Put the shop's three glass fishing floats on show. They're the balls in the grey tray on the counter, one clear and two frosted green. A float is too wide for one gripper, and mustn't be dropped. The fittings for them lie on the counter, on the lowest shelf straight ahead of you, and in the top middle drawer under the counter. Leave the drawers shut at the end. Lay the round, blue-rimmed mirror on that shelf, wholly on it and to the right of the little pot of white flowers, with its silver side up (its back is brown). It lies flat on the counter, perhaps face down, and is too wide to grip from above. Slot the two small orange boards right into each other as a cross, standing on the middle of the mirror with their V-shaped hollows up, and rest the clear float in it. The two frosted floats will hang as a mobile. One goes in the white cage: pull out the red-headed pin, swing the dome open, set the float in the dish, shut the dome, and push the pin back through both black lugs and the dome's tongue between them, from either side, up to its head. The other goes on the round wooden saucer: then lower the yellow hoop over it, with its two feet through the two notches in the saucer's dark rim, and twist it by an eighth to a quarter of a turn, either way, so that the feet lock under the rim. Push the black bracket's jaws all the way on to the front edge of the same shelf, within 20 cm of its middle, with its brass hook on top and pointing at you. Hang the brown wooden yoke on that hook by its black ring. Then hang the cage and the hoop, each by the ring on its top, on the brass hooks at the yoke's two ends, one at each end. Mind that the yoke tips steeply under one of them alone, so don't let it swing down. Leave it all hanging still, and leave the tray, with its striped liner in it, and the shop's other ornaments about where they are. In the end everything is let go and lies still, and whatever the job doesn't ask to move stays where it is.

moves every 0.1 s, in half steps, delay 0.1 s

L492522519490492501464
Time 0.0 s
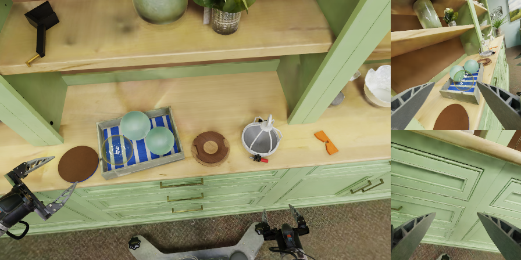C561 R576733298498539592596475513087e599644181 L414657307566511574565541436086e396603196

L486544539482484500464
L490540539484484500477
L490540539480482500495
L487546545474478501500
L489544541472476501500
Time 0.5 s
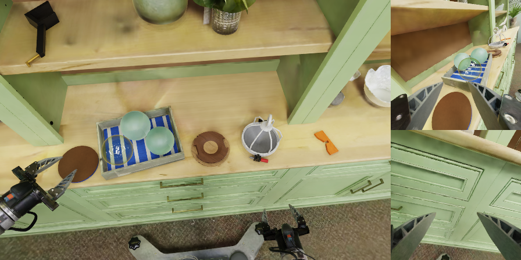C561 R576733298498539592596475513087e599644181 L409668316554525580574531440051e396605196

L492538537472476499500
L494532532472478499500
L495526530472478501500
L497520526472478501500
L497514524472478501500
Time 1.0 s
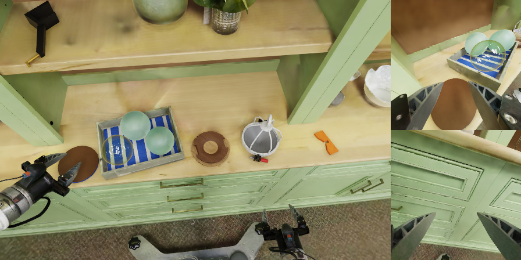C561 R576733298498539592596475513087e599644181 L406679325534550580587515453051e396605198

L498512522472478499500
L500506520474478499500
L500504518474478499500
L502502516474478499500
L502502514474476499500
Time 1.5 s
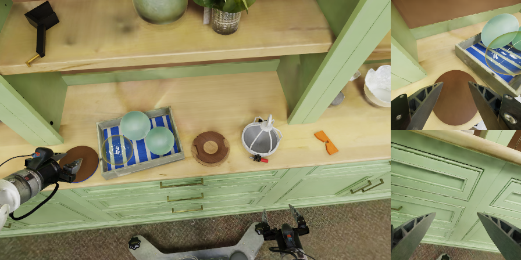C561 R576733298498539592596475513087e599644181 L403683328519569569595505469051e397609201

L505500513474478499500
L505500513474478499500
L499500512474476501500
L499504510478478500500
L503506512482480500500e490448555
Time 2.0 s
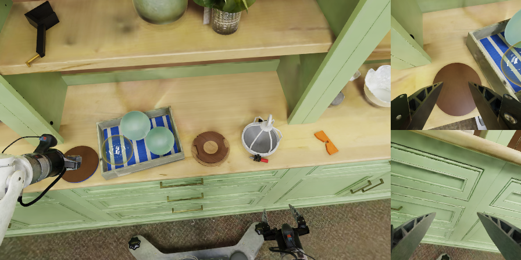C561 R576733298498539592596475513087e599644181 L402686329505585552600500490051e400617211

L490510501481484504500
L488502501490492503500
L492498501
hold
hold
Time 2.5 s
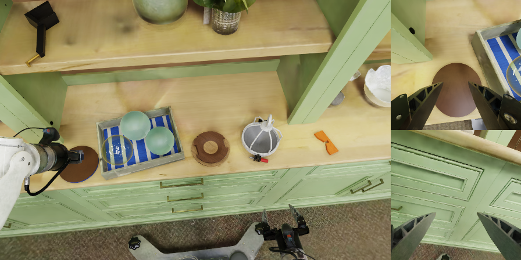C561 R576733298498539592596475513087e599644181 L402687330501590544600500499051e399610220

hold
L501508526
L502516557
L506512551
L506512551
L503516563e527492565
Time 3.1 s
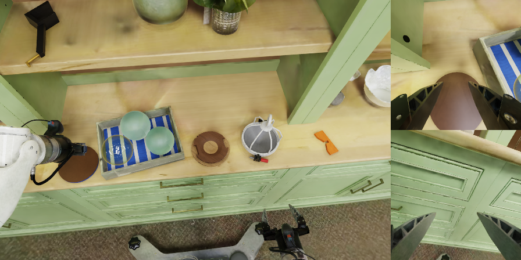C561 R576733298498539592596475513087e599644181 L401689338500590544600500499051e402612228

L507512547e518486552
L503516525
L500526514
L503530508
L504526502
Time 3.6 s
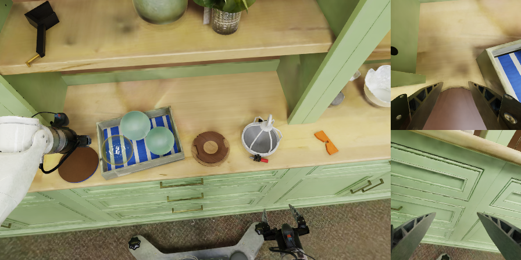C561 R576733298498539592596475513087e599644181 L402694346501590544600500499051e406611236

L502516498e501492506
L502508498e500488504
L498500484
L500500468
L501502458
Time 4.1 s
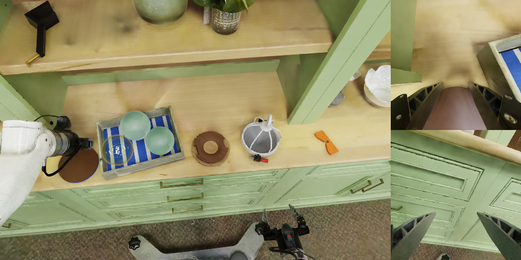C561 R576733298498539592596475513087e599644181 L402696344501590544600500499051e405610236

L499500458
L498500460
L498500460e482478466
L501502476e488480483
L497502490
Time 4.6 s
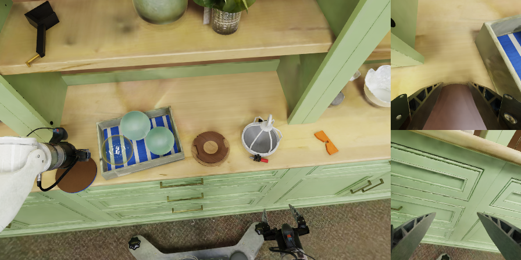C561 R576733298498539592596475513087e599644181 L402696334501590544600499499051e400607226

L500472504502502504500
L501444510505502507500
L501444510512510515485
L500462502517516524485
L499478488519518528491
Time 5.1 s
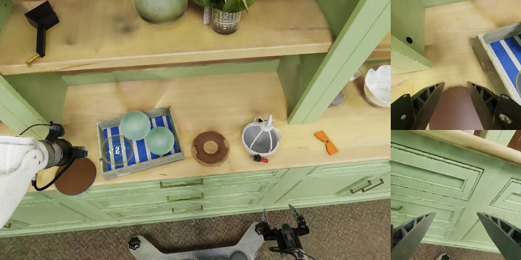C561 R576733298498539592596475513087e599644181 L401688335495587549599509495041e399604223

L500486480517518528500
L501490472517518528500
L504490468517518528500
L503494458515518530500
L503496456515518530500
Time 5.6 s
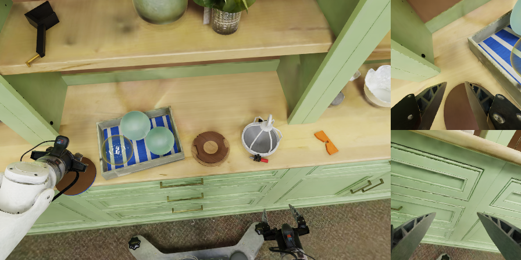C561 R576733298498539592596475513087e599644181 L400683331483574565592536483037e396600211

L505502450515518528500
L506504446517518528500
L505508440515518528500
L505512438515516528500
L505514438515516528500
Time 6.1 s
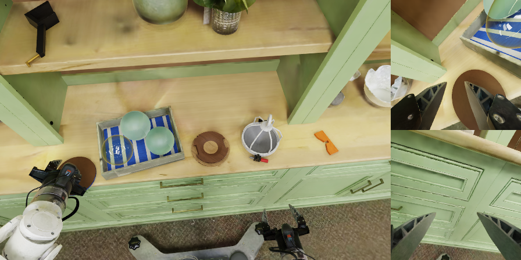C561 R576733298498539592596475513087e599644181 L401681320477556579575562478037e395595200

L507520436513518528500
L505522438513516528500
L505524438513516528500
L506526442515518528500
L504528448515518528500
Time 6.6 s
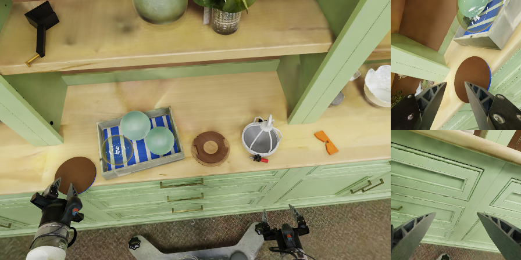C561 R576733298498539592596475513087e599644181 L402683306477537590552583479037e395594196

L505530454513516528500
L504530460515516528500
L505532470515518528500
L503536476515518528500
L503532490515518528500
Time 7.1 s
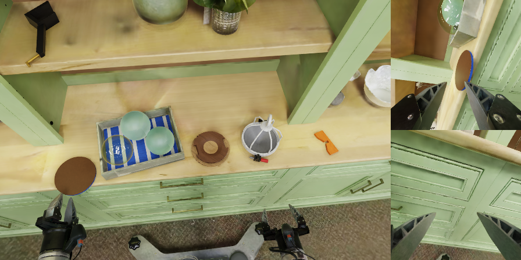C561 R576733298498539592596475513087e599644181 L402688297485517597526596487037e396602200

L502532498513516526500
L502520502510512517500
L502516504507508511500
L501512508505506509500
L503514510505508511500
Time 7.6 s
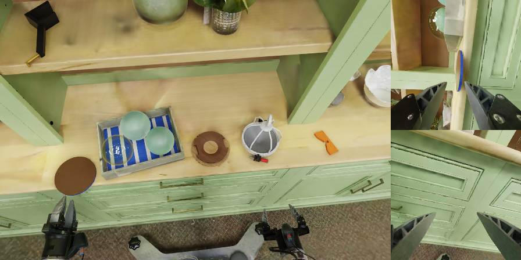C561 R576733298498539592596475513087e599644181 L402693298493505600508600495037e398612206

L501512510507508511500
L501512508507506509500
L503510506505504507500
L504506502e505512491
Le501504488
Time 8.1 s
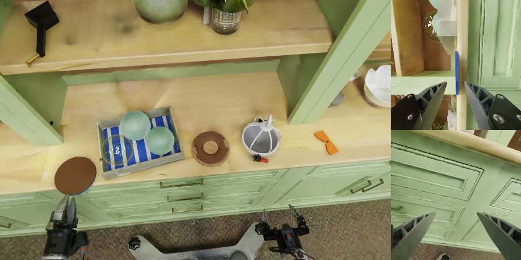C561 R576733298498539592596475513087e599644181 L402696300498500600499600500037e400618208

hold
hold
hold
L499500512
L498500522
L499498526
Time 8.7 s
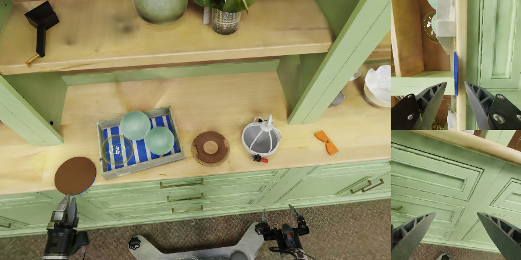C561 R576733298498539592596475513087e599644181 L402696301498500600499600500037e400619207

L502498522
L502498516
L500498514
L500500516
L502500518
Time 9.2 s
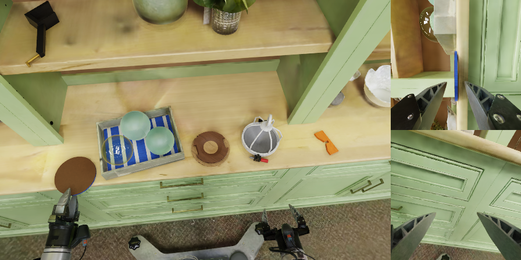C561 R576733298498539592596475513087e599644181 L402696305498500600499600500037e401619208

L502498518e503506494
L501498510500502498464e501504492
L500500502500500498464
L500500500500500500477
L502500500500500500495
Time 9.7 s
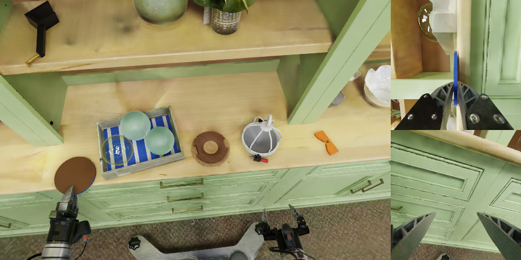C561 R576733298498539592596475513087e599644181 L402696307499500600500600500006e401620208

L502500502500500500495
L502500502500500500495
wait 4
L502476480
L503452458500500502495
L502432466504504517495
L504424484509510531495
L508418503510510535495
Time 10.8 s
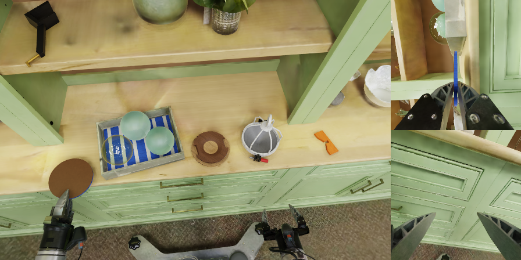C561 R576733298498539592596475513087e599644181 L403686303501499600491600501006e398612204

L509422507510508535495
L519422510512508536495
L523422513512508538495
L531422513512508538495
L535422514512508536495
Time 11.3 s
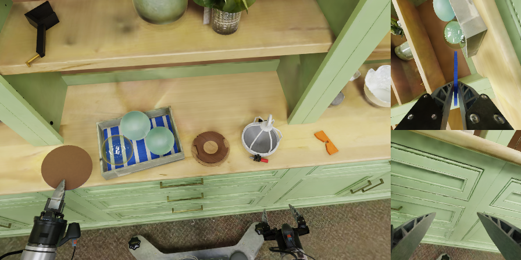C561 R576733298498539592596475513087e599644181 L408668305511492599459590512006e396602200

L542424517512508536495
L544424517512508538495
L550422518512506538495
L554424518512506536495
L565424517512506536495
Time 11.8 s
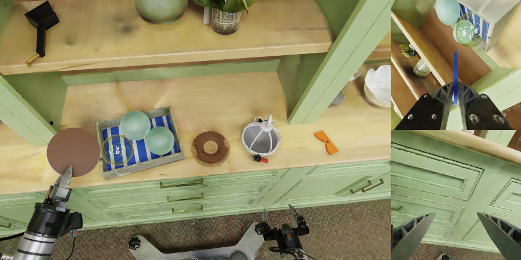C561 R576733298498539592596475513087e599644181 L420650309521488597432570523006e395593195

L564426519514506538495
L570426520514506536495
L574428522514506536495
L582428521514506536495
L582430523514504536495
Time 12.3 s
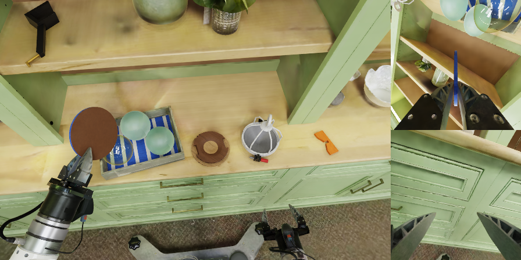C561 R576733298498539592596475513087e599644181 L437633314530486594415540533006e396588193

L588432524512504536495
L590434524514504538495
L582440521513504532495
L572450518511504525495
L567456515510504523495
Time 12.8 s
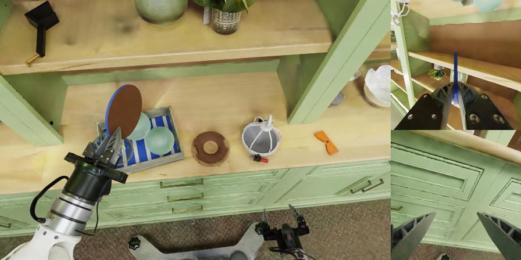C561 R576733298498539592596475513087e599644181 L459618320537488592408506538006e395589194

L541472511507502513495
L543472511507502513495
L555474516508502521495
L571460516511504523495
L545472511506502515495
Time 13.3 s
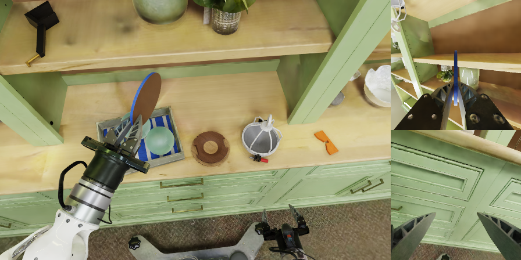C561 R576733298498539592596475513087e599644181 L471613324540489591408489539006e395593198

L545472511507502513495
L554474518508502521495
L572464518510504523495
L547472511507502513495
L547474509509502513495e508542533
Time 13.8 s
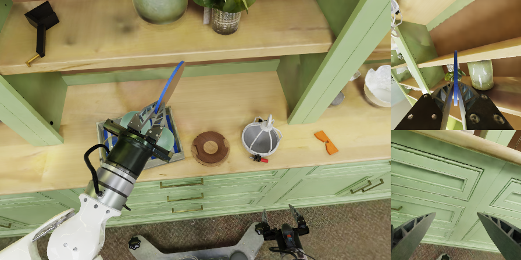C561 R576733298498539592596475513087e599644181 L484607328542491590412472539006e396600207

L556478518508500521495e515554548
L568470520510502521495
L545476511507502513495
L545478515507502513495
L556482520508500521495
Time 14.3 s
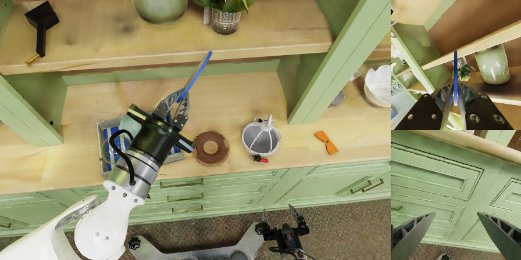C561 R576733298498539592596475513087e599644181 L496602332544493589418456537006e399610218

L572476522510502523495
L574476522510502523495
L574478524511500525495
L570482522510502523495
L572484522510502523495
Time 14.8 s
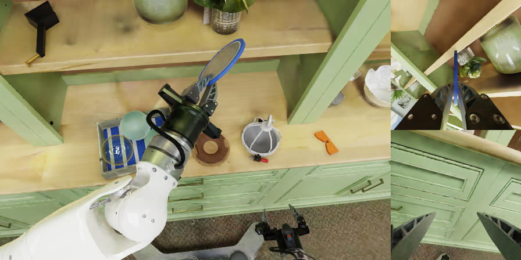C561 R576733298498539592596475513087e599644181 L512597338545495589430436532006e408615236

L569486528511500527495
L566490523509500525495
L564492525509498525495
L567494528509498527495
L558494524510500523495
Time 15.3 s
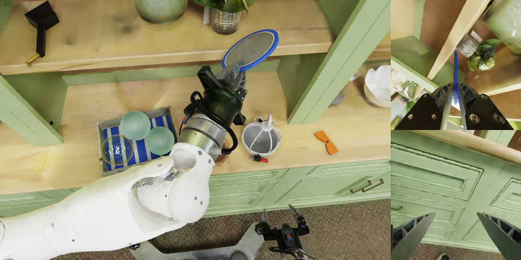C561 R576733298498539592596475513087e599644181 L527595344544498590446420525006e419612253

L555498526511500525495e543448549
L559506535511496531495e553436552
L546500525509496525495
L547502525511496525495
L550512538512494534495
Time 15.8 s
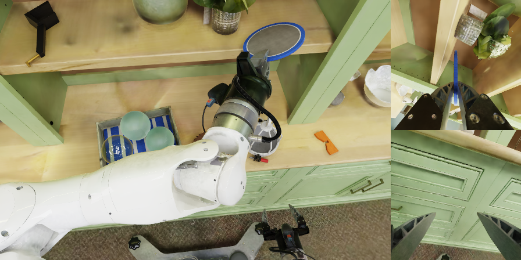C561 R576733298498539592596475513087e599644181 L540594351542500591465408516006e431601265

L556520542514494538495e570428538
L548518541516492536495e571424530
L525512527511494523495
L517514524508496519495
L515518530508494519495
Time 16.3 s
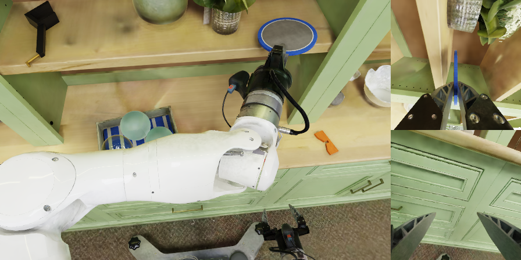C561 R576733298498539592596475513087e599644181 L551598360538500593490401504006e446588272

L515520530508494519495
L512514519504496515495e534470506
L506510519503498508495e526474503
L506504519
L502508518
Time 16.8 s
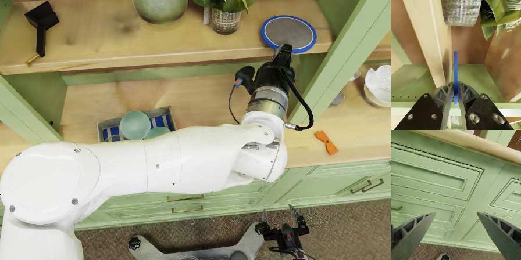C561 R576733298498539592596475513087e599644181 L554601365535500594500400500006e453583273

L502508514
L504510515
L502510514e516488502
L503508512e516484500
L501500508
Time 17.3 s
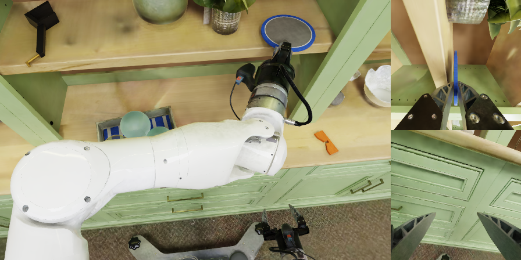C561 R576733298498539592596475513087e599644181 L555603369535500594500400500006e455583273

hold
hold
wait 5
L498506496
L499512494
L500514496
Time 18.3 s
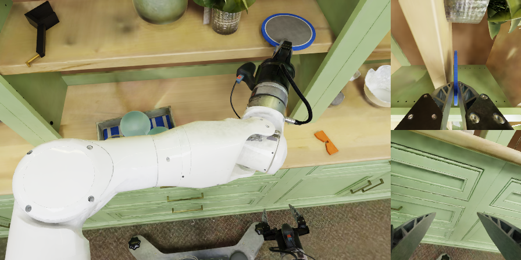C561 R576733298498539592596475513087e599644181 L555603369535500594500400499006e456582273

L498514498
L498512498
L498514498e510490499
L500514498e512488499
L502506498500500500525
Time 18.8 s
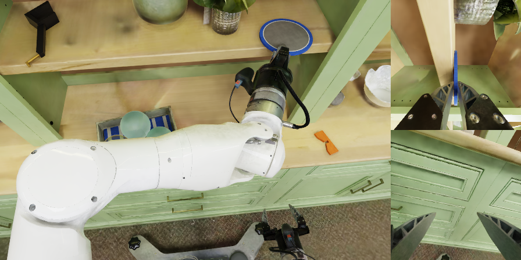C561 R576733298498539592596475513087e599644181 L555607369535500594500400500006e457582274

L500504500500500500525
L500504500500500500519
hold
L500504500
hold
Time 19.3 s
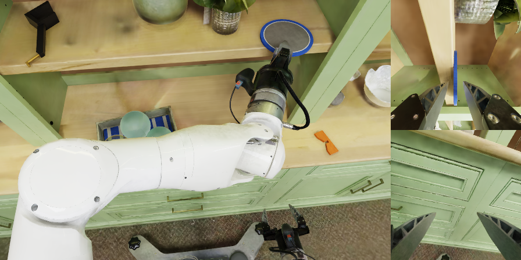C561 R576733298498539592596475513087e599644180 L555607368535500594500400500030e457581274

hold
L500504498
L500504498
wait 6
R511474511496500500466 L492500481
R522450523490498499466 L484500460
R529432531490496499479 L483498450
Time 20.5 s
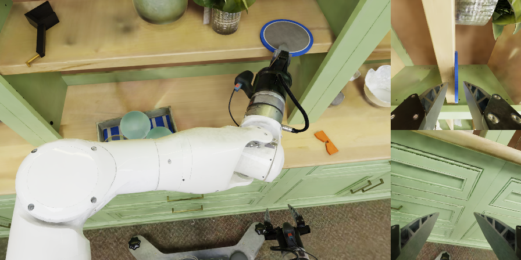C561 R577731299498542591596475513065e601642180 L554607366535499594501400499030e456582273

R529432531490496501500 L481506458497498492494e476500495
R529432531490498501500 L478512465494496483494e480514498
R527432531490498499500 L477520469492496481500
R527432533490496499500 L479522475492496479500
R528434537488496501500 L480524482493494475500
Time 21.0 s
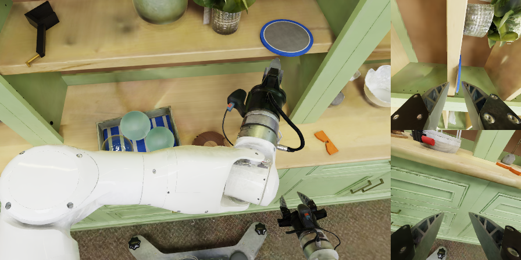C561 R584716306496552585596477518053e612633181 L549609356532499595490401502025e450586273

R530434540488496501500 L479526486491494475500e494530499
R530434542490496501500 L479528486489494475500e496518500
R532438542488496501500 L481522486492494477500
R531440544486496500500 L484526484493494475500
R532438552486496502500 L482528484491494475500
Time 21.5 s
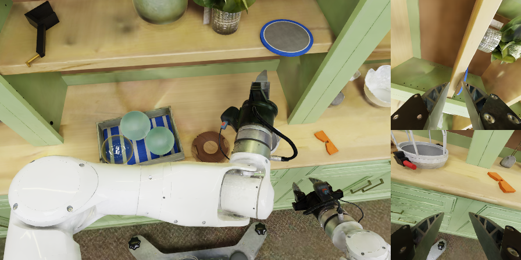C561 R591703314493563577595482524053e621627187 L544615352527499596468406508025e447595272

R534440556486496502500 L482530484491496475500e494520495
R538444559486496502500 L482526484491496475500e494514497
R537452562484494502500 L482526484492494477500
R539460567482494502500 L482528484491494475500
R541462567482496502500 L482530484491494475500
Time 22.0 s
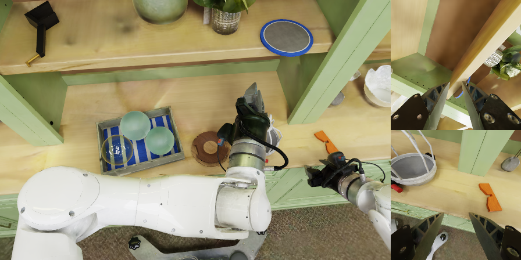C561 R598691327486575565595490531053e628622203 L539622348522500598448416512025e445604271

R541472567482496502500e536422609 L482528484491494475500
R540480571480494502500e527408616 L482530482491494475500
R549486568478494498500 L482528482491494475500
R549488568480496496500 L482530482491494475500
R544486577480494496500 L482530484491494475500e489562471
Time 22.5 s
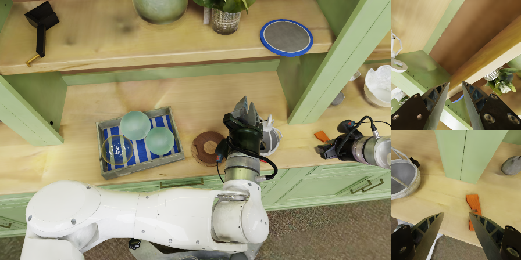C561 R607688341482585549593498537053e633610228 L535628344517503598430430514025e444614267

R537486583480494496500 L482530484492494477500e488566466
R524484559488498497500e469492583 L476540479489494471500
R508484533 L475544473488492464500
R503492510 L473548473486492462500e489564453
L475548471486492464500e490568447
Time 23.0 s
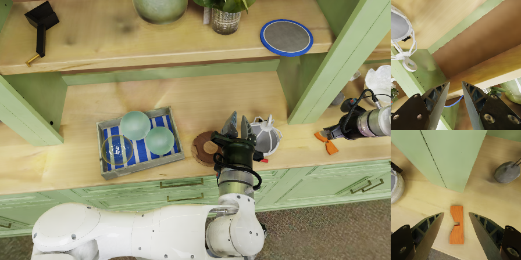C561 R614686352484590539592499540053e627611245 L529637338513507599413452515025e441627260

L471554473486490464500
L475552471486490462500
L475552471486492464500
Re504486500 L473550471488492464500e487552434
Re506484501 L471552473488490464500e488554426
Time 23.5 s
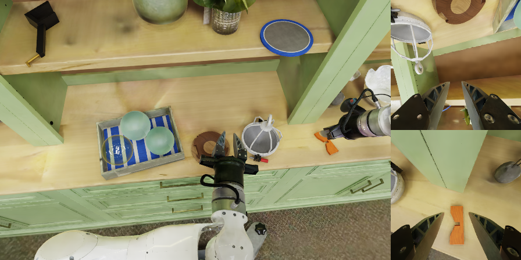C561 R613686352483590539592500540053e627611246 L523649331510514598402484512025e438639248

R508498499 L471560471484490462500
R504498500 L475554473486492464500
L473554473486492464500
L473556473486492464500e485528432
L473558473488492466500e488528426
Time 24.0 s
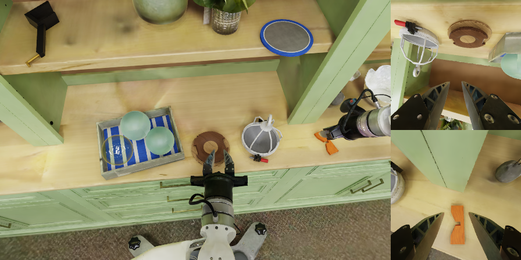C561 R613686352483591539592500540053e628609246 L517664323509524597402521504025e434648232

L469560472486490464500
Re504484500 L471558475486490464500
Re504482500 L470558477486490464500
R506498499 L470560477486492466500
L468560478488492466500
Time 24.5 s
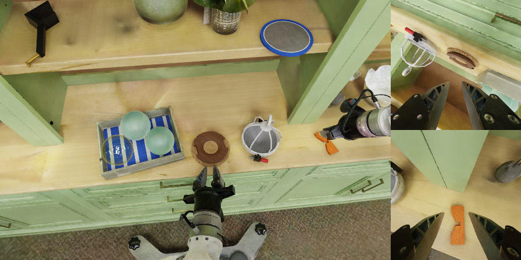C561 R613686352483591539592500540053e628607246 L511677317510532594413549493025e430651220

L466558480488490466500
L466560482486490466500
L466560484488490466500
L461560486488490466500
L459562485486492466500
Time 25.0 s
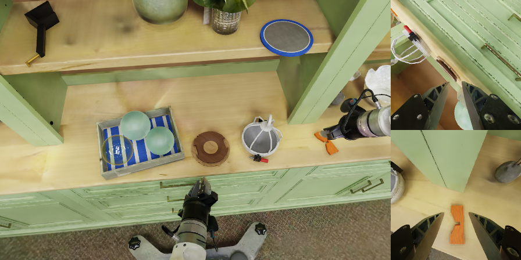C561 R613686352483591539592500540053e629607246 L504692312515538591434573480025e424649211

L457558491488492466500
Re502486502 L456558493488490466500e489492453
Re502484502 L454560495486490466500e493496453
R504500500 L454560495486490466500
L449558502488488466500
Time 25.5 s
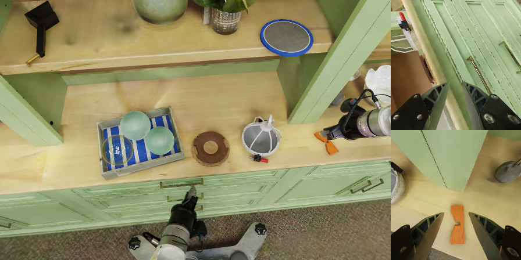C561 R613686352483591539592500540053e629605246 L496706310523543587462586467025e420646201

L449558502488490466500
L449552504487490470500
L453544507489492475500
L465532508492494479500
L475520507497496492500
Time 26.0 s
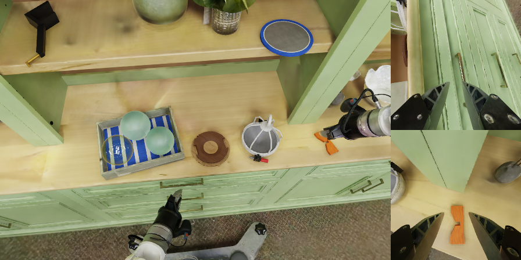C561 R613686352483591539592500540053e629605246 L486719310530545584489589456025e419645196

Re502486502 L481516506497496494500
Re502486502 L485514506495496487500
R506500499 L479514508497496490500
L481512506497498492500
L485512504497498492500
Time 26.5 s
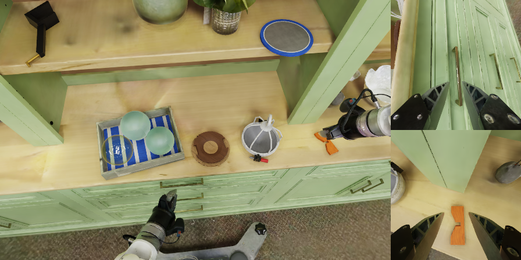C561 R613686352483591539592500540053e629603247 L483723311532546583498588452025e419645196

L485510506499496494500
L485510506499496494500
L489510505497498492500
L489506505
L491502505
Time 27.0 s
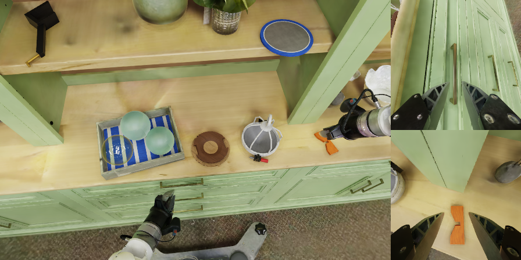C561 R613686352483591539592500540053e629603246 L480726311534546582504586450025e419645196

Re502490502 L496498504
Re502490502 L496498504
L498498504
L498498504
L498498504
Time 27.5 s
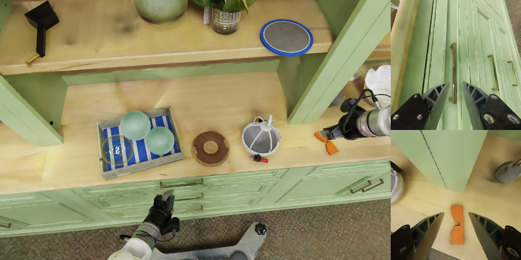C561 R613686352483591539592500540053e629602247 L480726311534546582505586450025e419645196

L498498504
L498498504
L498498504
L498498504
hold
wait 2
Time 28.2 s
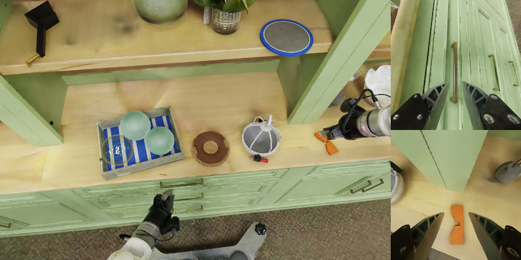C561 R613686352483591539592500540053e629602247 L480725312534546582505586450025e419645196

hold
L505508513
L510512523
L513512524
L512510515
L509510511
L509510509
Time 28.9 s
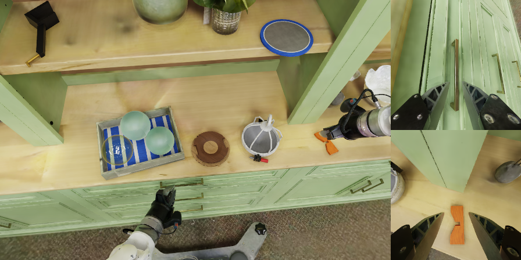C561 R613686352483591539592500540053e629602247 L481728317533545583505587450025e422648199

L509510511
L507508507
L507506507
L509508507
L508506505
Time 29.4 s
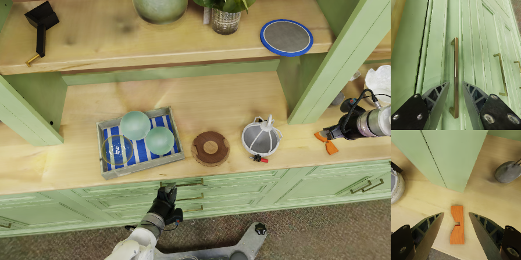C561 R613686352483591539592500540053e629602247 L482729319533545583505587450025e424649201

L506504501500500500476
L502500500500500502476
L502500500500500502488
L502502498500502500492
L502500498500502500492
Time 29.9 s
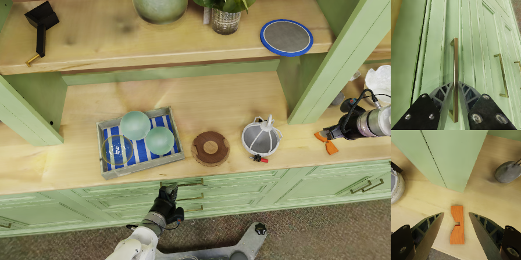C561 R613686352483591539592500540053e629602247 L483730320533546583505587450009e425650202

L502500498500500500492
hold
hold
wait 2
L503502490
L504502484
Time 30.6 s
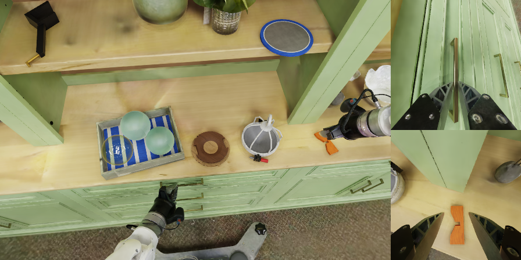C561 R613686352483591539592500540053e629602247 L483730320533546583505587450009e425650202

L505500470
L506500462
L507502451
L508502445
L510500431
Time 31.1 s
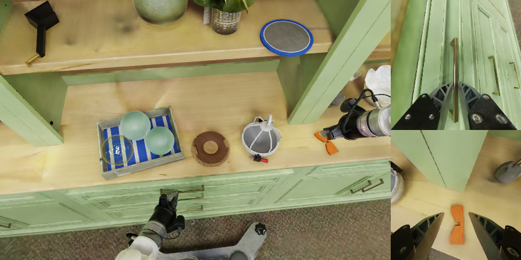C561 R613686352483591539592500540053e629602247 L483730312533545583505587450009e423648197

L509500422
L511502421
L511502423
L507500451
L508500447
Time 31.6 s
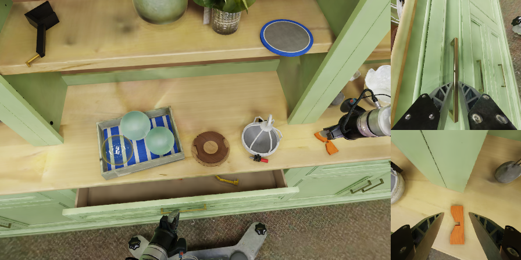C561 R613686352483591539592500540053e629602247 L485730295533545583505587450009e420644188

L507500436
L508500447
L508500449
L509500439
L508500447
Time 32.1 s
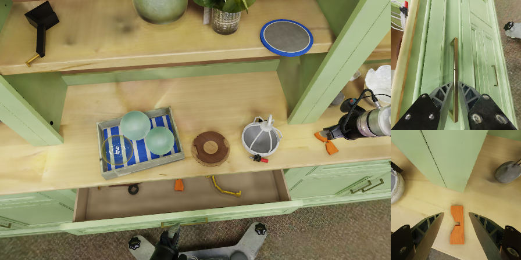C561 R613686352483591539592500540053e629602247 L486730283533546583505587450009e419641183

L508500447
L509500441
L508500449
L508500447
L509500439
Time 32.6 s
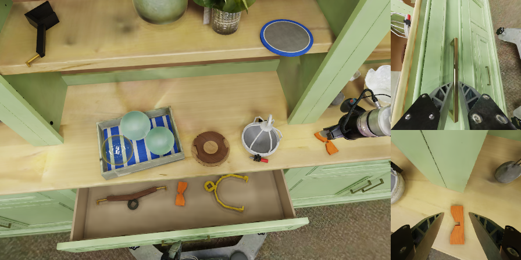C561 R613686352483591539592500540053e629602247 L488730270533546583505587450009e418638178

L508500447
L508500449
L508500449
L508500447
L507500454
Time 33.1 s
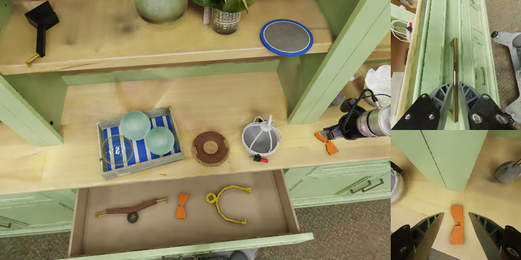C561 R613686352483591539592500540053e629602247 L489730257533546583505587450009e418635174

L506500464
L506500464
L505500474
L504500478
L504500480
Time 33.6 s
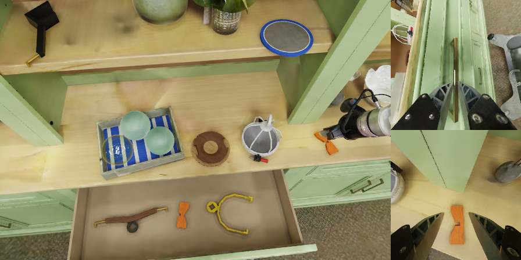C561 R613686352483591539592500540053e629602247 L490730250533546583505587450009e419634171

L504500478
L504500482
L504500484
L504500482
L504500484
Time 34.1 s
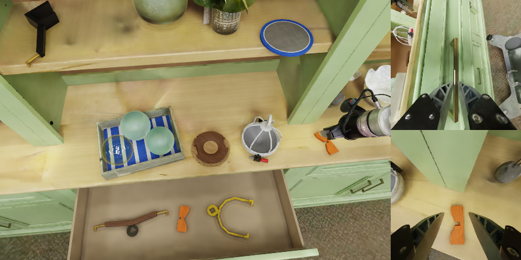C561 R613686352483591539592500540053e629602246 L490730247533546583505587450009e419634170

L503500488
L503500494
L502500496
L502500496
L503500494
L502500496
L502500496
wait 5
R513504473504500502500
R526508447508500505500
R532512449
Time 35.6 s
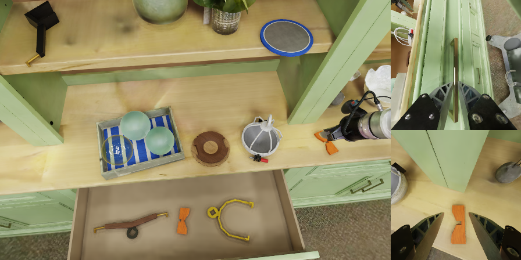C561 R614686350481589542592500540053e631601243 L490730246533545583505587450009e419633169

R524514450502500500500
R517510454506498503500
R528512449504500500500
R516510468
R504520484
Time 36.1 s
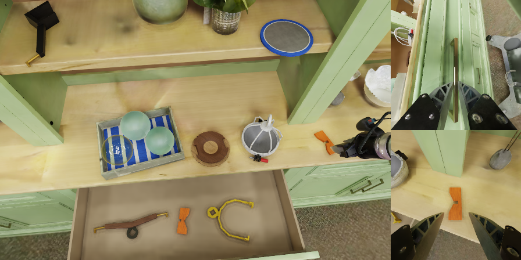C561 R621688339480587546592500540053e635594232 L490730246533545583505587450009e419633169

R498526496502498500500
R498530498
R502526496
R500518498
R500514502
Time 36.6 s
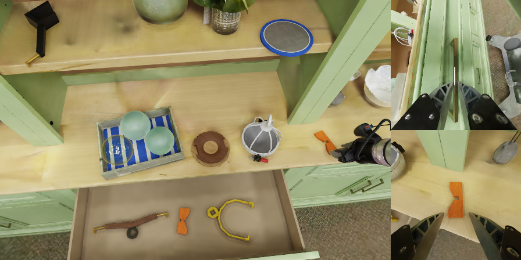C561 R621692338480586546591500541053e635595232 L490730246533545583505587450009e419633169

R497514506
R497516506
R497516506
R500512504
R500508502500500500460
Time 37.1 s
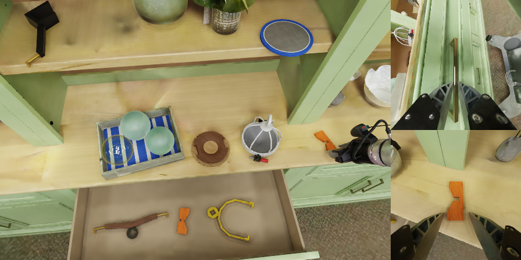C561 R620695339480586546591500541053e635596233 L490730246533545583505587450009e419633169

R502504500500500500460
R500504498500500500462
R500504498500500500468
R500504498500500500468
R500502498498500500468
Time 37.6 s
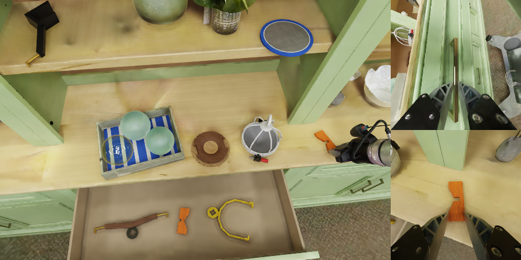C561 R620695339480586547591500541033e635597234 L490730245533545583505587450009e419633169

R500504498
R500504498
hold
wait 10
R497472492 L502500500500500500516
R496444485500498502490 L502500500500500500516
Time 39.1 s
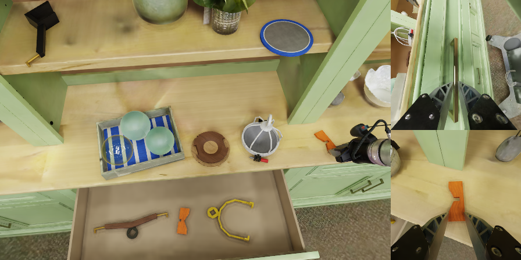C561 R620695339480587546591500541033e635597233 L490730245533545583505587450010e419633169

R496450496 L498500502500500500512
R477460491501494506490 L491500509
R450462476497490512490 L489500509
R443452474496486514490 L489500509
R465468486499492508490 L491500511
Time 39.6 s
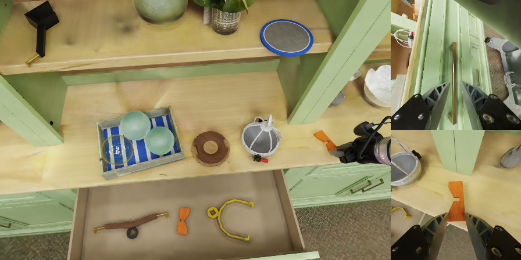C561 R614685334472586542589506545033e636592230 L492730244535546582505586450023e419633169

R465472488499492508490 L485488492
R450470478497488512490 L479476475
R438462475496484514490 L474472465
R463474486499490508490 L480482482
R461474488499492510490 L498468500502506500505
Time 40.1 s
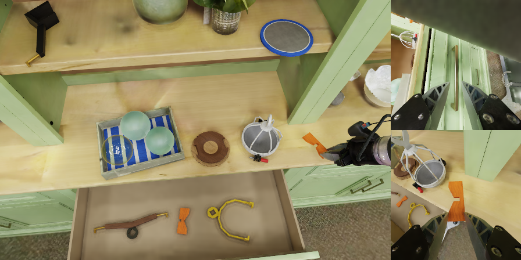C561 R601678328460584536582516554033e637590228 L490725237535546582505586450023e415628169

R448470480496488514490 L513444513506512499505
R434464479496484516490 L516432516506514497500
R459476487499490510490 L507456511504508498500
R453480489499490510490 L506458521504510498500
R439476483496486514490 L509448531504516496500
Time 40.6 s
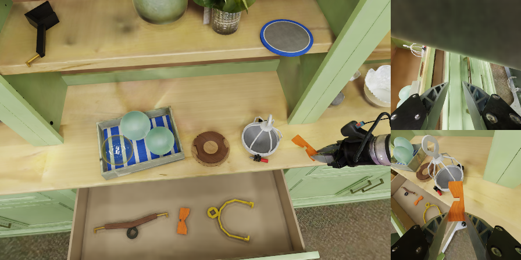C561 R591673324449581530576525560033e637590228 L494713239544542579503588452028e410622172

R428472482494482515490 L510434541506520497500
R455480491497490510490 L500456534506512499500
R453482493497490510490 L493464546504514498500
R439480487496486514490 L489462559502520498500
R425478486496482518490 L485450577506522499500
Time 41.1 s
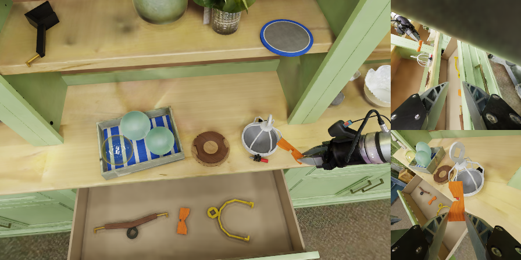C561 R577669320438576519565536567033e636592231 L498702245558539572500588453028e403614180

R456486493497490510490 L488468555506514501500
R454488497497490510490 L481476558504512502500
R440486493495486511490 L479476566498516500500
R426486492494484515490 L472468585502518502500
R452488497497490510490 L479478564504510502500
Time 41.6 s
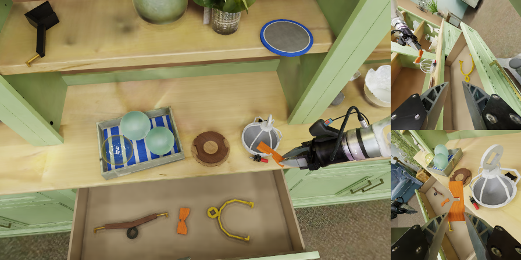C561 R561666317428569507552546572033e634597238 L496695257570538560494588452028e397605190

R454492497495490509490 L479476564504508504500
R440490495495486511490 L478476568498512504500
R426492494492484513490 L472466587500514504500
R452492499495490509490e481528528 L477476566502508504500
R452494499495490508490e479528528 L479472566502506504500
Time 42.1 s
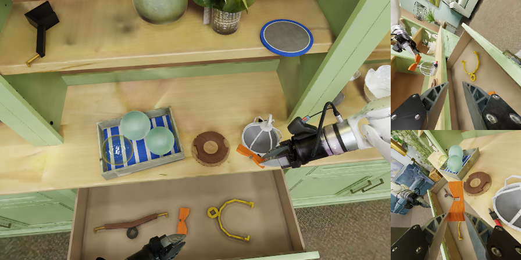C561 R547664315422562495539554575033e629603246 L492690271576541550487586451028e396601195

R440492497495488509490 L482468568498510504500
R424490494492484513490 L478458588499510506500
R452492499495490509490 L483468566502504504500
R454494499495490508490 L487460563502504504500
R442492498493488507490 L489456563495508506500
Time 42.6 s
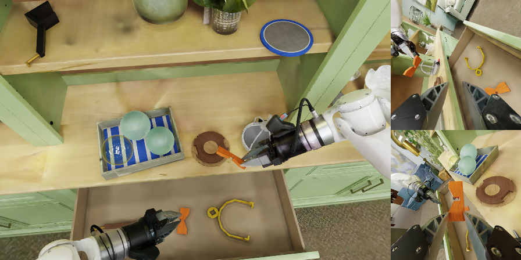C561 R534663314418556484527561575033e622610255 L489684282579546541479583448028e396604197

R424488494493484509490 L487442585499508506500
R452490497495490508490 L491456563
R454490497495490506490e472492533 L495452560500502502500
R442488496493488507490e463490540 L498448556493506505500
R426486492493484507490 L498430574497506506500
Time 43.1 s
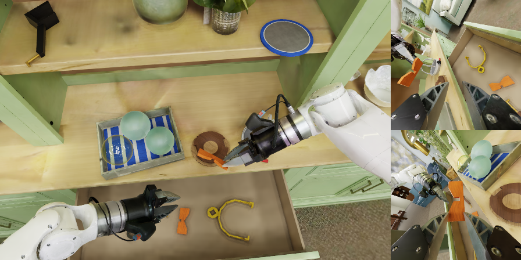C561 R519661312417549472515567573033e614612264 L488677294579552532471578445028e398612201

R454490497495492506490 L498446554
R484494502 L503446549500504502500
R502498504 L503442549493506505500
Re504482504 L505426563495504506500
Re503478506 L505444547
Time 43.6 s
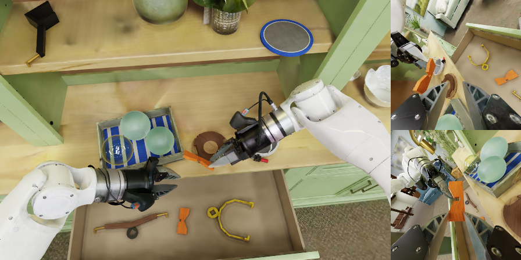C561 R511660311417545466509569572033e608612269 L488665305578558524463573442028e401620212

R506500503 L506452535500502502500
L505460529496502504500
L505456531
L505462525500500500500
L502468520498500502500
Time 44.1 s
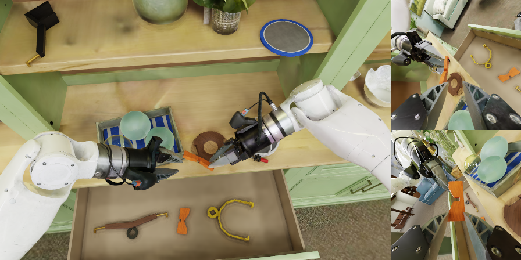C561 R511660311418546466509569572033e608609270 L490656311576562520459570441028e405622223

Re502482504 L502472518
Re501480506 L502474516
R502504498 L502476514500500500500
R500504498 L502474516
R500504498 L504470519500498498500
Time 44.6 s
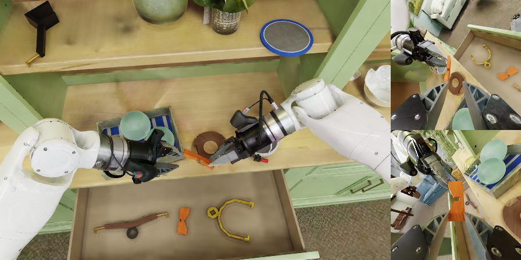C561 R511659312417545467509569572033e608607270 L490654313575564517456567441028e406621228

R500506496 L502474514
R500506496 L501478512e495484508
R500502498 L499484508e494484503
L497488506
L499488506
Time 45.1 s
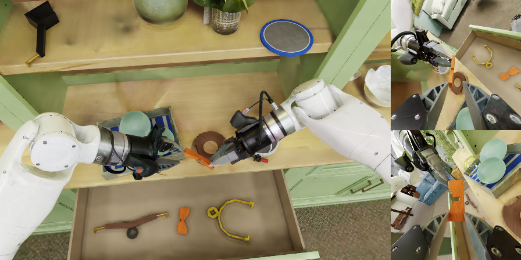C561 R512659312417545467509569572033e608607270 L491651315575564517456567440028e406620230

L499488506
L499488506
L499488506
L499488506
L498492504
L498494504
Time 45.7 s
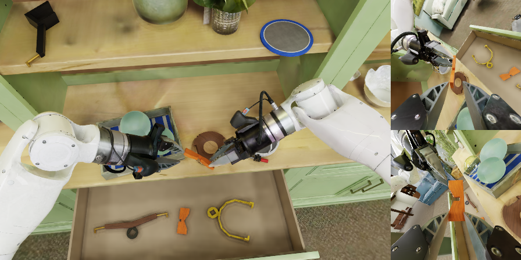C561 R512660312417546467509569572033e608607270 L491650315575563518457568440028e406620230

hold
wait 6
L513508508500504502500
L523516513502506504500
L529518511502506504500
L523514509502506504500
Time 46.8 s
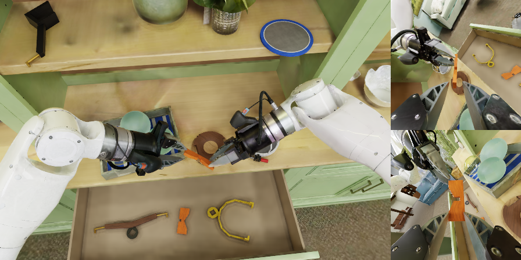C561 R512660312417546467509569572033e608607270 L493652317575564517455568442028e408620233

L517512508502504504500e506492519
L510508503e499486510
L506508501
L508510501
L512512501
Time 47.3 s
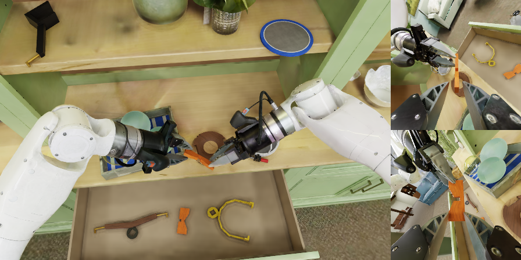C561 R512660312417546467509569572033e608607270 L496654319574566516452567443028e409620236

L514512502
L512512501
L506508501500502500472
L502506498500502500472
L500504498500502500485
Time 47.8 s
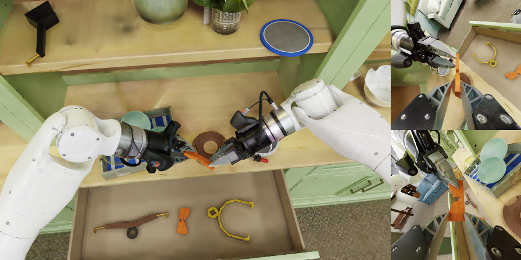C561 R512660312417546467509569572033e608607270 L498655319573566516452567443011e410621237

L502500500500500500493
L502500500500500500494
L502500500500500500494
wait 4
R498500498500498500520
R498500498500498500520
R498500500500500500517
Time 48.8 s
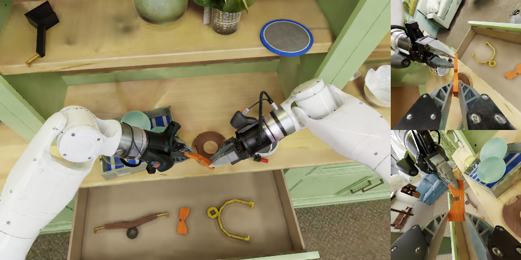C561 R511660311418546466509569572042e608607270 L498656319573566516452567443008e410621237

R502500504
R504498504
R504498504
R504498504
R515492510
R527486515
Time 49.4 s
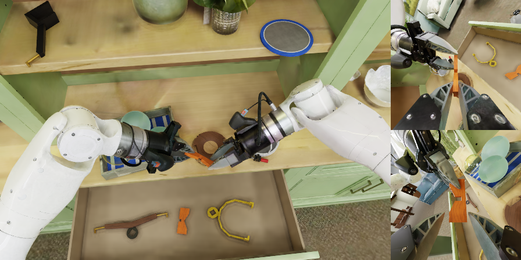C561 R511660311418545466508569572051e608607270 L498656319573566516452567443008e411621237

R530486519
R520492516
R517492514
R517492512
R517492512e504478502
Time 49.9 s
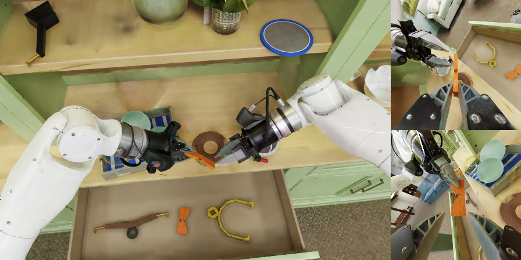C561 R516657313418545465508569571051e609605270 L498656319573566516452567443008e411621237

R517494512e504476502
R519496512
R517492512
R513492511
R509496509
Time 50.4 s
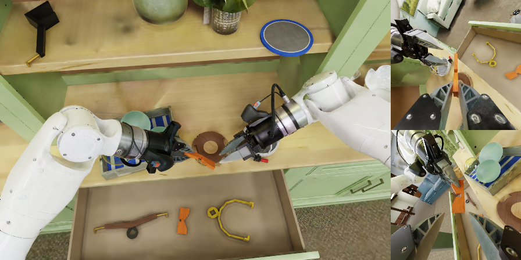C561 R519655314418545466508569571051e609602271 L498656319573566516452567443008e411621237

R507500507
R505500507
R505500507
R503500506
R503500506
R504500504
R504498504
R504498504
R504500504
R504500504
R504500504
R504498504
R505514492516490498500 L506486503491492495493
R504528478528480497500 L509474507481482488493
R502536468530476497500 L511464511477478485493
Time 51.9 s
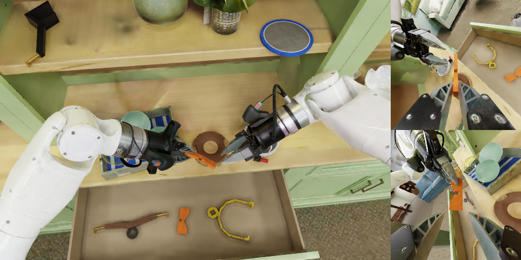C561 R520657313420549465506564577051e610601271 L499655319574565515456565438008e411621237

R502542464530476497500 L509464511477478487493
R500546462528474497500 L511464511479478488493
R500550460527472497500 L511464511479478486493
R498552460527472495500 L513464509477478485493e496488504
R498552462527472495500 L513464509477478485493e496486504
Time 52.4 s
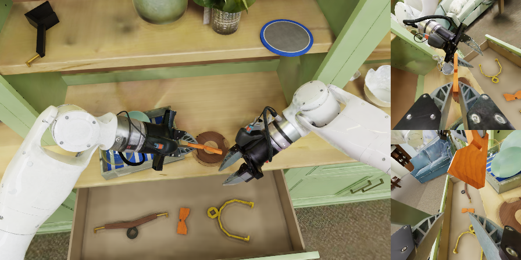C561 R520669304430561462487541590051e612601269 L501646322578559518478554419008e411620238

R496552463525470495500 L509468509477478487493
R494554467525470495500 L511468509477478487493
R487554468525470495500 L511464511479478488493
R485552468525470495500 L513462509479478486493
R483552472525470495500 L509476505489488491493
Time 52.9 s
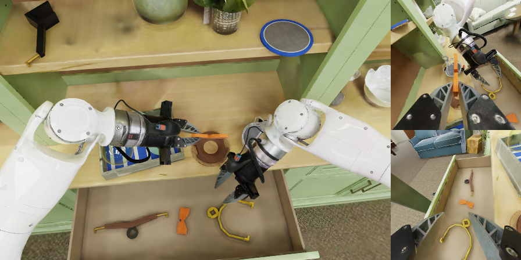C561 R519683296444573462465521591051e610602270 L503639324581555522501536407008e411619239

R483552474523470494500 L504490502
R480552478523468492500
R478552481523468492500
R473548485523468492500
R475548489523468492500
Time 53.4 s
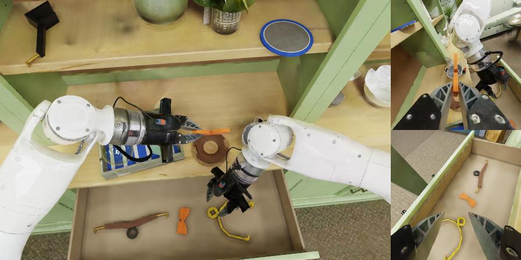C561 R515697291460585465441505581051e604604274 L504637324581553523505533406008e411619239

R471548493523468492500
R470548497521468492500
R468546498521468492500
R469546505521470490500
R467546508521468490500
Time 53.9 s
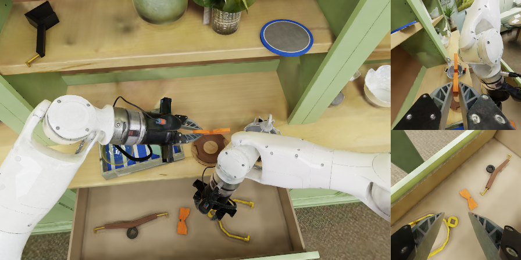C561 R508709290475593474421496561051e591606280 L504636325581553523505533406008e411619239

R464544512521468490500
R462544516521468488500
R460544518521468488500
R462540518519470490500
R468534517515476492500
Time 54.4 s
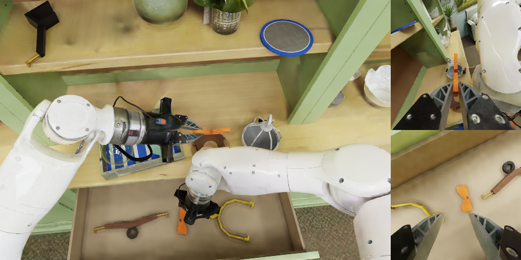C561 R499720293490599487406495535051e574608284 L504636325581553523505533406008e411619239

R474528515513480493500
R487514511506490497500
R489512507504492496500
R489512513506490497500
R485512508506490497500
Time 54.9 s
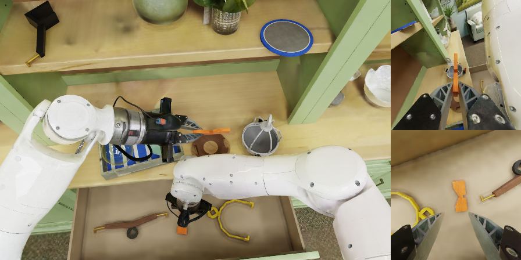C561 R494725296496600495402497521051e563610284 L504636325581553523505533406008e411619239

R489512509504492496500
R489510507504492496500
R491510509504494496500
R491510509504494496500
R493508507504494498500
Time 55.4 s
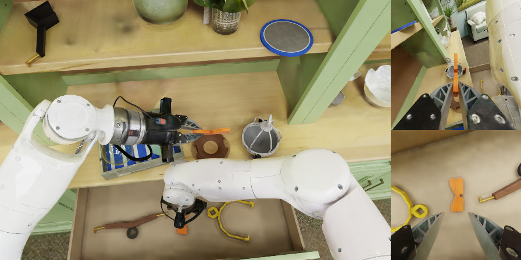C561 R491728298499600499401499514051e557611283 L504636325581553523505533406008e411619239

R496504504
hold
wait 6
R502518502
R502532504
R504536504
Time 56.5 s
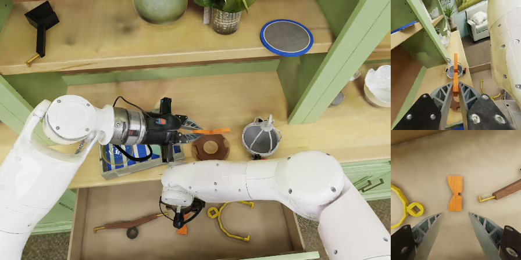C561 R490731299499600500401499511051e555612282 L504636325581553523505533406008e411619239

R504530504
R504524502
R504514500
R500510500
R500512502
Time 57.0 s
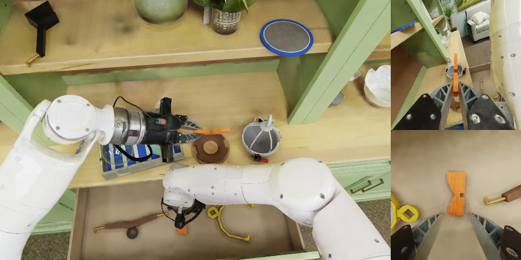C561 R491736299499600500401499512051e553616281 L504636325581553523505533406008e411619239

R500516500
R502516500
R502514498
R502510500
R500504500500498498460
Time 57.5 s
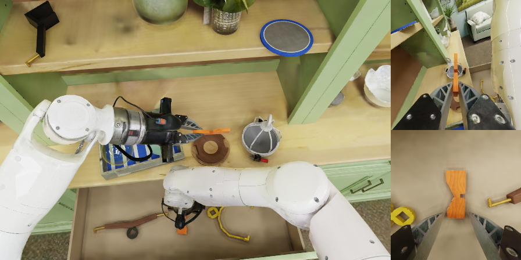C561 R491740299499600500401499512051e552618280 L504636325581553523505533406008e411619239

R500500500500498500460
R502500500500500500462
R502500500500500500468
R502500500500500500468
R502500500500500500468
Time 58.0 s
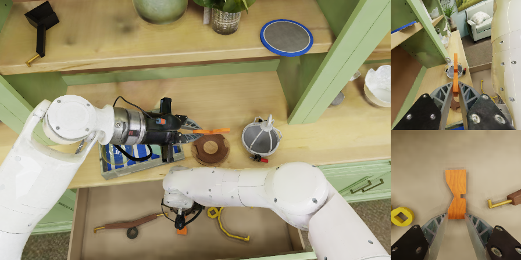C561 R490740299499600500401499511033e552617280 L504636325581553523505533406008e411619239

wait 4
R502472500
R502442500
R509416491496510504490
R519408478491518507490
R530406469487526511490
R530406465482530514490
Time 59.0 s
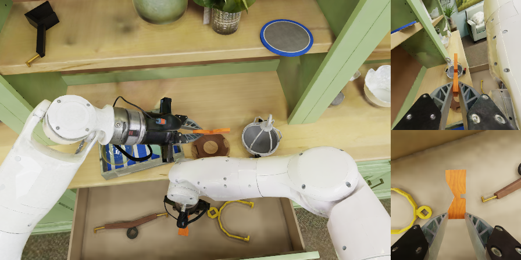C561 R494724296497600495402498520033e563609284 L504636325581553523505533406008e411619239

R530410469480530514490
R527412473480530514490e596482490
R525414477480528514490e588488484
R523418476478528514490
R520422482477528511490
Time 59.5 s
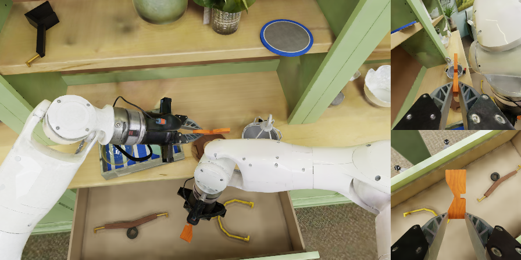C561 R502703287482596480411493546033e586603283 L504636325581553523505533406008e411619239

R517424488477528511490
R515426494477528511490
R517430494477528511490
R514432500475528511490
R514434500475528509490
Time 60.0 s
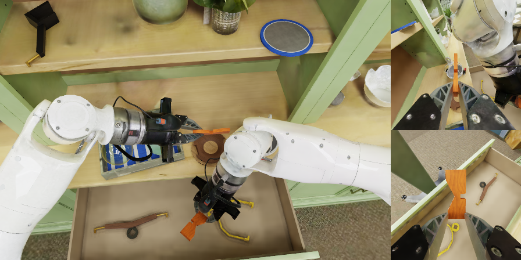C561 R507685283466587465426498567033e600600277 L504636325581553523505533406008e411619239

R512436503475528509490
R512438503475528509490
R511442507473528509490
R511444509473526509490
R509446513473526509490
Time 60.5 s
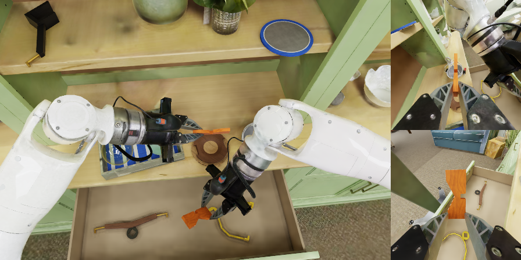C561 R509669283450574455443511582033e609599272 L504636325581553523505533406008e411619239

R507446513473526509490
R507450513473528507490
R506450515473526507490
R506452517471526509490
R504454519471526509490
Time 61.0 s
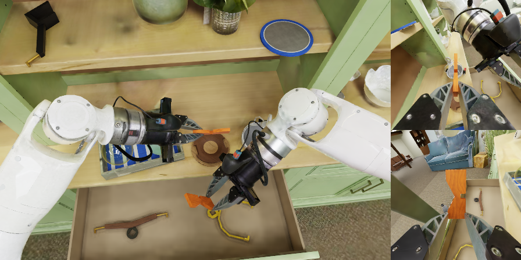C561 R511656285434558452461529588033e614599267 L504636325581553523505533406008e411619239

R504458519471526507490
R504456519471526507490
R504458523471526507490
R501462524471524507490
R501464526471524507490
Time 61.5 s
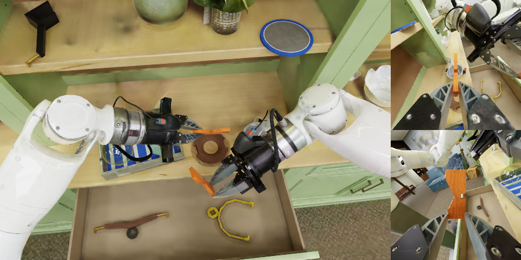C561 R511644289420540455478550584033e618600263 L504636325581553523505533406008e411619239

R501464526471526507490
R501466528471526507490
R499466526471524507490
R499468526471524507490
R499470528471524507490
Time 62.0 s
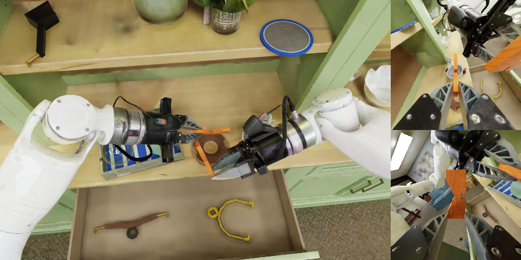C561 R511635296409524466492570571033e621601259 L504636325581553523505533406008e411619239

R497474528471524507490
R497474530469522507490
R499476530469522507490
R496478532469522505490
R497480530471522505490
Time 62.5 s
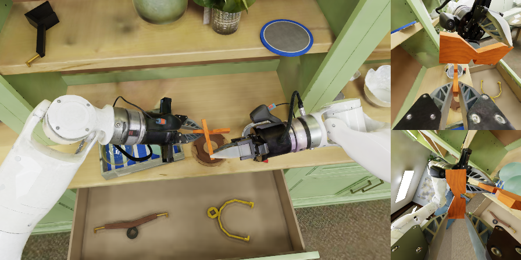C561 R510628304402511481501586550033e624602255 L504636325581553523505533406008e411619239

R495482526475518505490
R498490518481512504490e504488496
R499502512490506501490e500490502
R501512512494504499490
R501510512
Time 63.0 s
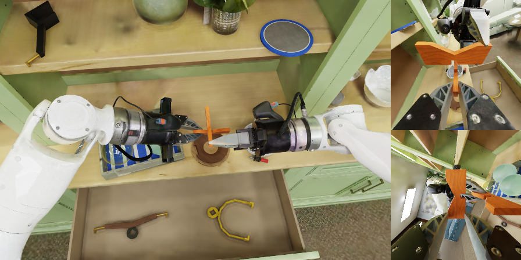C561 R509626310401506492503594535033e625601254 L504636325581553523505533406008e411619239

R499512512496502502490
R499510510496504502490
R499510510
R499508508498502502490
R499504506
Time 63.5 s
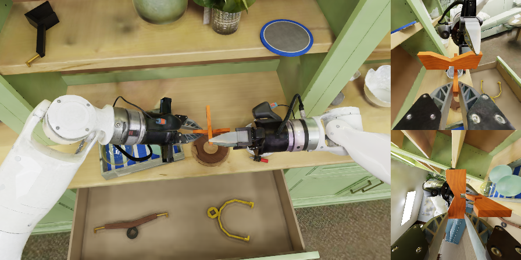C561 R509629312400506494504595532033e625602254 L504636325581553523505533406008e411619239

hold
hold
hold
R502508498
R505514494500502498490
R504514496
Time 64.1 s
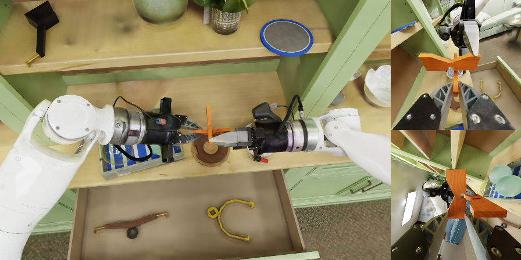C561 R509630312400505495503595532033e624602255 L504636325581553523505533406008e411619239

R504510496
R504512496
R506514497
R506514503
R503514506
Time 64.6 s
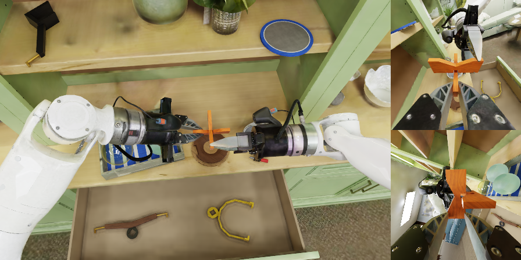C561 R510633311400506495504595532033e625603254 L504636325581553523505533406008e411619239

R501512506
R500506502
hold
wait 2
R500502500502500502490
R500504498504498504490
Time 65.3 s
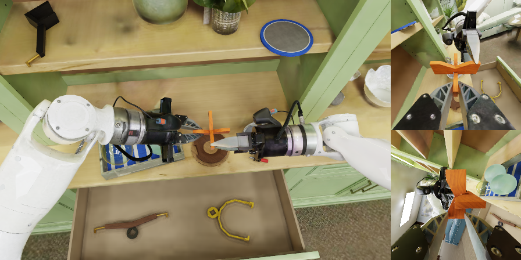C561 R511635312400506495504595532033e624603254 L504636325581553523505533406008e411619239

R500508500
R500508502502500502490
R502508502
R502508502
R500510504
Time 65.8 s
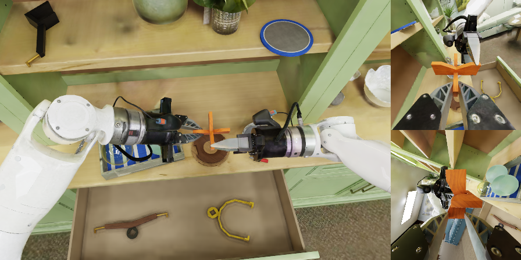C561 R511636312400503495501594534033e624604255 L504636325581553523505533406008e411619239

R500508504
R500508504
R500510504
R500506502
R500504502
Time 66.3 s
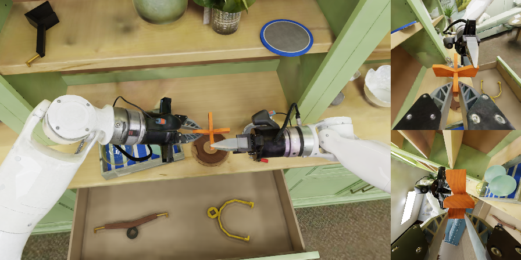C561 R511638313400503495501594534033e623605256 L504636325581553524505533406008e411619239

hold
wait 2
R500502500500500500518
R500502500500500500518
R500500500500500500516
hold
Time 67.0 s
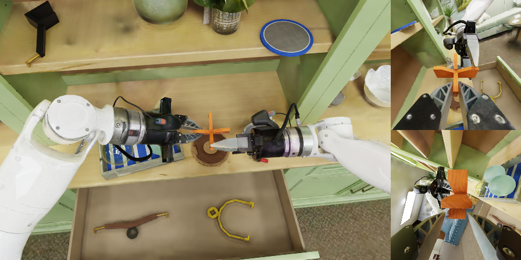C561 R511638313400503495501594534048e623605256 L504636325581553524505533406008e411619239

hold
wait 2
R530500501
R560498503502500498500
R561502509
R543502509517500492467
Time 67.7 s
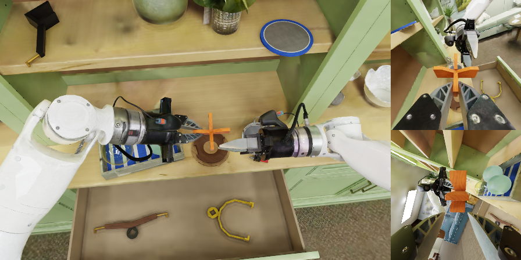C561 R517638313400504494502594535050e624604254 L504636325581553524505533406008e411619239

R534506506530498483467
R531506511534498482480 L504498500
R525508509534496482500 L506496503498498500493
R525518509534496484500 L522478519496484498493
R529524511536496484500 L539462530493474493493
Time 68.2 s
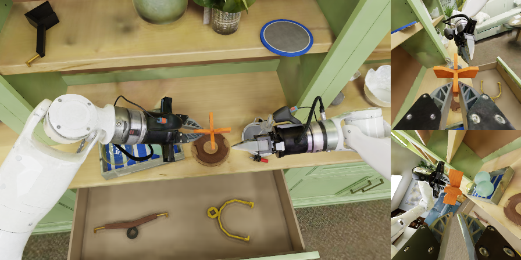C561 R525642315402520495513581558018e627601252 L505636326581553525508532406008e412619240

R529534511534496484500 L551448530495474491493
R529536511532496483500 L549448530495474491493
R519524506519498490500 L534462518496486496493
R519526506519498492500 L534462516496486496493
R525540509526498487500 L540456524492478495493
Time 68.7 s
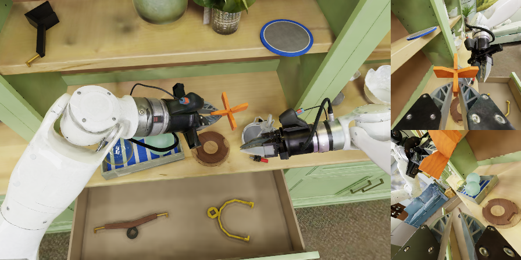C561 R532650318406533499520561577018e628599250 L515626332577551539529526408008e417620246

R524534505519498488500 L539460514496484496493
R524532505519498490500 L538456516496484496493
R527540507525498489500 L542452523492478495493e528474539
R526538505521498490500 L542452517496484496493e506448533
R524536503521498488500 L536460516496484500493
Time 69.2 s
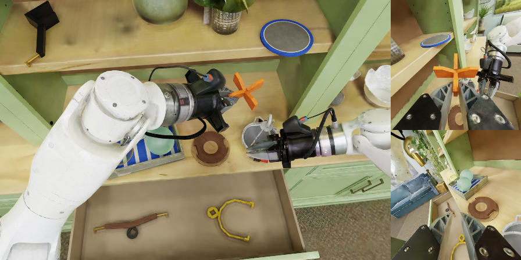C561 R538660320410542505524541588018e629599247 L525615337572550549546518413008e424617254

R527542507526498487500 L538462524492478501493
R524534505519500490500 L530466521494482501493
R526536503521500488500 L532468524496480504493
R532542504530498485500 L539464530492474501493e542428537
R522532500519498490500 L534470518496484502493
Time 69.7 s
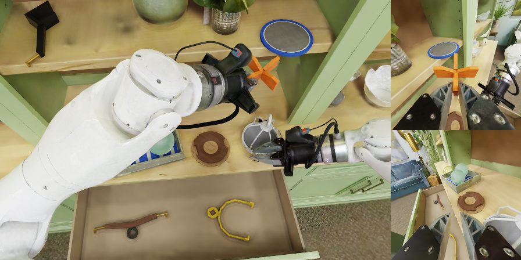C561 R544669322415550514526517595018e631598244 L534606343563553558562512422008e427599262

R522532500519500490500 L533474526496482502493
R532538506530500487500 L538474538492474499493e561450531
R538542500532500483500 L550470538492472499493e569432530
R536542498532500483500 L541476545494470501493
R532534498534500484500 L539486549494470499493
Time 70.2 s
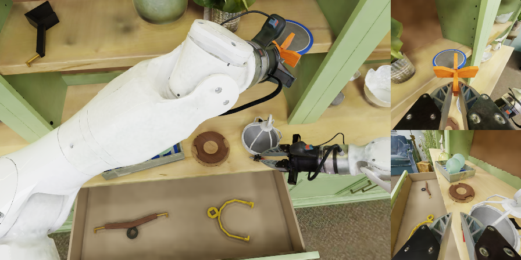C561 R552678324421555528526489596018e633597238 L543598351549556566577507437008e441586270

R535534496532500483500 L539490551494470499493e581446513
R519520494517500492500 L523496529496482500493e546450503
R517516494515500492500 L515496528500484502493
R518514498521500488500 L512500536498480500493
R519516494519500490500 L521502532496482500493
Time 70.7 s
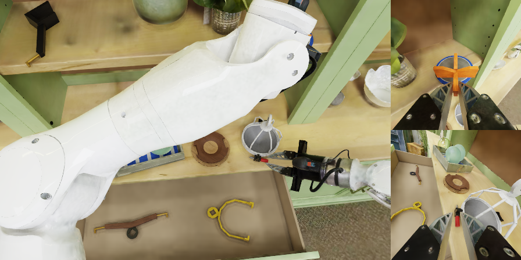C561 R559684325428556541523464590018e635595233 L550597360536558573589503454008e456576272

R511510493511500495500 L512500519498490500493e532478498
R511506495508502497500 L506500517498490500493e527478495
R510506497511502495500 L502498520500490500493
R509508495509500495500 L506500519500490500493
R506506497506500497500 L506502517498490500493
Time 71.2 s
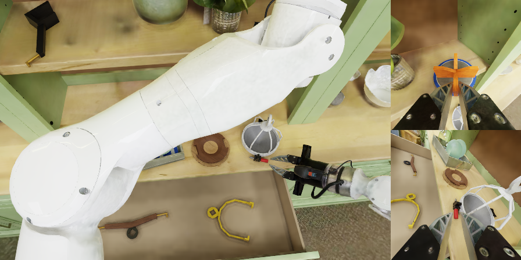C561 R562686325431555548521452585018e636594231 L553597365529560575593501463008e465573272

R508504499508500497500 L506502515498492500493
R508504497509500495500 L504500515500492500493
R509506495507502495500 L502500514500492500493
R506504497 L503500512500494500493e521486494
R502504496 L499500508e511486495
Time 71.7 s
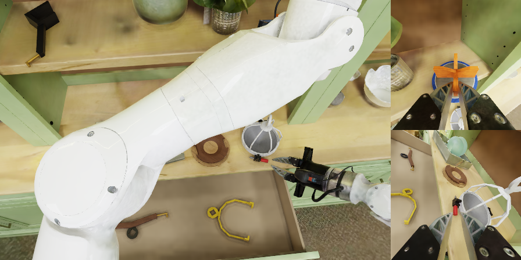C561 R564687324433554552520446582018e636594230 L555597368525560576595500469008e472572272

L496498504
L496498502
L498498502
L496500504
L496500504
L496500504
L498500504
L498500504
L496500502
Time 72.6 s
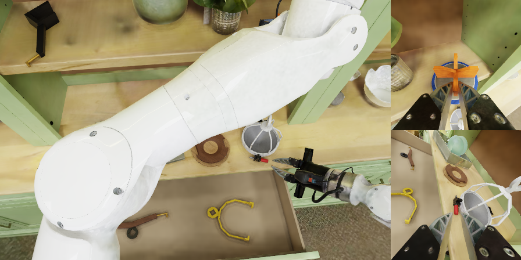C561 R564687324434554552520446582018e636594229 L555597369524560576595500469008e473570271

hold
L496500502
L496500504
L496500504
L499510510
L498518514
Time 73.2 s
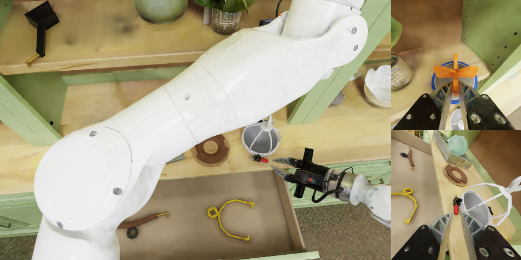C561 R564687324434554552520446582018e636594229 L555597369524560576595501469008e473571271

L500524514
L501520512
L499512508
L500510504
L500512504498500502493
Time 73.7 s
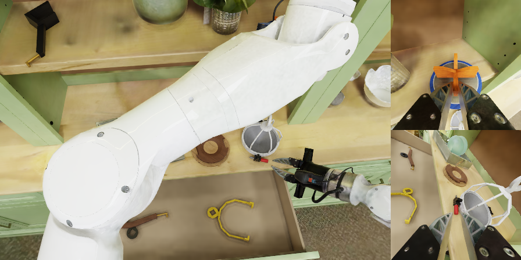C561 R564687324434554552520446582018e636594229 L555601371524560576595501470008e474572272

L500516504
L500514502
L500514502
L500508502
L500504502
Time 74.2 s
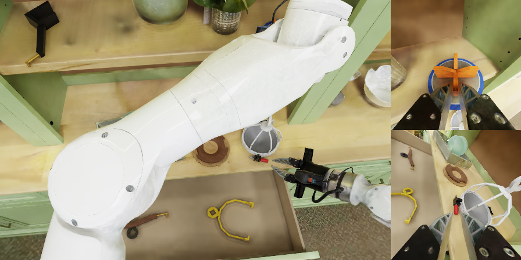C561 R564687324434554552520446582018e636594229 L556604372524561576595501469008e474573272

L500502500500500500521
L498502500500500500521
L498502500500500500516
hold
hold
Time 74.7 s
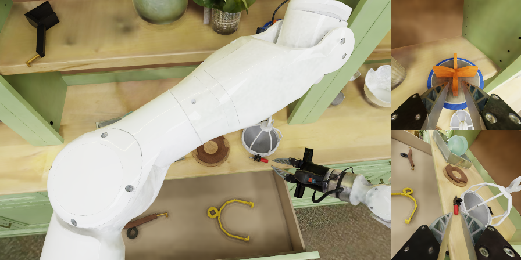C561 R564687324434554552520446582018e636594229 L556604372524561575595501469027e473573272

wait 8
L492480477
L485460452
L489470434504500496495
L492496429507498495495
L497512451
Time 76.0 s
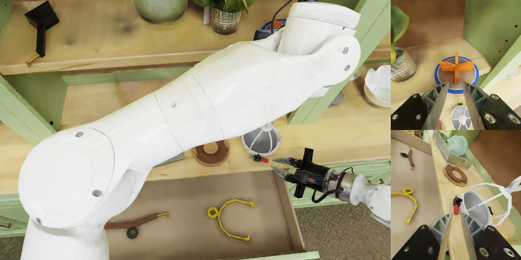C561 R564687324434554552520446582018e636594229 L553600363523559577596500471025e467572272

L501532470502500498500
L501552476504496498500
L506574468504498500500
L504548480
L502550482502500500500
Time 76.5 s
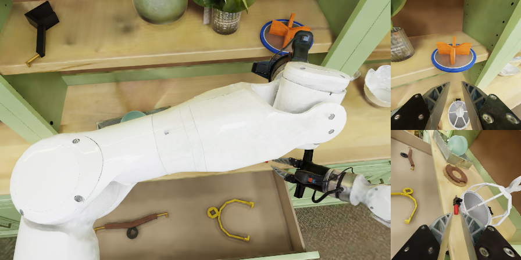C561 R564687324434554552520446582018e636594229 L553610355522556580596500473023e461578273

L500556482506498499500
L503578472504500498500
L502552482
L500550484500500500500e498510502
L502556482504498500500e502514502
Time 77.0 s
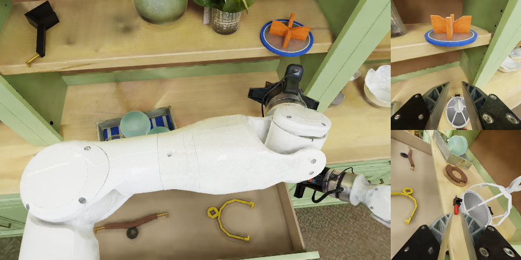C561 R564687324434554552520446582018e636594229 L553623351522553582597499474023e459585274

L505574474
L504550480502500500500
L504550482
L504558482502500500500
L503574476502500502500
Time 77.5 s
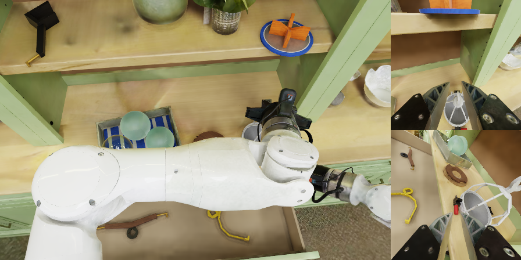C561 R564687324434554552520446582018e636594229 L553637347521550584597499476023e459590274

L504550482
L504542484
L503534488e508504501
L504538486e510502501
L503528490
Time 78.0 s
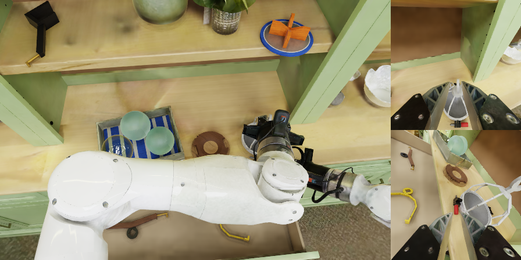C561 R564687324434554552520446582018e636594229 L553649343520550584597500477023e461595275

L503522492502500500500
L505518492
L505518492
L503514494
L500514496
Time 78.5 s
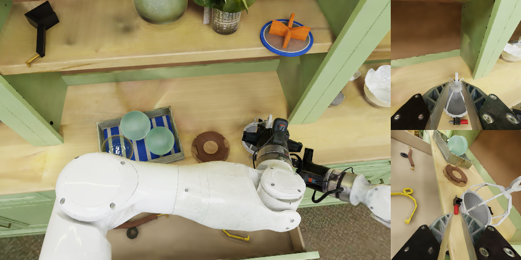C561 R564687324434554552520446582018e636594229 L554654341520549585597500476023e462596275

L500514496e508494501
L502510496e508490501
hold
hold
hold
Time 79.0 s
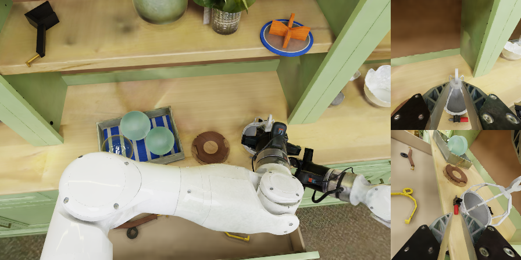C561 R564687324434554552520446582018e636594230 L554656341520549585597500477023e463596275

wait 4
R495512509 L504510519
R488522517 L507518531
R488522515 L503518528
R491516511 L506516521
R493512511 L506514519
R491512509 L504514519
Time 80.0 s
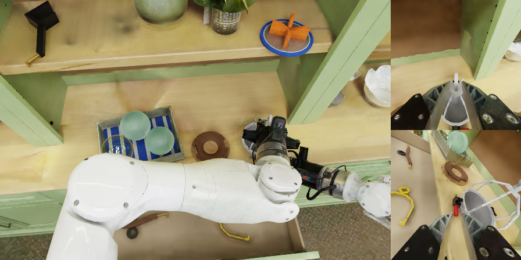C561 R562691327434554552520446582018e635596233 L555659347520549585597500477023e465597275

R493510507 L502510514
R495508506 L503508510
R495506506 L503508508
R493508507 L503510510
R491508507 L503510510
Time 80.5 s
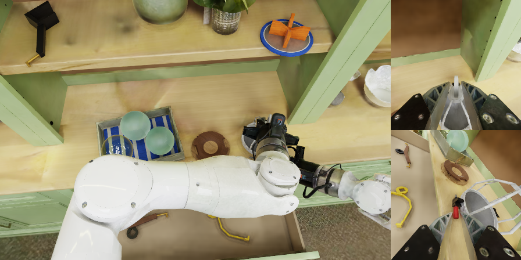C561 R560693329434554552520446582018e634598235 L556661350520549585597500477023e467598274

R493508505 L501508508
R496504504502500500482 L502506504500498500477
R498502502502500500482 L500504500500498500477
R498502500500500500491 L500502498500500500490
R498502500500500500491 L498502500500500502494
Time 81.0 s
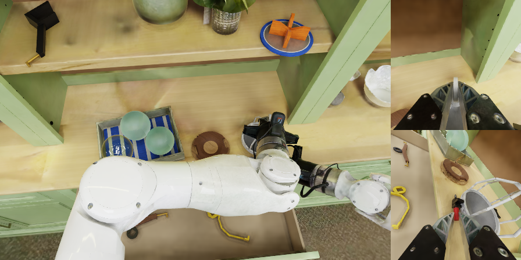C561 R560694330434554553520445581010e634599237 L557662352520549585597500477007e468599274

R498502500500500500491 L500502500500500502494
L500502500500500500494
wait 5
L498504498
L498508498
R508500497 L498506500
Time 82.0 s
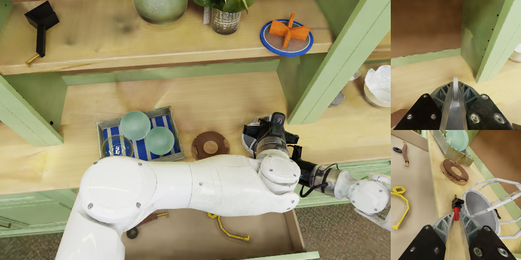C561 R559694330434553553520445581010e634599237 L557662352520549585597500477007e468599274

R515500496 L498506500
R533500492 L498506498
R545500489 L498506498
R552502488 L498506498
R553502490496500500491 L498506498
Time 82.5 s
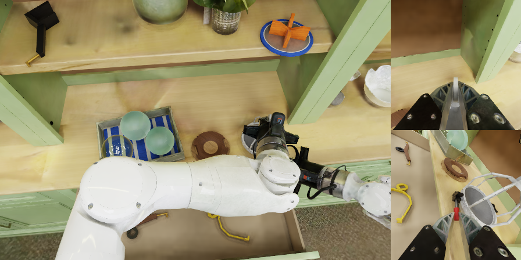C561 R565694328434553553520445581010e634598235 L557662352520549585597500477007e468600274

R552502500481504504491 L498506498
R553500516469506509491 L498506498
R547490529467506510491 L498506498
R545490533469508511491 L498506498
R543492531471508511491 L498506500
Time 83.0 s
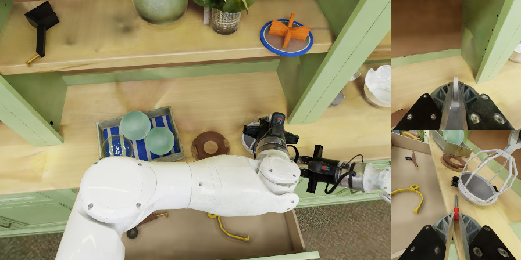C561 R577695328431560540525468591010e634598237 L557662352520549585597500477007e468600274

R539494526475506507491 L498506498
R532494524481504506491 L498506498
R518492518492504503491 L498506498
R516494516492504503491 L498506498
R515494512489502505491 L498506498
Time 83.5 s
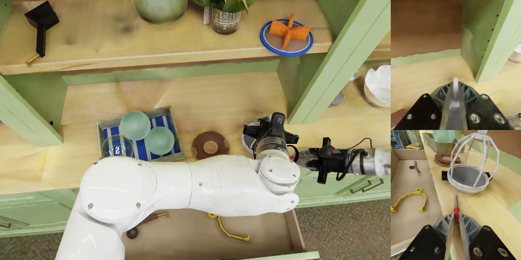C561 R584695331429563531530487595010e631601243 L557662352520549585597500477007e468600274

R516494516490502503491 L498506498
R514494516490502503491 L498506498
R514492516492504503491 L498506498
R517494514492504503491 L498506498
R511494511494502503491 L498506498
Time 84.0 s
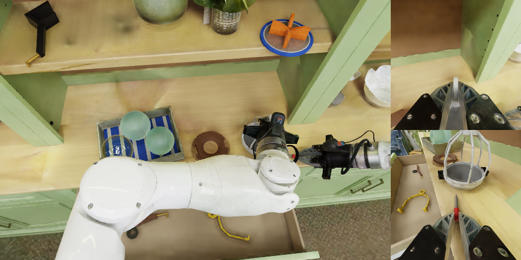C561 R587695333428564525532498595010e628604248 L557662352520549585597500477007e468600274

R505494511 L498506498
R501494508 L498506498
R499494506 L498506498
R499494506 L498506498
R500494504 L498506498
R500494504 L498506498
R499494506 L498506498
R500494504 L498506498
R500494504 L498506498
R500494504 L498506498
R502494504 L498506498
R502494504 L498506498
R502494504 L498506498
R502494504 L498506498
R502500504 L498504498
R502508504 L498500498
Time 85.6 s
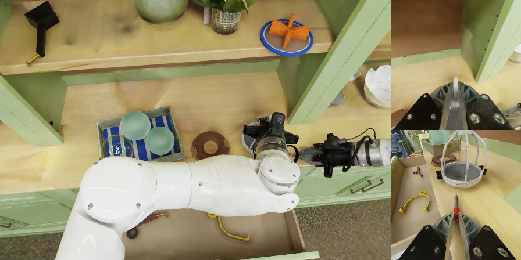C561 R588695333427564524532501595010e627605250 L557662352520548585597500477007e468600274

R500508502
R498504500
hold
R500500502502500500514 L498500500500500502516
R500500502502500500513 L500500500500500502516
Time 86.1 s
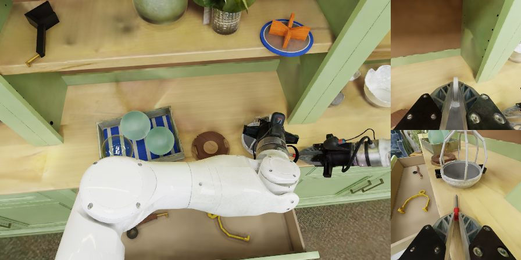C561 R588696334427564525532500595011e626605251 L557662352520549585597500477008e468600274

R500500500500500500510 L500498500500500500513
L502494502
L502494502
L504494502
L504494502
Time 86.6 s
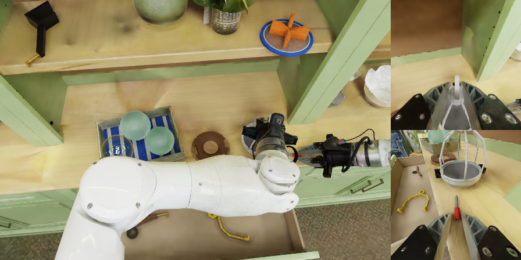C561 R588697334427564525532500595022e626605251 L556663351519550585597500477022e468599274

L504494502
L504494502
L504494502
L504494502
L502496502
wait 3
R521480492 L495484475
R542458485 L489470451
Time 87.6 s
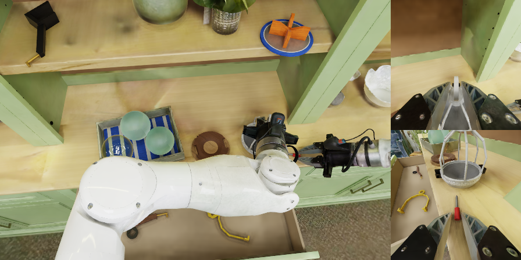C561 R588696333427564524532500595022e627605250 L556662351520549585597500477022e467599274

R541462492 L493474457
R527456491506502499540 L493482471497496494540
R522444482508500497540 L489486477493490487540
R530434479508500497534 L493484473492488485534
R524430481508500497514 L492492481492488483515
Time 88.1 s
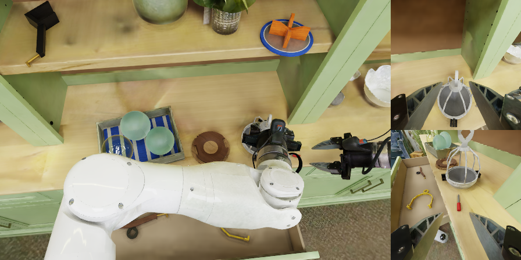C561 R597685329428565526532497595060e632599242 L554657342519550584598494481059e464597275

R523430478508500497505 L493496489490486481506
R523428478508500497500 L487502492490484481500
R521430478508498497500 L485500494490486481500
R518428480508498497500 L481502494490486481500e482498498
R516428480508498497500 L478500496490484481500e484494500
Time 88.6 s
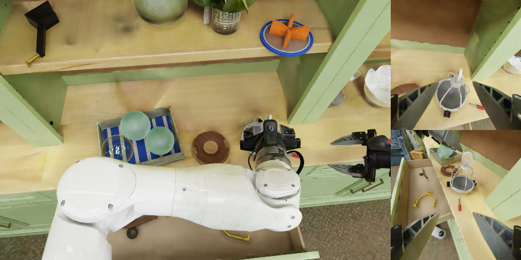C561 R602668323430565530531491595069e636591229 L552656340517554582597477495069e460600274

R512428479508498497500 L476498495492486483500
R508428479509498495500 L472500497490484483500
R506426479509498495500 L468502496488484483500
R498424482509496495500 L468502496490484481500
R494426481509496495500 L464502498490484481500
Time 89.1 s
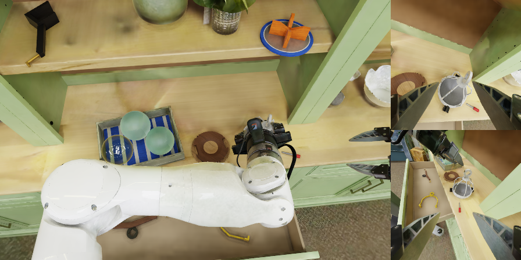C561 R604651317432566532529484594069e638587218 L545655339516558580592461510069e455601273

R488426483509496495500e498476466 L462504496490484483500e470492495
R478430483509494495500e497476472 L462502498490484483500e468488494
R466438484507492493500 L460500500490484483500
R462440484507492493500 L458502501490484483500
R451450491507490493500 L458502499490484483500
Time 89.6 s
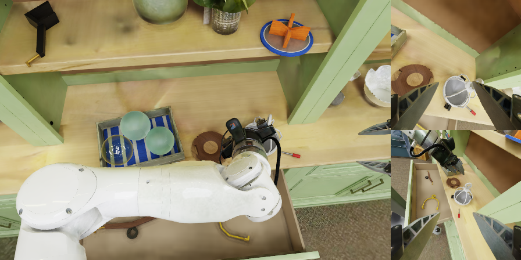C561 R599634313433567533523477595069e637583211 L536656339514563577582449527069e447601271

R440460497505488492500 L456504497490484483500
R432466500505488494500 L456504497490484483500
R427474504505488494500e500494518 L456506499490482483500e464504484
R427486506503488494500e501496526 L454504499490482483500e462504484
R425494506501488494500 L454502499490484483500
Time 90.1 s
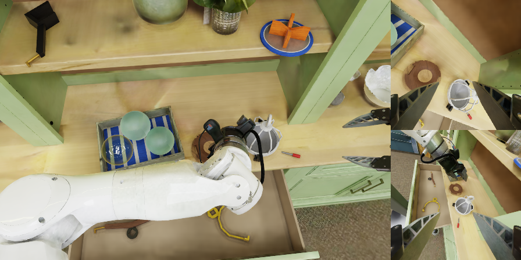C561 R584626312434569529514473595069e637583213 L525657339513567573568440543069e438604267

R426500510503490494500 L452504499490484483500
R424502512503488494500 L450506498490482483500
R424506512503488494500 L452506499490482483500
R426508514503488494500 L452506499488482483500
R428510514503490494500 L452506499488482483500
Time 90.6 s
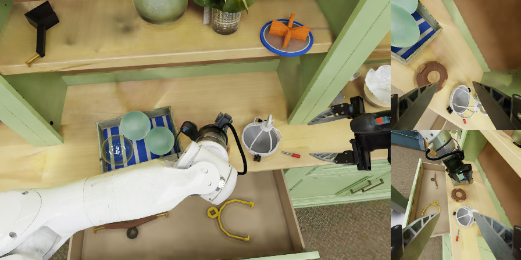C561 R566627315436573524503472596069e637587224 L514658339513572569551436557069e428607262

R426512516500490496500 L450504498490482483500
R426514516500488496500 L450506496490484483500
R428516518501488494500 L450508496490484483500
R430518518503490494500 L450508498490482485500
R430520518502490496500 L452510497490482485500e479528470
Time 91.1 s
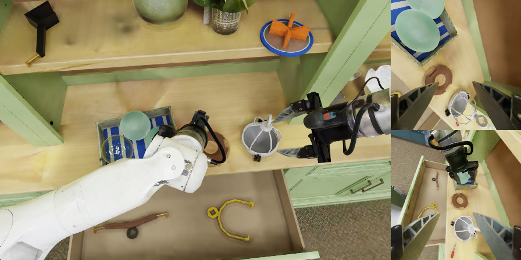C561 R548631319438576518493472596069e633593240 L502659338514576564532436570069e420611254

R432524519500490496500 L452508497490482483500e479530468
R433524521501490494500 L452512495488482483500
R433526521501490494500 L452510497488482485500
R433526521501490494500 L452510499490482485500
R435528521499490494500 L452510497490482485500
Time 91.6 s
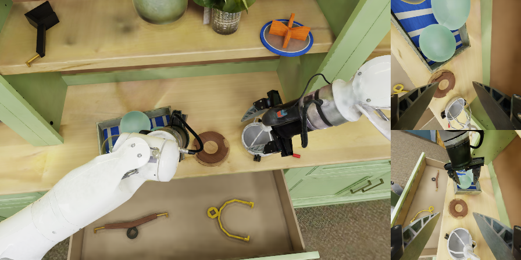C561 R531637324441579514484471594069e624598256 L491661337516580558511440579069e415616247

R435530521501490494500 L452512495488480485500
R437532523501490492500 L454512497488480485500e493530471
R437532523501490492500 L454512497490482485500e497536470
R439532523501490492500 L460516494490482483500
R441534526501490490500 L461516492488482483500
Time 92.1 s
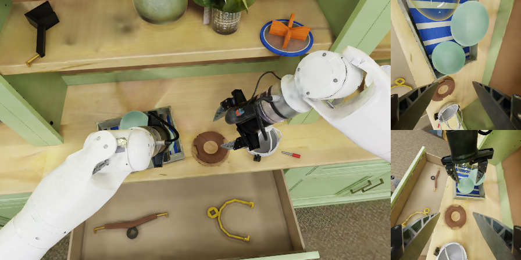C561 R515645329445583509473472592069e611600269 L480663337518582554490447584069e413621240

R441536526501490490500 L458516493488482485500
R441536526501488490500 L458514493489480487500e502526478
R443540526501488490500e431484539 L461516492487480487500e506532479
R443540528503490490500e430480534 L469518491488482483500
R448540532504490486500 L469516491488482485500
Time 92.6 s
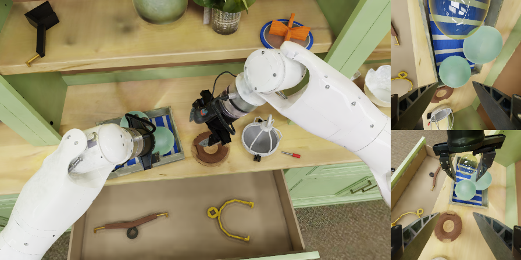C561 R500654335452587505462474589069e595599280 L470667335521585548470459586069e412626235

R448540531504488484500 L469518489487480487500
R453538529504490486500 L471516491489482487500e510524485
R470526519503494492500 L481512494493490491500e511526489
R478522518501496492500 L491510495495492491500
R480522520503494492500 L493508493495492493500
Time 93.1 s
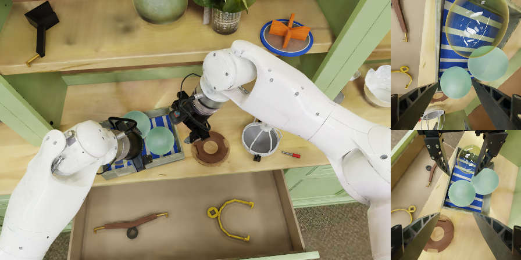C561 R490663341460592504452476584069e577597285 L464670333524586544455469584069e413630231

R478522516503494492500e451484507 L489510493493490493500
R486518515503496492500e459482504 L491508493495492493500
R490514515503498492500 L492508495496494496500
R489510511502498496500 L494506495496496498500e508512497
R491510509500498496500 L496504498496496498500e510512499
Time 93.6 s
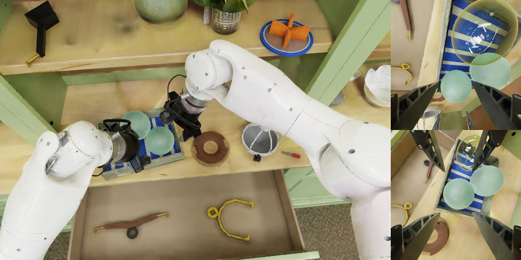C561 R485667344466594504448477582069e567595287 L461672332525587543448475582069e413632230

R493510509500496496500 L498504498496496496500
R491510509 L496506496496496496500
R493510509502498496500 L496506496496496496500
R495506506e484488500 L500504496
Re492488499
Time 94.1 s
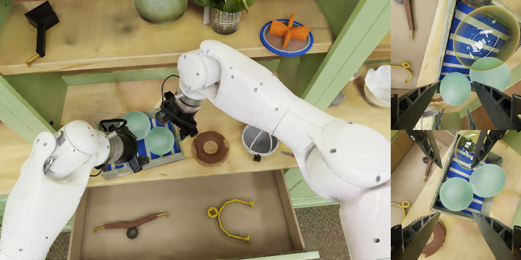C561 R483670346468595504445478581069e561594286 L460673332526587541445478581069e415633230

R503500506
hold
hold
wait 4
R496520502 L509516511
R493538505 L514530520
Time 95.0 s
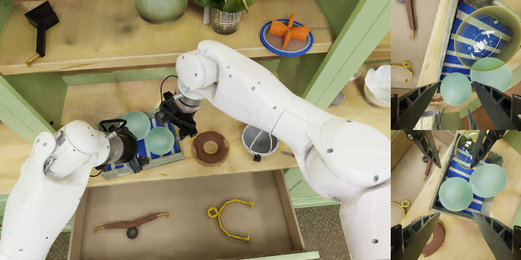C561 R483670346469595505445478580069e560593286 L461674332526587541445479580069e415634230

R496540502 L514532518
R498532502 L512526515
R496526504 L509524513
R496526502 L507520511
R498520500 L505518509
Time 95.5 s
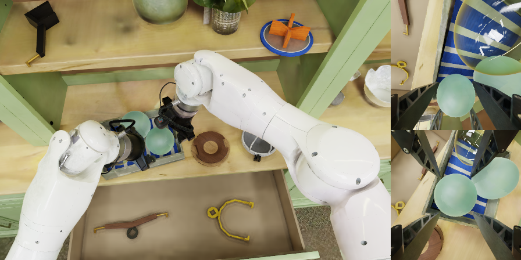C561 R481678347469595505445478580069e557597286 L464680335526587541444479580069e419637232

R500514500 L503512506
R498512502 L503512506
R498514502 L501512506
R498516500 L503514506
R498516500 L501514506
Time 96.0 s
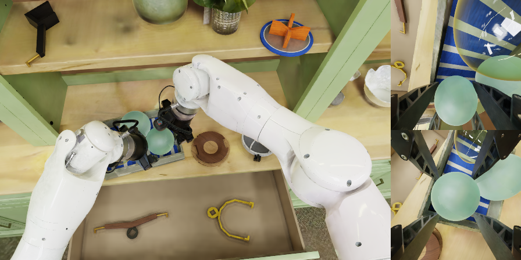C561 R480681348469595504445478580069e555598285 L465683337527587541444479580069e420638233

R498510500 L502512504
R500504500500500500476 L500506502500500502475e510508499
R502502500500500500476 L500502502502500502475e508508499
R500502500500500500486 L502500502502502500485
R496500496 L504498502
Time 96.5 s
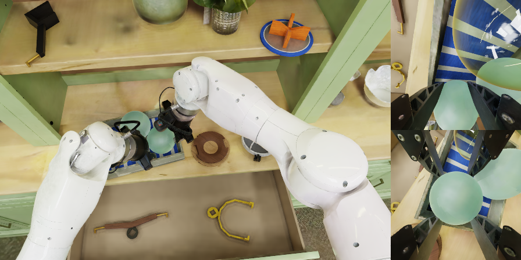C561 R481683348469595505445478581048e554599285 L465685338525588541444478580047e422639233

R496500496 L502498500
R497500494 L502498500
R495500493 L504498500
R494500495 L504498502
R494500495 L502498502
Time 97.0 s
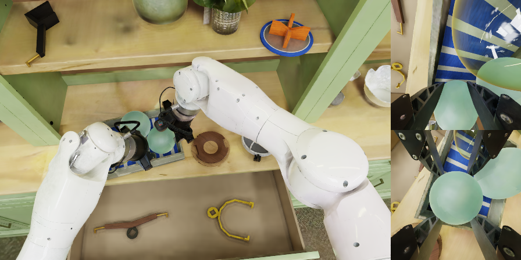C561 R481683348469595505445478581048e554599285 L465685338526587541445478580046e422639233

R494500495 L502498502
R494500495 L504498500
R495500493 L504498500
R495500493 L502496502
R494500495 L502496502
R494500495 L504498500
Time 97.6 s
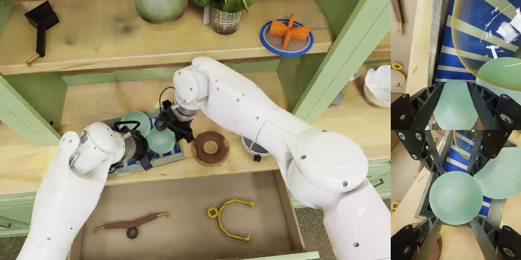C561 R481683348469595505445478581048e554599285 L465685338526587541445478581046e422639233

R495500493 L504498500
R495500493 L502498502
R494500495 L502496502
R494500495 L504498500
R495500493 L504498500
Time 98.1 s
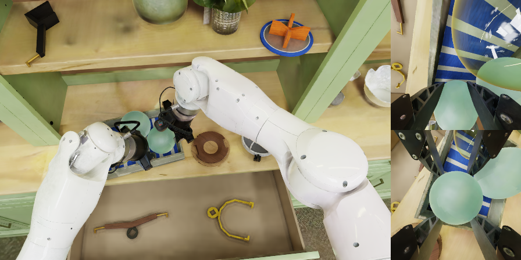C561 R481683348469595505445478581048e554599285 L465685338526587541445478581046e422639233

R495500493 L502498500
R495500493 L502498502
R494500495 L504498502
R494500495 L504498500
R494476495 L504472502
R495452493 L504448502
R498434496 L506430505
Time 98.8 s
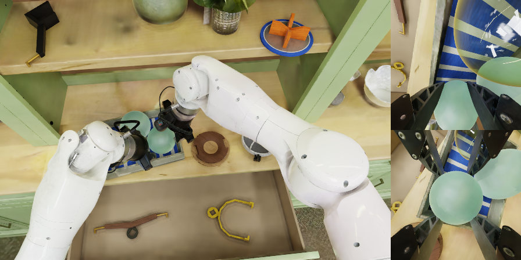C561 R481680348470595505445478581047e555598285 L465682337526588540445479581046e421638234

R501432492498500502500 L508430501
R525448479496506504500 L529444491500508502500
R544460469495512506500 L548456483498514504500
R535478474496506504500 L540474488498512504500e489468523
R535486474496506504500 L542484488498512504500e493470523
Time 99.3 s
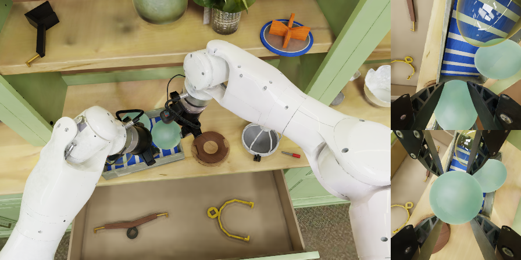C561 R488668345469595504450480584046e567593286 L471670335527589538449480584046e419632239

R546492465493512505500 L552488482495514506500
R544494469495510506500 L550490483496512504500
R547500477495510506500e562494489 L553494494496514504500
R556502482493512505500e564496485 L563498499496518504500
R552504486494510503500 L558496502498516504500
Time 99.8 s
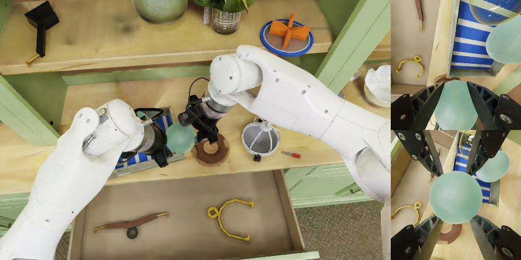C561 R500667340466594504460481590046e583593285 L482668332528591531458483589046e420626245

R547510497494512503500 L555502512496514504500e525472543
R554516506493514505500 L562512523494516503500e536468552
R544514505493512505500 L552508522496514504500
R541518509493510505500 L551512526496514504500
R543520515493512505500 L551518530496514504500
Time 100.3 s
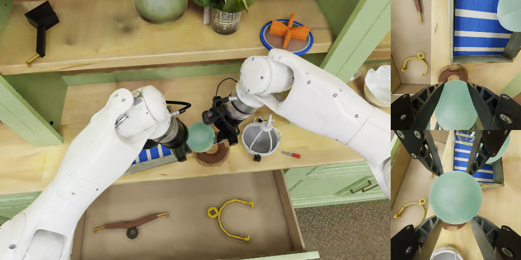C561 R514671342464593504471485595046e593594281 L495670335528593523470486594046e428622256

R537520512493510505500 L547514525498512504500
R519526506496506504500 L530520517498508502500
R510530503 L521526512500506502500
R504530498498502502500 L517528506
R500520496 L514520504
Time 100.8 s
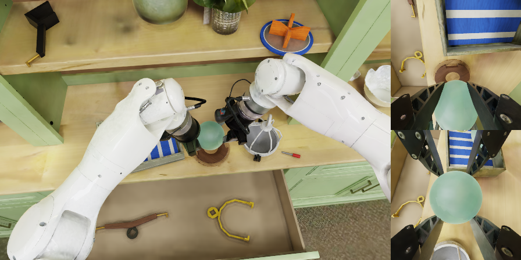C561 R522677345462592504478487597046e596597280 L502676340527594518477488597046e437621262

R497516494 L508516501
R494516495 L506514501
R495516493 L506514501
R492514495 L506512501
R492514495 L506512501
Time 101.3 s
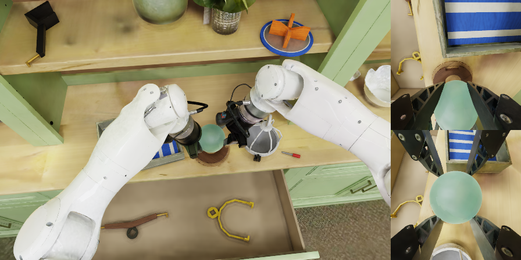C561 R522681345462592503479488597046e596599279 L503681340527594518477488597046e439623261

R492514495 L504512502
R492512495 L504510500
R492506495 L504504500
R492502495 L506498503
R492498497 L506496503
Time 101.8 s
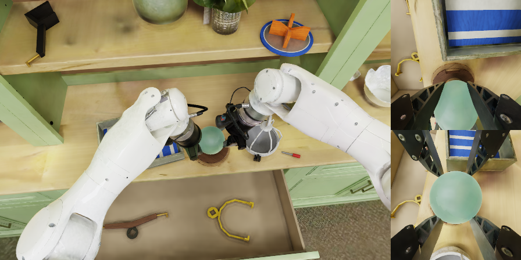C561 R522684345462592503479488597046e596600279 L503684340527595518477488597046e439624261

R492498497 L504496502
R492498497 L504496502
R492498497 L506496503
R492498497 L506496503
R494498497 L506496503
R494498495 L506496503
R494498495 L506496503
R494498495 L506496501
R494498495 L506494501
R494498495 L506494501
R494498495 L506496501
R498504496 L508500501
R500508496 L512506501
R503512494 L514508500
R503510494 L512506499
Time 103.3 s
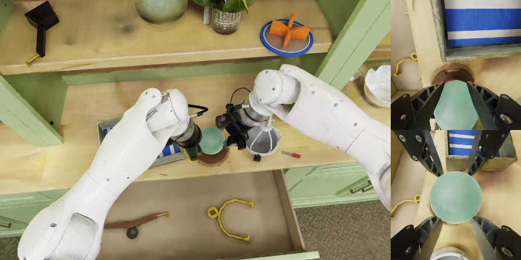C561 R523685345462592504479487597046e595601279 L503685340527595518477488597046e439625260

R500510496 L510506499
R498512496 L508508501
R496510496 L508504501
R496504496 L506500501
R496502496500498502523 L506498501500502498523
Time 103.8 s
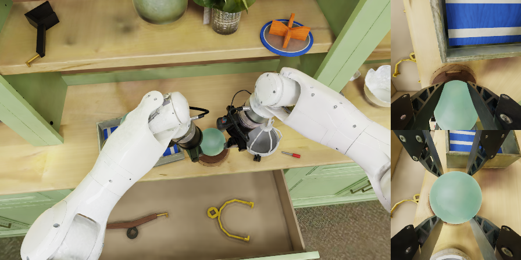C561 R523687345462592504479488597046e596602279 L504687340527595518477488597046e440626260

R496502496500498502523 L506498501500502498523
R500502498500500500514 L504498500500502500514
R506502503
R508502505 L496500502
R508502505 L496502502
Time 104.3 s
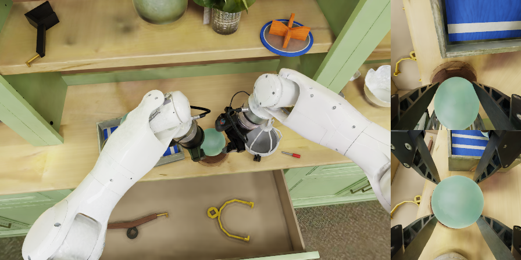C561 R521687344460592503477487597069e596602279 L506686340528594518478488597068e441626261

R508502505 L496502502
R510502503 L496502500
R510502503
R510502503
R510502503 L496502500
R510502503 L496502500
R508502503
R504500502
hold
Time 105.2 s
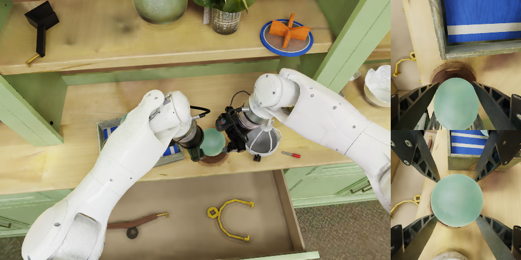C561 R522687344461592503478487597069e596601279 L505686340528594518478488597068e440625261

hold
R514470500 L491470495
R528438499 L481440488
R526426503506488499500 L455424491502502502500
R514434502510476499500 L433430491501506506500
R502458498510472497500 L422452495501506508500
R498476498508474497500 L426468496501506508500
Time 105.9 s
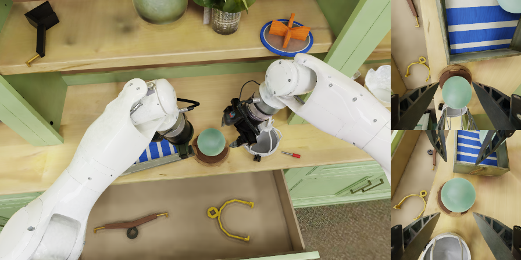C561 R527675343462592502468484593069e600596278 L495673337526595516482488598068e432619260

R494484495508476497500 L426478492501508508500
R494490499506484499500 L454484497502504504500
R492492497506484499500 L454484497500502504500e471472491
R490492497506478497500 L443482492498506504500e467466488
R485488494508474497500 L420478495501506508500
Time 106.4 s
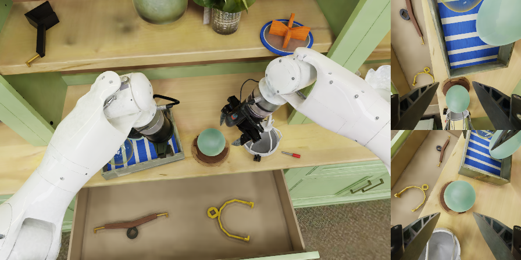C561 R526672343464593501451480585069e599594278 L481669335522596515488488599068e424613257

R488490497506484499500 L448488496
R488492497506486499500 L452488495500502504500
R485492494508478497500e491480505 L443488490498506504500
R481490494508474497500e487478507 L422486491499504506500
R486492496504484498500 L448490496
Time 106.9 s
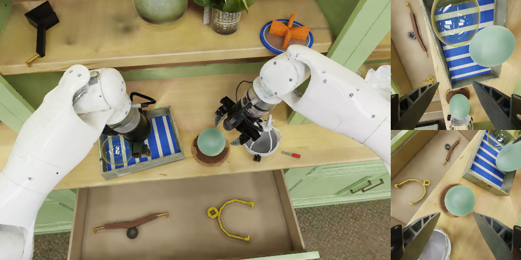C561 R523670342465594501436476573069e598591279 L466665333518597513494488599068e417607253

R486494496506484499500 L450494496500502502500
R482494496508480497500 L440494493500506502500
R475490493508476497500 L420494493500504504500
R481492494504484498500 L450496496
R483494494506484499500 L450500498502502504500
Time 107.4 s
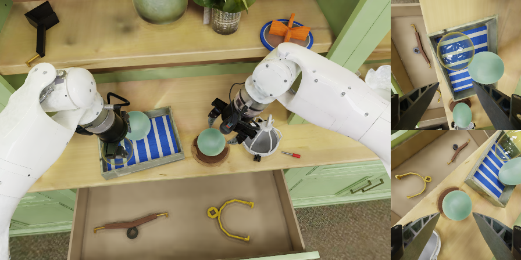C561 R519668341467594501425473560069e595589280 L451664331516598512498488599068e412603248

R479496494508478497500 L440504497504508504500
R469494493508474497500e481480508 L422504497504506504500
R479494494504482498500e485480506 L450504498
R482494496506484499500 L451508503504504502500
R478496498508480497500 L441514506508508503500
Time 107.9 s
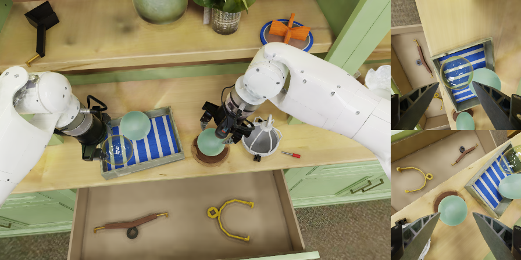C561 R515667340469595501416472546069e592587282 L437665330513598513505486599068e408602244

R469494493508474497500 L423518504508506505500
R477496493504484498500 L451510503506504503500e494514485
R472496495508480499500 L482502502e500514496
R461496492513468495500
R447494486513460495500 L504498502
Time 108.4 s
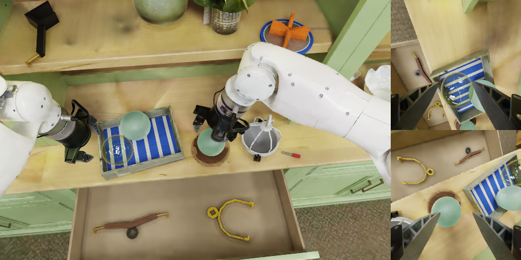C561 R509666339471596503408472527069e588585283 L426668330511598517509482598068e406604240

R443494486513462495500
R447496490513464495500
R447498488513462495500
R447498488514462498500
R447500488512462497500
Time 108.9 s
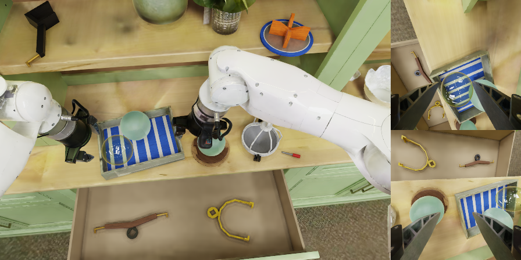C561 R496665336474597505404475491069e579584285 L427668331512598517509482598068e406604240

R445500486513462495500
R445500488513462495500
R445502488512462497500
R445502490512462497500
R447504486512464497500
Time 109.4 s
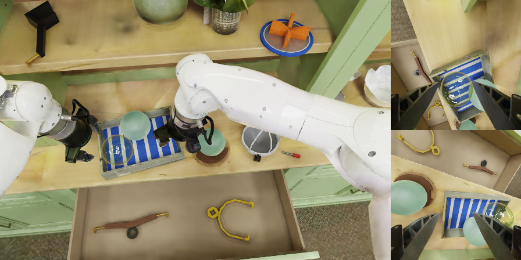C561 R483665334476597508412482456069e569584286 L427668331512598517509482598068e406604240

R447504486512464497500
R449506486512462497500
R447506486512462497500e458486497
R449508486512464497500e453456493
R460506496515464494500 Le504510502
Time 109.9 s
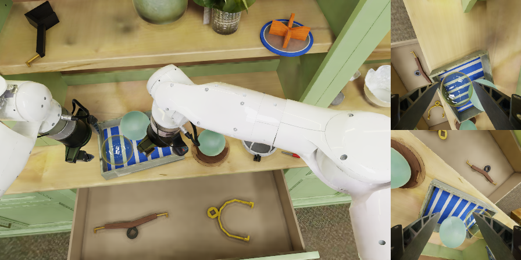C561 R469667330474596511432490428069e560585286 L427668331512598517509482598068e406604240

R466506500517464494500 Le504510502
R464506496515464496500e461478490
R463508492513462495500e459476487
R468506498515466494500
R482504500508480497500
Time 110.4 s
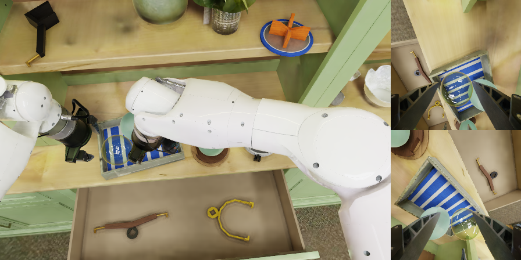C561 R460668330473595516459504409069e550578284 L427668331512598517509482598068e407605240

R482504498508482499500
R482504502510478499500e472468485
R478504496508478497500e464464482
R495502506509488495500
R495500506506488497500
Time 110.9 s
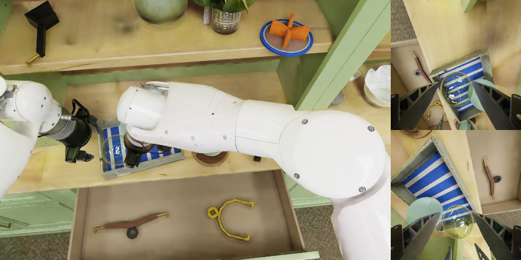C561 R455670329472594518476511403069e544573281 L427668331512598517509482598068e407605240

R490504501506484499500
R484504498508482499500e479484488
R486504498508484499500e477484487
R494502501506488497500
hold
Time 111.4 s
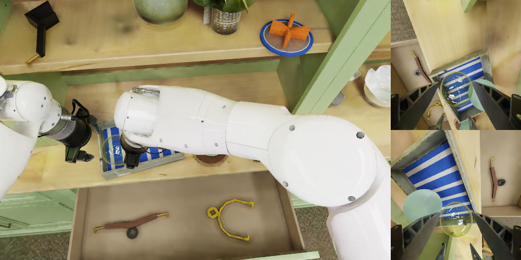C561 R452670329470593520490517402069e541571279 L427668331512598517509482598068e407605240

hold
hold
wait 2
R491518505 L506522505
R485532508 L509538509
R485538504 L511538507
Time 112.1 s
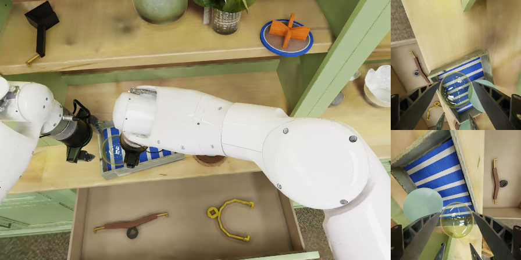C561 R451672330470593520491518402069e539572279 L427670331512598517509481598068e407606241

R489532505 L508530505
R491526505 L506526505
R494522503 L504524504
R494520501 L504520504
R496514500 L502512502
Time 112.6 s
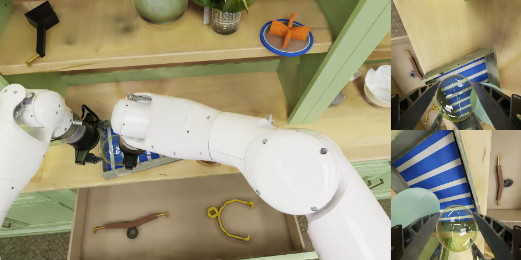C561 R448678331471593520491518402069e535578278 L429677333512598517509482598068e408609242

R498512500 L502512500
R498514502 L502514502
R496516502 L502516502
R496516502 L502516502
R498510500500500500476 L500510502500500500477
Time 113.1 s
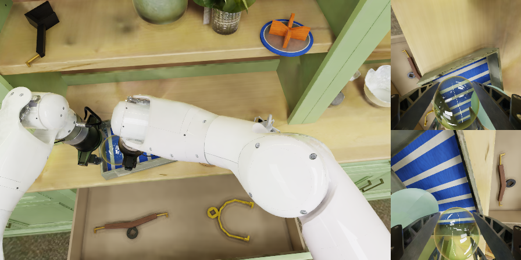C561 R447681332471593520491518402069e533581278 L429680333512598517509482598068e409610242

R498506498500500500476 L502506500498500500477e506510503
R496502496500500502484 L506502497498500500483e506510503
R492500495500500504494e506508505 L516502498498502498493
R491498495 L518504498498504498495
R489498495 L516504498
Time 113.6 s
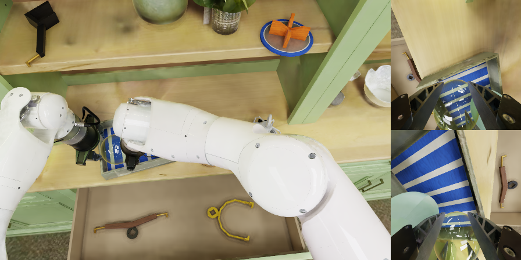C561 R449683333472594521491519402048e533582278 L427680334510598517508482598049e410611242

R491498495 L516504498
R491498495 L519504496500502498506
R491498495 L519502496
R491498495 L519504496
R489498495 L516504498
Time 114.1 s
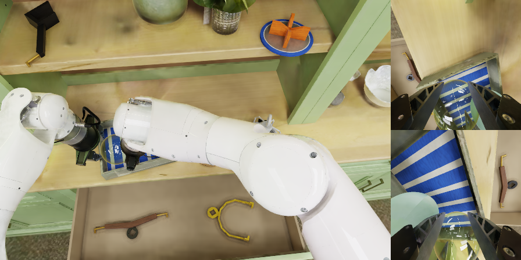C561 R449683332472594521491519402048e534582279 L427680334509598518508482598049e409611242

R488496497 L516504498
R491498495 L518504498
R491498495 L518504498
R489496495 L516504498
R489496495 L516504498
R489498495 L518504498
R489498495 L518504498
R489496495 L516504498
R491496495 L516504498
R489472495 L518478498
R489446495 L518452498
R492426501 L520432502
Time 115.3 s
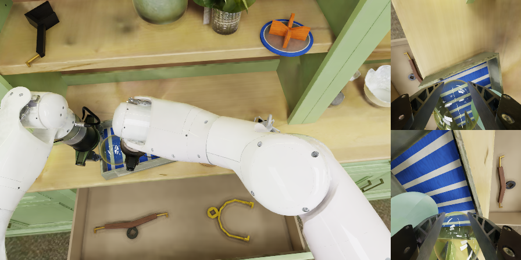C561 R449681332472594520491518402048e535580279 L427678333509598517508483598048e409610242

R494422501 L522428502
R512424503506500503500 L540432504507504495500
R527426507510500501500 L557434508511504493500
R544432507512498499500 L572440508513504493500
R550436505514498500500 L578444509515504494500
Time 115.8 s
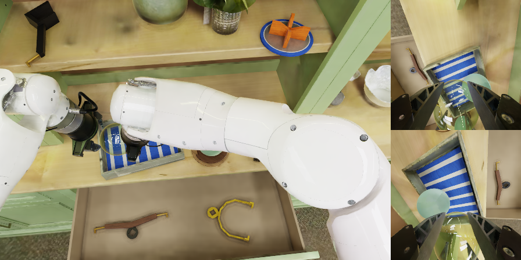C561 R455665333473593524490522403047e541568278 L433662335511597522508478597048e408606243

R554438506516500500500 L583446509515504494500
R552438506516500500500 L582446507515504494500
R552438506516498500500e547432473 L582446507517506494500
R554438504514498500500e544432467 L584446507517506494500
R554438506516498500500 L583444509517504496500
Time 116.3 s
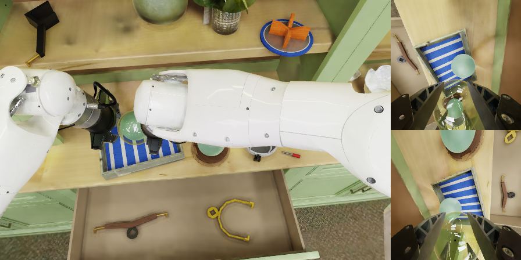C561 R471652336477590536491535407047e556554276 L449650337514593534507465593047e408605243

R554440506516498500500 L583446509515504496500
R554440506516498500500 L584446507515506494500
R552440506516498500500 L582444507517506494500
R552440504516498500500e541452456 L582444507517506496500
R554442504514498500500e540454452 L584444507517506496500
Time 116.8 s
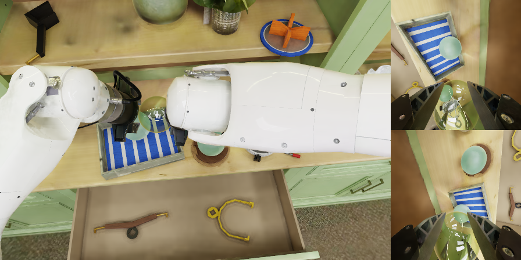C561 R488638338480585549492548413047e569542268 L466637340517587546506453588047e410603246

R556442506516498498500 L584444507517506496500
R554442506516498500500 L584444505517504496500
R552442504514498500500 L584446505517504496500
R552444504514498500500 L584446505517506496500
R552444502516498500500 L584446505517506496500e523476527
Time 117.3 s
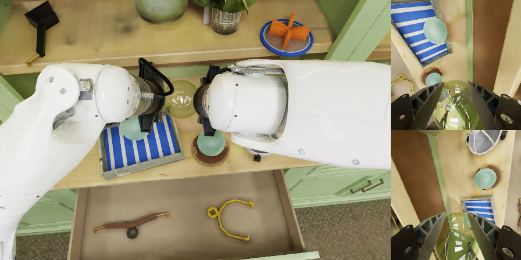C561 R504625341483578560493559420046e580534257 L482624343520580557505441581047e415601252

R554444502516498500500e544478447 L584446503517506496500e525474527
R552444502514498500500e540480446 L582446501515506496500
R552444502514496498500 L582444503517506496500
R552444504514496498500 L582444503517506496500
R552446502514498500500 L582446503516506498500
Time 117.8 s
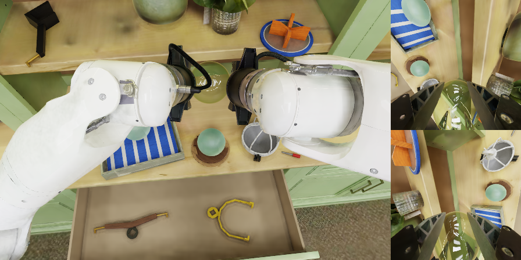C561 R521611344486570570495570429046e592531245 L499611345523571567503431572046e422597259

R552446502514498500500 L582446503516504498500
R550446502516498500500 L582446503517504496500
R550448504516496500500 L582448505517506496500
R550448505514496500500 L582448505515506496500
R549454509514496500500 L580454509514504498500
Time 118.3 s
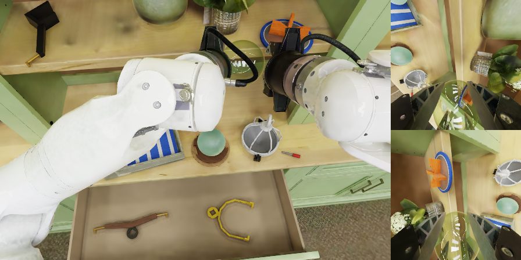C561 R538598346489560579497579439046e602532234 L516599348526560576501421562046e431593266

R547458513514496500500 L577458513516504498500
R527474507508496501500 L558474506510504499500
R527478511508498501500 L557476510510504497500
R534472522512496499500 L564470521512504497500
R524480517510496499500 L555478514510504497500
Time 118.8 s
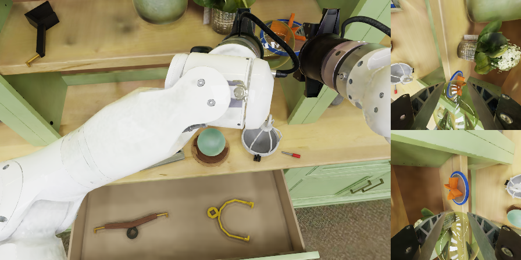C561 R551589351490552585499585448046e609534227 L529590354527551582500415553046e441590270

R526482521508496501500 L556480518510504497500
R533480530512496499500 L563478527512504497500
R526486523508498501500 L556484518510506499500
R525488525508498499500 L556486520510506499500
R532482534512496499500 L563480531512504497500e563526511
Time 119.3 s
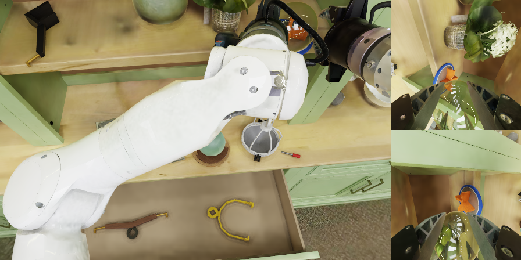C561 R562584358492544589501590456046e613537226 L540586361529542586498411545046e452591273

R523490525508496501500 L554486520508504497500e555526508
R513498532504496500500 L544496523504504496500
R503496543504496500500 L534494538506504499500
R498502532 L527498525
R487504529 L518502522
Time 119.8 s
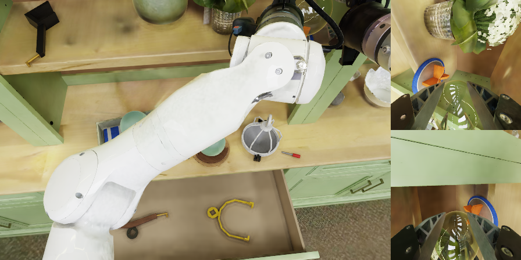C561 R570582367492539592502592461046e613538229 L548583370530536589497408538046e462596275

R483502530 L513502526e526516499
R481504530 L511504525e526516499
R482504516 L513502509
R482502514 L511500505
R482500514 L513498508
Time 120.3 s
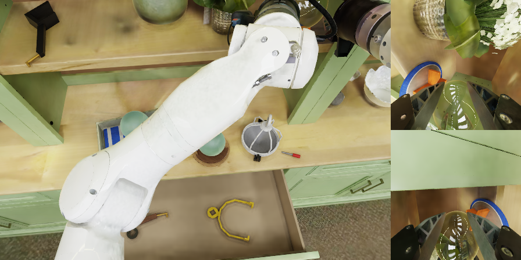C561 R569583374492539592502592461046e611538235 L547585377530536589497408538046e466598275

R482502514 L513500509
R482502514 L513500508
R482500514 L511498507
R483500512 L511498505
R483498510 L513498506
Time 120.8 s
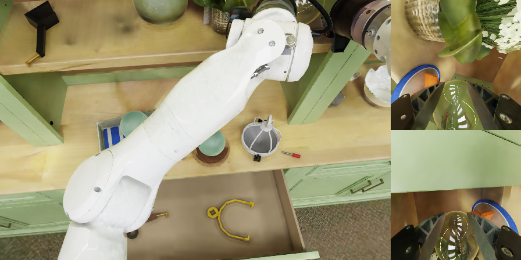C561 R569584378492539592502592461046e609538238 L547585381530536589497408538046e467597275

R483498506 L514496500
R484496502 L513496495
R484496498 L513494493e508506499
R484496498 L515494492
R484498498 L515496492
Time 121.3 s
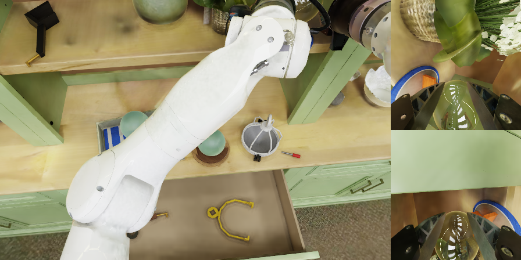C561 R569584379492539592502592461046e609538239 L547585382530536589497408538045e468598275

R484498498 L515496492
R484498498 L515496492
R484498498 L515496492
R484498498 L513498493
R484498498 L513498493
R484498496 L513498493
R484498496 L513498493
R484498498 L513498493
R485506494 L513504491
R485510492 L513510489
R485514492 L513514487
R483512492 L513512487
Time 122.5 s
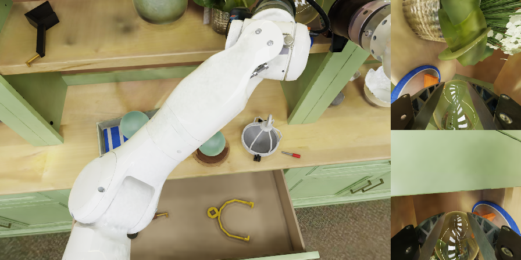C561 R569586379492539592502592461046e609538239 L547587382530536588497408538045e469599274

R483514494 L513512489
R482514496 L513514491
R482510496 L513508493
R482504496 L513504491
R482504496 L511502491
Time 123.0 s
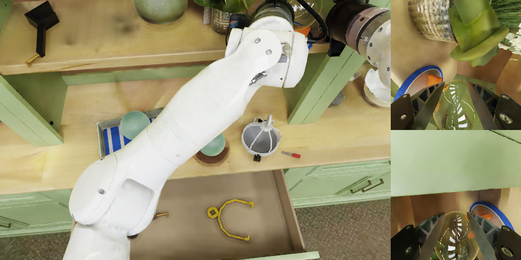C561 R570588378492538592502592462046e610539240 L548589381530535589497407538045e468601274

R482504496502496500526 L511502491500504500526
R482504496502496500526 L513502493500504500526
R485506494498496502515 L511504495500502500516
R494502497
L496504502
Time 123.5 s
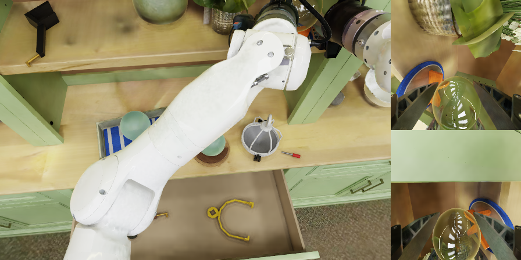C561 R567588378491538592503592462071e610539240 L550589380532535588498407538071e468601274

L496502502
L496502502
L496502502
L496502502
L496502502
L498502502
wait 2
R503490474 L489490475
R505480450 L480480447
R507482456 L483478456
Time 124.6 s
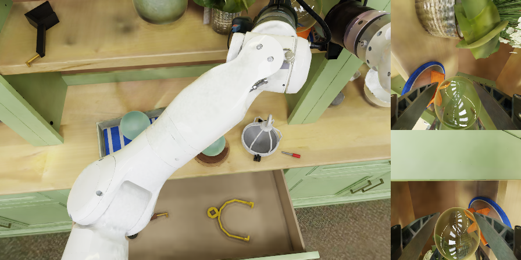C561 R567587375490538592502592462071e611539237 L548588376531536588497408538071e466602274

R506488464501502506500 L479492455502502504500
R508492465500506514500 L472502445499504508500
R504492464498506518500 L473502439499506508500e460516494
R502494478498506520479 L461516451497504506500e461526490
R501500488498508522479 L456532457493504505500
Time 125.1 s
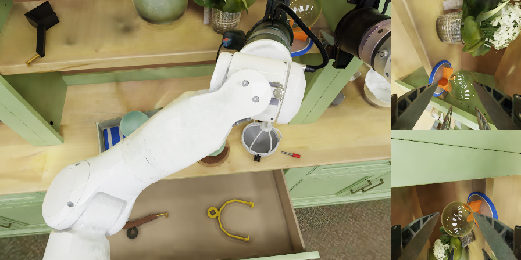C561 R568583366489537592492592462067e617541229 L543588362532538587503408539071e456603273

R501502492500508522488 L448540462493504507500
R499502494501504512500 L466522476497502506500
R499504494498504514500 L462526484496500504500
R499506494498506520500 L451536485494500503500
R499506494498506522500 L439548485491500505500
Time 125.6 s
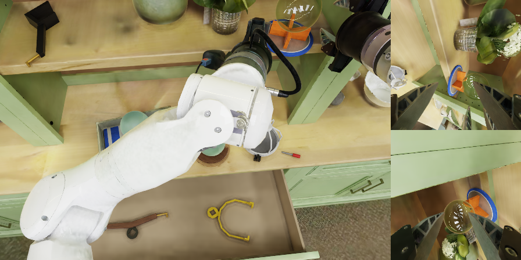C561 R568583364488536593475589462051e621546228 L533596355533544584509410544071e446607270

R498506496498504514500 L457532489494500503500
R498506496498506514500 L456530493494498501500
R496510496498508518500 L449536492494498503500
R495514493498506520500 L436546493492498503500
R496512496498504514500 L456530495494498501500
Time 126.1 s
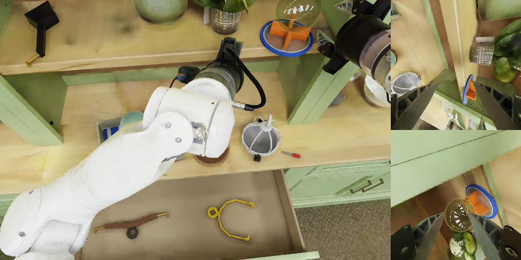C561 R567584363488535593458583463051e624550229 L521606352531550581511414550071e437612265

R498512496498506514500 L456530499494498501500e464498480
R496512496498508518500 L450538496494498503500e456498475
R495516493498506522500 L434546499491496505500
R494514495498504514500 L456532497494498503500
R494516495498504514500 L454530501494496503500
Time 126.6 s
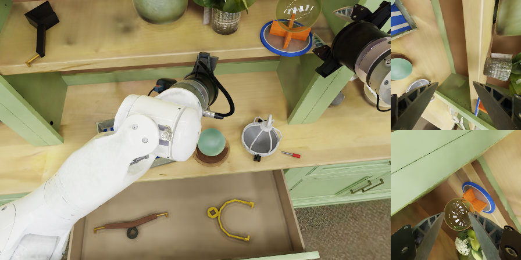C561 R567585362488533593444575466051e627556230 L510616351529556577513418555071e427614259

R494516495498506518500 L448536500494498503500
R494518495498508522500 L436546501492496503500
R494512495498504514500 L454530501494496501500e468492476
R492516495498504514500 L456528501494498503500e470488479
R492516495498506518500 L443534502493498505500
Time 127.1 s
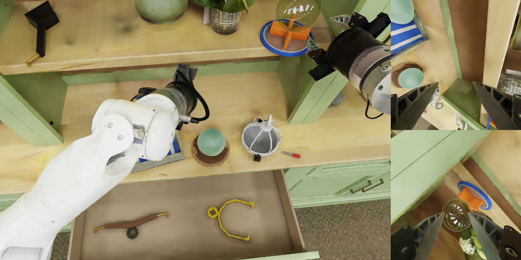C561 R566588361488532594432566469051e629560231 L499625350526562574514422561071e421615253

R491520495498508520500 L433544503491496505500
R494516495498504514500e507522509 L453530503494496503500
R492518495498504514500e507524509 L453530503494496503500
R492520495498506520500 L445536502492496503500
R489522493498506522500 L433544503491494505500
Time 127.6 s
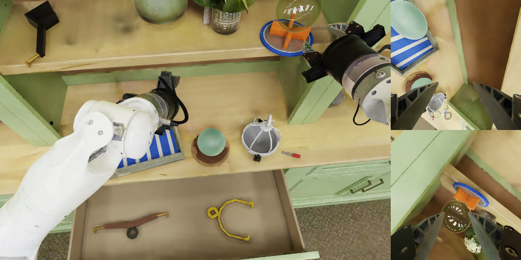C561 R564590360488531594421554473051e630564233 L487634350522568570516427566071e416615248

R494518495498504514500 L453528503494496503500e480490482
R494518495498504514500 L453530503494496503500e482488484
R494520495498508518500 L443534504493496505500
R493524493498508520500 L433544503491496507500
R493518493498504514500 L454532501493496505500
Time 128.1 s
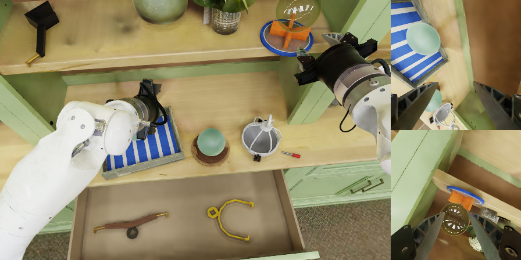C561 R563594359489529595411540477051e631566235 L474643350518573566517432571071e411614243

R493520493498504514500 L454530501494496503500
R493520493498506518500 L446536500491496505500
R491526491498506520500 L431544502489494507500
R495518493498504514500 L452530501493496505500
R495520493498504514500 L452532499493496505500
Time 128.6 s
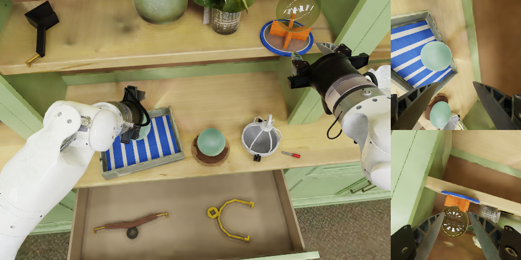C561 R561597358489528595405526482051e631567236 L461652350512578561518438576071e409614240

R495520493500506520500 L444538500491498507500
R493526491498506520500 L436542501491496509500
R497522494496504514500 L452530501493496505500
R497516494499504512500 L462526498493496505500
R497514494499504512500 L462524498495496506500
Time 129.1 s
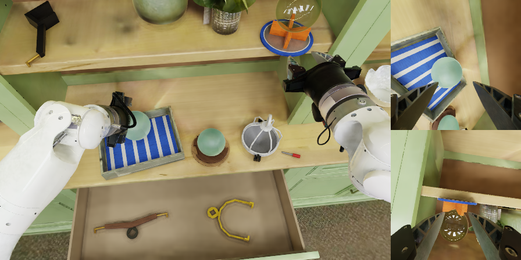C561 R560600357490526596402512486051e631569237 L450661350507583556519444580071e408614239

R495516493497502510500 L466520500495498506500
R496512496499502508500 L470516501
R498510496499502508500 L476512501498498504500
R498512496e504512502 L480510500
R500508496500502504500 L484508500498498502500
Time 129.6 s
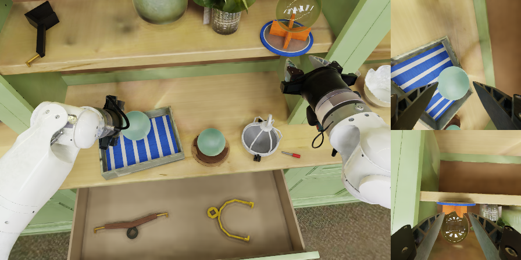C561 R560602356490526596401504488051e631570238 L443665349503585553520447583071e408613238

R498510496500502504500 L484508500
R496508498500502504500 L484508500498498502500
R498508498500502504500 L484508500498498504500e498490502
R498508498 L488506501
R498508498 L492500503
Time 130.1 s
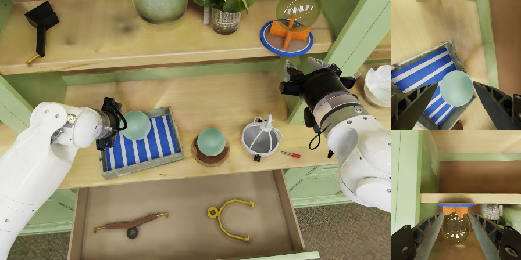C561 R560603355491525596400500490051e631571239 L440667349501586552520449584071e408613238

R500506498 L494498501
R500504498 L496496502
R500504498 L498496502
R500504500 L498496502
R500504500 L498496502
R500504500 L498496502
R500504500 L498496502
R500504500 L500496502
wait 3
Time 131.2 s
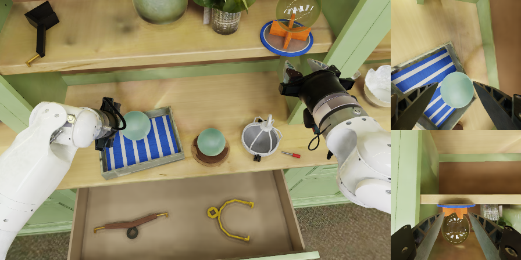C561 R559604355491525596400500490051e630570239 L439667349501586552520449584071e407612238

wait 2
R500508518
R500514538
R502512540
R501506530
R499502524
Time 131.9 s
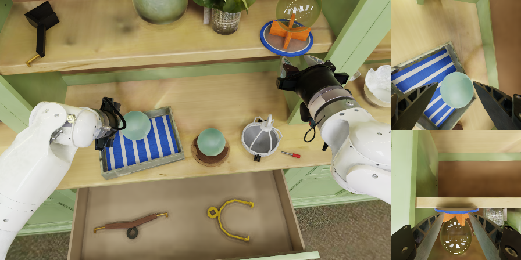C561 R559606361491526596400500490051e628567243 L439667349501586552520449584071e407612238

R498500522
R498498522
R498498522
R498498522
R498500522
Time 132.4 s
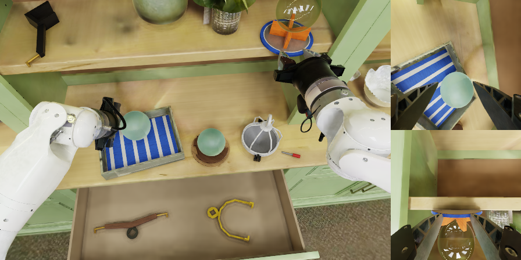C561 R559606367491526596400501490051e625565247 L439667349501586552520449584071e407612238

R498498522e495502511
R498498522e495504511
R499500512
R499500510
R497500512
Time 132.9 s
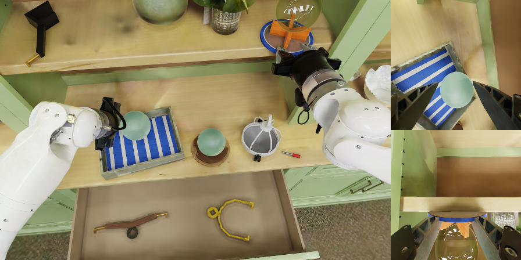C561 R559606371491526596400500490051e623564250 L439667349501586552520449584071e407612238

R498498514
R498498514
R498498514
R496498514
R499498508
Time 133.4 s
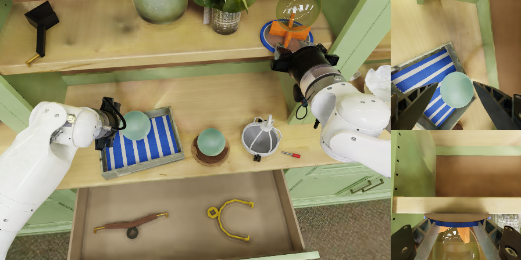C561 R558606374491526596400501490051e622564252 L439667349501586552520449584071e407612238

hold
hold
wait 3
R501492490
R502488480
R503490458
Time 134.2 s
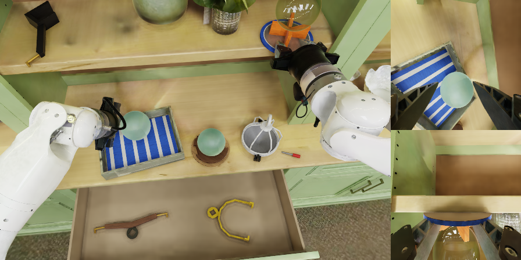C561 R558605374491526596400500490051e622564251 L439667349501586552520449584071e407612238

R504496442
R503500434
R503502434
R499510456
R495518475e513526489
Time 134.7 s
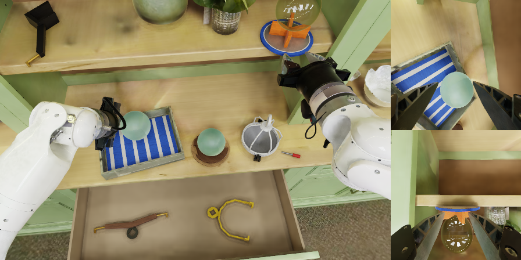C561 R560605361491526596400500491051e628569243 L439667349501586552520449584071e407612238

R497514490e506518497
R499510494
R497502506
R496500516
R498500520
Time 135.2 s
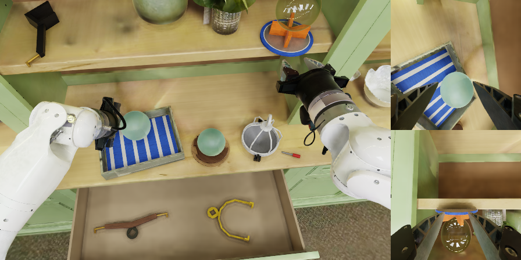C561 R559607360491526596400500490051e629571243 L439667349501586552520449584071e407612238

R498500520
R498502520
R496500522
R498502522
R498502522
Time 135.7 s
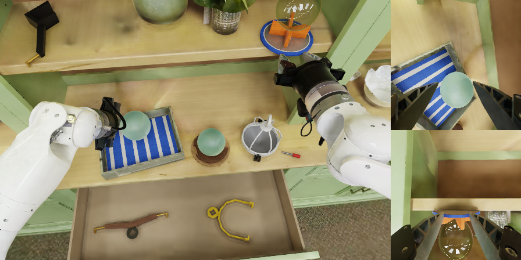C561 R559607365491525596400500490051e627569246 L439667349501586552520449584071e407612238

R498502520
R498502520
R496502520
R498502522
R498502514
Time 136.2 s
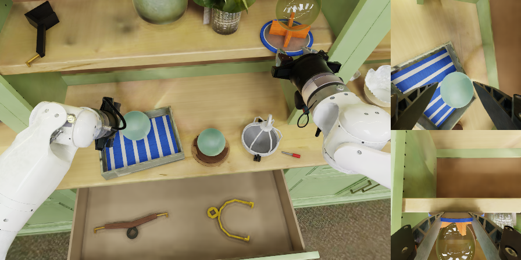C561 R558607370491525596400500490051e624567249 L439667349501586552520449584071e407612238

R499502510
R497502512
R497502512
R499502512
R496502514
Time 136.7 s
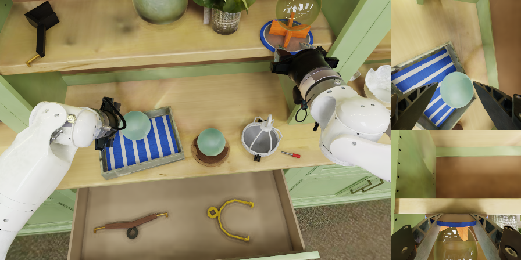C561 R558607373491525596400500490051e623566251 L439667349501586552520449584071e407612238

R496502514
R497500506
hold
hold
hold
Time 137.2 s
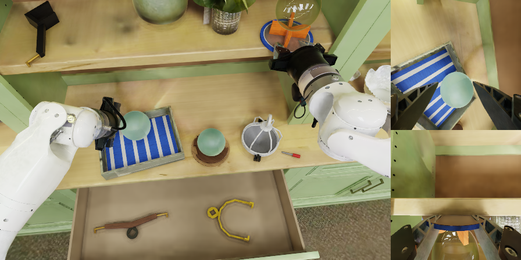C561 R558607375491525596400500490051e622565252 L439667349501586552520449584071e407612238

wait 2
R500494498
R500488496
R503488476
R505492456
R504498444
R504498442
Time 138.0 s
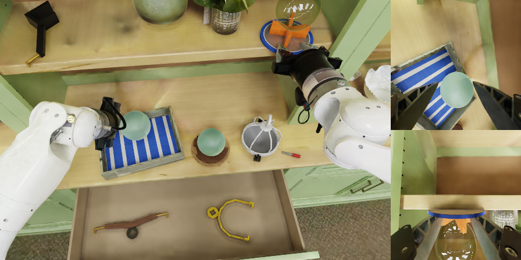C561 R559605368491526596400500491051e625567248 L439667349501586552520449584071e407612238

R504504450
R503508458
R501514474e516526484
R499516488e509520493
R500512496
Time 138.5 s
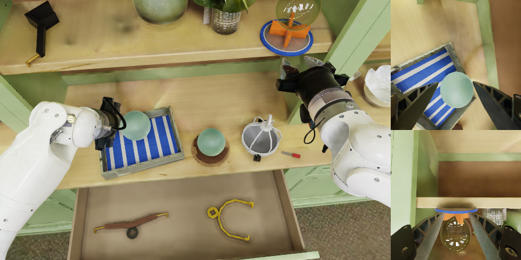C561 R559606360491525596400500490051e630572243 L439667349501586552520449584071e407612238

R500504498
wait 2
R501500506
R500500514
R500500518
R498500518
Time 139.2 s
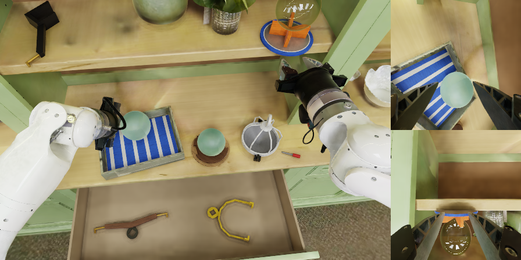C561 R559607361491526596400500490051e629572243 L439667349501586552520449584071e407612238

R499500512
R499500512
R498502514
R499502512
R501502510
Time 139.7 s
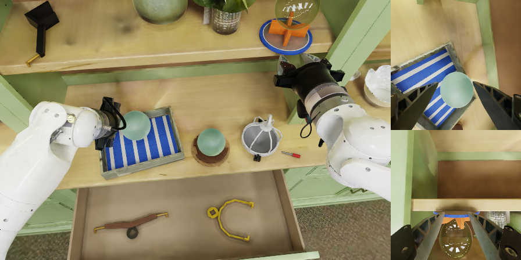C561 R559607364491525596400500490051e628571246 L439667349501586552520449584071e407612238

R501502512
R499502512
R499502506
R500504502
hold
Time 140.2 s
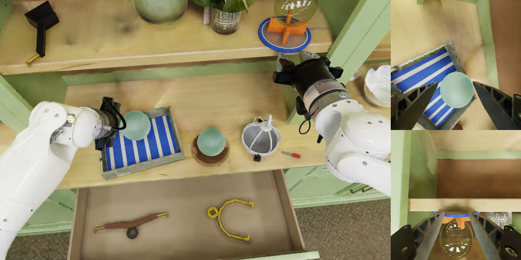C561 R559607366491525596400500490051e627570247 L439667349501586552520449584071e407612238

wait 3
R499502510
R500502516
R500502520
R500500520
R500500522
R500500520
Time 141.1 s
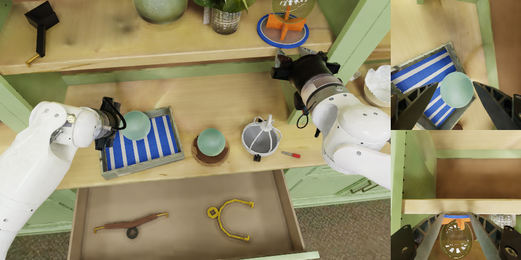C561 R558607370491526596400500490051e625568250 L439667349501586552520449584071e407612238

R501500512
R499502510
R498500514
R498500514
R501502512
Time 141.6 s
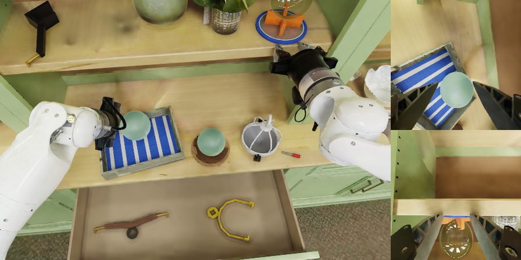C561 R558607373491525596400500490051e623567252 L439667349501586552520449584071e407612238

R500502514
R501502512
R499502506
hold
hold
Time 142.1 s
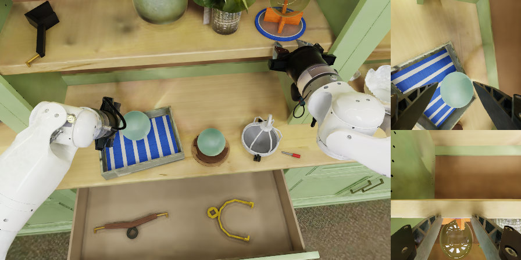C561 R558607376491526596400500490051e622567253 L439667349501586552520449584071e407612238

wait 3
R503490472
R506482442
R503484454
R501506458496496502472
R504528446492496501472
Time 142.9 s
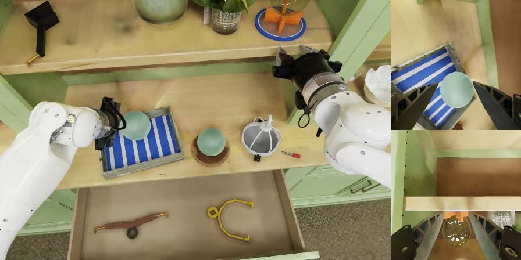C561 R558606368490526596401500490045e626569248 L439667349501586552520449584071e407612238

R504530450492498501484
R500540460492498501500
R500554466492496501500e516536482
R500566466492496501500e516538484
R498570468492496501500
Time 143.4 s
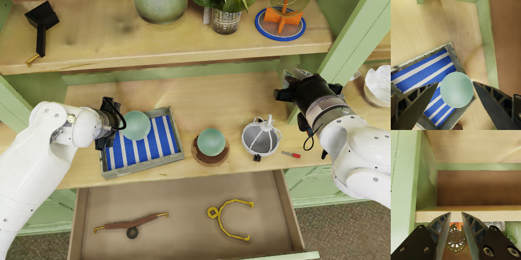C561 R559616358488533594401499488023e631575242 L439667349501586552520449584071e407612238

R498570468492496501500
R500570468492496499500
R500570468494496499500
R500572468494496499500
R502574468492496501500
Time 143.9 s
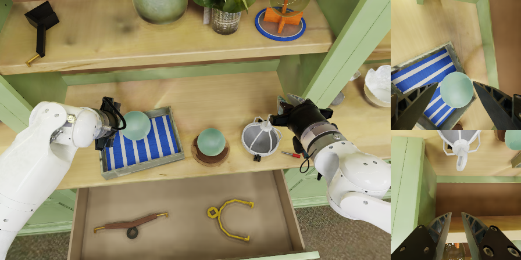C561 R559633350485538591401498484023e633581239 L439667349501586552520449584071e407612238

R502572468494496501500
R504572466494496499500
R502572464494496499500e505524491
R504568464494496499500e505524489
R506570464494496499500
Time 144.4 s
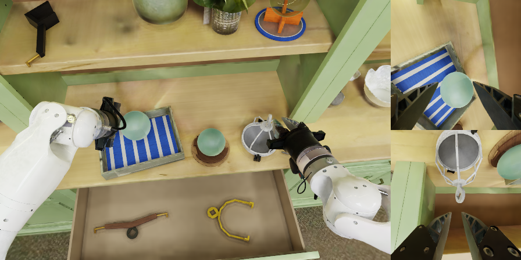C561 R559650343481542589402498480023e634586238 L439667349501586552520449584071e407612238

R508570467494496497500
R510572465494496497500
R510568463496496498500
R510564465496496498500
R507544477
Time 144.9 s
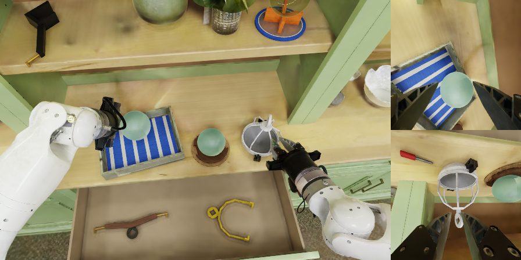C561 R561665335479544587403499477023e634588237 L439667349501586552520449584071e407612238

R506534481e503510494
R504530482498496500500e503512494
R510532481
R509522487
R505518491500500498500
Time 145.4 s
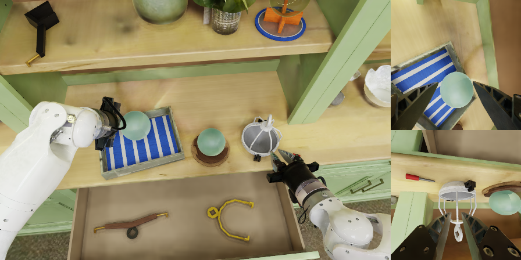C561 R562674330477546585403499475023e634590238 L439667349501586552520449584071e407612238

R503518490
R503514492
R505512492500498498500
R505512492e503504494
R503512492
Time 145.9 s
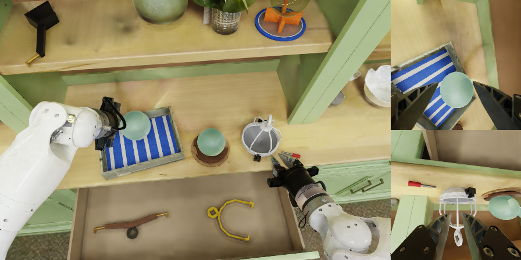C561 R563677328477547585404500474023e634590239 L439667349501586552520449584071e407612238

R502508496
hold
hold
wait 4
R494504513500498500495
R489508523500498500495
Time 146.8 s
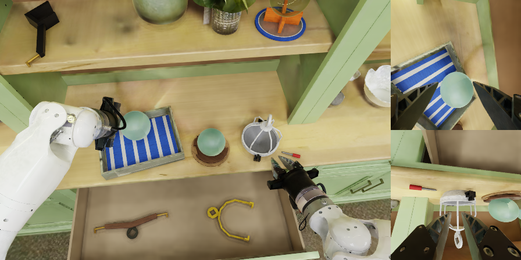C561 R563679327477547585404500474022e633591240 L439667349501586552520449584071e407612238

R487508525
R488510517498498500500
R492508513
R495506511
R495506511
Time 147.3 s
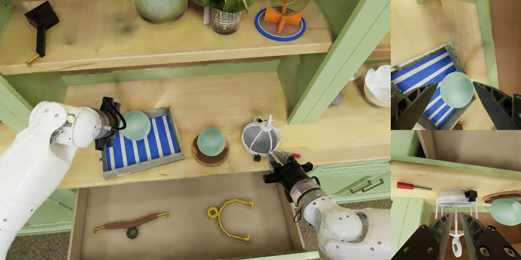C561 R561681332476547585404500472019e630590247 L439667349501586552520449584071e407612238

R495508511
R495508511
R497508508
R498504504500498500495
R500502500500498500495
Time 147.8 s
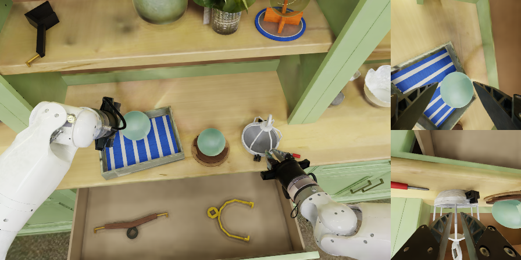C561 R560682335475547585404500472018e629590250 L439667349501586552520449584071e407612238

R500502498500500500495
R502502498500500500495
R500502498500500500495
R500502498500500500495
R500502498500500500495
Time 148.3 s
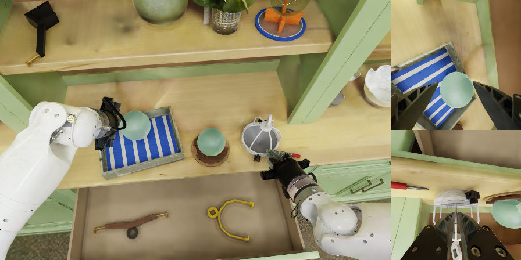C561 R560682335475547585404500472006e628590250 L439667349501586552520449584071e407612238

hold
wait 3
R500502498498500500509
R500502500
R500500500
hold
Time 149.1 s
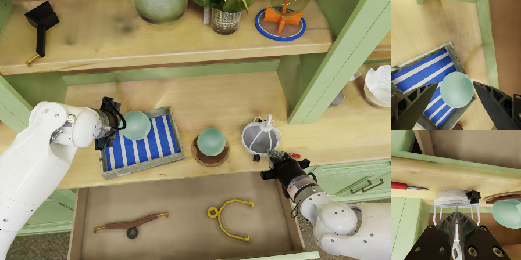C561 R560682335475547585404500472004e629590250 L439667349501586552520449584071e407612238

hold
R502486502497500508500
R501470508492500513500
R506446523492504521500
R506430535491506527500
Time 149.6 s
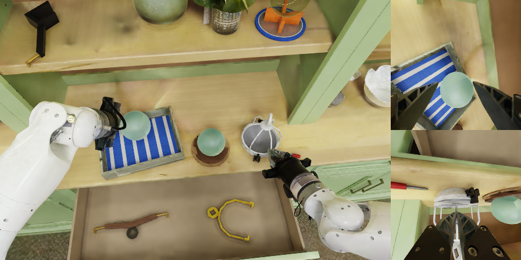C561 R560680335472550582404493472004e631590245 L439667349501586552520449584071e407612238

R511422549489510529500
R514422558489514529500
R514426570489518527500
R518438574487520525500
R517450578488520519500
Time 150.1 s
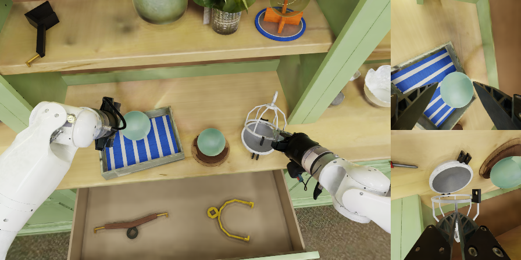C561 R562665347468554578407465486004e634588237 L439667349501586552520449584071e407612238

R517460578488520517500
R510474553493512509500e489494529
R512482556491514507500e484496534
R515496560485520510500
R512490554491516507500
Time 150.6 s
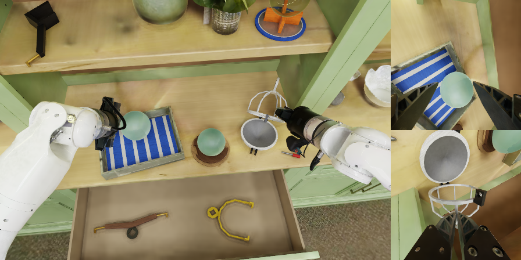C561 R566659362474559576412453505004e630585246 L439667349501586552520449584071e407612238

R512500542492514503500
R510506537490512503500
R508506537492512501500
R509508529492510501500
R502506518494506501500
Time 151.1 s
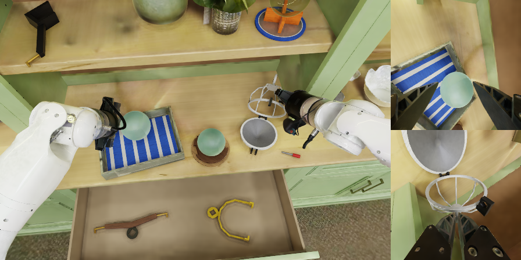C561 R568659372480564574415451520004e625582255 L439667349501586552520449584071e407612238

R502506514496504500500
R503508512496504500500
R503508512496506500500
R503508510494506499500
R501508512494504501500
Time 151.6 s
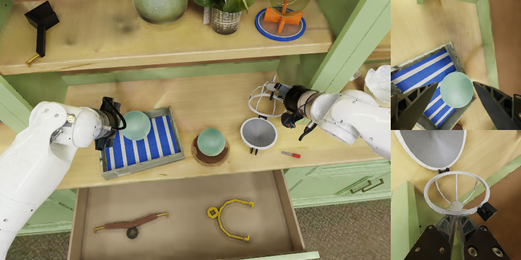C561 R569660376484567573416452526004e622581259 L439667349501586552520449584071e407612238

R501508510
R500506504
R498504500
R496504498
R496504498
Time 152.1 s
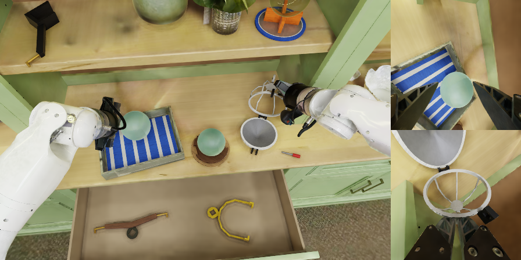C561 R570661378485568572417452528004e620581261 L439667349501586552520449584071e407612238

R496504498
R496504498
R496502498
R498502498
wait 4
R498502498500502500514 L501504494505490494500
R498502498500502500512 L501508488511478489500
R500498502500500498507 L500512480514474485500
R502498502 L502512480512474485500
R508478483 L500512480511472487500
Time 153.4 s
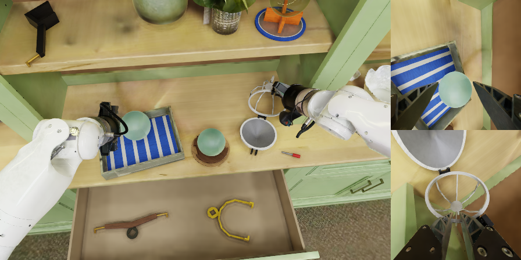C561 R569662377485569571417452528016e620581261 L440668348499581558502442581071e405614233

R512456463 L504512480513474487500
R489456451497506510540 L504510486507486493500
R466468448494508517540 L501506492
R461476455494506515540 Le504512496
R453484471494508513525 Le504514496
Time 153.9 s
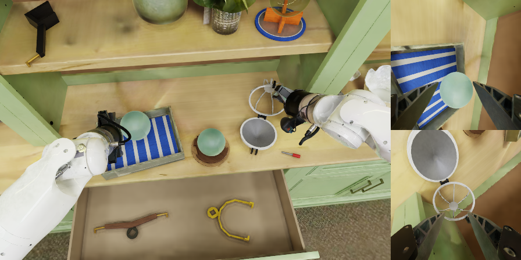C561 R566657366482571568421449533055e624580255 L440670345495577563487437576071e404617228

R439492483494510513513
R425498486492510513500
R457500491495506508500
R456500495497504508500e486510521
R446506498495510511500e479514530
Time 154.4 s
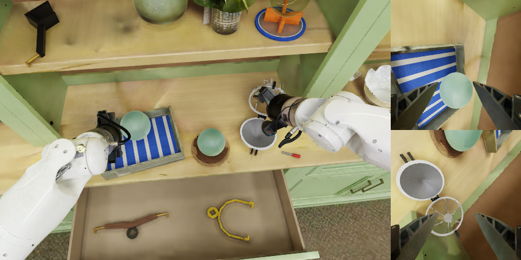C561 R553656361480573565429443542074e621579259 L440670345495577563487437576071e405619228

R426508496492510513500
R456502499495506508500
R458502501497506508500
R447506502495510509500
R426508498493508511500
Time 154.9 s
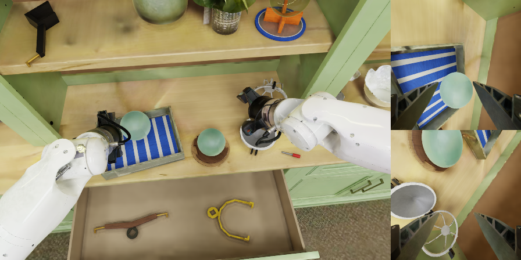C561 R539659360477575562438440550074e615581266 L440670345495577563487437576071e405619228

R458502501497506508500
R459502504497506508500
R445508502495508509500
R425508502495508511500 Le504510498
R457504503497506508500 Le504510498
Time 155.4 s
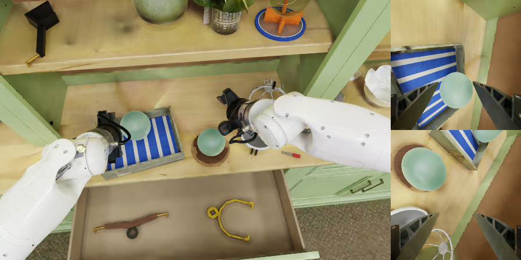C561 R524661359474576559446438557074e607583273 L440670345495577563487437576071e405619227

R457502503497506508500e476522517
R445506504495510509500e467528523
R426510498494510513500
R458506501497506508500
R460506502497506508500
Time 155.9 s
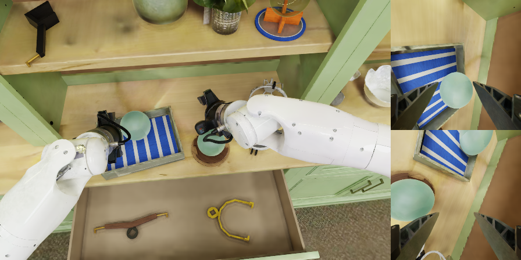C561 R509664358471577557455436562074e598588279 L440670345495577563487437576071e405620227

R445508502495508511500
R426512498494508513500
R460506502497506508500
R460506500497506508500
R447508502495510511500
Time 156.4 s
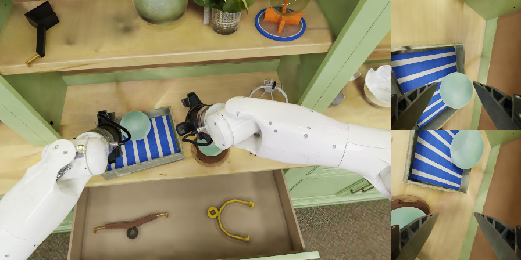C561 R496666357467577555463436567074e590593282 L440670345495577563487437576071e405620227

R428512494494508513500
R458506499497506508500
R460508498497506510500
R448508498496510514500
R437514491494508513500
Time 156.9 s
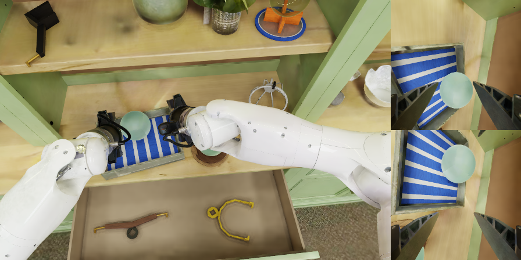C561 R483669355463575554473435571074e582598284 L440670345495577563487437576071e405620227

R458508495495506508500
R470506499497506508500
R470504499499506508500
R471506493497504508500
R476504495497504506500
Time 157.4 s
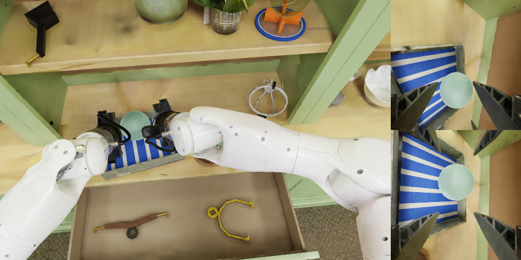C561 R471671353458574553481436575074e575604285 L440670345495577563487437576071e405620227

R484502500500504504500
R488502501500502504500
R490502501
R490500503500504504500
R488500501
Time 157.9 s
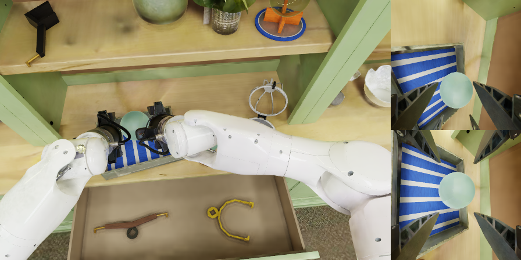C561 R466672351456573552485436576074e572607284 L440670345495577563487437576071e405620227

R492502501500504504500
R496500504
R502500504
R503498506
R505498507
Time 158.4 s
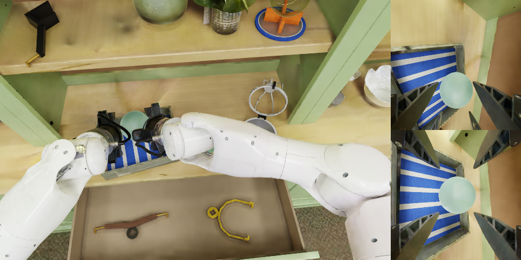C561 R464673351455572552487436576074e570609284 L440670345495577563487437576071e406620228

R505496507
R504496504
R504496504
R506498505
R504498504
R504496504
R505496507
R505496507
R503496506
R504496504
R498512518 L502516514
R491524527 L503528525
R493526527 L504530523
R495522524 L504524521
R496518522 L502520518
R498516520 L500518516
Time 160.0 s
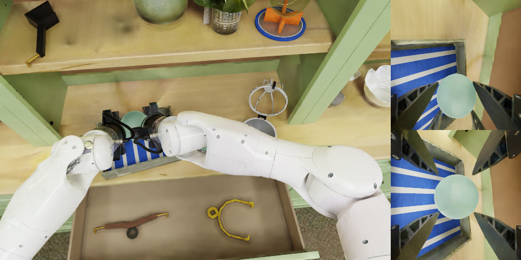C561 R461678355454572552487437576074e566610284 L441675349496577563487437576071e408623231

R500512516 L499512512
R503506512 L499506508
R501506512 L499506508
R499508512 L499510510
R498510514 L499512510
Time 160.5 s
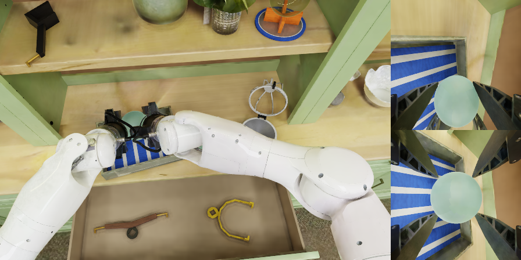C561 R460680357455572552487437576074e563611283 L441678352496577563487437576071e410624232

R498510514 L499512510
R501504510500502498475 L499506506500500500478
R503500506500500498475 L498502504500500500478
R504496504500500498485 L500502500500500500486
R496494500 L508500499500502500495
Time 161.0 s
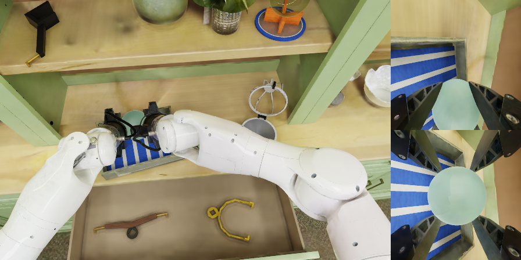C561 R460683359456573553487437577053e561612283 L440680353495577563487437576053e411625233

R496494500 L508500499
R494496499 L508500499
R494494499 L508500499
R494494499 L508500499500502498507
R494494499 L508502499
R494494499 L508502499
R494494497 L508502499
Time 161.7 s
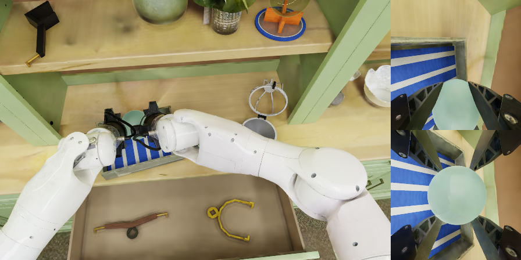C561 R461683359456573552487437577050e561611283 L440680354495577564487436576052e410625233

R494494497 L508500499
R494494497 L508500499
R494494497 L506500499
R494494497 L506500499
R494496499 L506500499
R494496499 L508500499
R496496500 L508500499
R496496500 L506500499
R496496500 L506500499
R496496500 L508500499
R496496500 L508500499
R496496500 L508500499
R496498500 L508500499
R496498500 L506500499
R496496500 L508500499
R496472496 L508476497
R497446494 L509450493
R503426492 L513430493
R509424491 L521428492
R533440492498502500500 L545444495496504498500
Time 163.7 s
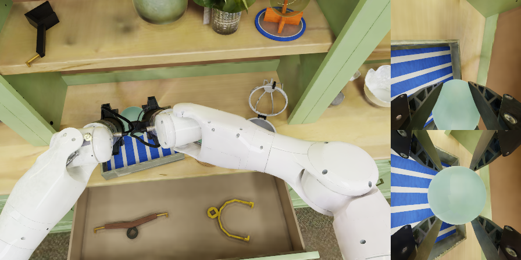C561 R462673357457573552486437577050e564607285 L441670352495577563487437576051e409622234

R551454494494504499500 L563458497494506497500
R547472497494504499500 L559474498494506497500
R551478498496504500500 L563482499494506495500
R561482495494504497500 L573486498492506495500
R557484496494502499500 L568488500494506497500
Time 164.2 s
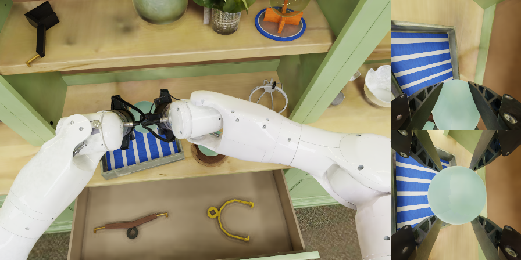C561 R474665356460576550488441580050e574601285 L452663351498581559488441580051e412619240

R557482496494502499500 L568486500494504497500
R563484493492504497500 L575488496492504495500
R557482496494504497500 L568488500494506495500
R555484496494504499500 L568488500494506495500
R563484493492504499500 L575488496492506497500
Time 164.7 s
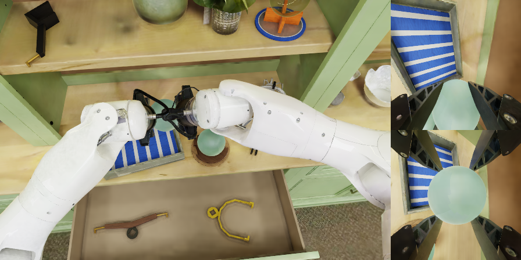C561 R489662355463580547489446583050e586597283 L468660351502584555489446583051e418617249

R557484494494504497500 L569488498494506497500
R557482496494502497500 L569488498494504495500
R563484493492502497500 L575490496492504495500e530472538
R557486496494504499500 L569488498494506497500e526468535
R555488498496504500500 L566490499494506497500
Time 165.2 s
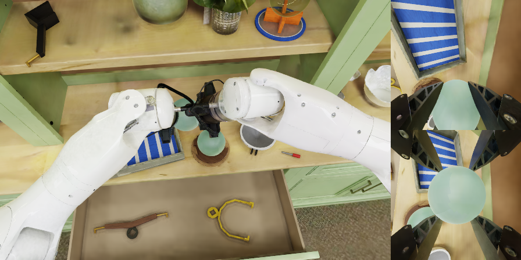C561 R505659353467584543491452587049e596593280 L483657350507586550490451586051e425614257

R563490495494504497500 L577494496491506495500
R559492496494504497500 L571494498492504495500
R557494498494502499500 L571496498492504497500
R565498497492502499500 L577500498492506497500e545474531
R559498498492504497500 L573498498494506495500e539476526
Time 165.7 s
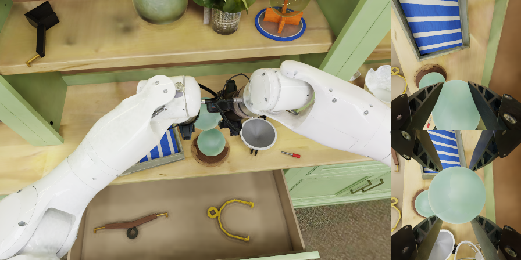C561 R521657353470587540492457590049e604590276 L499656350510589544492457590051e434610264

R556500500494504497500 L570500500494506495500
R564502501494504497500 L578504501492506495500
R560504501492504499500 L572504500492506497500
R558506502492504499500 L572506500492506497500
R566510503492504499500 L578508501492506495500
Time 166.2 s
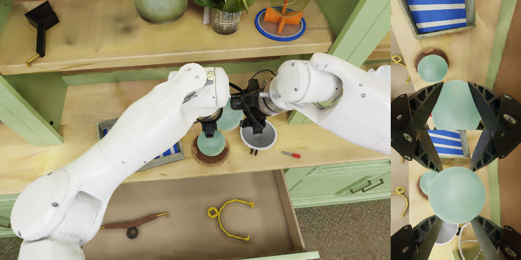C561 R536658352474590535494462592049e611588271 L514658351514591538494462592050e446607270

R560512503494504497500 L572508500494504495500
R558512502494504497500 L572510500494506495500
R564514503492504497500 L578512503492506495500
R560512503494506499500 L572508502494506495500
R558516502494506499500 L572512502494504495500
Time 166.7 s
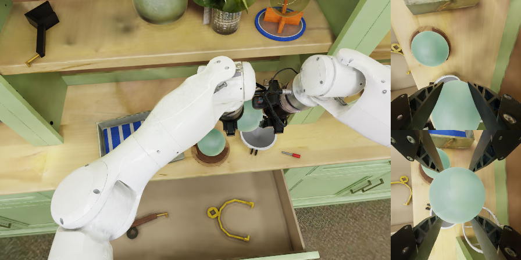C561 R552661353477592531496467594049e615588267 L529662353517593533497467594050e460606273

R562524503492504499500 L576520500492504495500
R550522502492504499500 L563516497494504495500
R534534502496504500500 L547526497496504496500
R526546503498504500500 L538538500496504496500
R518540498 L531532493494502497500
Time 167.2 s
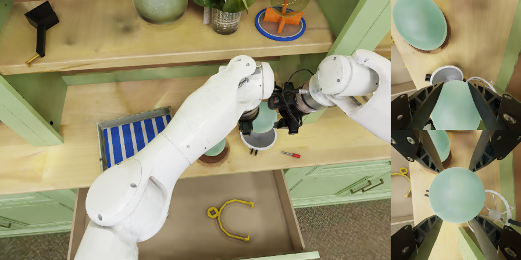C561 R563667354479594528498471596049e617589266 L541668354519594529498470596050e473606273

R508534499 L521528494
R504534502 L516528498e515522492
R502538500 L515532496e513524491
R500524498 L513518493
R498518500 L511512495
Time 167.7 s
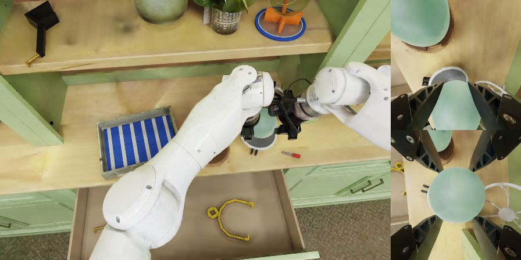C561 R565675354480594528499472596049e617591266 L543676354520594528499472596050e479609271

R498518502 L510512497
R498520500 L511514495
R498518500 L511512495
R498518500e496516504 L511512495
R498518500e496516504 L511512495
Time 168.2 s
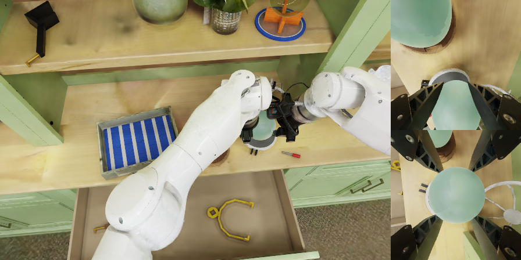C561 R565679355480594528499471596049e616593266 L543680355520594528498472596050e479611271

R498516500 L510510497
R498508502 L510504497
R498504502 L510500497
L510496497
L510496497
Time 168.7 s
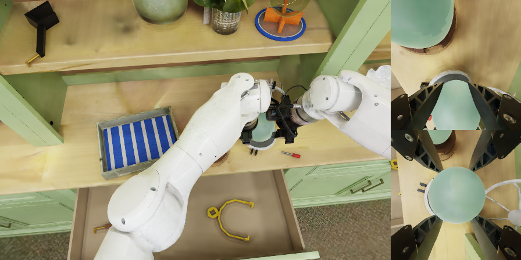C561 R565682355480594527499472596049e616595266 L543682355520594527498472596050e480612271

L510496497
L510496497
L510496497
L510496497
L510496497
L510496497
L510496497
L510496497
L508496497
R500504500 L513500495
R504510498 L517506494
R506512497 L519510494
R506510497 L517506494
R502510498 L515506494
R500512500 L513508495
R500510500 L511504495
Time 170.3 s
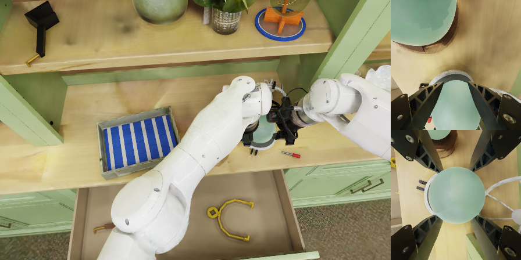C561 R566684354480594528499472596049e616595266 L544685354520594528498472596050e481612270

R498506500 L511500495
R498502500498500500524 L511498495500502498523
R498502500498500500524 L511498495500502498523
R502502500500502500513 L504498496498500498514
R510504501
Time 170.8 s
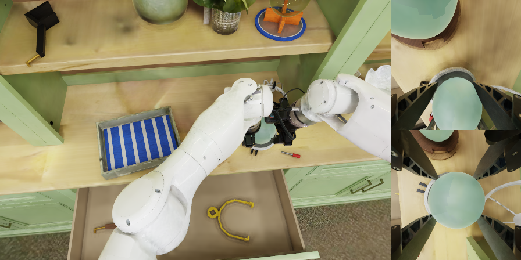C561 R565684354479594527497472596072e616596266 L546685354521594528499472596072e481613270

R512504501
R512504501
R514504502
R514504502
R512504501
R514504502
R514504502
R514504502
R512504499
R512504499
R512504499
R512504499
R512504499
R508502501
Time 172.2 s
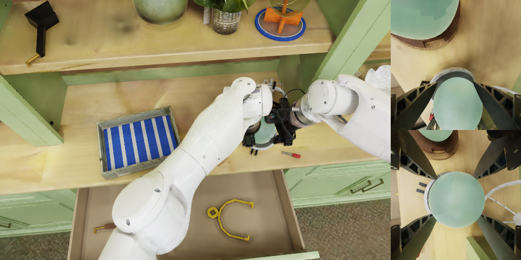C561 R565684354479594527498472596073e616596266 L546685353521594527499473596073e481613270

R506502501
hold
hold
hold
R509470491 L493470491
R516438482 L486438482
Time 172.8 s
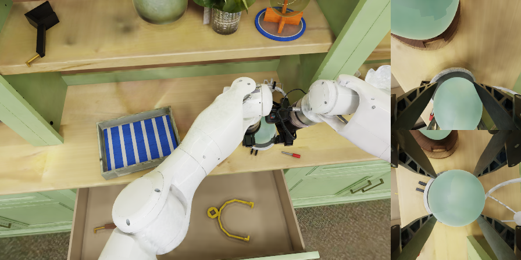C561 R566684354480594527499472596073e617596265 L546684353521594526498473596073e481613270

R516434482499504512460 L487430489509512507460
R516450484495508526460 L489442493517522514460
R526484481491512531460 L494466495520528518463
R532508483490516533478 L498480502520530520482
R543532475491514531490 L502488502518528520493
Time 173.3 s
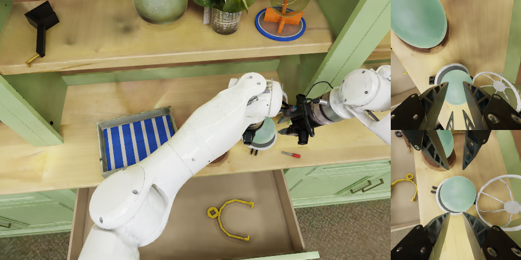C561 R570674349464590524509478597023e623593258 L544671350517593533515464592027e472610272

R552544468491512531500 L506488505518528520500
R543536475492510521500 L504492504513520513500
R545534475492510517500 L504492504511516511500
R544530469491508523500 L505490507513520513500e497478506
R556536464492510521500 L507490507513520513500e497474506
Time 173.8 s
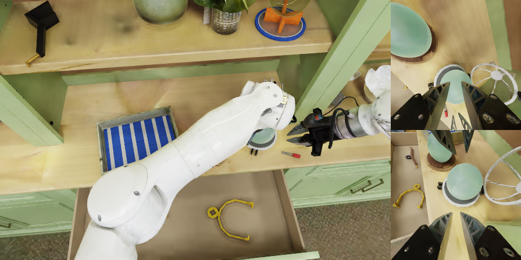C561 R579681342445581522522488597018e628597251 L545669351512590542538457582023e472608273

R559534462492510519500 L505490511515518514500
R557528456492510521500 L507492511515520514500
R565528457492512521500 L509490509512522515500
R543522473495508511500 L511488511516524518500
R517514488 L515484514520528520500
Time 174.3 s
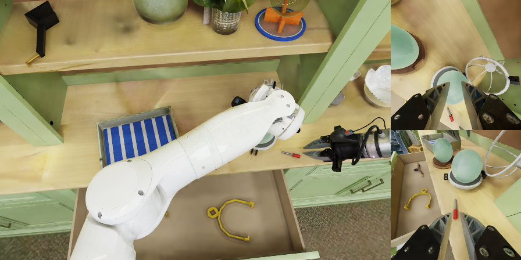C561 R592687333433570523531499595018e630600246 L547666354510586550557454568023e472603274

L517486514520530520500
L518484516518530520500
L518484518518530520500
L518482520520528520500
L518484520520528522500
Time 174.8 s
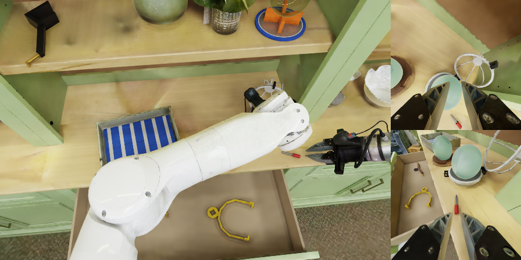C561 R593688332433570523532500595018e630600246 L551662358510578562579456543023e474600274

L520484516520530522500
L518482520520530522500
L516482520520528522500
L516482520520528522500
L516482520518530522500
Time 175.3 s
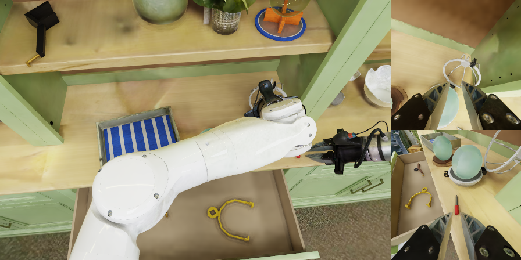C561 R593688332432570523532500595018e630600246 L556657364513568572594468514023e476596274

L514482520518530522500
L512482519518528520500
L507490511511516513500
L503492510511514513500
L505490511511518513500
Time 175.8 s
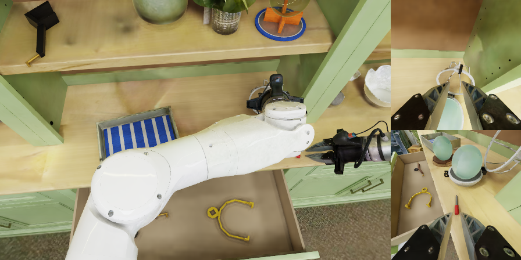C561 R593688332432570523532500595018e630600246 L559653368519561577598483490023e476593274

L505490511511518513500
L499494508507510509500
L499494506507510509500
L501492506507514511500
L501492508509514513500
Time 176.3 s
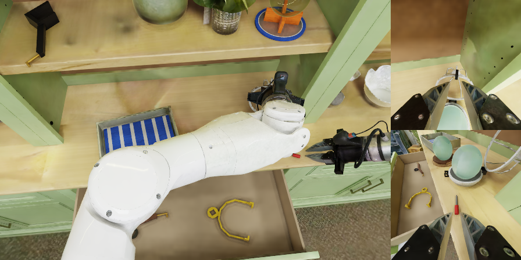C561 R593688332432570523532500595018e630600246 L560650370523557579597493477023e475590274

L501492508509514513500e494500501
L502498504505508509500e494504501
hold
hold
hold
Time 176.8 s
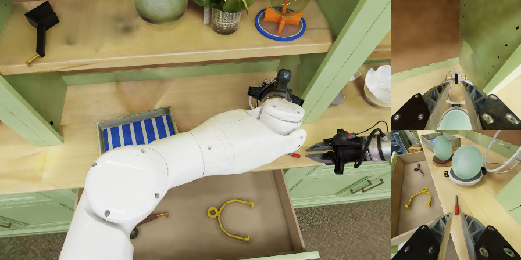C561 R593688332432570523532500595018e630600246 L561649372525554580595500470023e475590274

hold
L503508510
L506514521
L506518523
L504516519
L505512513
L505510511
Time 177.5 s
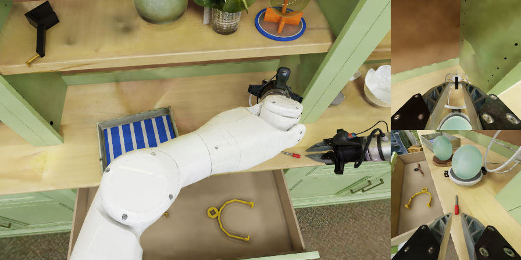C561 R593688332432570523532500595018e630600246 L562652376525554580595500470023e479592274

L505510511
L503510510
L503510510
L503508506
L502506502500502500495e500512500
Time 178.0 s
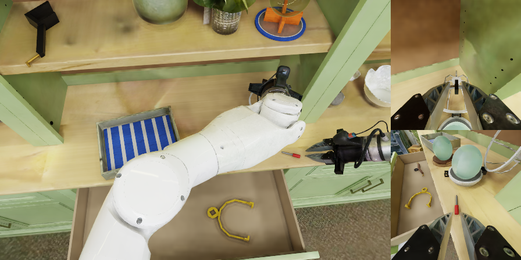C561 R593688332432570523532500595018e630600246 L563653379525554580595500470023e482594273

L500504500500502500495e496510500
L500504500498500498495
L500500498498500500495
L500500498500500500495
L502500500500500500495
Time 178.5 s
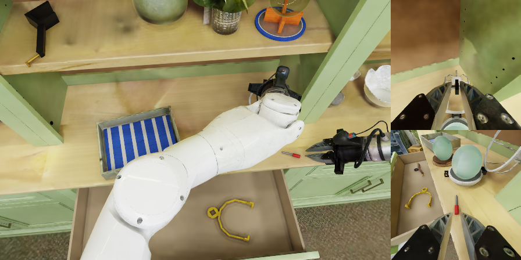C561 R593688332432570523532500595018e630600246 L563654379525555580595500470015e482595273

L500500500500500500495
L500500500500500500495
L500500498500500500495
L500500500500500500495
L500500500500500500495
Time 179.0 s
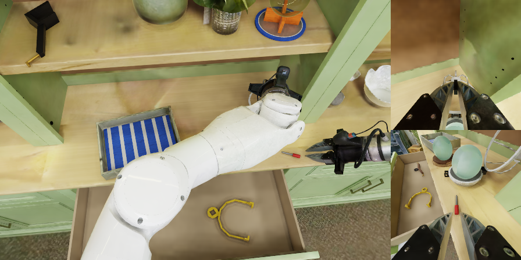C561 R593688332432570523532500595018e630600246 L563654379525554580595500470007e482595273

L500500500500500500495
L500500500500500500495
L500500500500500500509
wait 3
L495498487
L491496475
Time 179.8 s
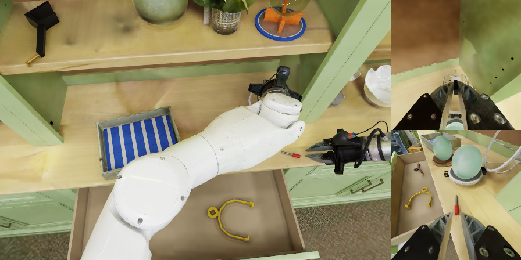C561 R593688332432570523532500595018e630600246 L563654379525554580595500470007e481595273

L486496460
L483496450
L481502439502502498500
L479506433
L485508454
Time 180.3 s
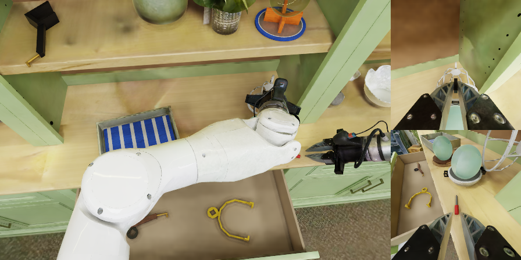C561 R593688332432570523532500595018e630600246 L559653367525553581595500470007e471594275

L485514454e468514500
L480520443e464520498
L489520455
L491526457
L486534448502500500500
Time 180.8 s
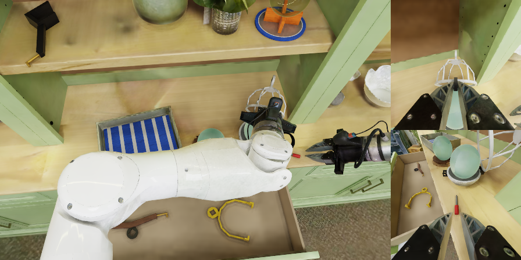C561 R593688332432570523532500595018e630600246 L555657356525553581595500470007e462596275

L489532456
L490540459
L487546456
L490542463
L492546467500502500500
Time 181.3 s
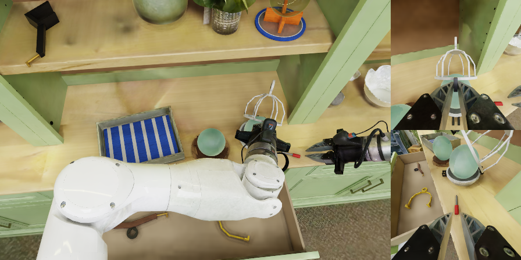C561 R593688332432570523532500595018e630600246 L552665346525552582595501470007e459600274

L490552467
L491550469
L494546477
L494544481502500498500
L494550479e499538492
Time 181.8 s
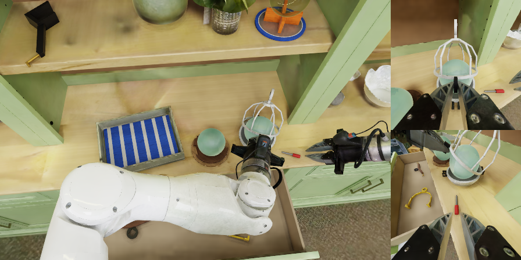C561 R593688332432570523532500595018e630600246 L550675340526551582595500470007e458605273

L496544485e499534492
L497536492
L497528494
L498522496
L498516496
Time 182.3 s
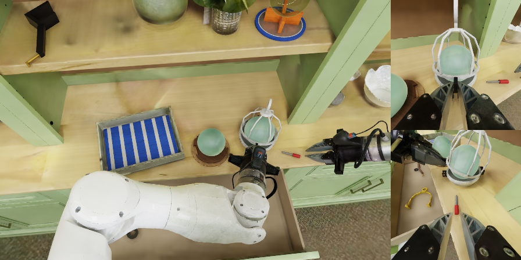C561 R593688332432570523532500595018e630600246 L550684337526550582595500470007e458611272

L498514498
L498516498
L498518498
L500518498
L500512498
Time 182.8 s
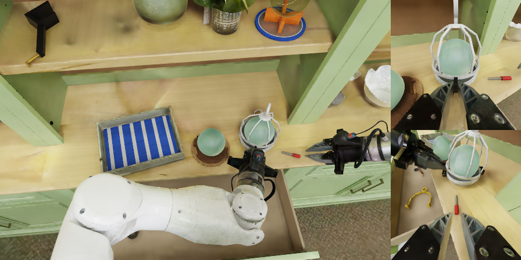C561 R593688332432570523532500595018e630600246 L549687337526551582595500470007e459613271

L500504498
hold
hold
L500502500500500500514
L500502500500500500510
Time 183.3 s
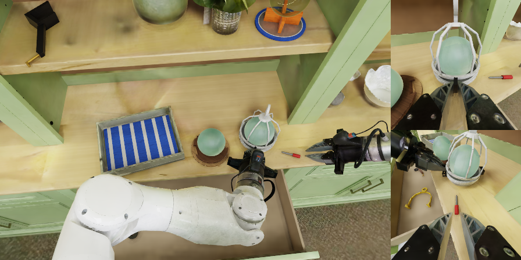C561 R593688332432570523532500595018e630600246 L549688337526551582595500470009e459613271

L500502500500500500505
L500500498
hold
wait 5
L492484479
L485466456
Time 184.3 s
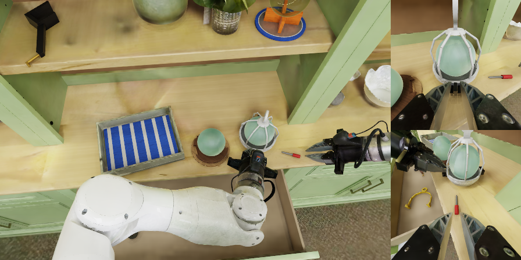C561 R593688332432570523532500595018e630600246 L549688336526551582595500470018e459613271

L492432477504500498505
L499408508506500499505
L510396541506500499500
L518400554
L521402567506500497500e501472506
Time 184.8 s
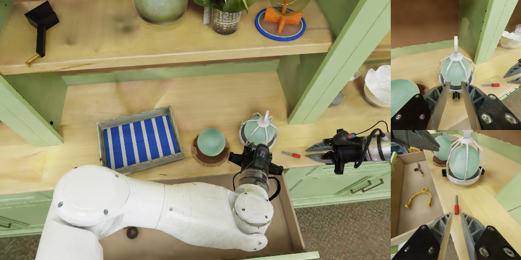C561 R593688332432570523532500595018e630600246 L549670336526549583595501470022e455605273

L523404569506500497500e506476505
L513444542
L506476517
hold
hold
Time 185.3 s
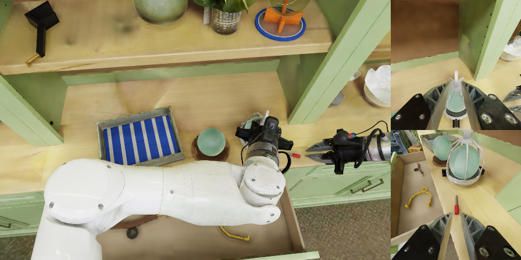C561 R593688332432570523532500595018e630600246 L552656346527546585595500470022e456600274

hold
R494516503502500504500 L504510515
R487528507503500506500 L509518527
R487530505501500506500 L505518527
R490524503 L506516521
R492520503500502504500 L506512519
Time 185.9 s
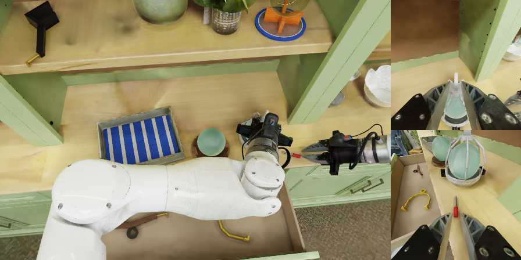C561 R591692334430567524532499595018e628603248 L553659350527546585595500470022e458601274

R490518503 L504512517
R494516501 L503510512
R494510501 L501508508
R494508503 L503506508
R492510503 L503506510
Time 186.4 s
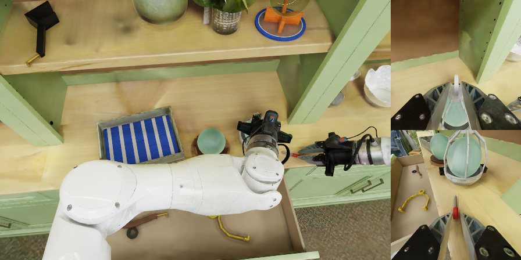C561 R589695334429566525533500595018e627605250 L554661353527546585595500470022e460603274

R490510503 L505508511
R492508503 L503506508
R496506502500500502494 L502504504502500500494
R498504500500500502494 L500502502502500500494
R500504498500500500491 L500502500500500500489
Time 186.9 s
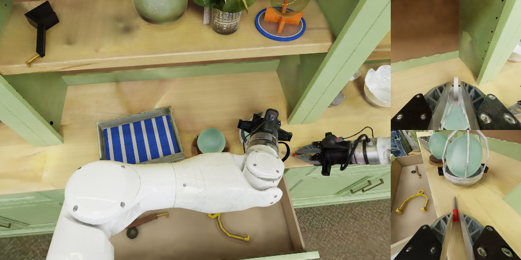C561 R588696335428565525533500594014e626606250 L555662355527546585595501470018e461603274

R498500500500498500493 L500500500500500500491
R498500500500498500494 L500500500500500500493
R500500500500500500495 L500500500500500500495
R500500502500500500495 L498500500500500500495
R500500502500500500504 L498500500500500500495
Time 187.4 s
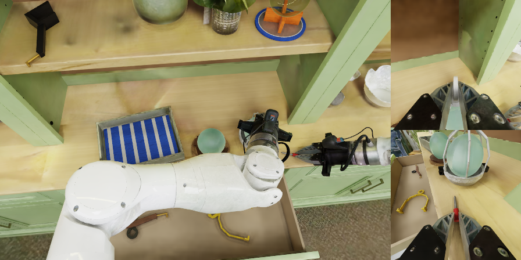C561 R588696335428565524532500595010e626606251 L555662355527546585595501470007e462603274

R500500500 L500500500500500500495
R498500500 L500500500500500500504
hold
hold
hold
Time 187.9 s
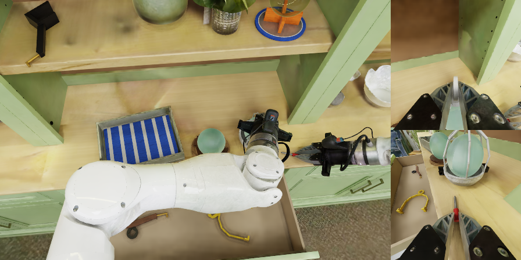C561 R587696335428565524532500595010e627606250 L555662355527546585595501470007e461603274

hold
R492490497510500497490 L498502500500500500490
R483480492521498496490 L500506500
R464482482529496495491 L500506500
R450494478535496494491 L498504500
R441500473537494494491 L498504500
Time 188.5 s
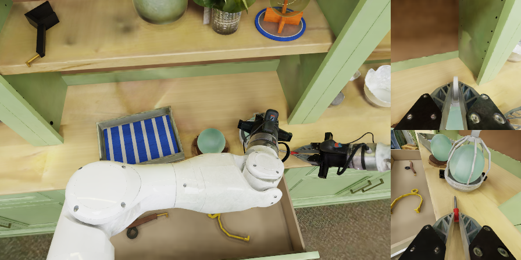C561 R584693335431563536532482593010e631601243 L555662355527545585595500470007e462604274

R443500472535494494491 L498504500
R462500478518496498491 L498504500
R468502480516498498491 L498504500
R473500491523498494491 L498504500
R464502480521496496491 L498504500
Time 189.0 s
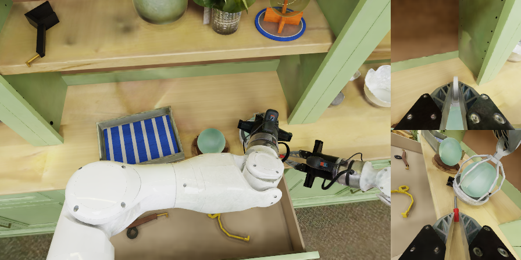C561 R574693332433556550528457586010e634598236 L555662355527545585595500470007e461604274

R477502487512498499491 L498504500
R483504492506498501491 L498504500
R484502498 L498504500
R480502498504500500491 L498504500
R480504498504500498491 L498504500
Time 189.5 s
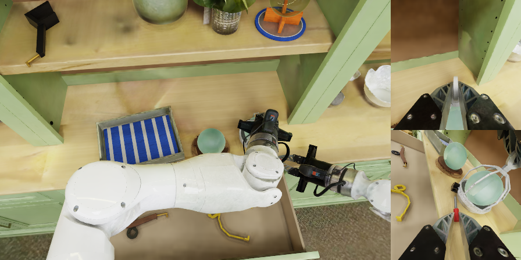C561 R569693330434551554527449581010e635598234 L555662355527545585595500469007e461604274

R480506496504498498491 L498504500
R480502498 L498504500
R486504496502498500491 L498504500
R492502497 L498504500
R494504497 L498504500
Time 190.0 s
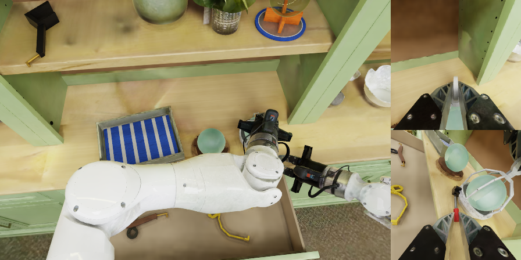C561 R566693330434550556526446580010e634599235 L555662355527545585595500469007e461604274

R496502500 L498504500
L498504500
L498504500
L498504500
L498504500
L498504500
L498504500
L498504500
L498504500
L498504500
L498504500
R498500498500508500507 L498504500
R496498498500516500500 L498504500
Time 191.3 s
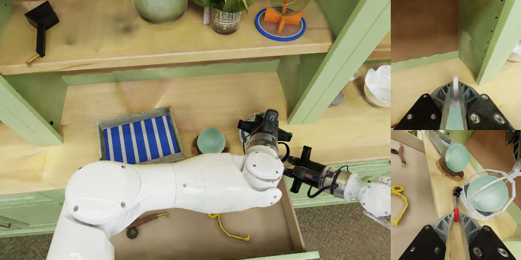C561 R566694331434550556526446580010e634599235 L555662355527545585595500469007e461604274

R495498493500512500500 L498504500
R496498496 L498504500
R496498502 L498504500
R491498505 L498504500
R485498506 L498504500
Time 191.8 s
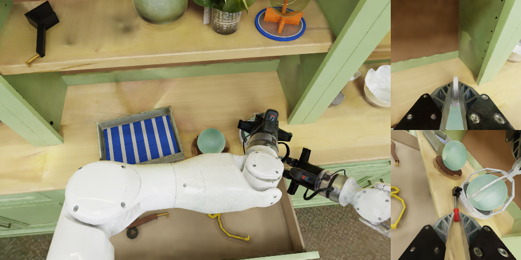C561 R565694330438551560531446578010e635598234 L555662355527545585595500469007e461604274

R481496508 L498504500
R479494508 L498504500
R477492508 L500504498
R481494508 L500504498
R481496508
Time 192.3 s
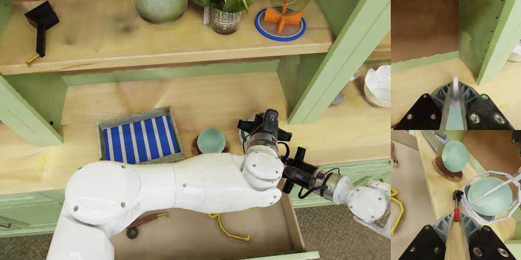C561 R561694331438551560531446578010e634599236 L555662356527545585595500469007e461604274

R481494508
R481494506
R487496505
R487496505
R485496506
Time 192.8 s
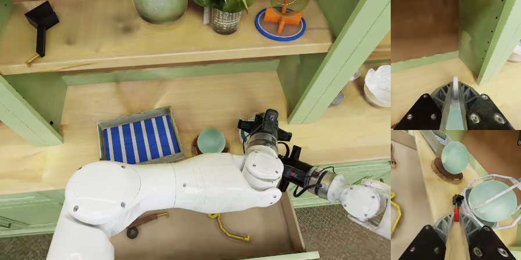C561 R558694332438551560531445578010e633600237 L555662356527545585595500470007e461604274

R487496505
R487496505
R487496505
R490496503
R496496502
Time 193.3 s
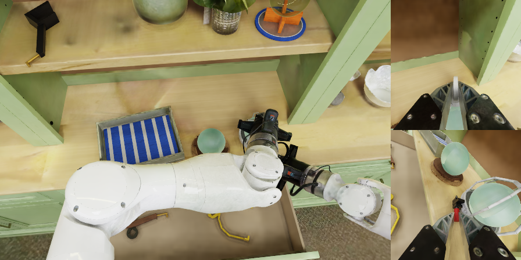C561 R556694333438551560531445578010e633601238 L555662356527545585595500470007e461604274

R496496502
R496496502
R496496502
R496496502
R496496502
R498496502
R498496502
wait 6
R500498500500500500514 L500500498500500500516
R500498500500500500514 L500498498500500500516
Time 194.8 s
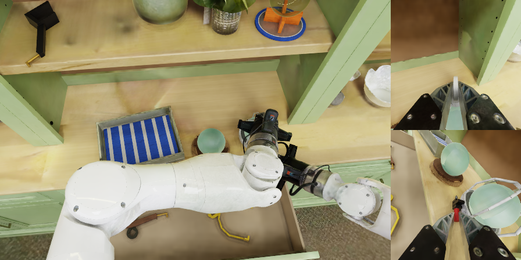C561 R555693333438550560531445578015e633601238 L555662355527545585595500470009e461604274

R502502498500500500509 L500496500500500500512
R506506499 L502490502
R506508499 L502490502
R508508499 L502490502
R508508499 L502490502
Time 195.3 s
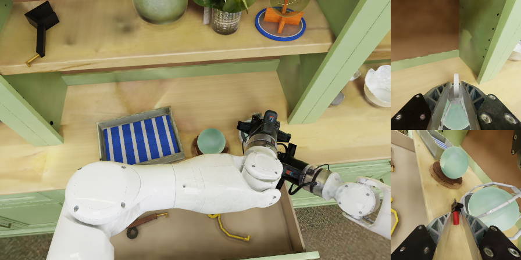C561 R554692333437549560531445578023e633601238 L555663355527546585595501470021e461604274

R508508499 L502492500
R508508499 L502494500
R508508499
R508508499
R506506499
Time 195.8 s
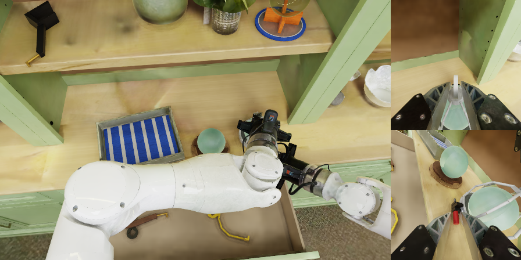C561 R555693333437550560531445578023e633601238 L555662355527545585595500470021e461603274

R502504498
R502504498
R502504498
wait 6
R514488485 L493486475
R527478473 L485474450
R525480475 L489476455
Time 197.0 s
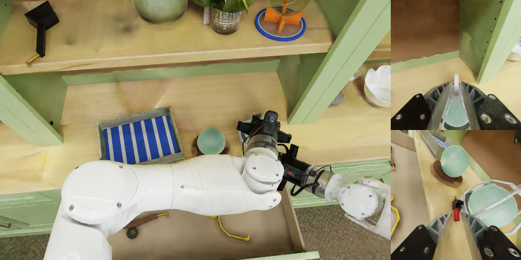C561 R557692332438550560531445578023e634600237 L554660352526545585595501470021e459602274

R517486474497494490494 L476474463499508510510
R514486467494488481494 L460468461500514520510
R515482477496486477500 L451464470503518528506
R506484483496486477500 L450470480502520532500
R492496479495484473500 L449470488502522532500
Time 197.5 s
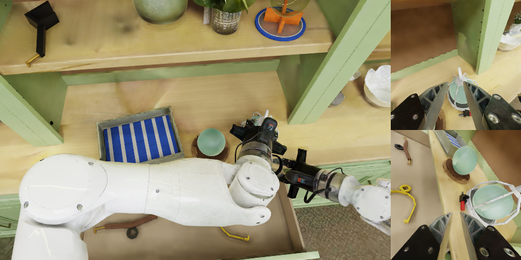C561 R562690324441561553517445582018e636594231 L546653342528549582590516459030e450593273

R481506474493480471500 L449466490502522532500
R467514468493480469500 L444466494500520532500
R459520469495480469500 L444464498500520532500e454450475
R448528464493478471500 L442462500502520532500e455454473
R446534464491480471500 L443460502503520530500
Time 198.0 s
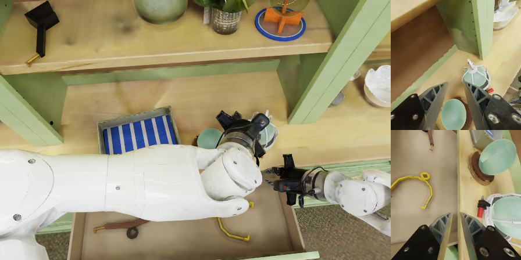C561 R557695316453579539488450586018e635596234 L533645340528558577571542443030e439578268

R443536466493480471500 L445460504501520530500
R443538466493480473500 L443464506501518530500
R458526475494486483500 L461474506502512520500
R458528479496488481500 L461476506500512520500
R460540477495486473500 L451474503499516526500
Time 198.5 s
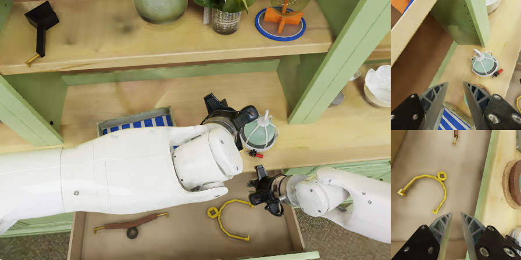C561 R546705309468590528465461585018e628604248 L522637340525564573548557433030e432567261

R458530477494486481500e460538548 L457472509502510518500e494442467
R462532482494486481500e453538547 L455474509502512520500e500436462
R460542479493486475500 L445472508501518528500
R462532482494488481500 L453472511502510520500
R467532490496488479500 L450474513500510520500
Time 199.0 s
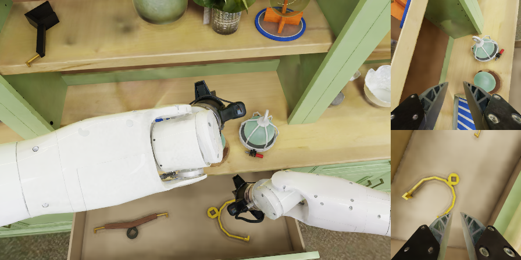C561 R536714303484597520448474582018e615612262 L511630342522568570526565429030e431554253

R467542490493486473500 L443472510499518528500e511442457
R467528488494488481500 L452472513502510520500e514450463
R476526499496488479500 L450474513502510522500
R478534500495486473500 L445476510499518526500
R474526499496488481500 L450474513502510520500
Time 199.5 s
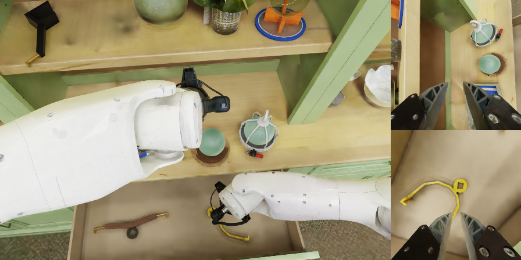C561 R529723300502599514436490576018e598616273 L500624343517572567502568426030e432544245

R483522504496490479500 L448476512500510520500
R487528507495486473500 L443476510499516526500
R483520506496488479500 L448476514502510520500
R495508508499496492500 L451478511500512520500
R503500506 L440478512499516526500
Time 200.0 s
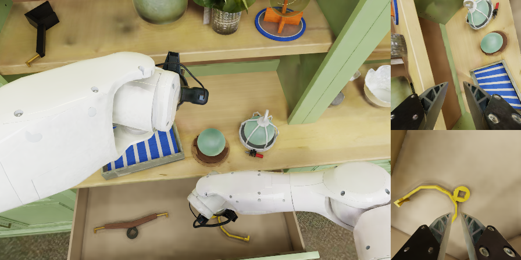C561 R525729300517598511428505569018e579619279 L488618346511574566481567428030e434538238

R502498502 L446476514502510520500
L448480512500512520500
L438480511499516526500
L442480514500510522500
L444482512500512520500e491502495
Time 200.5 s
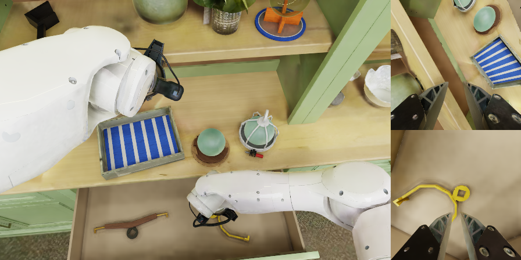C561 R525729301518598511428505569018e579619280 L474612349504576565458560432030e435535234

L436480513499516524500e487504492
Re495490506 L442482512500510520500
Re493490505 L444484512500510520500
L436484513499516524500
L438484511500512520500
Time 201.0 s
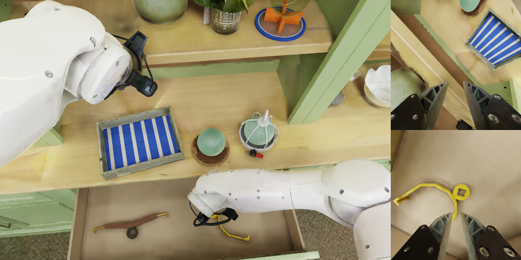C561 R525729301518598511428505569018e578617280 L461608353497576565438550439030e433535233

L438484511500510520500
L432486513499514526500
L436488513500512522500e484510498
L438488511500512520500e478512498
L434490513500514522500
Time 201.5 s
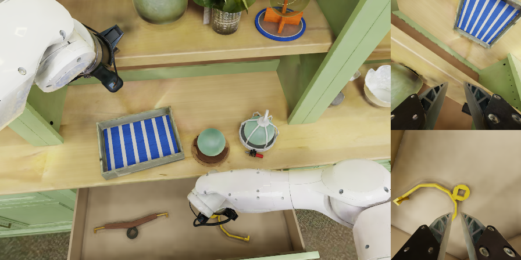C561 R525729301518598511428505569018e578617280 L446603356490574566422535448030e432535231

L438490511500512520500
L436492511500512520500
L430492512502514522500
L432494511500512520500
L433496509500512520500
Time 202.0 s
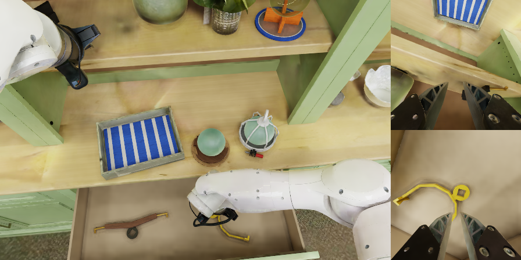C561 R525729301518598511428505569018e578617280 L431600359484571569410519460030e428537230

L432494513500512522500
L433498509500510520500e474518499
L459500506501506512500e478516500
Re494492503 L470506503499506506500
Re493492505 L472504503499508510500
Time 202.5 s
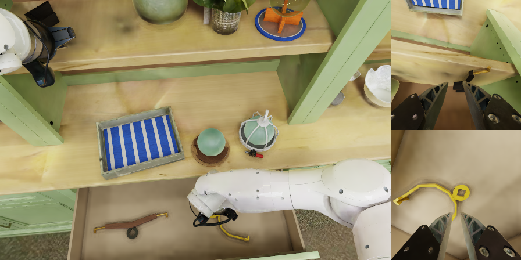C561 R525729301518598511428505569018e578617280 L418599362480567571405504469030e424540230

R502498502 L464502502499504510500
L472504501499504508500
L476504501499504506500
L478506500498502504500
L480506500498502504500
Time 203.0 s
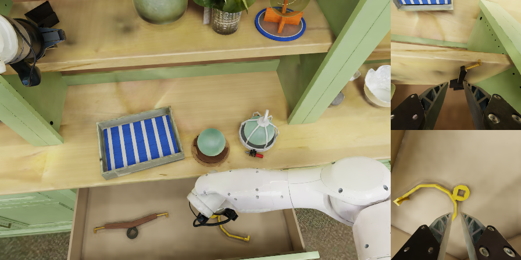C561 R525728301518598511428505569018e578616281 L412598363478566572404497474030e423541230

L482504502499502506500
L480506500
L484506500500502504500
L488506499
L494506497
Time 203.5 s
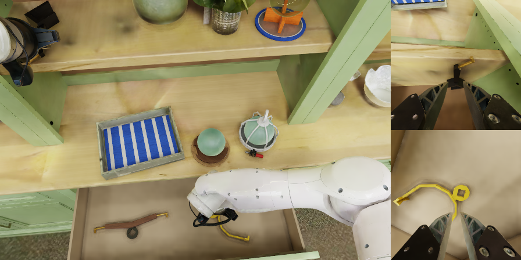C561 R525728301518598511428505569018e578616281 L408598364477565573403494476030e422541230

L496506498
L496506498
L496506498
L498504498
hold
hold
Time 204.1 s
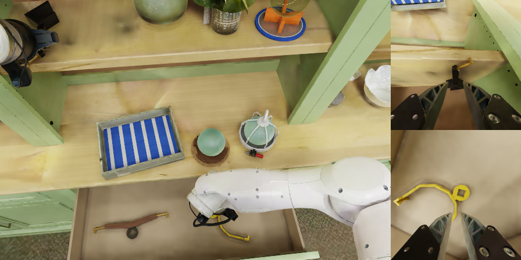C561 R525728301518598511428505569018e578616281 L408598363477565573403493476030e422542230

hold
L496512514
L493522525
L495524530
L497516526502500502500
L498510520
L501506510
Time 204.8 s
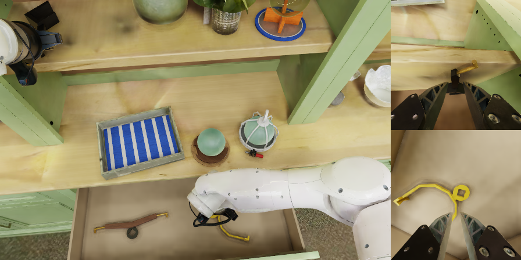C561 R525728301518598511428505569018e578616281 L406603368477565573403493475030e423544235

L499504510
L499504512
L498506514
L500506514
L498506514
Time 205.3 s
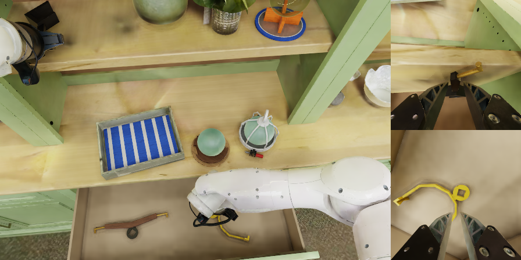C561 R525728301518598511428505569018e578616281 L405606371477565573403493475030e424545237

L499504510
L501500506502502500470
L504496502502502500470
L502498500500500500483
L502498500500500500486
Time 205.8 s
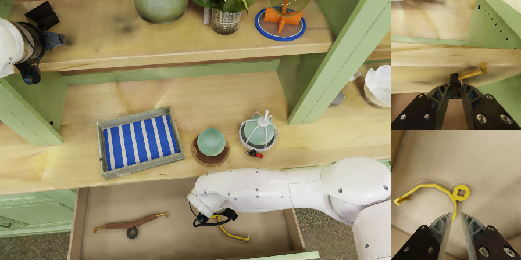C561 R525728301518598511428505569018e578616281 L405606372477564573403493476015e424546238

L500498502500500500486
L500498502500500500486
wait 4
L502470500
L502440500
L523418490501496488490
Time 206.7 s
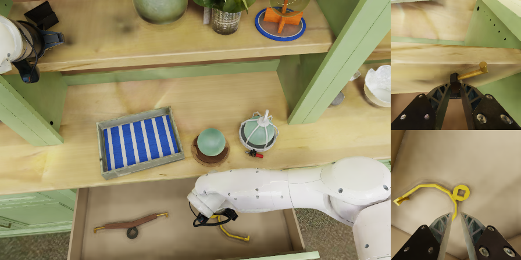C561 R525728301518598511428505569018e578616281 L405604372477565572403492476015e424545238

L543418479498492478490
L554434470497492475490
L556450468497492475490
L550468469496494479490
L552474468496492479490e498492482
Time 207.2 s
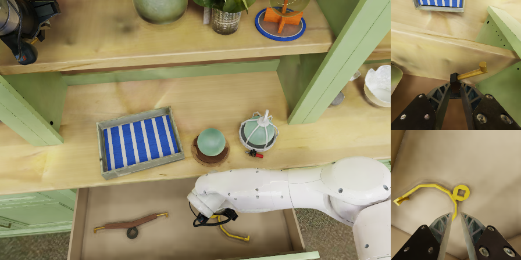C561 R525728301518598511428505569018e578616281 L416589365486571569405510470015e427540234

L556478464495492475490e496492481
L556480468495494475490
L552484466494492477490
L559488460492492477490
L554490466494494479490
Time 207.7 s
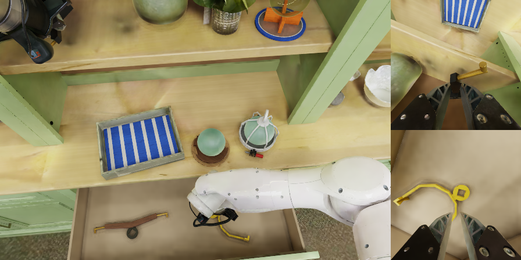C561 R525728301518598511428505569018e578616281 L432585355498578563413529461015e427537229

L552492468496492477490
L557496462495490475490
L554496464494492479490e486502482
L554498466494492479490e484506484
L562502463493492473490
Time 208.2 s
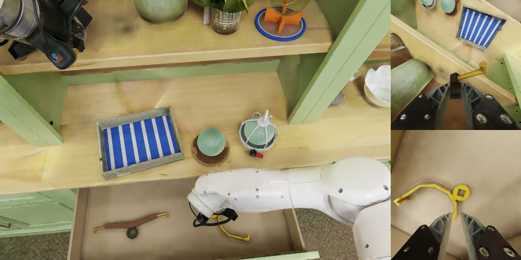C561 R525728301518598511428505569018e578616281 L444585347508580560422542454015e427536225

L554504466494494477490
L552504468494494477490
L559508462493492475490
L552506468494492477490
L554508468494492477490
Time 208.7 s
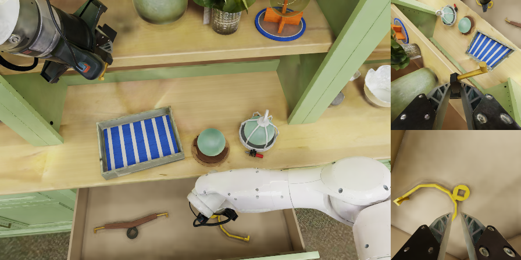C561 R525728301518598511428505569018e578616281 L459586339521580556437555446015e424537221

L560510466493492475490
L554508470492494479490
L551510473494494477490e477518493
L559514472493490471490e471524493
L553514474493494475490
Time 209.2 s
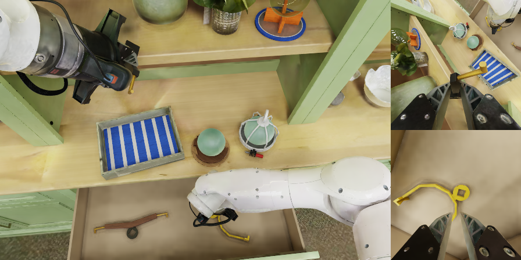C561 R525728301518598511428505569018e578616281 L472589332534577554454563438015e420538218

L553514478492494477490
L561516479493492471490
L546516481494494479490
L546516485492494477490
L560516486491490469490
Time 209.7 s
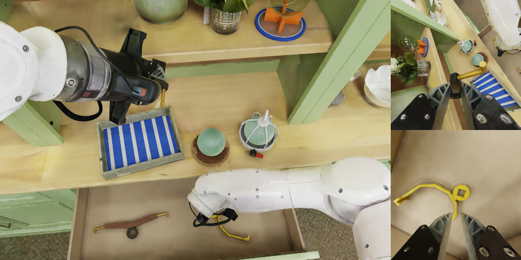C561 R525728301518598511428505569018e578616281 L485592327547572552473568432015e416542218

L565522493490490465490
L560522505490492465490e479534528
L550518520490492467490e484534536
L544516523491494471490
L532510522494494477490
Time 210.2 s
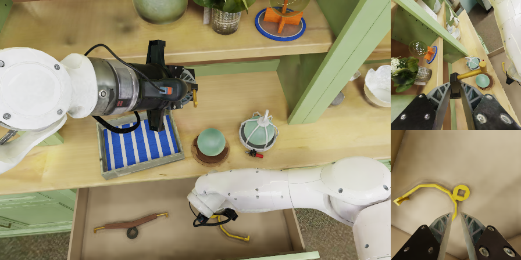C561 R525728301518598511428505569018e578616281 L500596329562559551498566425015e413548223

L516506522495498487490
L506504523
L499500524
L500500516500500498490
L500500514
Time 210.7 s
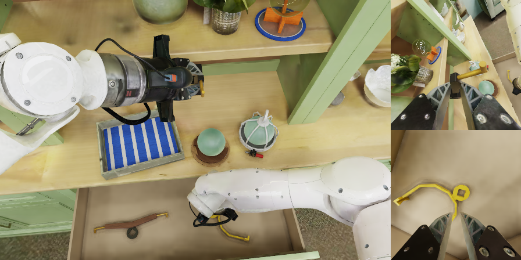C561 R525728301518598511428505569018e578616281 L503597334566555551505564424015e414549228

L500500514
L502500516
L502500514500500498490
L501500508
hold
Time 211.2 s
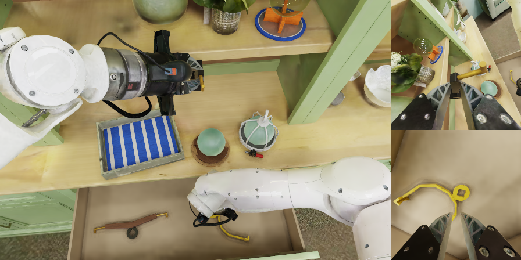C561 R525728301518598511428505569018e578616281 L503598338566555551506564424015e415549231

hold
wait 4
L499498506
L496498514502500502490
L497500510
hold
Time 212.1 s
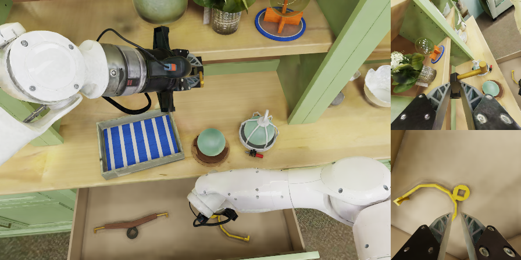C561 R525728301518598511428505569018e578616281 L503597340566554552506565424015e416549232

L499502508
L498502516
L498502520
L498502520
L498500520
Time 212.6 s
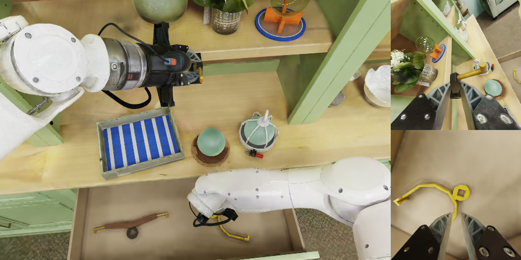C561 R525728301518598511428505569018e578616281 L502597343566555552505565424015e417549234

L498500520
L498498522
L498498522
L497498528
L496498532
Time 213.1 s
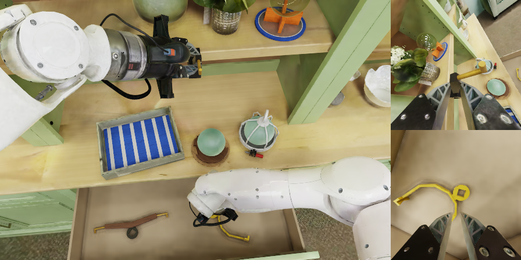C561 R525728301518598511428505569018e578616281 L502597348566555551505565424015e420549238

L498498522
L498498518
L500498518
L498498518
L499498510
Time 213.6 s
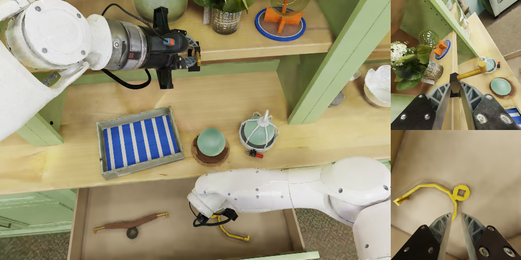C561 R525728301518598511428505569018e578616281 L501597353566555551505565424015e422550242

L499498510
L499498512
L498498514
L498498514e501510512
L499498510e499510508
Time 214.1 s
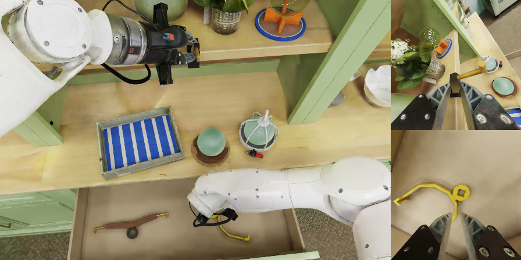C561 R525728301518598511428505569018e578616281 L501597356566555551505565424015e424550244

L500498504
L496498504
L496498504
L496498504
L496498504
L496498504
L496498504
L496498504
L498498504
L498498502
L498498502
L498498502
L498498502
L498498502
L498500502500498500519
L498500502500498500519
L500502498500500500515
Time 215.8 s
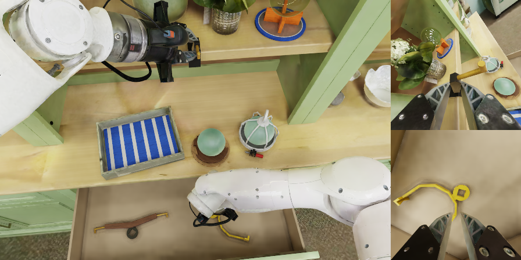C561 R525728301518598511428505569018e578616281 L501597357566554552506565424024e423551244

L505506492
L483490474
L460474457
L451494450495504509522
L456528447492508519522
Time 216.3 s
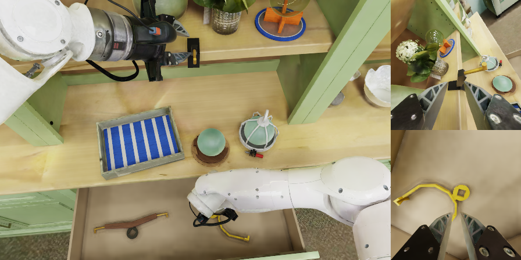C561 R525728301518598511428505569018e578616281 L494593354565555553506566425037e420551240

L462544445492508521512
L469552452494508519500
L479564453492510519500
L483572454492512519500e485512492
L492548467494508513500e487512494
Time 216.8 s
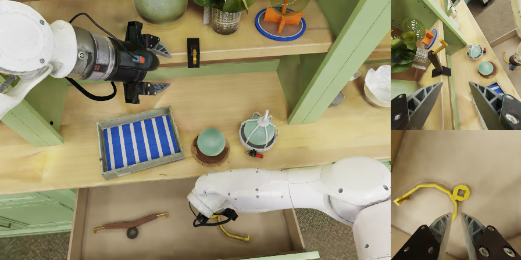C561 R525728301518598511428505569018e578616281 L485603344557568547490562422053e417550234

L494550467495508511500
L490560459494510515500
L487574454494510517500
L494550467495508511500
L494550467495508511500
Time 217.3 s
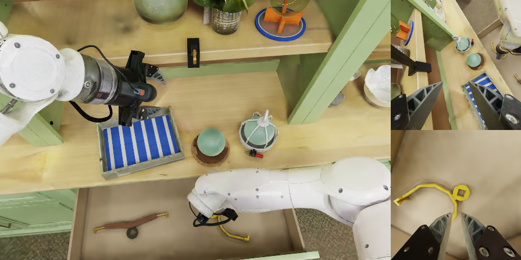C561 R525728301518598511428505569018e578616281 L481616337550575542478558422053e414552232

L488562460494510515500
L487574452494510517500
L494550467495508511500
L494550467495506511500e490514501
L488562462494508515500e488518501
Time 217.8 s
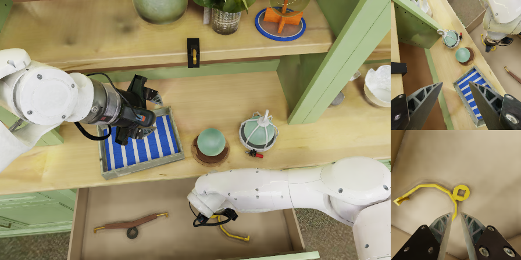C561 R525728301518598511428505569018e578616281 L477628331543582539468554422053e413553231

L489576451492510515500
L496552465495508509500
L494554465493508511500
L488562460494508515500
L487576452492508517500
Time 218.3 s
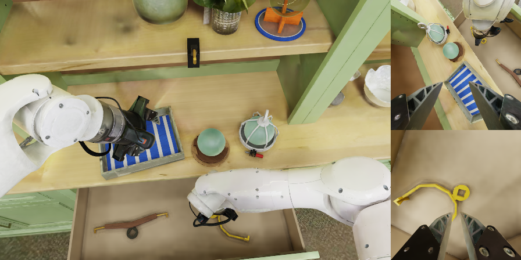C561 R525728301518598511428505569018e578616281 L473640324535587536458548423053e411555231

L494554463493506509500
L492554465495508509500e494514503
L488562460494508513500
L489574451492508515500
L494552465495508509500
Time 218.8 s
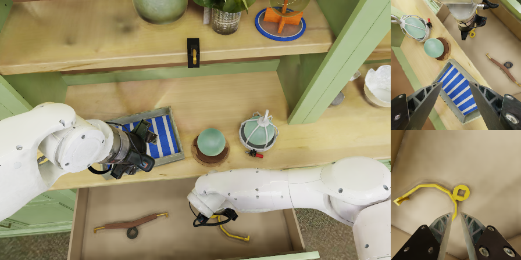C561 R525728301518598511428505569018e578616281 L469654318526591532449541425053e410557231

L492554463493508509500
L488562460494508513500
L485576450492508515500
L494552459493506509500e497516512
L492552461493506509500e497518512
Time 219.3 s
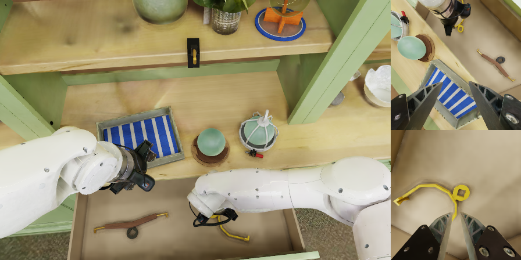C561 R525728301518598511428505569018e578616281 L465667311518594530441535427053e411558234

L488560458494508513500
L485574450492508515500
L494552459493506509500
L492550461493506509500
L487560458495508511500
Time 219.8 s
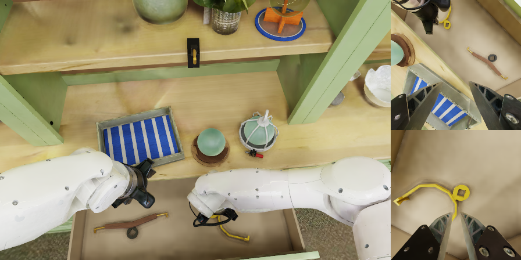C561 R525728301518598511428505569018e578616281 L462679305510596528436528429053e411561238

L484574448492508513500e505526527
L491552457493506509500e502522518
L493550457493506509500
L487560456493506511500
L484572446491508513500
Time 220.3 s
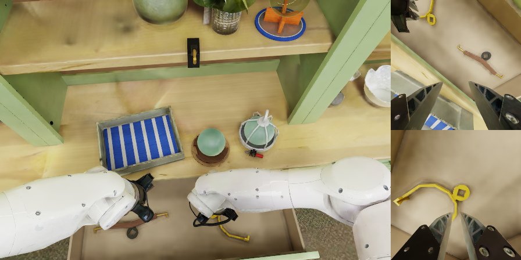C561 R525728301518598511428505569018e578616281 L458692299502596527430521431053e413565242

L488550460493506509500
L490550459493506507500
L485558458495506509500
L480570445492506513500
L488548458493504509500
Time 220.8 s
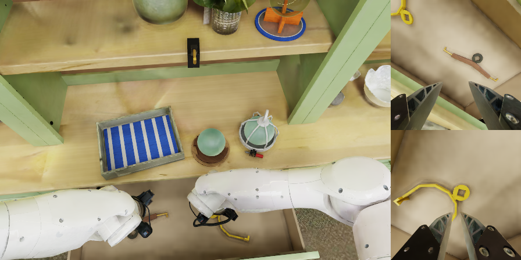C561 R525728301518598511428505569018e578616281 L454705292495597525426513434053e415571249

L488548458491506507500e504534517
L482558460495506509500e506542519
L481566450493504509500
L491548457491504507500
L488538464493504505500
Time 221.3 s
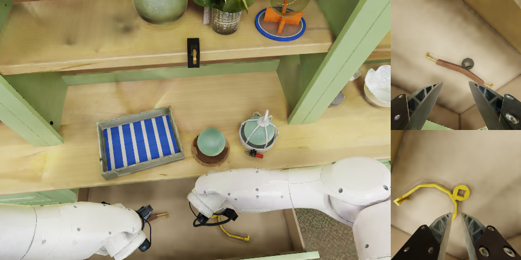C561 R525728301518598511428505569018e578616281 L450718285489597523423506437053e418579254

L489534469495504506500
L488534464493502505500
L493528471496502504500
L493524475496502504500
L495520475496502504500
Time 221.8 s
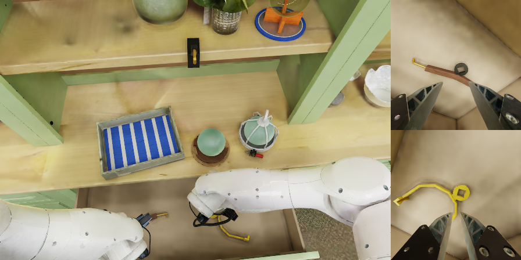C561 R525728301518598511428505569018e578616281 L447725281485596522422502438053e419584257

L496516479
L496516477496502502500
L496516477496502504500
L496516479496502504500
L498512482
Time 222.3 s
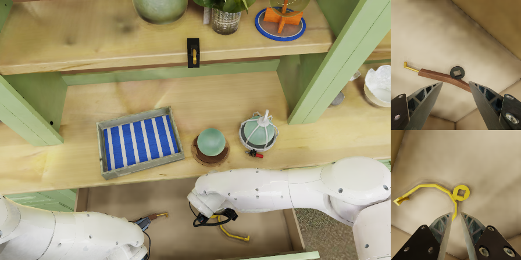C561 R525728301518598511428505569018e578616281 L446728278484596522421500439053e420587258

L500506484
L502504486
L502504486
L502504486
L502504486
L502504486
L501502488
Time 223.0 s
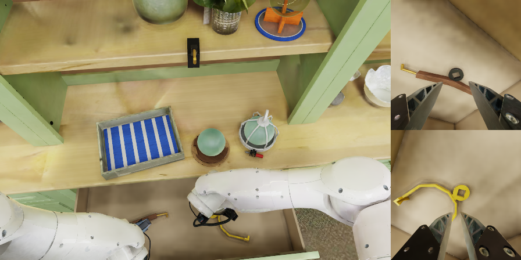C561 R525728301518598511428505569018e578616281 L446729278483596521421500439053e421588258

L501500492
L500500496
L500500496
hold
hold
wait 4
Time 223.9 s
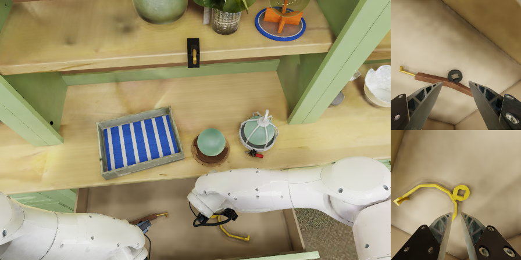C561 R525728301518598511428505569018e578616281 L446729277483596521421499439053e421588259

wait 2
L497518506
L497530510500498500500
L499532512
L501526510500498500500
L501522508
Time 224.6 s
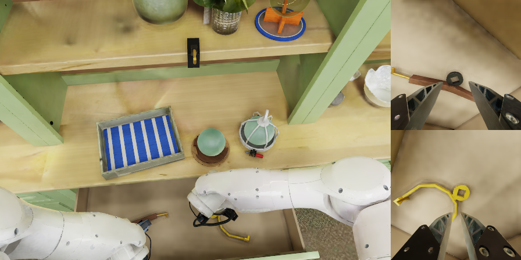C561 R525728301518598511428505569018e578616281 L445734278483596520421498438053e422592259

L501512506
L502510504
L501512506
L499516506
L499516506
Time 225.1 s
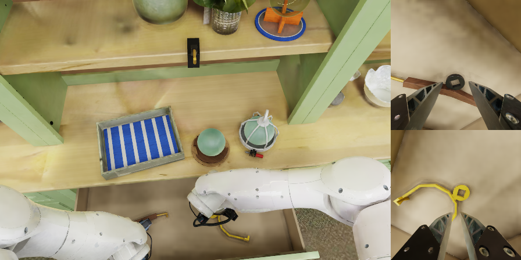C561 R525728301518598511428505569018e578616281 L444738279482596520422498438053e423595260

L500514504
L502508504500498498460
L504504502500498498460
L502500504502500500460
L502500502502500500461
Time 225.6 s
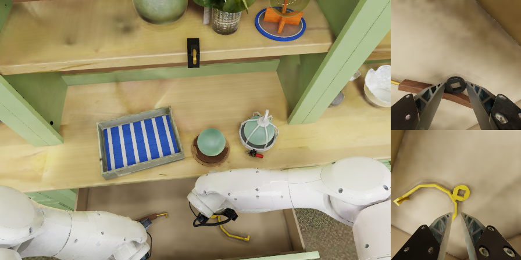C561 R525728301518598511428505569018e578616281 L444740279482597519422498438040e423597260

L502500502500500500461
L502500502500500498461
hold
hold
hold
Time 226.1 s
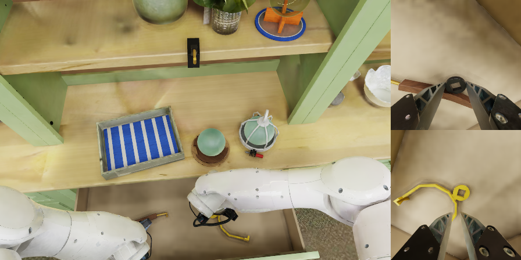C561 R525728301518598511428505569018e578616281 L444740279483597519422499437040e423596260

hold
L502472502
L502442502
L509414507501490494490
L517404512502482486490
L526396519502474478490
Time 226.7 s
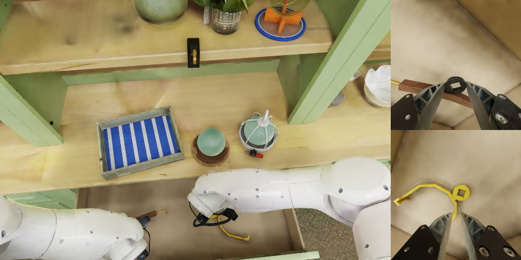C561 R525728301518598511428505569018e578616281 L446728279485597519424501435040e419587256

L532394524503470474490
L535392528503470472490e440458409
L537390526505470472490e444474405
L537390528505468472490
L539392526503470472490
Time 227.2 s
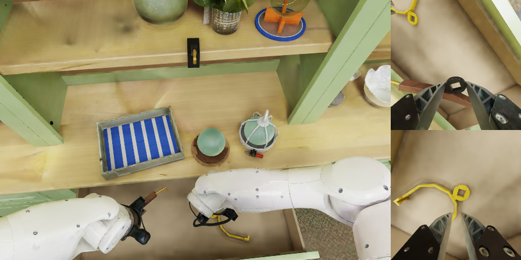C561 R525728301518598511428505569018e578616281 L455699284505598518448518416040e405575235

L539390530505470474490
L539390528505470474490
L539390530505470472490e477518437
L537392530505470472490e480524447
L539392530503470472490
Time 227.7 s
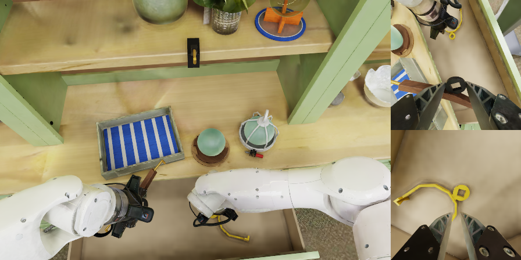C561 R525728301518598511428505569018e578616281 L464675290521595523475528407040e399575220

L539392528503470474490
L537394532505470474490
L539396530505470474490
L539400530505470474490
L537402530505472474490e498506496
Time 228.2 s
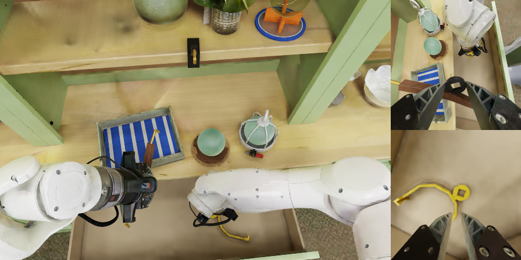C561 R525728301518598511428505569018e578616281 L474649296535588533508532406040e397576213

L535406530505472474490e498506498
L535410530505470474490
L535416528505470474490
L533420526505472476490
L534426524505472476490
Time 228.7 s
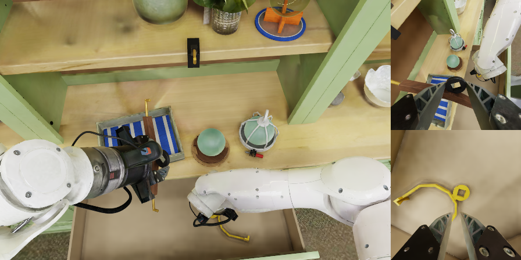C561 R525728301518598511428505569018e578616281 L483627304544577547541530414040e397576213

L532428524505472476490
L530436521505472476490
L528442523505472476490
L528448521505472476490
L526448521505472476490
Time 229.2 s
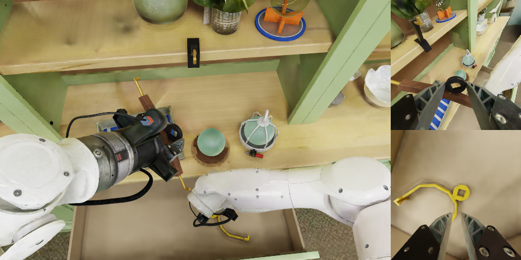C561 R525728301518598511428505569018e578616281 L490610311545564562568520430040e398574215

L526454517507474477490
L522458519507472477490
L521466514505472476490
L520468516507474477490
L519474514507474477490
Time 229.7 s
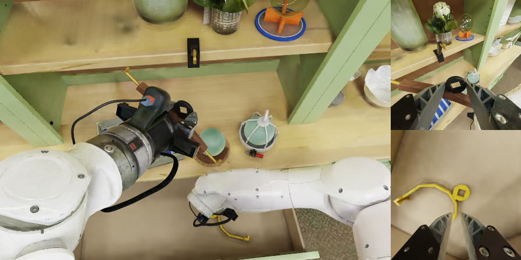C561 R525728301518598511428505569018e578616281 L495598317539550577587505452040e400569218

L517476514507472477490
L517482512506474479490
L517484510506474479490
L517488510507474477490
L517490510507476477490
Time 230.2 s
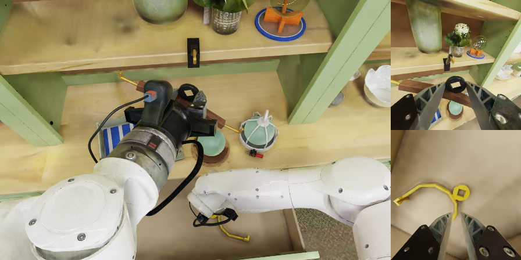C561 R525728301518598511428505569018e578616281 L498591322527536589596486477040e405563225

L515496510506476479490
L513498509507474477490
L515498514507474477490
L514498520506476479490
L511498525505486489490
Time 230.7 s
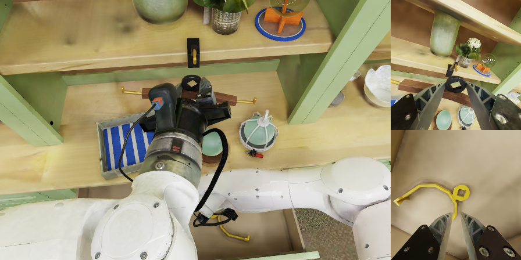C561 R525728301518598511428505569018e578616281 L499589326510526596594465500040e414556236

L507502525
L501502524
L502500520
L502500516500500498490e508490501
L502500514e510488499
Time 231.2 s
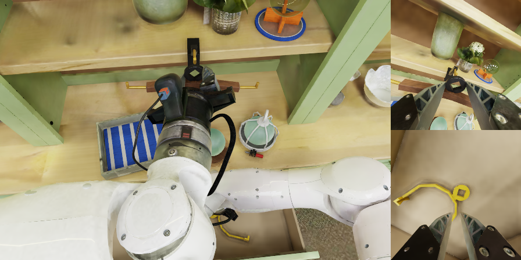C561 R525728301518598511428505569018e578616281 L500589331507524597592461503040e419554241

L500498516
L500498516
L501500510
L502502504
hold
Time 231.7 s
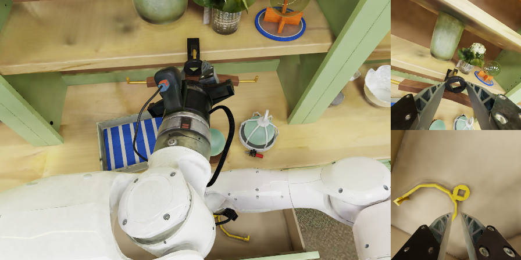C561 R525728301518598511428505569018e578616281 L500588334507524597592460503040e419553241

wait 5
L501502506500502496490
L501502512503504492490
L497502510
L496502504
L499498508
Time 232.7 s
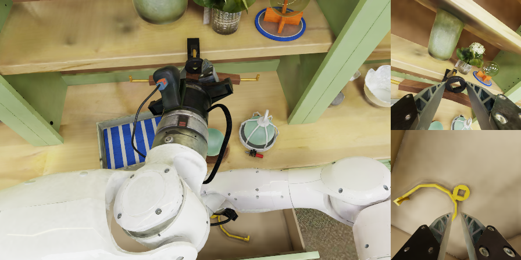C561 R525728301518598511428505569018e578616281 L500589336509522597591458501040e418555242

L498498514
L498500518
L500502518
L500500518
L500500516
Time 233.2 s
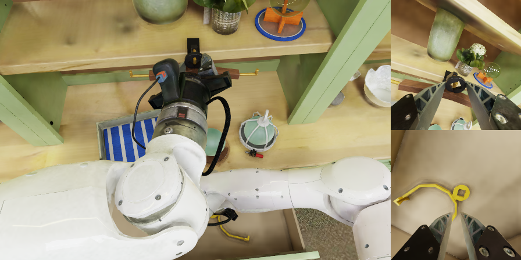C561 R525728301518598511428505569018e578616281 L500589339509522597591458501040e418556243

L498500516
L498500516
L499500508
hold
L502506500
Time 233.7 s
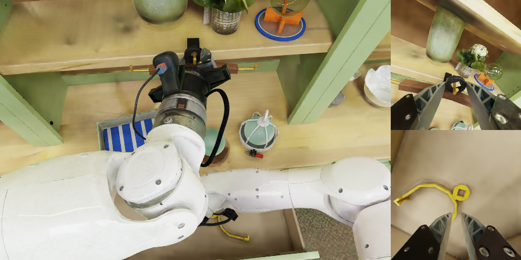C561 R525728301518598511428505569018e578616281 L500589343509522597591458501040e419556244

L502512500
L500514500
L500514500
L502514500
L502510500
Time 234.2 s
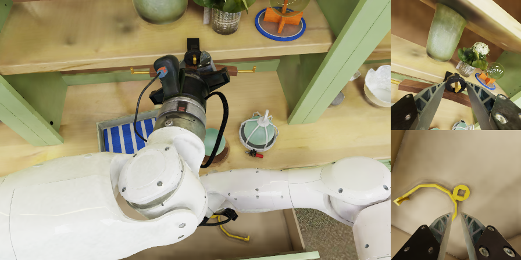C561 R525728301518598511428505569018e578616281 L500591343509522597591458501040e419557244

L502506498
hold
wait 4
R506522505 L500500500500500500517
R513546509502500498500 L500500500500500500517
R515550506 L500500500500500500515
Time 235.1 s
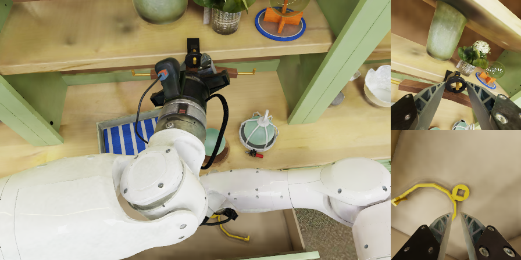C561 R525731302518598512428505569018e578617280 L500592343509522597591458501047e419557245

R510540501
R504528502 L497494473
R504522502 L494488445
R500512500 L499488439503508492460
R500504498 L502494448508514485460
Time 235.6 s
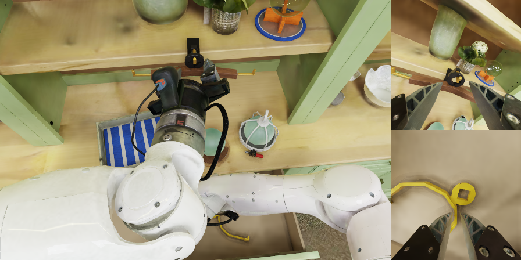C561 R528739303518598512428505569018e576621279 L500591336511522597590457500049e417557242

R498500498500500500482 L502508466509518477464
R498500500500500500482 L502522480509522473483
R498500500500500500494 L498536498511520473495
L495548506511518473500
L496562514511518475500e471586489
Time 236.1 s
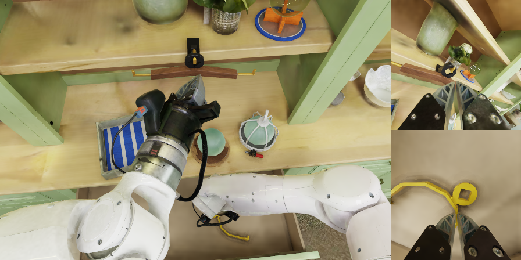C561 R528739303519598512428505569004e576622279 L503593330532506594577441477002e405571234

L493566523513518475500e480586496
L490570535513518473500
L489570543513516475500
L486564553515514475500
L490554557517516476500
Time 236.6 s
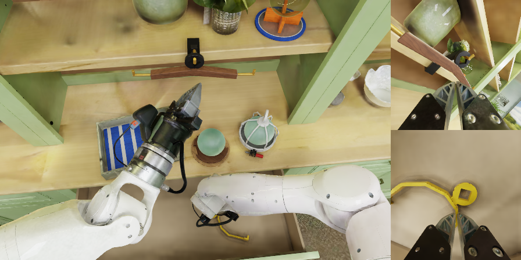C561 R527739303519598512428505569004e576622279 L503606337548482586555430455002e403590235

L486536569517516476500e528582537
L486524571515516475500e534580536
L485510549510508483500
L489506541505502492500
L496498540505504494500
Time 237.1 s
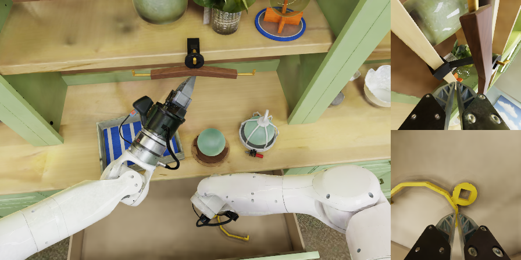C561 R527739303519598512428505569004e576622279 L500612350553463576536428440002e409605244

L493498542503504494500
L495500530502502496500
L496500522
L498500520
L496500516
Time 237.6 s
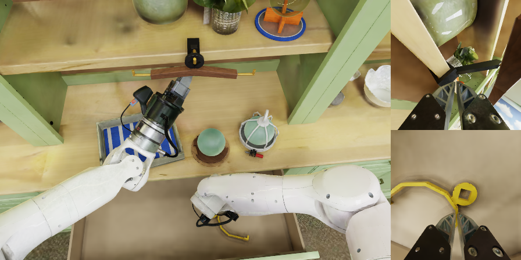C561 R527739303519598512428505569004e576622279 L500612358554459574532429437002e413608248

L497498512
L497498512
L498498514
L498498514
L499498512
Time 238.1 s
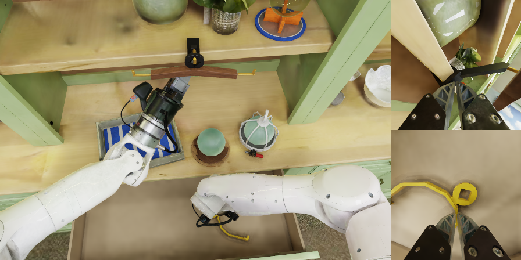C561 R527739303519598512428505569004e576622279 L499612360554459574532429437002e414608249

L496498514
L495500511
L493500509498498498505
L491500509498496498505
L491500509498496500505
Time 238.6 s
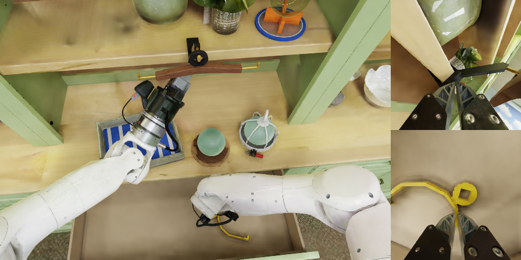C561 R527739303519598512428505569004e576622279 L500611361554459573531429437000e415609250

L491500509498498500505
L491500509498498500505
L491498509498496500505
L491500509498496500505
L491500509500498500505
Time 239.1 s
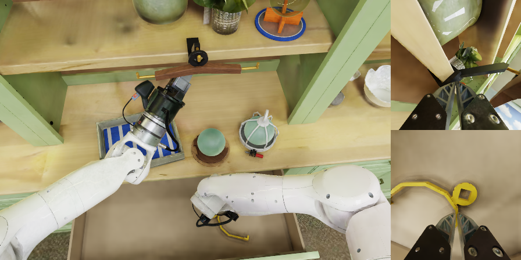C561 R527739303519598512428505569004e576622279 L500612361554459573531429437000e415609250

L491500509500498500505
L491500509498496500505
L491500509498496500505
L491500509498498500505
L489500509500498500505
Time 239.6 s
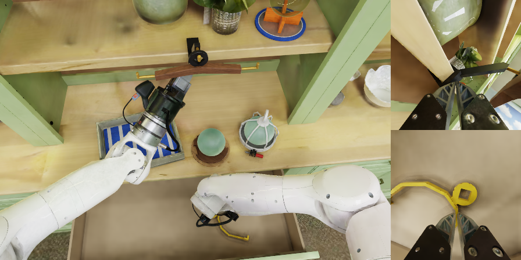C561 R527739303519598512428505569004e576622279 L500612361554459573531429437000e415609250

L489500509500498500505
L489500509498496500505
L489498509498496500505
L489498509498496500505
L489500509500496500505
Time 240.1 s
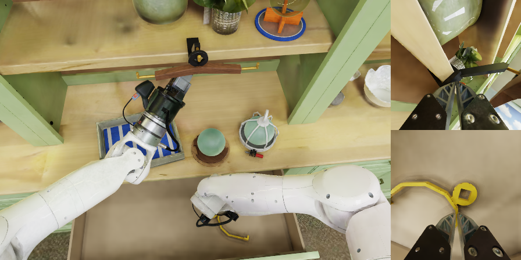C561 R527739303519598512428505569004e576621279 L500612361554459573531429437000e415609250

L489500509500498500505
R501472494 L491500495500498500505
R501444488 L492500479498496500505
R496424496503500506497 L498500464498498502505
R490422503509500513497 L505502454498502502505
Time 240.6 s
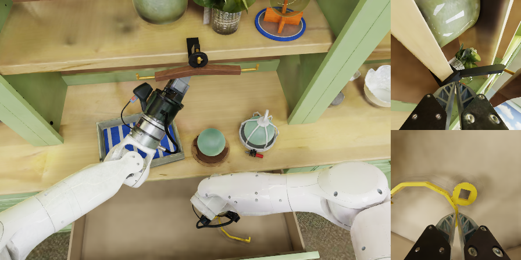C561 R527732301518598512428505569004e579618280 L500611359553459574532429438000e413608248

R492428503509500513497 L498500460500500502505
R487430507510500515497 L496508461497502510519
R484426514512502519497 L492512463494506517519
R482424516514504522497 L488510462494506519511
R489448511510502515497 L489504477497502512500
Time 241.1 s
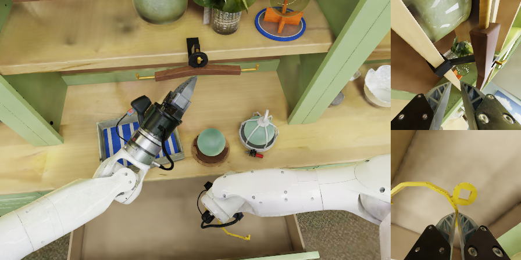C561 R524715302505598520430489570004e591610279 L500613348559466573536430439018e407604241

R489448511508502515497e540494482 L492506481497504512500
R488436517510504517497e549494477 L492514479494506517500
R484426520514504522497 L484512478494504519500
R489450511508502515497 L488506485497502512500
R490452515508502515497 L489506489497502512500
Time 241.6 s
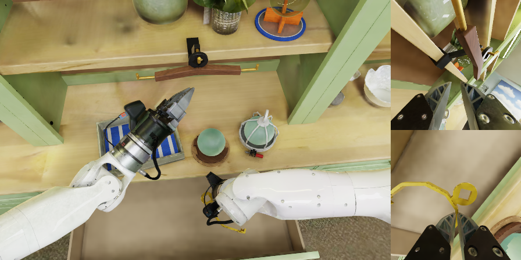C561 R521700305491595529434472570004e602607275 L498616342566477572543433440019e402598234

R487438523512504519497 L491512487492506517500
R485426527514504522497 L485510488494506519500
R490450517508502515497 L487504494497502512500e491498475
R490450521508502515497 L487508494497502512500e490500477
R487440527510504517497 L489510491494504515500
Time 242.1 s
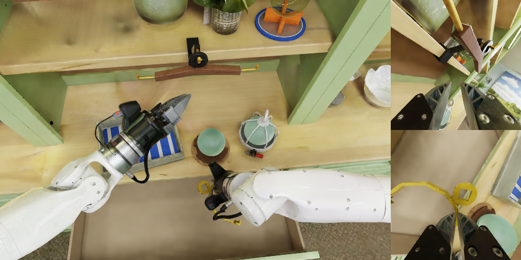C561 R518687310478590537441457569004e609605270 L496619339571490570549436441019e399595228

R484430532514506522497 L483508490494504519500
R490452521508504515497e523510478 L489502493497504512500
R492456521509502513497e519512478 L487506494497502512500
R485446528510504519497 L487514492494504517500
R484434536514506522497 L483510492494504519500
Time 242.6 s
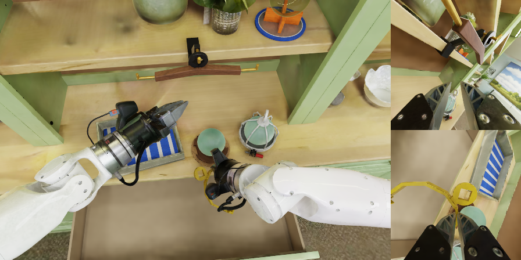C561 R514674317467582546451443566004e615605265 L494622337574503567555440442019e398593224

R491456525509502513497 L489502495497504512500
R489458525509502513497 L489504495497504512500
R484448534512504517497 L487510491494504515500
R483436540514506522497 L481510492494504519500
R489458525509504513497 L487504494497504512500
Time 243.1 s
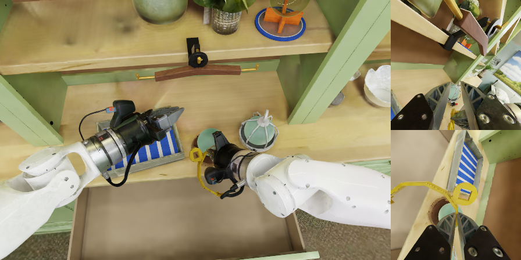C561 R510660325456571555464430561004e618606262 L491625334576517563560445442019e397591221

R487460527511504513497 L487500494499502512500
R480450536512504517497 L485510488496504518500
R480444538514504520497 L485506486496504518500
R487458529511502513497 L489500493497502512500
R488470521507502509497 L489500491497502510500
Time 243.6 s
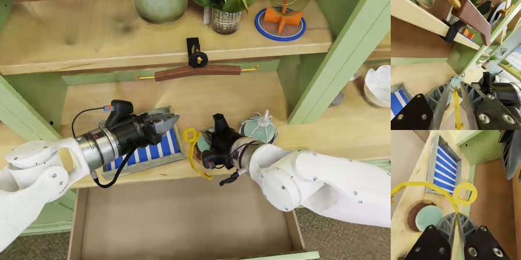C561 R506649333449558563476420555004e618607261 L488628331575529559565451442019e396589218

R485470523507502509497e492518501 L491504489497504510500
R486470521507502511497e492520501 L491502491497502510500
R490478517507502509497 L493500493499502508500
R492482513505502507497 L492498495499502506500
R493486511 L494500495
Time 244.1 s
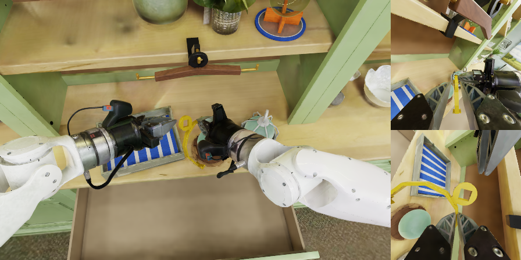C561 R503642338446550568483415550004e617610261 L486629328574537556567454441019e396588217

R495486511504502504497 L494498497500500504500
R495486509504502504497 L494500497
R495488508504500504497 L496500498500502504500
R495486509504500504497 L494502495500502504500
R497490508 L496498500
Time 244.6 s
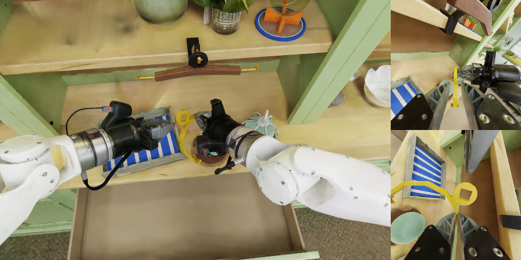C561 R502639340445546570487413548004e616611262 L486630327574540555568456441019e396588217

R498494504
hold
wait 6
L507506507500500502500
L515512514
L518512516
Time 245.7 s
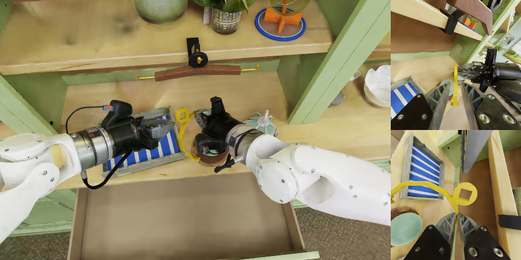C561 R501638341445545570488413547004e616611262 L486630328573540555568457441019e396588217

L515514514500498502500
L511512511
L511510507
L511510507
L511512509
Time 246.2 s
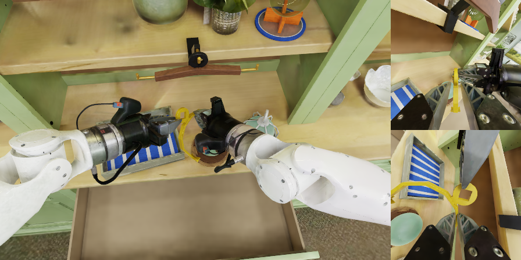C561 R501638341445545570488413547004e616611262 L489632331573541555569458441019e397587222

L509510507
L506508503500500500481
L502504502500500500481
L500506500500500500492
L500504500500500500494
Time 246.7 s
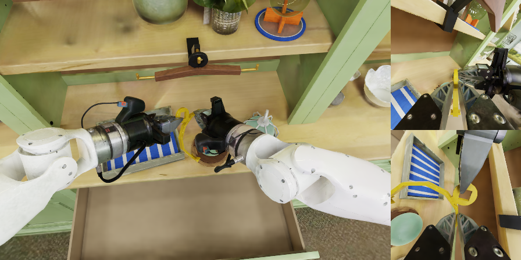C561 R501638341445546570488413547004e616611262 L491633332573541555569458441007e398587224

L498504500500500500494
L498504500500500500494
L500504500
L500504500
L500504500
L500504500
L500504500
L498504500
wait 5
R500500500500500500519
R500500500502500500519
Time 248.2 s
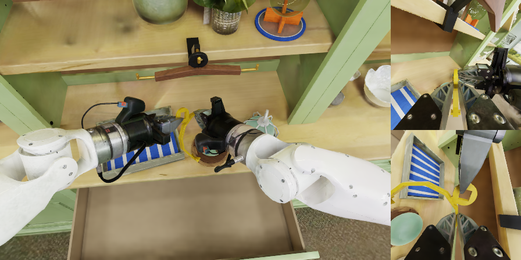C561 R501638341445546570488413547006e616611262 L491633332573541555569458441007e398587224

R500500500502500500514
R502504498 L502496500
R502506500 L502496500
R504506500 L502496500
R504506500 L502496500
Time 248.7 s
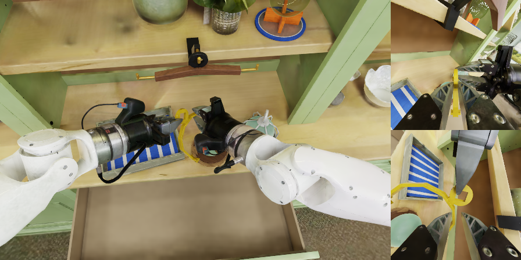C561 R501637340444545570488412546022e617611261 L491634332572541555569458441007e398587224

R504506502 L502496500
R504504502 L502496500
R520494480 L502496500
R537484458498502500500 L502496500
R537484460
R528516465497506508484 L514498504503502508494
R528548463496510514484 L527500507504504519494
R529572455492510515492 L537498508506506523494
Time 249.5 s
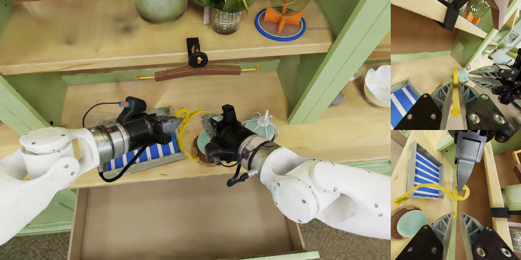C561 R507636333444542572493412546008e622610254 L492634333571544555570461440007e398587225

R519550470493506509500 L526496505505506513494
R519550470493506509500 L525498507505504513494
R522552466494508515505 L527502511504504519494
R525574453490508517505 L539498510506506523494
R518556466491506509500 L525498509504504515494
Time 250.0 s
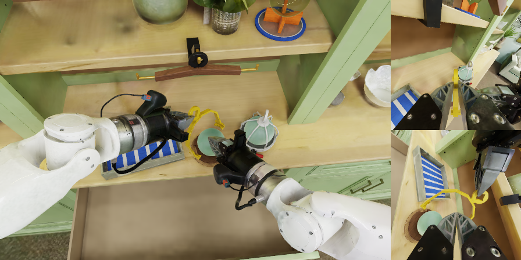C561 R512647325443536574509413549001e628613244 L499634335565553554573475437007e402583233

R518554464491506509500 L527498509503504512494
R521550458492510515500 L529502513504504519494
R526570445488510517500 L539498514506506521494
R517552460491506509500 L527498509504504515494
R519550460489506509500 L525500511504504515494
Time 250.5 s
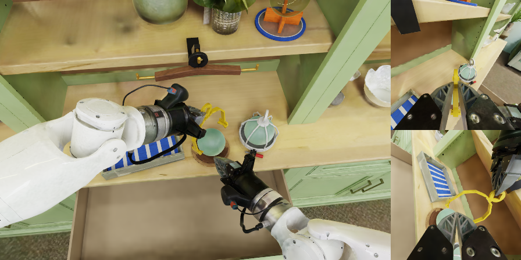C561 R516658315444533576523418553001e631614236 L506634338559560554573488433007e407579242

R521548454490510515500 L527502515504504519494
R525562440488510517500e508506463 L534500516506506521494
R517550456491506509500 L525498511504504515494e525496529
R521548458491506509500 L512498503e509506513
R522544450490508515500
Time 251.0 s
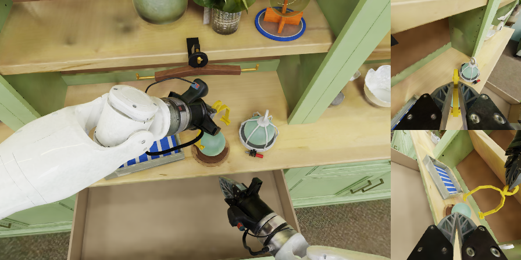C561 R519667305444530577537425556001e632615229 L512635340552566554572500431007e413575249

R525558436486510515500
R519544456489506509500
R517540454489506511500
R520538446490510515500
R524552432486510515500
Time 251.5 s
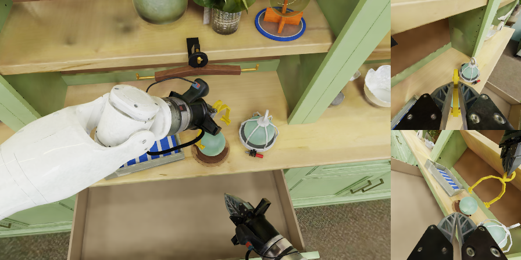C561 R523675294446528579550435557001e633615225 L512635340552566554572500431007e414576249

R513540451489504509500
R515536451489504509500
R518534444488508515500
R522548430486510517500
R513536451489506509500
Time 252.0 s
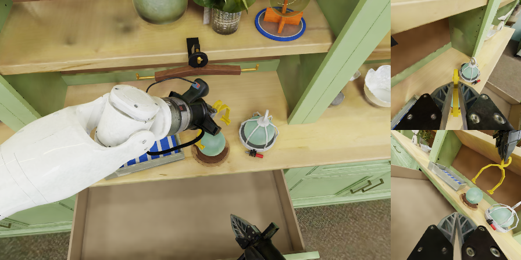C561 R528682281448528581562448559001e632616221 L512635340552566554572500431007e414576249

R514536449489506509500
R519534442489508513500
R522546428484508514500
R515532451489506509500
R515534451489506509500e497510473
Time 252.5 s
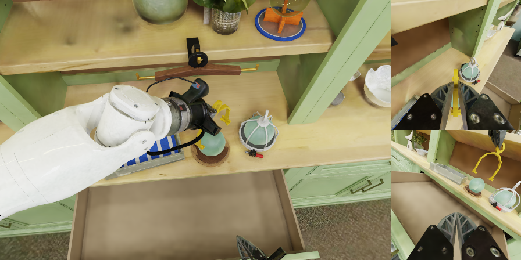C561 R532690268450530581572462558001e632619216 L512635340552566554572500431007e414576249

R518536444486508515500e495512469
R524548432484510514500
R515532453489506507500
R515538453489506509500
R522544450487510513500
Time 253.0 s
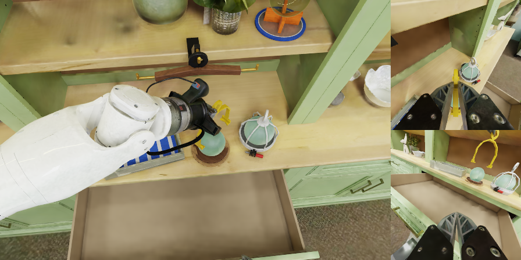C561 R535697257452532582580476556001e630622211 L512635340552566554572500431007e414576249

R525558438483510512500
R517538458489506507500
R518544468489506507500
R521556470489510511500
R526570463487510511500
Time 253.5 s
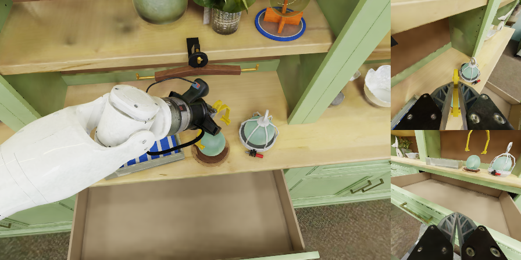C561 R540707248456535582586491550001e628626207 L512635340552566554572500431007e414576249

R519548472491506505500
R518550486492504503500
R519562496491506505500
R522574500491508505500
R514546500496504502500
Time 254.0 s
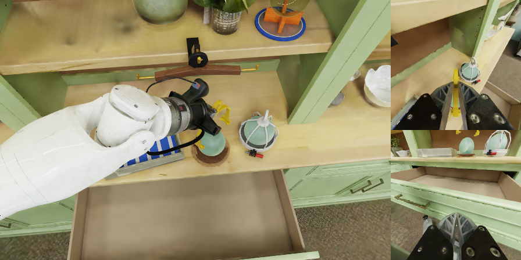C561 R545722244459540582590501544001e624631205 L512635340552566554572500431007e414576249

R504520523
R497510544500500500500
R499504546e503496506
R498500534e504494502
R502502520
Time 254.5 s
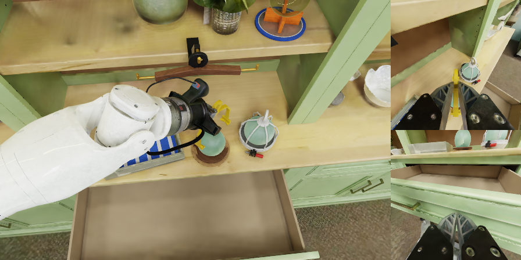C561 R545727251460540583591503542001e622634206 L512635340552566554572500431007e414576249

R500502518
R499500526
R498500532
R499498546
R498496558
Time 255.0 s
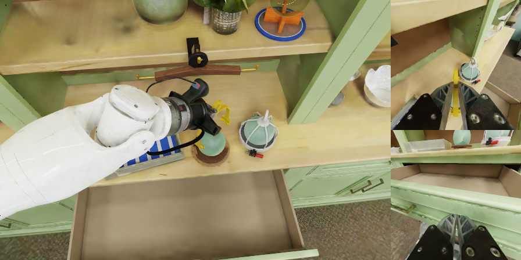C561 R545727257460541582590503543001e623633208 L512635340552566554572500431007e414576249

R497496566
R497496568
R498496568
R498496568
R497496568
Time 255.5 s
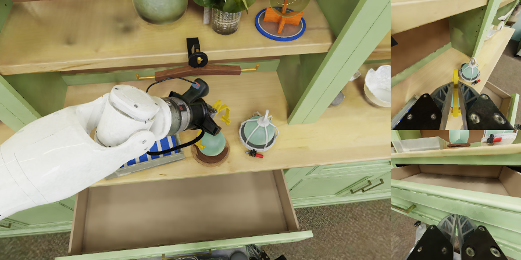C561 R543727270460541582590503543001e623634213 L512635340552566554572500431007e414576249

R497494568
R499494566
R499494566e497502510
R497496568e497504510
R498496568
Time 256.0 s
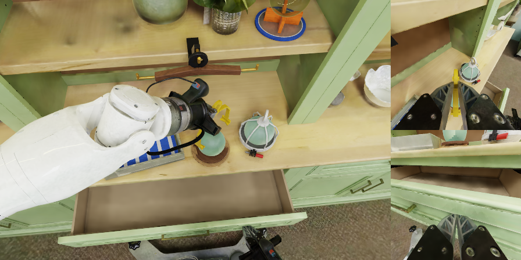C561 R542727285460541582590503543001e623634217 L512635340552566554572500431007e414576249

R497496568
R497496566
R497496568
R499496566
R498494568
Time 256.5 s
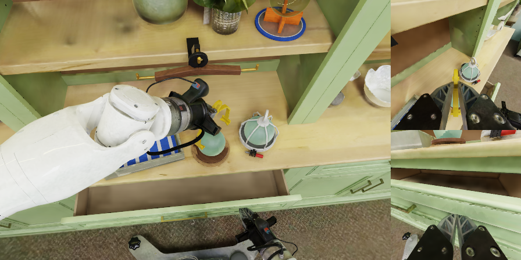C561 R540727300460541582590503543001e621636221 L512635340552566554572500431007e414576249

R497496566
R497496568
R498496568
R499496564
R500496558
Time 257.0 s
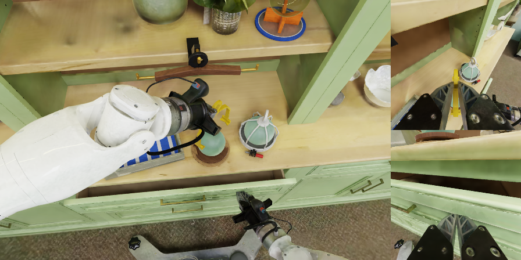C561 R539727314460541582590503543001e618638226 L512635340552566554572500431007e414576249

R501496544
R500496536e492508501
R501498530e492508501
R501500526
R502500520
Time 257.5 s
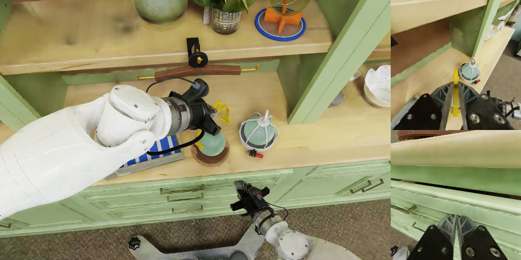C561 R538727323460540582590502543001e615640229 L512635340552566554572500431007e414576249

R502500518
R502500518
R502500518
R502500516
R502500516
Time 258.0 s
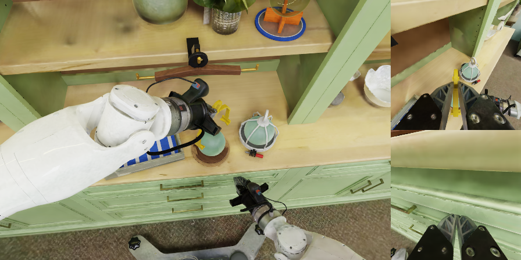C561 R538727327460541582590502543001e614641230 L512635340552566554572500431007e414576249

R503500512
R505500507
R504500502
R504500502
R504500502
R504500502
R504500502
R504500502
R504500502
R504500502
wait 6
R509494475 L496508500500516498494
R518484450 L494516499500532498494
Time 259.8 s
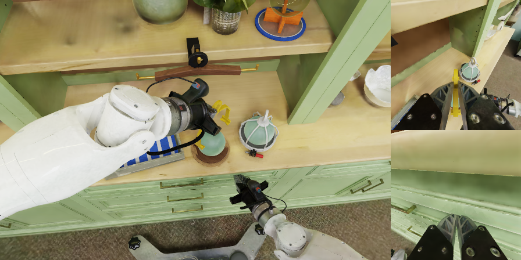C561 R539726328461540583591502542001e614641230 L513635340554566553570500429007e414576249

R503472432496506500500 L485542506500534500494
R488466428490514497500 L491558507500534500494
R462456441488520497500 L494570503498534502494
R453450455488526497500 L494570503498534502494
R441442473490524499500 L496564504498532502494
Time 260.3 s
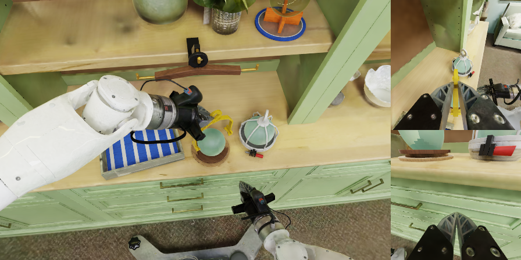C561 R541718317476546585596499528001e618638226 L511645340568565534544501410007e416580253

R437442485490518499500 L498556504498526502494
R448450494492516499500 L500544504498522500494
R462466496498508502500 L500526502498514500494e516522518
R472474495496506502500 L498514502
R482476496494508499500
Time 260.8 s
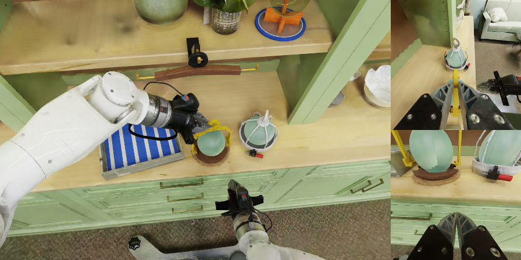C561 R532707315490552585599497513001e611645226 L511656341573566519526500403007e422585259

R474468497496506502500e473522493
R480476496498506502500e477518491
R485482494
R485486494496502500500
R484486496496504500500
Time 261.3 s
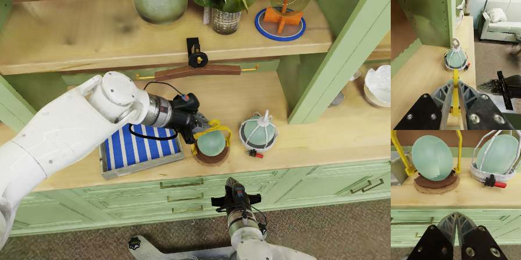C561 R530702315496554584600496507001e606649225 L511656341573565519526499403007e422585259

R482484496
R485486494498502502500
R487490494e482514484
R486494496e486512484
R491502493
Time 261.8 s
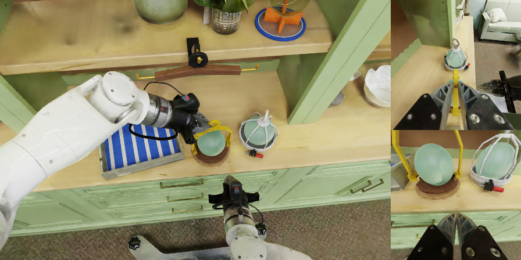C561 R529699316499555584600496504001e603651225 L511656341573565519526499403007e422585259

R493502493
R491502493
R491502493
R491500493
R491500493
R491500493
R491502493
R491502493
R494500495
R494500495
R494502495
R494502495
R494502495
R494502495
R494502497
R494502495
R496502498
R496502498
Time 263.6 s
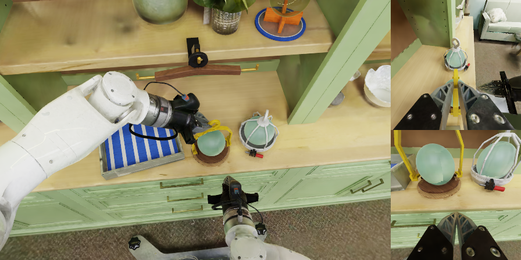C561 R528699315499555583600496504001e602652224 L511656341573565519526499403007e422585259

hold
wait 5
L488500499503500492494
L478500496506498485494
L470506495504498486494
L476504495501498488494
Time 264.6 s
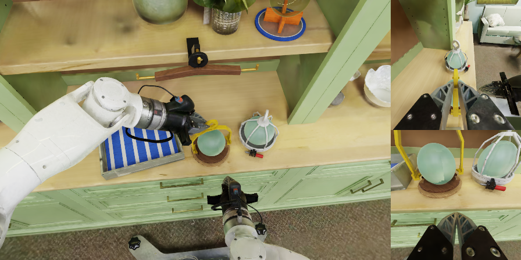C561 R527699315498555583600496504001e602652224 L509656341577560521526500403007e419587257

L486500498501498492494
L492502499
L500506500
L502514500
L500514500
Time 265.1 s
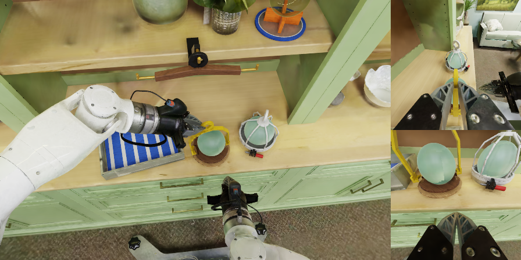C561 R527699315498555583600496504001e602652224 L506657340580556522526500404007e417590255

L498512500
L504508502
L508506503
L508502503
L504502502
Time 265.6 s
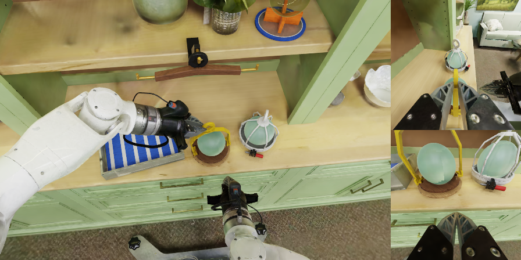C561 R527699315498555583600496504001e602652224 L507658340580556522526500403007e418590256

L510504503497500508494
L516506504496500514494
L519500506496500514494
L515502506496500514494
L512502503499500510494
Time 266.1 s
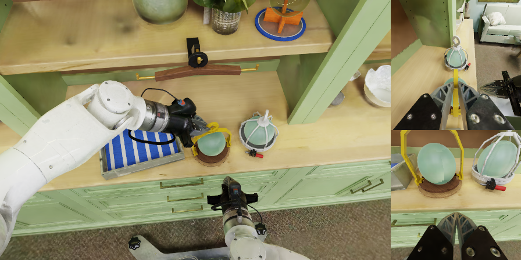C561 R527699315498555583600496504001e602652224 L510659341575563520526499404007e421588259

L506506503
L498512500
L498516500
L498516500
L498510500
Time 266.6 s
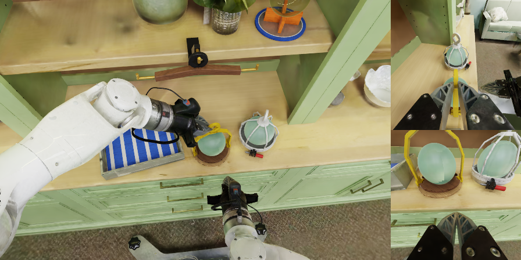C561 R527699315498555583600496504001e602652224 L511661341573565520526500403007e423588260

L498506500
L498506500
L498506500
L498506500
L498506500
L498506500
L498504500
L498504500
L498504498
L498504498
L498504500
L498504500
L498504500
L498504498
L498502500
hold
L498502498500494500494
L500502498500486500494
L498502496498482500494
L498502496498482502494
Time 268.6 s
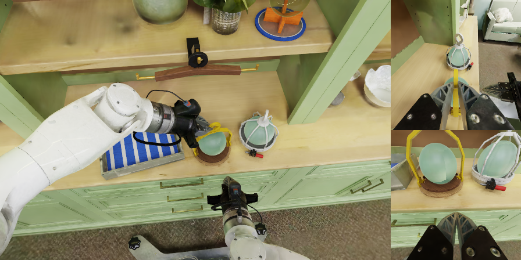C561 R527699315498555583600496504001e602652224 L512661342572565525532501405007e421588258

L499502494498480502494
L499500494500478500494
L497500494500472500494
L499502492498466500494
L503502488498466500494
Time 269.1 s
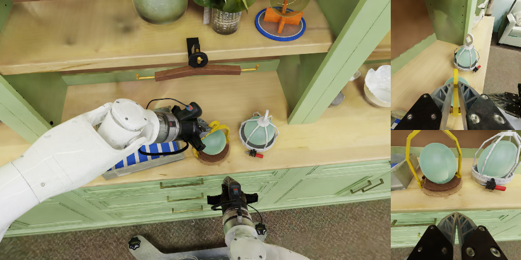C561 R527699315498555583600496504001e602652224 L511661342564565541553501415007e416589254

L503500488498466500494
L503500488498466500494
L505500489498466500494
L507502489498466500494e504528504
L509502489498466500494e511532511
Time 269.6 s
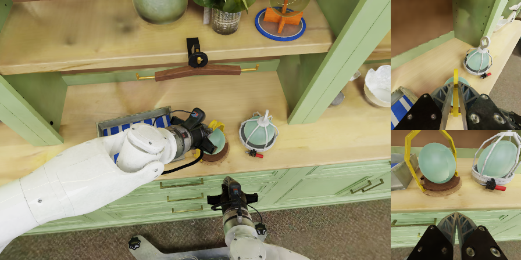C561 R527699315498555583600496504001e602652224 L511661342547565559578501437007e414592252

L509500491498466498494
L509500491500468498494
L511502489500468500494
L513502489498468500494
L517502490498468498494
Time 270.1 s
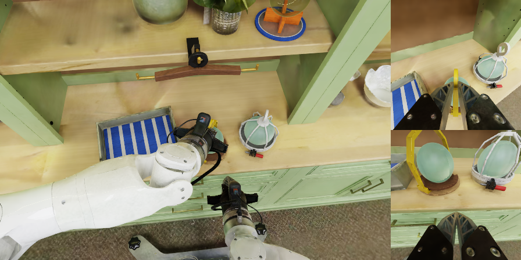C561 R527699315498555583600496504001e602652224 L511661341525565572594501466007e420598257

L515502492498468498494
L513502493498466500494
L513502495498466500494
L515500496498468500494
L513500495498468498494
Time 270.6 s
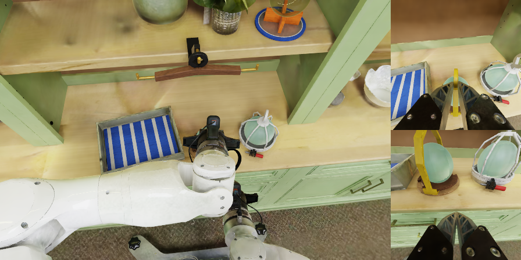C561 R527699315498555583600496504001e602652224 L512661340502565576600501497007e433602266

L510502497500480498494
L510502497e517488510
L504502498e504484504
L504500498
L504500498
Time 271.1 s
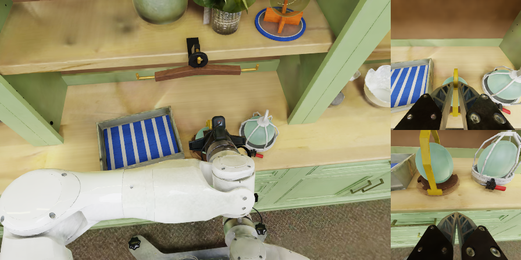C561 R527699315498555583600496504001e602652224 L513661340493565576600500509007e442601270

L502502498
hold
L502502498
L502500498
L502500498
L502502498
L502502496
L502500496
L504502498498494500494
L504502498498484500494
L506502499498480500494e546474517
L506502499498480500494e548456519
L504500498500482502494
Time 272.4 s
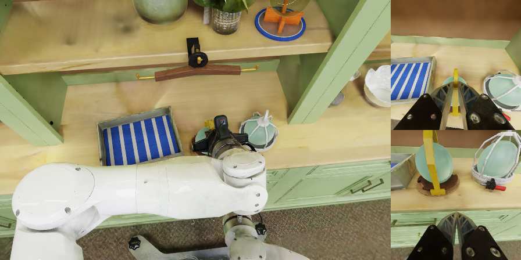C561 R527699315498555583600496504001e602652224 L513661340485565574598499521007e448599272

L502500498500480502494
L502500500500480502494e557442510
L504500500500482502494
L502500500500490502494
Le514486500
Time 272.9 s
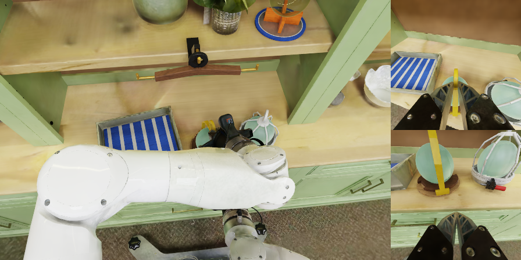C561 R527699315498555583600496504001e602652224 L514661340472565571593500537007e460588274

hold
hold
hold
hold
L500490500
L500478500
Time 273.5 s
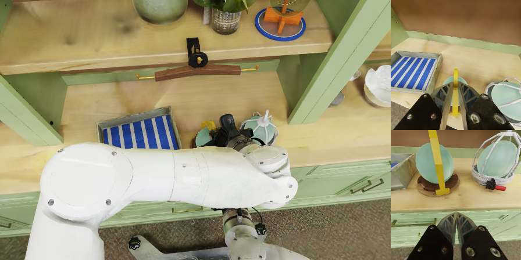C561 R527699315498555583600496504001e602652224 L514661340472565570593500537007e461585274

R515494496490500501519 L502450500
R527488491480500500519 L502426504e501430490
R539472496480502502510e513494487 L503410510e502422486
R536468498479502504500e510496485 L503408512506500501494
R524478499490504503500 L505442507
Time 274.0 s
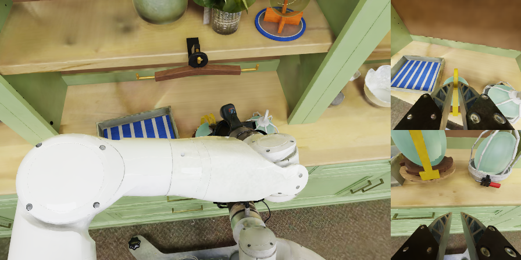C561 R532697312498567574600498505019e604650223 L514649339471566569593501538007e460575272

R526468503490504503500 L483446506506508499494
R529466493481504506500 L461436504506514499494e439432469
R534438506487506509500 L439426507508516497494e416420455
R529428509493508511500e492506495 L427428508510518499494
R525426515497508512500e488508499 L421446503508514499494
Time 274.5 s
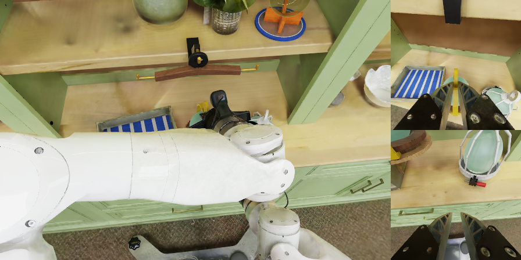C561 R538689311496577564600503502019e606649223 L506636340479564574596499528007e450563266

R517434514499510512500 L430452500506512499494
R513450513501508508500 L450462500504508498494e443466451
R506450517505508507500 L447460502504506498494e449466448
R506446521507508507500e582412596 L439456501506508501494
R508450521506506503500e580406595 L445462502504504498494
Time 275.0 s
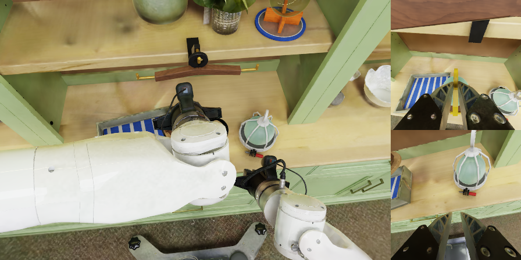C561 R541676313494577563599513494019e606647227 L491628339486563577598498519007e431556254

R515448532510508497500 L448464498502504498494
R506450535512510501500 L442460498502506498494
R509456531512506499500e520436553 L446464500
R509462531510508499500e516426556 L446464500504502498494
R512458540512512497500 L442462496502504500494
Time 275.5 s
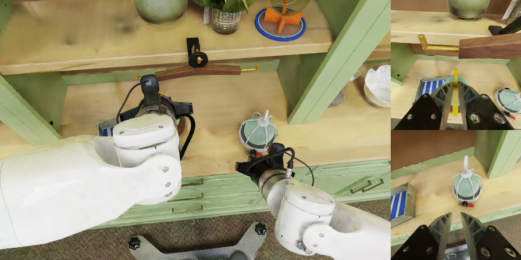C561 R543666319497572569598516488019e619626247 L477622337490563577599498515007e417557242

R510460539513510495500 L446462500
R514470540511508491500e495412560 L450456500502502500494
R519474546509510489500 L448452496500504502494
R519474544509510489500 L452452501
R515478544509510489500e475422547 L475452503504500498494
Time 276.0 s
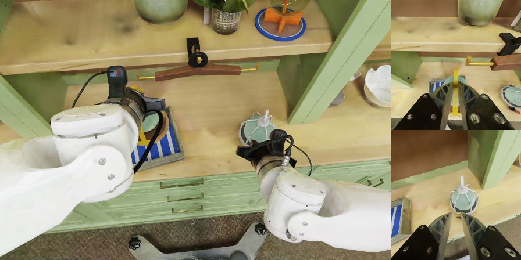C561 R545659329507567574597512480019e618607261 L464615336491565576599500512007e409560231

R517484542509510487500 L494454503
R518486540507508489500 L500450504504502500494
R511490525505504492500 L499462506
R510494519503504494500e484470516 L505472507e502502504
R510498517503504494500e480466518 L509478505e503502508
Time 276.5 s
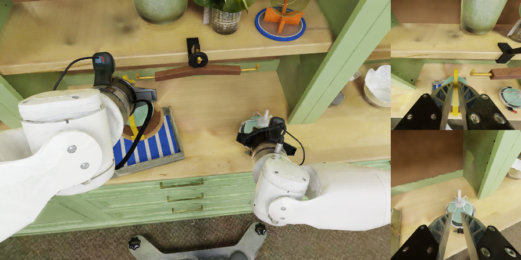C561 R548657337517562577596506474019e613594269 L462608335492565576599499511007e408559228

R510494519503504492500 L512480503
R508496515503504494500 L508480505
R506498515503504494500 L508480505
R508500515503504494500e483474512 L508478505
R508498515503504494500 L508478505
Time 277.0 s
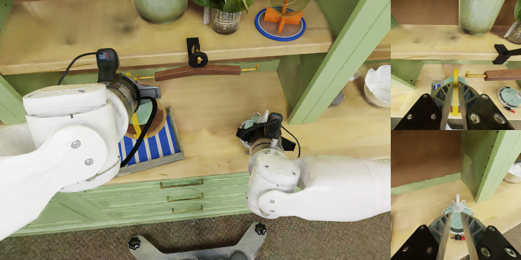C561 R550656340522559577596502471019e609589272 L464606336492565575599499511007e408559230

R507496511 L504480504
R504498504 L502482504
Re496484502 L502484504
Re496484502 L502484504
R502496502 L500486504
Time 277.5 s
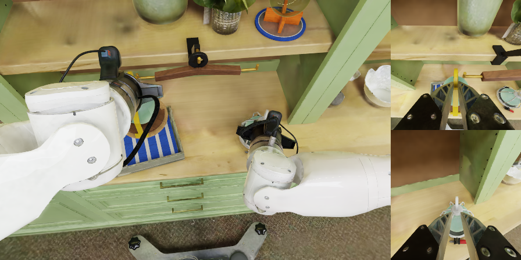C561 R551656342524558578595500470019e607586274 L465605336492565575599499511007e409558231

L500486504
L500486504
L500486504
L500486504
L500488504
L498492502
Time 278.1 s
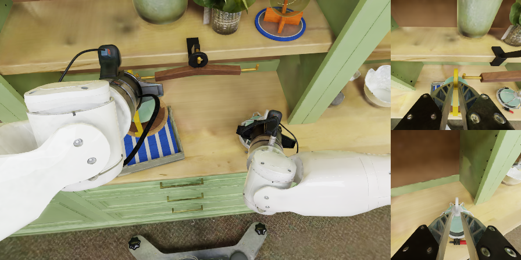C561 R551656342524558578595500470019e607585274 L465604336492564576599499511007e409558230

L498496502
hold
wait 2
R507514513 L504496500498500498494
R511526523 L508496499
R517530524 L510496499496500498494
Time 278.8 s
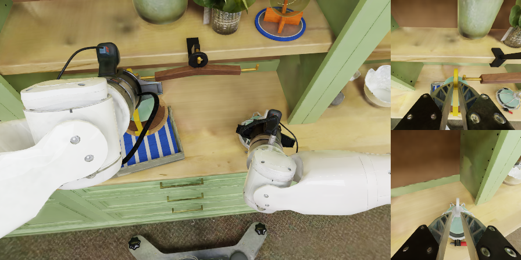C561 R551657344524558578596501470019e607585274 L466603336492565576599498511007e409558230

R514522516e494486503 L508496499
R510516515e491480505 L504496500
R506508517
R504508515
R503508510
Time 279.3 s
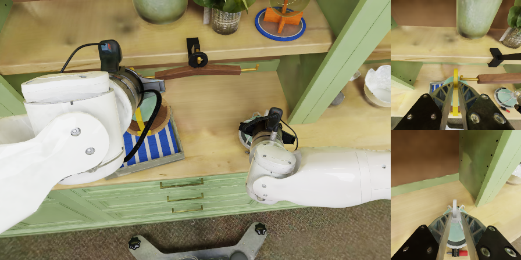C561 R554662348524558578595500470019e606583274 L467603336493566575599498512007e410557231

R502506504498500500481e489482505 L506500501
R500504500498500500481e487476507 L510500501
R500496502500500498492 L512500501
R500498502502500498495 L512500501
R498498502502500500495 L508500501
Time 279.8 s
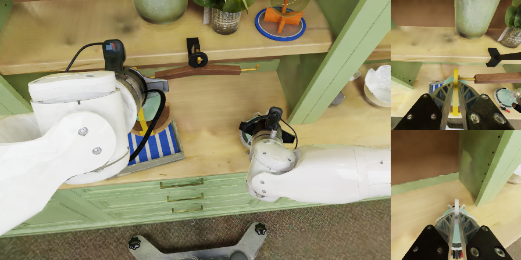C561 R555663349525559577595500470006e604581275 L468603336493566575599498511007e411556232

R498498502500500500495e496490502
Re496490502
R498496502
hold
hold
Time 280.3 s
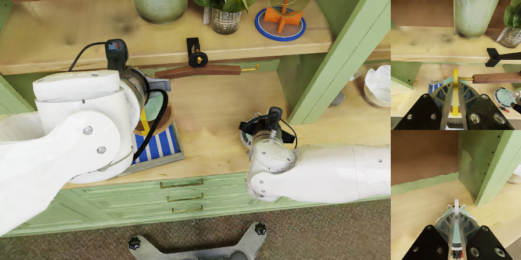C561 R555663349525559577595500469007e604580275 L469603336493566575599498511007e412556233

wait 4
R498486502 L506500501
R500476502 L510500501
R500450502 L514500502
R500432500 L514502502500502502494
R498448504e501460488 L508502501
R498448504e502458486 L508504501
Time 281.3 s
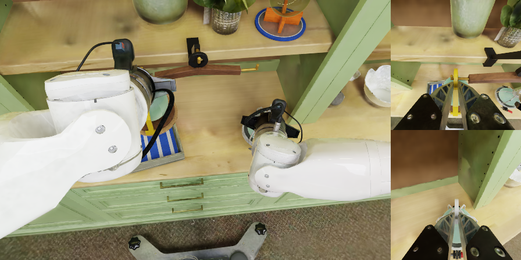C561 R554654349525559577595500469007e606576273 L472603336493566575599498511007e413555234

R502436502 L510506503
R500446504 L508506503
R494444501502490502495
R491438493500482502495e537470458
R492442499504486504495e528470463
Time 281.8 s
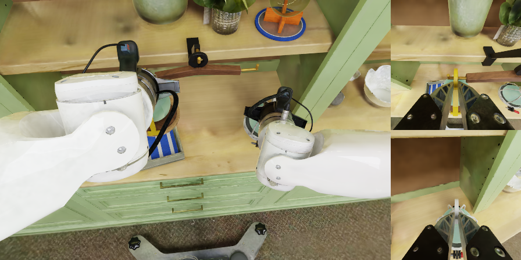C561 R554642348521560577597500474007e608569268 L473604337493566575599498511007e414555235

R492440497504484502495
R491436491500478500495
R491440493502482502495
R487436492502484502495
R483434488500480500495
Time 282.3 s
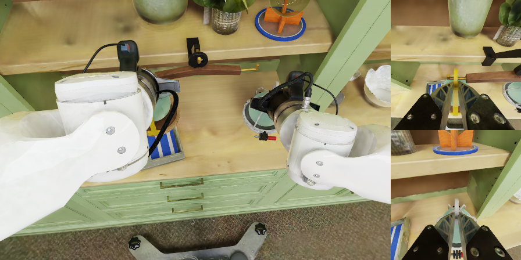C561 R551628347508559580599501490007e617564259 L473604337493566575599498511007e414555235

R485436494504484500495
R483438492502486500495
R477442489500484500495
R480440496504486500495
R484452498502492500495
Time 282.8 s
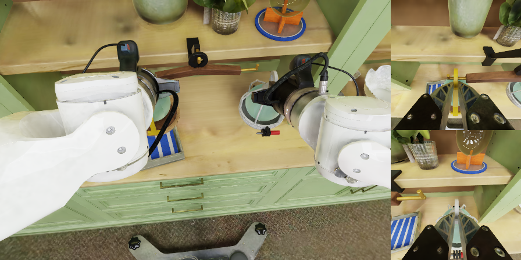C561 R546614344496559580600499505007e621563252 L473604337493566575599499511007e414555235

R482464498500494502495
R480468500
R484476500
R486480500
R490482501 Le497508506
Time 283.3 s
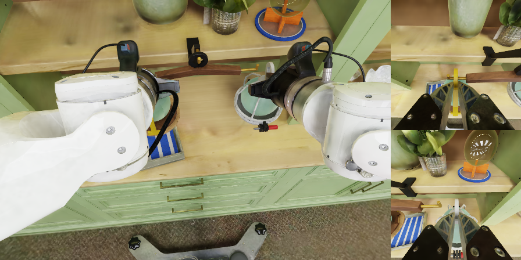C561 R542607343493559580600500509007e620560252 L473604337493566575599499511007e414555235

R490484501 Le497508506
R490486501
R490486501
R490486501
R494490501
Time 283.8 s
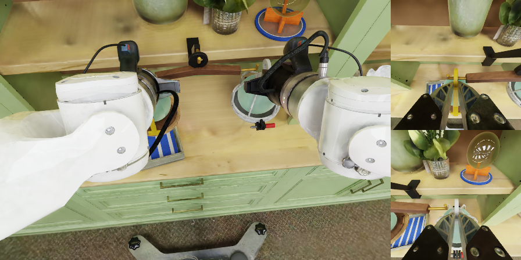C561 R540605343493559580600500509007e618558253 L473604337493566575599498511007e414556236

R498494502
R502496502
R502496502
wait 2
R494500501
R490502501502500502495
R488504501
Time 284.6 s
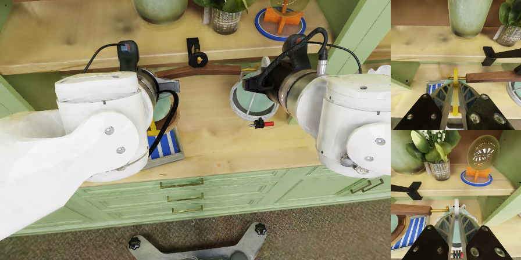C561 R539604343493559581600500508007e617557253 L473604337493566575599498511007e413556236

R488506499
R490506499
R496504498
R494502499
R488502499
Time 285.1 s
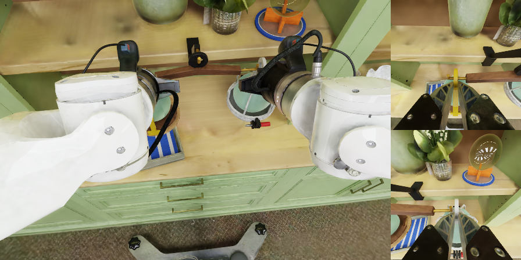C561 R537604343493558581600501508007e616557254 L473604337493566575599498511007e413556236

R486502498
R488502499
R494502499
hold
hold
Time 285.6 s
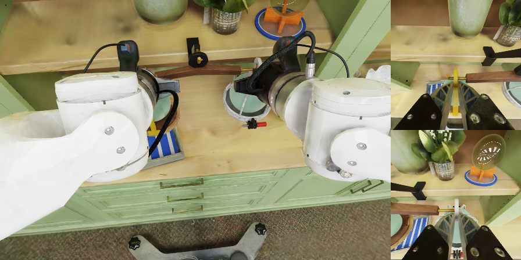C561 R535604343492558581600501509007e614556255 L473604337493566575599498511007e413556236

hold
R494500499
R488498499
R486498498
R486500496500498500495
R486504496
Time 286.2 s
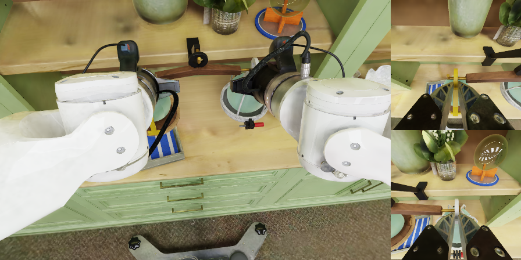C561 R533604343492558581600501509007e613555256 L473604337493566575599498511007e413556236

R486508498
R490508499
R496504500
hold
hold
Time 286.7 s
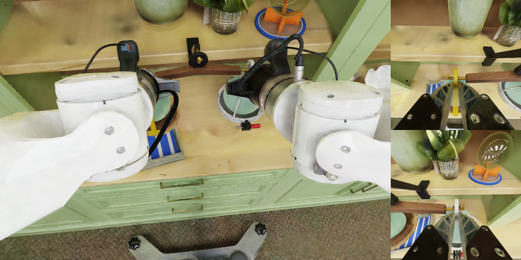C561 R531605342492559581600501509007e612555257 L473604337493566575599498511007e413556236

hold
R498504500 L500502500
R498508500 L500506500
R500512500 L500510500
R500512500 L500512498500498502494
R500512500 L500512498
R500512498500500502495 L500512500
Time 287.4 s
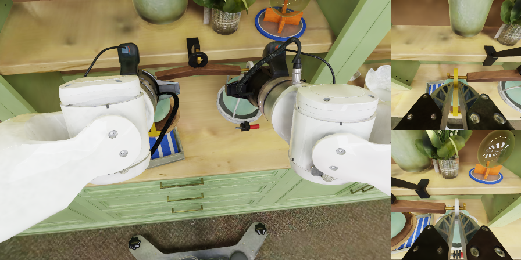C561 R531607343492558581600501509007e612555258 L473605337492566575599499511007e414556236

R500508498 L500508500
R500504498 L502504500
R500502500500500500514 L502502500500500500514
R500502500500500500510 L500502500500500500509
R500502500500498500506 L500502500500500500506
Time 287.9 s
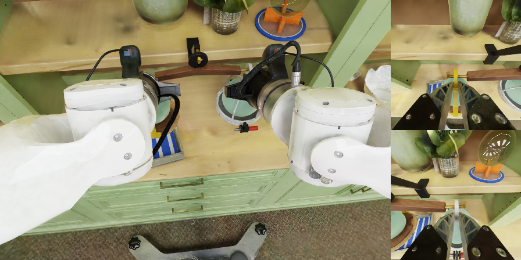C561 R531608343491558581600502509012e612556258 L473606337492565575599500511012e414556236

hold
R502504496 L502504498
R502506496 L502504498
R502506496
R502506496
R502506496
R500506498
R500504498
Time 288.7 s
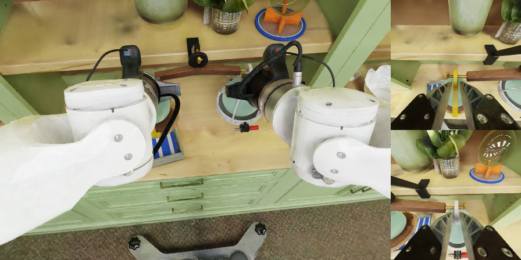C561 R531607343491558581599502510015e612556257 L473606337492565575599500511016e414556236

hold
R501498492 L501494494
R502492484 L502488486
R502488480 L500484484
R502486480 L500482484
R503482474 L500478478
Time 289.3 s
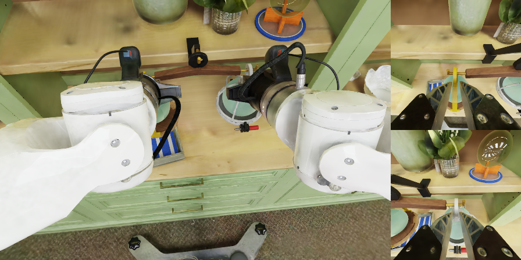C561 R531606340491558581599502510015e613555256 L473604334492566575599500511016e413555235

R504476468 L503472472
R503466456500500500540 L504460460502500500540
R504458446500500500540 L505452450502500500540
R505452440502500500540 L506446446502500500540
R505450440502500500538 L506444444502500500539
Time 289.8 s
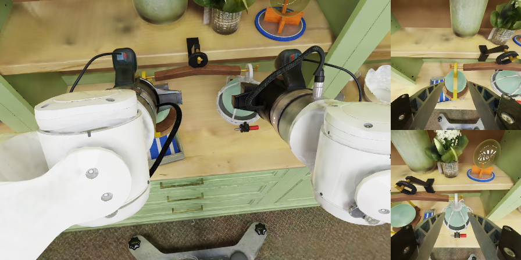C561 R532599329491559580600502509054e616554252 L474596324491566575599499512054e412553230

R502468464502498500526 L504464468502500500526
R499486488502498500511 L501484490502502500512
R500500498
hold
hold
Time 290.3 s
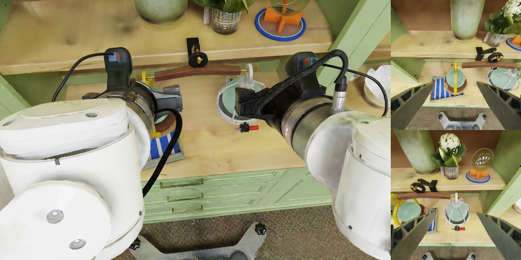C561 R533594323491558581599502510086e617553248 L475591319492565575599499512086e412551227

hold
hold
hold
hold
hold
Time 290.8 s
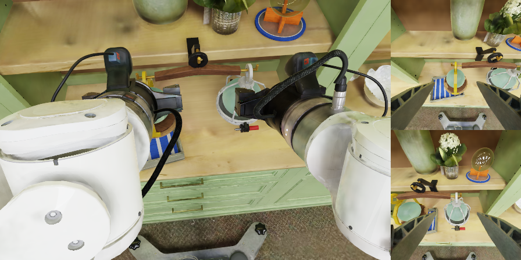C561 R533594323491558581599502510086e617553248 L475591319492565575599499511086e412551227

hold
hold
hold
hold
hold
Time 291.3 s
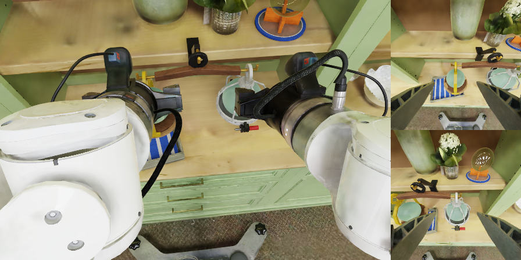C561 R533594323491558581599502510086e617552248 L475591319492565575599499511086e412551227

hold
hold
hold
hold
hold
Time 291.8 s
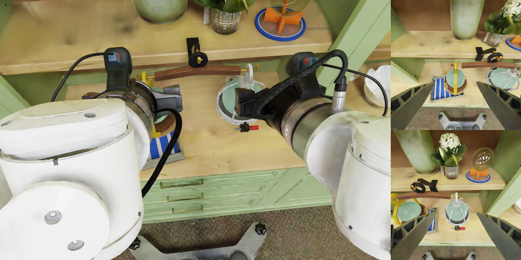C561 R533594323491558581599502510086e617552248 L475591319492565575599499511086e412551227

done
